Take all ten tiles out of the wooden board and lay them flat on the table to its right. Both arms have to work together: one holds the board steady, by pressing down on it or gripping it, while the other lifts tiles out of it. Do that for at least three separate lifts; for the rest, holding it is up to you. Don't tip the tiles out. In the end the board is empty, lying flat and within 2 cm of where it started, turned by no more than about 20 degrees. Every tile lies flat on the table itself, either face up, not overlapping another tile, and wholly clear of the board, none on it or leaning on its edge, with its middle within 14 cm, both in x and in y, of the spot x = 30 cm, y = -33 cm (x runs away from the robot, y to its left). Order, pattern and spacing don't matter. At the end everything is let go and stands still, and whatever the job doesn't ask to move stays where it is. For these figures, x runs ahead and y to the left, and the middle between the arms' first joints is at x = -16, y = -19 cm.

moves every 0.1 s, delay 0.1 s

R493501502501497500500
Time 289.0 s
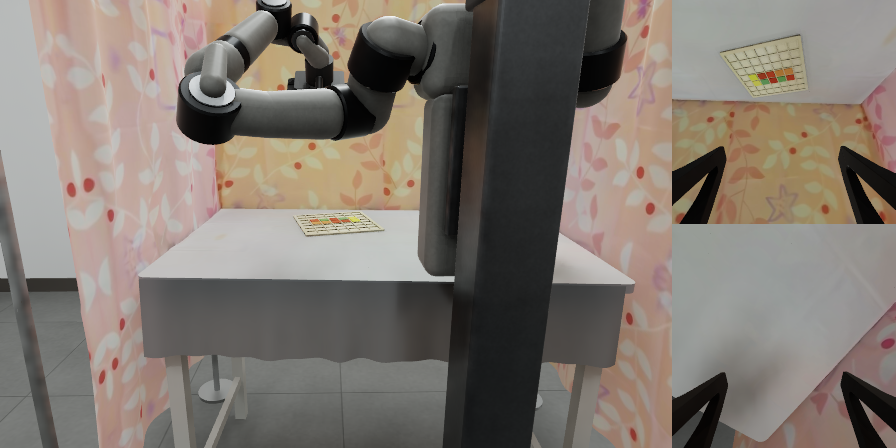C515 R603534514498595530574481564089e636430453 L493510508498582557400499498089e456502418

R488502506502495500500 L501502500
R476504509503490499488 L501502500
R468506511504486499488
R463507512505484499483
R464508512505484499490
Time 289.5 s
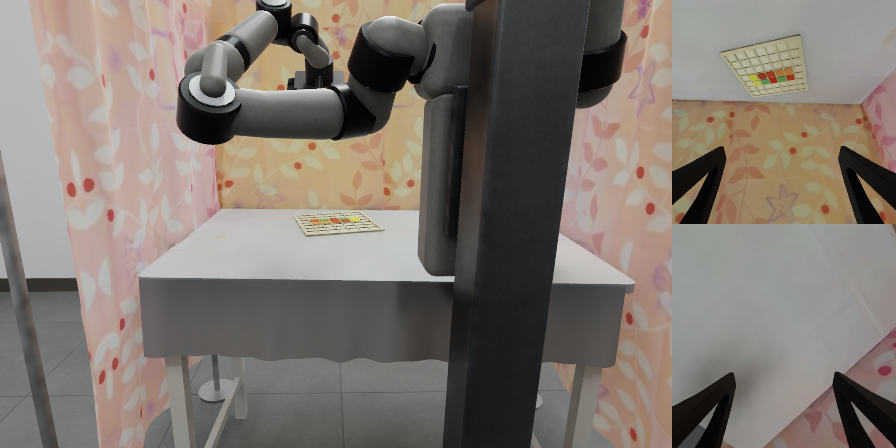C515 R592537517495594533561477576072e632430459 L493510508498582557400499498089e456502418

R472505510503488500494
R472506510503489500489
R468506513505487500489
R471505511504488500495
R473506511504489499490
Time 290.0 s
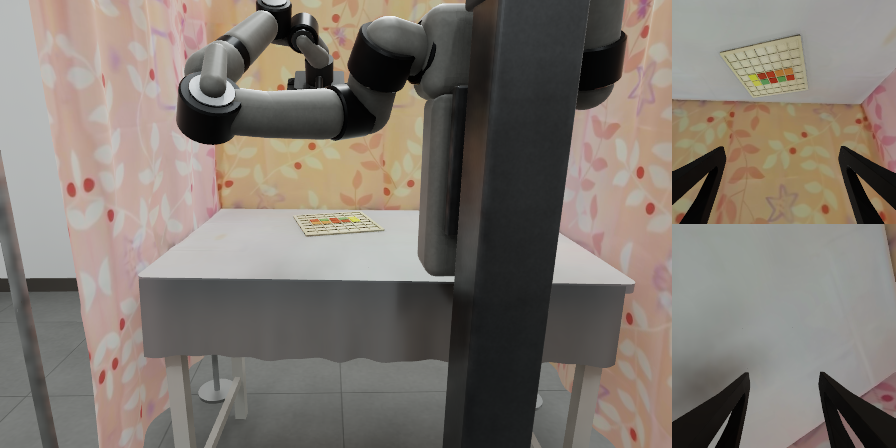C515 R577540520488593536542472587054e625432469 L493510508498582557400499498089e456502418

R469506514504487499490
R471505512504488501494
R472506511504488501490
R469508512504487500489
R471506509503489500494
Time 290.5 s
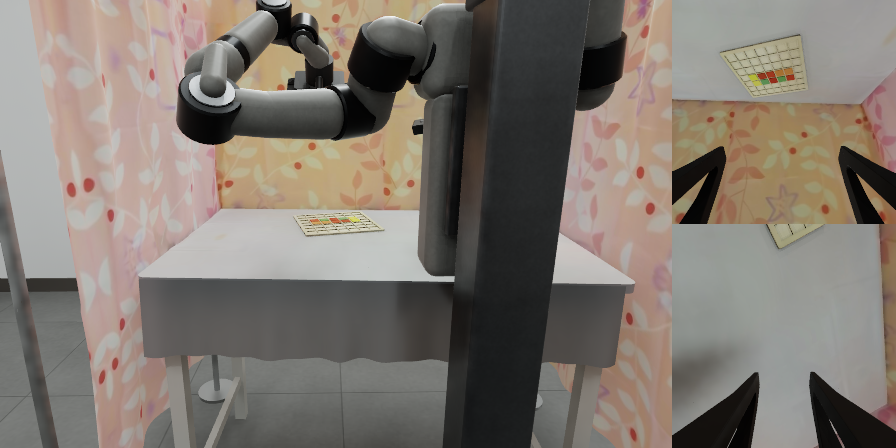C515 R565543525482590539522465591032e618434477 L493510508498582557400499498089e456502418

R469506509503488500490
R467508512503486500490
R471506510503489501494
R471507508503489501489
R467508511504486500489
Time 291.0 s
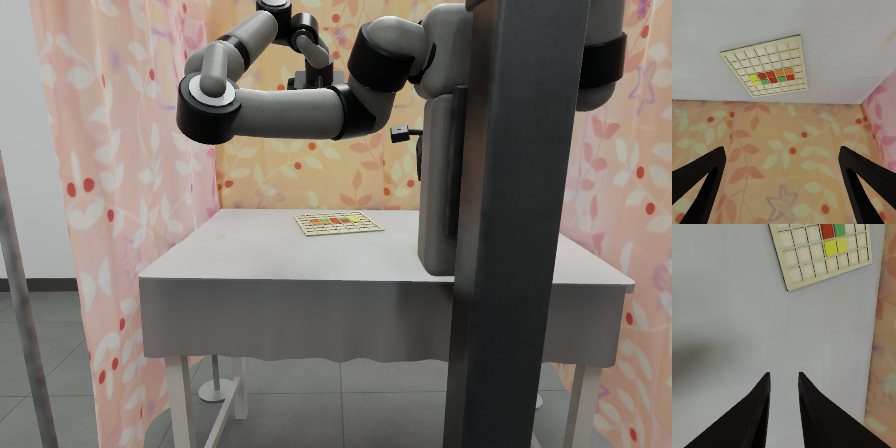C515 R552546529476589539502461592017e609438484 L493510508498582557400499498089e456502418

R471507510503488500494
R469508507502488500491
R467510510503486500490
R470507509503489501500
R470508506502489501500
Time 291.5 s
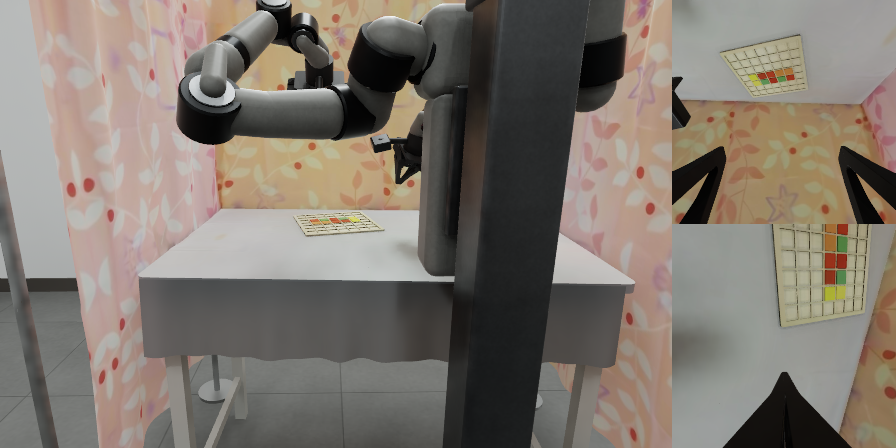C515 R538551533469587537481456588000e600443489 L493510508498582557400499498089e456502418

R467510509503486501500e486518512
R471509509503488501500e489516510
R471512506502489501500
R469513508503487500500
R473511507502488500500
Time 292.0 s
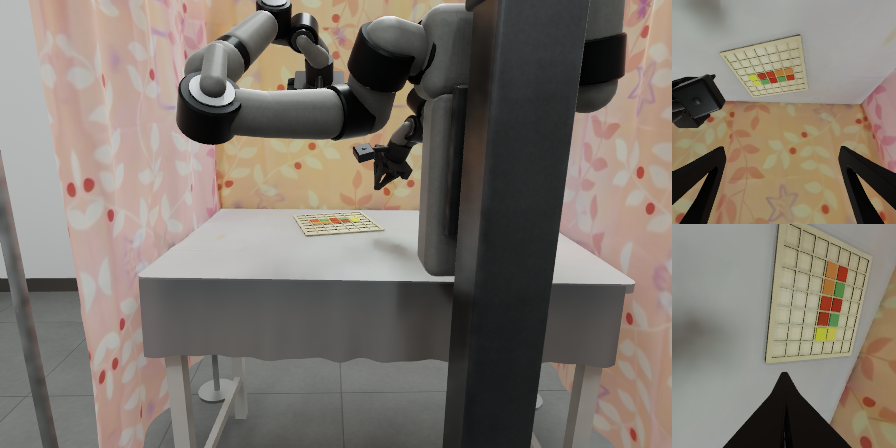C515 R524555538462586535462451579000e593450493 L493510508498582557400499498089e456502418

R478513503501491500500
R482513504501494500500
R483512504501495501500
R488508501500496501500
R492508502
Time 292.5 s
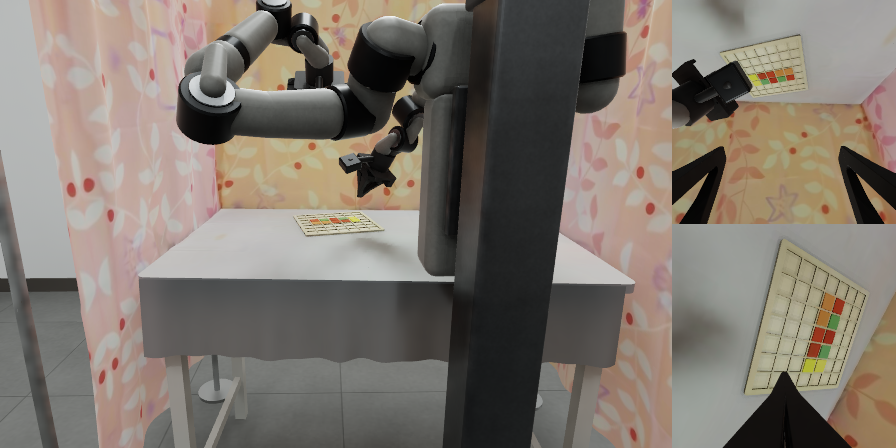C515 R516560539459585532453450573000e587456495 L493510508498582557400499498089e456502418

R493508503
R493508502
R494507501
R497505502
R498505502
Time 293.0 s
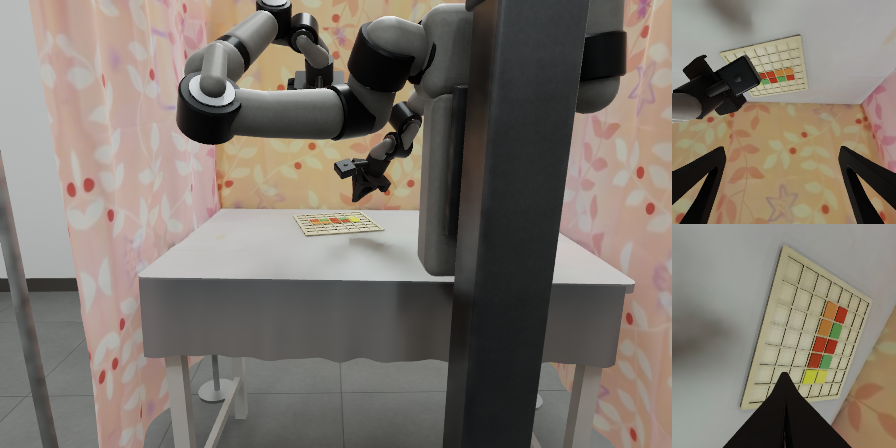C515 R513563540458585532453450573000e585459496 L493510508498582557400499498089e456502418

R498506502
R498507502e503510504
R499506501e504509503
R499503501
R502500503
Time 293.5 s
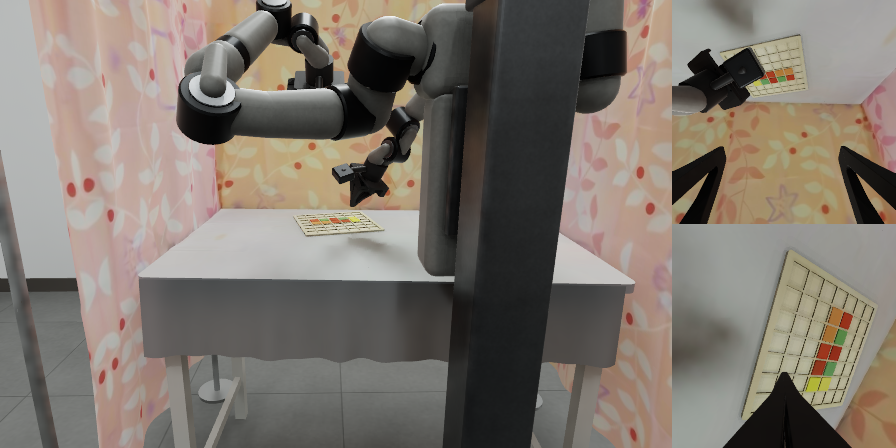C515 R512566539458585531452450572000e585462497 L493510508498582557400499498089e456502418

R502499504
R501499504
R501500504
R501500504
R501499504
R501499504
R501499504
R501499504
R501499504
R501499504
R501500502
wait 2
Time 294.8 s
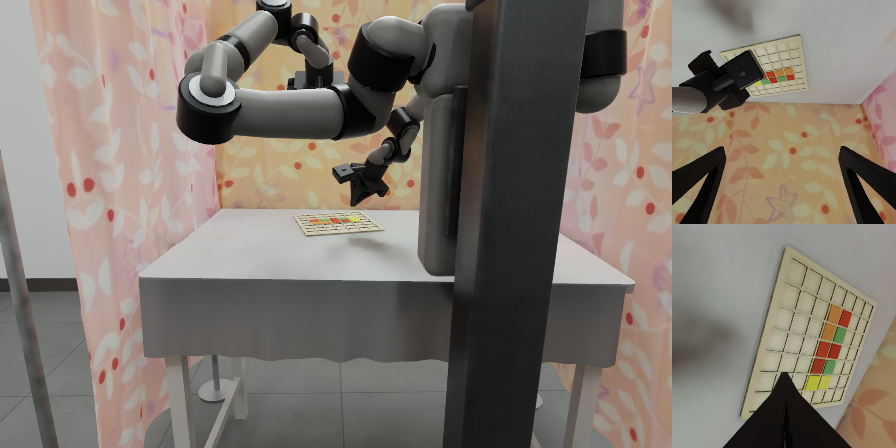C515 R512566540458585531453450573000e587464497 L493510508498582557400499498089e456502418

hold
Re512508504
Re523517508
R502503497e529524508
R504506495e529527507
R503504496e527528504
R502504496e525529502
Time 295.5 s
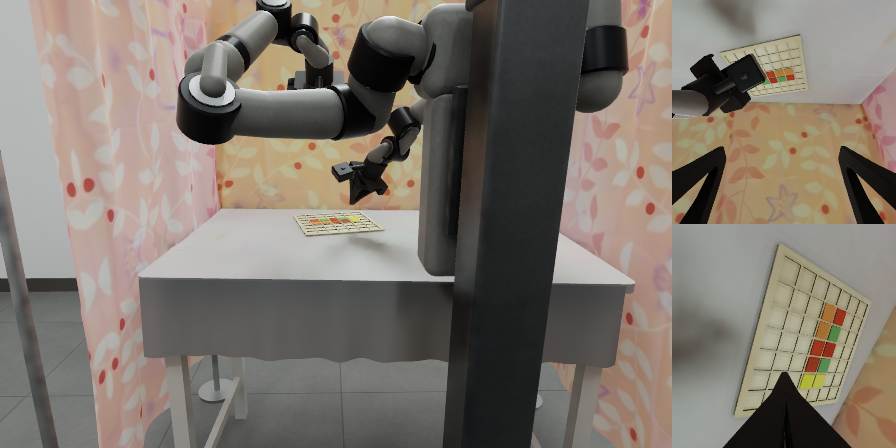C515 R512565541458585533453449572000e597473500 L493510508498582557400499498089e456502418

R501504496e523531501
R501504495e521532499
R501503495e520533497
R501503495e518534495
R500504496e516535493
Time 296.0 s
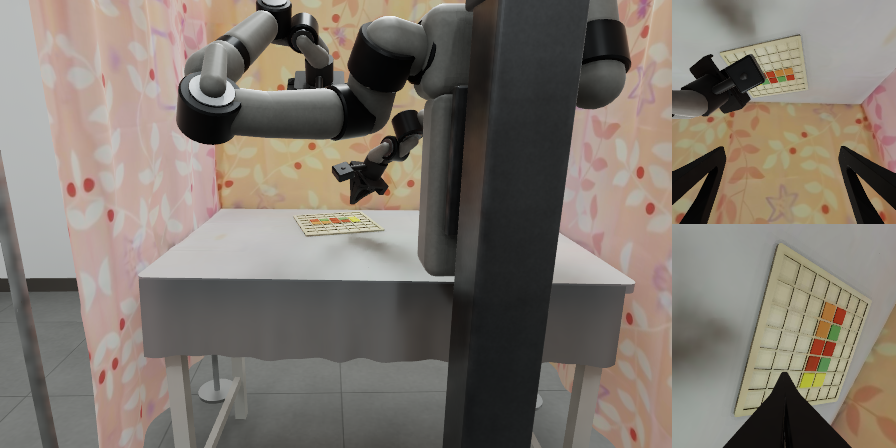C515 R512565541458584533453449572000e607489500 L493510508498582557400499498089e456502418

R500504496e513536491
R500503495e511536489
R500503494e509535487
R499503495e507535486
R499503495e504535484
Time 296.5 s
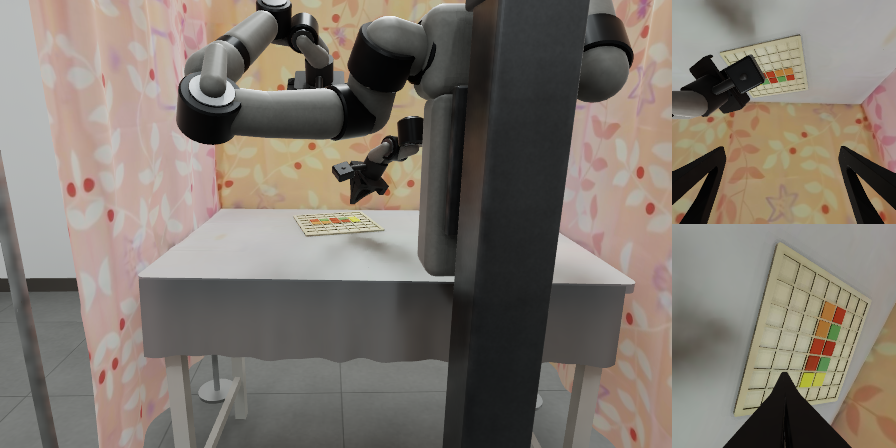C515 R512565542458585533453449572000e612506495 L493510508498582557400499498089e456502418

R498502495e502535483
R497502494e500534481
R497502494e498533480
R496501494e496532479
R495500494e493531478
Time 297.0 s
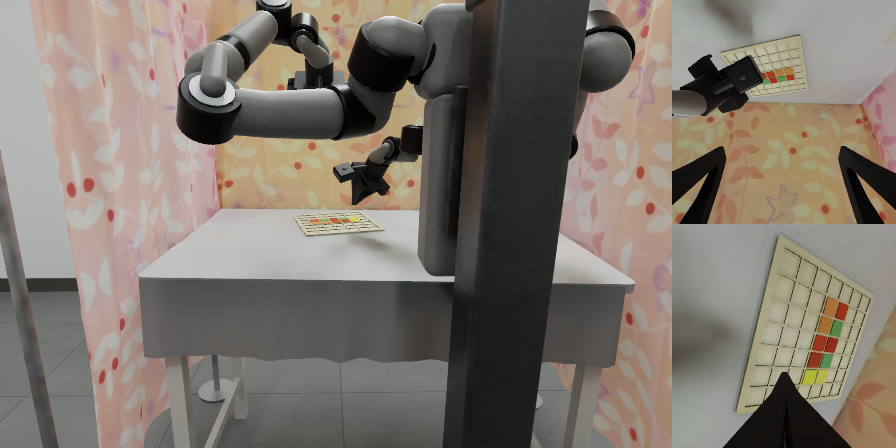C515 R514566542459585533454449573000e613521486 L493510508498582557400499498089e456502418

R494499494e490530477
R493497494e491521483
R493497495
R494496497
R495494499
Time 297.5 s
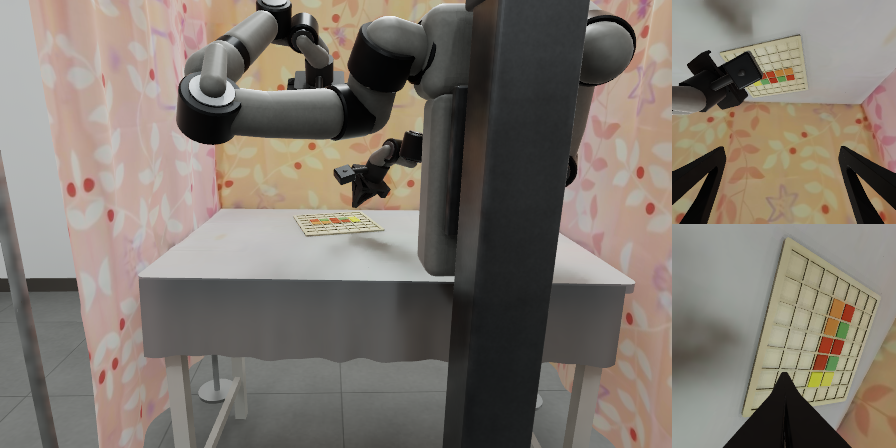C515 R513567541459585532454450574000e611530479 L493510508498582557400499498089e456502418

R495495499
R495495499
R495495499
R495495499
R495495499
R497496499
R499498499
hold
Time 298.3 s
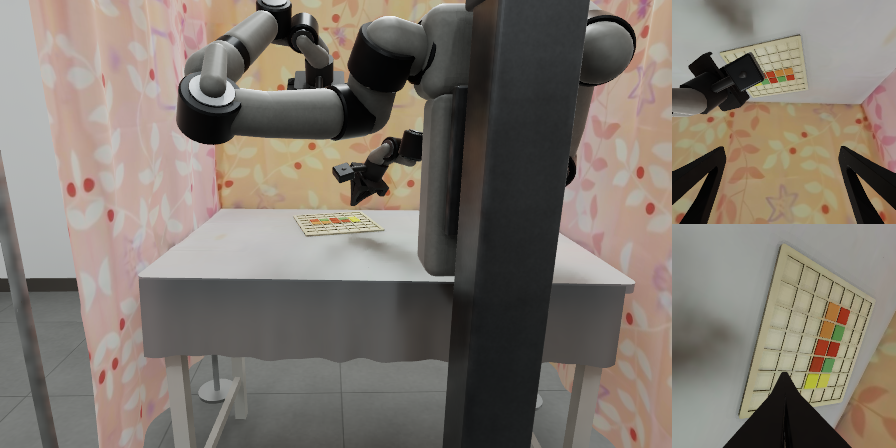C515 R512565541458585532454449573000e610530479 L493510508498582557400499498089e456502419

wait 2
Le500500500
L499499502500499498500e500501501
L498497505500498495500e499502502
L497495508500496492500e499502504
L495492511500494489500e499503504
L494491513500494486500e499504506
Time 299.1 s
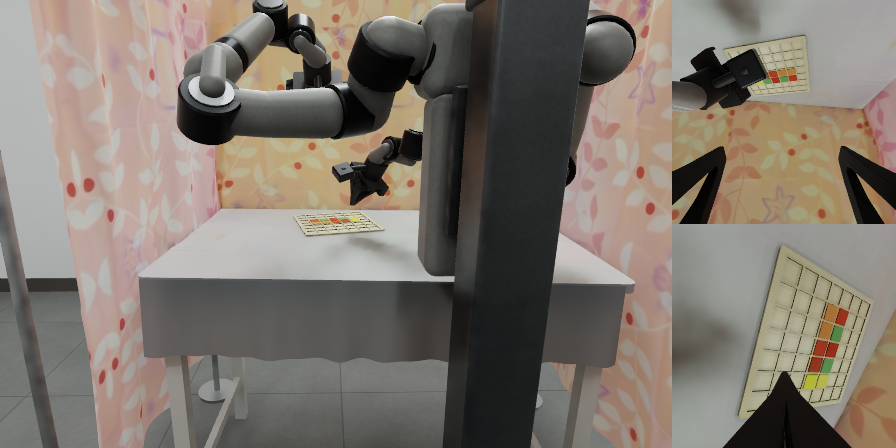C515 R512565540457585532454449573000e610530479 L492509511503583556401508494089e456502420

L492489516500493485500e499505507
L491488518500492483500e499505509
L490487520499491481500e499505510
L489487522499491479500e499506511
L488486525499490477500e499506513
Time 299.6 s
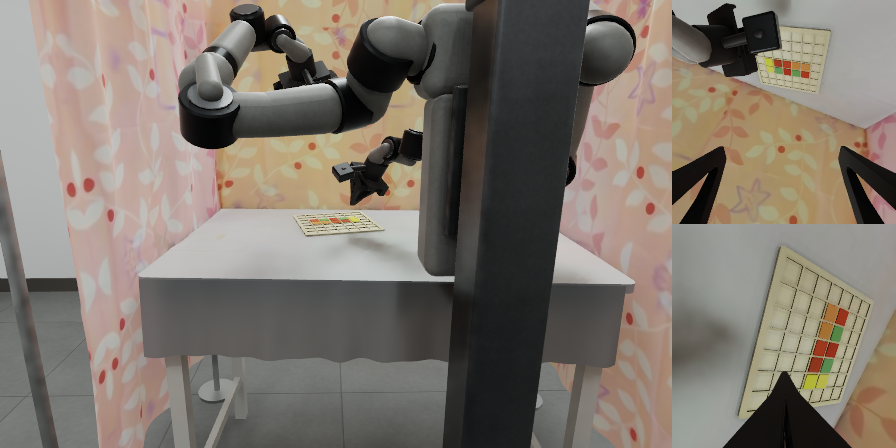C515 R512565540457585532454449573000e610530479 L487505520520581555409536480089e455505425

L487486527499490476500e499506514
L487487528498490475500e499506515
L487488529497490475500e499506517
L487490531496490474500e500505518
L487492533495490474500e500505520
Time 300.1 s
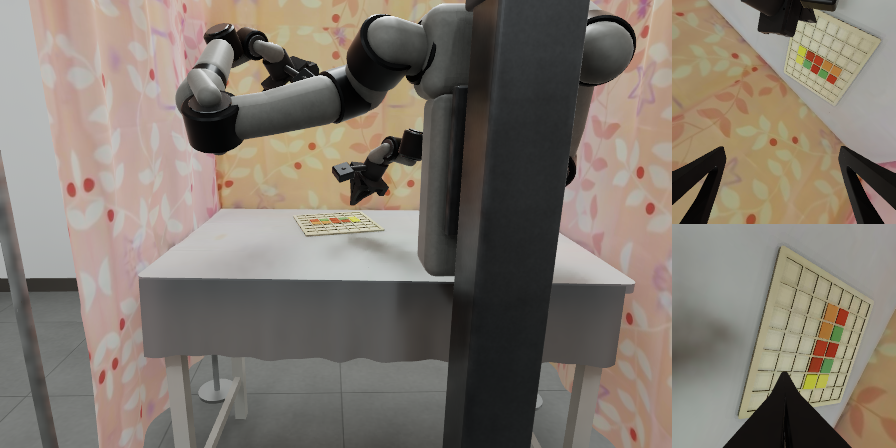C515 R512565540457585532454449573000e610530479 L481502534543571556437568462089e455507432

L489495534494490474500e501504521
L492498535494491474500e502504522
L495501536493491475500e502502523
L498506537491491476500e503501524
L502508536489492477500e504500525
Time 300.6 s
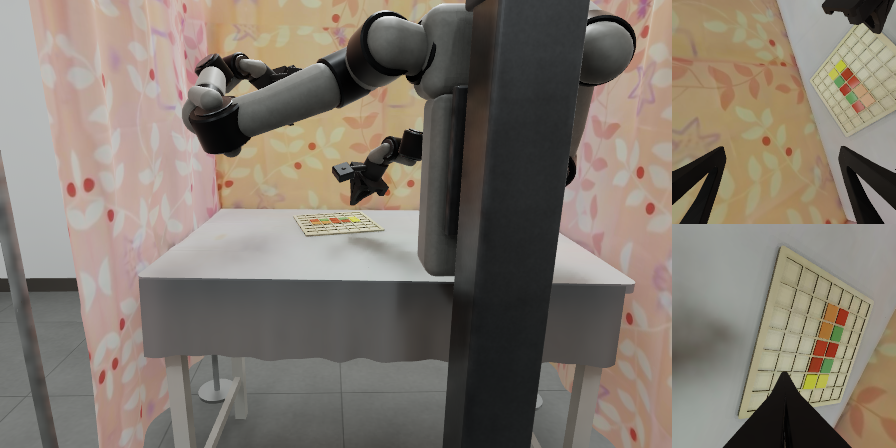C515 R512565540457585532454449573000e610530479 L477506552562556555479579443089e455508443

L507512536488493478500e505498526
L512515535488494480500e505496526
L517519532487495483500e506495526
L520521530485495485500e507494525
L524523527485495487500e508492525
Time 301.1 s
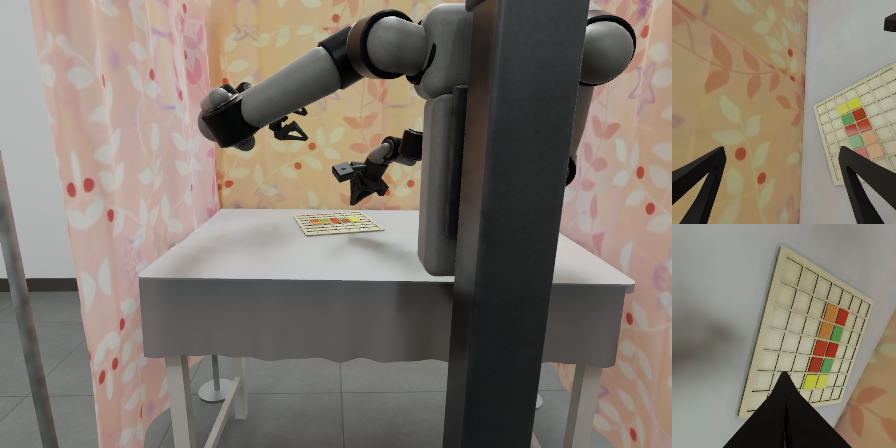C515 R512565540457585532454449573000e610530479 L483519567573548548510563423089e457506455

L527525523485496490500e508491524
L528527518484497492500e509490523
L528528515484497494500e509488523
L528529511485497497500e509487521
L527529507485498500500e509487519
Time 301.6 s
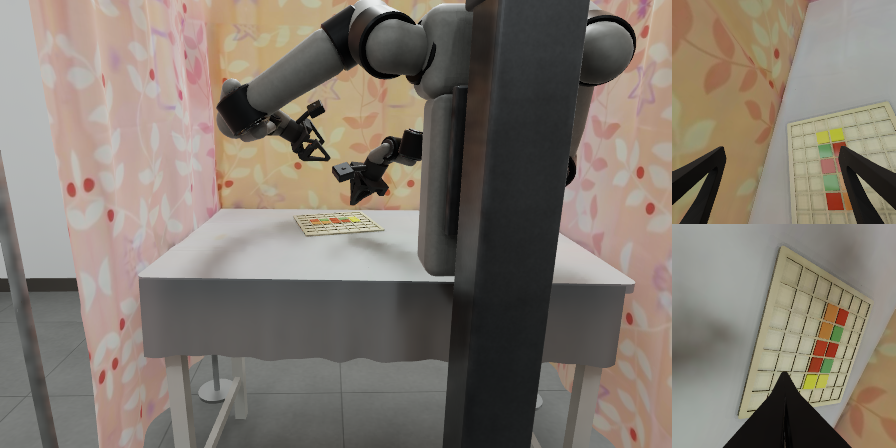C515 R512565540457585532454449573000e610530479 L497538575577552537521535409089e461502466

L524528503486498501500e509487518
L520527501487498503500e509486516
L516526498488498504500e509486515
L512524496489498506500e508486513
L509521495490498506500e508487511
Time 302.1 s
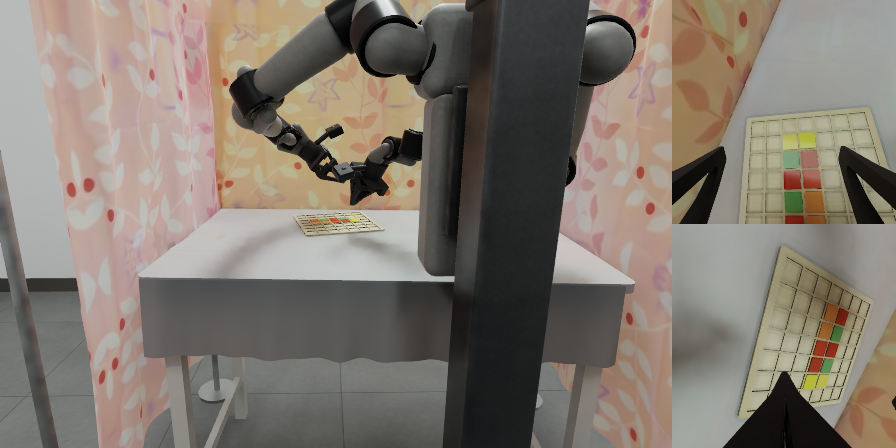C515 R512565540457585532454449573000e610530479 L506555572572565524522512403089e465495474

L505519495491498506500e507488510
L503517495493498506500e507489509
L501514495494499506500e506490507
L500511496495499506500e505492506
L499508498497499505500e504493505
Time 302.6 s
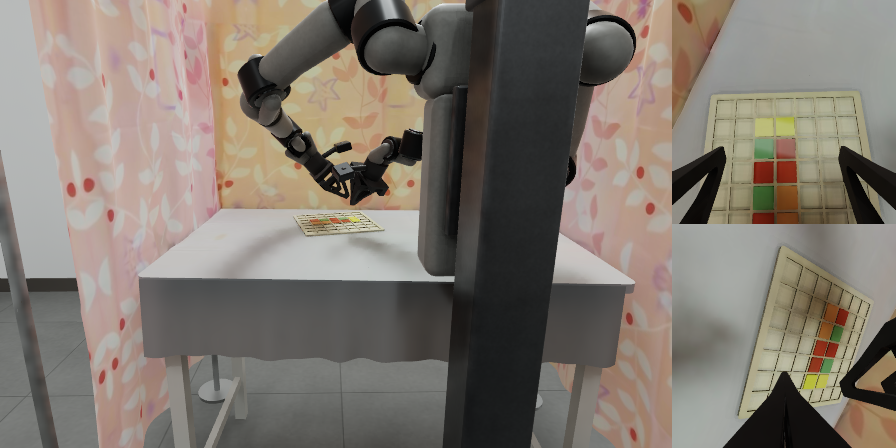C515 R512565540457585532454449573000e610530479 L506564568564575516524500403089e468490477

L500506499498499503500e503495504
L500503500e502498502
Le501499501
L502499502
L502500501
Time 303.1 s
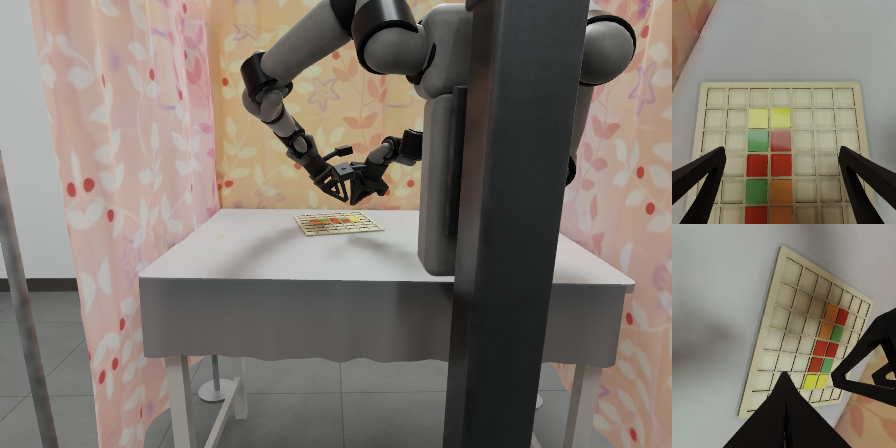C515 R512565540457585532454449573000e610530479 L506566568562577515525499403089e468489478

L502499501
L503499501
L503499501
L502499501
L502500501
L502500501
L502499501
L502499501
L502499501
L503499501
L502499501
hold
hold
L502500501
L502500501
L502499501
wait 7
R493502500503502500500 L501501500500500501460
R488505500506504500500 L501502500500500501460
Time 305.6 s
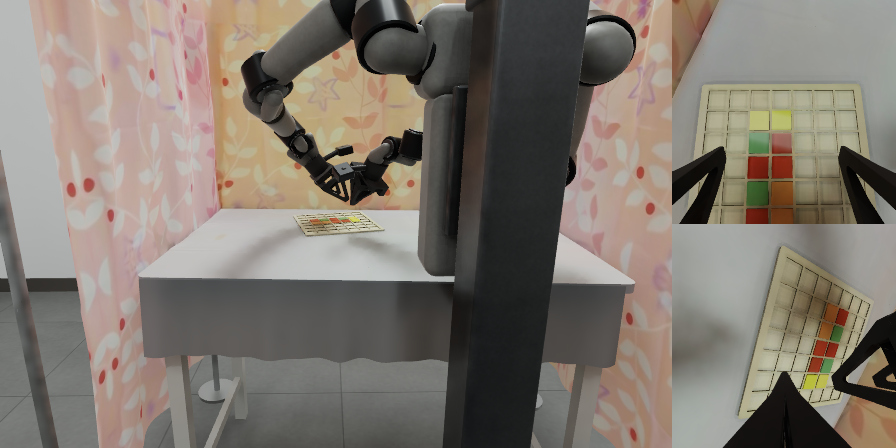C515 R512565541458584534454448572000e608531479 L506566568561577515525499403076e469489479

R476512499509507500500 L501504500500500500460
R471517500511510500500 L502506500500500500474
R466517499512510501500 L502508500500500500490
R465515499512510501500 L503509500
R478508500507506501500 L501508500
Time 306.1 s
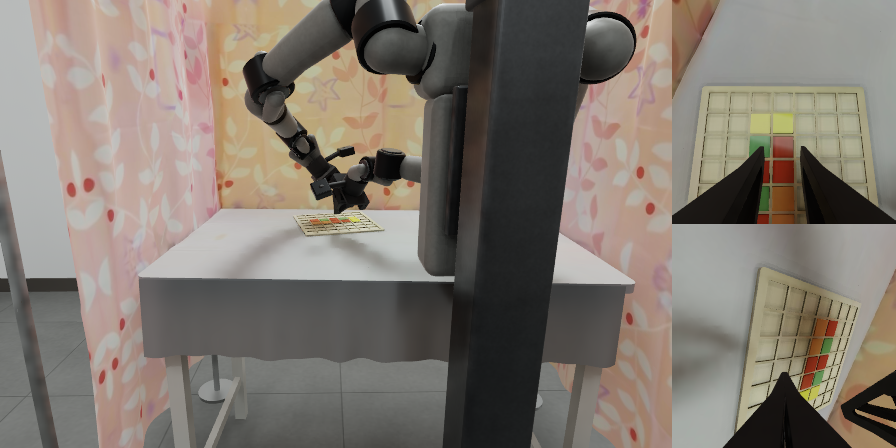C515 R499573541465576555465435567000e595534476 L508568568561577515525499403028e470490479

R481508499506505501500 L502508500
R480510503509507501500 L504509501
R479516499507507501500 L505512501
R483515496505505501500 L506513501
R491509501503503501500 L505513501
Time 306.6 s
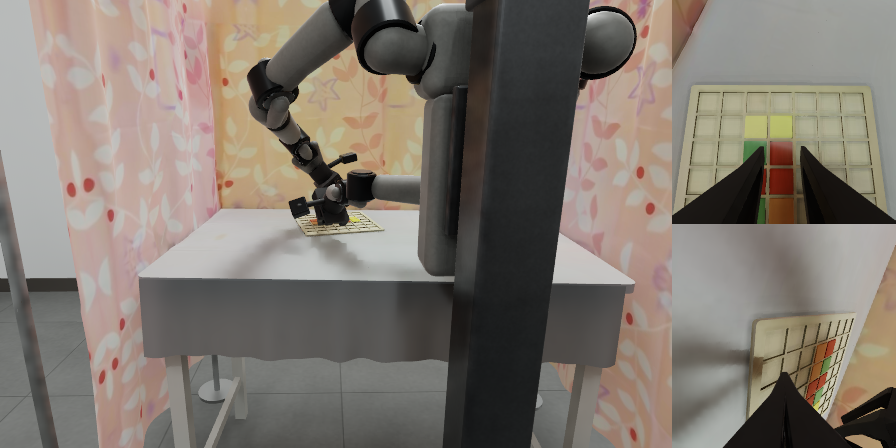C515 R490579540469568566471427562000e582536471 L509573568561578515525498403028e472493481

R496507501 L506512501
R500506502 L505511501
R499506500 L505511501
R501507499 L504509501
R502508498 L503507501
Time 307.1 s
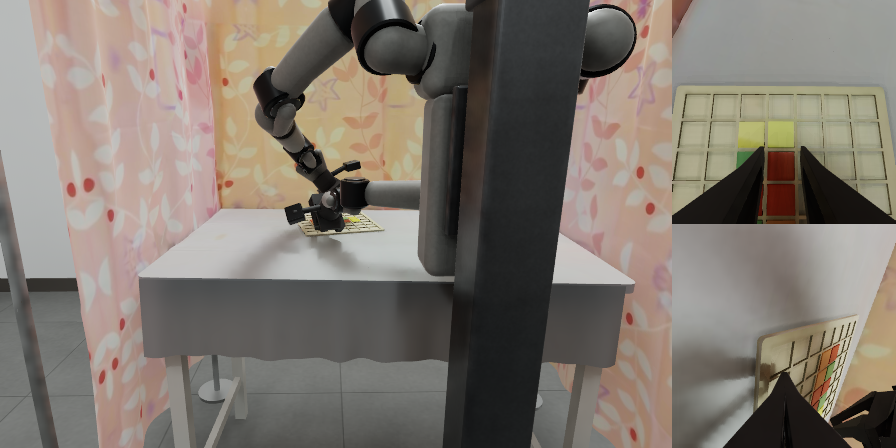C515 R489582540469567567472426561000e579536469 L512578569561578515525498403028e474496482

R503509498 L502505501
R503508498 L500503501
R504508498 L500502500
R504509497 L500502500
R504510497 L500503500
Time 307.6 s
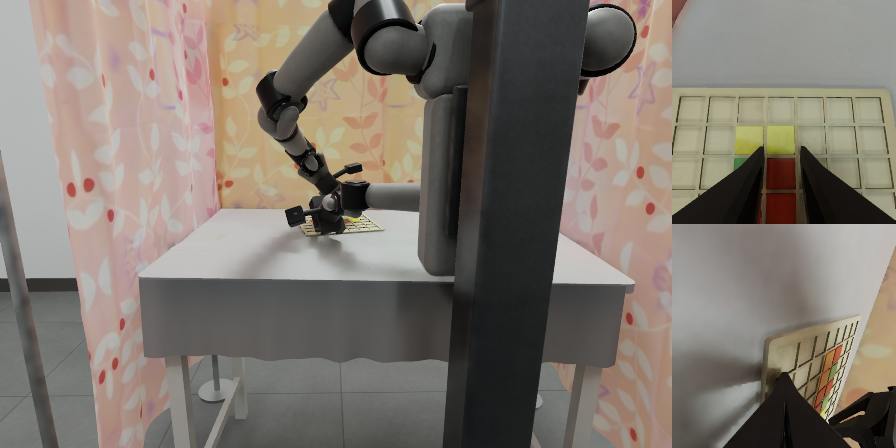C515 R489583540469567568473425561000e579537469 L513579569561578515525498403028e475497483

R504511496 L500503500
R504511496 L500503500
R504511496
R504511496
R504510496
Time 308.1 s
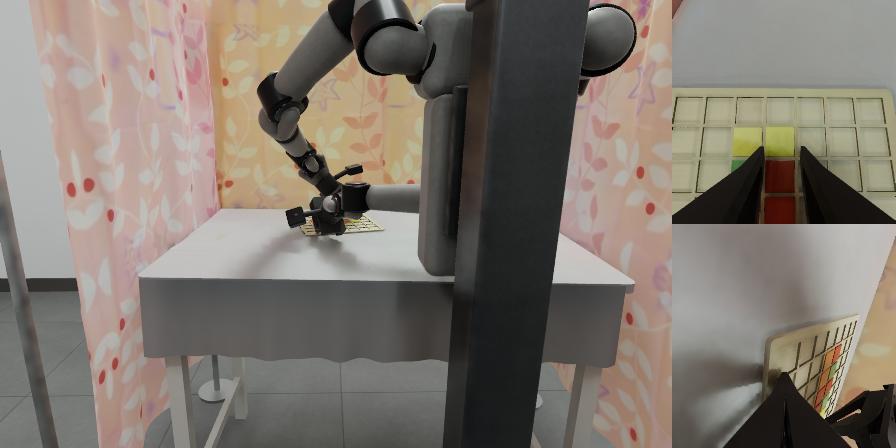C515 R489583540468565569473424560000e579537468 L513580569561577515525498403028e475498483

R504510497
R504510497
R504510497
R504510497
R504510497
R505511496 L500502500
R505513495 L500504501
R506514494 L502506501
R507516493 L504506500
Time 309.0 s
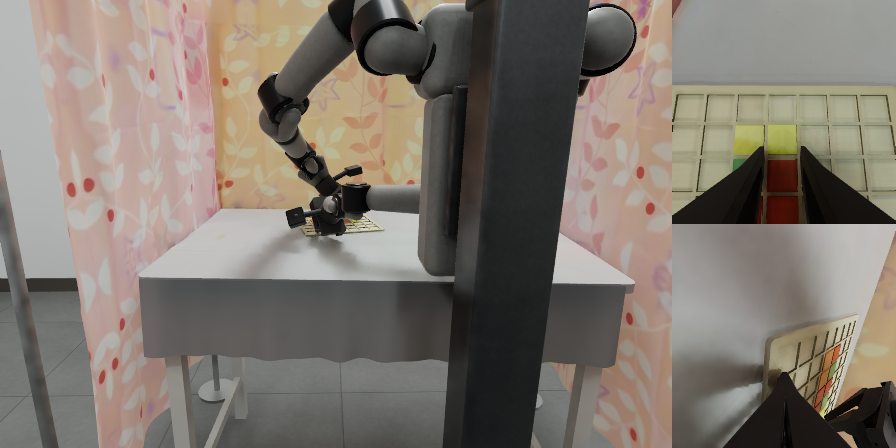C515 R489583540468565569474424559000e579538468 L513581570561578515525499403028e476498483

R508518493497500498500 L506504500
R509519492497500498500 L505503500
R509520491496501498500 L504503501
R509521491496501497500 L503503500
R509521491496501497500 L502504499
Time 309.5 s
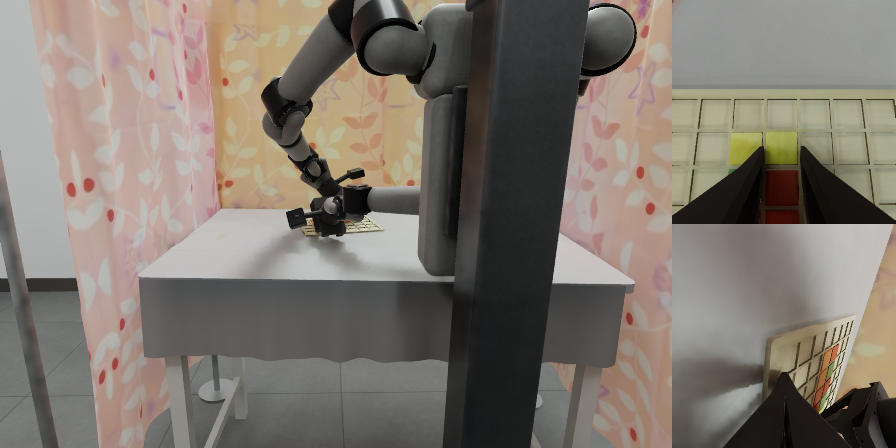C515 R489583540467563570474423558000e580538467 L515583570561578515525499403028e477500484

R508521491496501497500 L500505497
R508521491495501497500 L500507496
R509521491495500497500 L499509494
R509521491495500497500 L499508495
R509520491495501497500 L499506496
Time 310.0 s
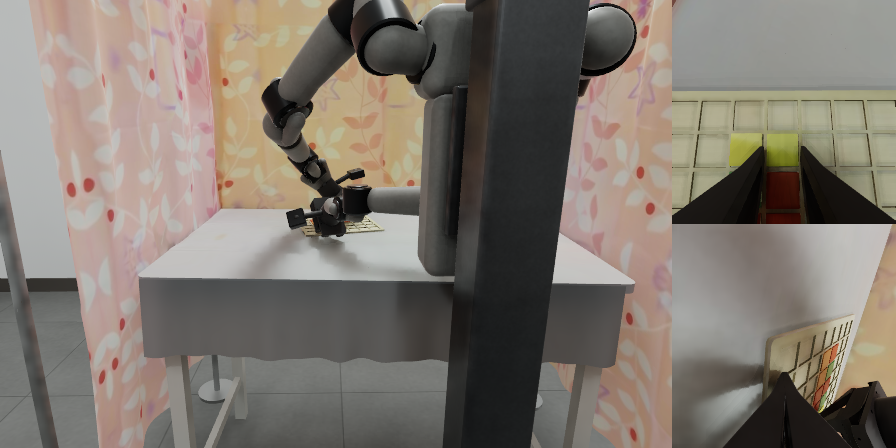C515 R489583540467563570474422557000e580538467 L515583570562577516525500403028e477500484

R509520491495501497500 L499506496
R509520491495501497500 L499506496
R508521491495501497500 L499506496
R508520491495501497500 L499506496
R509521491495501497500 L499506496
R509521491495501497500 L499506496
R508521491495501497500 L499506496
R509520491495501497500 L499506496
R509520491495501497500 L499506496499499501495
R508520491495501497500 L499506496499499501495
R508520491495501497500 L499506496499499501495
R509521491495501497500 L499506496499499500495
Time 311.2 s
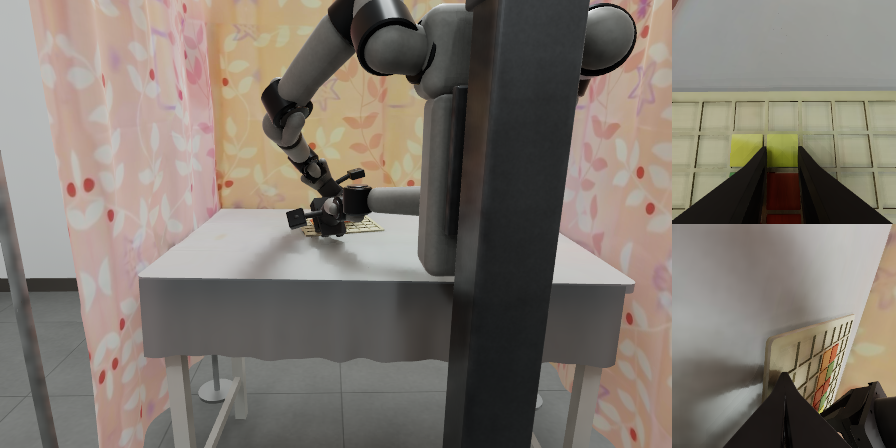C515 R489583540467563570474422557000e580538467 L515583570562577516525501403024e477500484

R509520491495501497500 L499506496499500500495
R508520491495501497500 L499506496498500500495
R509521491495501497500 L498507496498499501509
R509521491495501497500 L498507495
R508520491495501497500 L498506496
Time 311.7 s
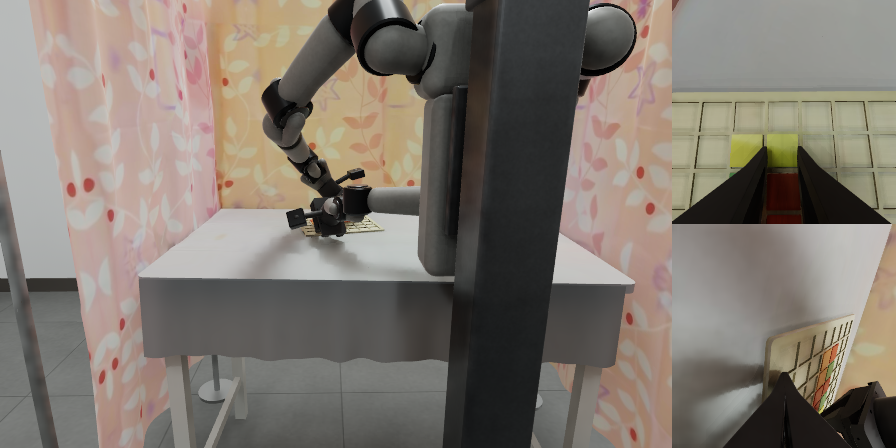C515 R489583540467563570474422557000e580538467 L515583570562577516525500403024e477500484

R508520491495501497500 L499506496
R508520491495501497500 L499506496
R508520491495501497500 L498506496
R509521491495501497500 L498506496
R509521491495501497500 L498506496
R508520491495501497500 L499503499499500501506
R508521491495501497500 L500499502
R509521491495501497500 L500495502
R508520491495501497500 L501492501
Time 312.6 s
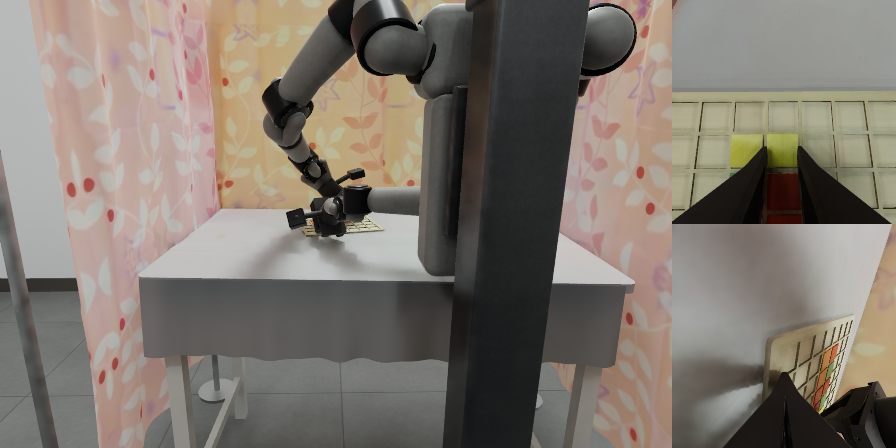C515 R489583540467563570474422557000e580538467 L515583570562577516525500403023e477500484

R508520491495501497500 L502487500
R508520491495501497500 L502483500
R508520491495501497500 L511482501
R508521491495500497500 L518485500
R509521491495501497500 L530493498
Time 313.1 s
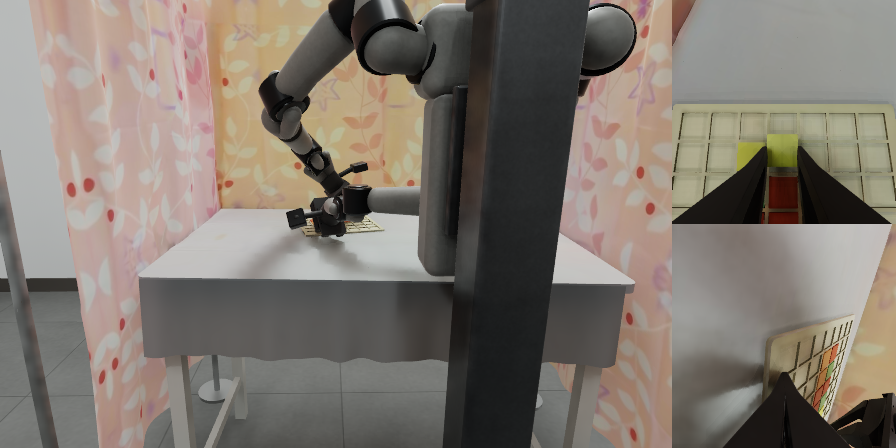C515 R489583540467563570474422557000e580538467 L519577571561578516525500403023e477497484

R509520491495501497500 L535498498
R509520491495501497500 L533500498
R508521491495501497500 L537499498
R508521491495500497500 L537499499
R509520491495501497500 L539499498
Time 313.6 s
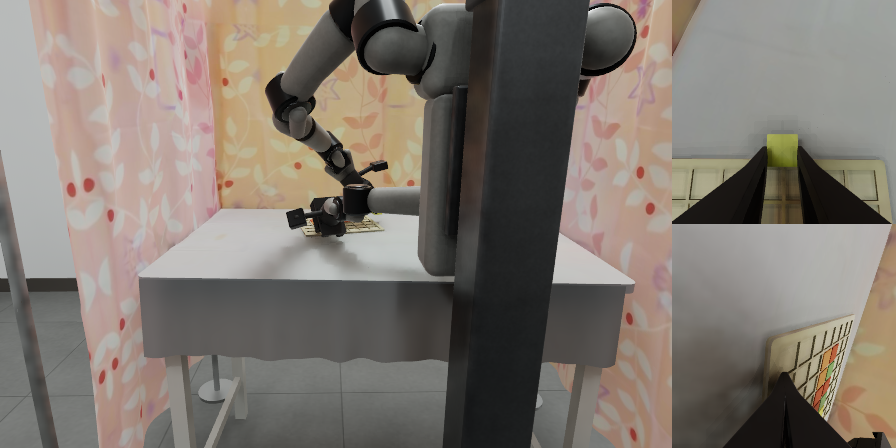C515 R489583540467563570474422557000e580538467 L533577571560578516526500403023e480498486

R509521491495501497500 L541498498
R508520491495501497500 L541499498
R508520491495501497500 L539499498
R509520491495501497500 L540500497
R509521491495501497500 L539500498
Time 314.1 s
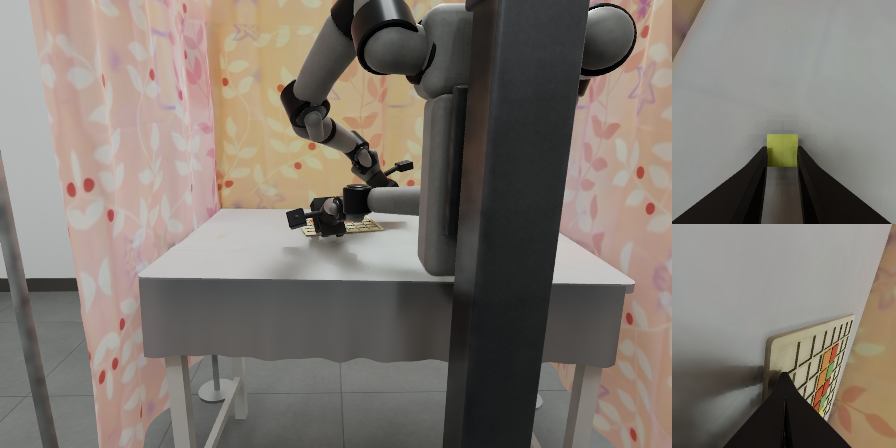C515 R489583540467563570474422557000e580538467 L552577571561577516526500403023e488501490

R508521491495500497500 L539500497
R508520491495500497500 L537502497
R509521491495501497500 L537502497
R509520491495501497500 L536502497
R509520491495501497500 L538502496
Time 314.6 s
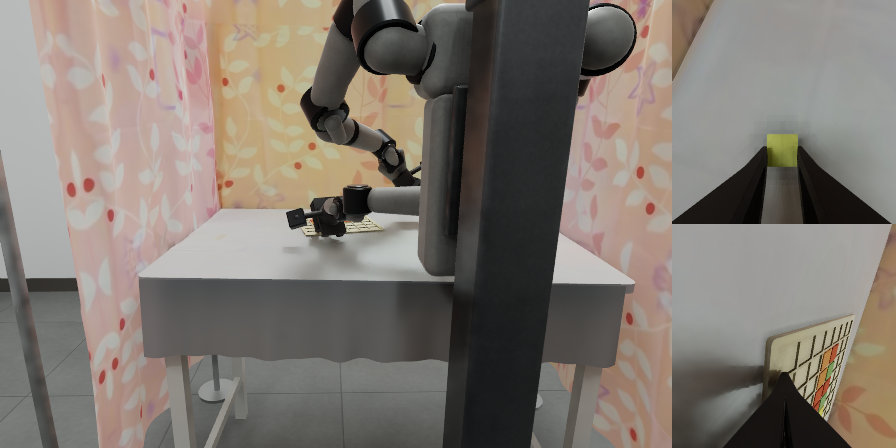C515 R489583540467563570474422557000e580538467 L571576572562577516525500403023e498503494

R508521491495501497500 L538503496
R508520491495501497500 L537503496
R508520491495501497500 L537501497
R509521491495501497500 L533501497
R508521491495501497500 L527501498
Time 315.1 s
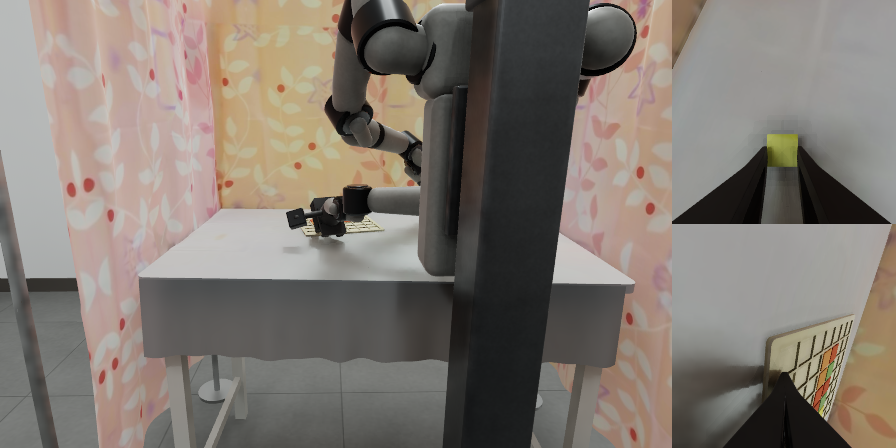C515 R489583540467563570474422557000e580538467 L588578571561577515525500403023e510505496

R508520491495501497500 L522503498
R509521491495500497500 L516506499
R509521491495501497500 L513507499
R509520491495501497500 L509504499
R509520491495501497500 L507503499
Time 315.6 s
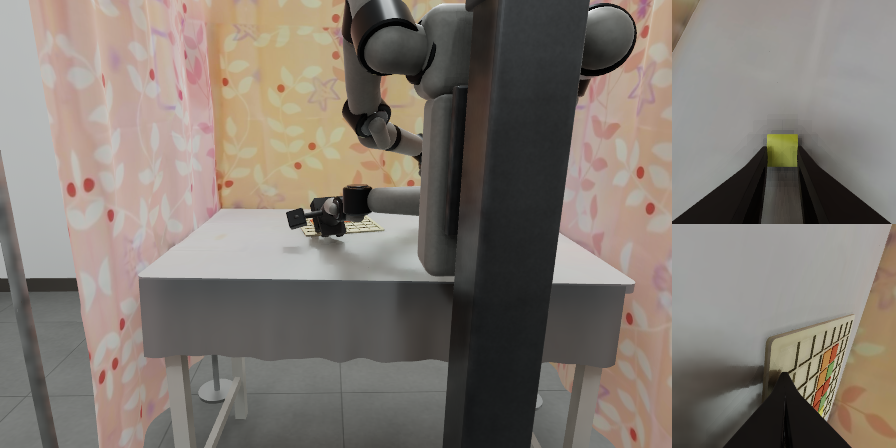C515 R489583540467563570474422557000e580538467 L595580571561578515525499403023e518506497

R508521491495501497500 L505504499
R508521491495501497500 L503506498
R508520491495500497500 L503505498
R508520491495500497500 L502504499
R509520491495501497500 L501504499
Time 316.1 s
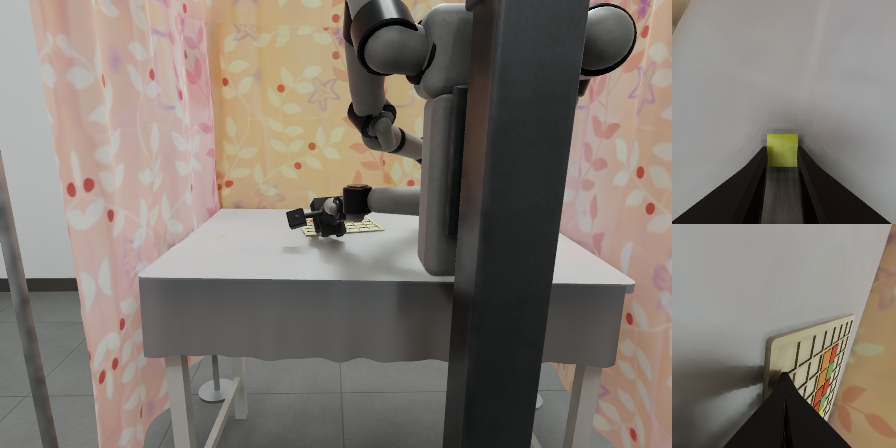C515 R489583540467563570474422557000e580538467 L596583571561578516525500403023e521506497

R509520491495501497500 L501504499
R509521491495501497500 L501504499
R508520491495501497500 L501503499
R508520491495501497500 L501502498499500500516
R508520491495500497500 L500502498499500500516
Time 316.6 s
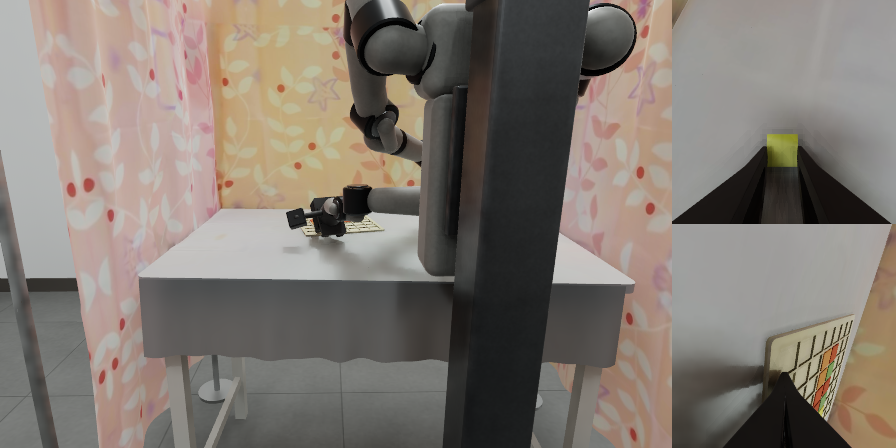C515 R489583540467563570474422557000e580538467 L596584571561578516525500403028e522506497

R509521491495501497500 L500501498499500500511
R509521491495501497500
R509521491495501497500
R508520491495501497500
R508520491495500497500
R509521491495501497500
R509520491495501497500
R509521491495501497500
R508520491495501497500
R508520491495500497500
R509520491495501497500
R509521491495501497500
R508520491495501497500
R508521491495501497500 L500497500
R508521491495500497500 L500495500
R508520491495500497500 L493490501500500499491
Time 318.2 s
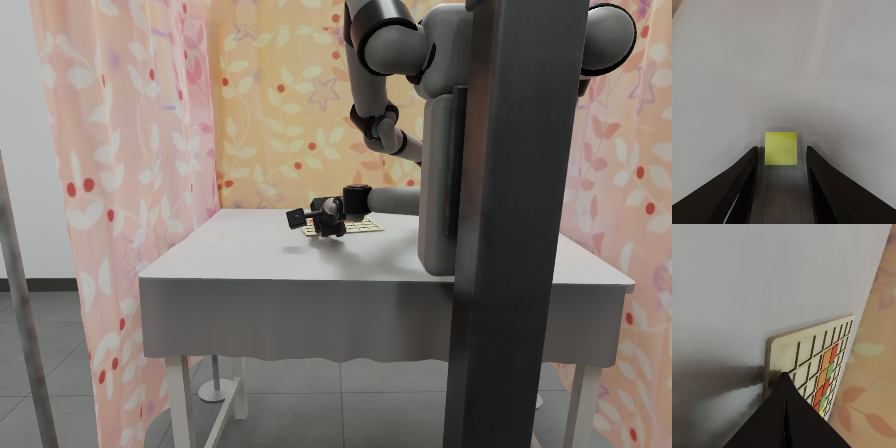C515 R489583540467563570474422557000e580538467 L596584570561578515526499403038e520506497

R509520491495501497500 L486488502500500500491
R509520491495501497500 L471486505501500501494
R509520491495501497500 L463486505
R508521491495501497500 L461488505
R508520491495501497500 L458494505
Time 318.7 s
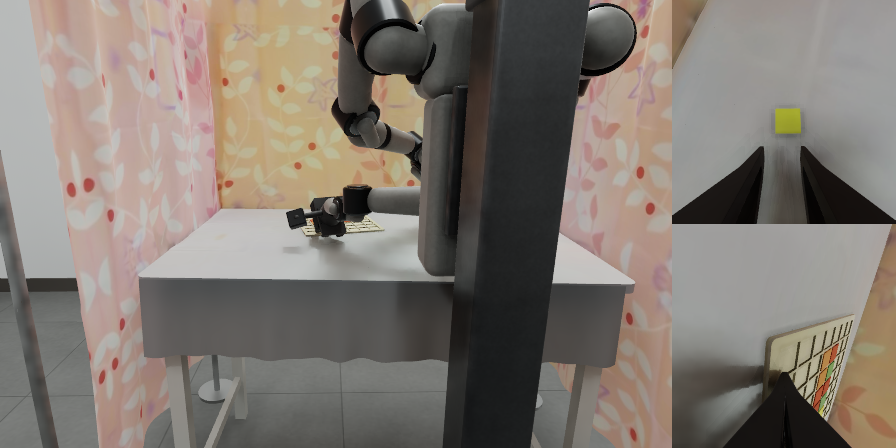C515 R489583540467563570474422557000e580538467 L585577571562577515525499403028e509505496

R508520491495500497500 L460498504
R508521491495501497500 L460499504
R509520491495501497500 L472499503
R509520491495501497500 L473498503
R508521491495501497500 L471497502
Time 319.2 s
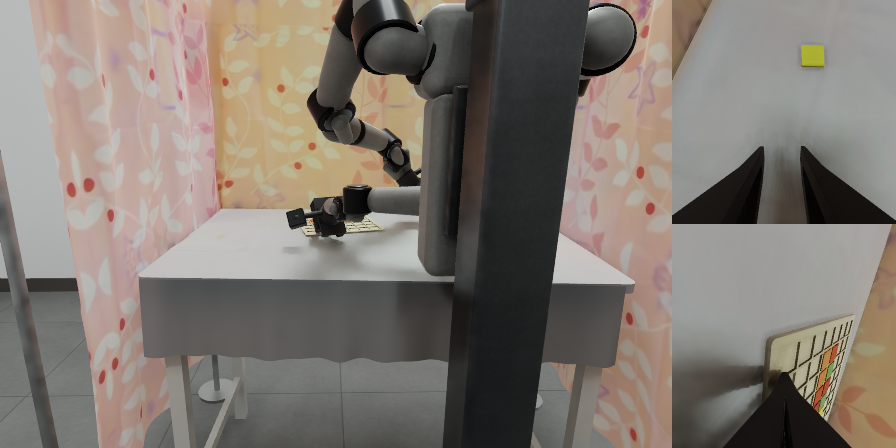C515 R489583540467563570474422557000e580538467 L569577572561578515526499403028e498502494

R508521491495500497500 L463497503
R509521491495501497500 L470499504
R509520491495501497500 L473498503
R509521491495501497500 L472495503
R508521491495501497500 L462496504
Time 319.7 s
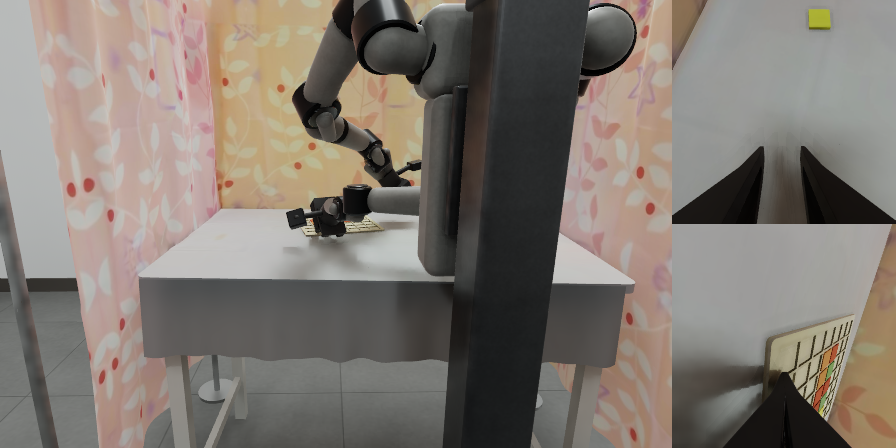C515 R489583540467563570474422557000e580538467 L555576572561578514524499403028e490500492

R508520491495500497500 L469497505
R508520491495500497500 L472497504
R509521491495501497500 L471496504
R509520491495501497500 L462496506
R509520491495501497500 L468499505
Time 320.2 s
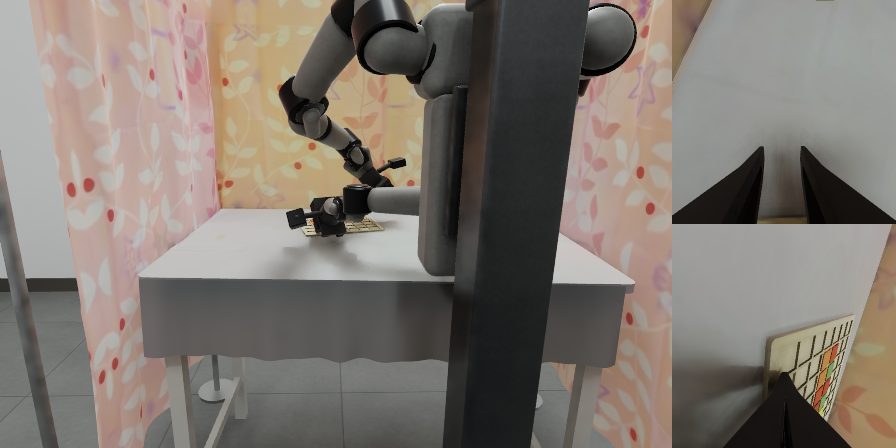C515 R489583540467563570474422557000e580538467 L540575573561578514524499403028e484498489

R508520491495500497500 L470498504
R508520491495501497500 L470497503
R509520491495501497500 L462497504
R508521491495500497500 L468500503
R508520491495501497500 L470499503
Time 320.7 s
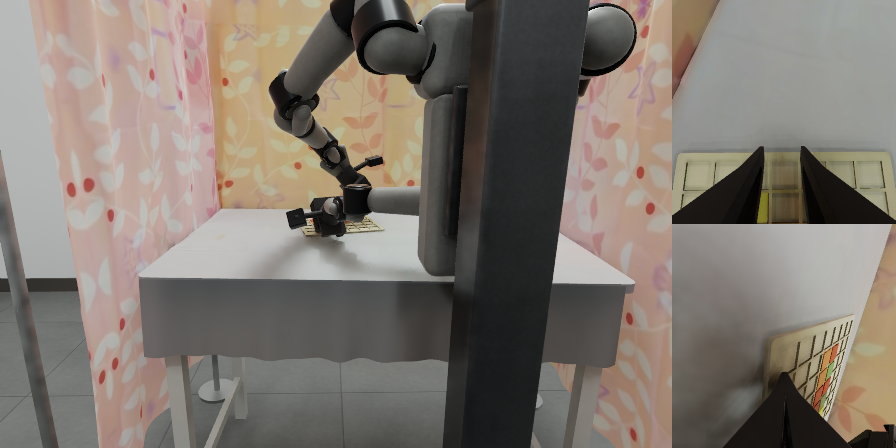C515 R489583540467563570474422557000e580538467 L524575575561578515526499403028e480496487

R509521491495501497500 L470498503
R508521491495501497500 L469497504
R508520491495501497500 L467503502
R509521491495500497500 L475506501
R508521491495500497500 L482506501
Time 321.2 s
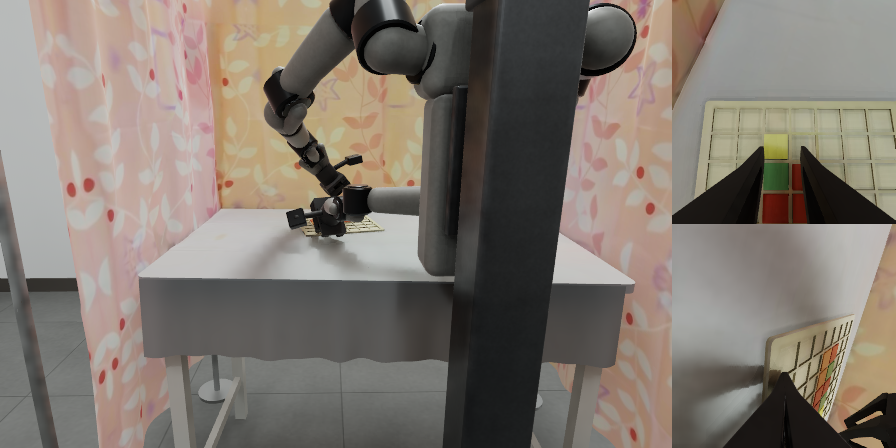C515 R489583540467563570474422557000e580538467 L510574576561578516526499403028e479496486

R509520491495501497500 L496508501
R509521491495501497500 L507509501
R509520491495501497500 L510510501
R508520491495501497500 L507509501
R508520491495501497500 L504507502
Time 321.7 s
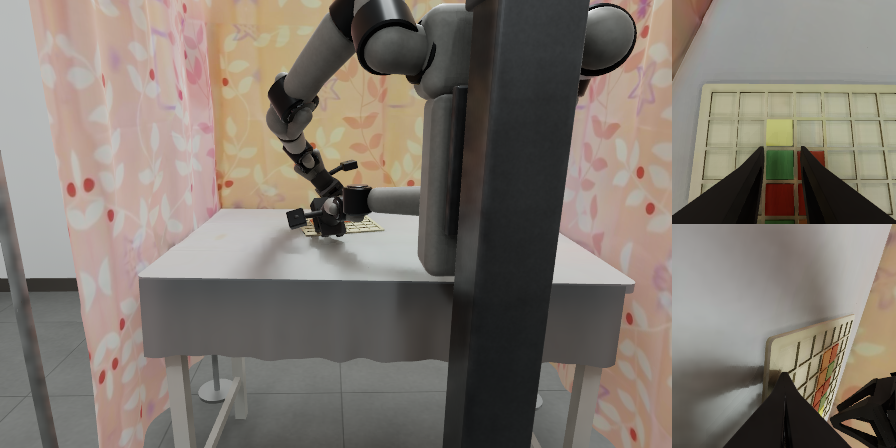C515 R489583540467563570474422557000e580538467 L510578576561578515525499403028e481498487

R508521491495500497500 L504505502
R509521491495500497500 L504505502
R509520491495501497500 L504505502
R509520491495501497500 L504505501
R509521491495501497500 L504503501
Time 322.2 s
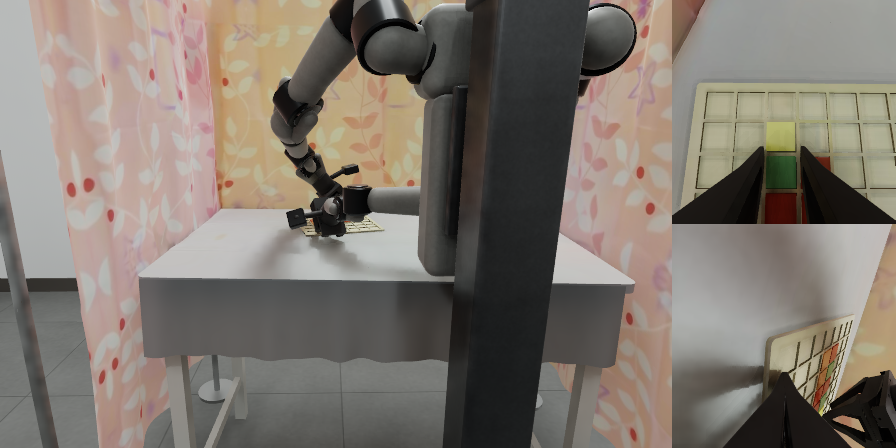C515 R489583540467563570474422557000e580538467 L511581576561578515525499403028e483500488

R508521491495501497500 L502501501
R508520491495500497500
R508521491495501497500
R509520491495501497500
R509520491495501497500
R508520491495501497500
R508520491495501497500
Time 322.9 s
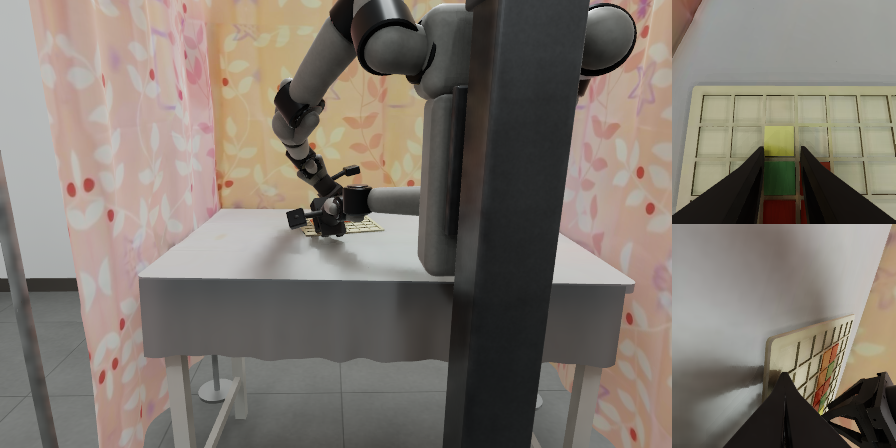C515 R489583540467563570474422557000e580538467 L511581576561578515525499403028e483500489

R508521491495501497500
R508521491495501497500 L502502501
R508520491495501497500 L504504501
R508520491495501497500 L506505501
R508520491495501497500 L506505501
R509521491495501497500 L503504501
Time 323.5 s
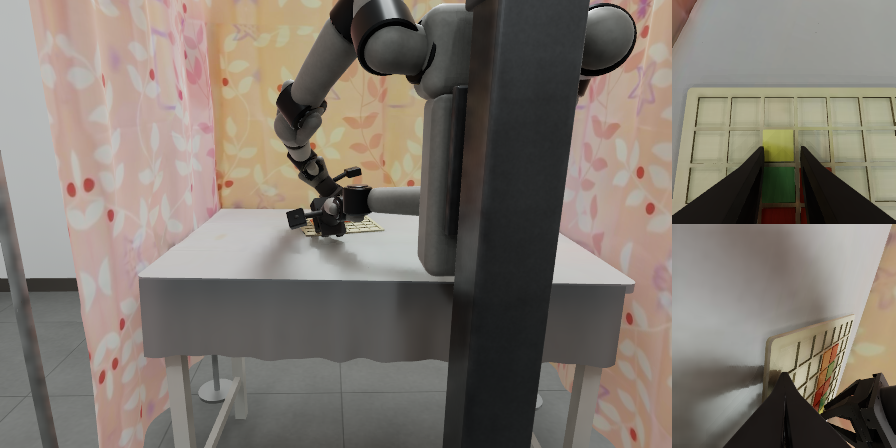C515 R489583540467563570474422557000e580538467 L513583577561578515525499403028e484501489

R508521491495500497500 L501506498
R508521491495501497500 L500507496
R509521491495501497500 L500508495
R509520491495501497500 L499507497
R508520491495500497500 L499508496
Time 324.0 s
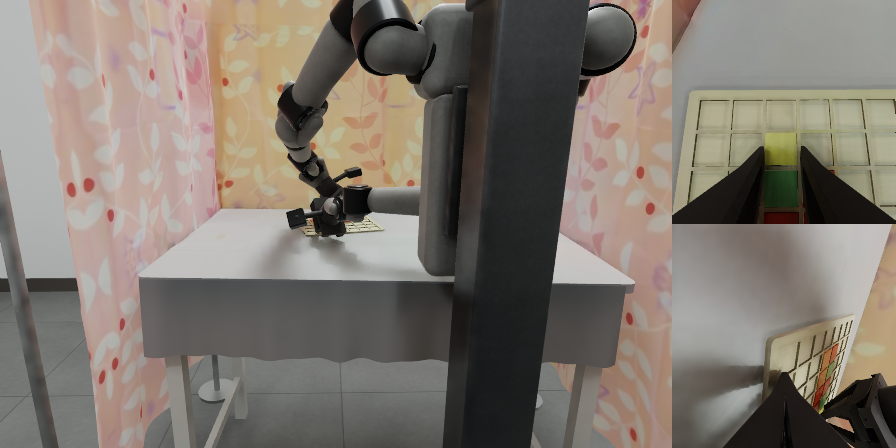C515 R489583540467563570474422557000e580538467 L513583577562577516525500403028e485502489

R508520491495500497500 L499507497
R509521491495501497500 L499507497
R509520491495501497500 L499507496
R509520491495501497500 L500507496
R508520491495501497500 L500506497
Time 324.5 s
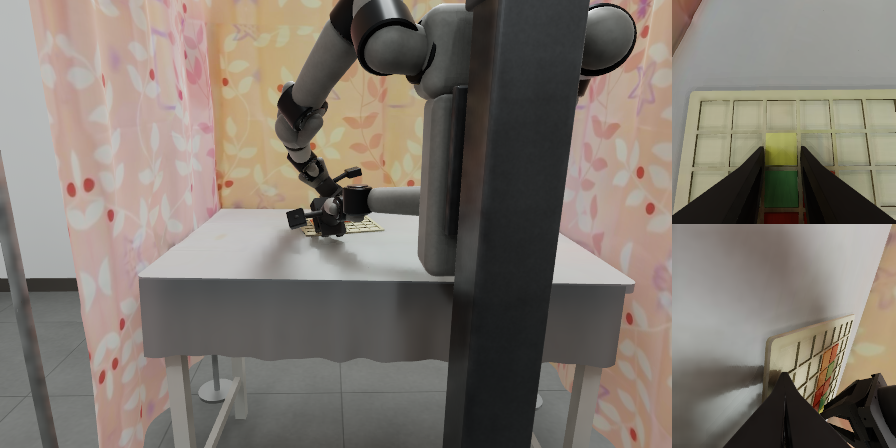C515 R489583540467563570474422557000e580538467 L513583577562577516525500403028e485502489

R508520491495501497500 L499507497
R508521491495500497500 L499507496
R508521491495500497500 L500506497
R509520491495501497500 L500506497498500500500
R509520491495501497500 L500507496497500500500
R509521491495501497500 L500507496497500500500
R508520491495501497500 L500507496
R508520491495501497500 L500507496
R508521491495500497500 L500506496
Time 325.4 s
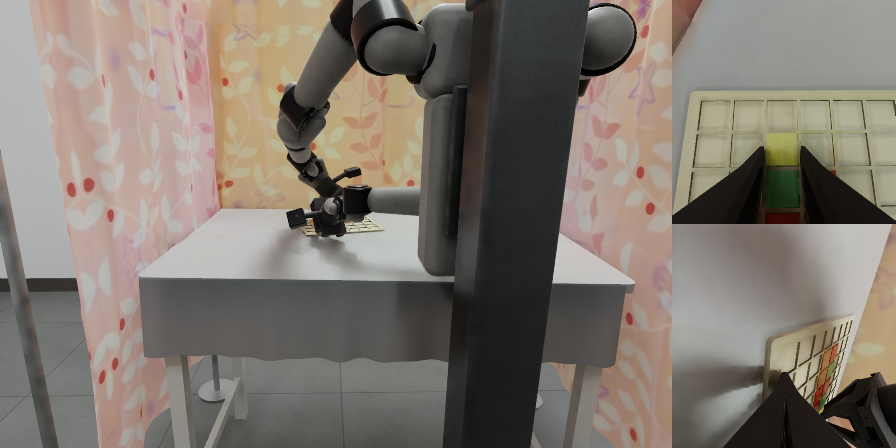C515 R489583540467563570474422557000e580538467 L513583577563577515524499403028e486502490

R508520491495501497500 L500507496498500501495
R509520491495501497500 L500507496498499501495
R509521491495501497500 L500506496499499501495
R508520491495501497500 L500507495498500501495
R508520491495500497500 L499508494498500501495
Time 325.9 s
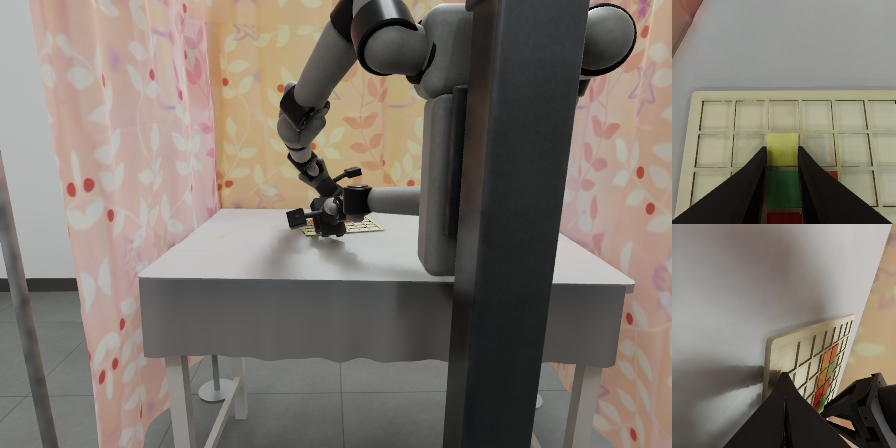C515 R489583540467563570474422557000e580538467 L513583577562577515525500403023e486502490

R508520491495500497500 L499507495498499500495
R509520491495501497500 L500506495498500500509
R509520491495501497500 L501507495
R508520491495501497500 L500506495
R508521491495501497500 L499506495
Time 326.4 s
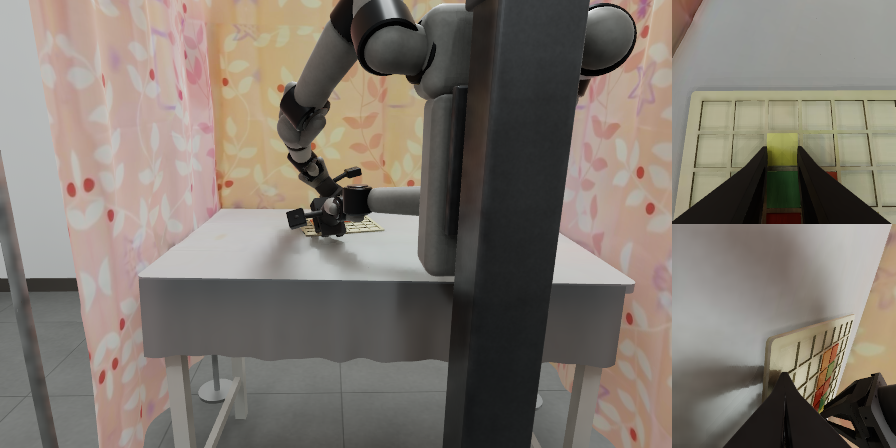C515 R489583540467563570474422557000e580538467 L513583577562577515525499403023e486502490

R508521491495501497500 L499507495
R508520491495500497500 L500507495
R508520491495501497500 L499506495
R509520491495501497500 L499506496
R508520491495500497500 L500507495
R508520491495500497500 L499506495
R509521491495501497500 L500503498499499500506
R509520492495501497500 L502500501
R509520491495501497500 L501496501
R508520491495501497500 L501492501
R508521491495500497500 L502488500
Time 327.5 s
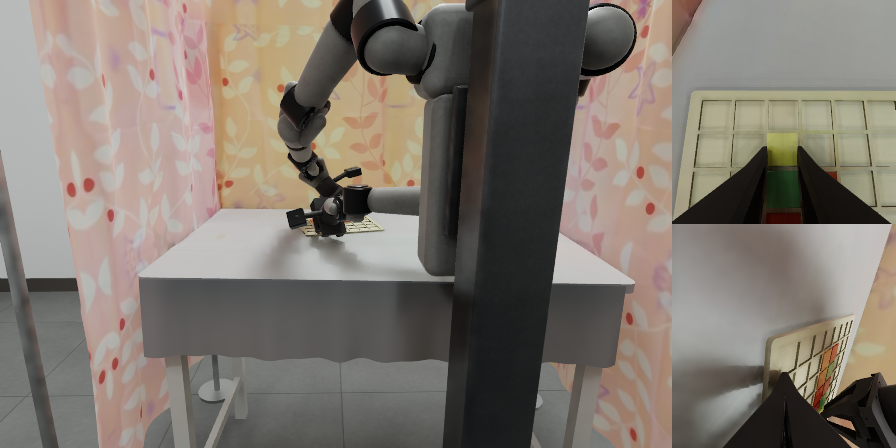C515 R489583540467563570474422557000e580538467 L513583577562577514525498403023e485501490

R508520491495500497500 L503484500
R509521491495501497500 L511482499
R509521491495501497500 L517484497
R509520491495501497500 L527491494
R508520491495501497500 L531497493
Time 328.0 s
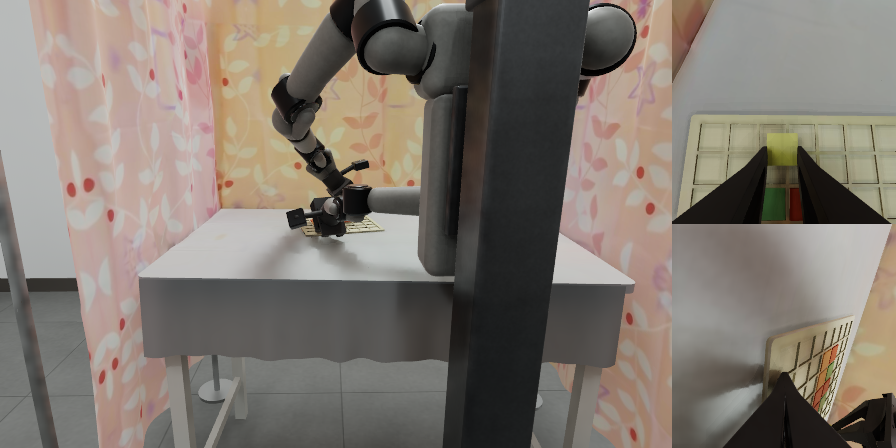C515 R489583540467563570474422557000e580538467 L521577575562577514525497403023e482498488

R508521491495501497500 L529500493
R508521491495500497500 L530500493
R508521491495501497500 L533500493
R509521491495501497500 L537499492
R509521491495501497500 L541499492
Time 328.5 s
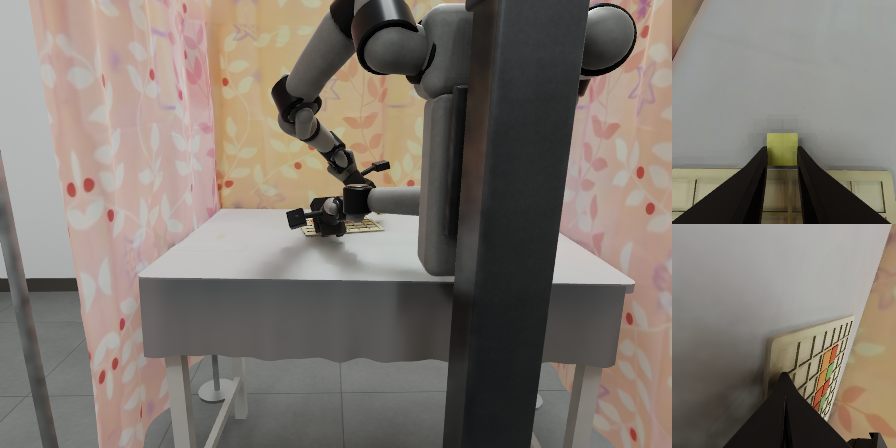C515 R489583540467563570474422557000e580538467 L536578572561578514526498403023e483499488

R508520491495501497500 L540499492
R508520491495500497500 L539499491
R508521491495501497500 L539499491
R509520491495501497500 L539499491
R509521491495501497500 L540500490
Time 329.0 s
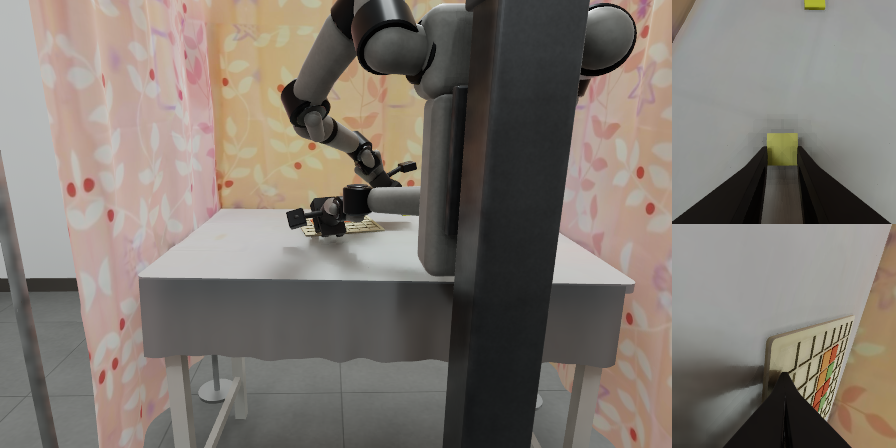C515 R489583540467563570474422557000e580538467 L554578569561578515526498403019e487501490

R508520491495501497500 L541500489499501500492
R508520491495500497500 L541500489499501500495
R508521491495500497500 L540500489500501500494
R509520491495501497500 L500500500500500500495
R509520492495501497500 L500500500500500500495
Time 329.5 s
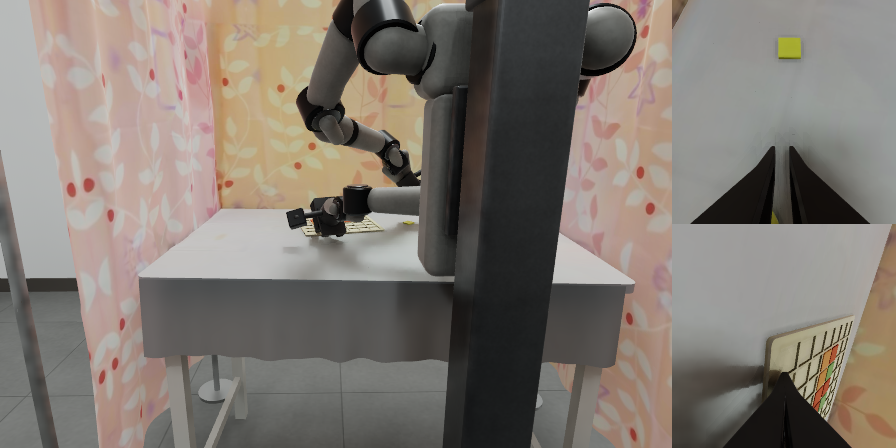C515 R489583540467563570474422557000e580538467 L572577565562577514523499403005e493503492

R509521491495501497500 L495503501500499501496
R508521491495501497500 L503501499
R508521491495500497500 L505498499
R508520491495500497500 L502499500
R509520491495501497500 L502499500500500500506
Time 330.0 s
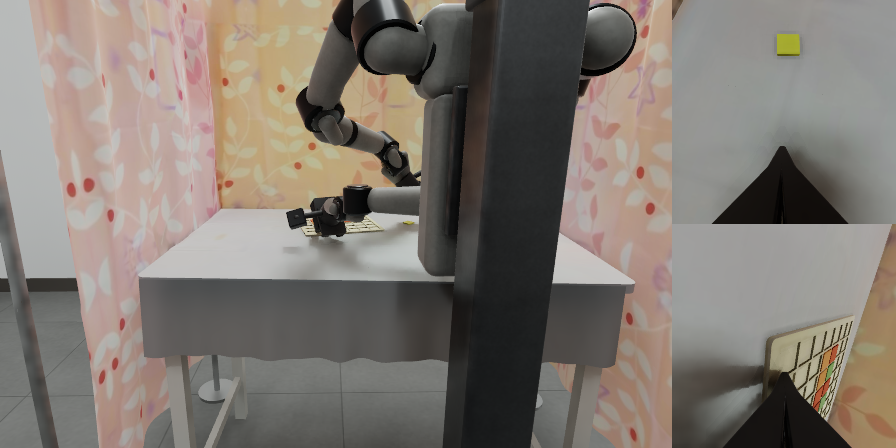C515 R489583540467563570474422557000e580538467 L569578566561578514525498403000e492503491

R509520492495501497500 L498498498500497500536
R509521491495501497500 L494496497500495500536
R508521491495501497500 L483496495500489500526
R508520491495501497500 L471499494500484501507
R509521491495500497500 L465501491500481501500
R508521491495500497500 L463500490500480500500
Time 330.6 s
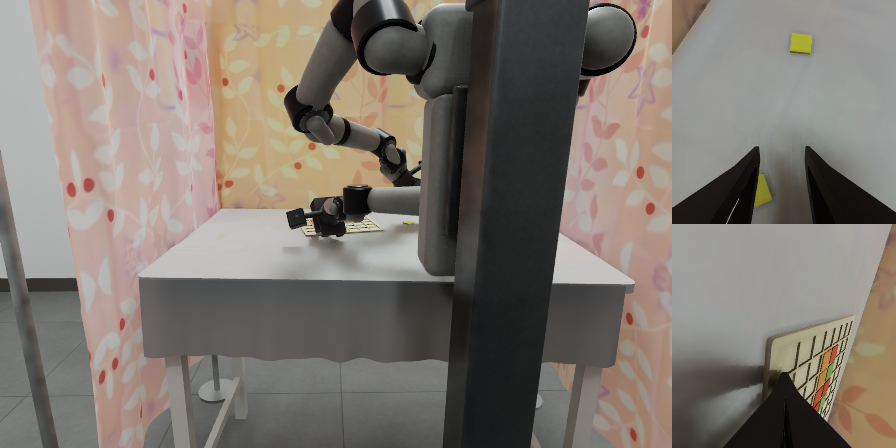C515 R489583540467563570474422557000e580538467 L562575563558577528543501410036e485503487

R509520491495501497500 L465499491500481500500
R509520492495501497500 L467500492500483501500
R509521491495501497500 L474500492499486501500
R508520491495501497500 L479499493499489500500
R508520491495501497500 L491504499500494500500
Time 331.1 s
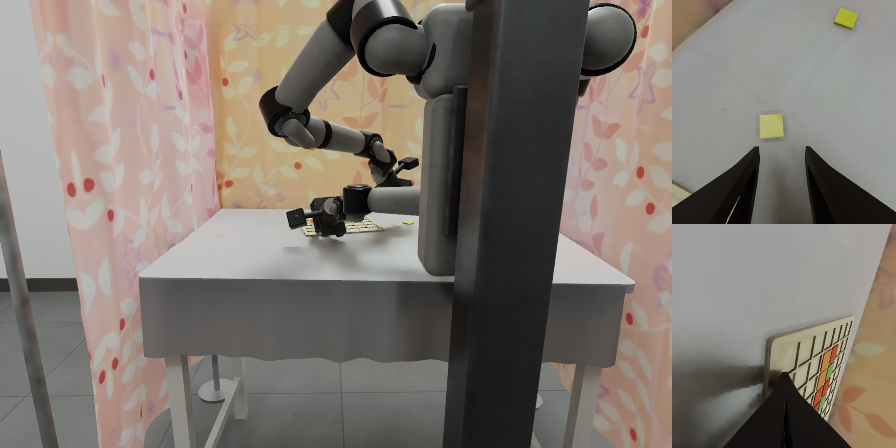C515 R489583540467563570474422557000e580538467 L549574560549576543566501425036e476505480

R508521491495501497500 L501510504
R508521491495501497500 L508511505
R508521491495500497500 L509507505
R509521491495500497500 L507505505
R509520492495501497500 L505504504
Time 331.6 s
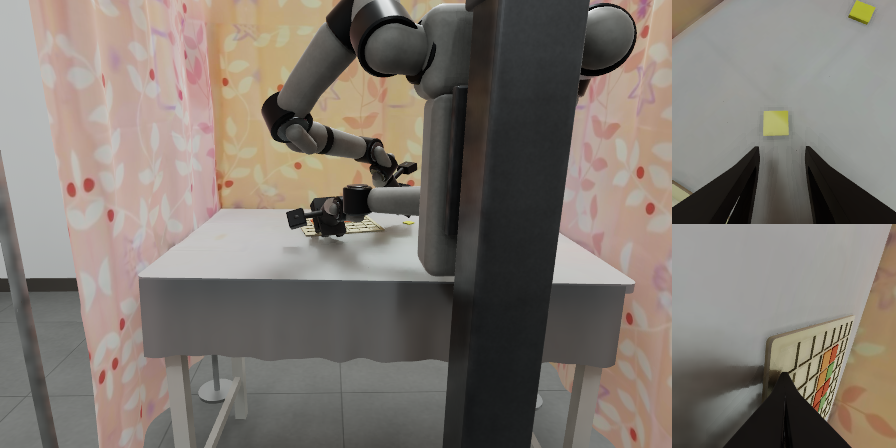C515 R489583540467563570474422557000e580538467 L550578562547576544568501426036e478507480

R509520492495501497500 L505505503
R509520491495501497500 L505503502
R508521491495501497500 L505503502
R508521491495501497500 L505503502
R508520491495501497500 L504503502
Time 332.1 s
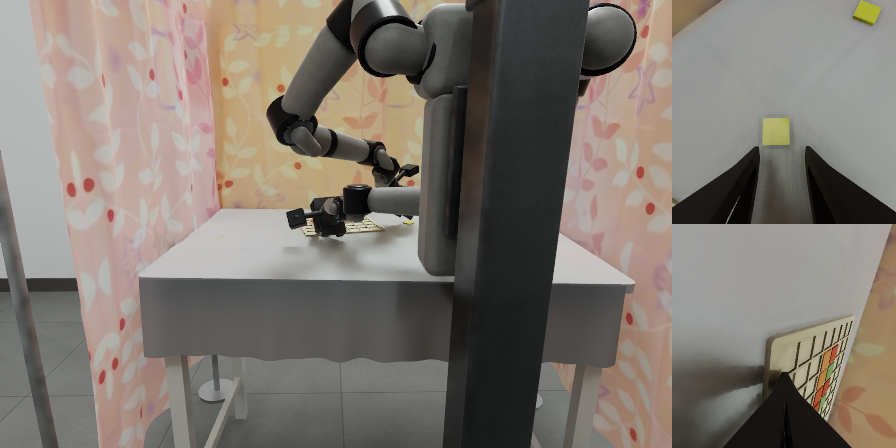C515 R489583540467563570474422557000e580538467 L552580563547576544568501426036e480508481

R508520491495501497500 L503502501
R508521491495501497500 L502500501
R508521491495501497500
R508520491495500497500
R508520491495500497500
R509520492495501497500
R509520492495501497500
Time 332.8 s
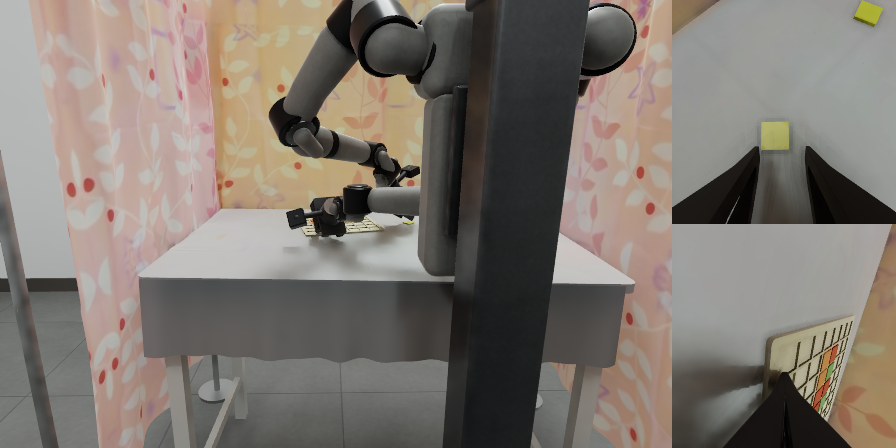C515 R489583540467563570474422557000e580538467 L552580563547576544567501426036e481509482

R509520492495501497500
R509521491495501497500
R508520491495501497500 L500503504
R508520491495500497500 L501506507
R508521491495501497500 L501505506
R509521491495501497500 L503504504
R509521491495501497500 L503504504
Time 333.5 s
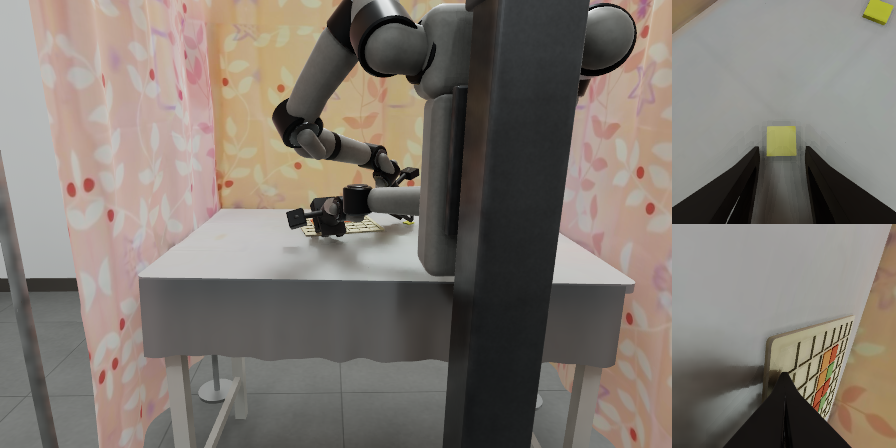C515 R489583540467563570474422557000e580538467 L552582566547576544567501426036e483510483

R508520491495500497500 L502504503
R508520491495501497500 L503503502
R509521491495501497500 L504503502
R508521491495500497500 L503503501
R508520491495500497500 L503502500
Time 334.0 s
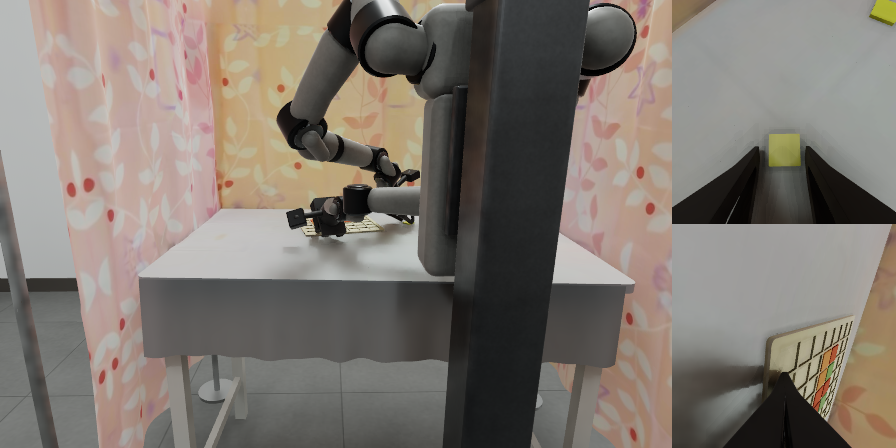C515 R489583540467563570474422557000e580538467 L553584567547576544567501426036e485511484

R509520492495501497500 L502502501
R509520492495501497500 L501503501
R509520492495501497500 L501504500
R509521491495501497500 L501504499499500500495
R508520491495501497500 L500504498499500500495
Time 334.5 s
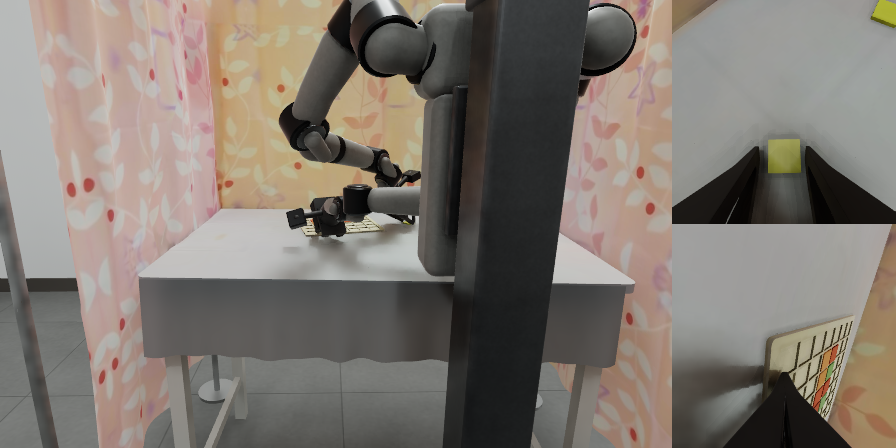C515 R489583540467563570474422557000e580538467 L554584568548576544567501426035e485511484

R508520491495501497500 L500503498499500500495
R508521491495501497500 L499503498500500501495
R509521491495500497500 L498503498500500501495
R508521491495500497500 L498503498499500501495
R509520491495501497500 L498503499499500500495
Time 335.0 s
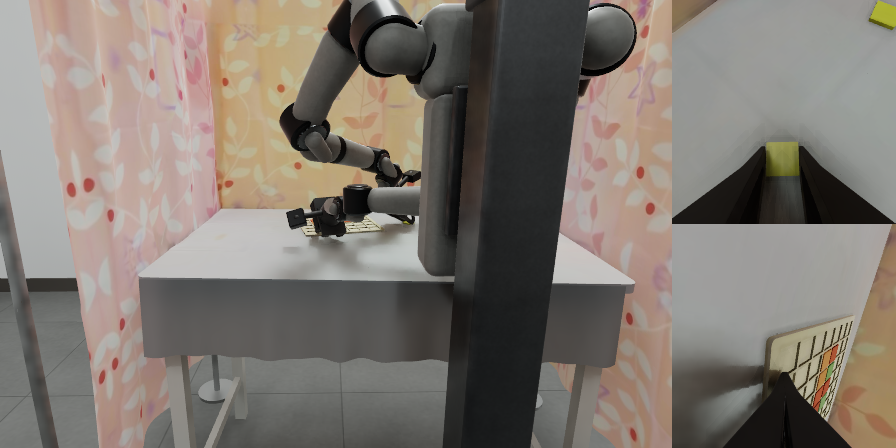C515 R489583540467563570474422557000e580538467 L554584568548576544567500426025e486511484

R509520492495501497500 L498502499500499500495
R509521491495501497500 L498503498500499501495
R508520491495501497500 L498503498499500501495
R508520491495501497500 L498503498499500501495
R508520491495501497500 L498502499500500500509
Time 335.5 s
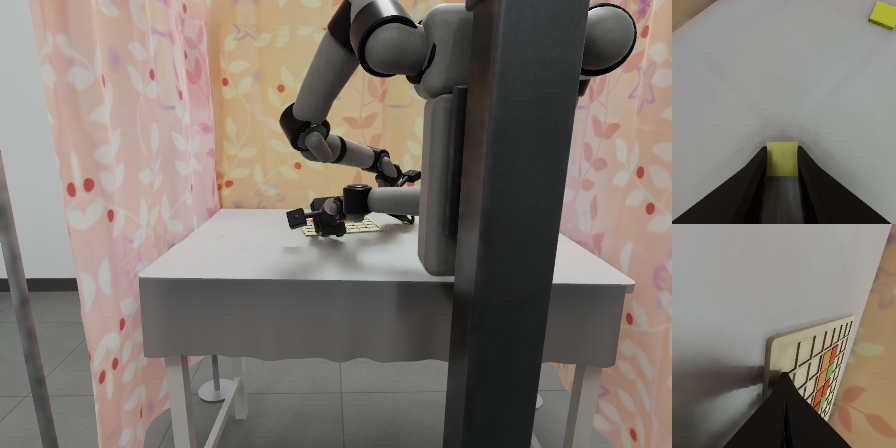C515 R489583540467563570474422557000e580538467 L555584568548576544567500426023e486511484

R508521491495501497500 L498502499
R508520491495501497500 L498503499
R508521491495501497500 L499503499
R508521491495501497500 L498503498
R508521491495500497500 L498503498
R508520491495500497500 L498503498
R509521492495501497500 L498503498
R509521492495501497500 L498503498
R509520492495501497500 L499503498
R509521491495501497500 L499503498
R509520491495501497500 L498503498
R508520491495501497500 L498503498
R508521491495500497500 L499503498
R508521491495501497500 L499503498
R509520492495501497500 L498503498
R509520492495501497500 L498503498
R508520491495501497500 L498503498
R508521491495501497500 L498503498
R508521491495500497500 L499503498
R508521491495500497500 L499502499
R509521492495501497500 L499496500500499501506
R509520492495501497500 L499491501
R509521492495501497500 L499486501500500501500
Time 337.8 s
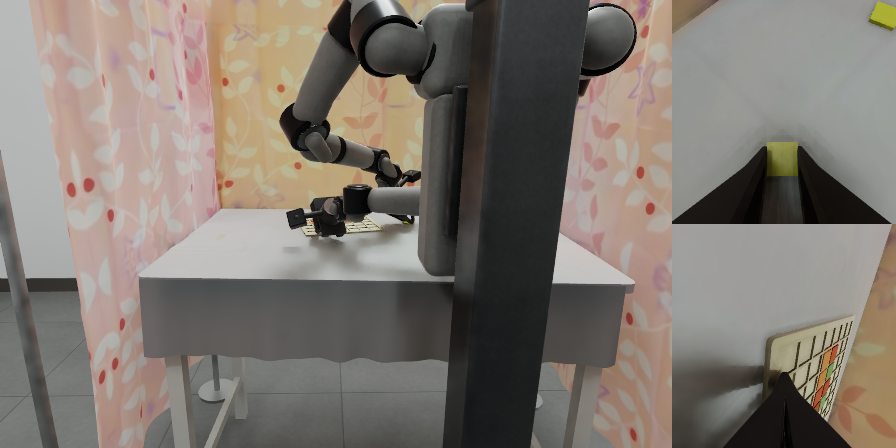C515 R489583540467563570474422557000e580538467 L554584568548576544567501426023e486511484

R509520492495501497500 L502482500
R509520492495501497500 L510481500500503500500
R509521491495501497500 L517484498500506500500
R508521491495501497500 L528492494500509500500
R508520491495500497500 L538497490500512500500
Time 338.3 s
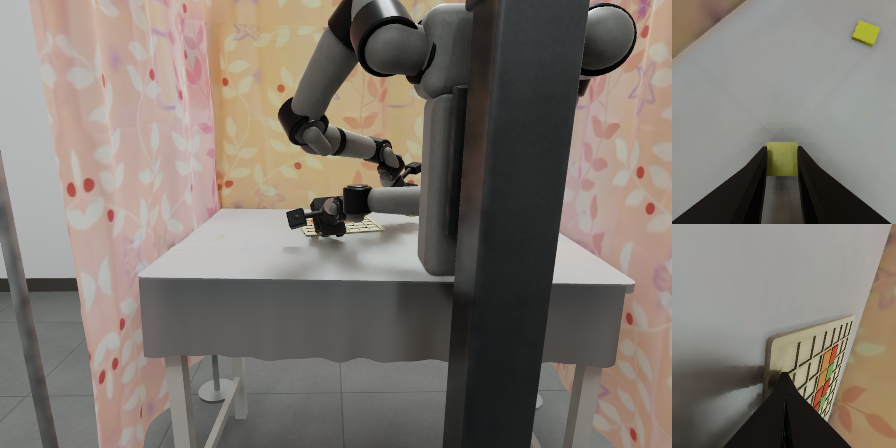C515 R489583540467563570474422557000e580538467 L560578567551576541562500422023e486509486

R508520491495501497500 L532499492500509500500
R509521492495501497500 L528499495500508500500
R508521491495501497500 L532499495501510500500
R508521491495501497500 L533499493500510500500
R508520491495500497500 L537497492500511499500
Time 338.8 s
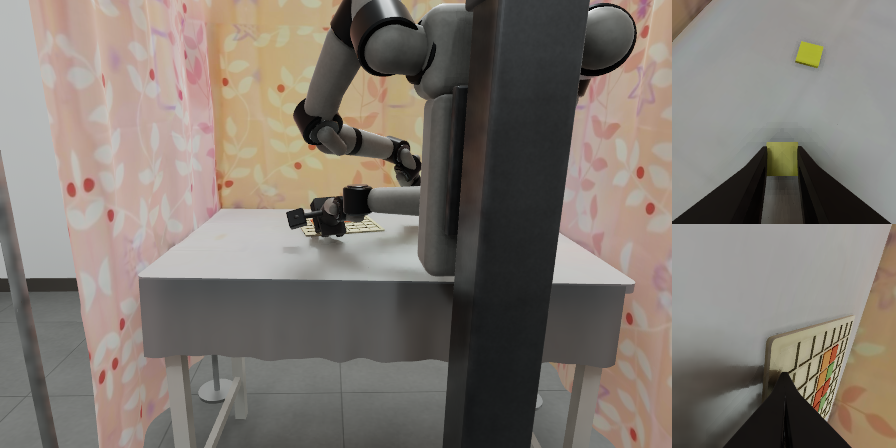C515 R489583540467563570474422557000e580538467 L575579563556577531549499413023e494509490

R508521491495500497500 L537497494501512500500
R509521492495501497500 L533498494501510500500
R509520492495501497500 L533497493501509499500
R509520492495501497500 L529498494501509500500
R509521491495501497500 L524499494500508500500
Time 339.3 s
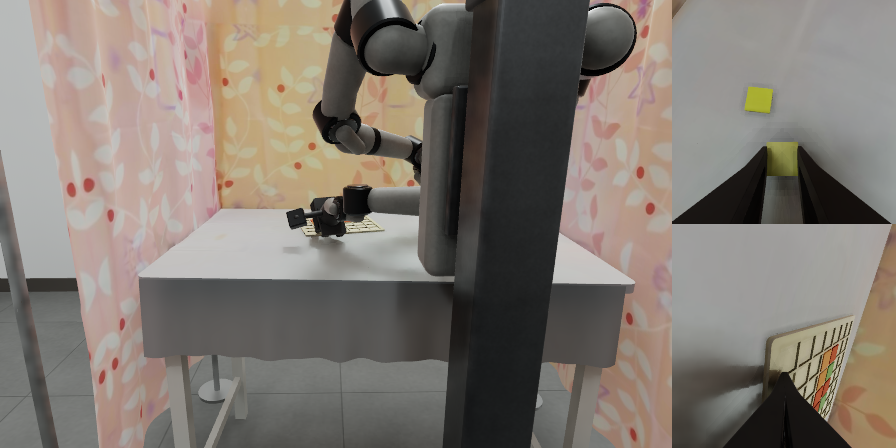C515 R489583540467563570474422557000e580538467 L590580560561576522534500406023e503509493

R508521491495501497500 L521500496500506500500
R508521491495501497500 L516502498501505500500
R508520491495500497500 L514504497500504500500
R509521491495501497500 L509502497
R509521492495501497500 L506502498500502500500
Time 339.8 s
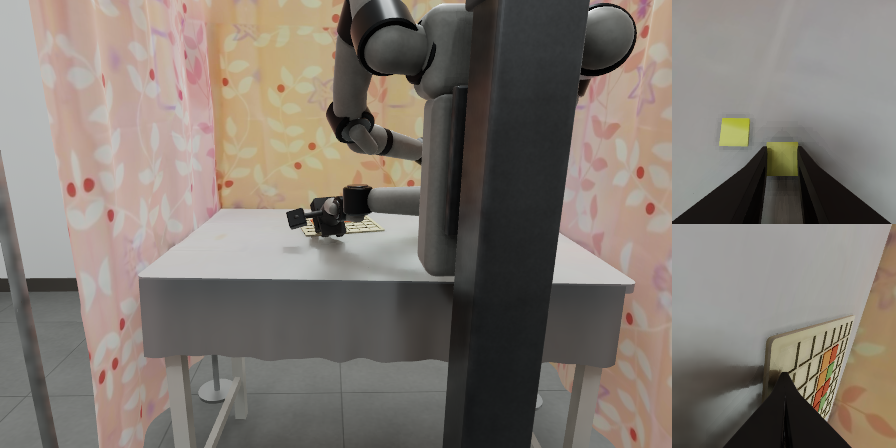C515 R489583540467563570474422557000e580538467 L596581559562577517527500404023e509508494

R508520491495501497500 L505504499
R509521491495501497500 L504505499
R508521491495500497500 L505503498
R508521491495500497500 L503503498
R509520492495501497500 L503504499
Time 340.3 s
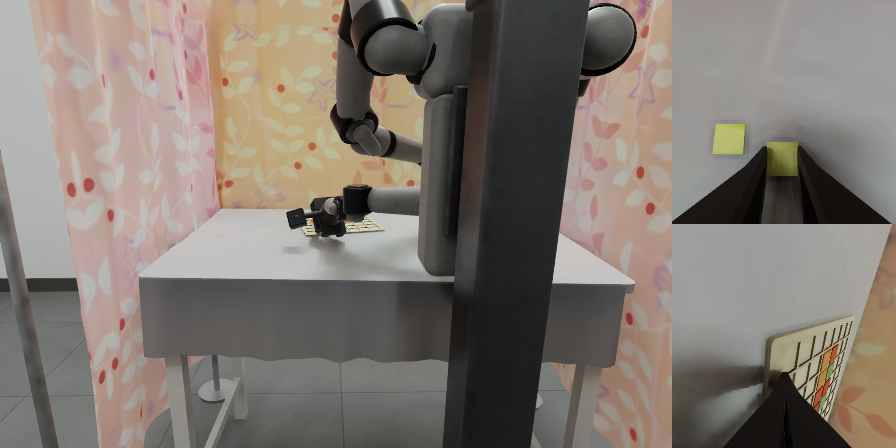C515 R489583540467563570474422557000e580538467 L597583559562577517526500403023e511509494

R509520492495501497500 L502504499
R509521492495501497500 L502502499
R509521491495501497500 L502501499
R509521491495501497500 L502501499500501499516
R508520491495501497500 L501500499500501499516
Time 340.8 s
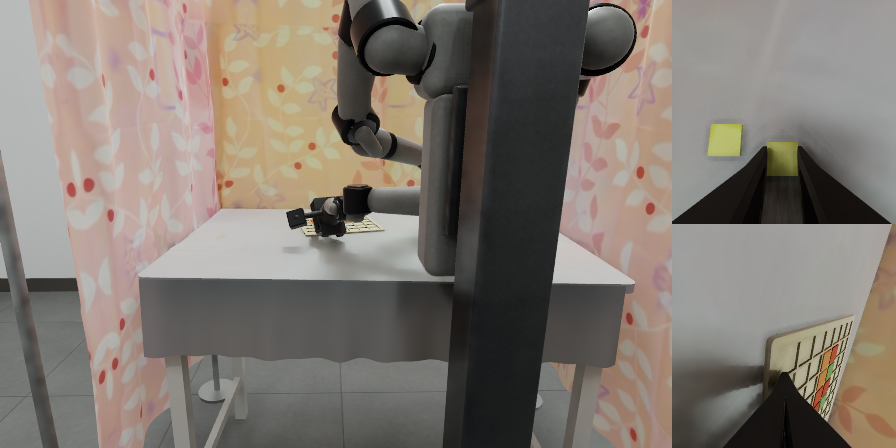C515 R489583540467563570474422557000e580538467 L598584559562576517526501403028e512509494

R508520491495500497500 L501501498500501500511
R508521491495500497500
R509521491495501497500
R509520492495501497500
R509520492495501497500
R508521491495501497500
R508520491495501497500
R508520491495500497500
R508521491495500497500
R509521491495501497500
R509520492495501497500
R509520492495501497500
R508521491495501497500
R508521491495501497500 L500498499
R508520491495500497500 L500495499
R508520491495500497500 L493491501500500500491
R509520492495501497500 L485486504500499500491
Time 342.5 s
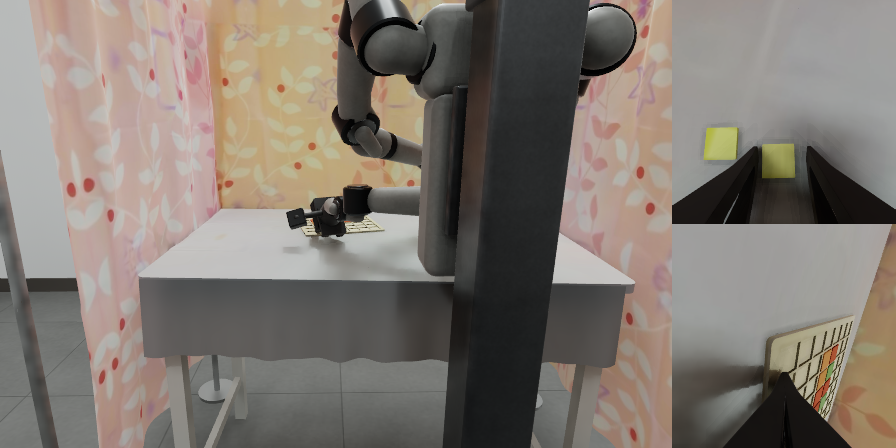C515 R489583540467563570474422557000e580538467 L598584558563576516524501403035e510509494

R509521492495501497500 L471484508500498500494
R509521492495501497500 L464483509
R509521492495501497500 L463485509
R509521491495501497500 L462491508
R509520491495501497500 L462494508
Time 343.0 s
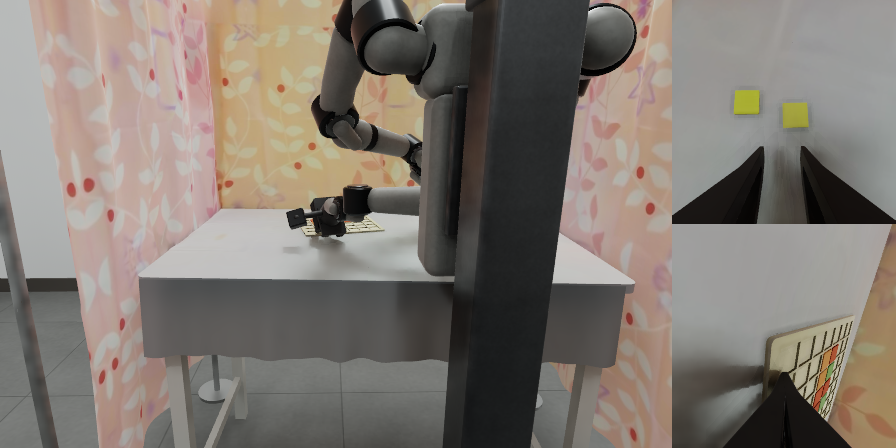C515 R489583540467563570474422557000e580538467 L584578559562576516525500403028e499505493

R509520491495501497500 L460496508499499500500
R508520491495500497500 L459495508
R508521491495500497500 L460493509
R509520492495501497500 L461492509
R509520492495501497500 L461493509
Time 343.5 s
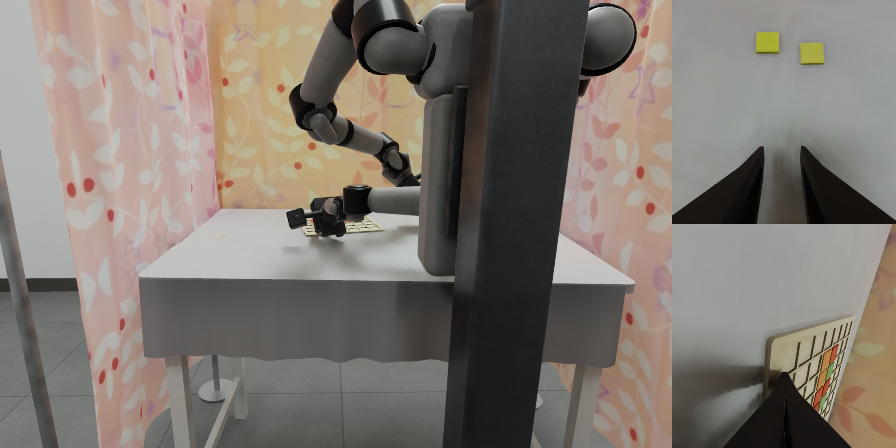C515 R489583540467563570474422557000e580538467 L565578560562577514524499403028e488501489

R509520492495501497500 L460492509
R509521491495501497500 L461491510
R508521491495501497500 L461491510
R508520491495500497500 L461492510501499500500
R508521491495500497500 L460492510
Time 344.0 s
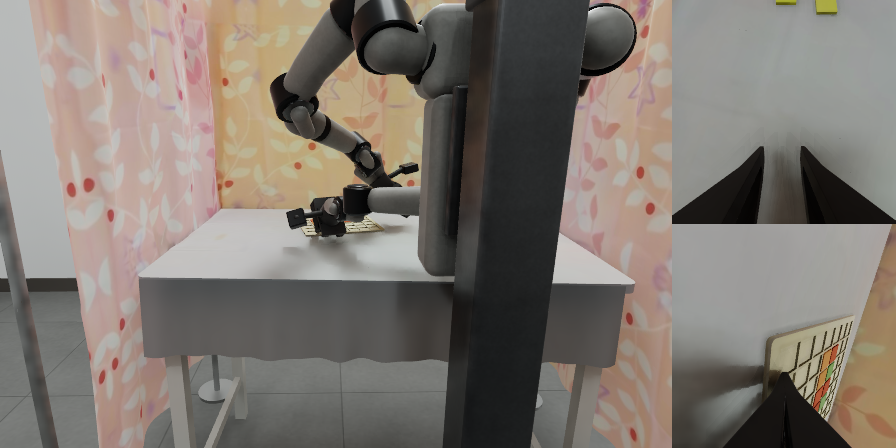C515 R489583540467563570474422557000e580538467 L548577561562577513524498403028e479497485

R509520492495501497500 L460492511
R509521492495501497500 L458493511
R509521492495501497500 L458493510500499500500
R509520492495501497500 L459493509
R509521491495501497500 L458494510
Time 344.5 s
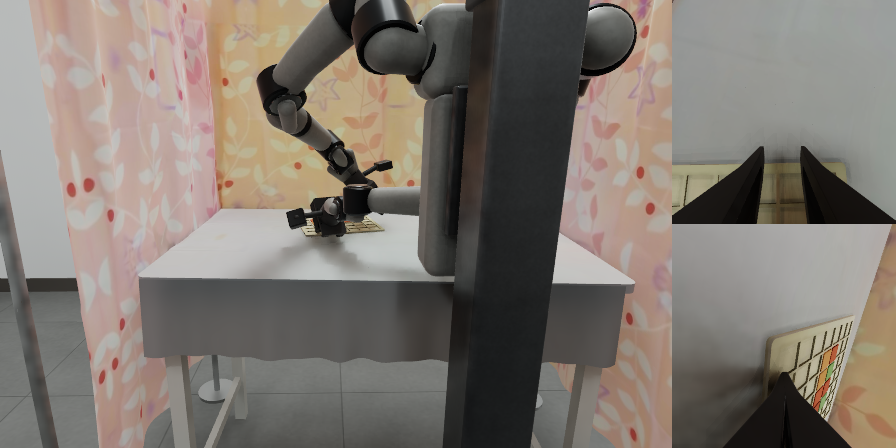C515 R489583540467563570474422557000e580538467 L530576563563577512523497403028e474494482

R508520491495501497500 L459494509
R508521491495501497500 L459494509
R508521491495500497500 L460495508
R509521491495500497500 L468496507
R509520492495501497500 L473498506500498501500
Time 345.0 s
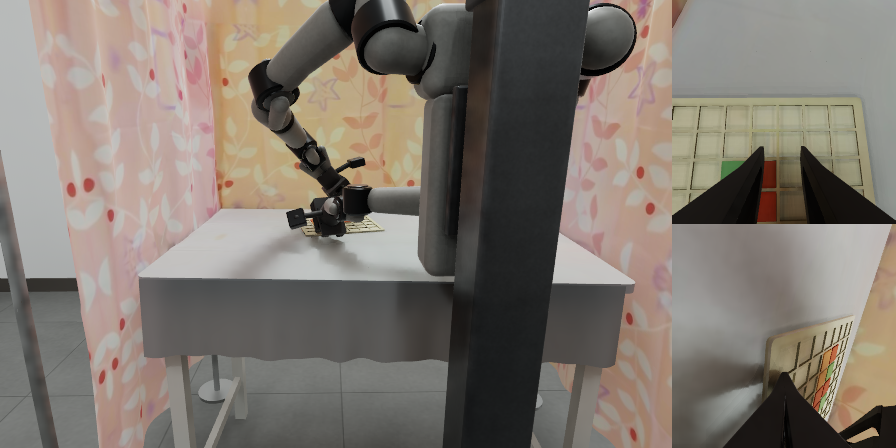C515 R489583540467563570474422557000e580538467 L512574565562577513524497403028e471492480

R509520492495501497500 L477499506
R509520492495501497500 L482499506
R508521491495501497500 L493504505
R509521492495501497500 L503506505
R508521491495501497500 L507506505
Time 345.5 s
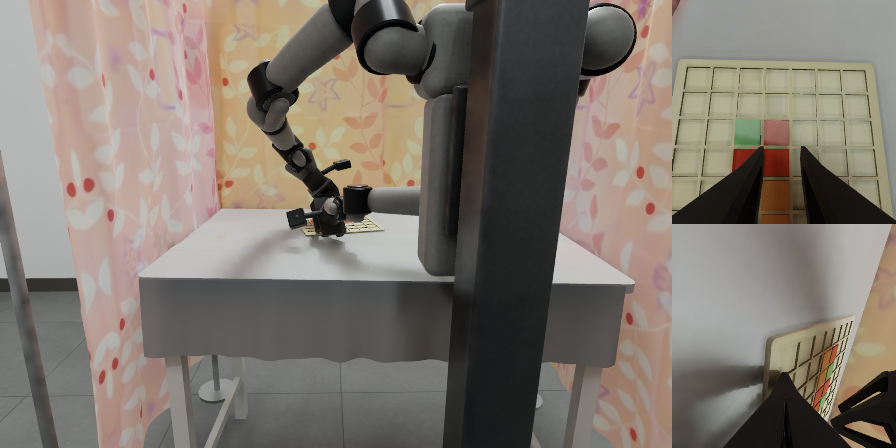C515 R489583540467563570474422557000e580538467 L505577566561578513525497403028e471493480

R508520491495501497500 L506504505
R508521491495500497500 L503501506
R508521491495500497500 L502501506
R509520492495501497500 L502500506
R509520492495501497500 L503500507
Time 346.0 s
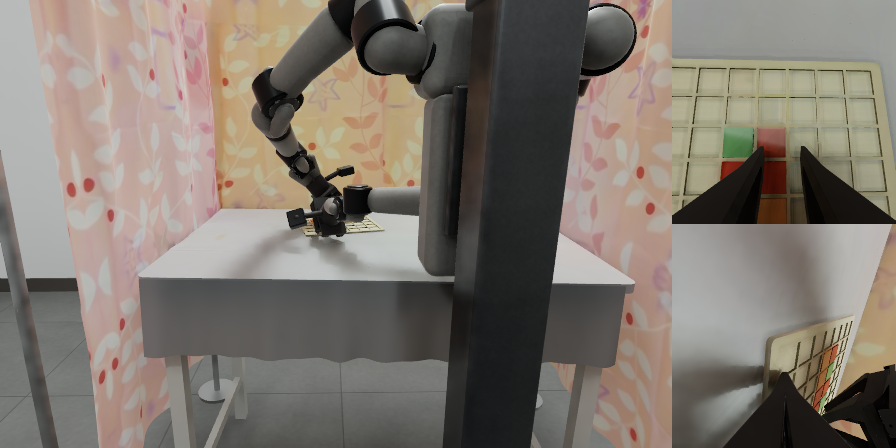C515 R489583540467563570474422557000e580538467 L507581566561578512524496403028e473496481

R509521492495501497500 L502501507
R508520492495501497500 L501499507
R509521491495501497500 L500498506
R508521491495501497500 L500496506
R508520491495500497500 L499495506
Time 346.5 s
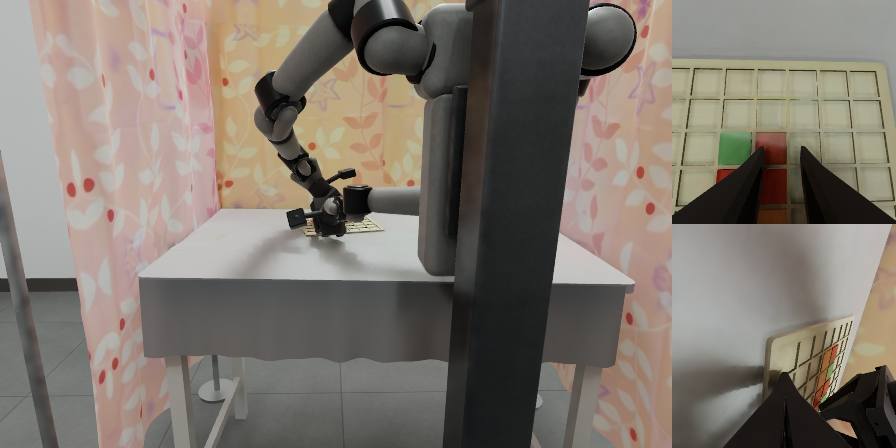C515 R489583540467563570474422557000e580538467 L508582566562578512524496403028e474497482

R508521491495501497500 L499495506
R509520492495501497500 L499495506
R509521491495501497500 L500495506
R508520491495501497500 L500495506
R508520491495500497500 L499495506
R508521491495500497500 L499495506
R509521492495501497500 L499495506
R509521492495501497500 L500495506
R509520492495501497500 L499495506
R509520492495501497500 L500496504
R509520492495501497500 L500496504
R508521491495501497500 L499497504
R508521491495501497500 L499497504
R508521491495500497500 L499496504
R508520491495500497500 L499496504
R509521492495501497500 L499496504
R509520492495501497500 L499497503
R509520492495501497500 L500499502
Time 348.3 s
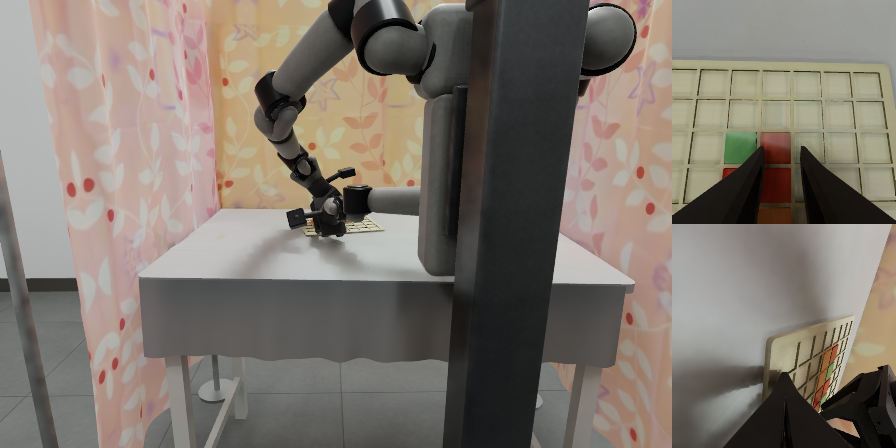C515 R489583540467563570474422557000e580538467 L508582567561578513525497403028e474497482

R509521491495501497500
R508521491495501497500
R508520491495500497500
R508521491495500497500
R509520492495501497500 L502501501
R509521492495501497500 L504503501
R509521492495501497500 L505505501
R509521491495501497500 L505506500
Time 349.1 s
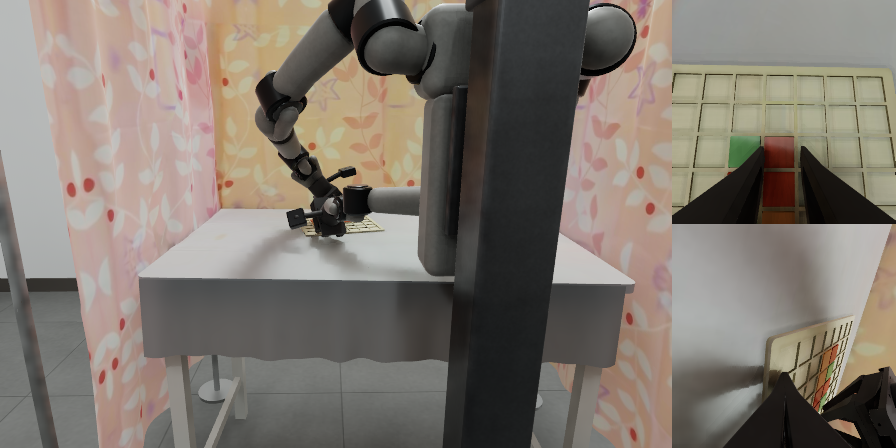C515 R489583540467563570474422557000e580538467 L509581568562577514525498403028e475498482

R509520492495501497500 L502507498
R509521491495501497500 L500507496
R508521491495501497500 L498507496
R508520491495500497500 L497508495
R508521491495500497500 L497507495
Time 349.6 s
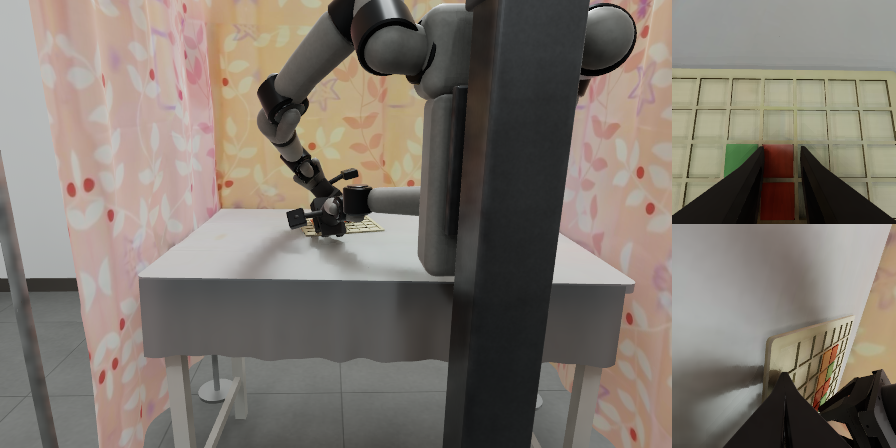C515 R489583540467563570474422557000e580538467 L510583568562577515525498403028e475498483

R509521492495501497500 L497507495
R509521492495501497500 L497506496
R509520492495501497500 L497506496
R509521492495501497500 L498506496
R509520492495501497500 L498506496
R509521491495501497500 L497506496
R508521491495501497500 L497505496
R508521491495500497500 L497505496
R508520491495500497500 L497505496
R509520492495501497500 L497505496
R509521492495501497500 L497505496
R509520491495501497500 L498505497
R509520491495501497500 L498505497
R508521491495500497500 L498504497
R508520491495501497500 L498504497
R509520492495501497500 L498504497
R508521491495501497500 L498504497
R508521491495500497500 L498504497
R508520492495500497500 L498504497
R509520492495501497500 L498504497
R509520492495501497500 L499500500
R509520492495501497500 L500497502
R508520491495501497500 L500492503
R509521491495501497500 L500488503
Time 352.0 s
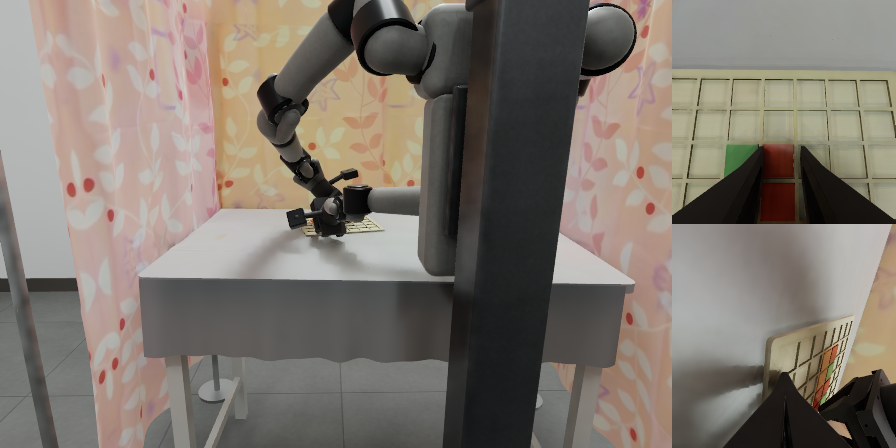C515 R489583540467563570474422557000e580538467 L510583568562577515525498403028e475498482

R508521491495500497500 L495481501
R508520492495501497500 L488475501
R509521492495501497500 L485476502
R509521491495501497500 L485478505
R508520491495501497500 L497491504
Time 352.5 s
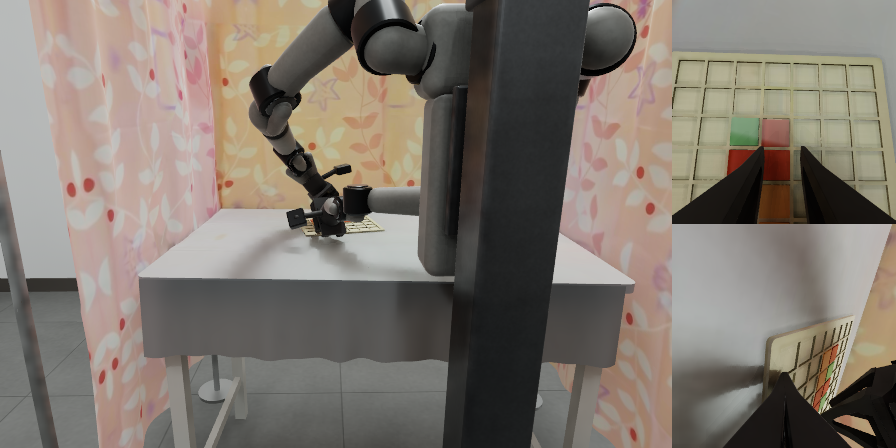C515 R489583540467563570474422557000e580538467 L503578566560579514526497404028e472495481

R508520492495501497500 L507498505
R508521491495500497500 L512501505
R508521491495501497500 L511501506
R509521492495501497500 L508498507
R509520492495501497500 L508497507
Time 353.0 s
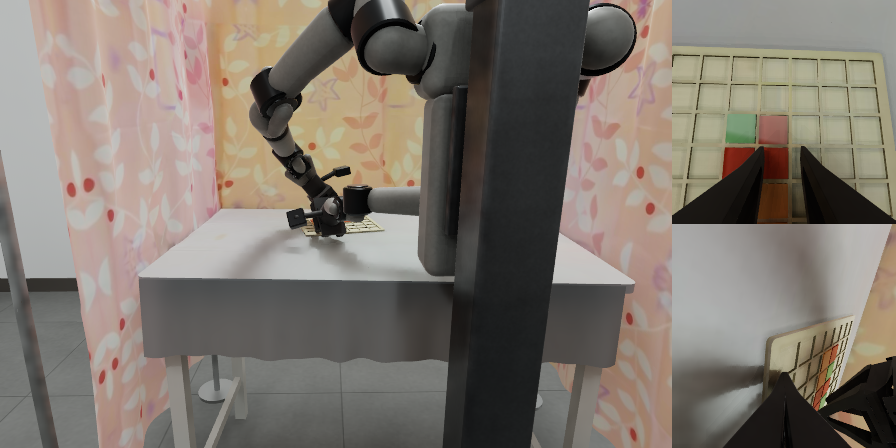C515 R489583540467563570474422557000e580538467 L504581565561578513526496403028e473496481

R508520491495501497500 L509497507
R509521491495501497500 L508497508
R508521491495501497500 L508498508
R508520491495500497500 L507495507
R508521491495500497500 L507495506
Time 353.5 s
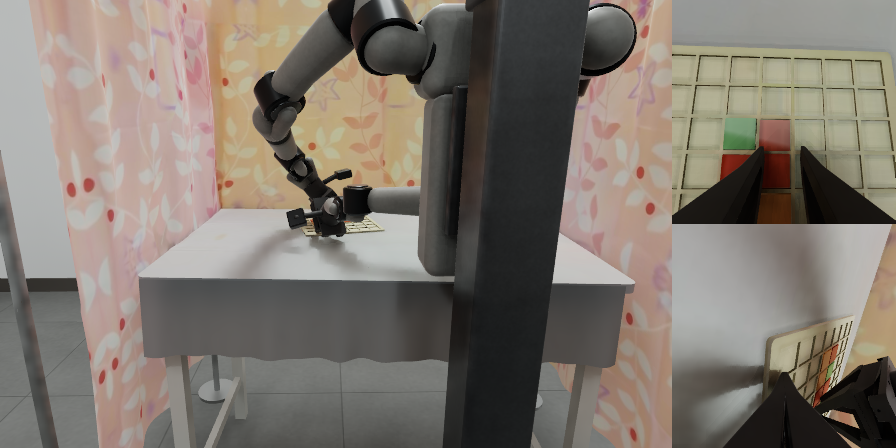C515 R489583540467563570474422557000e580538467 L505583566561578513525496403028e474497482

R509520492495501497500 L506495505
R509520492495501497500 L506495505
R509521492495501497500 L506495505
R508520492495501497500 L506495505
R509520492495501497500 L506495505
R509521491495501497500 L505495504
R508521491495501497500 L502496503
R508520491495500497500 L501496503
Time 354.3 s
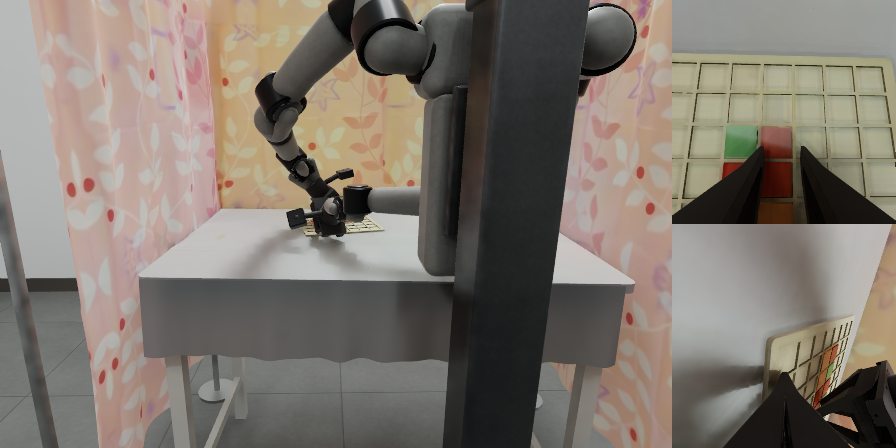C515 R489583540467563570474422557000e580538467 L507582567561578513525497403028e475498482

R508521491495500497500 L500496503
R509521492495501497500 L500496503
R509520492495501497500 L500496503
R509520492495501497500 L500496502
R509521492495501497500 L501496502
R508520491495501497500 L500497502
R509521491495501497500 L499498501
R508521491495500497500 L500498501
R508521491495500497500 L500497502
R509520492495501497500 L499498502
R509521492495501497500 L500498501
R509520492495501497500 L500497501
R509521491495501497500 L500497501
R509521491495501497500 L499498502
R508521491495500497500 L499498502
R508521491495500497500 L500497501
R509521492495501497500 L500497501
R509520492495501497500 L500498501
R509521491495501497500 L501500502
R509520492495501497500 L503501503
R508520491495501497500 L505501503
R508521491495501497500 L505502502
R508520491495500497500 L501503500
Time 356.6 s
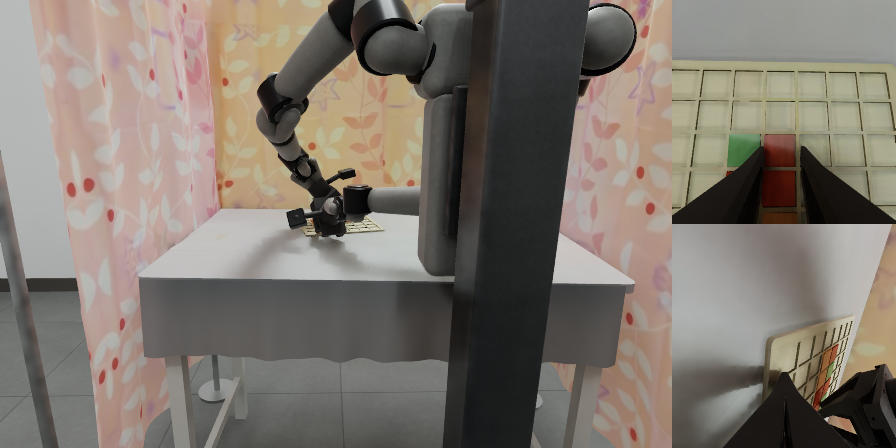C515 R489583540467563570474422557000e580538467 L509583568562577514525497403028e475498483

R508521491495500497500 L499505498
R509521492495501497500 L498504498
R509520492495501497500 L498506497
R509520492495501497500 L498507496
R509520492495501497500 L497507496
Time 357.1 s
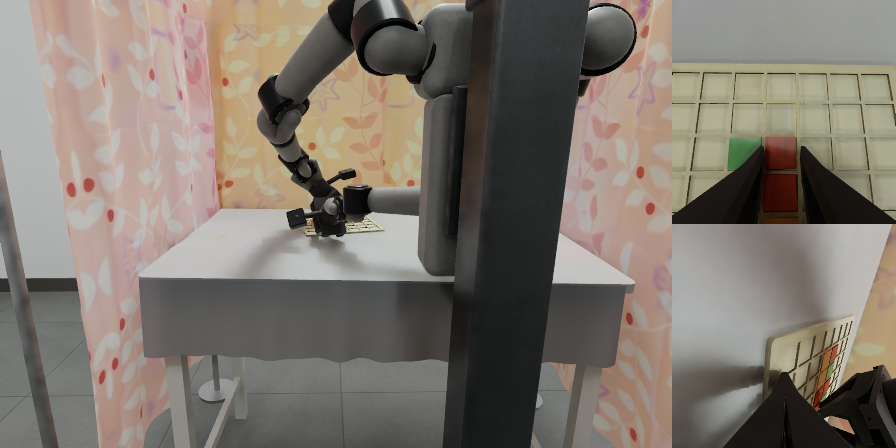C515 R489583540467563570474422557000e580538467 L509583568562577514524498403028e476499483

R508521491495501497500 L497506497
R508521491495501497500 L497506497
R508520492495501497500 L497506497
R508521491495500497500 L497506497
R508521491495500497500 L497505497
R509520492495501497500 L498505497
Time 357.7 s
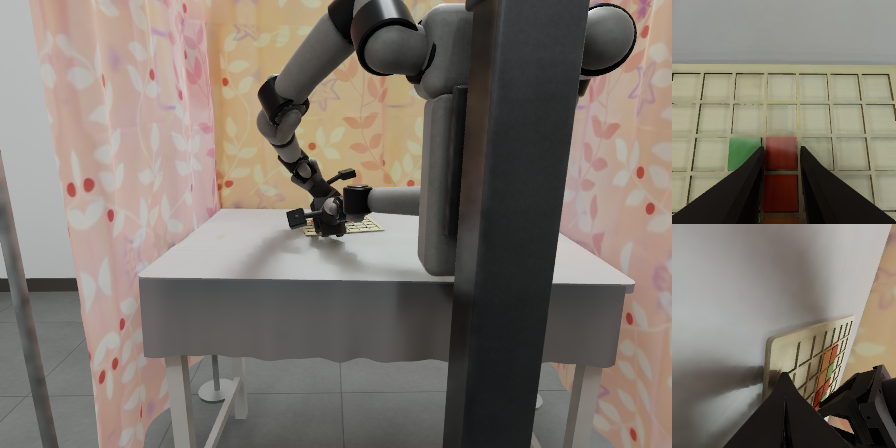C515 R489583540467563570474422557000e580538467 L509583568563577515524499403028e476499483

R509521492495501497500 L498505497
R509520492495501497500 L498505497
R509521492495501497500 L498505497
R509521492495501497500 L498505497
R509520492495501497500 L498505497
R509521491495501497500 L497505497500499501500
R508520491495501497500 L497505497
R508520492495500497500 L498505496
R508521491495500497500 L499505496
R509520491495501497500 L498505496
R509520492495501497500 L499505496499500501495
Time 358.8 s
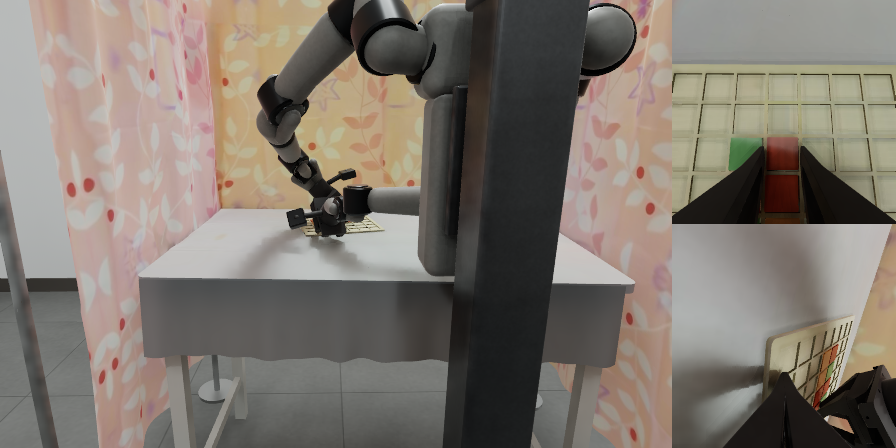C515 R489583540467563570474422557000e580538467 L509583568562577516525500403028e475499483

R509520492495501497500 L499505496499500501495
R508520491495501497500 L499505496499500501495
R508520491495501497500 L499505495499500501495
R508521491495500497500 L499505495499500501495
R508521491495501497500 L498506495498500501495
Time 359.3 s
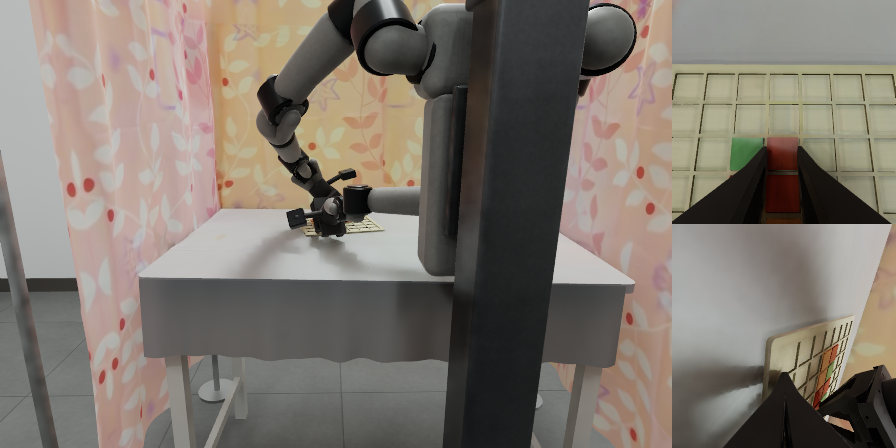C515 R489583540467563570474422557000e580538467 L509583569562577516525500403023e475499483

R509521492495501497500 L498505495498500501509
R509521492495501497500 L498505495
R508520491495501497500 L498505496
R509520491495501497500 L498505495
R508520492495500497500 L497505495
R508520491495500497500 L498505495
R509520492495501497500 L498505495
R509521492495501497500 L498505495
R509520492495501497500 L499501498
R509520491495501497500 L499498502
R509521491495501497500 L499494503
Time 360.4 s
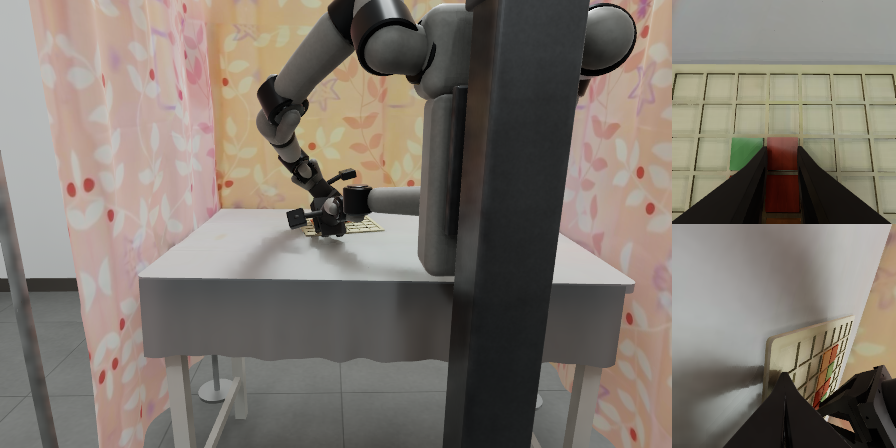C515 R489583540467563570474422557000e580538467 L509583569562577515525500403023e475499483

R508521492495501497500 L499490503
R508520492495500497500 L499487502
R508521491495500497500 L498487501
R509521491495501497500 L498488502
R509521492495501497500 L499492502
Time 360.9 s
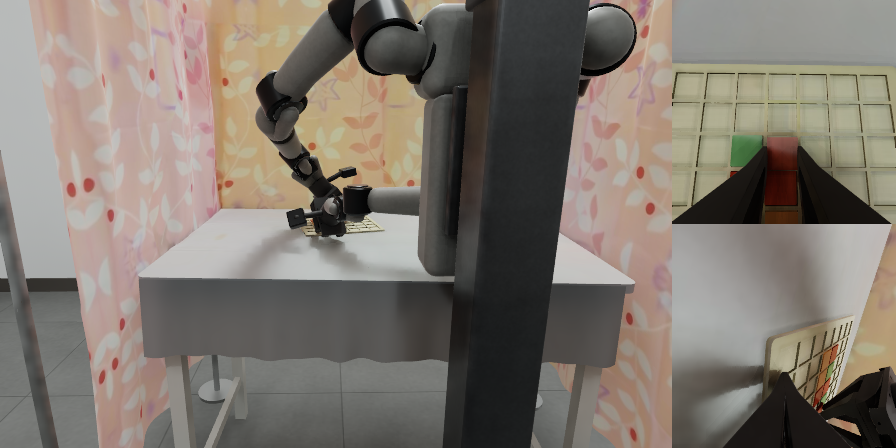C515 R489583540467563570474422557000e580538467 L508580568561578515525499403023e475497482

R509521492495501497500 L499496501
R509520492495501497500 L500497501
R509521491495501497500 L500497501
R508520492495501497500 L500497501
R508520491495501497500 L500497501
R508521491495500497500 L500497501
R508520492495500497500 L500497501
R509520492495501497500 L499497501
R509521492495501497500
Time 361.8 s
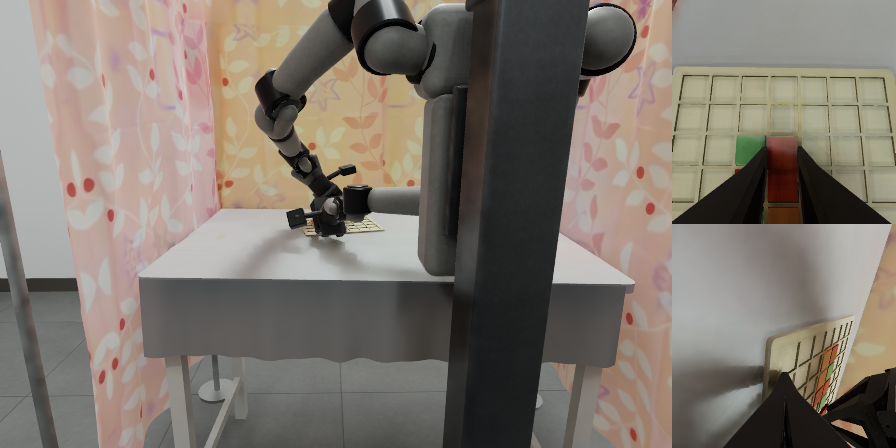C515 R489583540467563570474422557000e580538467 L508580569561578515525499403023e474496482

R509520492495501497500
R509521491495501497500
R509521491495501497500
R508521491495501497500 L506495501
R508520491495500497500 L511491502
R508520491495500497500 L524489505501498499500
R509521492495501497500 L532491508501497500500
R509520492495501497500 L524495505
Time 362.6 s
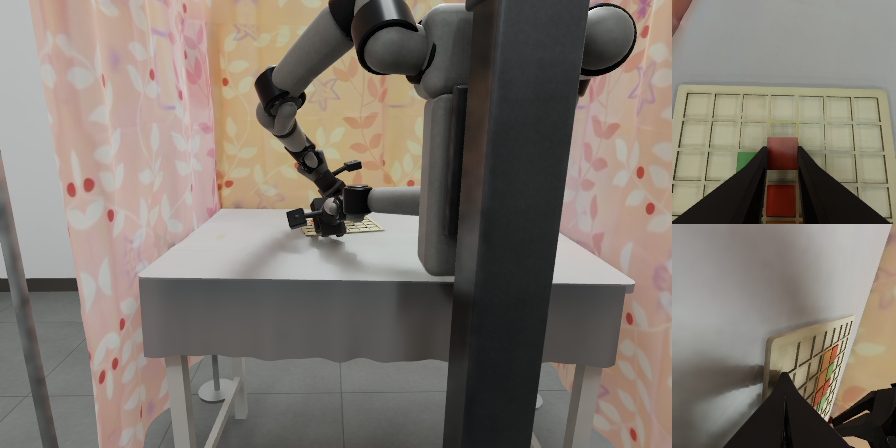C515 R489583540467563570474422557000e580538467 L515577570560578516528498404023e475495483

R509521492495501497500 L526498506501499500500
R509520492495501497500 L532501508501497500500
R509520492495501497500 L539502507
R509521491495501497500 L545500507501499498500
R508520491495500497500 L541500508501497499500
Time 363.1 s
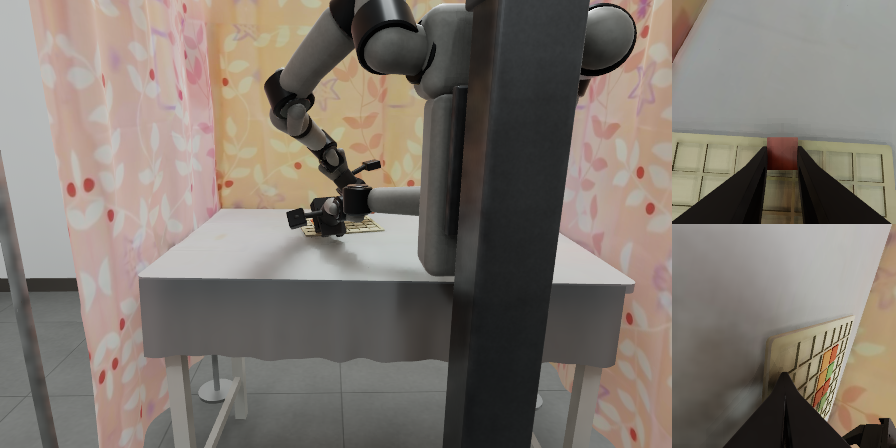C515 R489583540467563570474422557000e580538467 L529577573560578518531498405023e480497487

R508520491495500497500 L539500508501497499500
R509521492495501497500 L541500507501498499500
R509521492495501497500 L542501508501498500500
R509521492495501496500 L539501508500497500500
R509521492495501497500 L538501508
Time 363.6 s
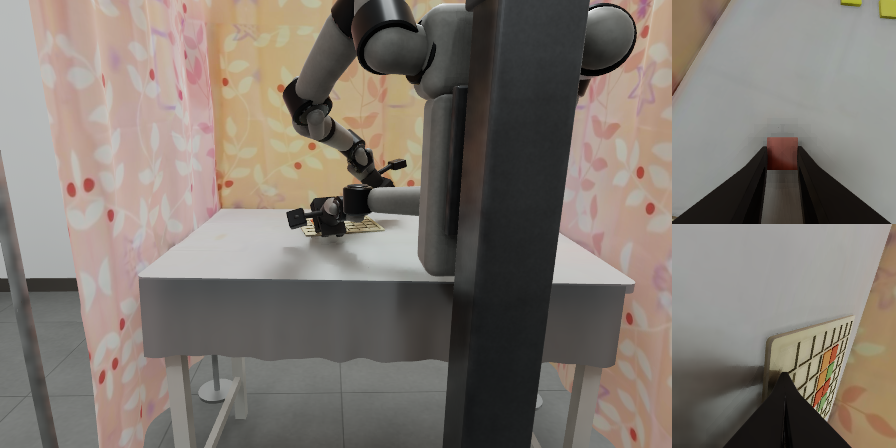C515 R489583540467563570474422557000e580538467 L548577576560578520535497406023e489500491

R508521491495500497500 L538502508501497500500
R508521491495501497500 L538501509501497500500
R509521492495501497500 L538501508501498499500
R509520492495501497500 L534501507501498500500
R509521491495501497500 L528502505501497500500
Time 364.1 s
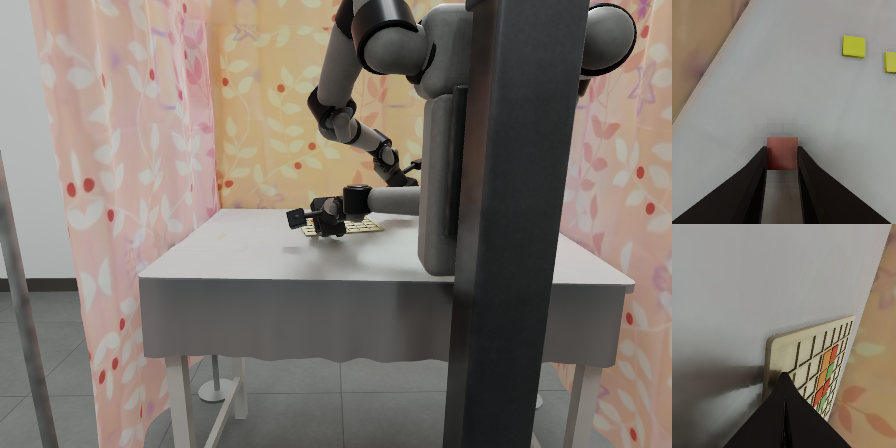C515 R489583540467563570474422557000e580538467 L565578580559578523539498408023e501502496

R509521491495501497500 L523504504
R508520491495500497500 L516507504
R508520491495500497500 L512508503
R509521492495501497500 L509505501
R509520492495501497500 L509504501
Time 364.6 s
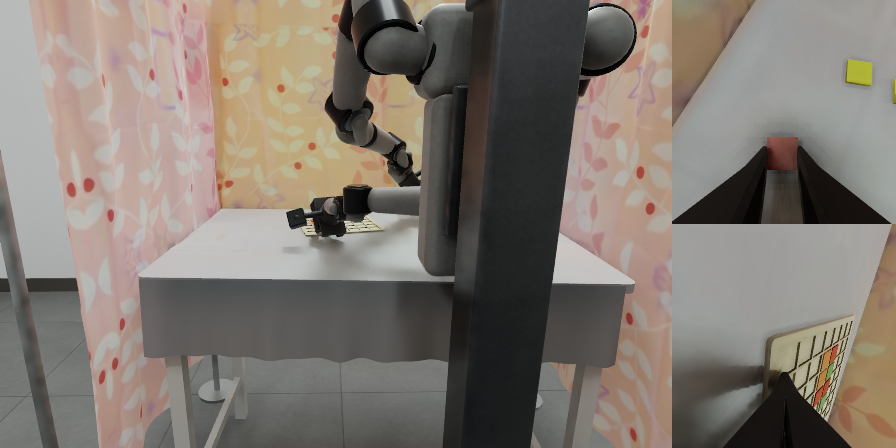C515 R489583540467563570474422557000e580538467 L572580581558578524540498409023e509503497

R509520492495501497500 L506505502501499500500
R509520492495501497500 L505507501
R508521491495501497500 L504505501
R508521491495500497500 L503504502
R508521491495500497500 L502505502
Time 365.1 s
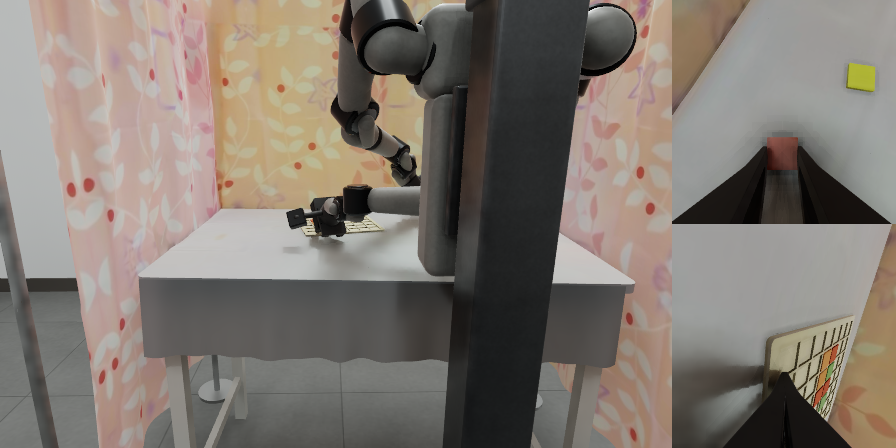C515 R489583540467563570474422557000e580538467 L573582582557578525541499409023e512504498

R509521492495501497500 L502505500
R509520492495501497500 L502504499
R509520492495501497500 L502503500
R509521492495501497500 L502503501500500499515
R509521491495501497500 L502502501500500499515
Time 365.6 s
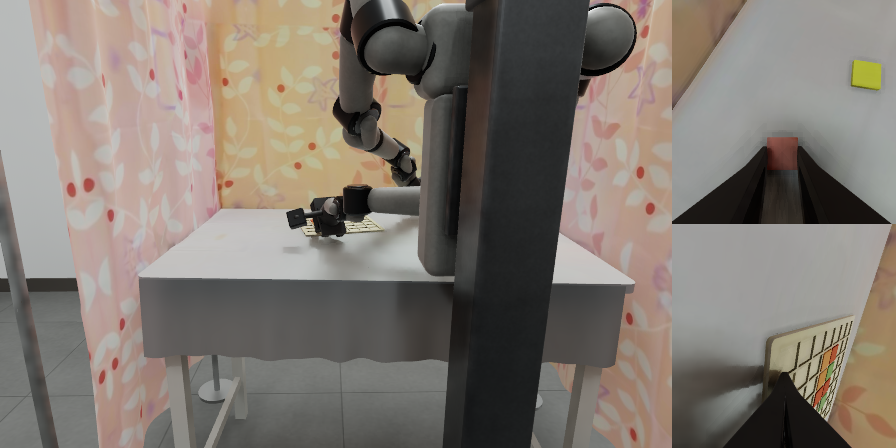C515 R489583540467563570474422557000e580538467 L573584582557578525542499409028e513504498

R509520492495501497500 L502501500500500500510
R508520491495500497500 L502501499
R508520491495500497500 L502500499
R509520492495501497500
R509520492495501497500
R509520492495501497500
R509521491495501497500
R508521491495501497500
R508521491495500497500
R508520491495500497500
R509520492495501497500
R509521492495501497500
R509520492495501497500
R509520491495501497500 L501498501
R509520491495501497500 L501495500
R508521491495500496500 L493490500500501500491
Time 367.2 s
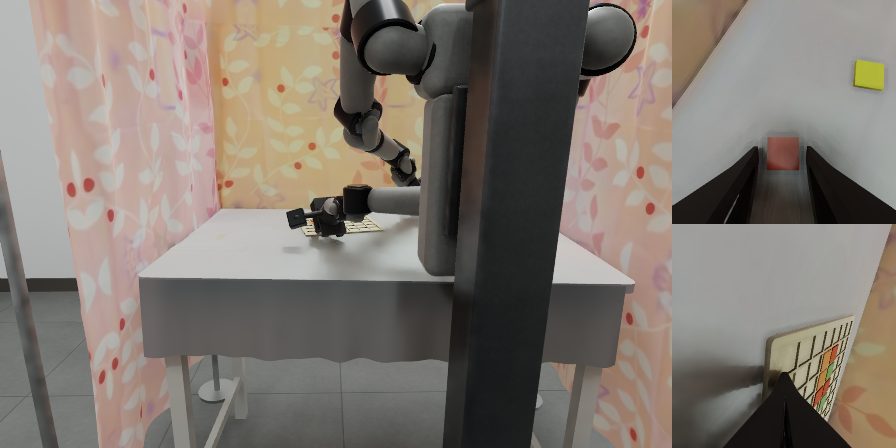C515 R489583540467563570474422557000e580538467 L574584582558578525542498409038e511504497

R508520492495500497500 L485487499500501500491
R508521491495501497500 L468487500500501501495
R509520492495501497500 L461487499
R509520492495501497500 L461489499500501501500
R508520491495500497500 L460494498499502501500
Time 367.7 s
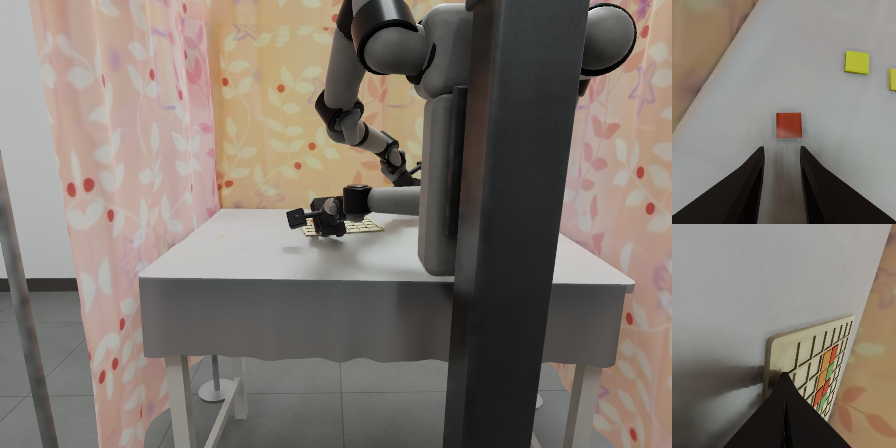C515 R489583540467563570474422557000e580538467 L563577581559577524539499408028e501502495

R508521491495500497500 L461497497
R509520492495501497500 L459497497500503500500
R509520492495501497500 L474498498
R509520492495501497500 L473499498
R508521491495501497500 L472497496500503500500
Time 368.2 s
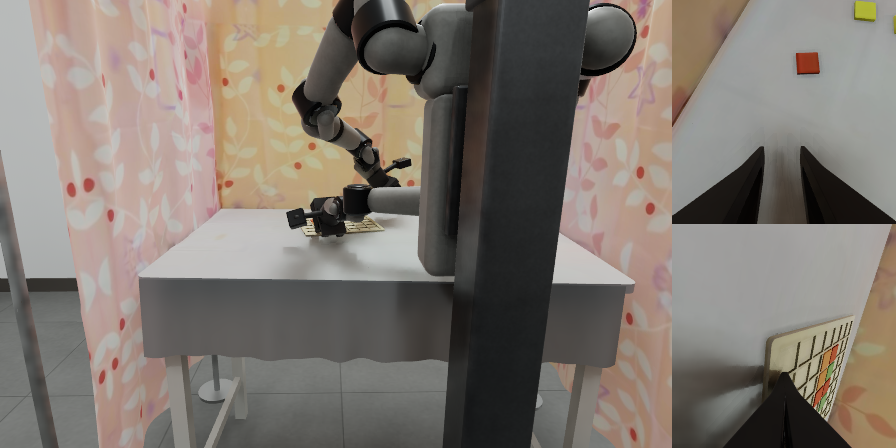C515 R489583540467563570474422557000e580538467 L548576579559578522536499407028e490499492

R508521491495501497500 L462497496499503500500
R508520491495500497500 L470499499
R508520491495500497500 L471499499500501501500
R509521492495501497500 L470497498
R509521492495501497500 L460497497500503500500
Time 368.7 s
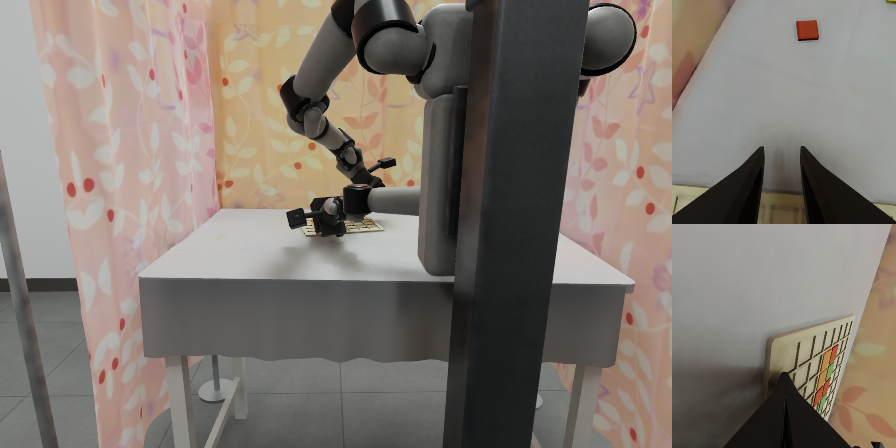C515 R489583540467563570474422557000e580538467 L535576577560578519532498405028e484497489

R509520492495501497500 L471498499
R509520491495501497500 L472498499
R508520491495501497500 L469498497500502501500
R508521491495500497500 L459498497500502501500
R508521491495500497500 L469499499
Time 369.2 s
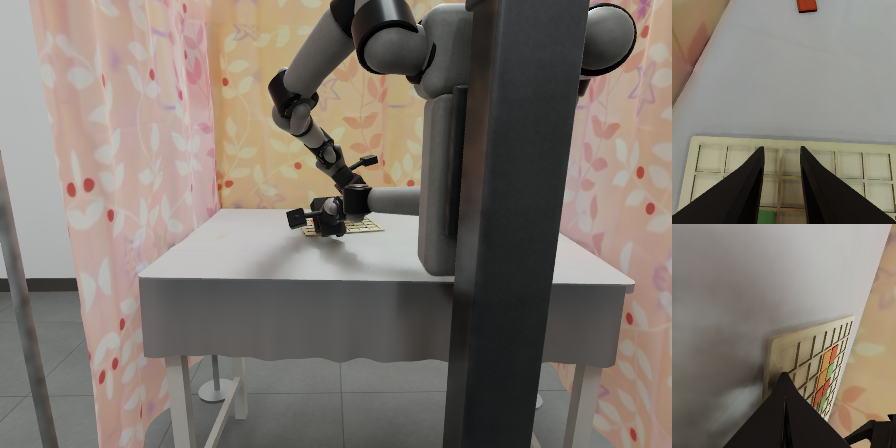C515 R489583540467563570474422557000e580538467 L520574576561577517528499404028e480495487

R509520492495501497500 L470499498500501501500
R509520492495501497500 L469499496499503500500
R509521492495501496500 L469498497
R508520492495501497500 L467503497499501501500
R508521491495500497500 L476506496
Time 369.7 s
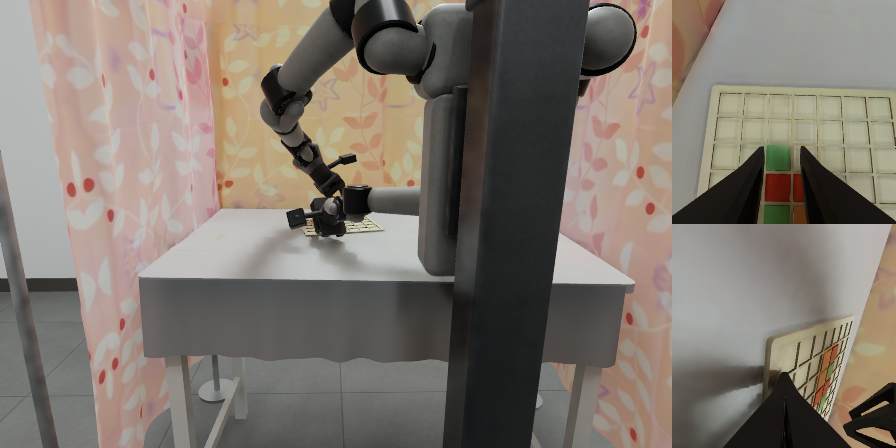C515 R489583540467563570474422557000e580538467 L506573575561578515526499403028e477495486

R508521491495500497500 L482506497
R509520492495501497500 L496509498
R509520492495501497500 L504510500
R509521492495501497500 L508510500
R508520491495501497500 L506509500
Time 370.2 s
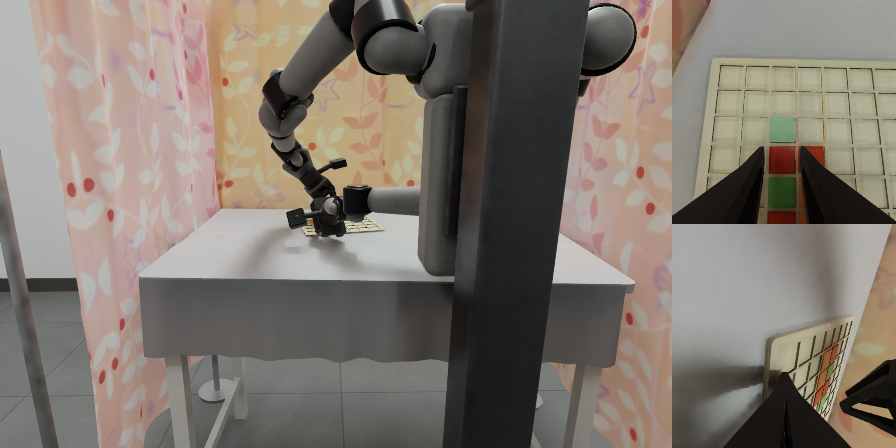C515 R489583540467563570474422557000e580538467 L503577574561578515525498403028e478497486

R509521492495501497500 L503507501
R508520491495500497500 L503506501
R508520491495501497500 L504506500
R509521492495501497500 L503506500
R508521491495500497500 L502506501
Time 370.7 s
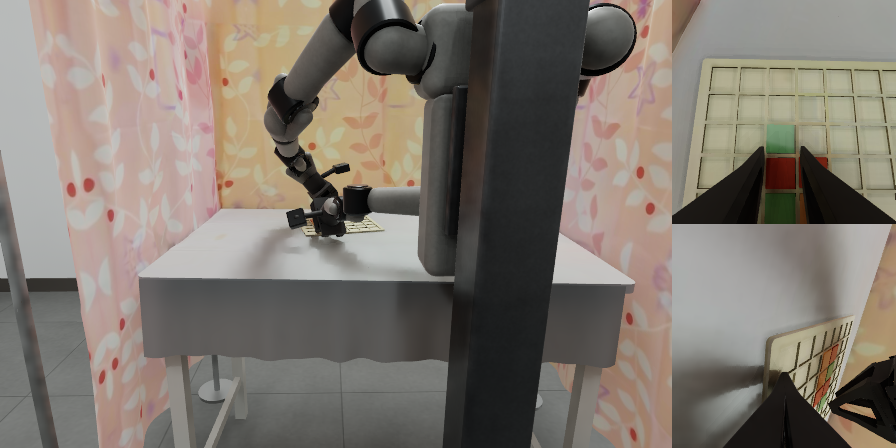C515 R489583540467563570474422557000e580538467 L504580574561578515525498403028e480499487

R508520491495500497500 L502504500
R509520492495501497500 L502502500
R509520492495501497500
R509520492495501497500
R509520491495501497500
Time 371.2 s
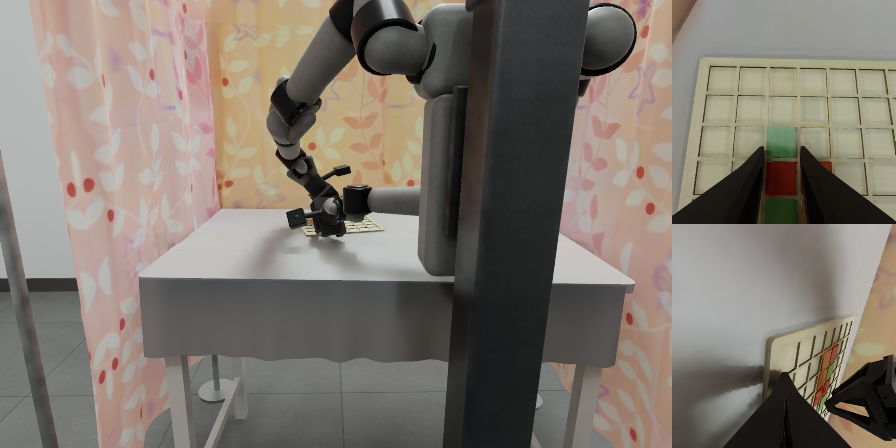C515 R489583540467563570474422557000e580538467 L505581575561578515526498403028e481499488

R508520491495501497500
R508520491495500497500
R508520491495500497500
R509520492495501497500
R509521491495501497500 L502502500
R509520492495501497500 L504503500
R508521491495501497500 L505504500
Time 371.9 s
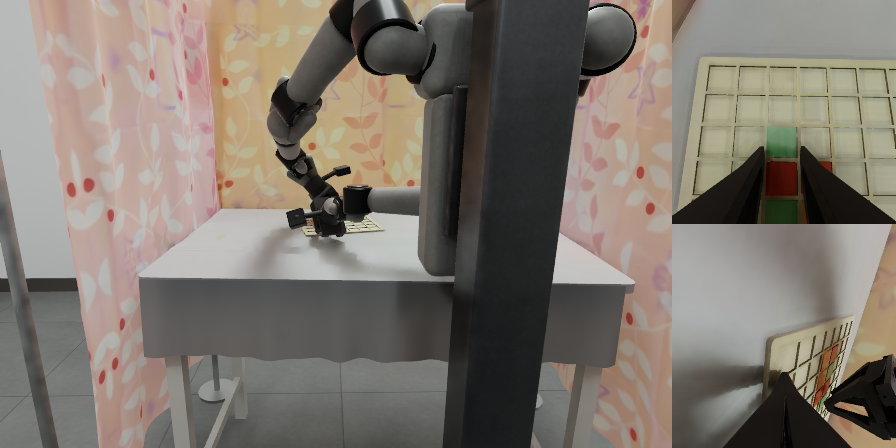C515 R489583540467563570474422557000e580538467 L505582575561578514525498403028e482500488

R508521491495501497500 L504505501
R508521491495500497500 L502505500
R508520491495500497500 L501505498
R509520492495501497500 L500504498
R509521492495501496500 L499505497
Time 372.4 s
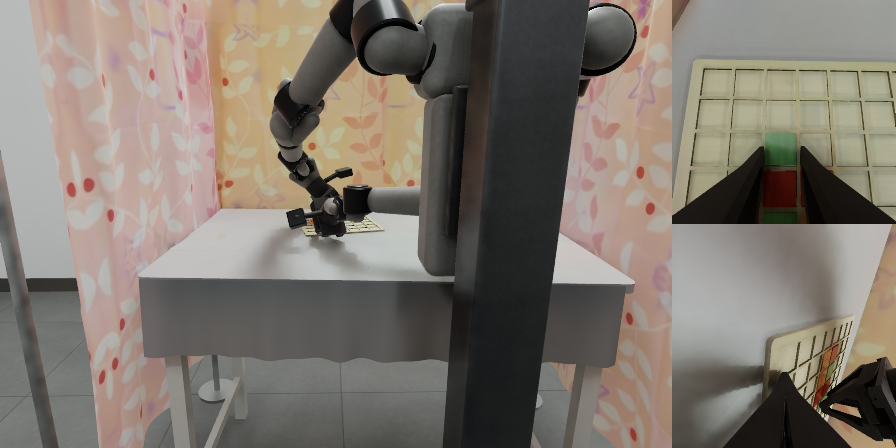C515 R489583540467563570474422557000e580538467 L506583575562577514525498403028e483501488

R509521491495501497500 L499507496
R508521491495500497500 L499507497
R508520491495500497500 L499507497
R509520492495501497500 L499506497
R509520492495501497500 L499506497
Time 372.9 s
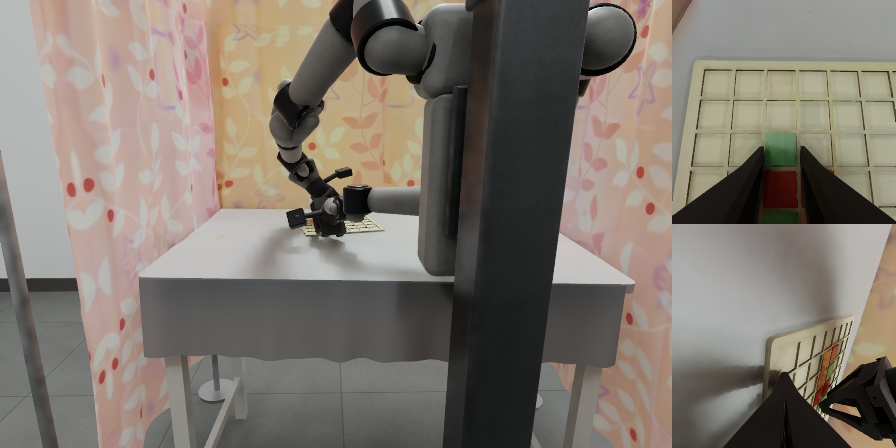C515 R489583540467563570474422557000e580538467 L506583575562577515525499403028e483501488

R509520492495501497500 L499506497
R508520491495501497500 L499506497
R509521491495501497500 L499506497
R508521491495500497500 L499506497
R508520491495500497500 L499506497
R509520492495501496500 L499505497
R509520492495501497500 L499506497
R508521491495500497500 L499505497500500501495
R508521491495500497500 L499505497500500501495
R509520492495501497500 L499506496499500501495
R509520492495501497500 L500506495499500500495
R509520492495501497500 L500505496499501500495
R508521491495501497500 L500506495499501500495
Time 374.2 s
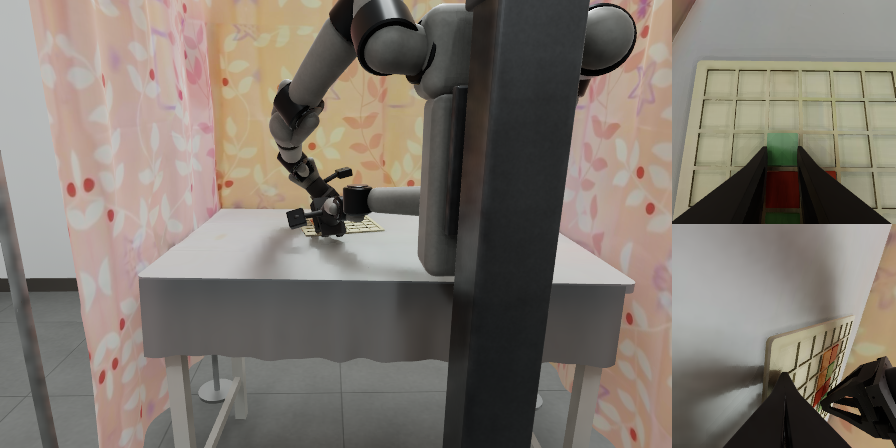C515 R489583540467563570474422557000e580538467 L506583575562577516525500403023e483501488

R509520491495501497500 L499506495498500501509
R508521491495500497500 L499505496
R508521491495500497500 L499505496
R509521492495501497500 L499505496
R509520492495501497500 L499505496
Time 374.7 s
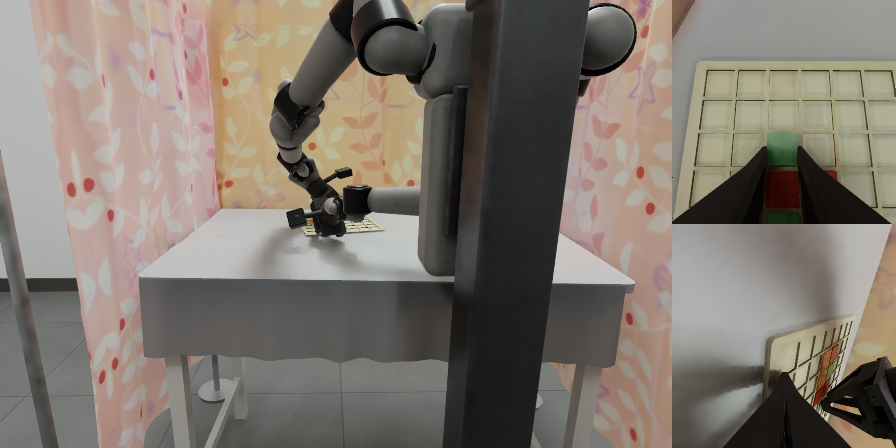C515 R489583540467563570474422557000e580538467 L506583575562577516525500403023e483501488

R509520492495501497500 L500505496
R509521491495501497500 L499505496
R509521491495501497500 L499505496
R508520491495500497500 L500501499
R508520491495500497500 L501498502
R509520492495501497500 L501494502
R509520492495501497500 L501490502
R509520491495501497500 L502485502
R509521492495501497500 L502480503
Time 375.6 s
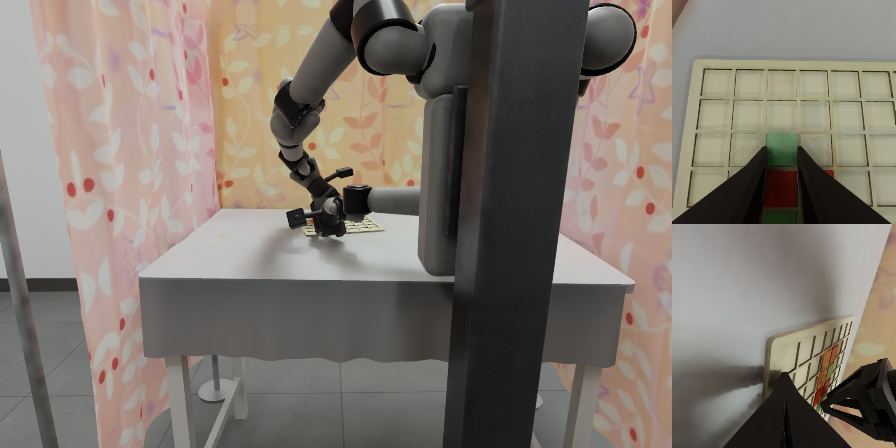C515 R489583540467563570474422557000e580538467 L507582574561578513525497403023e482499488

R508520492495500497500 L511480502
R508521491495500497500 L519479504
R509521492495501497500 L530486503
R509521492495501496500 L535492501
R509521492495501496500 L535495500
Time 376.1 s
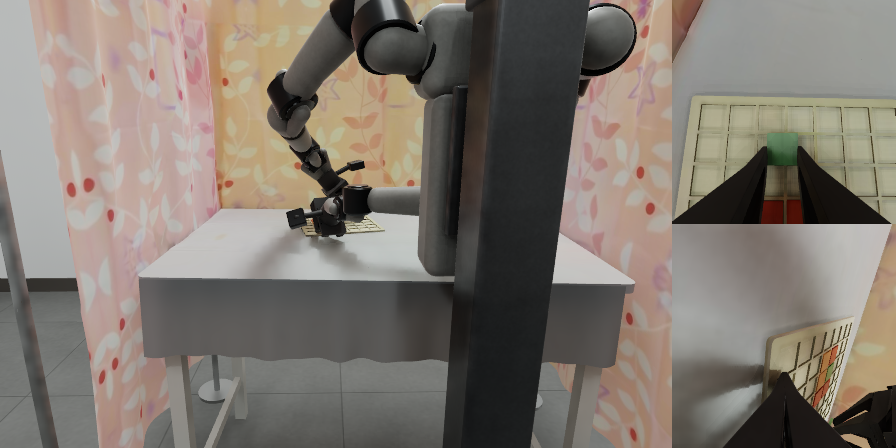C515 R489583540467563570474422557000e580538467 L517577574560579513525497403023e480497487

R508521491495500497500 L535496500
R509521491495500497500 L538495501
R509520492495501497500 L542494501
R509520492495501497500 L530494502
R509521491495501496500 L529494502
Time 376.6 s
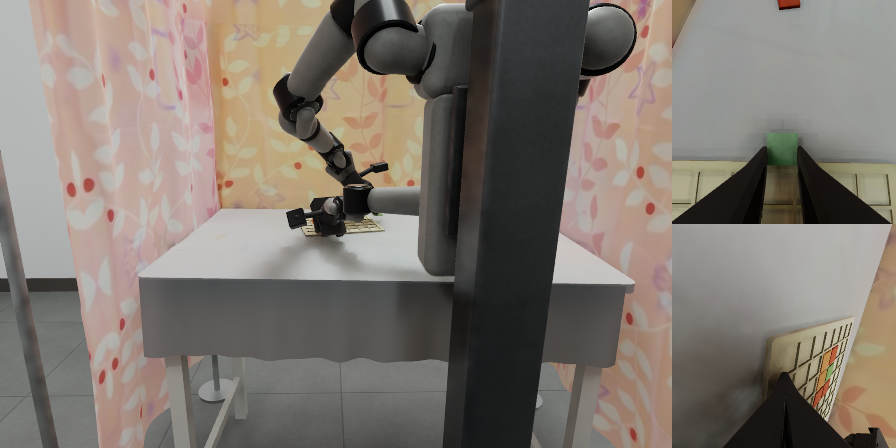C515 R489583540467563570474422557000e580538467 L534578572561578513524497403023e483498489

R509521491495501497500 L532495501
R509521491495500497500 L541495499
R508520491495500497500 L534493500
R509520492495501497500 L531494501
R509521492495501497500 L531496501
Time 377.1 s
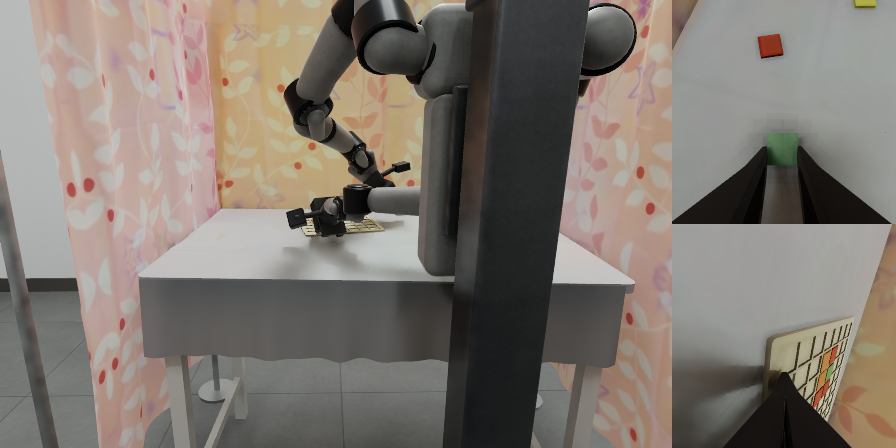C515 R489583540467563570474422557000e580538467 L548578572561578514525498403023e489500491

R509520492495501497500 L540497498
R509521492495501496500 L531496499
R509521492495501496500 L528496500
R508521491495500497500 L531497500
R508520491495500497500 L540497499
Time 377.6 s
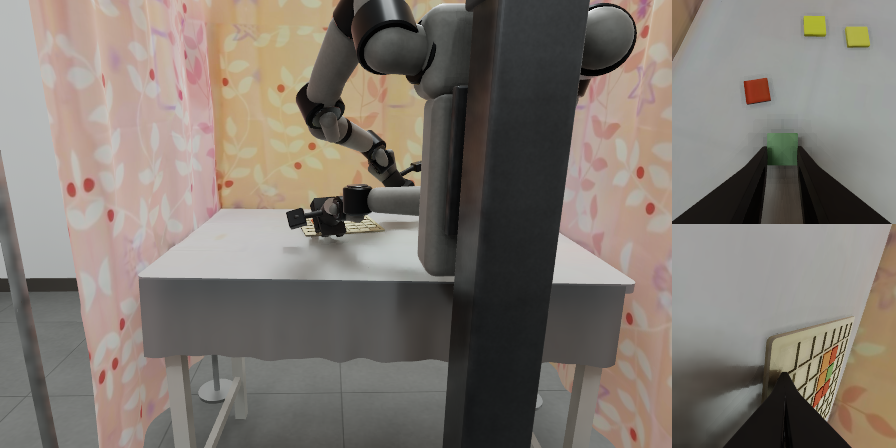C515 R489583540467563570474422557000e580538467 L563578572561578514525498403023e495501493

R509521492495501497500 L532497498
R509520492495501497500 L527499499
R509520492495501497500 L524501500
R509521491495501497500 L528500499
R509521491495500497500 L521496500
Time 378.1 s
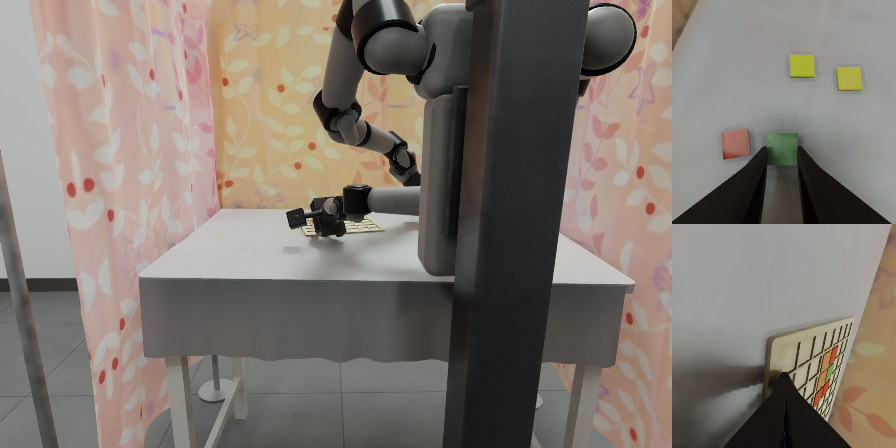C515 R489583540467563570474422557000e580538467 L578579570561578513524497403023e503503496

R509521491495500497500 L514499501
R509520492495501497500 L509504502
R509520492495501496500 L511505501
R509521492495501496500 L512500501
R508521491495500497500 L508500503
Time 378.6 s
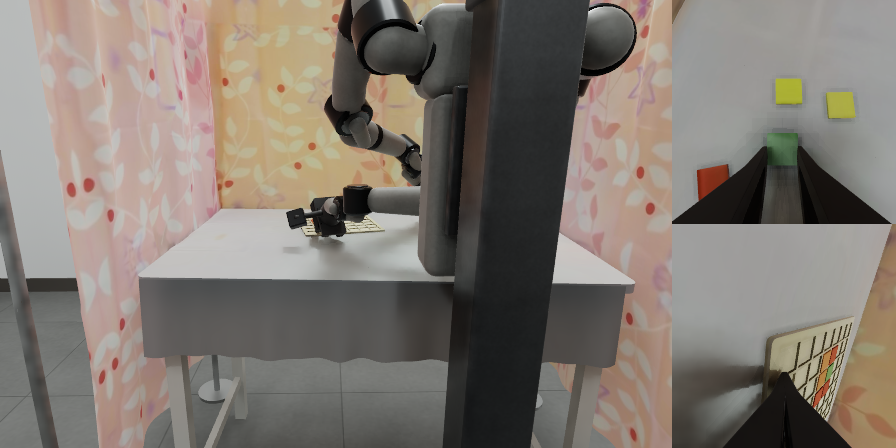C515 R489583540467563570474422557000e580538467 L584581569561578512524497403023e509505496

R508521491495500497500 L504502504
R509520492495501497500 L503504503
R509520492495501497500 L504500503
R509520492495501497500 L503499503
R509521492495501497500 L501500504
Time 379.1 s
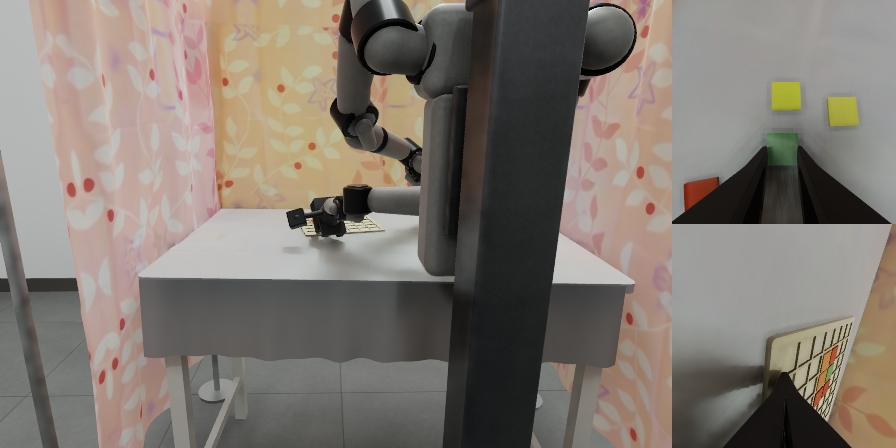C515 R489583540467563570474422557000e580538467 L585583569561578513524497403023e511506496

R509520492495501497500 L500500504
R509520492495500497500 L500500503
R508521491495500497500 L500501502
R509520492495501497500 L499501502501499499515
R509520492495501496500 L499501501501499500515
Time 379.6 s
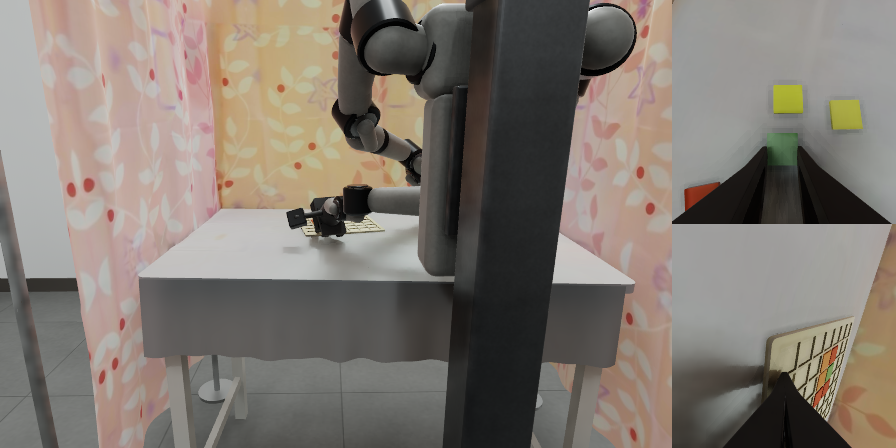C515 R489583540467563570474422557000e580538467 L586584569561578513524497403028e512506496

R509521492495501496500 L499499502501500500510
R508521492495501497500 L499498503
R508521491495500497500 L499498503
R508520492495500497500 L498499503
R509520492495501497500 L498499503
R509520492495501497500 L498499502
R509520492495501497500 L498499502
R509521492495501497500 L498499502
R508520492495501497500 L498498502
R508520492495500497500 L498498502
R508521491495500497500 L499498502
R509521492495501497500 L499498503
R509520492495501497500 L499497503
R509521492495501497500 L498498502
R509520492495501497500 L498499502
R509521492495501497500 L499498502
R509520492495501497500 L499498502
R509520492495501497500 L499498503
R508520492495500497500 L499498503
R508520492495500497500 L498499502
R509520492495501497500 L498499502
R509520492495501497500 L498496502
R509520492495501497500 L498494502
R508520492495501497500 L491488503501499500491
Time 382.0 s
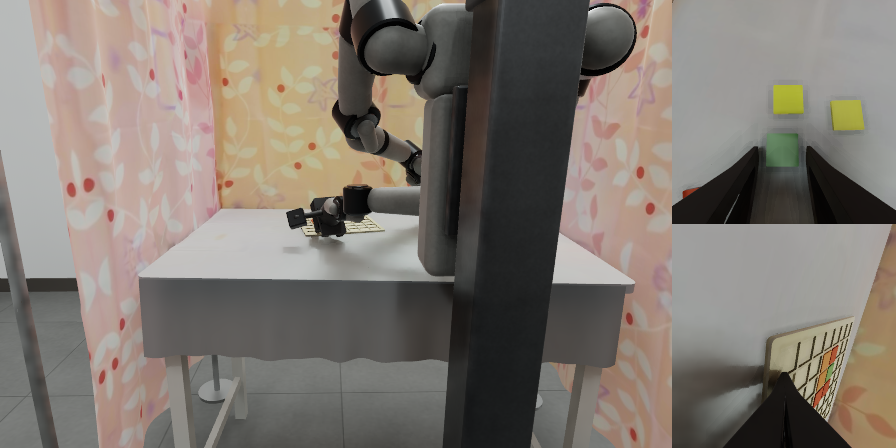C515 R489583540467563570474422557000e580538467 L586584570561578514524498403037e510506496

R509521491495501497500 L483484502500499500491
R508521491495500497500 L471483503501499500495
R509521492495500497500 L463483505
R509520492495501497500 L460485503
R509520492495501497500 L459490502
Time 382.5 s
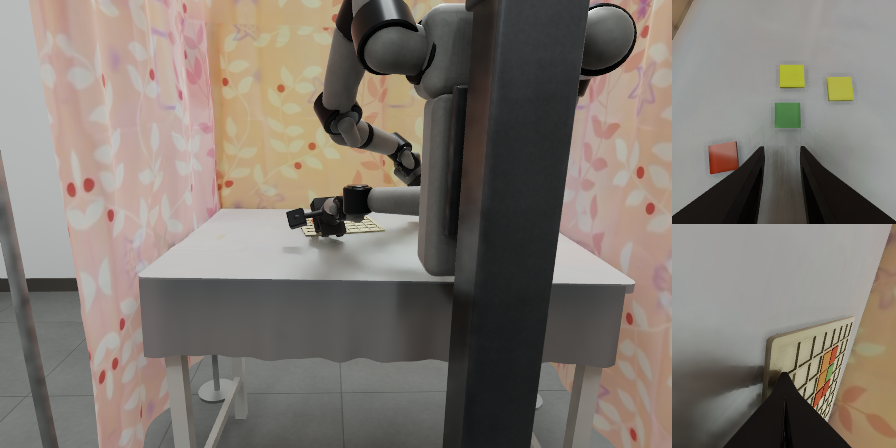C515 R489583540467563570474422557000e580538467 L574578569561578515525498403028e500503494

R509520492495501497500 L460493501
R509520492495501497500 L459496500
R509521492495501497500 L472496500
R508521492495500497500 L473494501
R508520492495500497500 L471492500
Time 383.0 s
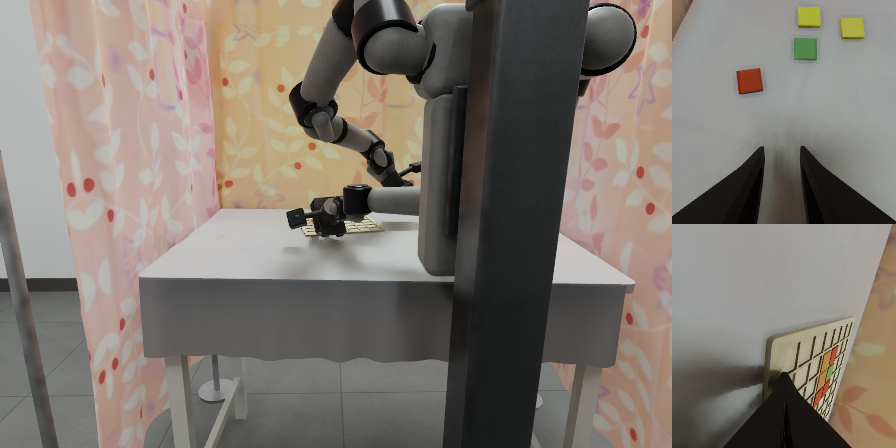C515 R489583540467563570474422557000e580538467 L557578568561578515526498403028e488500490

R509520492495501497500 L462493500
R509521492495501496500 L469496502
R509521492495501496500 L472495501
R508521491495500497500 L472492500
R508521491495500497500 L462493500
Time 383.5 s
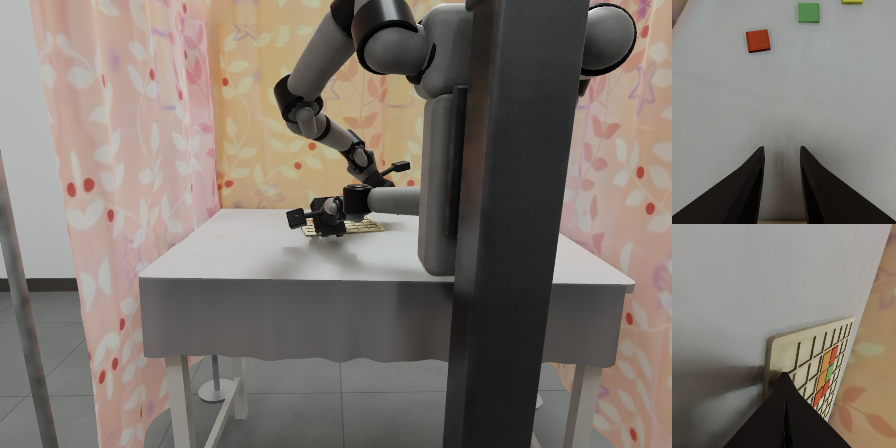C515 R489583540467563570474422557000e580538467 L544577567561578514524498403028e481497487

R509520492495501497500 L469495502
R509520492495501497500 L472494503
R509521492495501497500 L470493501
R509520492495501497500 L461493501
R509520492495501497500 L468495502
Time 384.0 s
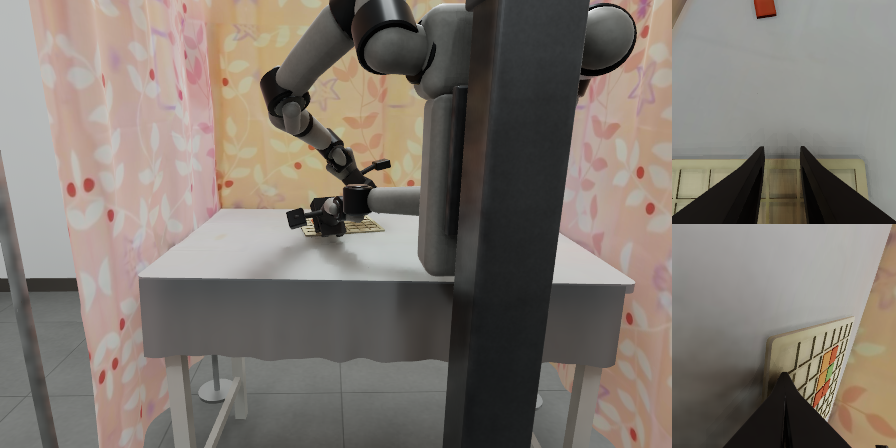C515 R489583540467563570474422557000e580538467 L527575566561578514524499403028e475495483

R508521491495500497500 L471496501
R508520492495500497500 L470495500
R509520492495501497500 L462494501
R509520492495501497500 L467496502
R509520492495501497500 L471496501
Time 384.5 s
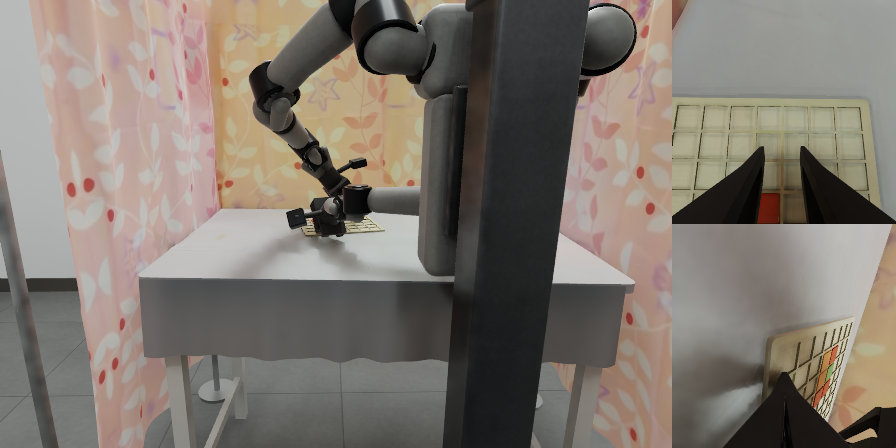C515 R489583540467563570474422557000e580538467 L511575566560578515525498403028e471493480

R509521492495501497500 L470494500
R509521491495501497500 L469494501
R509520492495501497500 L466499501
R508520492495500497500 L475501500
R508520492495500497500 L482501500
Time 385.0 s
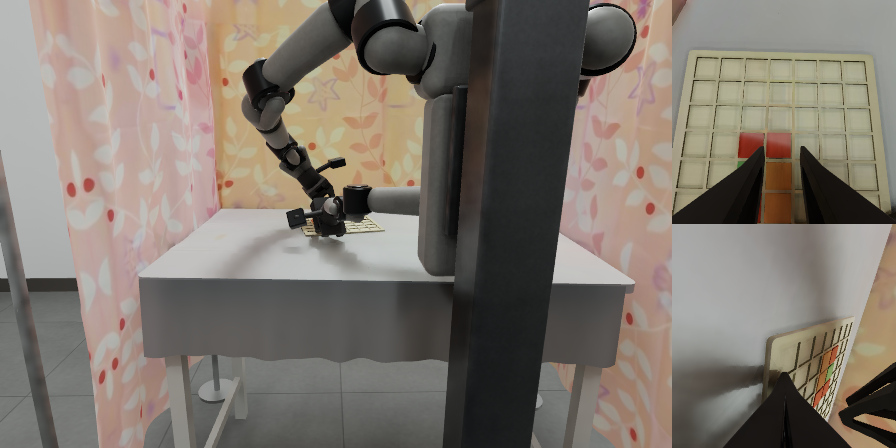C515 R489583540467563570474422557000e580538467 L499575565561578514525498403028e469493479

R509520492495501497500 L493504501
R509521492495501497500 L502506503
R509520492495501497500 L508506503
R509520492495501497500 L509504504
R509521491495501497500 L504501505
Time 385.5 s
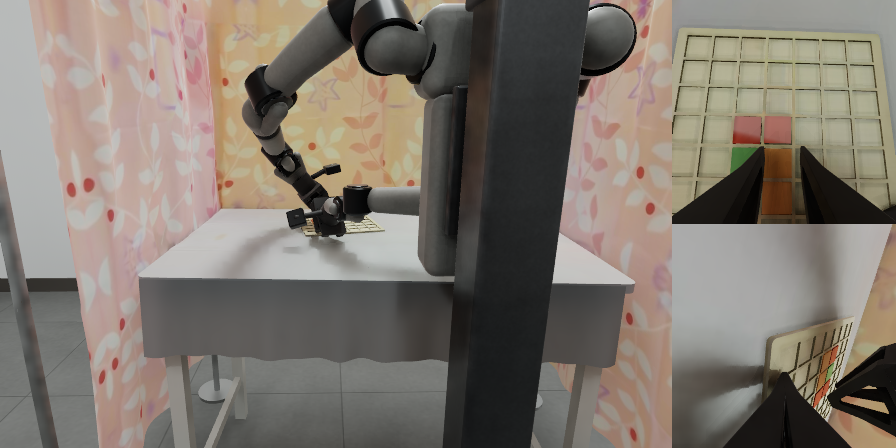C515 R489583540467563570474422557000e580538467 L498579564561578513525497403028e470495479

R509521492495501497500 L503501505
R508520492495500497500 L504501505
R509520492495500497500 L504501504
R509521492495501497500 L504501505
R509520492495501497500 L502499505
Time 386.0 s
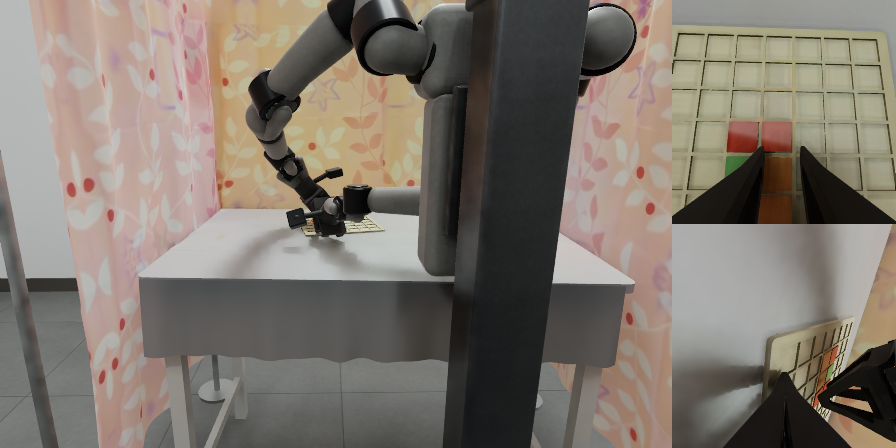C515 R489583540467563570474422557000e580538467 L499582565561578513524497403028e472497480

R509521492495501496500 L502497505
R509521492495501497500 L501495504
R508521491495500497500 L500495504
R508520491495500497500 L500495504
R509521492495501497500 L500495504
R509520492495501497500 L500496504
R509520492495501497500 L501496504
R509520492495501497500 L500496504
R509521492495501497500 L500496504
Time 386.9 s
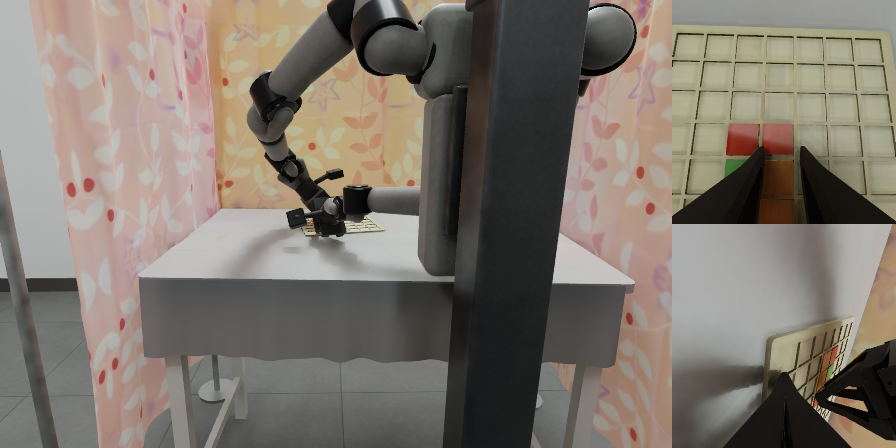C515 R489583540467563570474422557000e580538467 L499582565561578514525498403028e472497480

R509521491495500496500 L500496503
R509520492495501497500 L500496503
R509521491495501497500 L500496503
R508520492495500497500 L500496503
R508520492495500497500 L500496503
R509521492495501497500 L501496503
R509520492495501497500 L500498502
R509520492495501497500
R509520492495501497500
R509520492495501497500 L500498502
R508521491495500497500 L500498502
R508520492495500497500 L500498501
R509520492495501497500
R509520492495501497500
R509520492495501497500 L503502501
R509520491495501497500 L505503501
R508521491495500497500 L506503501
R508520492495500497500 L506504501
R509520492495501497500 L503505499
R509521492495501497500 L501506498
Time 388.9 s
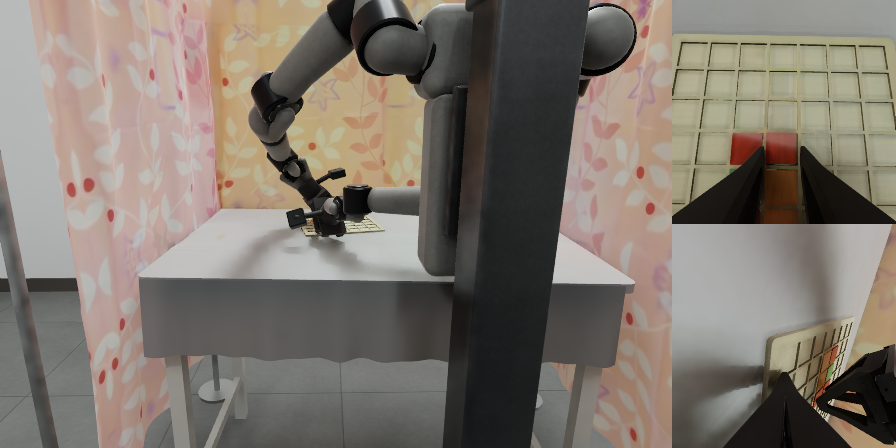C515 R489583540467563570474422557000e580538467 L501582566562577515524499403028e473498481

R509521492495501497500 L499505497
R509521492495501496500 L499506497
R509520492495501497500 L499507496
R509521491495500497500 L498508495
R508521491495500497500 L498507496
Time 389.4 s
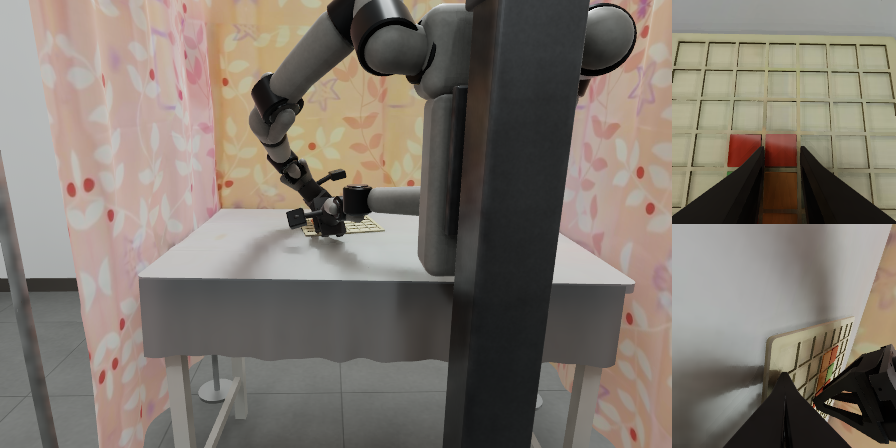C515 R489583540467563570474422557000e580538467 L501583566562577515524499403028e473498481

R509520492495501497500 L498506497
R509520492495501497500 L499506497
R509521492495501496500 L498506497
R509521491495501497500 L498506497
R508520492495500497500 L498506497
R508520491495500497500 L498506497
R509520492495501497500 L498506497
R509521492495501497500 L498506497
R509521492495501497500 L498506497
R509521491495501497500 L498506497499500501495
R509521492495501497500 L498506497499500501495
R509521492495501497500 L498506496499500501495
R509520491495501497500 L499506496499500500495
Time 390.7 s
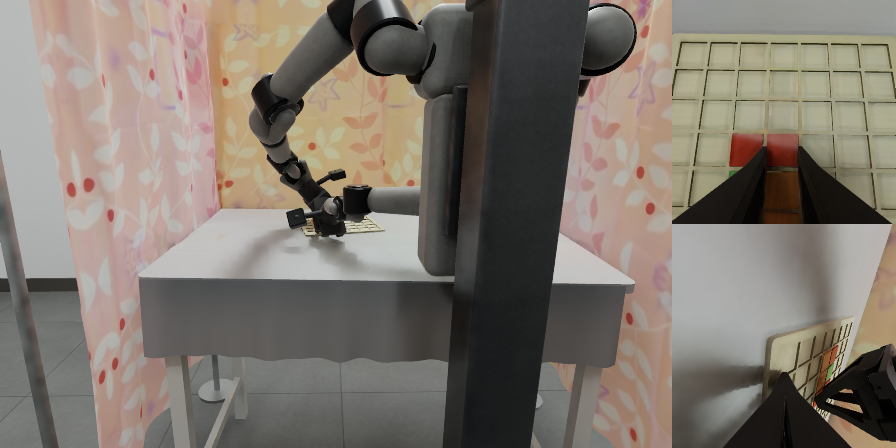C515 R489583540467563570474422557000e580538467 L501583566562577516525500403024e473499481

R509520492495501497500 L499506496499500500495
R508520492495500497500 L499506495498500501495
R508520491495500497500 L499506496498500501509
R509520492495501497500 L499506496
R509521492495501497500 L499506496
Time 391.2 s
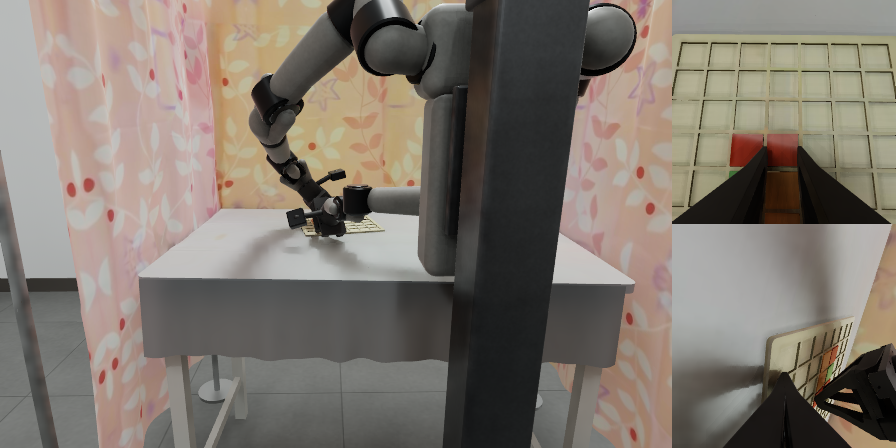C515 R489583540467563570474422557000e580538467 L501583566562577516524500403023e473499481

R509520492495501497500 L499506496
R509520492495501497500 L499506496
R509521491495501497500 L499505496
R509521491495500497500 L499506496
R508520491495500497500 L499506496
R509521492495501496500 L499501499
R509521492495501496500 L500497503
R508521491495500497500 L500493503
R509520492495500497500 L501492501
R509520492495501497500 L502487501
R509520492495501497500 L503482502
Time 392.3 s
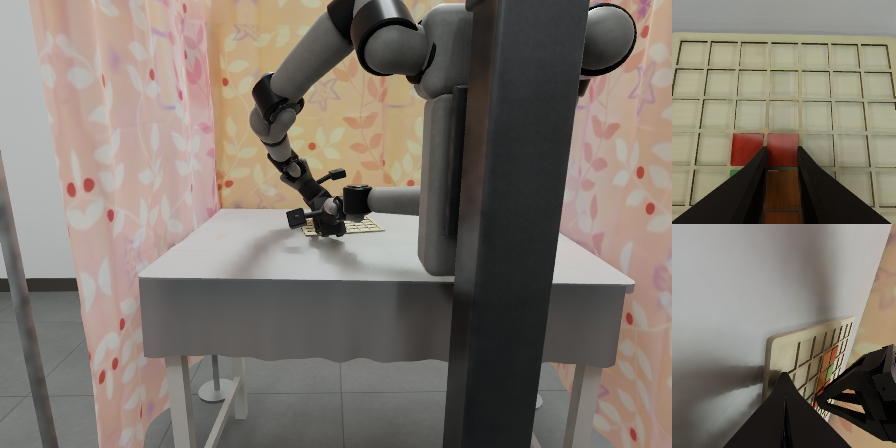C515 R489583540467563570474422557000e580538467 L501581566561578514524499403023e473497481

R509521492495501496500 L511483504500499500500
R509520492495501497500 L518486505
R509521491495501497500 L529494506500499500500
R508520491495500497500 L535498508500498500500
R508521491495500497500 L537501507
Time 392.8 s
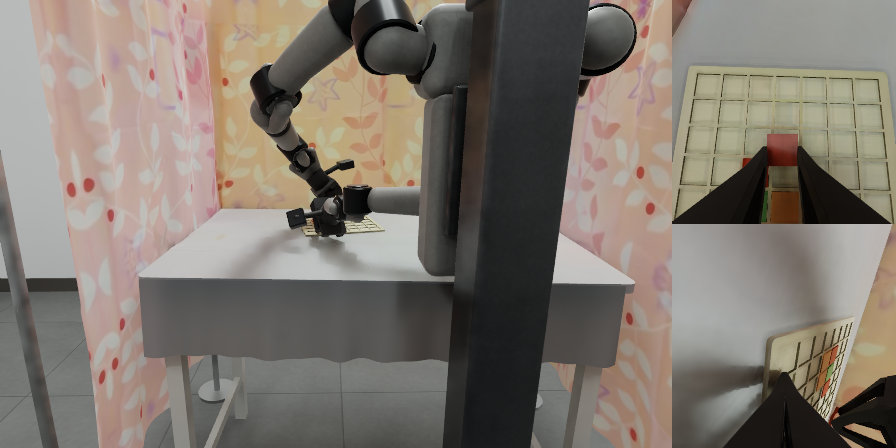C515 R489583540467563570474422557000e580538467 L510576569560579516527499404023e473495482

R509521492495501497500 L539500506
R509520492495501497500 L538500508500499500500
R509520492495501497500 L540500508
R509520492495501497500 L543500508500499499500
R509521491495501497500 L542501508
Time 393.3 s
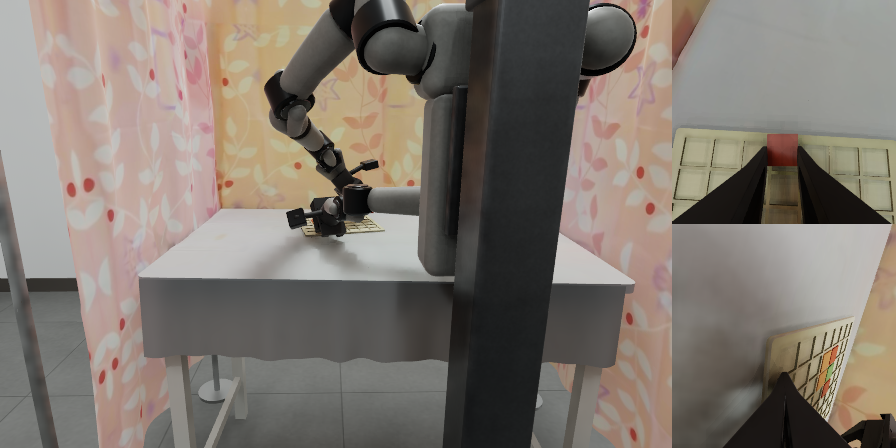C515 R489583540467563570474422557000e580538467 L528577574561578517529498404023e480497487

R508520491495500497500 L540501507
R508521491495500497500 L539502508500499500500
R509521492495501497500 L537501509
R509521492495501497500 L539502508500499500500
R509520492495501497500 L539500508
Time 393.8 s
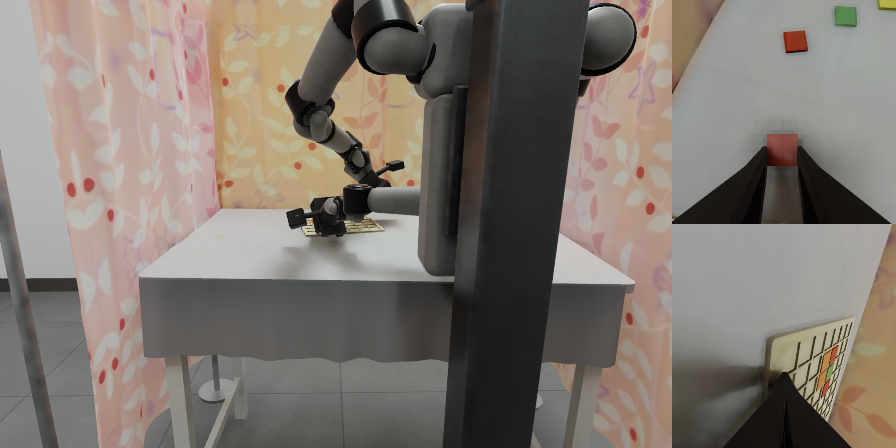C515 R489583540467563570474422557000e580538467 L547578577561577518530498405023e490500492

R509520492495501497500 L535500508500498500500
R509520492495501497500 L528501506
R509521492495501496500 L521504505
R508521491495500497500 L516506504
R508521491495500497500 L513506503
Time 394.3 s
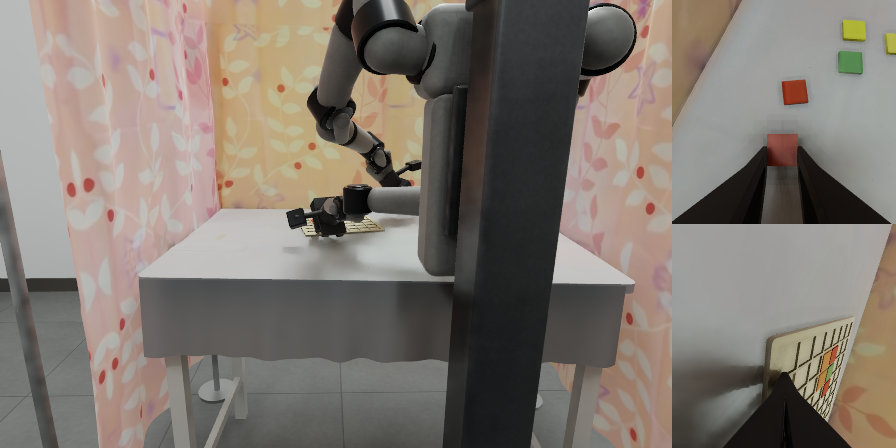C515 R489583540467563570474422557000e580538467 L559579581560578519532498405023e500502495

R509520492495501497500 L510503501
R509520492495501497500 L507505500
R509520492495501497500 L505506501
R509520492495501497500 L505507500
R509520492495501497500 L505505499
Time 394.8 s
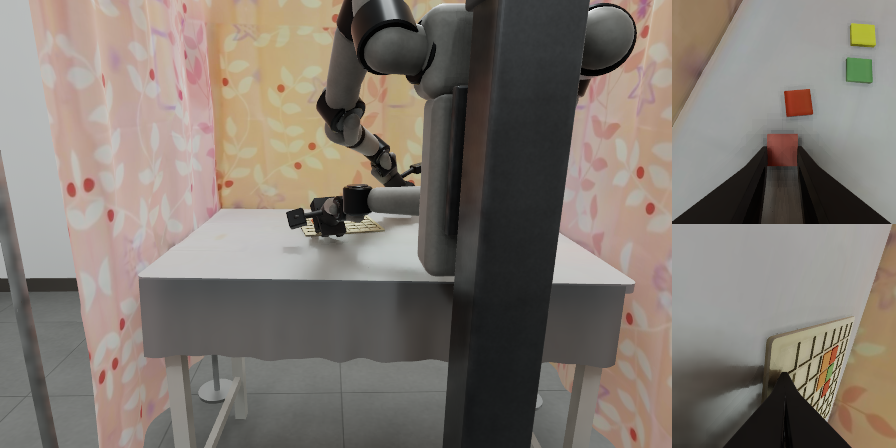C515 R489583540467563570474422557000e580538467 L562581582560578519533499405023e504503497

R508521491495500497500 L504504499
R508521491495500497500 L501505499
R509520492495501497500 L501505499
R509520492495501497500 L501504499
R509521492495501497500 L502503499
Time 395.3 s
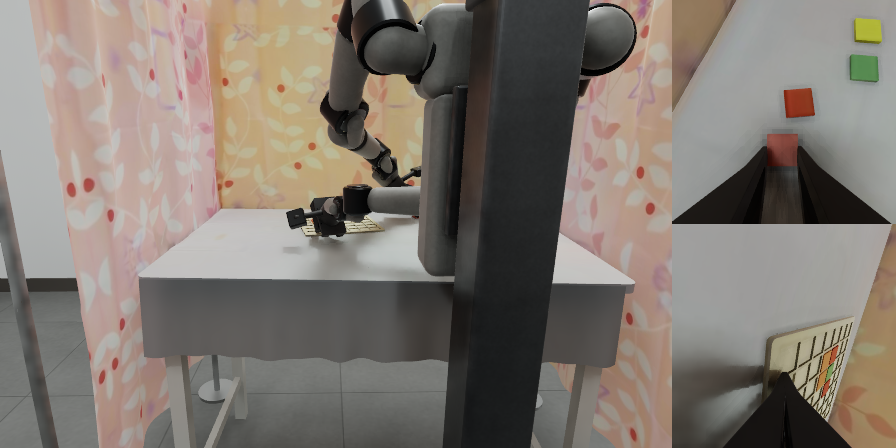C515 R489583540467563570474422557000e580538467 L562583582560578520533499406023e506504497

R509521491495501497500 L502502499500500500515
R509520492495501497500 L502502499500500500515
R509520492495500497500 L502501498500500500510
R509521491495500497500 L501501499
R509521492495501497500
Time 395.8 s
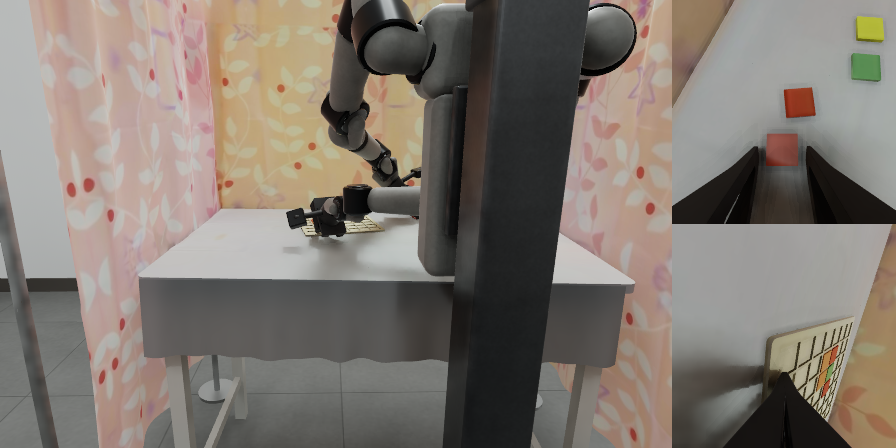C515 R489583540467563570474422557000e580538467 L562584582560578520533499406037e506504497

R509521492495501496500
R509521492495501496500
R508521491495501497500
R509521491495501497500
R508520491495500497500
R508520492495500497500
R509520492495501497500
R509521492495501496500
R509521492495501496500
R508521491495500497500
R509520492495500497500 L500497500
R509520492495501497500 L501495500
R509520492495501497500 L494490499500500500491
R509521492495501497500 L486487499500500500491
R509520492495501497500 L471485500500500501495
R509520492495501497500 L462484500
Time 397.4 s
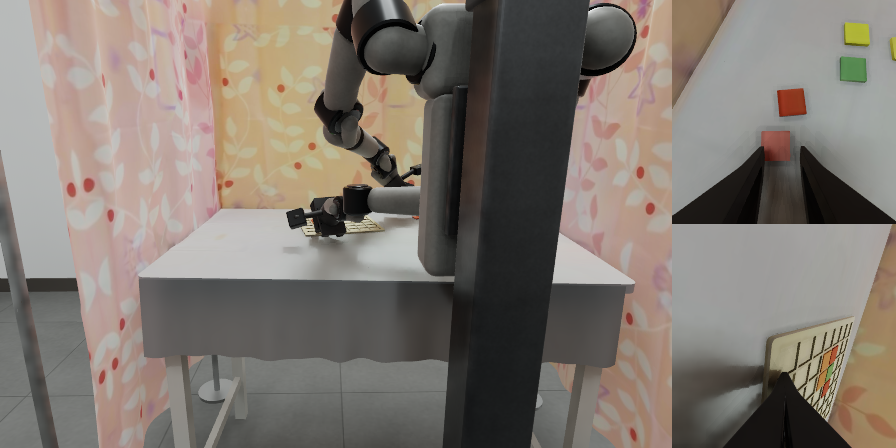C515 R489583540467563570474422557000e580538467 L559580581561577520532499405028e501503495

R509521492495500497500 L465487498500501501500
R508520491495500497500 L464493497
R509520492495501497500 L464496496500502501500
R509520492495501496500 L463497496
R509520492495501497500 L462497496500501500500
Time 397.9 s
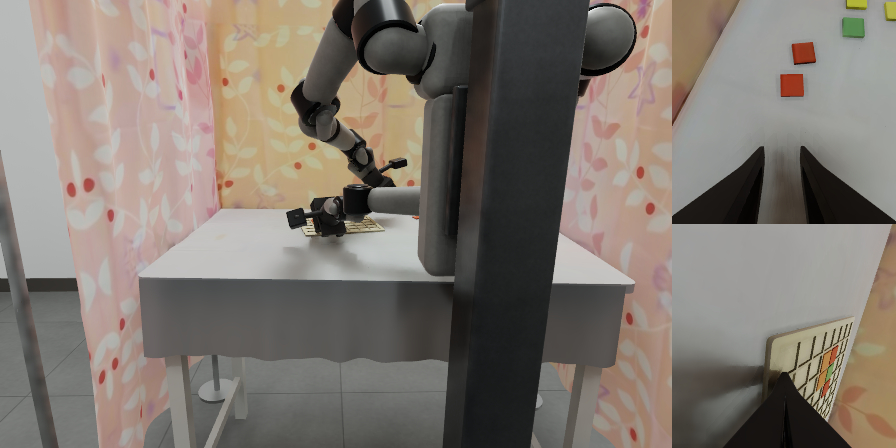C515 R489583540467563570474422557000e580538467 L541577579560578519531499405028e489499492

R508521491495501497500 L463496495500502500500
R508520492495500497500 L464497496
R508520491495500497500 L463497496500502500500
R509521492495501497500 L463497496
R509520492495501497500 L463496497
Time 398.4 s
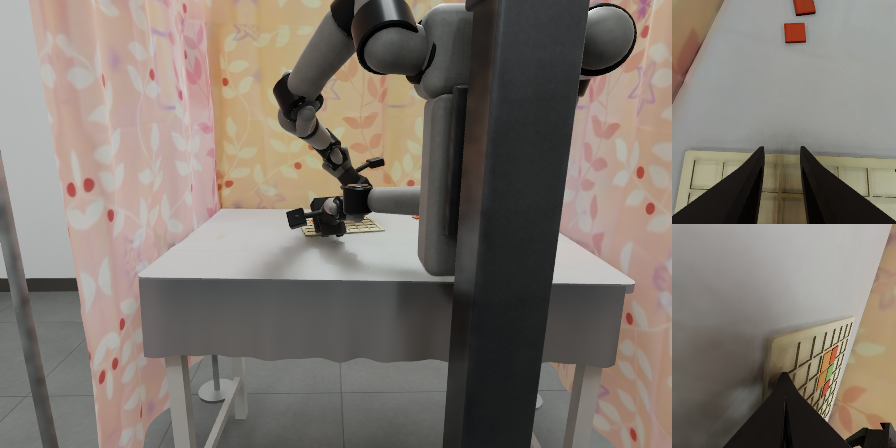C515 R489583540467563570474422557000e580538467 L526575576561577516526499404028e481497488

R509520492495501496500 L460498496499501501500
R509521492495501496500 L461498495
R508521491495501497500 L463498496
R508521491495500497500 L462499496500501500500
R509521492495500497500 L461499495
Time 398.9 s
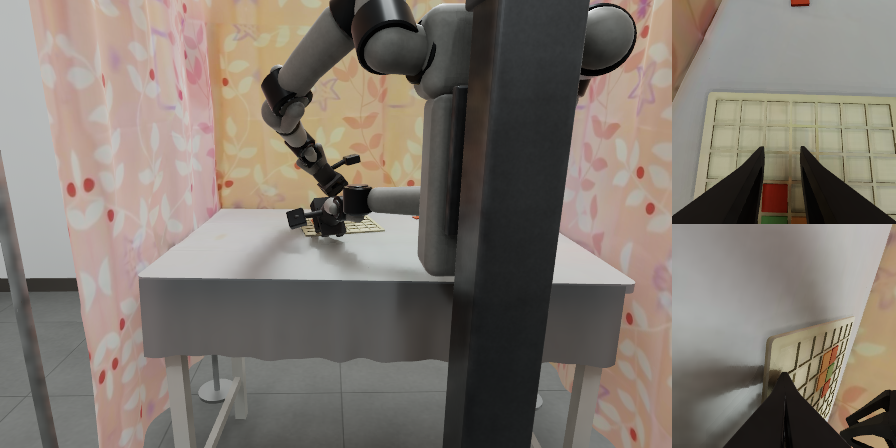C515 R489583540467563570474422558000e580538467 L508573574562577515525499403028e477495485

R509520492495501497500 L470500496
R509520492495501497500 L475503496500501501500
R509521492495501496500 L479505497
R509520492495501497500 L484505497
R509521491495500497500 L497509498
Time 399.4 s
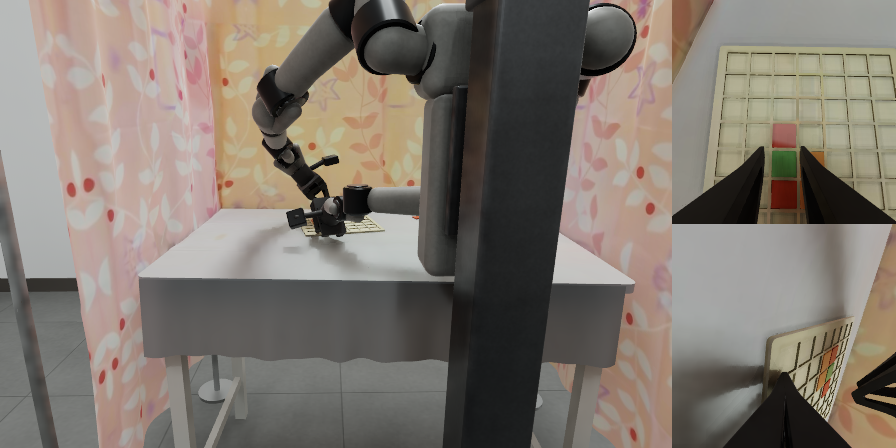C515 R489583540467563570474422558000e580538467 L494574572561578515525499403028e476496485

R509521492495500497500 L506510500
R509520492495501497500 L509510501
R509520492495501497500 L507508501
R509520492495501497500 L505506501
R508520492495501497500 L504505501
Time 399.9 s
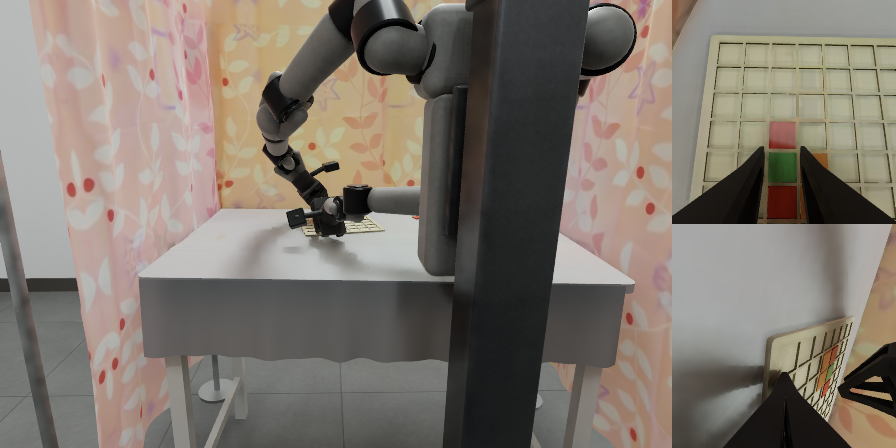C515 R489583540467563570474422557000e580538467 L497578573561578514524499403028e478498486

R509521491495501497500 L504505501
R508520492495500497500 L503505501
R508520492495500497500 L503506501
R509521492495501496500 L503504501
R509521492495501497500 L503502500
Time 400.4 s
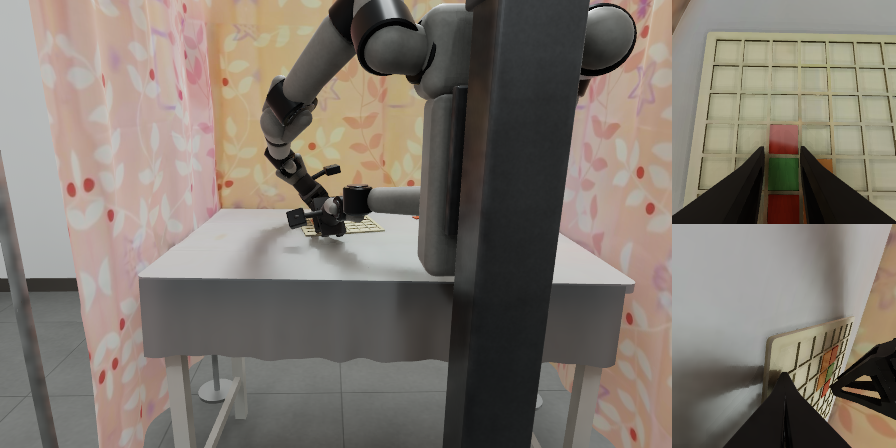C515 R489583540467563570474422557000e580538467 L498581573561578514524499403028e480499487

R509521492495501497500
R509520492495501497500
R509521492495501497500
R508520492495500497500
R509521492495501497500
R509520492495501497500
R509520492495501497500
R509520492495501497500 L502502501
R509521492495501497500 L504504501
R508520491495500497500 L506505500
R508520491495500497500 L506505500
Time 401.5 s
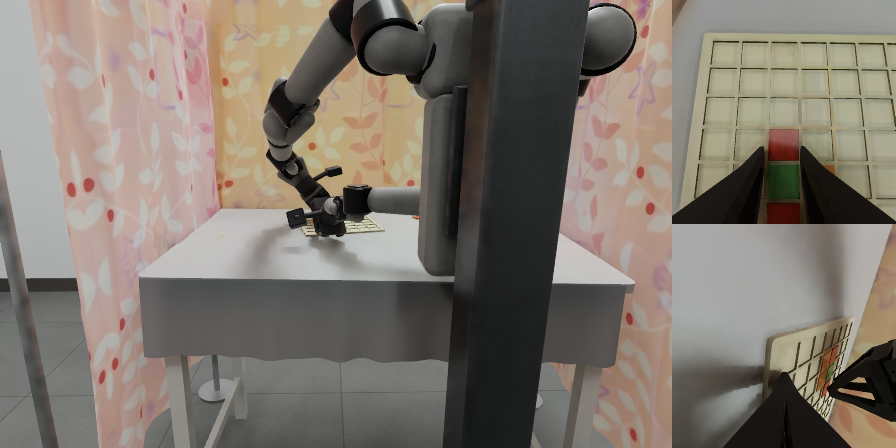C515 R489583540467563570474422557000e580538467 L499582573561578514524499403028e481500487

R509520492495501497500 L502505499
R509520492495501497500 L500505498
R509521492495501496500 L498504498
R509520492495501497500 L498505497
R508520492495500497500 L498507496
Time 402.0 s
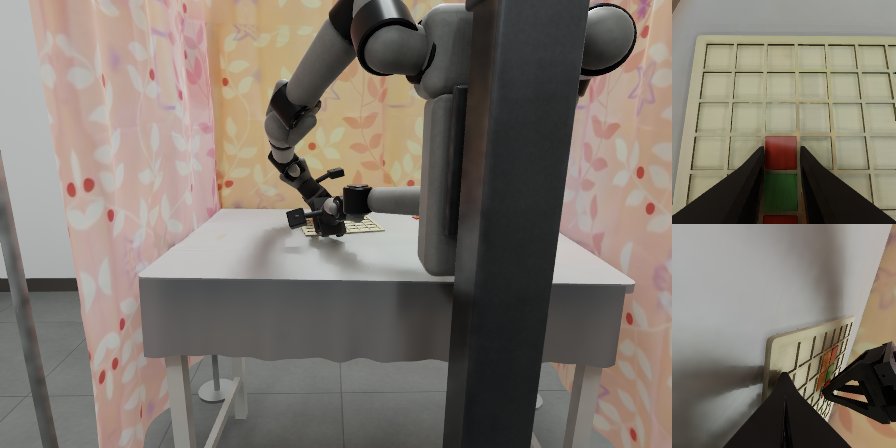C515 R489583540467563570474422558000e580538467 L500583573562577514523499403028e481501487

R508521491495500497500 L498507496
R509520492495501497500 L498506497
R509520492495501497500 L498506497
R509520492495501497500 L499506497
R509521491495501497500 L498506497
R509521492495501497500 L498506497
R508520492495500497500 L498506497
R508521491495500497500 L498506497
R509520492495501497500 L497506497
R509520492495501497500 L498506497
R509521492495501497500 L497506497
R509521491495501497500 L497506497499500501495
R509520492495501496500 L497506497499500501495
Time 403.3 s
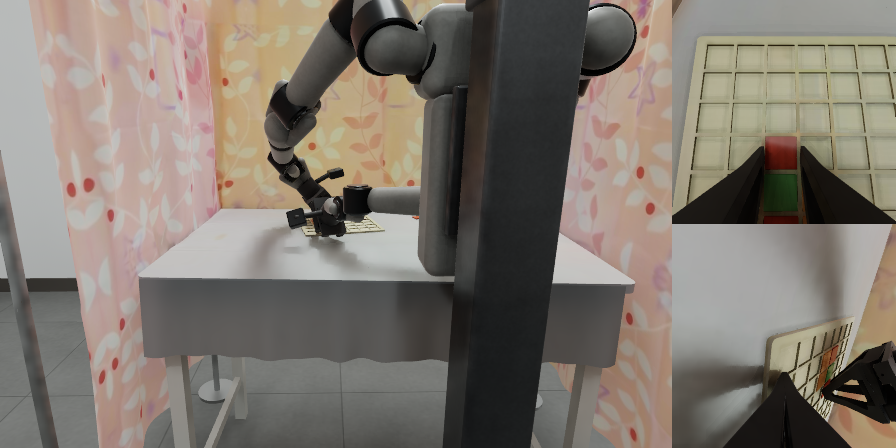C515 R489583540467563570474422558000e580538467 L500583573562577514522500403027e481501487

R508520492495500497500 L498507496498499501495
R508521491495500497500 L498506496499499500495
R509521492495501497500 L498506497499499500495
R509520492495501497500 L498506497499499500495
R509520492495501497500 L498507496498499501509
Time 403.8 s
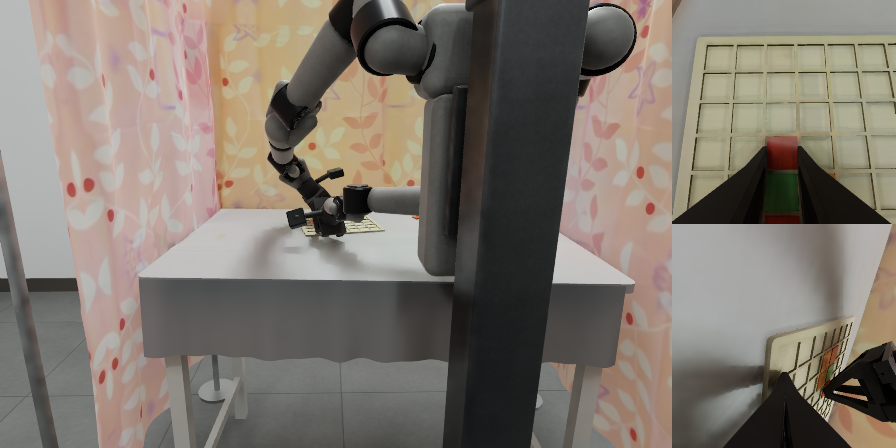C515 R489583540467563570474422558000e580538467 L500583573562577514522500403023e481501487

R509520492495501497500 L498507495
R509521491495500497500 L498506497
R508520492495500497500 L498506497
R509520492495501497500 L498506497
R509520492495501497500 L498506496
R509520492495501497500 L498506496
R509521492495501497500 L498506497
R508521491495500497500 L499502500
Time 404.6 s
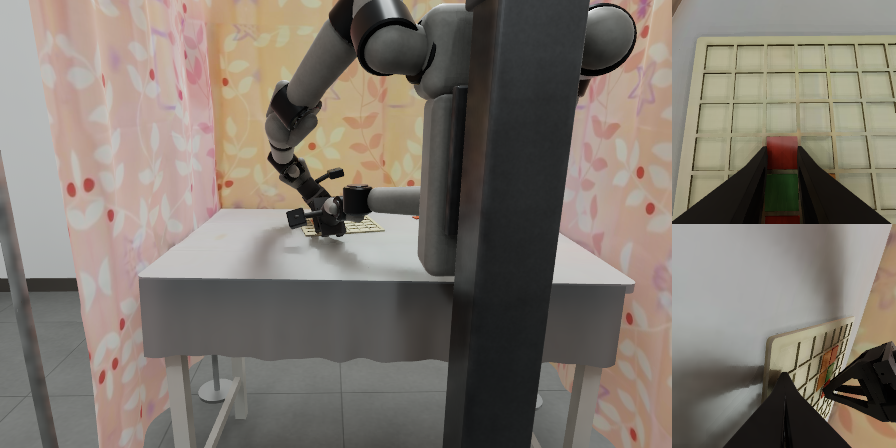C515 R489583540467563570474422558000e580538467 L500583573562577514522500403023e482501488

R509520492495501497500 L499498503
R509520492495501497500 L499494503
R509520492495501497500 L499491502
R509521492495500497500 L500487500
R508521491495500497500 L501483500
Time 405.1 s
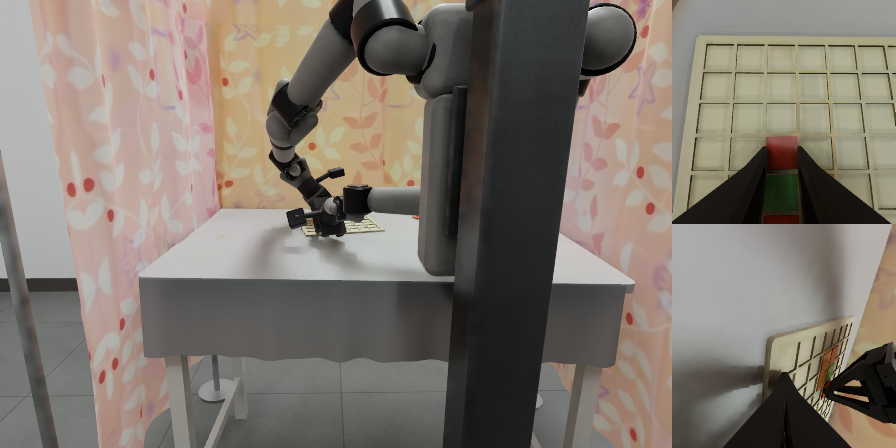C515 R489583540467563570474422558000e580538467 L501582573561578512523497403023e481500487

R509520492495501497500 L509482500
R509521492495501496500 L516484499
R509520492495501497500 L526491496
R509521492495501497500 L531497494
R508521491495500497500 L529500494
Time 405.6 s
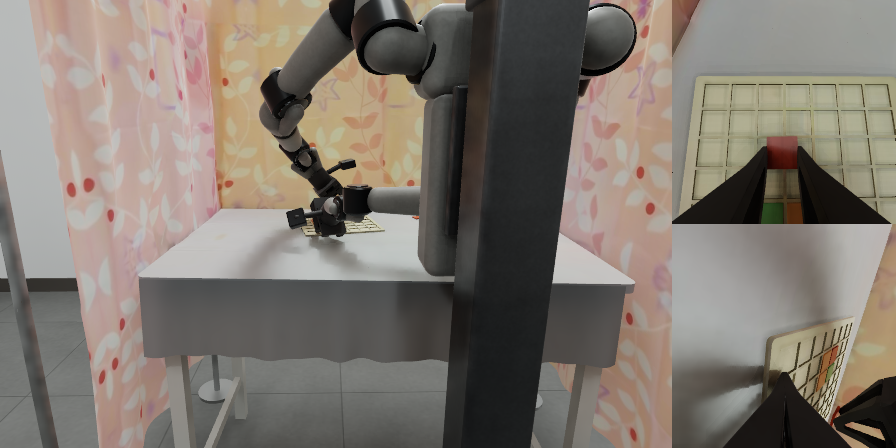C515 R489583540467563570474422558000e580538467 L512576571561578513523498403023e477496485

R508520492495500497500 L530500494
R509520492495501497500 L531499495
R509521492495501497500 L535498494
R509521492495501497500 L521499496
R509521492495501497500 L524499496
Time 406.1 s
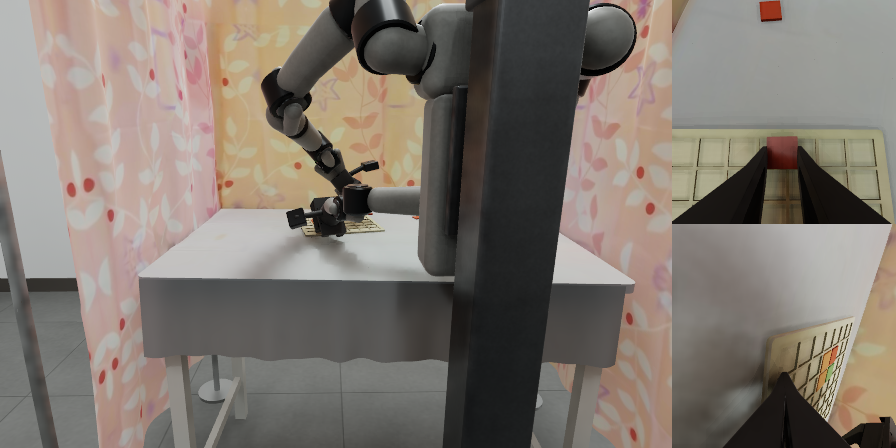C515 R489583540467563570474422558000e580538467 L527577569561578513522498403023e477496485

R509521492495501496500 L530500495
R509520492495501497500 L539500492
R508520492495500497500 L528498495
R509521491495500497500 L525498496
R509520492495501497500 L528500495
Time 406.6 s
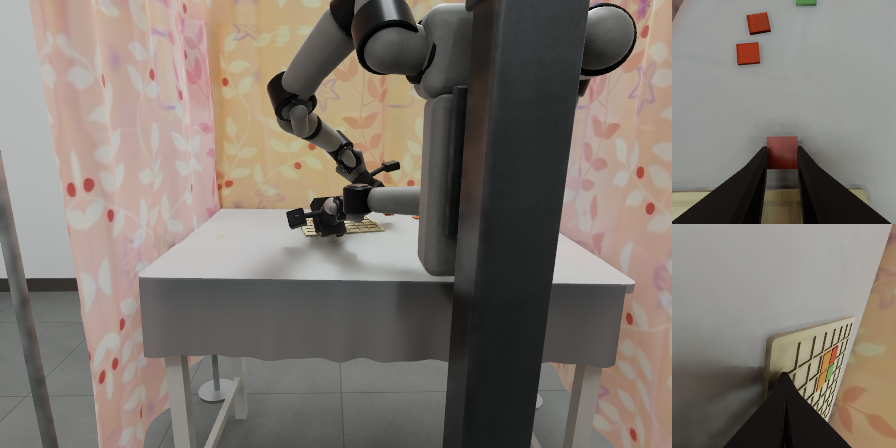C515 R489583540467563570474422558000e580538467 L539577567561578514523499403023e480497486

R509520492495501497500 L537501492
R509521492495501496500 L531498493
R509520492495501497500 L527499494
R508521491495500497500 L527502494
R509521491495500497500 L537502491
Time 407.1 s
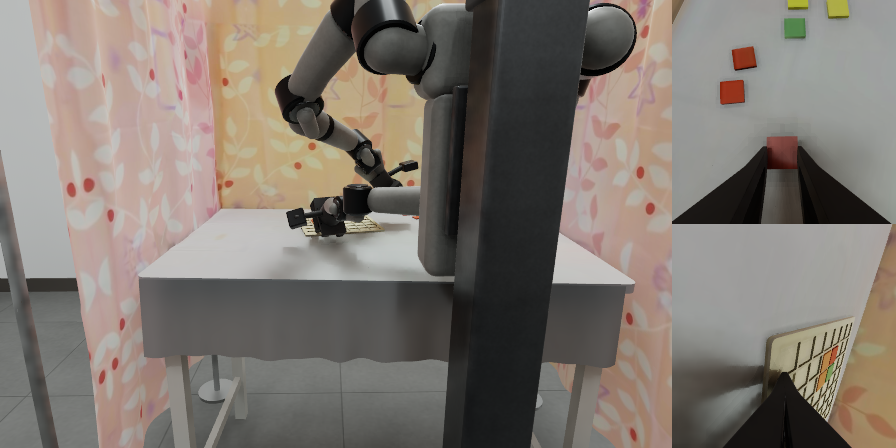C515 R489583540467563570474422558000e580538467 L553577565560579514524499403023e484499488

R509521492495501496500 L529499493
R509520492495501497500 L528500493
R509521492495501497500 L528503493
R508521492495500497500 L538504490
R509521492495501497500 L527502492
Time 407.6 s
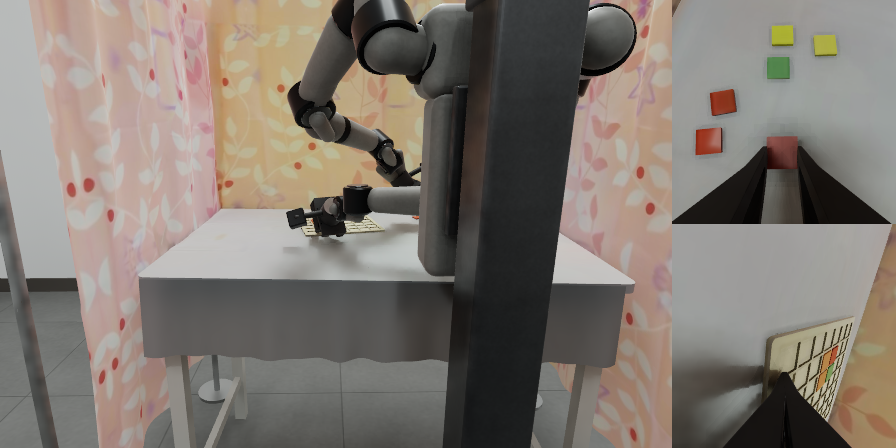C515 R489583540467563570474422558000e580538467 L569577562561578514523500403023e490501491

R509520492495501497500 L524502494
R509520492495501497500 L521504495
R509521491495501496500 L527503492
R509521492495501496500 L524504492
R508520492495500497500 L517507495
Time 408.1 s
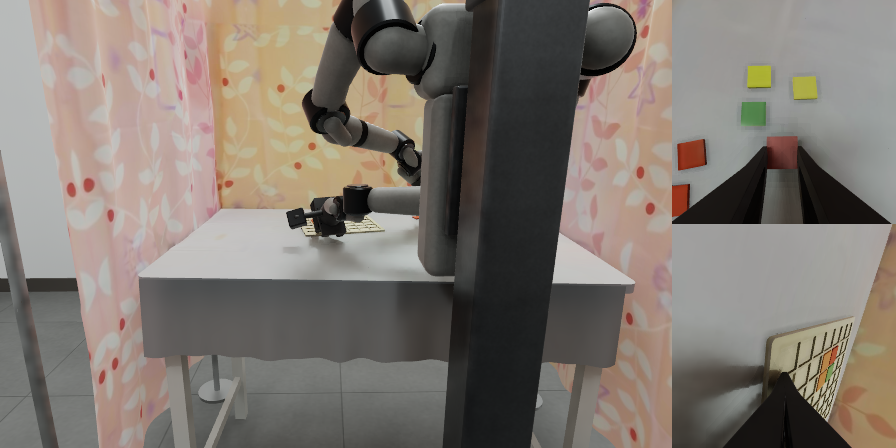C515 R489583540467563570474422558000e580538467 L582577560562577514523499403023e497504493

R509521492495500497500 L510510496
R509521492495501497500 L506508496
R509520492495501497500 L504507498
R509520492495501497500 L502508499
R509520492495501497500 L502508498
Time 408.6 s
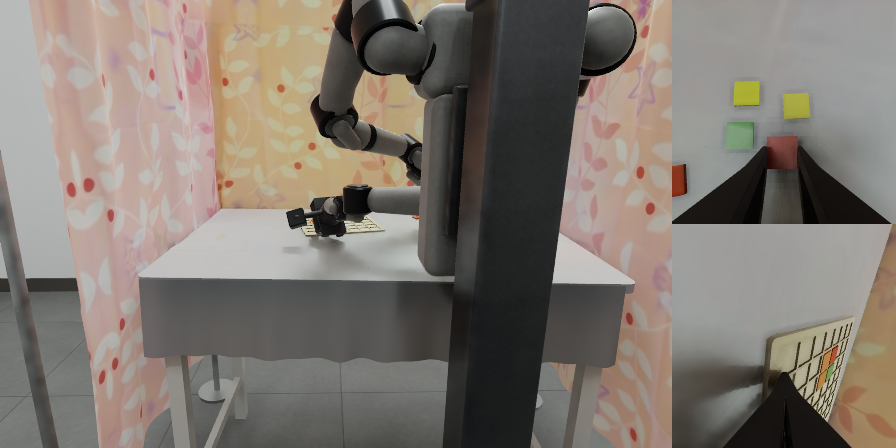C515 R489583540467563570474422558000e580538467 L585580559562578513523498403023e501506493

R509520492495500497500 L502505499
R509520492495500497500 L501505499
R509521492495501497500 L500507500
R509521492495501496500 L500506500
R509521492495501496500 L500505499
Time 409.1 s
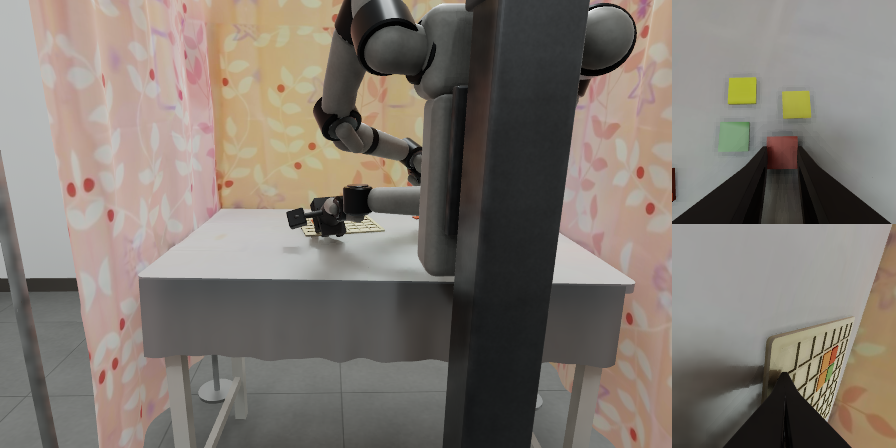C515 R489583540467563570474422558000e580538467 L586583559561578513524498403023e502507493

R509521492495501497500 L500503499
R508520492495500497500 L500502499500500500515
R508521492495500497500 L499502500500500500515
R509521492495501496500 L500501500500500500510
R509520492495501497500
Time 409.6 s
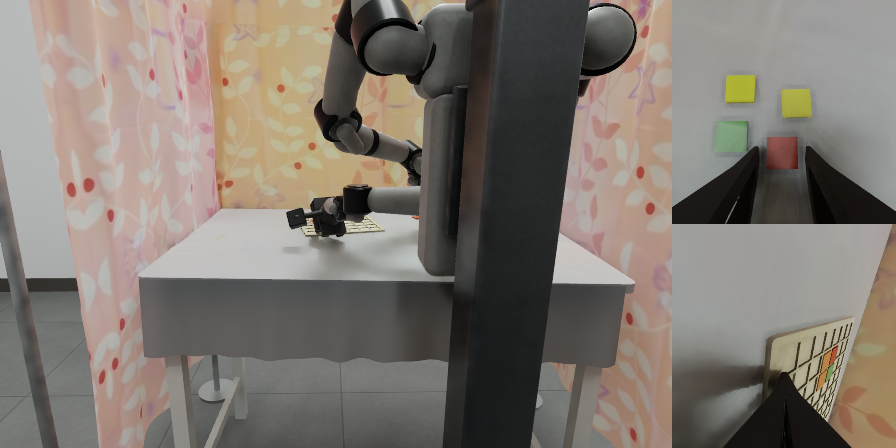C515 R489583540467563570474422558000e580538467 L586583559562578513523498403037e502507493

R509521492495501497500
R509521492495500497500
R509521492495501497500
R509520492495501497500
R509520492495501497500
R509521492495501497500
R509521492495501497500
R509521492495501497500
R509520492495501497500
R509520492495501497500
R508521492495500497500
R508520492495500497500 L500498500
R509520492495501497500 L500495500
R509520492495501497500 L493490501500500500491
R509520492495501497500 L485486501500500500491
R509520492495501497500 L472485503500499500495
R509521492495501497500 L463486504
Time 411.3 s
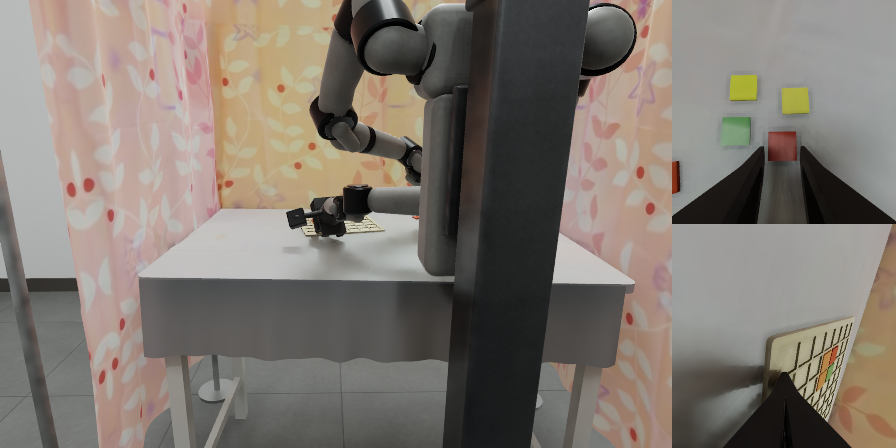C515 R489583540467563570474422558000e580538467 L582579559562577514523499403028e498505492

R508521492495500497500 L462488503
R508520492495500497500 L461492504
R509520492495501497500 L463494503
R509521492495501497500 L461497503
R509521492495501497500 L474498502
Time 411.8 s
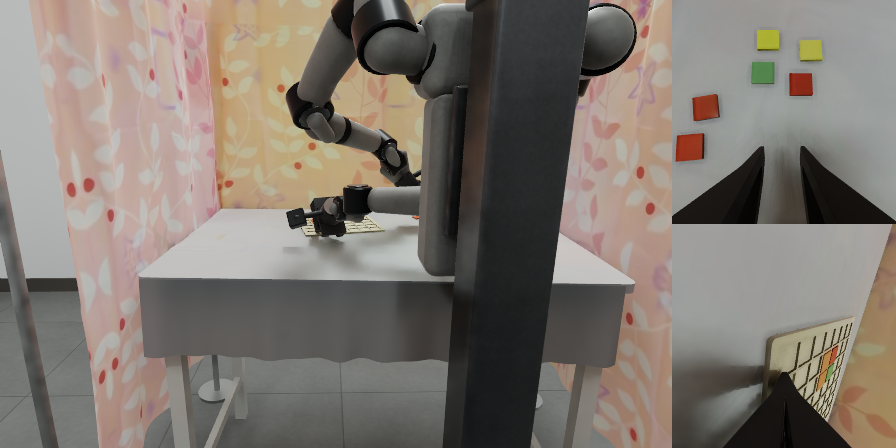C515 R489583540467563570474422558000e580538467 L563577560561578514524498403028e487500489

R509520492495501497500 L474497502
R509521492495501497500 L472495501
R509521492495501497500 L461495503
R509520492495501497500 L471497504
R509521492495501496500 L473497504
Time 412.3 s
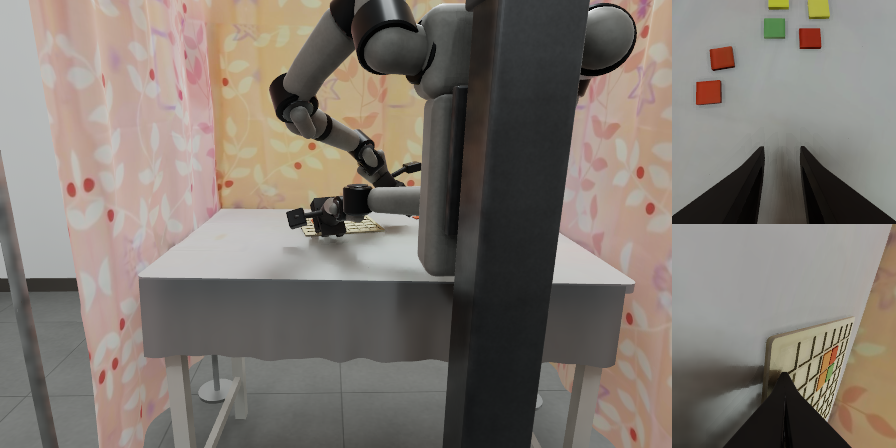C515 R489583540467563570474422558000e580538467 L549577560560579514524498403028e479497485

R509520492495501497500 L472495503
R508520492495500497500 L461495504
R508520492495500497500 L470497503
R509520492495501497500 L472497504
R509521492495501497500 L470496503
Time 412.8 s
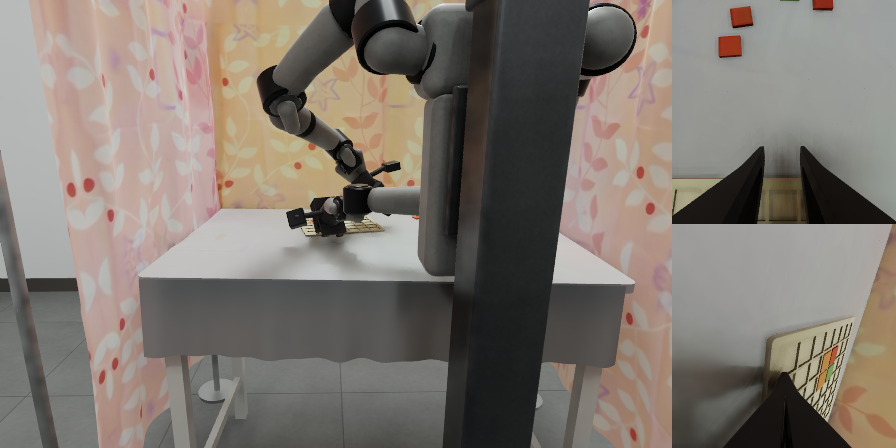C515 R489583540467563570474422558000e580538467 L537576560562578513523498403028e474494482

R509521492495501497500 L461496505
R509520492495501497500 L468500503
R509520492495501497500 L472498502
R509520492495501497500 L470497502
R509521492495501497500 L462496504
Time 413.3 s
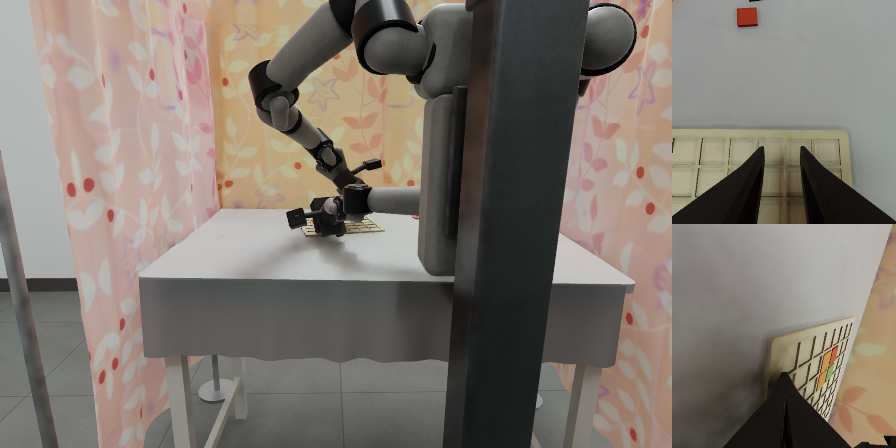C515 R489583540467563570474422558000e580538467 L524574562563577513522498403028e471492480

R508521491495500497500 L468500502
R508520492495500497500 L472500500
R509520492495501497500 L470499501
R509521492495501497500 L462497504
R509520492495501497500 L469499501
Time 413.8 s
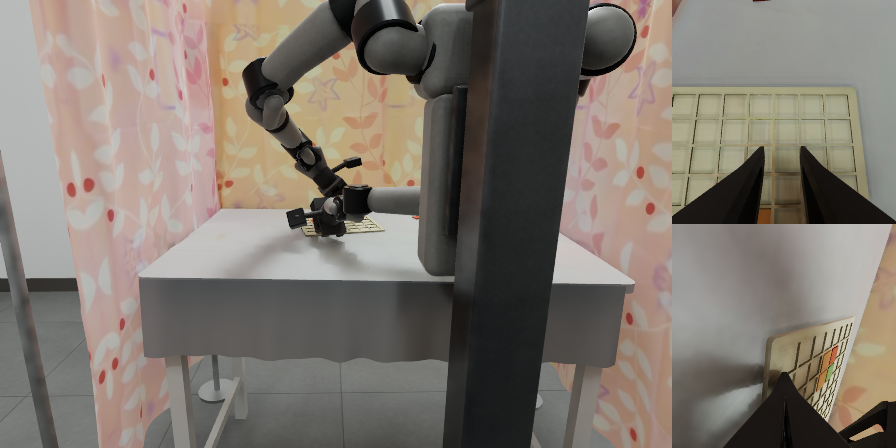C515 R489583540467563570474422558000e580538467 L507573563562577514523498403028e469492478

R509521492495501497500 L473500500
R509521492495501497500 L470498501
R509520492495501497500 L470498502
R509520492495501497500 L472502501
R509521492495500497500 L478504500
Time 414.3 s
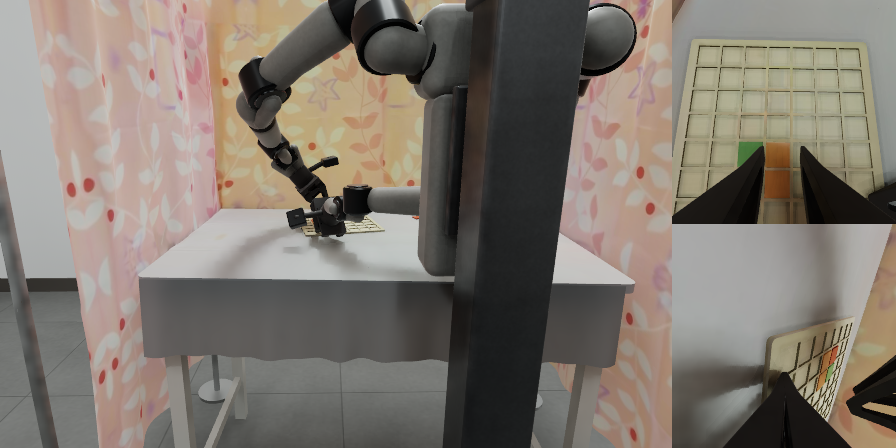C515 R489583540467563570474422558000e580538467 L494573564562578514524498403028e468492477

R508520492495500497500 L482504500
R509520492495501497500 L497507500
R509521492495501497500 L506509502
R509520492495501497500 L509509501
R509520492495501497500 L506507501
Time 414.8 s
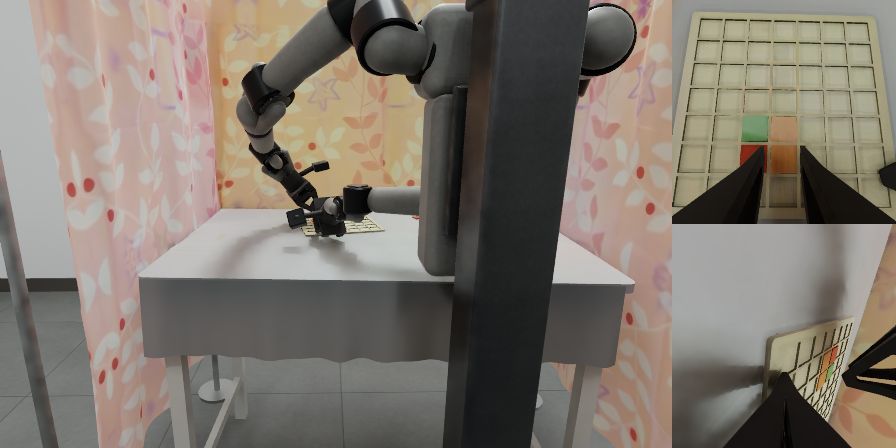C515 R489583540467563570474422558000e580538467 L491578564562578513524498403028e469495478

R509521492495501496500 L503505502
R509521492495500497500 L503504502
R509521492495500497500 L504504502
R509520492495501497500 L503504502
R509520492495501496500 L502504502
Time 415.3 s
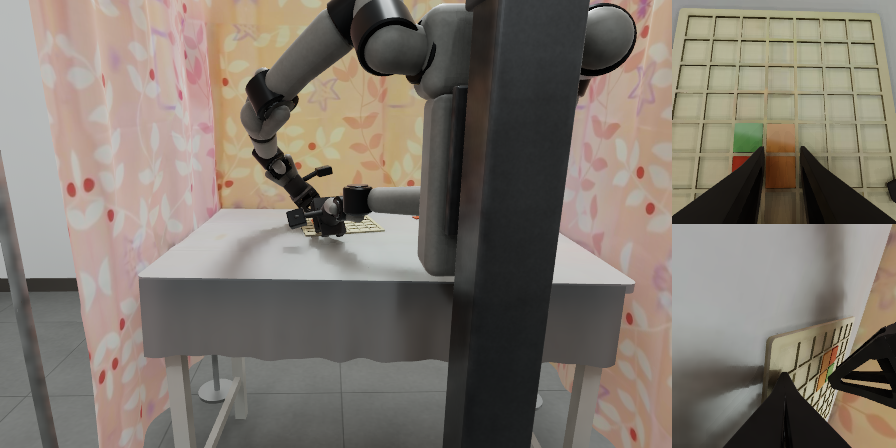C515 R489583540467563570474422558000e580538467 L492580564562578513523497403028e471497479

R509520492495501497500 L502502502
R508521491495500497500 L501500502
R508520492495500497500 L500498503
R509520492495501497500 L500499503
R509521492495501496500 L500499502
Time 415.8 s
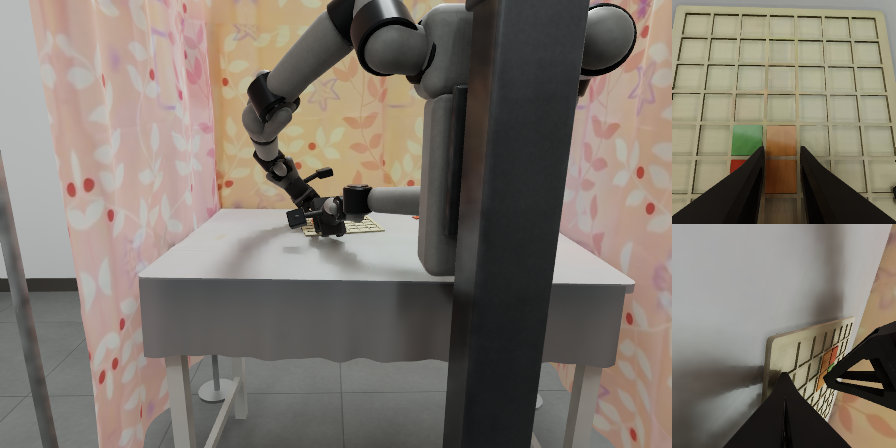C515 R489583540467563570474422558000e580538467 L492581564562578513524497403028e471498480

R509521492495501497500
R508521491495500497500
R509521491495501497500
R509520492495501497500
R509520492495501497500 L502501501
R509521492495500497500 L504503501
R508521491495500497500 L505505501
R509520492495501497500 L505506501
R509521492495501496500 L503506499
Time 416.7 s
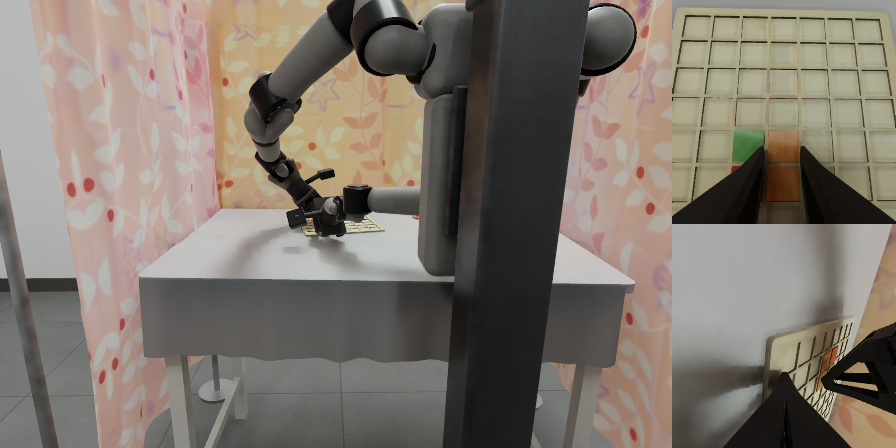C515 R489583540467563570474422558000e580538467 L494582565562578513524498403028e472498480

R509520492495501497500 L501505497
R509521491495500497500 L501505496
R508521491495500497500 L500506496
R509521492495501496500 L499508495
R509521492495501496500 L500507494
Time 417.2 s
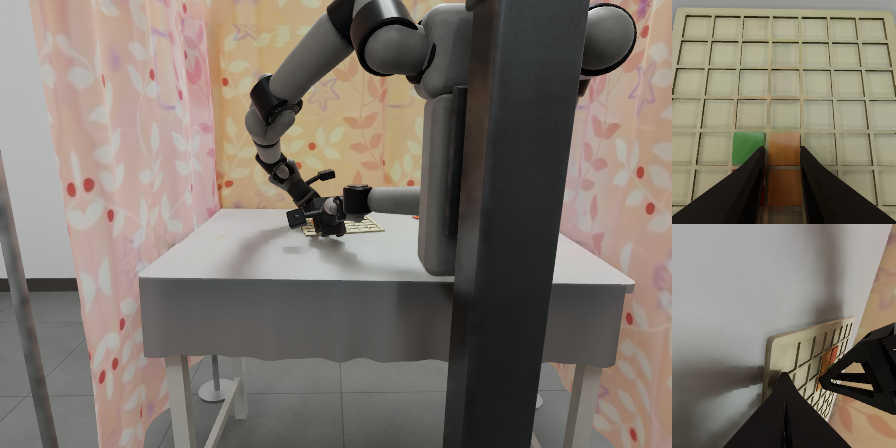C515 R489583540467563570474422558000e580538467 L494583565562577514524499403028e472499480

R509521491495501497500 L500506495
R509520491495500497500 L500507495
R508520491495500497500 L500507495
R509520492495501497500 L500506495
R509520492495501496500 L500506495
R509521492495501496500 L499506495
R508521491495501497500 L500506495
R508521491495500497500 L500506495
R508521492495500497500 L500506495
R509521492495501496500 L500506495
R509521492495501497500 L500506495
R509521492495501497500 L500506495
R508520492495500497500 L500502498
R509520492496501497500 L501498501
R509520492496501497500 L501494500
R509520492495501497500 L501490501
R508521492495500497500 L495483498
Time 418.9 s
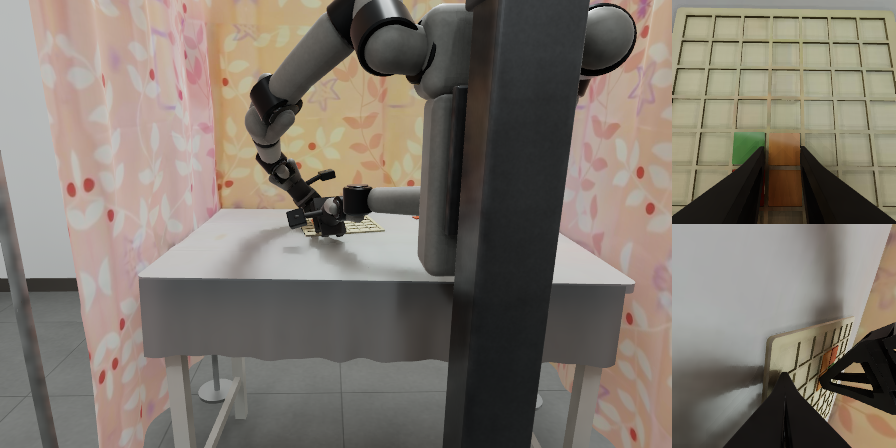C515 R489583540467563570474422558000e580538467 L494582565562578514523499403028e472498480

R508521492495500496500 L489477497
R509520492495501496500 L484477499
R509521492495501497500 L484483499
R509521492495500497500 L495498498
R508521491495500497500 L503506499
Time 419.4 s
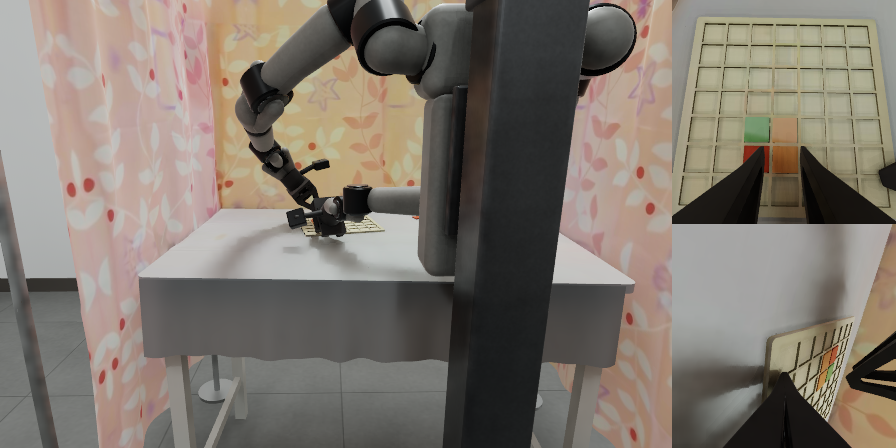C515 R489583540467563570474422558000e580538467 L489575564561578515525499403028e469494478

R509520492495501497500 L507509500
R509520492495501497500 L507508500
R509521492495501497500 L504505501
R509521492495500496500 L503503502
R509520492495501497500 L503503502
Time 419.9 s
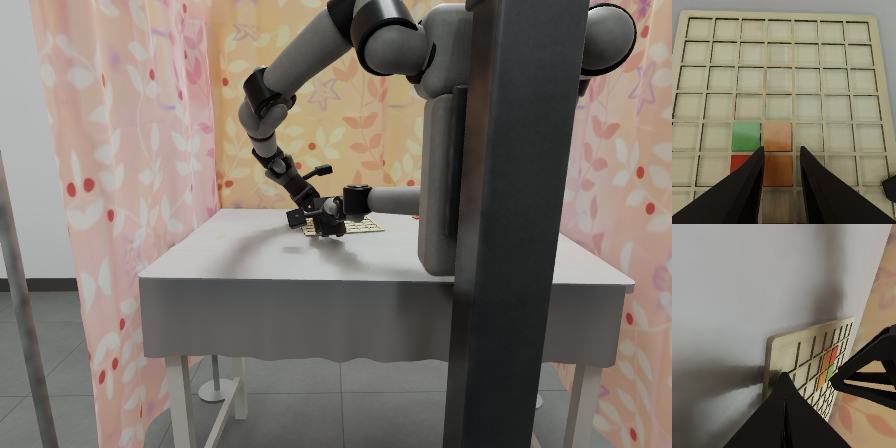C515 R489583540467563570474422558000e580538467 L492579563562578513524498403028e470496478

R509521492495501497500 L503504502
R509520492495501497500 L503503503
R509521492495501496500 L502502503
R508520492495500497500 L502500502
R508521491495500497500 L501498502
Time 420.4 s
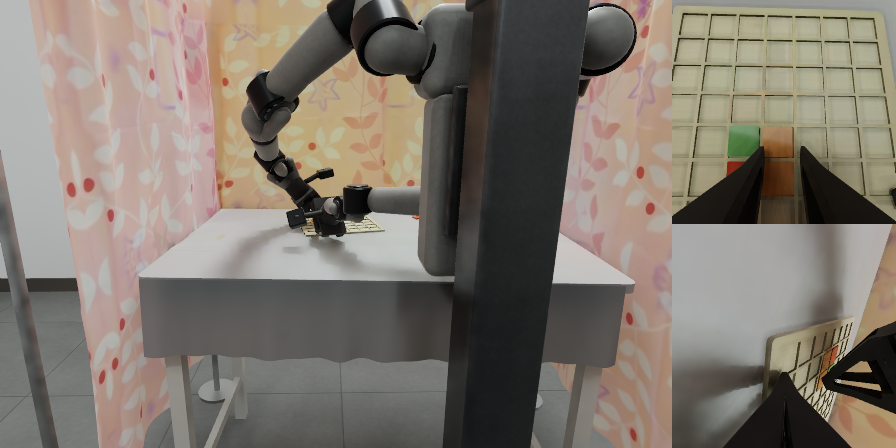C515 R489583540467563570474422558000e580538467 L493582563562578513524497403028e471497479

R509521492495501497500 L500498502
R509521492495501496500 L500498501
R509520492495501497500 L500498501
R508521492495500497500 L500498502
R508521492495500497500 L500498502
R509520492495501496500 L500498501
R509520492495501497500 L500498501
R509521492495500497500 L500498501
R508520492495500497500 L500498501
R509520492495501497500 L501498501
R509521492495501497500 L500498501
R509521492495501496500
R509520492495501497500
R508521491495500497500
R508521491495500497500
R509520492495501497500 L502501501
R509521492495501497500 L504503502
R509520492495501497500 L505504502
R509521492495501497500 L506504502
R509521492495501496500 L503505500
R509520492495500497500 L500506497
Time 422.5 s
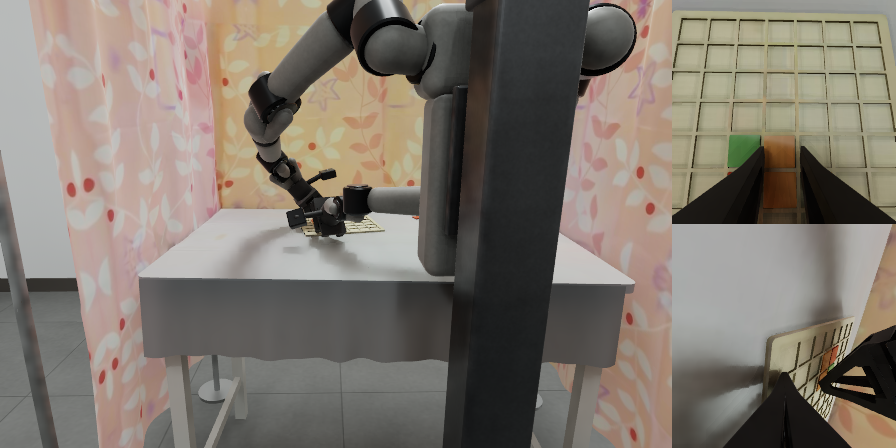C515 R489583540467563570474422558000e580538467 L495582564562577513523498403028e472498480

R508521491495500497500 L499505497
R509520492495501497500 L499506496
R509520492495501496500 L499508495
R509521492495501497500 L498508496
R508521491495500497500 L498507496
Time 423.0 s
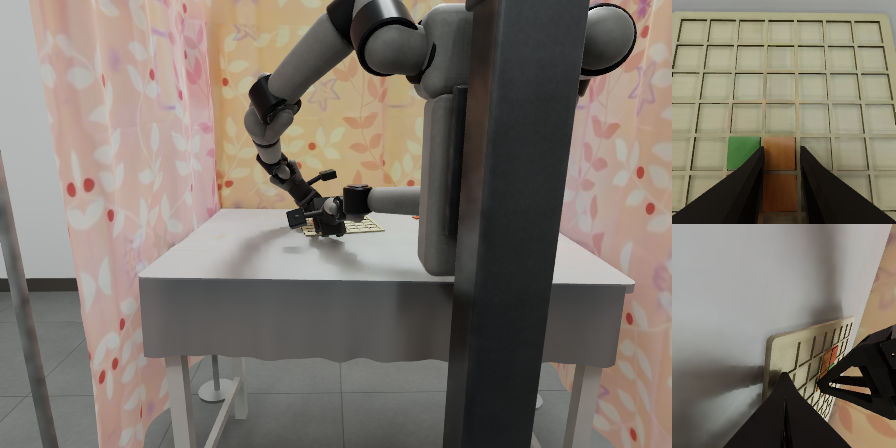C515 R489583540467563570474422558000e580538467 L495583564562577514523499403028e472499480

R509521491495500496500 L498506496
R509520492495501496500 L498506496
R509521492495501497500 L499506496
R509521492495501497500 L499506497
R508520492495500497500 L499506496
R509520492495500497500 L498506496
R509521492495501496500 L498506496
R509520492495501497500 L499506496
R509520492495501497500 L499506496
R508520492495500497500 L499506496
R508520492496500497500 L499506496
R509521492495501496500 L499506496
R509520492495501497500 L500502499
R509521492495501497500 L500498502
R508521492495500497500 L500494502
R509520492495500497500 L499490502
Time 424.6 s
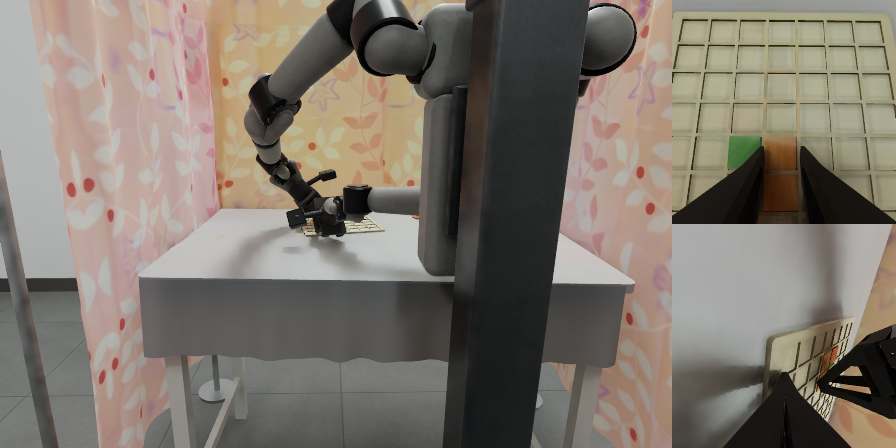C515 R489583540467563570474422558000e580538467 L495583564562577514524499403028e471498479

R509521492495501496500 L494484499
R509520492495501497500 L488476499
R509521492495501497500 L483478499
R508521491495500496500 L482485499
R509520492495501496500 L494498499
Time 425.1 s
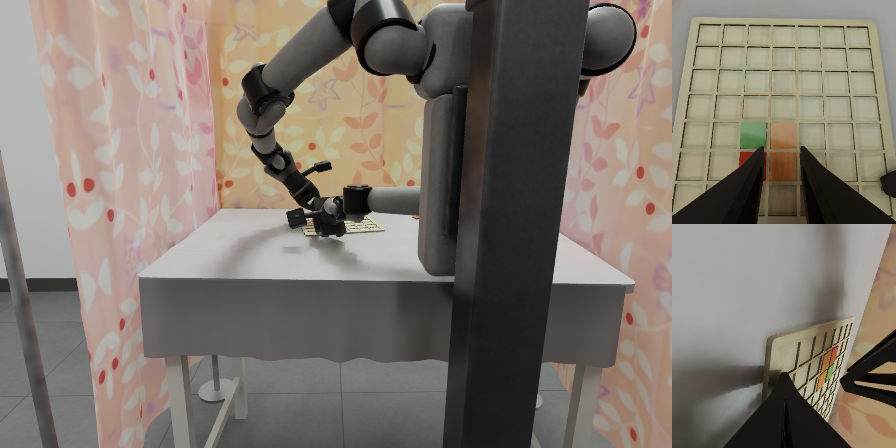C515 R489583540467563570474422558000e580538467 L489576564561578514524499403028e469495478

R509521492495501497500 L503506500
R509521492495501497500 L507509501
R508520492496500497500 L507508501
R508520492496500497500 L505506501
R509521492495501497500 L503504502
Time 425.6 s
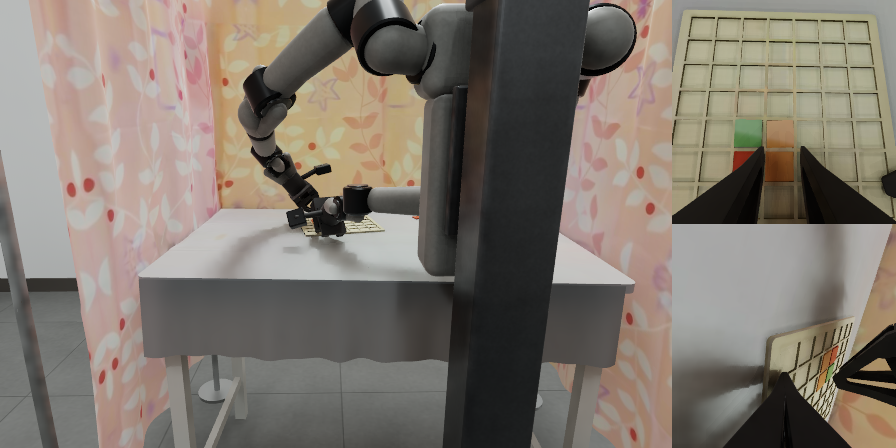C515 R489583540467563570474422558000e580538467 L491579563562578513523497403028e470496478

R509520492495501497500 L503503503
R509521492495501496500 L503504503
R509521492496501496500 L504504503
R509521492495500497500 L503502502
R509520491495500497500 L502500501
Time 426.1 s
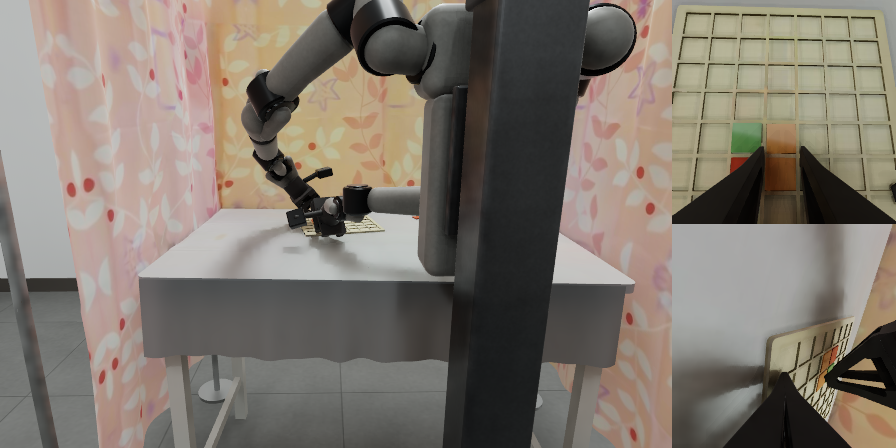C515 R489583540467563570474422557000e580538467 L492581564562578513523497403028e471497479

R509520492495501497500 L501499502
R509521492495501497500 L501499502
R508520492495501497500 L500498502
R508521492495501497500 L500498502
R508521491495500497500 L500498502
R508520492495501497500 L500498502
R509520492495501497500 L500499501
R509520492495501497500
R508521491495501497500
R508520491495500497500 L502501501
R508520492495500497500 L504503501
R509520492495501497500 L505505501
R509521492495501497500 L505505501
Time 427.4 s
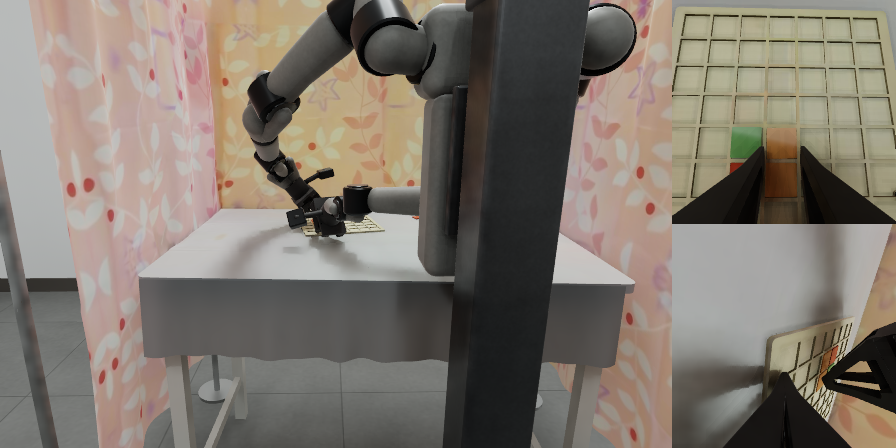C515 R489583540467563570474422557000e580538467 L493582564562578513523498403028e471498480

R509520492495501497500 L503505499
R508520492495501497500 L501505498
R508520492495501497500 L501504498
R508521491495501497500 L500506496
R509521491495501497500 L500508495
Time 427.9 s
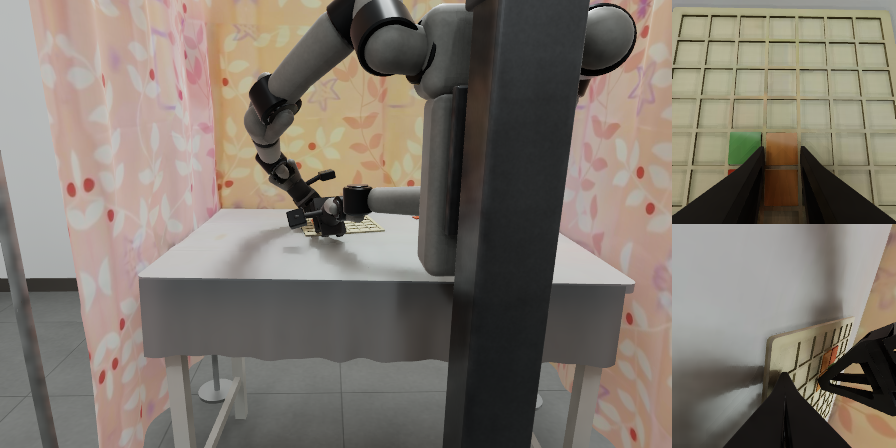C515 R489583540467563570474422557000e580538467 L494583564562577514523499403028e472499480

R508520492495500497500 L500508495
R508521491495501497500 L499506496
R509521492495501497500 L499506496
R509521492495501497500 L499506496
R508520492495501497500 L500506496
R509520492495501497500 L500506496
R508520492495500497500 L500506496
R508521491495500497500 L500506496
R509520492495501497500 L500506496
R509520492495501497500 L500506496
R509521492495501497500 L500506496
R508520492495501497500 L500506496500500501495
R509520491495501497500 L500506496499500501495
R508521492495501497500 L499507496499500501495
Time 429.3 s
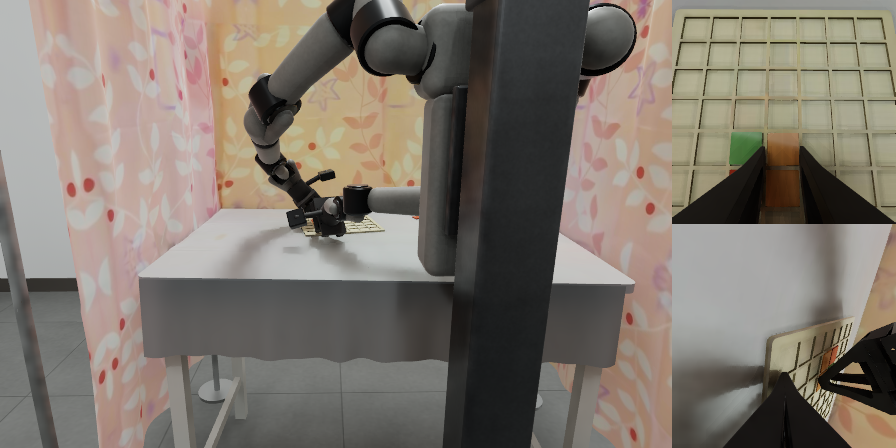C515 R489583540467563570474422557000e580538467 L494583564562577515523500403024e472499480

R508520492495501497500 L499506495498499500495
R508521491495500497500 L500505495498500500495
R508520491495500497500 L500505495498500500495
R509520492495501497500 L500505495498500500509
R509520492495501497500 L500505496
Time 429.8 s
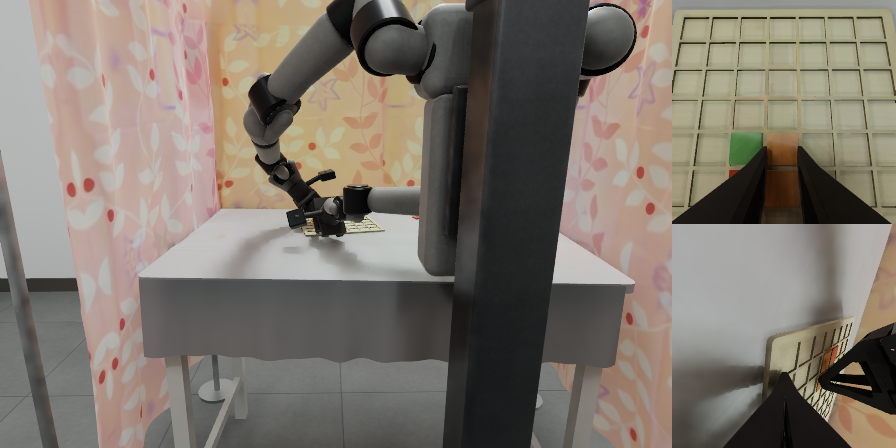C515 R489583540467563570474422557000e580538467 L494583564562577515523500403024e472499480

R509520492495501497500 L500505496
R508520492495501497500 L500505496
R508521491495501497500 L500505496
R508521491495500497500 L500505496
R508521491495501497500 L499504496
R509520492495501497500 L500504496
R509520492495501497500 L500501500
R508521492495501497500 L500497503
R508521491495500497500 L500493503
R508521491495500497500 L500489503
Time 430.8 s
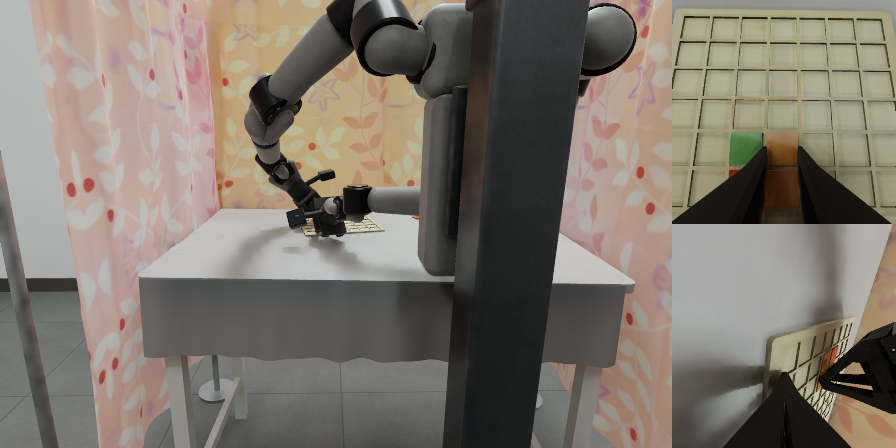C515 R489583540467563570474422557000e580538467 L494583565562577514524498403024e472498480

R509521492495501497500 L502483503
R509520492495501497500 L502479503
R509521492495501497500 L511480503
R509521492495501497500 L517479506
R509521492495501497500 L529485507
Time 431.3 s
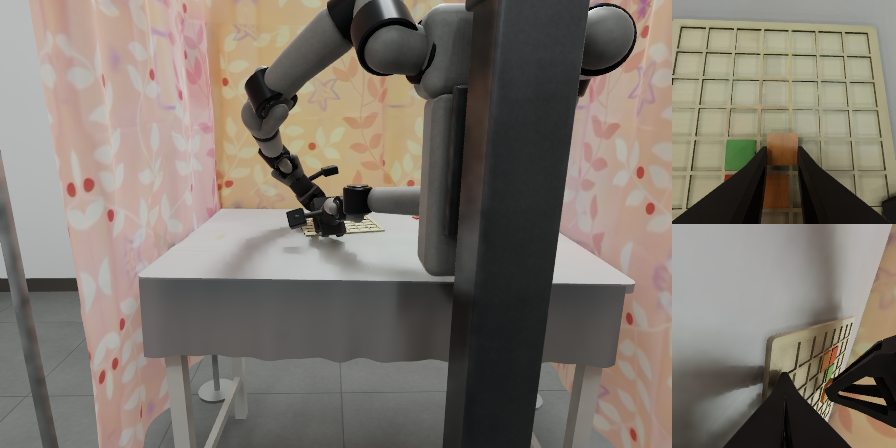C515 R489583540467563570474422557000e580538467 L498578563561578512523496403024e470495479

R509521492495501497500 L535491507
R508520492495501497500 L530494506
R509521492495501497500 L534494506
R509521491495501497500 L536493507
R508521491495500497500 L539493506
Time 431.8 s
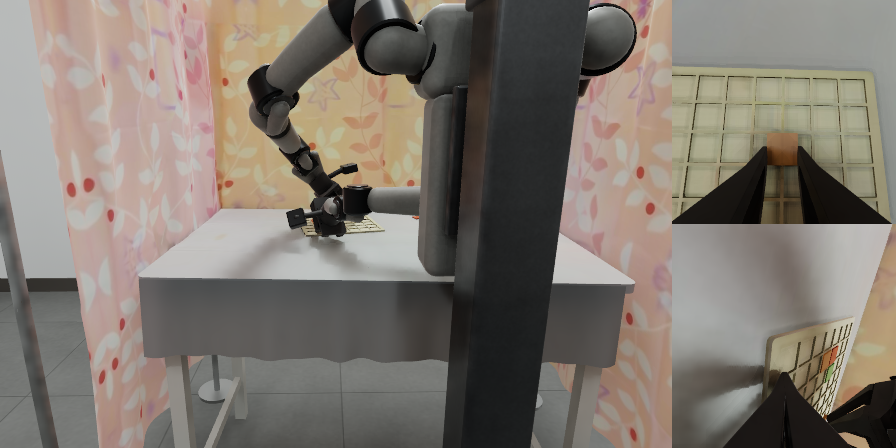C515 R489583540467563570474422557000e580538467 L512578565560579513524497403024e472495480

R508520492495500497500 L541493506
R509520492495501497500 L540493506
R509521492495501497500 L538493506
R509521492495501497500 L540493506
R509521492495501497500 L540494506
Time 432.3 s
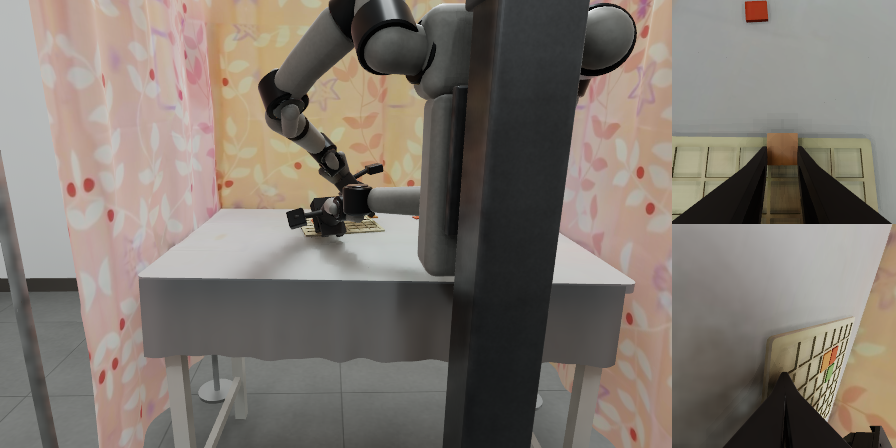C515 R489583540467563570474422557000e580538467 L530579566561578513524497403024e477497484

R509520492495501497500 L539494505
R509520492495501497500 L540493505
R508521491495501497500 L540493506
R508520491495500497500 L539494505
R509521492495500497500 L539494505
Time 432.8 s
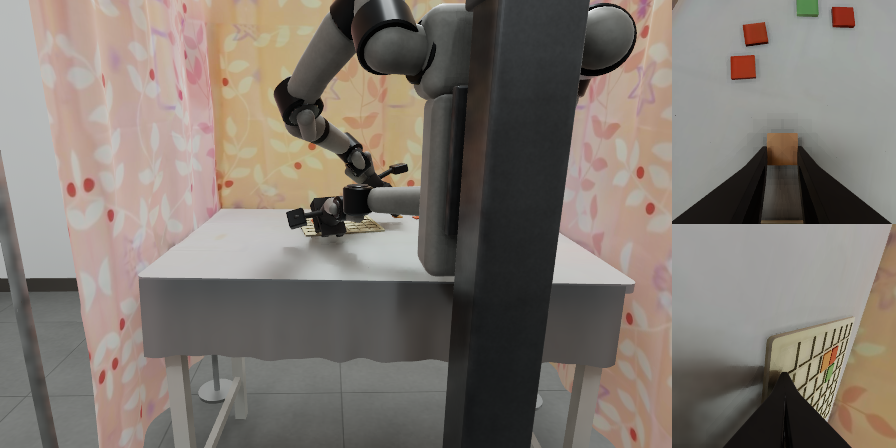C515 R489583540467563570474422557000e580538467 L549578567562577512524496403024e485500488

R509521492495501497500 L538495505
R509520492495501497500 L535496505
R509520492495501497500 L536496505
R508520492495501497500 L532497505
R508521492495501497500 L527496505
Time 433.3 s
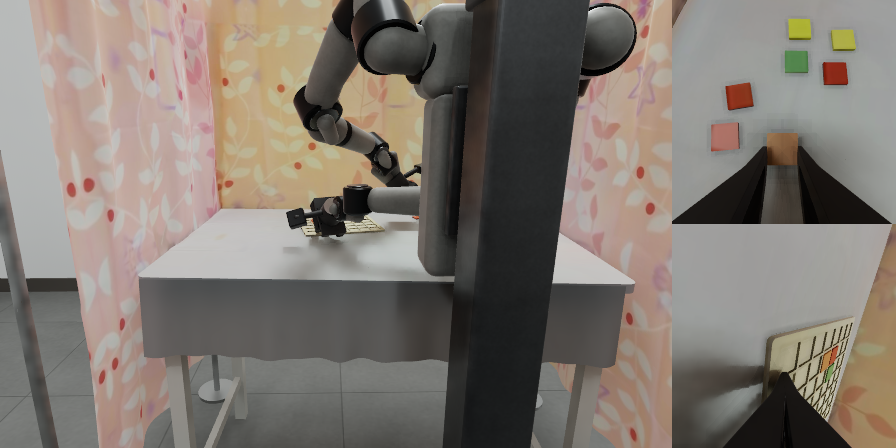C515 R489583540467563570474422557000e580538467 L566579568562578512523497403024e494502492

R509521492495501497500 L521498505
R508521491495500497500 L516501504
R508520491495500497500 L512503503
R509520492495501497500 L508499504
R509520492495501497500 L505499505
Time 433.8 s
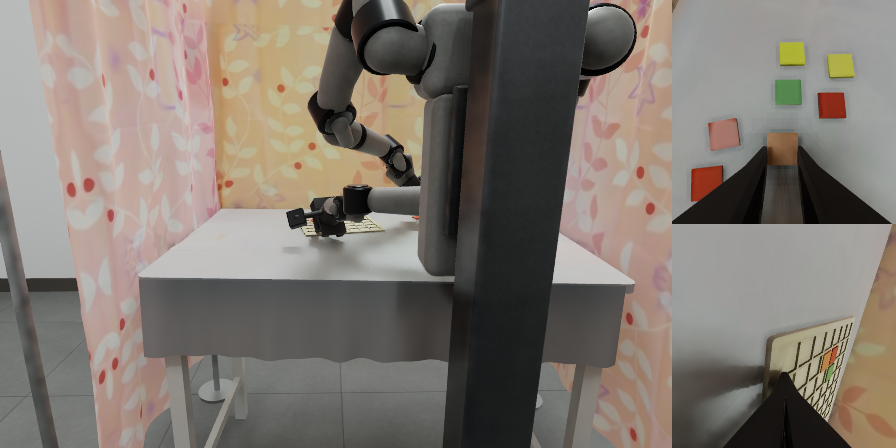C515 R489583540467563570474422557000e580538467 L573581568562578512523497403024e500504494

R509520492495501497500 L504500506
R508520491495501497500 L504502505
R508520491495500497500 L504499504
R508520492495501497500 L503498505
R509521492495501497500 L501499505
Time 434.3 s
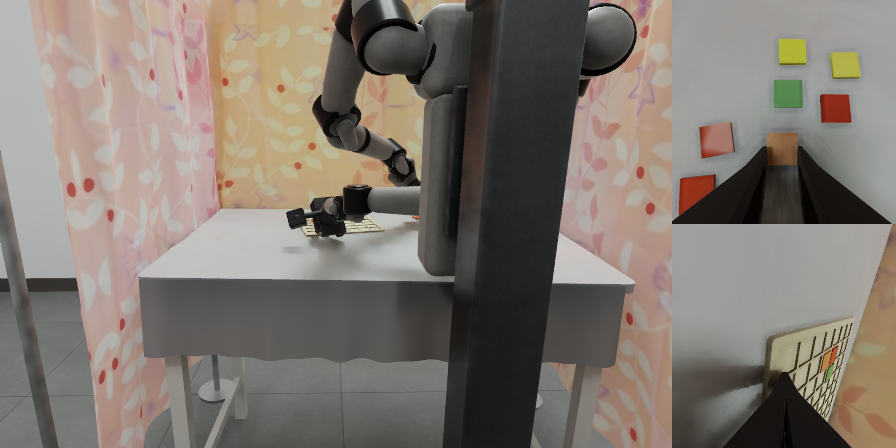C515 R489583540467563570474422557000e580538467 L574583568561578512523497403024e502505494

R509521492495501497500 L501499504
R508520491495501497500 L500499504
R509520492495501497500 L500500504
R508520492495500497500 L500500503501500500515
R508520491495500497500 L499500502501500500515
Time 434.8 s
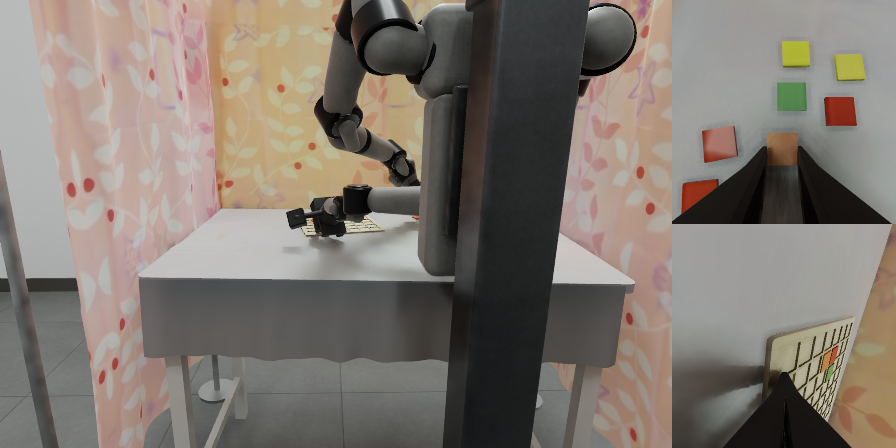C515 R489583540467563570474422557000e580538467 L574584569562578513523497403029e503506494

R509520492495501497500 L499498502501500500510
R509521492495501497500 L499498503
R509521492495501497500 L500497503
R509520492495501497500 L499497503
R509520492495501497500 L499497503
R508520492495501497500 L500497504
R508520492495501497500 L500497504
R508521491495500497500 L499497503
R508521491495500497500 L499498503
R509520492495501497500 L499497503
R509520492495501497500 L499497503
R509521492495501497500 L500497504
R509521492495501497500 L500497504
R509521492495501497500 L499498503
R509521492495501497500 L499498503
R508520491495501497500 L499498503
R508520492495501497500 L499498503
R508520492495500497500 L499497503
R508521492495500497500 L499497503
R509520492495501497500 L500497503
R509520492495501497500 L500497504
R509521492495501497500 L500496504
R509521492495501497500 L499497503
R509521492495501497500 L499498503
R509520492495501497500 L500497504
R508520491495501497500 L500497503
R508521491495500497500 L499498503
R508520492495501497500 L499497503
R509520492495501497500 L499497503
R509521492495501497500 L500497504
R508521491495501497500 L500494504
R508520491495501497500 L499492503
R509521491495501497500 L493487504502500500491
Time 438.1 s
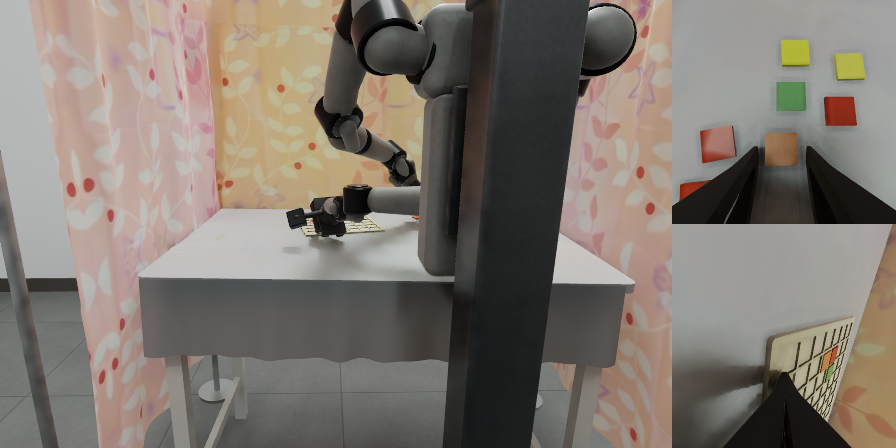C515 R489583540467563570474422557000e580538467 L574584569562578512523497403038e501505494

R509521492495500497500 L484483505502500500491
R508520491495500497500 L472482505501499501495
R509520492495501497500 L464481506
R509520492495501497500 L463482506
R509520492495501497500 L462488505
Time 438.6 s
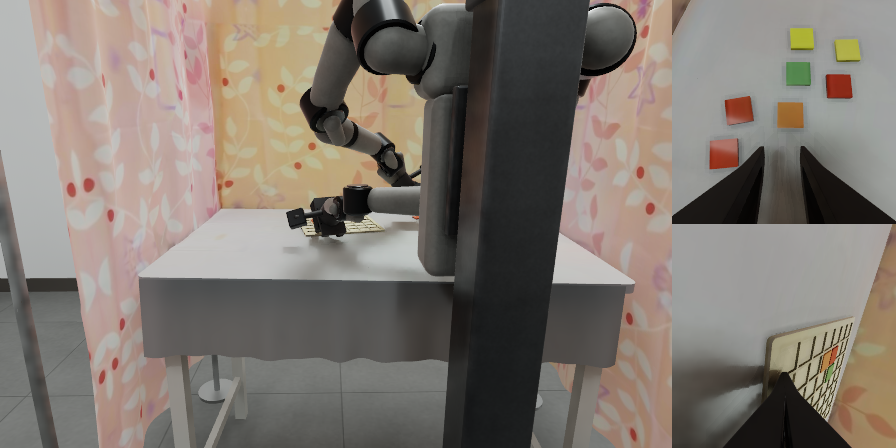C515 R489583540467563570474422557000e580538467 L562578569561578514525498403028e493502492

R508520491495501497500 L462491504
R508521491495500497500 L461493503
R508521491495500497500 L474493504
R509521492495501497500 L475492504
R509521492495501497500 L472491504
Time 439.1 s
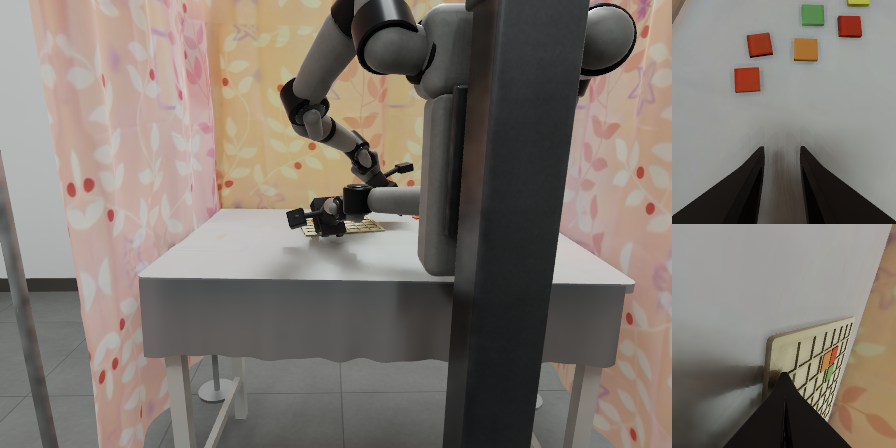C515 R489583540467563570474422557000e580538467 L547578569560579513524497403028e485499489

R509521492495501497500 L462491505
R509520492495501497500 L471492506
R509520492495501497500 L472493505
R509520492495501497500 L471491505
R508521491495501497500 L462491505
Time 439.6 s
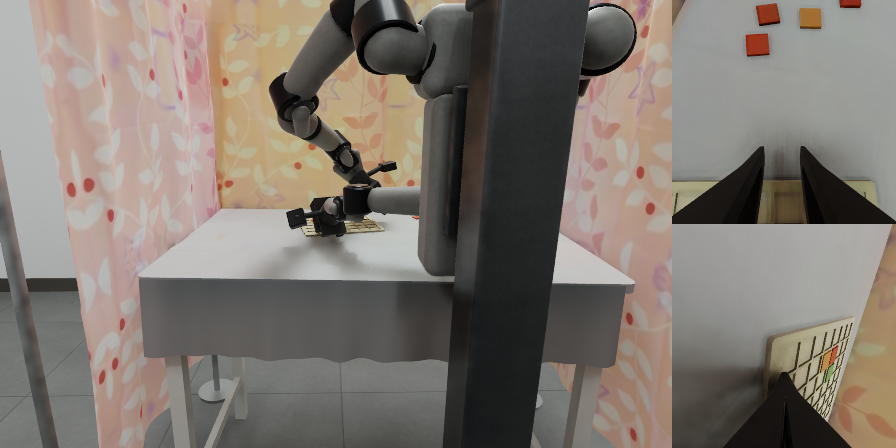C515 R489583540467563570474422557000e580538467 L534576569561578512523497403028e480497486

R508520491495500497500 L469494504
R508521492495500497500 L471494504
R509520492495501497500 L471492504
R509521492495501497500 L462492506
R509521492495501497500 L469496504
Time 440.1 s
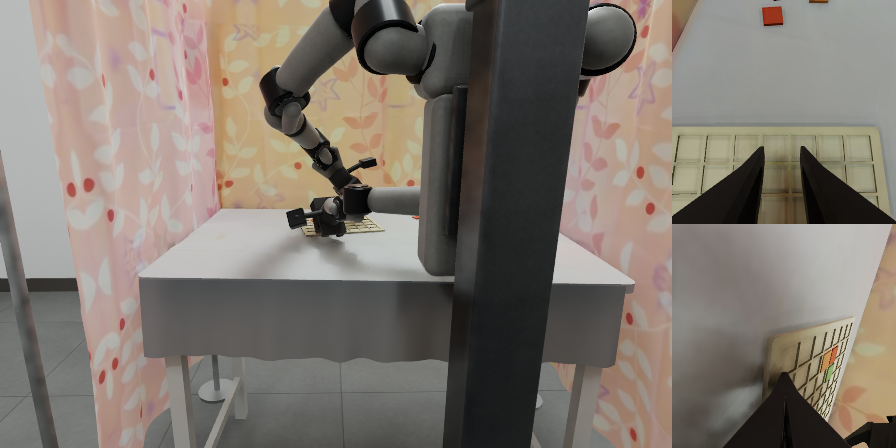C515 R489583540467563570474422557000e580538467 L518575570562578513524498403028e476495484

R509520492495501497500 L472496502
R509520492495501497500 L470494502
R508521491495501497500 L463492505
R508520491495500497500 L469495504
R509521492495500497500 L473496502
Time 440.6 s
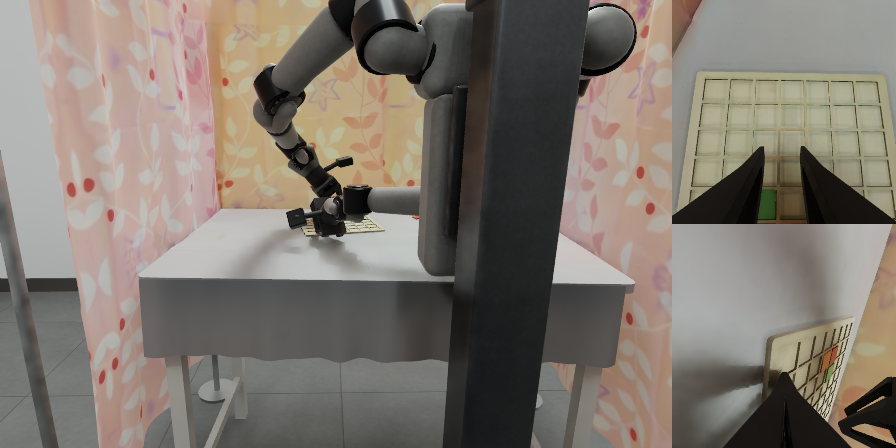C515 R489583540467563570474422557000e580538467 L502575570560578514526498403028e474494483

R509520492495501497500 L472494502
R509520492495501497500 L471494504
R509520492495501497500 L473497503
R508520492495501497500 L478499502
R509521492495501497500 L485500503
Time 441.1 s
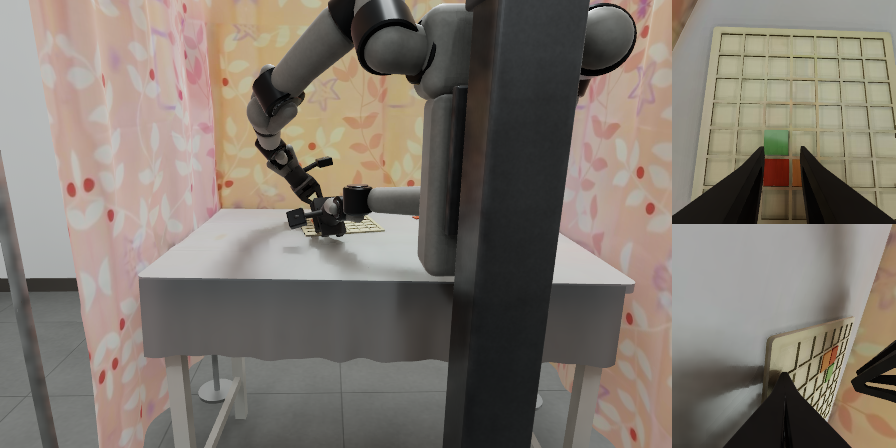C515 R489583540467563570474422557000e580538467 L489575570561578514525498403028e474495483

R509521492495500497500 L498504503
R508520491495500497500 L507506503
R509520492495501497500 L510505504
R509521492495501497500 L507503504
R509520492495501497500 L504501504
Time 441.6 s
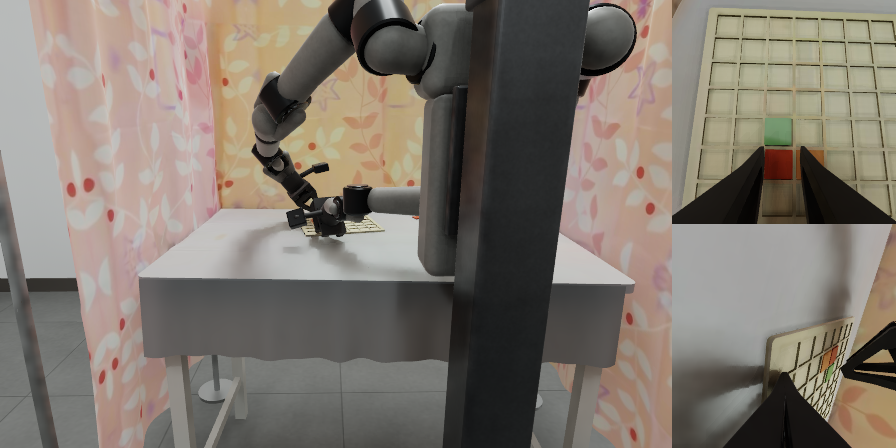C515 R489583540467563570474422557000e580538467 L489579570561578513524497403028e477498485

R509521492495501497500 L504500504
R509520492495501497500 L503500504
R509520492495501497500 L504500505
R508521491495501497500 L504500505
R508521491495500497500 L504499504
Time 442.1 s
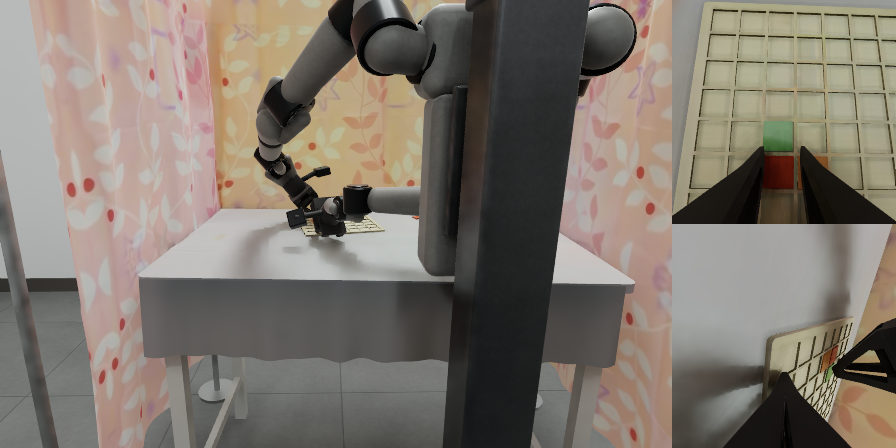C515 R489583540467563570474422557000e580538467 L490582570561578513524497403028e478500486

R508520492495500497500 L503497504
R509520492495501497500 L501495504
R509521492495501497500 L500494504
R509521492495501497500 L500494504
R509520492495501497500 L500494504
R509520492495501497500 L500494504
R508521492495501497500 L500494504
R508521492495501497500 L500494504
R509521491495501497500 L500495503
R509520491495500497500 L500495503
R508521491495500497500 L500495503
R509520492495501497500 L500496503
R509521492495501497500 L499496503
R509521492495501497500 L500497502
R509521492495501497500 L501497502
R509520492495501497500 L500497502
R509521492495501497500 L499497502
R508521492495501497500 L500498502
R508521492495501497500 L501497502
R508520492495501497500 L500497502
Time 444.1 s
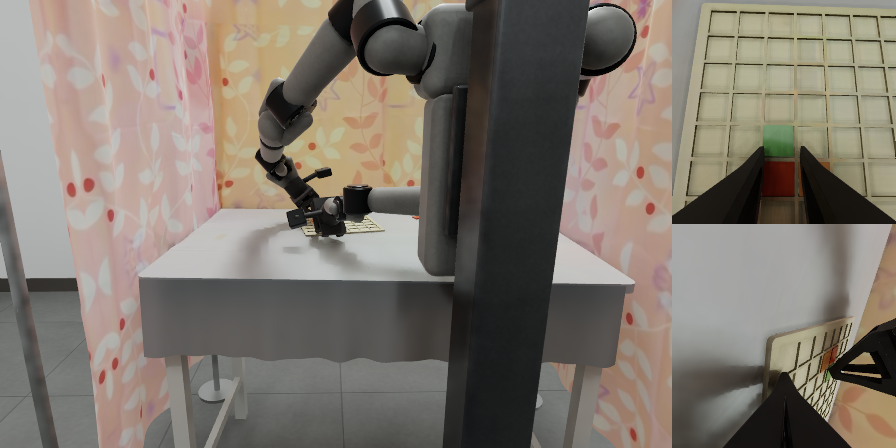C515 R489583540467563570474422557000e580538467 L491582571561578513524498403028e479500486

R508521491495501497500 L500497502
R508520491495501497500 L501498501
R508521491495500497500 L501498501
R508520492495500497500 L500498502
R509520492495501497500 L499498501
R509521492495501497500 L503499502
R509520492495501497500 L505501503
R509520492495501497500 L506502503
R508520492495501497500 L506502503
R508520492495501497500 L503502501
R508520491495500497500 L501504499
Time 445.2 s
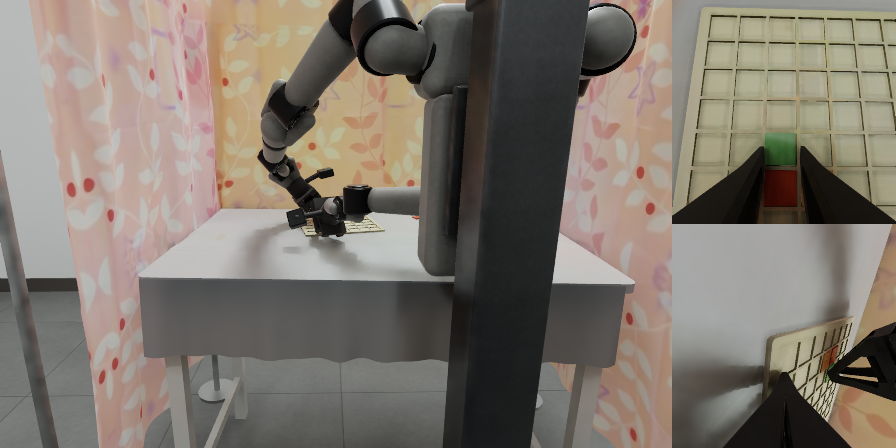C515 R489583540467563570474422557000e580538467 L493583571561578513524498403028e480501487

R508520492495500497500 L500503499
R509520492495501497500 L500505498
R509521492495501497500 L500507496
R509521492495501497500 L500507496
R509521492495501497500 L500505497
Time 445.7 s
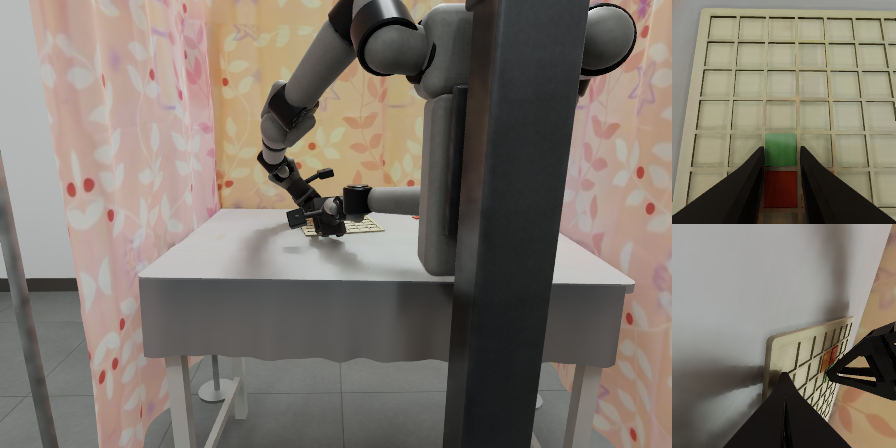C515 R489583540467563570474422557000e580538467 L493583571562577514523499403028e480501487

R509521492495501497500 L500505498
R509520492495501497500 L500505497
R509520492495501497500 L500506497
R508521491495501497500 L500505497
R508521492495501497500 L500505497
R508520492495501497500 L500505497
R508521491495500497500 L500505497
R508521492495500497500 L500505497
R509520492495501497500 L500505497
R509520492495501497500 L500505497500500500495
R509520492495501497500 L500505497500500500495
R508520492495501497500 L501505497499500500495
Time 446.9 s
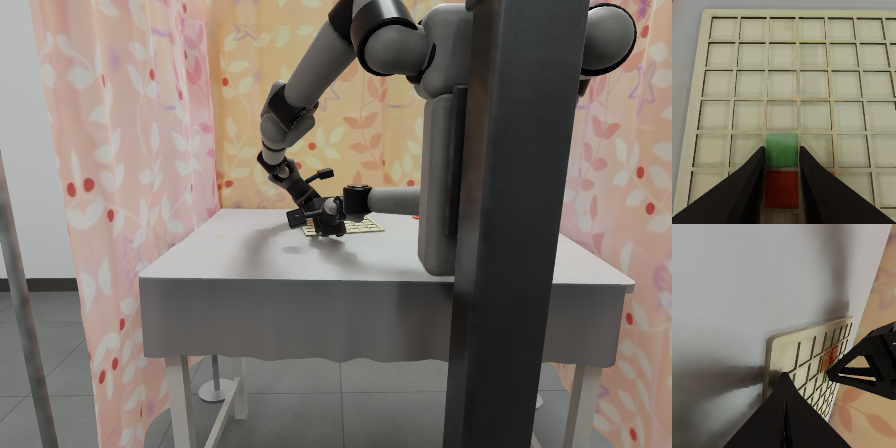C515 R489583540467563570474422557000e580538467 L493583572561577515524500403024e480501487

R508521491495501497500 L501505496499500500495
R508521491495500497500 L499505497499500500495
R508520492495500497500 L501505496499500500495
R509520492495501497500 L500506495499500500509
R509520492495501497500 L500505496
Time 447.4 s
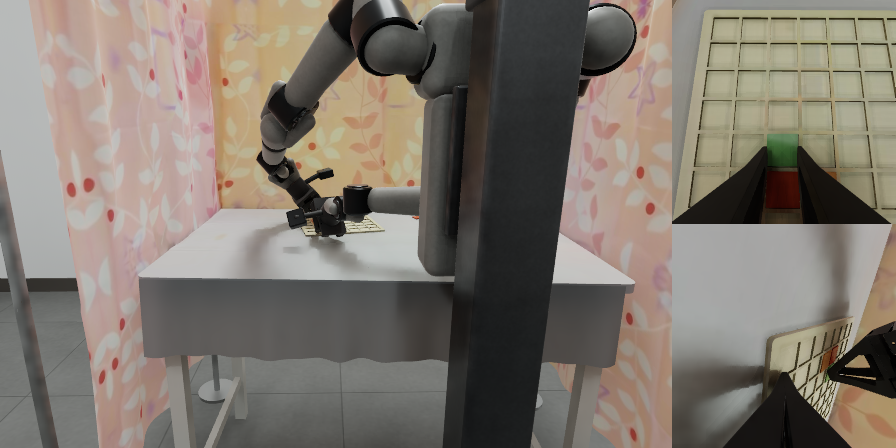C515 R489583540467563570474422557000e580538467 L493583572562577516524500403023e480501487

R509520492495501497500 L500505496
R508521492495501497500 L500505496
R508520492495501497500 L500505497
R509521492495501497500 L501505496
R508520491495500497500 L500505496
R508520491495500497500 L500505496
R509520492495501497500 L501505496
R509520492495501497500 L501505496
R509520492495501497500 L500505496
R508521492495501497500 L500505496
R508520492495501497500 L500505496
R509521492495501497500 L500505496
R508521491495500497500 L500505496
R508520491495500497500 L500505497
R509520492495501497500 L500505496
R509520492495501497500 L500501500
R509520492495501497500 L501497503
R508520492495501497500 L501493503
R508520491495501497500 L501490503
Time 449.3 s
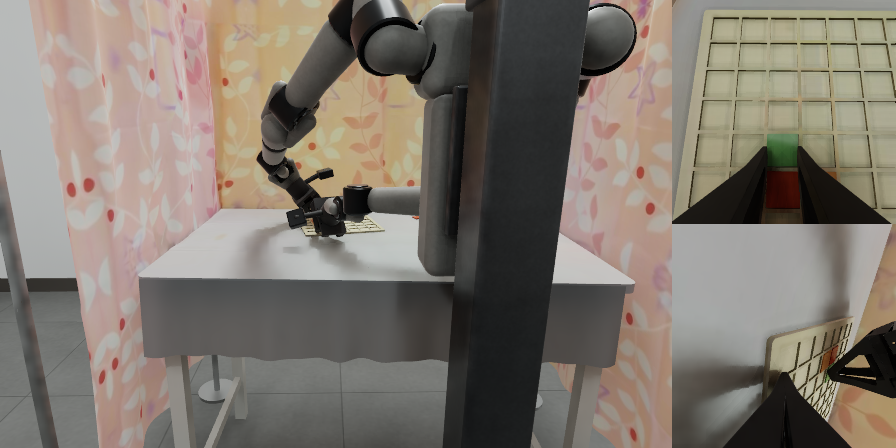C515 R489583540467563570474422557000e580538467 L493583572562578514524499403023e480501486

R508521491495500497500 L501485502
R508520492495500497500 L502480503
R509521492495501497500 L511480499
R509521492495501497500 L517480500
R509521492495501496500 L525486499
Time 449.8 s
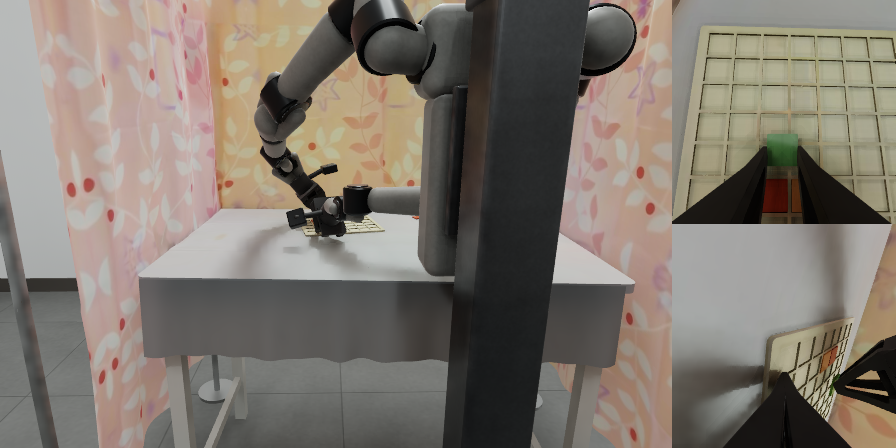C515 R489583540467563570474422557000e580538467 L498578570562578512523497403023e476497484

R509521492495501497500 L529492498
R508521492495500497500 L528496498
R508520492495500497500 L530496497
R509521492495501497500 L530495498
R509521492495501497500 L534494497
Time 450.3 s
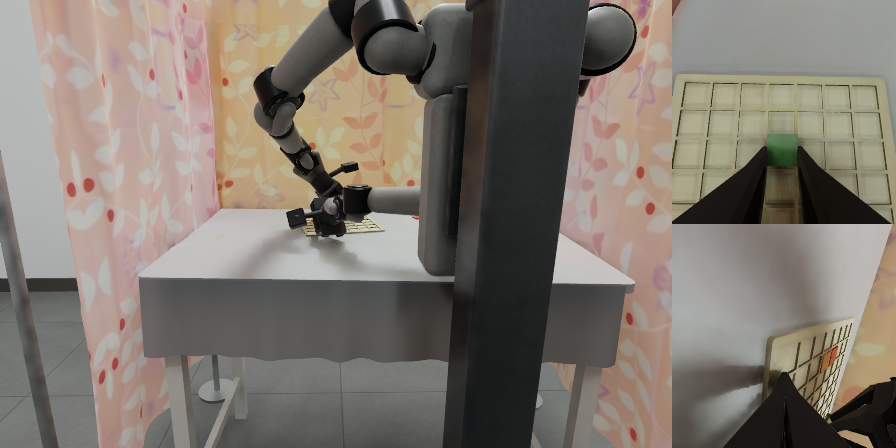C515 R489583540467563570474422557000e580538467 L513578567561578513523498403023e474495482

R509520492495501497500 L534495497
R509521492495501497500 L536495497
R509521492495501497500 L535496497
R509521492495501497500 L539495497
R509521492495501497500 L540495497
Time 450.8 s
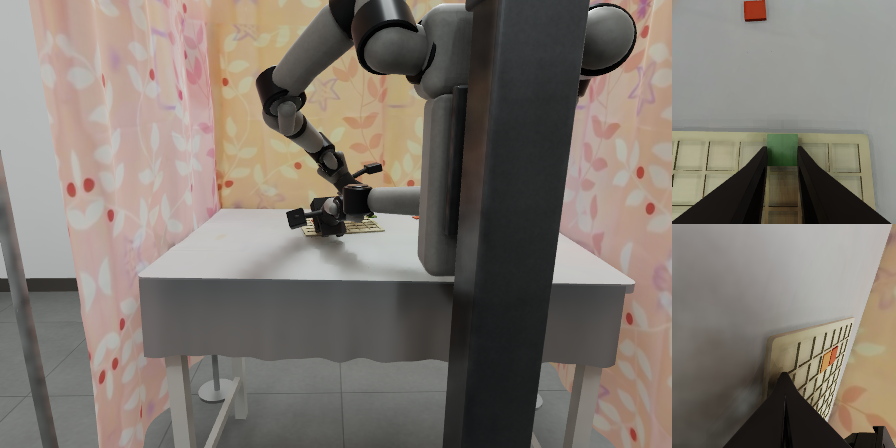C515 R489583540467563570474422557000e580538467 L530578564561578514524498403023e475495483

R509521492495501497500 L539495497
R509520492495501497500 L539495496
R509520492495501497500 L539495496
R508520492495500497500 L539496495
R508521492495500497500 L540495495
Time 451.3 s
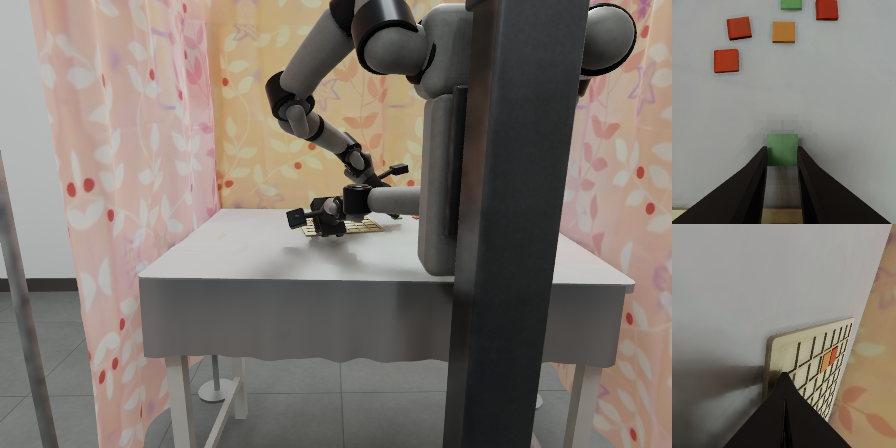C515 R489583540467563570474422557000e580538467 L547579561561578514524499403023e480497486

R509521492495501497500 L540496495
R509521492495501497500 L539496495
R509520492495501497500 L538497495
R509520492495501497500 L535497495
R509521492495501497500 L530498495
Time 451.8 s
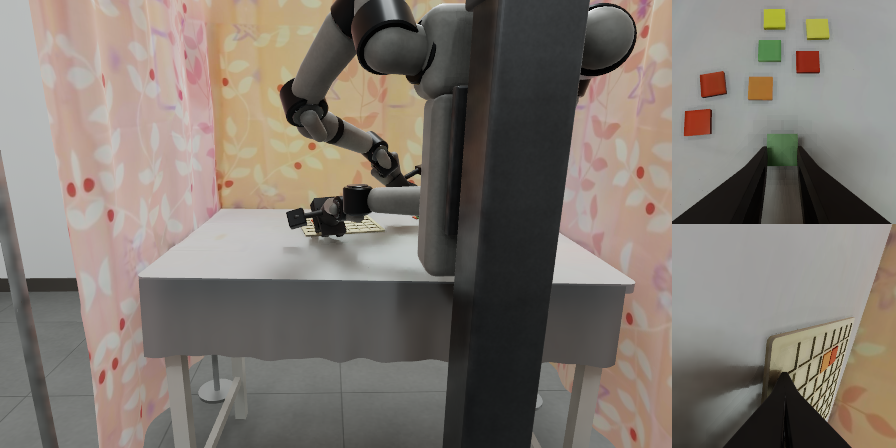C515 R489583540467563570474422557000e580538467 L564578559561578515524500403023e486500489

R508521492495500497500 L523500496
R509521492495501497500 L518502498
R509520492495501497500 L515504498
R509520492495501497500 L508503499
R509521492495501497500 L505504500
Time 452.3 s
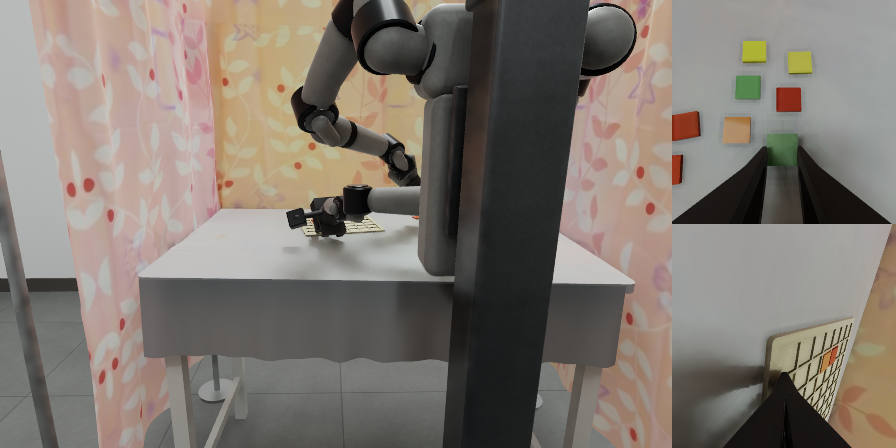C515 R489583540467563570474422557000e580538467 L574579557563577514523498403023e491503490

R509521492495500497500 L503504503
R509521492495500497500 L504505502
R509521492495501497500 L503502502
R509520492495501497500 L501501503
R509521492495501497500 L500502503
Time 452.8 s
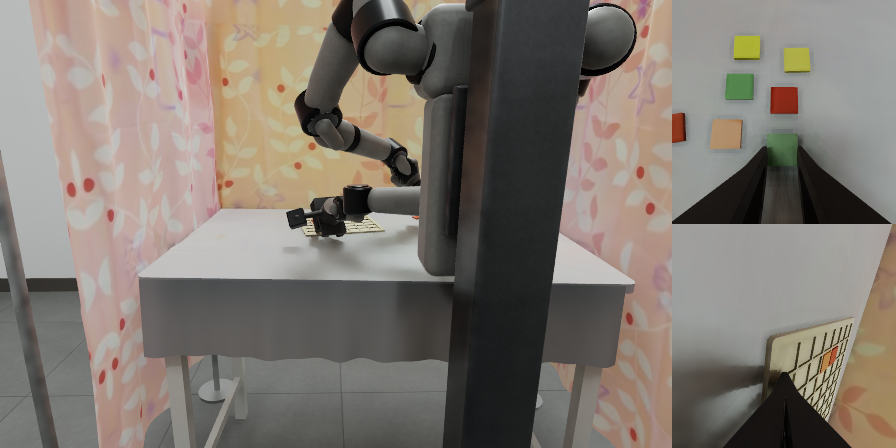C515 R489583540467563570474422557000e580538467 L574582557562578514524498403023e492505490

R509521492495501497500 L501502503
R509520492495501497500 L502501503
R509521492495501497500 L502500503
R509521492495501497500 L502498503501500500515
R508520492495501497500 L501498503501500500515
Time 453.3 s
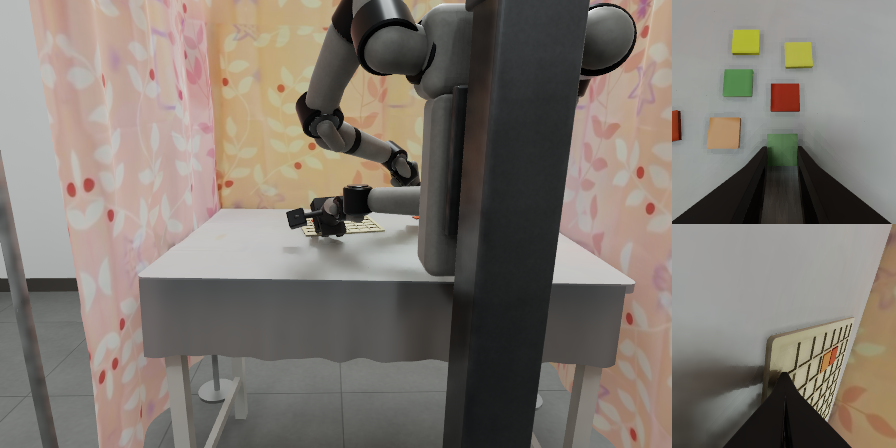C515 R489583540467563570474422557000e580538467 L574584557562578514524498403028e493505490

R509520492495501497500 L500498503501500500510
R508521492495500497500 L500498503
R508521492495500497500 L500498503
R509521492495501497500 L500498503
R509521492495501497500 L501497503
R509521492495501497500 L501497502
R509521492495501497500 L501498502
R509520492495501497500 L501498501
R509520492495501497500 L501498501
R509521492495501497500 L501498502
R508521492495501497500 L501498502
R508520492495501497500 L501498502
R509521491495501497500 L501498501
R508521492495500497500 L500498502
R508520492495500497500 L500498502
R509521492495501497500 L500498502
R509521492495501497500 L500498501
R509521492495501497500 L500498501
R509521492495501496500
R509520492495501497500 L500499501
R508521491495500497500 L500498501
R508521491495500497500 L500499501
R509520492495501497500 L500497501
R509520492495501497500 L500494501
R509521492495501497500 L493490501500500500491
R508520492495501497500 L487486502500500500491
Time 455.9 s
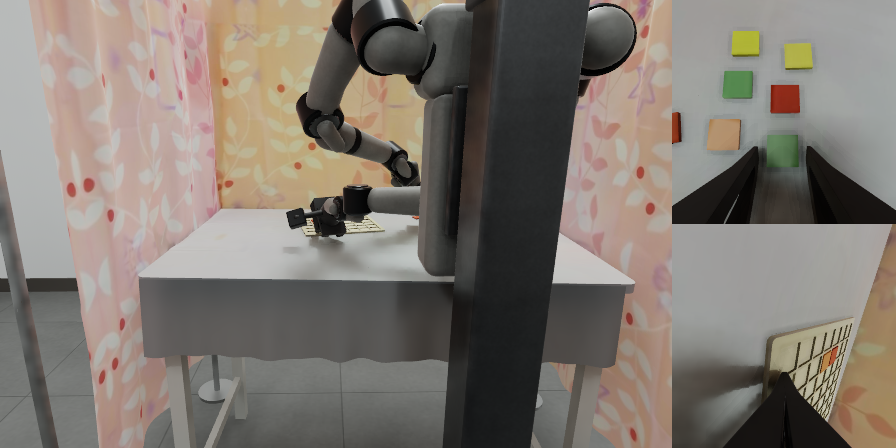C515 R489583540467563570474422557000e580538467 L574582557562577514523499403034e491504490

R509521492495501497500 L473485503500499501495
R509521491495500497500 L465485502
R509520492495500497500 L465487503
R509520492495501497500 L464492503
R509521492495501497500 L465495502
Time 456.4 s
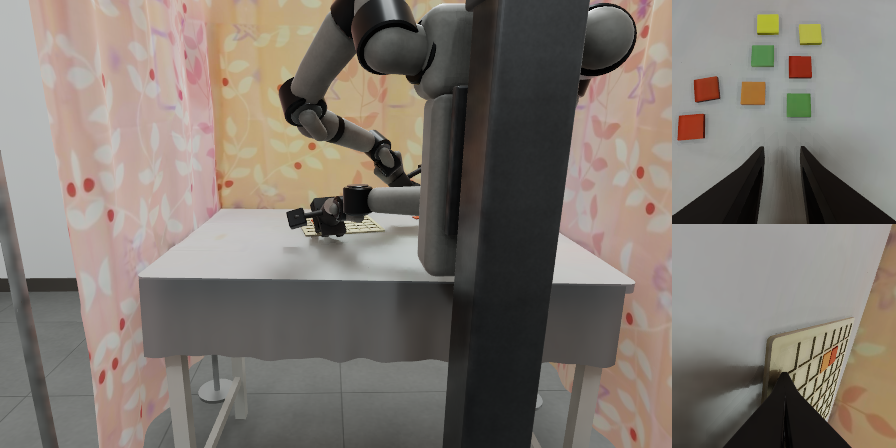C515 R489583540467563570474422557000e580538467 L560577558561578515524500403028e483499487

R509521492495501497500 L463497502
R509520492495501497500 L461498502
R509520492495501497500 L462496503
R508521492495501497500 L463496504
R508521492495501497500 L461497504
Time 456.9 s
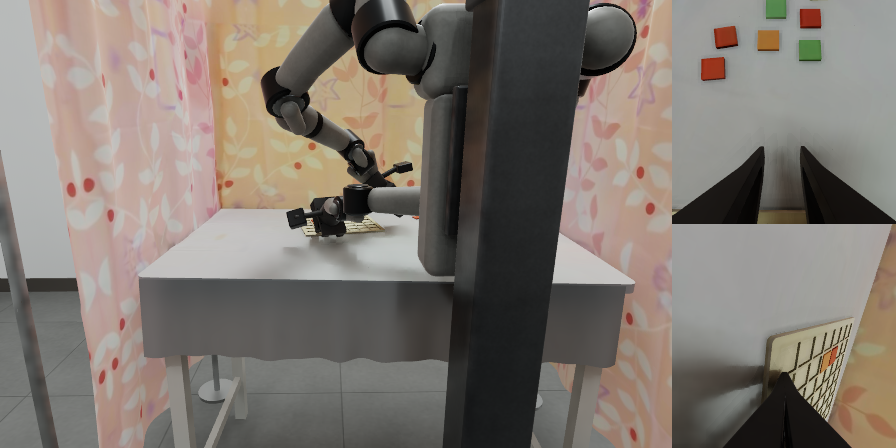C515 R489583540467563570474422557000e580538467 L543576558561578514523499403028e475494483

R509521492495501496500 L461497503
R508520492495501497500 L459498503
R508520492495501497500 L460498503
R508521491495500497500 L461498503
R509521492495500497500 L461499503
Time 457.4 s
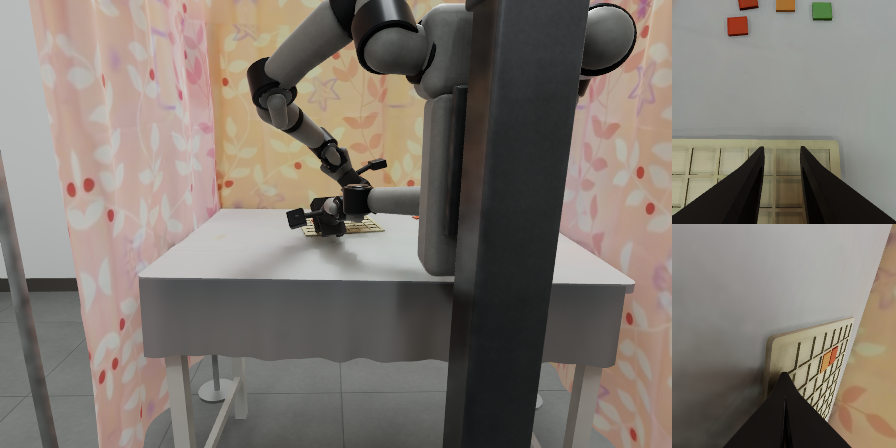C515 R489583540467563570474422557000e580538467 L525574560562577514523500403028e470491479

R509520492495501497500 L460500502
R509521492495501497500 L460500501
R509521492495501497500 L461499502
R509521492495501497500 L460499502
R509521492495501497500 L461500501
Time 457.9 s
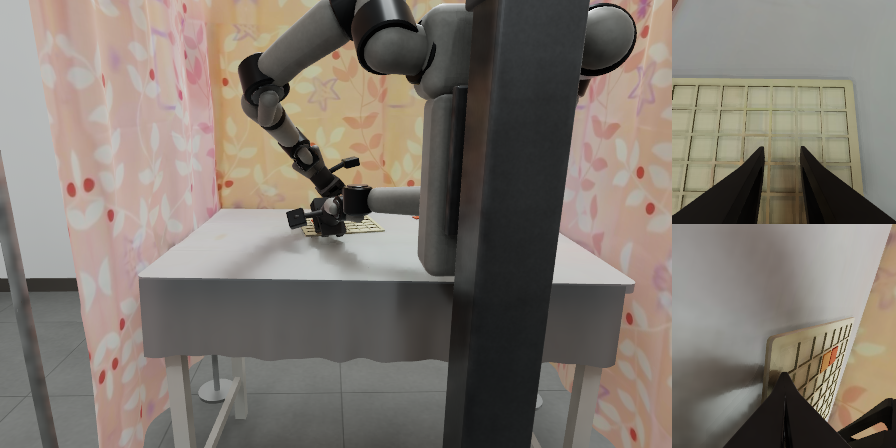C515 R489583540467563570474422557000e580538467 L507573561562577515523500403028e467490476

R509521492495501497500 L461500501
R509520492495501497500 L462500501
R509520492495501497500 L463500501
R509521492495501497500 L472500500
R508521492495500497500 L477503500
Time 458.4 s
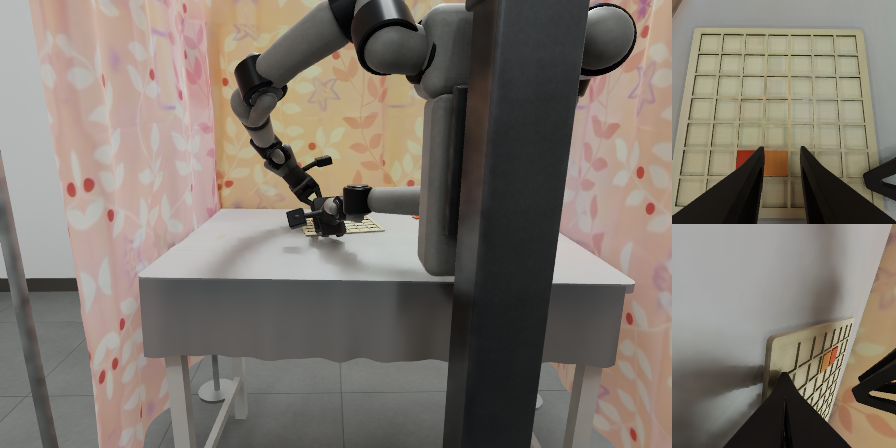C515 R489583540467563570474422557000e580538467 L488573562560578515525500403028e466491476

R509520492495501497500 L481505499
R509520492495501497500 L485505501
R509521492495501497500 L496509499
R508521492495501497500 L507511500
R509520492495501497500 L510510501
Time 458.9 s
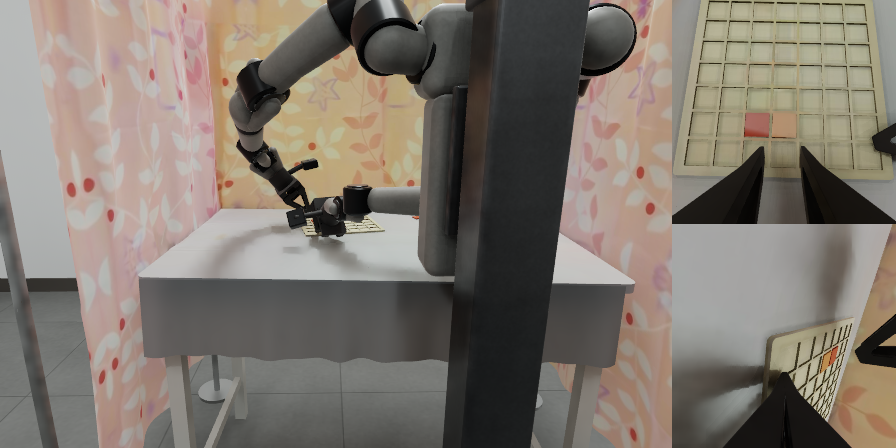C515 R489583540467563570474422557000e580538467 L483576562561578514524499403028e467493477

R509521492495501497500 L507508501
R508520492495500497500 L504506502
R508520492495501497500 L502505502
R509521492495501497500 L503505502
R509520492495501497500 L504505502
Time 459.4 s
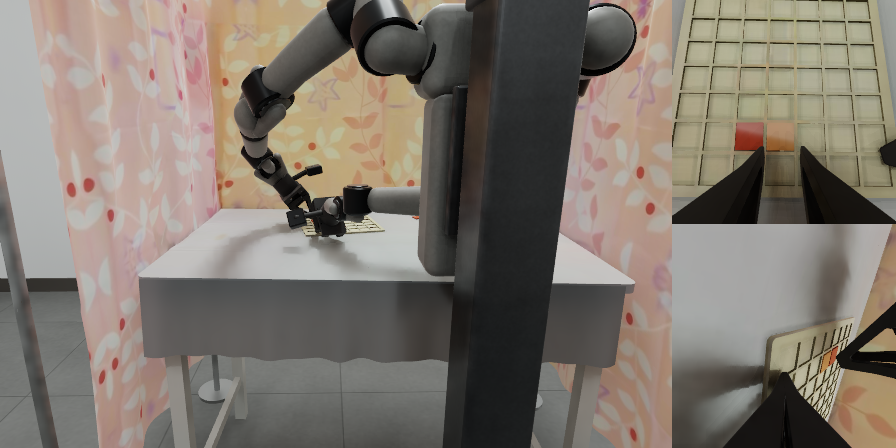C515 R489583540467563570474422557000e580538467 L485579562561578514523499403028e469496478

R509520492495501497500 L504505502
R509520492495501497500 L503503502
R508521492495500497500 L501501501
R508520492495500497500
R509521492495501497500
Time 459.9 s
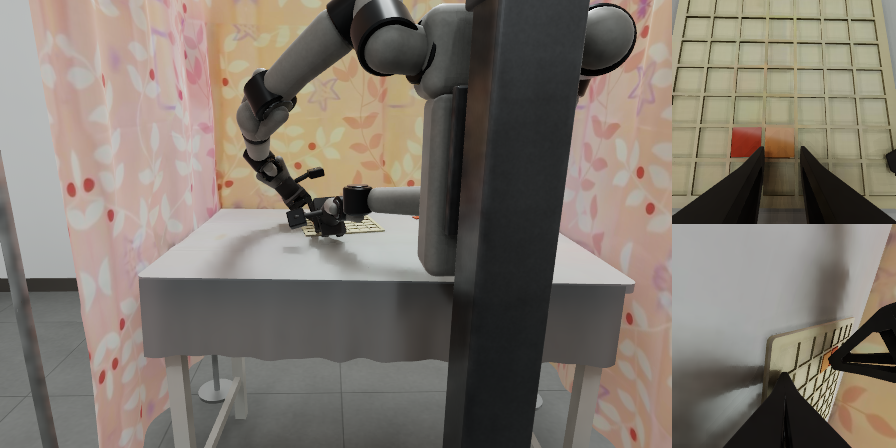C515 R489583540467563570474422557000e580538467 L486581562561578514524499403028e470497478

R509521492495501497500
R509520492495501497500
R509521492495501497500
R509520492495501497500
R509520492495501497500
R508520492495501497500 L502502501
R508520492495500497500 L504504501
R509521492495500497500 L506506500
R509521492495501497500 L507506500
R509520492495501497500 L504506498
R509520492495501497500 L501507497
R509521492495501497500 L500505497
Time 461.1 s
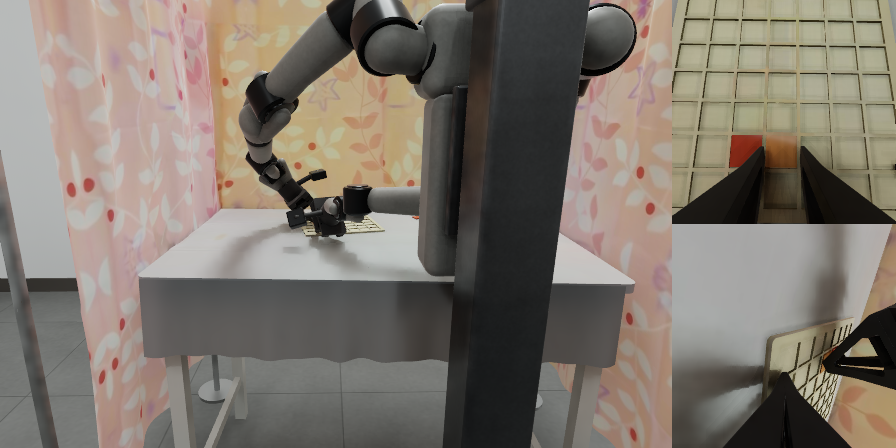C515 R489583540467563570474422557000e580538467 L488583562561578515524499403028e471498479

R509520492495501497500 L500505496
R509520492495501497500 L500507495
R508520492495500497500 L499506496
R508521492495500497500 L500506497
R509520492495501497500 L500505497
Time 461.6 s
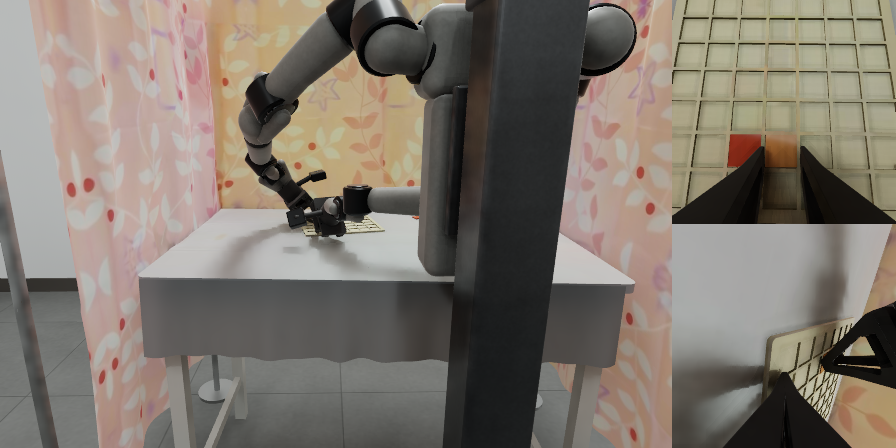C515 R489583540467563570474422557000e580538467 L488583562562577515524500403028e471498479

R509521492495501497500 L500505496
R509521492495501497500 L500505496
R509520492495501497500 L500505496
R509520492495501497500 L500506497
R509520492495501497500 L500506497
R508521491495500497500 L500505496
R508521492495500497500 L500505496
R509520492495501497500 L500505497
R509520492495501497500 L500505497499500500495
R509520492495501497500 L500505496499500500495
R509521492495501497500 L500506496498500500495
R508520492495501497500 L500506496498500500509
R509520492495501497500 L500506496498500501495
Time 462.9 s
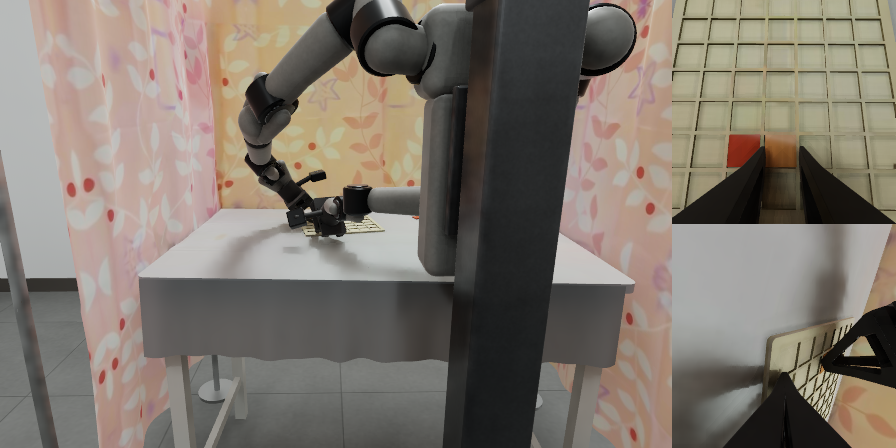C515 R489583540467563570474422557000e580538467 L488583562562577515523500403026e471498479

R508521491495500497500 L500506495499500501495
R508520492495500497500 L500505497499500501495
R509520492495501497500 L500506495498500500495
R509521492495501497500 L500506495498500500495
R509520492495501497500 L500505496498500501495
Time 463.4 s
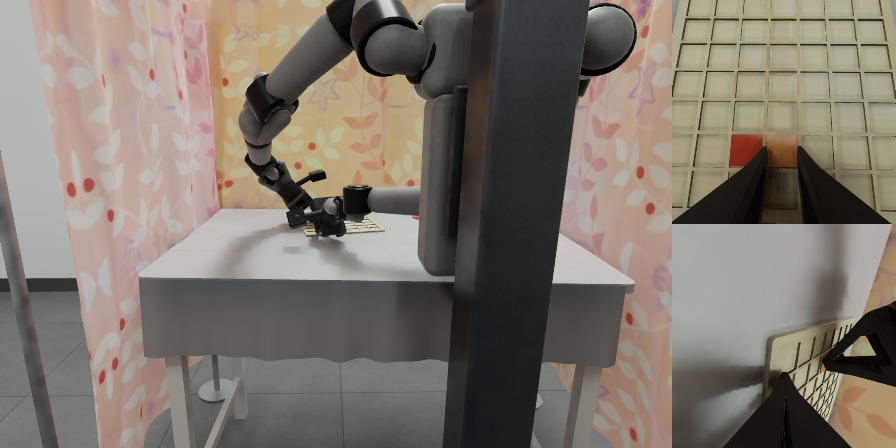C515 R489583540467563570474422557000e580538467 L487583563562577516524501403023e471499479

R509520492495501497500 L500505496498500501509
R509520492495501497500 L500505495
R509521492495501497500 L500505495
R508521492495500497500 L500506495
R508520492495500497500 L499506495
R509521492495501497500 L500506495
R509521492495501497500 L500505495
R509520492495501497500 L500506495
R509520492495501497500 L499506495
R509521492495501497500 L500506495
R509521492495501497500 L500505495
R509520492495501497500 L500505495
R509521492495501497500 L500506495
R508521492495500497500 L499506495
R508520492495501497500 L499506495
R509521492495501497500 L500505495
R509520492495501497500 L500505495
R509521492495501497500 L500506495
R509520492495501497500 L499506495
R509520492495501497500 L500506495
R508521492495500497500 L500505495
R508521492495500497500 L500505495
R509520492495501497500 L500502499
R509520492495501497500 L500498502
R509521492495501497500 L500494503
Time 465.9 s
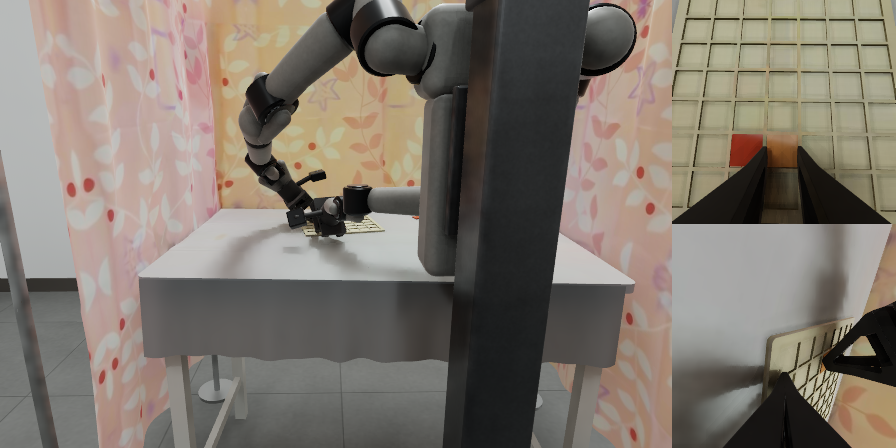C515 R489583540467563570474422557000e580538467 L488583563561577515524500403023e470498479

R509521492495501497500 L501491501
R509520492495501497500 L502487499
R509521492495501497500 L503482500
R508521492495500497500 L511483501
R509521492495501497500 L519486502
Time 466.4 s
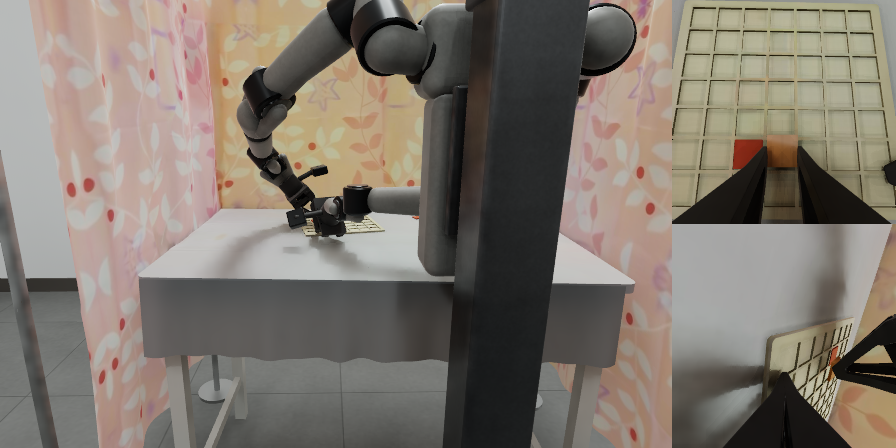C515 R489583540467563570474422557000e580538467 L489578563561578514524499403023e469495478

R509520492495501497500 L530493502
R509520492495501497500 L535497503
R509521492495501497500 L533500502
R508520492495501497500 L537500502
R508520492495500497500 L539500503
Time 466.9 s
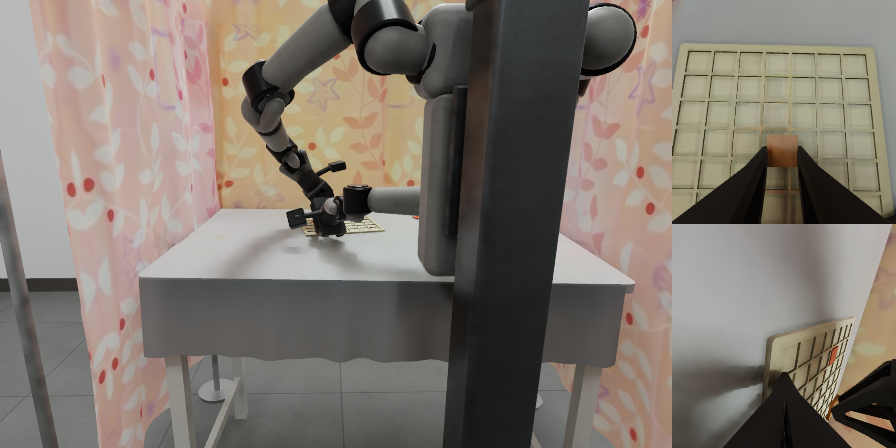C515 R489583540467563570474422557000e580538467 L504577564560578514524499403023e470493479

R509521492495500497500 L541499503
R509521492495501497500 L527499502
R509520492495501497500 L527499501
R509521492495501497500 L531500501
R509521492495501497500 L540500501
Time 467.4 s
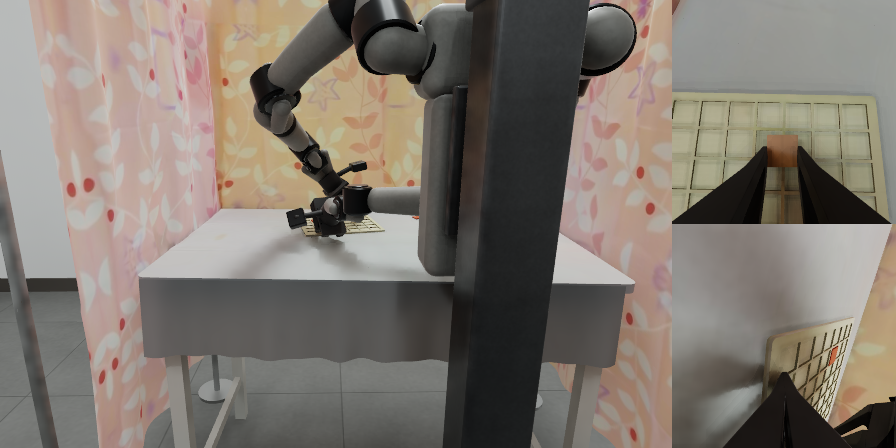C515 R489583540467563570474422557000e580538467 L517577566560579515525499403023e473494481

R509521492495501497500 L532498501
R509520492495501496500 L529499502
R509521492495501497500 L530501502
R508521492495500497500 L540501501
R508520492495500497500 L529500500
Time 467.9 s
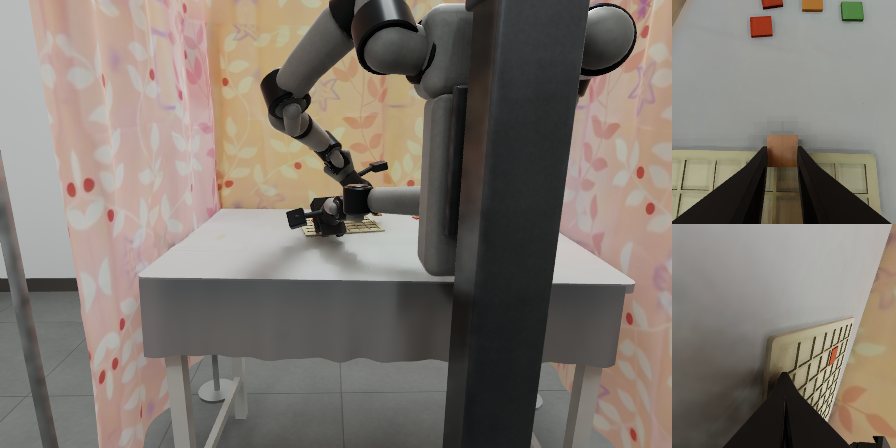C515 R489583540467563570474422557000e580538467 L534578567561578515525499403023e478496485

R509521492495501496500 L527499501
R509520492495501497500 L530501502
R509521492495501497500 L540501501
R508521492495500497500 L529501499
R509520492495501497500 L524502500
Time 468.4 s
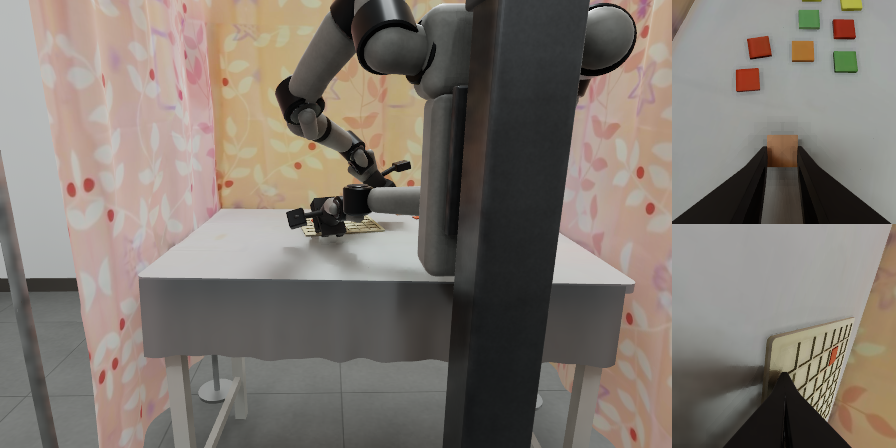C515 R489583540467563570474422557000e580538467 L551577568563576514523499403023e485499489

R509521492495501497500 L522504501
R509520492495501497500 L528503501
R509520492495501497500 L527503499
R509520492495501497500 L519506500
R508521492495500497500 L511507500
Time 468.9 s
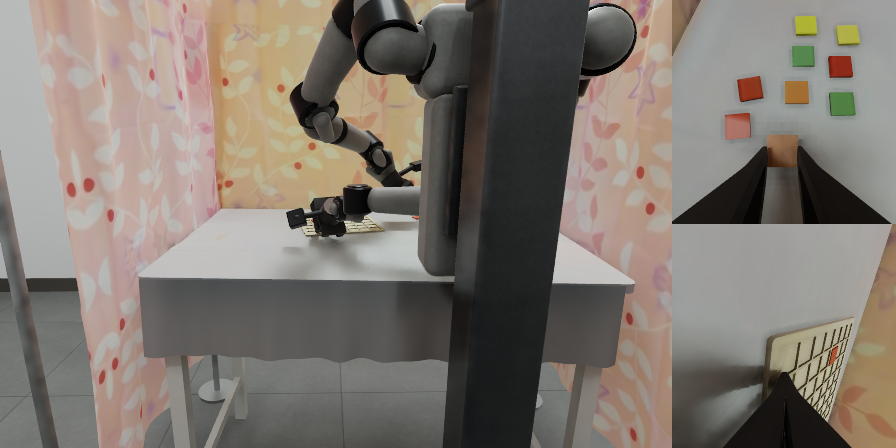C515 R489583540467563570474422557000e580538467 L561577570562577514523499403023e491501492

R508521492495500497500 L506507499
R509520492495501497500 L506507499
R509521492495501497500 L505507499
R509520492495501497500 L504508499
R509520492495501497500 L502505500
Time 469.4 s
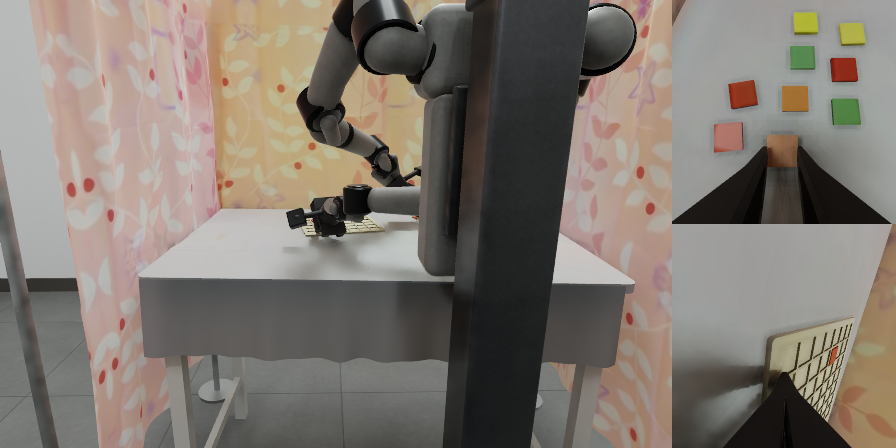C515 R489583540467563570474422557000e580538467 L563581569561578514524499403023e494503492

R509521492495501497500 L501504500
R508521492495500497500 L501505500
R509520492495501497500 L501505500
R509521492495501497500 L501504499
R509520492495501497500 L502502499
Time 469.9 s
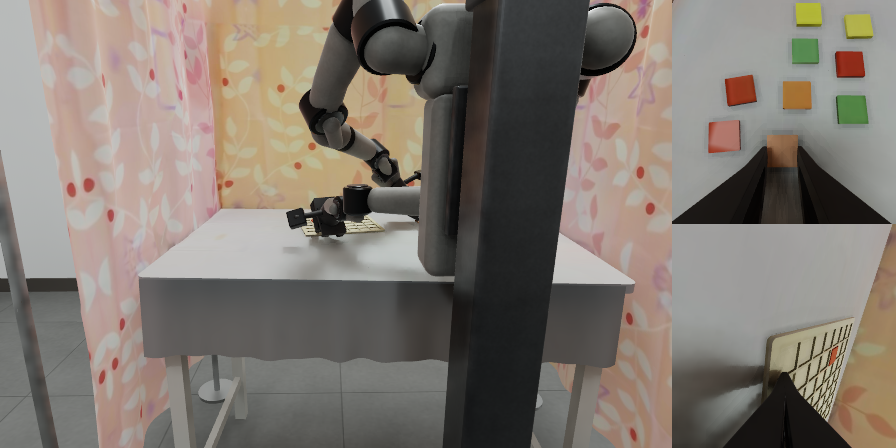C515 R489583540467563570474422557000e580538467 L563583569561578514524499403023e495504492

R509520492495501497500 L501501500500500500515
R509521492495501497500 L501501500500500500515
R508521492495500497500 L501501500500500500510
R509521492495501497500
R509521492495501497500
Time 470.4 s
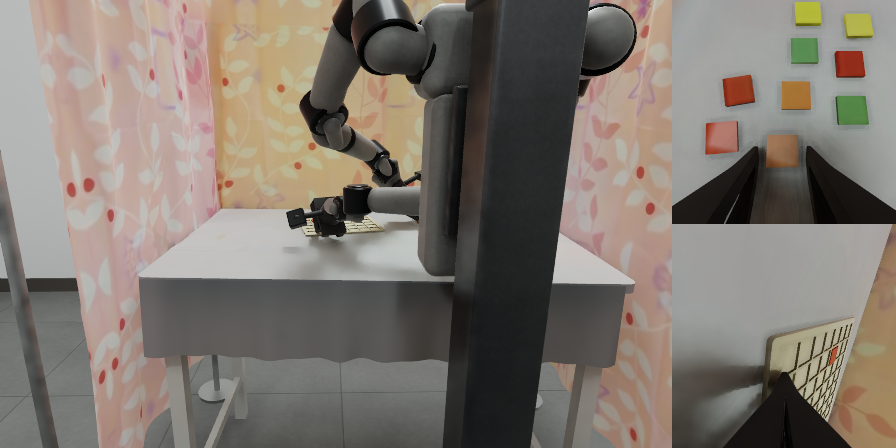C515 R489583540467563570474422557000e580538467 L563584569561578514524499403037e494503492

R509520492495501497500
R509520492495501497500
R509521492495501497500
R508520492495500497500
R509520492495501497500
R509521492495501497500
R509521492495501497500
R509521492495501497500
R509520492495501497500
R509520492495501497500
R509521492495501497500 L500497500
R508521492495500497500 L500495500
R509521492495500497500 L493490500500500500491
R509520492495501497500 L485487500500500500491
R509521492495501497500 L471485501500500501495
R509520492495501497500 L463486500
R509521492495501497500 L464488498
R509520492495501497500 L464493498
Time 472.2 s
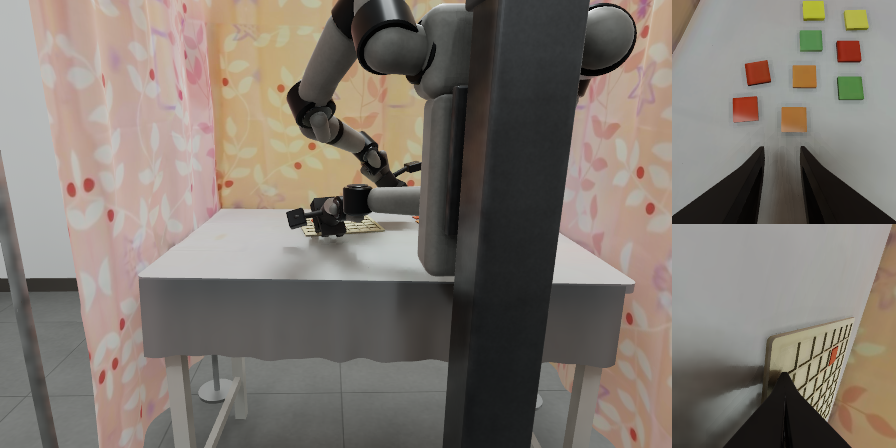C515 R489583540467563570474422557000e580538467 L551577570561578516525500403028e487500490

R509520492495501497500 L464497497
R509521492495501497500 L462499497
R508520492495500497500 L461499498
R508520492495500497500 L461498499
R509521492495501496500 L461498499
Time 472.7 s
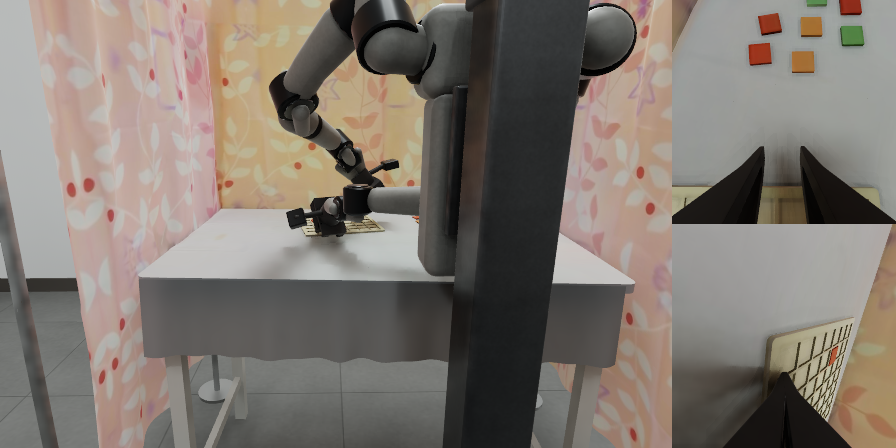C515 R489583540467563570474422557000e580538467 L535575570561578515523501403028e479496486

R509521492495501497500 L459499499
R509521492495501497500 L458499499
R509520492495501497500 L460500498
R509520492495501497500 L460501497
R508520492495500497500 L460501497
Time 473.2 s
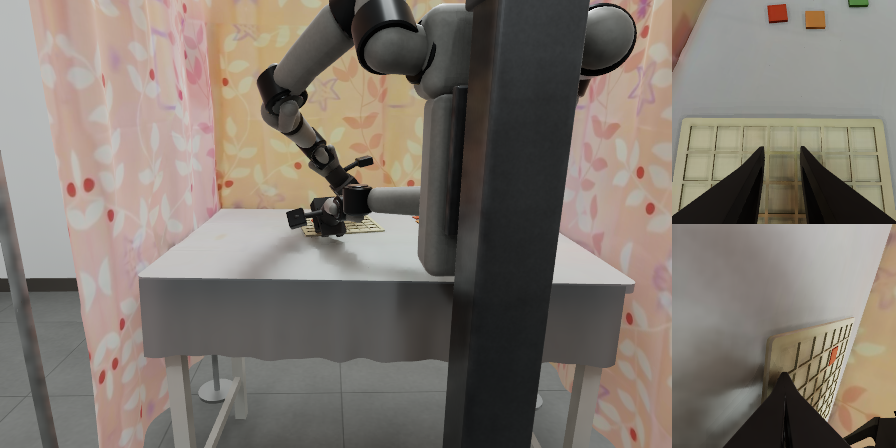C515 R489583540467563570474422557000e580538467 L517574570562577515523500403028e475494483

R508521492495500497500 L460500498
R509520492495501497500 L460500498
R509520492495501497500 L460500497
R509521492495501497500 L461501497
R509521492495501497500 L461501497
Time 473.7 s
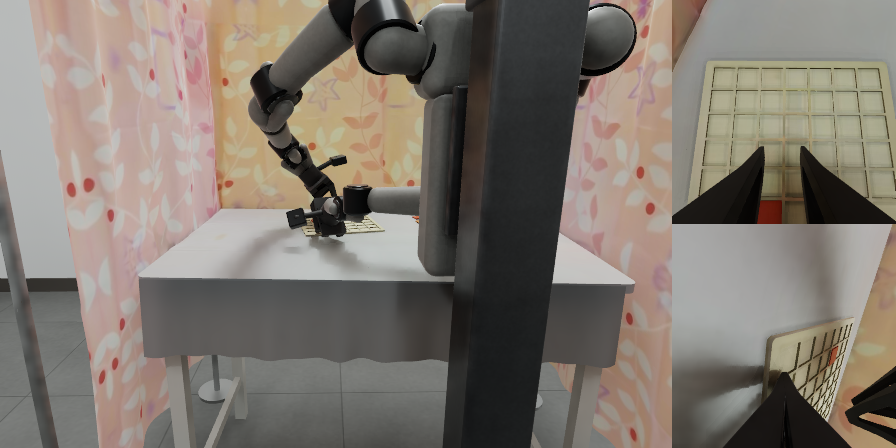C515 R489583540467563570474422557000e580538467 L498573570561577515523500403028e473494482

R509521492495501497500 L462500497
R509521492495501497500 L473501497
R509520492495501497500 L481504497498502499500
R509521492495501497500 L485506497
R508520492495501497500 L488506497
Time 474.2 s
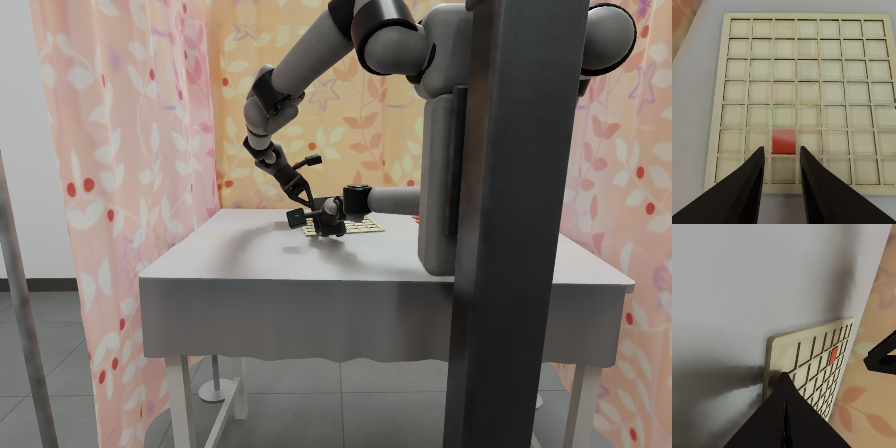C515 R489583540467563570474422557000e580538467 L482573570561578515523500403028e474496483

R509520492495501497500 L499510498
R509521491495500497500 L507511499
R509521492495500497500 L511512499
R509520492495501497500 L507510498
R509520492495501497500 L504507498
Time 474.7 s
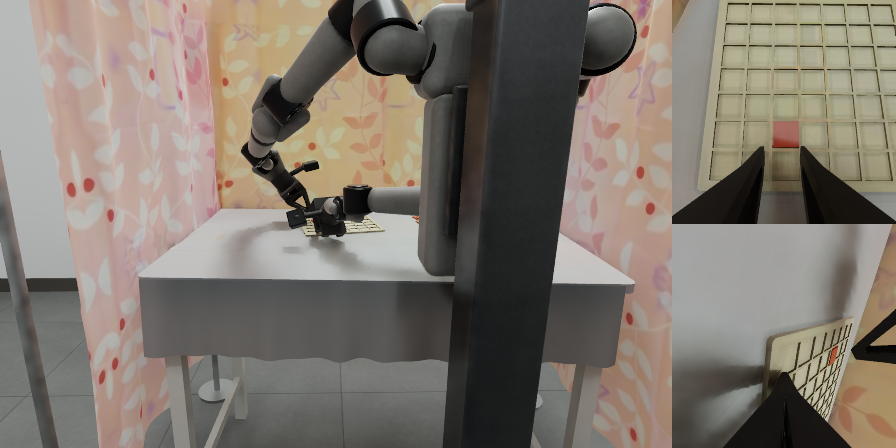C515 R489583540467563570474422557000e580538467 L482578570561578514523499403028e478499486

R509521492495501497500 L504506498
R509521492495501497500 L504506499
R509521492495501497500 L504506498
R509521492495501497500 L505507498
R509521492495501496500 L503505498
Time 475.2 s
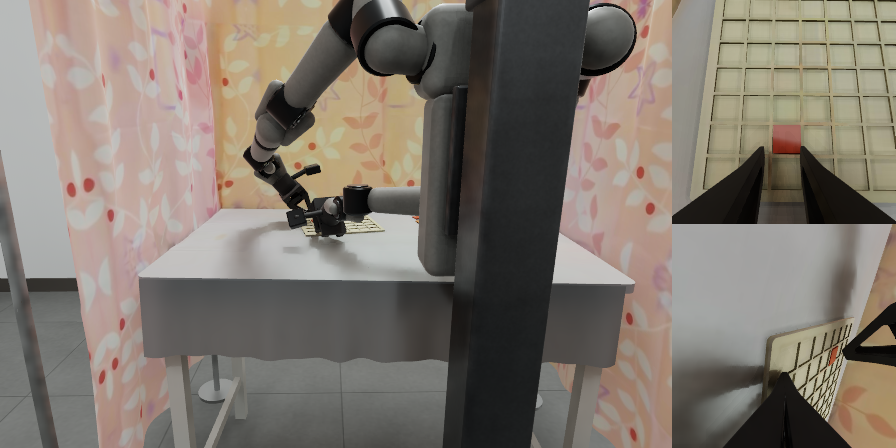C515 R489583540467563570474422557000e580538467 L484580570561578514523499403028e479501487

R509521492495501496500 L502502498
R508521492495500497500 L501501498
R509521491495500497500 L500500498
R509520492495501497500 L501500498
R509520492495501497500 L501500498
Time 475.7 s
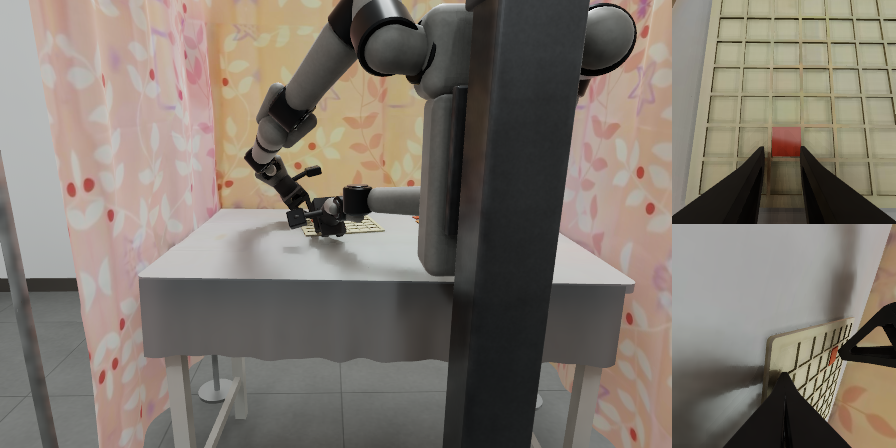C515 R489583540467563570474422557000e580538467 L484581570561578514523499403028e480502487

R509521492495501497500
R509520492495501497500
R509520492495501497500
R509521492495500497500 L502501499
R508520491495500497500 L504503499
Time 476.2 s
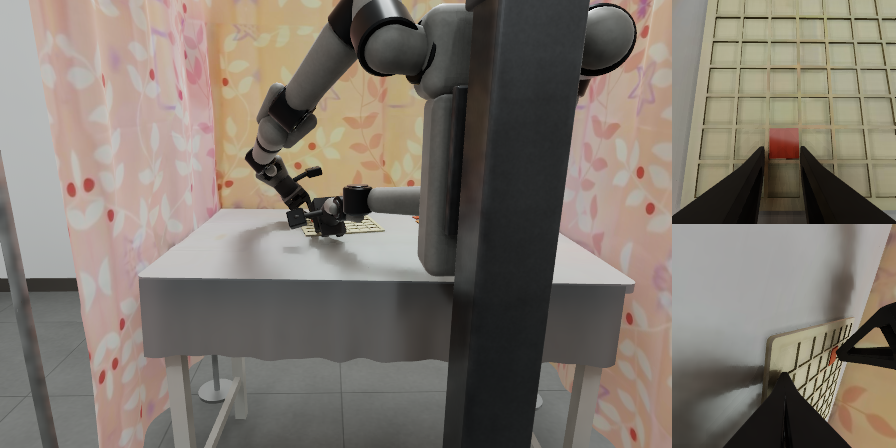C515 R489583540467563570474422557000e580538467 L485581570562578513522499403028e480502487

R509520492495501497500 L504504499
R509520492495501497500 L504504501
R509520492495501497500 L502504500
R509521492495501497500 L502506498
R509521492495500497500 L500504498
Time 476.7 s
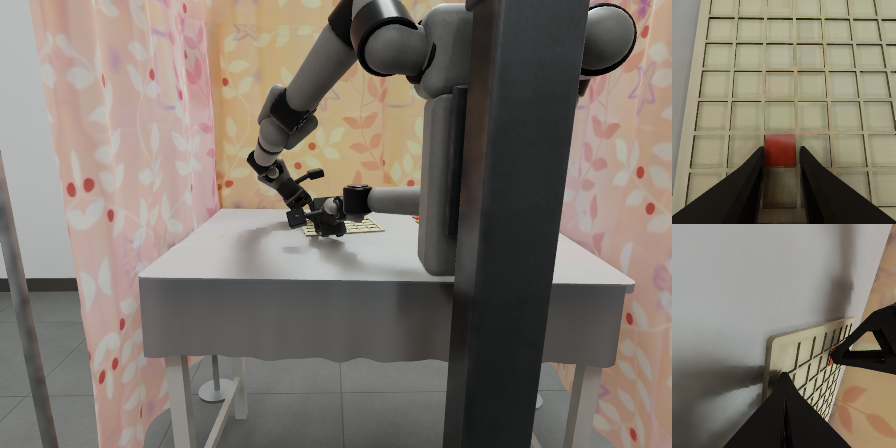C515 R489583540467563570474422557000e580538467 L486583569562577513522498402028e480503487

R509520492495501497500 L500505497
R509520492495501497500 L500507496
R509521492495501496500 L500507496
R508521491495500497500 L500507496
R509521492495500497500 L500507497
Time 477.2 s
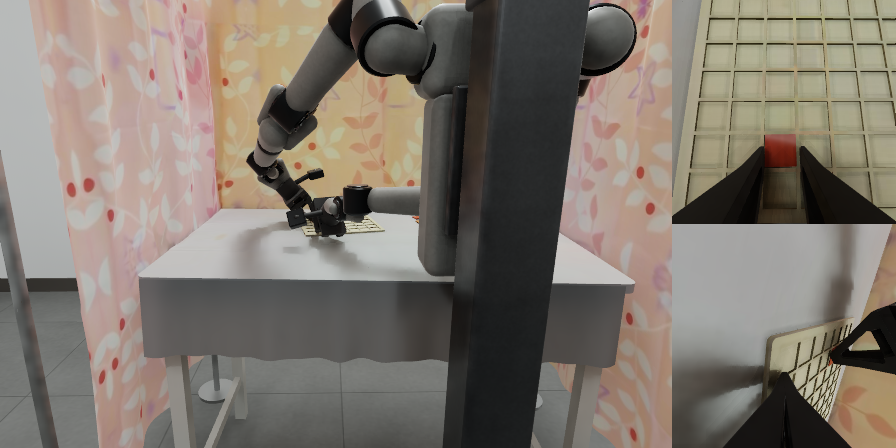C515 R489583540467563570474422557000e580538467 L486583569562577514522499403028e480503487

R509520492495501497500 L500506497
R509520492495501497500 L500507495
R509521492495501497500 L500506496
R509521492495501497500 L500506496
R509520492495501497500 L500506496
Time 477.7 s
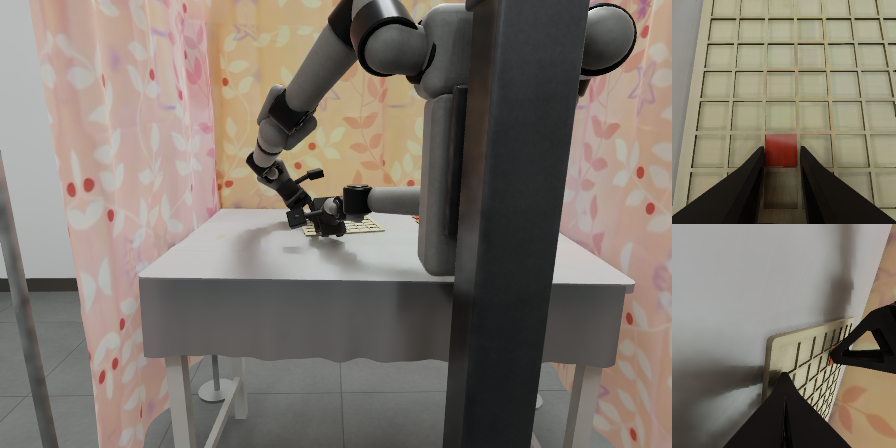C515 R489583540467563570474422557000e580538467 L486583570562577514522500403028e480503487

R509521492495501497500 L500506496
R509521492495501497500 L500506496
R509520492495501497500 L500506496
R509521492495501497500 L500507495
R508521491495500497500 L501507495
R509520492495501497500 L500506496
R509520492495501497500 L500506496
R509520492495501497500 L500506496
R508520492495500497500 L500507495
R508520492495501497500 L501507495498500501495
R509520492495501497500 L500506496498500501495
R509521492495501497500 L500506496498500500495
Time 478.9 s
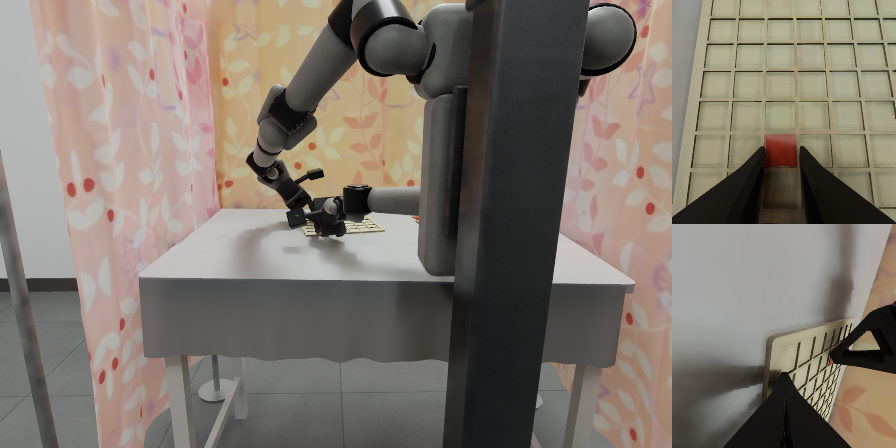C515 R489583540467563570474422557000e580538467 L486583570562577514522500403024e480503487

R508520492495500497500 L500506496498500500495
R509520492495501497500 L501507495498500500495
R509521492495501497500 L500506496498500501495
R509521492495501497500 L500506496498500501509
R509520492495501497500 L500506496
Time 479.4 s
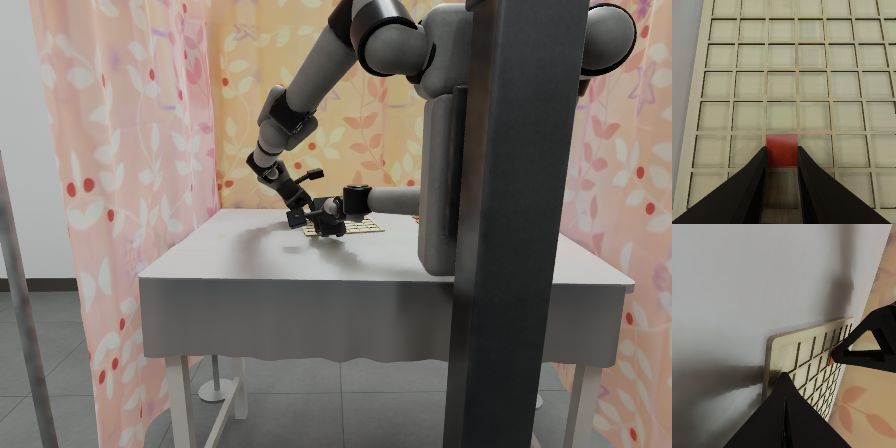C515 R489583540467563570474422557000e580538467 L486583570562577514522500403023e480503487

R509520492495501497500 L500506496
R508520492495501497500 L500506496
R508520492495500497500 L500506496
R508521492495500497500 L500506496
R509521492495501497500 L500506496
R509521492495501497500 L500506496
R509521492495501496500 L500502499
R509520492495501497500 L500498502
R509521491495500497500 L501495502
R508520492495500497500 L501491502
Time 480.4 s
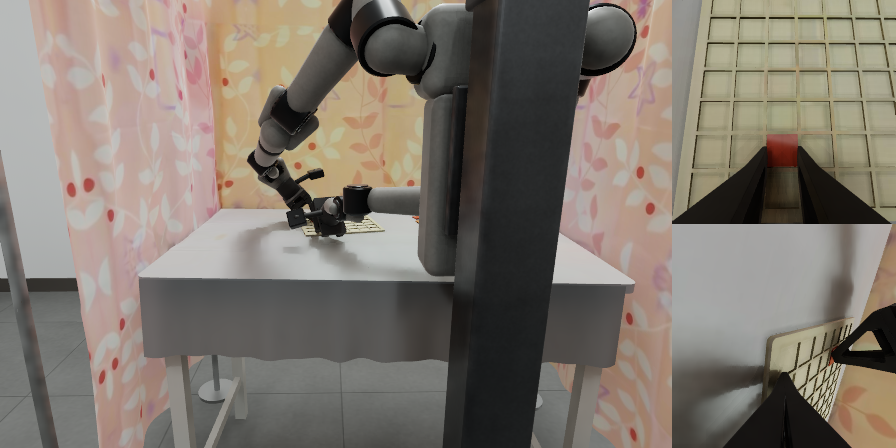C515 R489583540467563570474422557000e580538467 L486583570561578513522498402023e480502487

R509520492495501497500 L502488499
R509521492495501496500 L503483499
R509521492495501496500 L511483499
R508521492495500497500 L516482501
R508521492495500497500 L524488498
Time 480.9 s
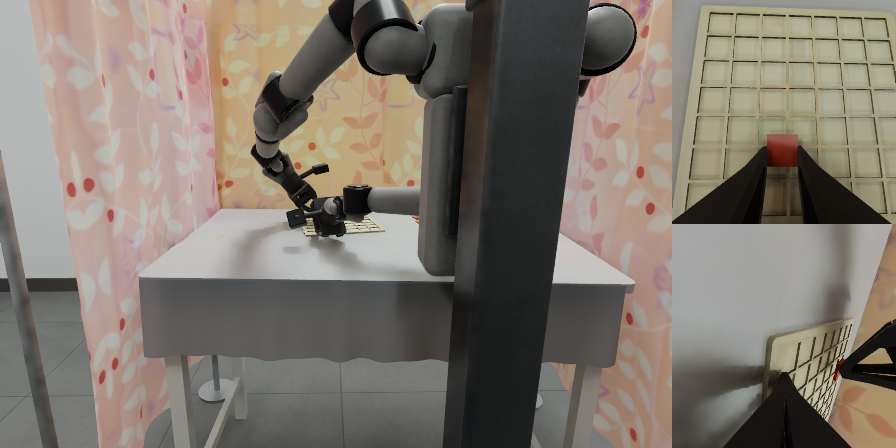C515 R489583540467563570474422557000e580538467 L492577568562578511522497402024e477497485

R509520492495501497500 L529495495
R509520492495501497500 L529500494
R509520492495501497500 L531500494
R509520492495501497500 L532499495
R509521492495501497500 L535498495
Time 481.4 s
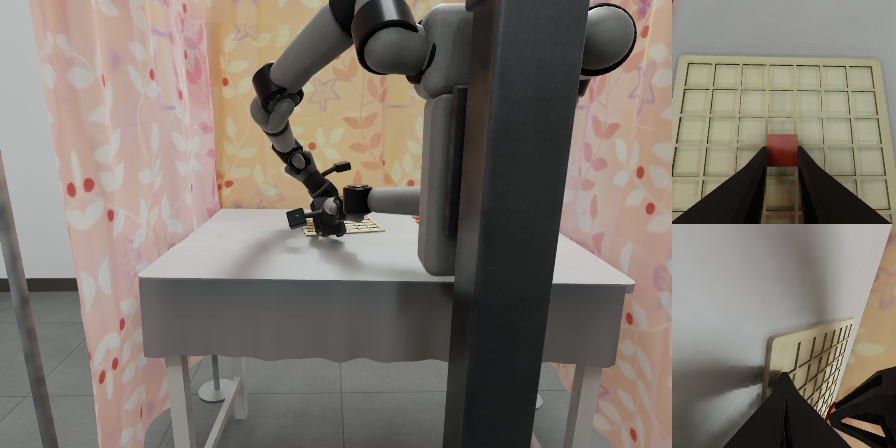C515 R489583540467563570474422557000e580538467 L508577566561578512522497402024e473493482

R508521491495500497500 L523498497
R508520492495500497500 L522499496
R509520492495501497500 L527499496
R509520492495501497500 L538500493
R509521492495501497500 L529498496
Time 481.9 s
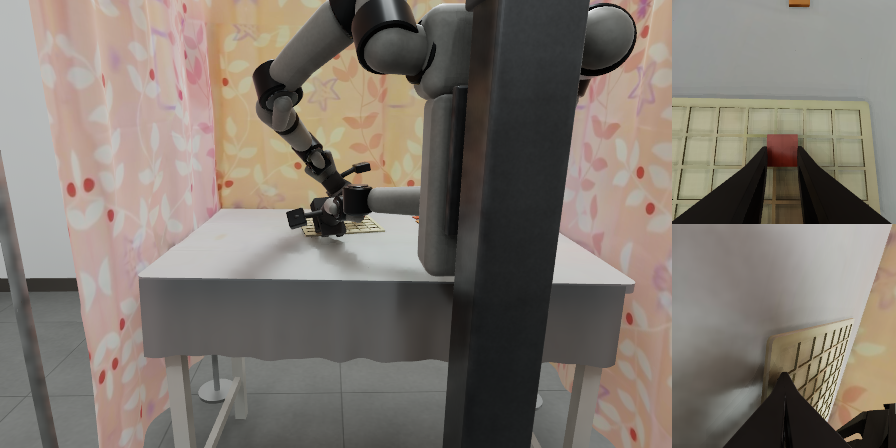C515 R489583540467563570474422557000e580538467 L522578563561578512523497403024e474492482

R509521492495501497500 L528498496
R509520492495501497500 L530499496
R509520492495501497500 L538500493
R508521492495500497500 L532498495
R508521491495500497500 L529499496
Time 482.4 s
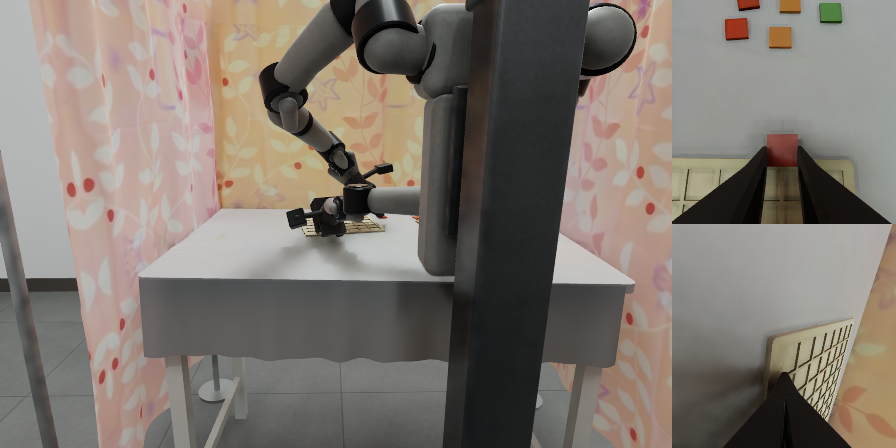C515 R489583540467563570474422557000e580538467 L537577561562578512522498402024e477494484

R509520492495501497500 L530500496
R509520492495501497500 L537502492
R509520492495501496500 L532499493
R509521492495501497500 L530499494
R508521492495500497500 L526501495
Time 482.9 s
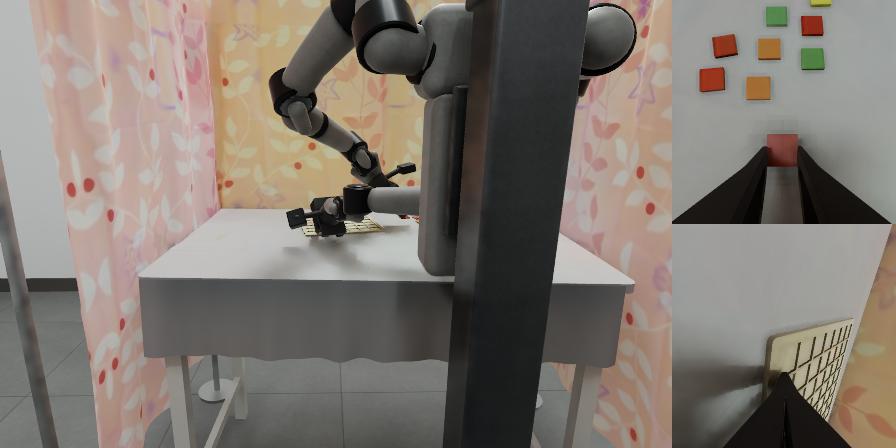C515 R489583540467563570474422558000e580538467 L550578560561578513522498403024e481496486

R508521491495500497500 L529501493
R509520492495501497500 L521499496
R509520492495501497500 L515502496
R509520492495501497500 L512506497
R509521492495501497500 L514508495
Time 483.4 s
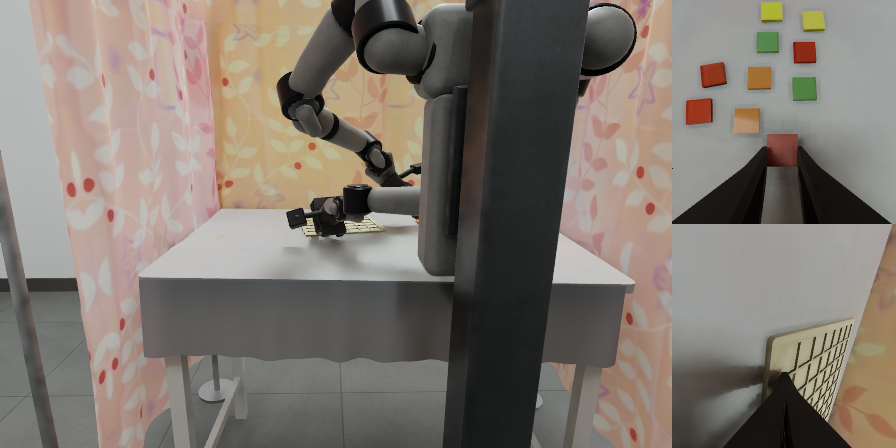C515 R489583540467563570474422558000e580538467 L559578559562578513522499403024e484497488

R509521492495500497500 L512506496
R509521492495501497500 L505507498
R509520492495501497500 L502508499
R509520492495501497500 L502508499
R508520492495501497500 L503505499
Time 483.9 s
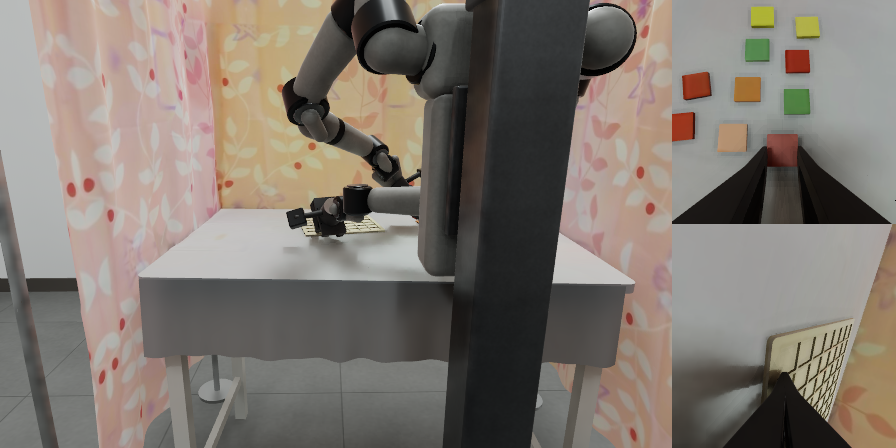C515 R489583540467563570474422558000e580538467 L563581557562577512522497403024e486500489

R509521492495501497500 L502505500
R508521492495500497500 L500506500
R508521492495500497500 L500506500
R509520492495501497500 L500504500
R509520492495501497500 L501502501
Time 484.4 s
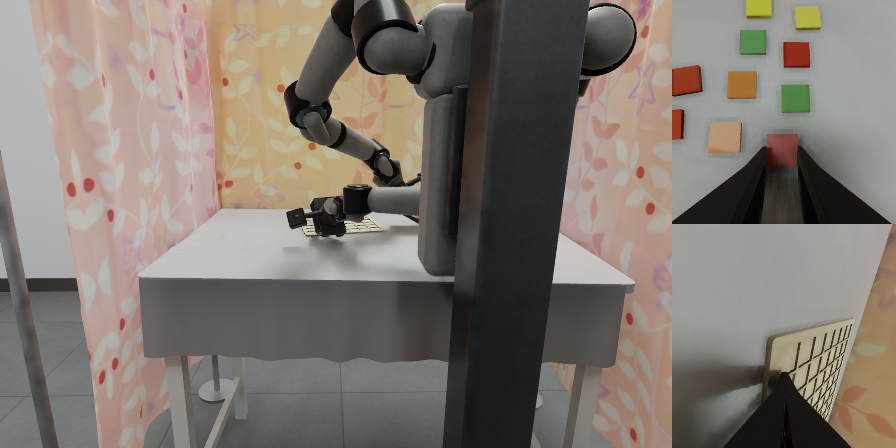C515 R489583540467563570474422558000e580538467 L563583557562578512523497403024e487501489

R509520492495501497500 L501502501501500500515
R509521492495501497500 L501501500501500500515
R509521492495501497500 L501500500501500500510
R509521491495501497500
R509521492495501496500
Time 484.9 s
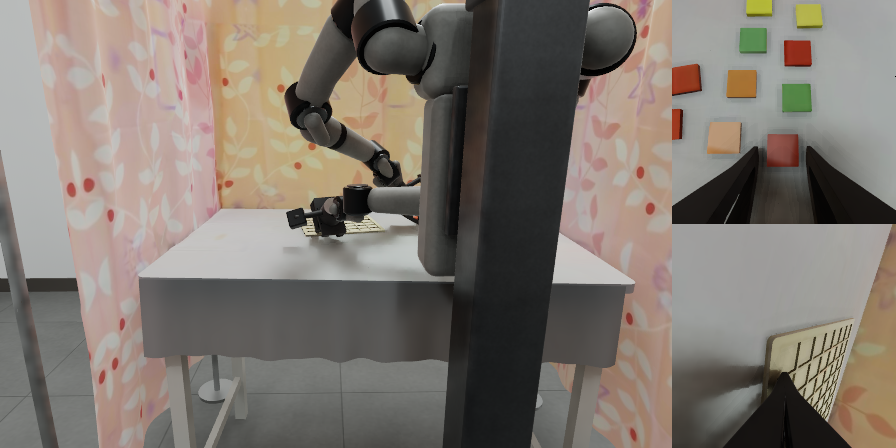C515 R489583540467563570474422558000e580538467 L563584557561578513523498403037e487501489

R508520492495500497500
R508520492495500497500
R509520492495501497500
R509521492495501497500
R509521492495501497500
R509521492495501497500
R509520492495501497500
R509520492495501497500
R509521492495501497500
R508520492495500497500
R505513495495501497500 L500498500
R502505498495501497500 L500496500
R500500500496500497500 L500489500
R498495503498500497500 L498484500
R498491503 L494475501499499500526
R498489502 L492469500500499500526
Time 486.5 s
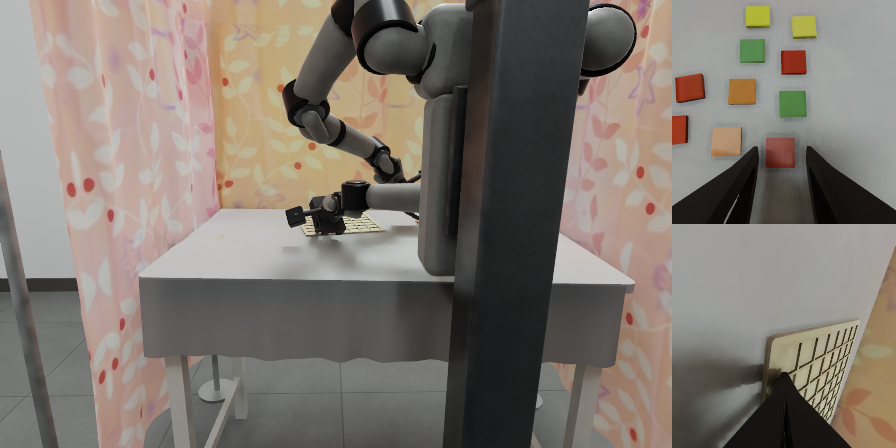C515 R489583540469568567472427562000e579537469 L563578557562577513522498403048e485498488

R500483502501501500514 L489464499500500501540
R502480503501501501510 L487467499500500501529
R502482504502500501508 L489477500499499501517
R509485502501500499535 L490480498
R513482498501500499535 L491477497
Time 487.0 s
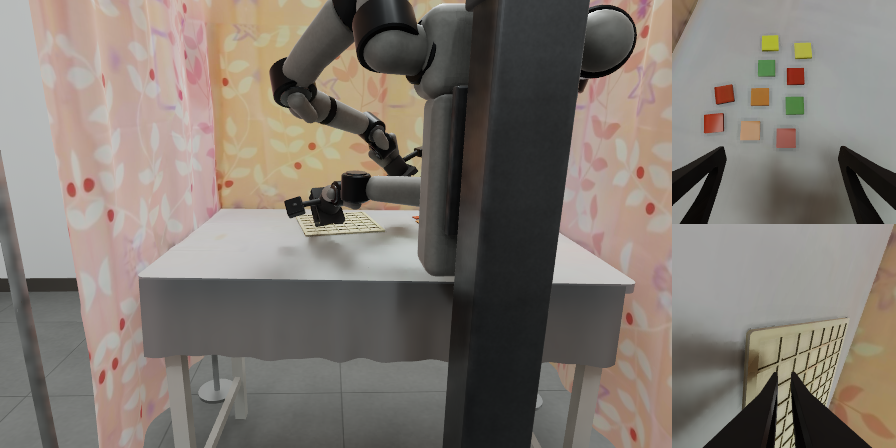C515 R490578539469569566472427563022e582536470 L559564557562577514523499403089e480490487

R517478499502501500540 L492480497
R519482500502501499536 L493483499
R515490499501500499539 L496491498
R510493501501500499524 L498495498
R507494501501501500509 L498496498
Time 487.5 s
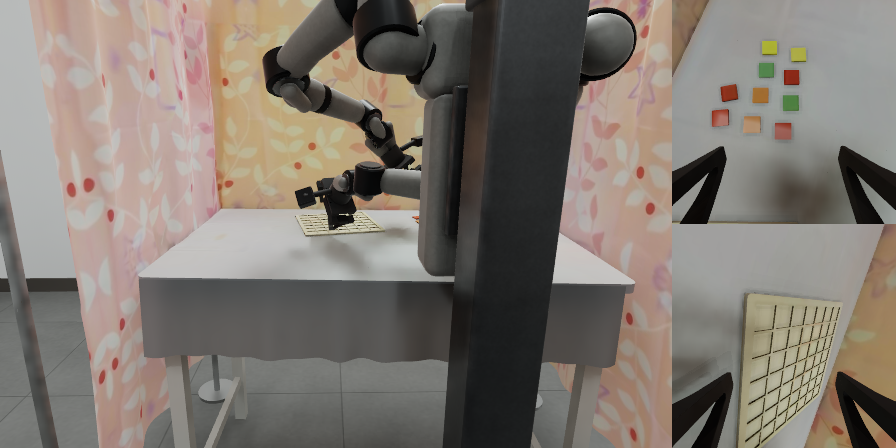C515 R496571538469568566472427562088e588537472 L557558556561578514523499403089e477486486

R504494501 L499497498
R502495501 L499498498
R501496501 L499499498
R501496502 L499499498
R501495502 L499499498
R501495502 L499499498
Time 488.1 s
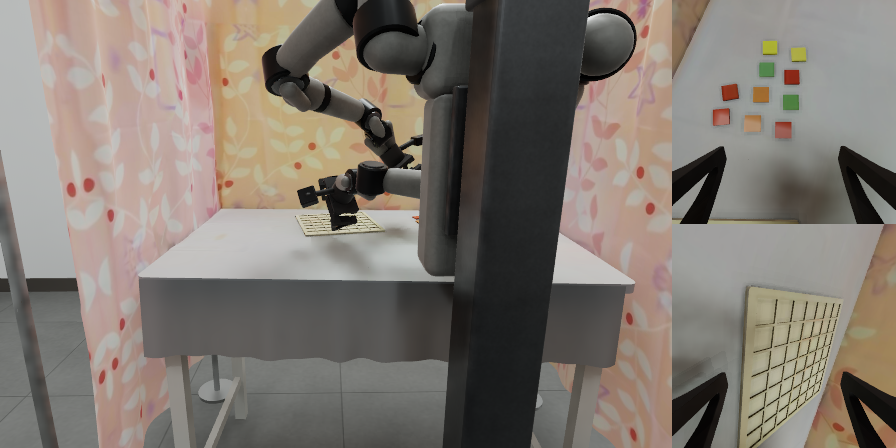C515 R497571538469568566472427563089e590537472 L557558556561578513523499403089e477485485

R501496502
R501496502
R501496502
R501496502
R501496502
R500497501
R500498500
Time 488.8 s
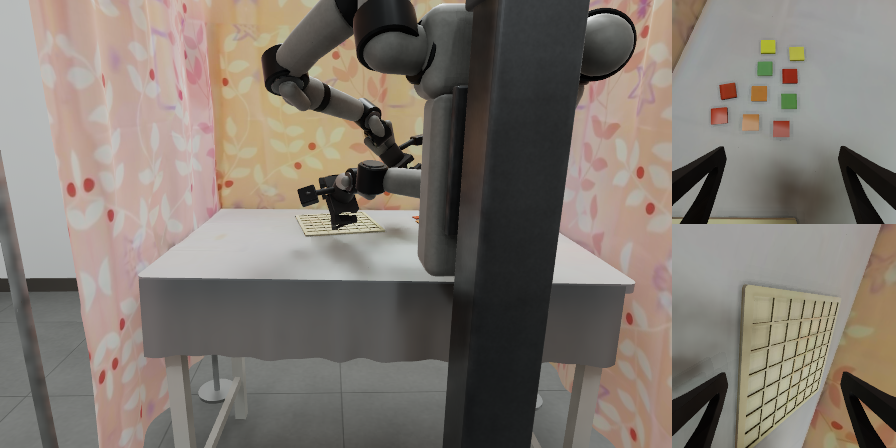C515 R497570538469568567472427562089e590536472 L557558555561578513523498403089e477485485

hold
hold
hold
hold
hold
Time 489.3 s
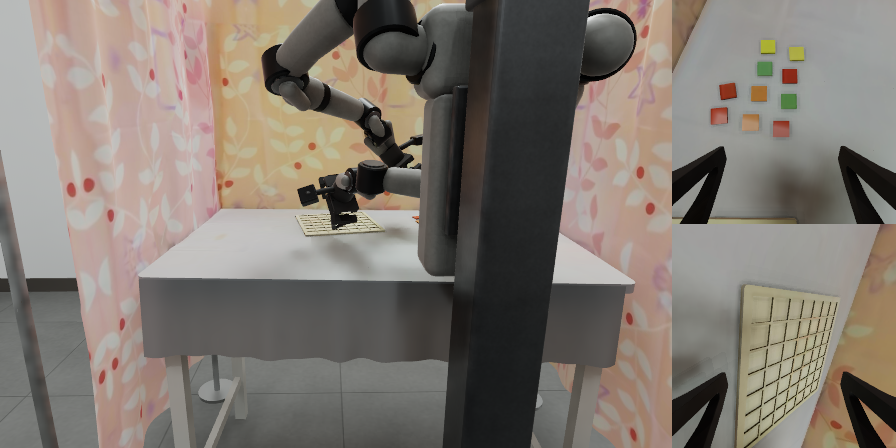C515 R497570538469568567473426562089e590536472 L557558555561578513523498403089e477485485

hold
hold
hold
hold
hold
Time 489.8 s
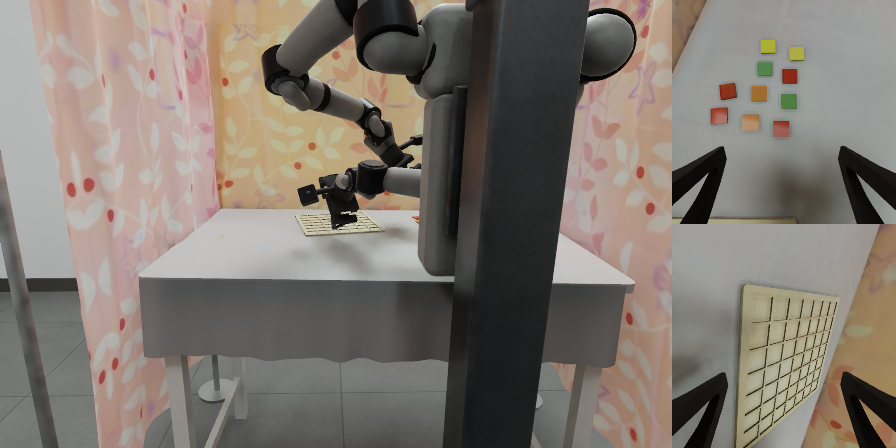C515 R497570538469568567473426562089e590536472 L557558555561578513523498403089e477485485

hold
hold
hold
hold
hold
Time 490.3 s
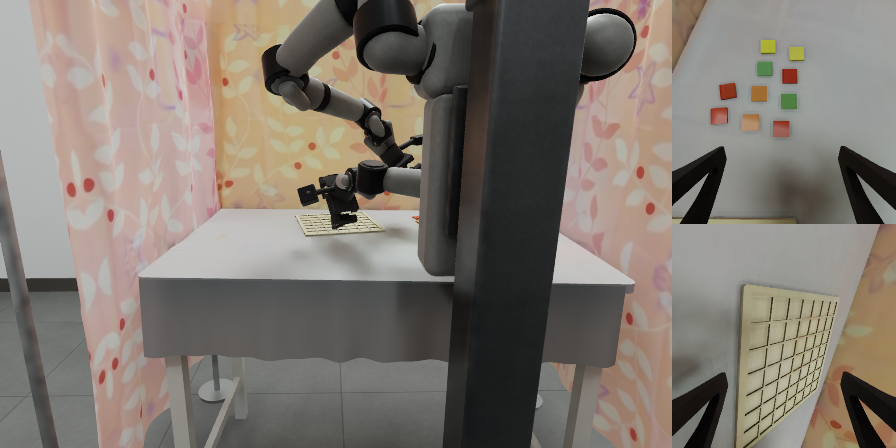C515 R497570538469568567473426562089e590536472 L557558555561578513523498403089e477485485

done
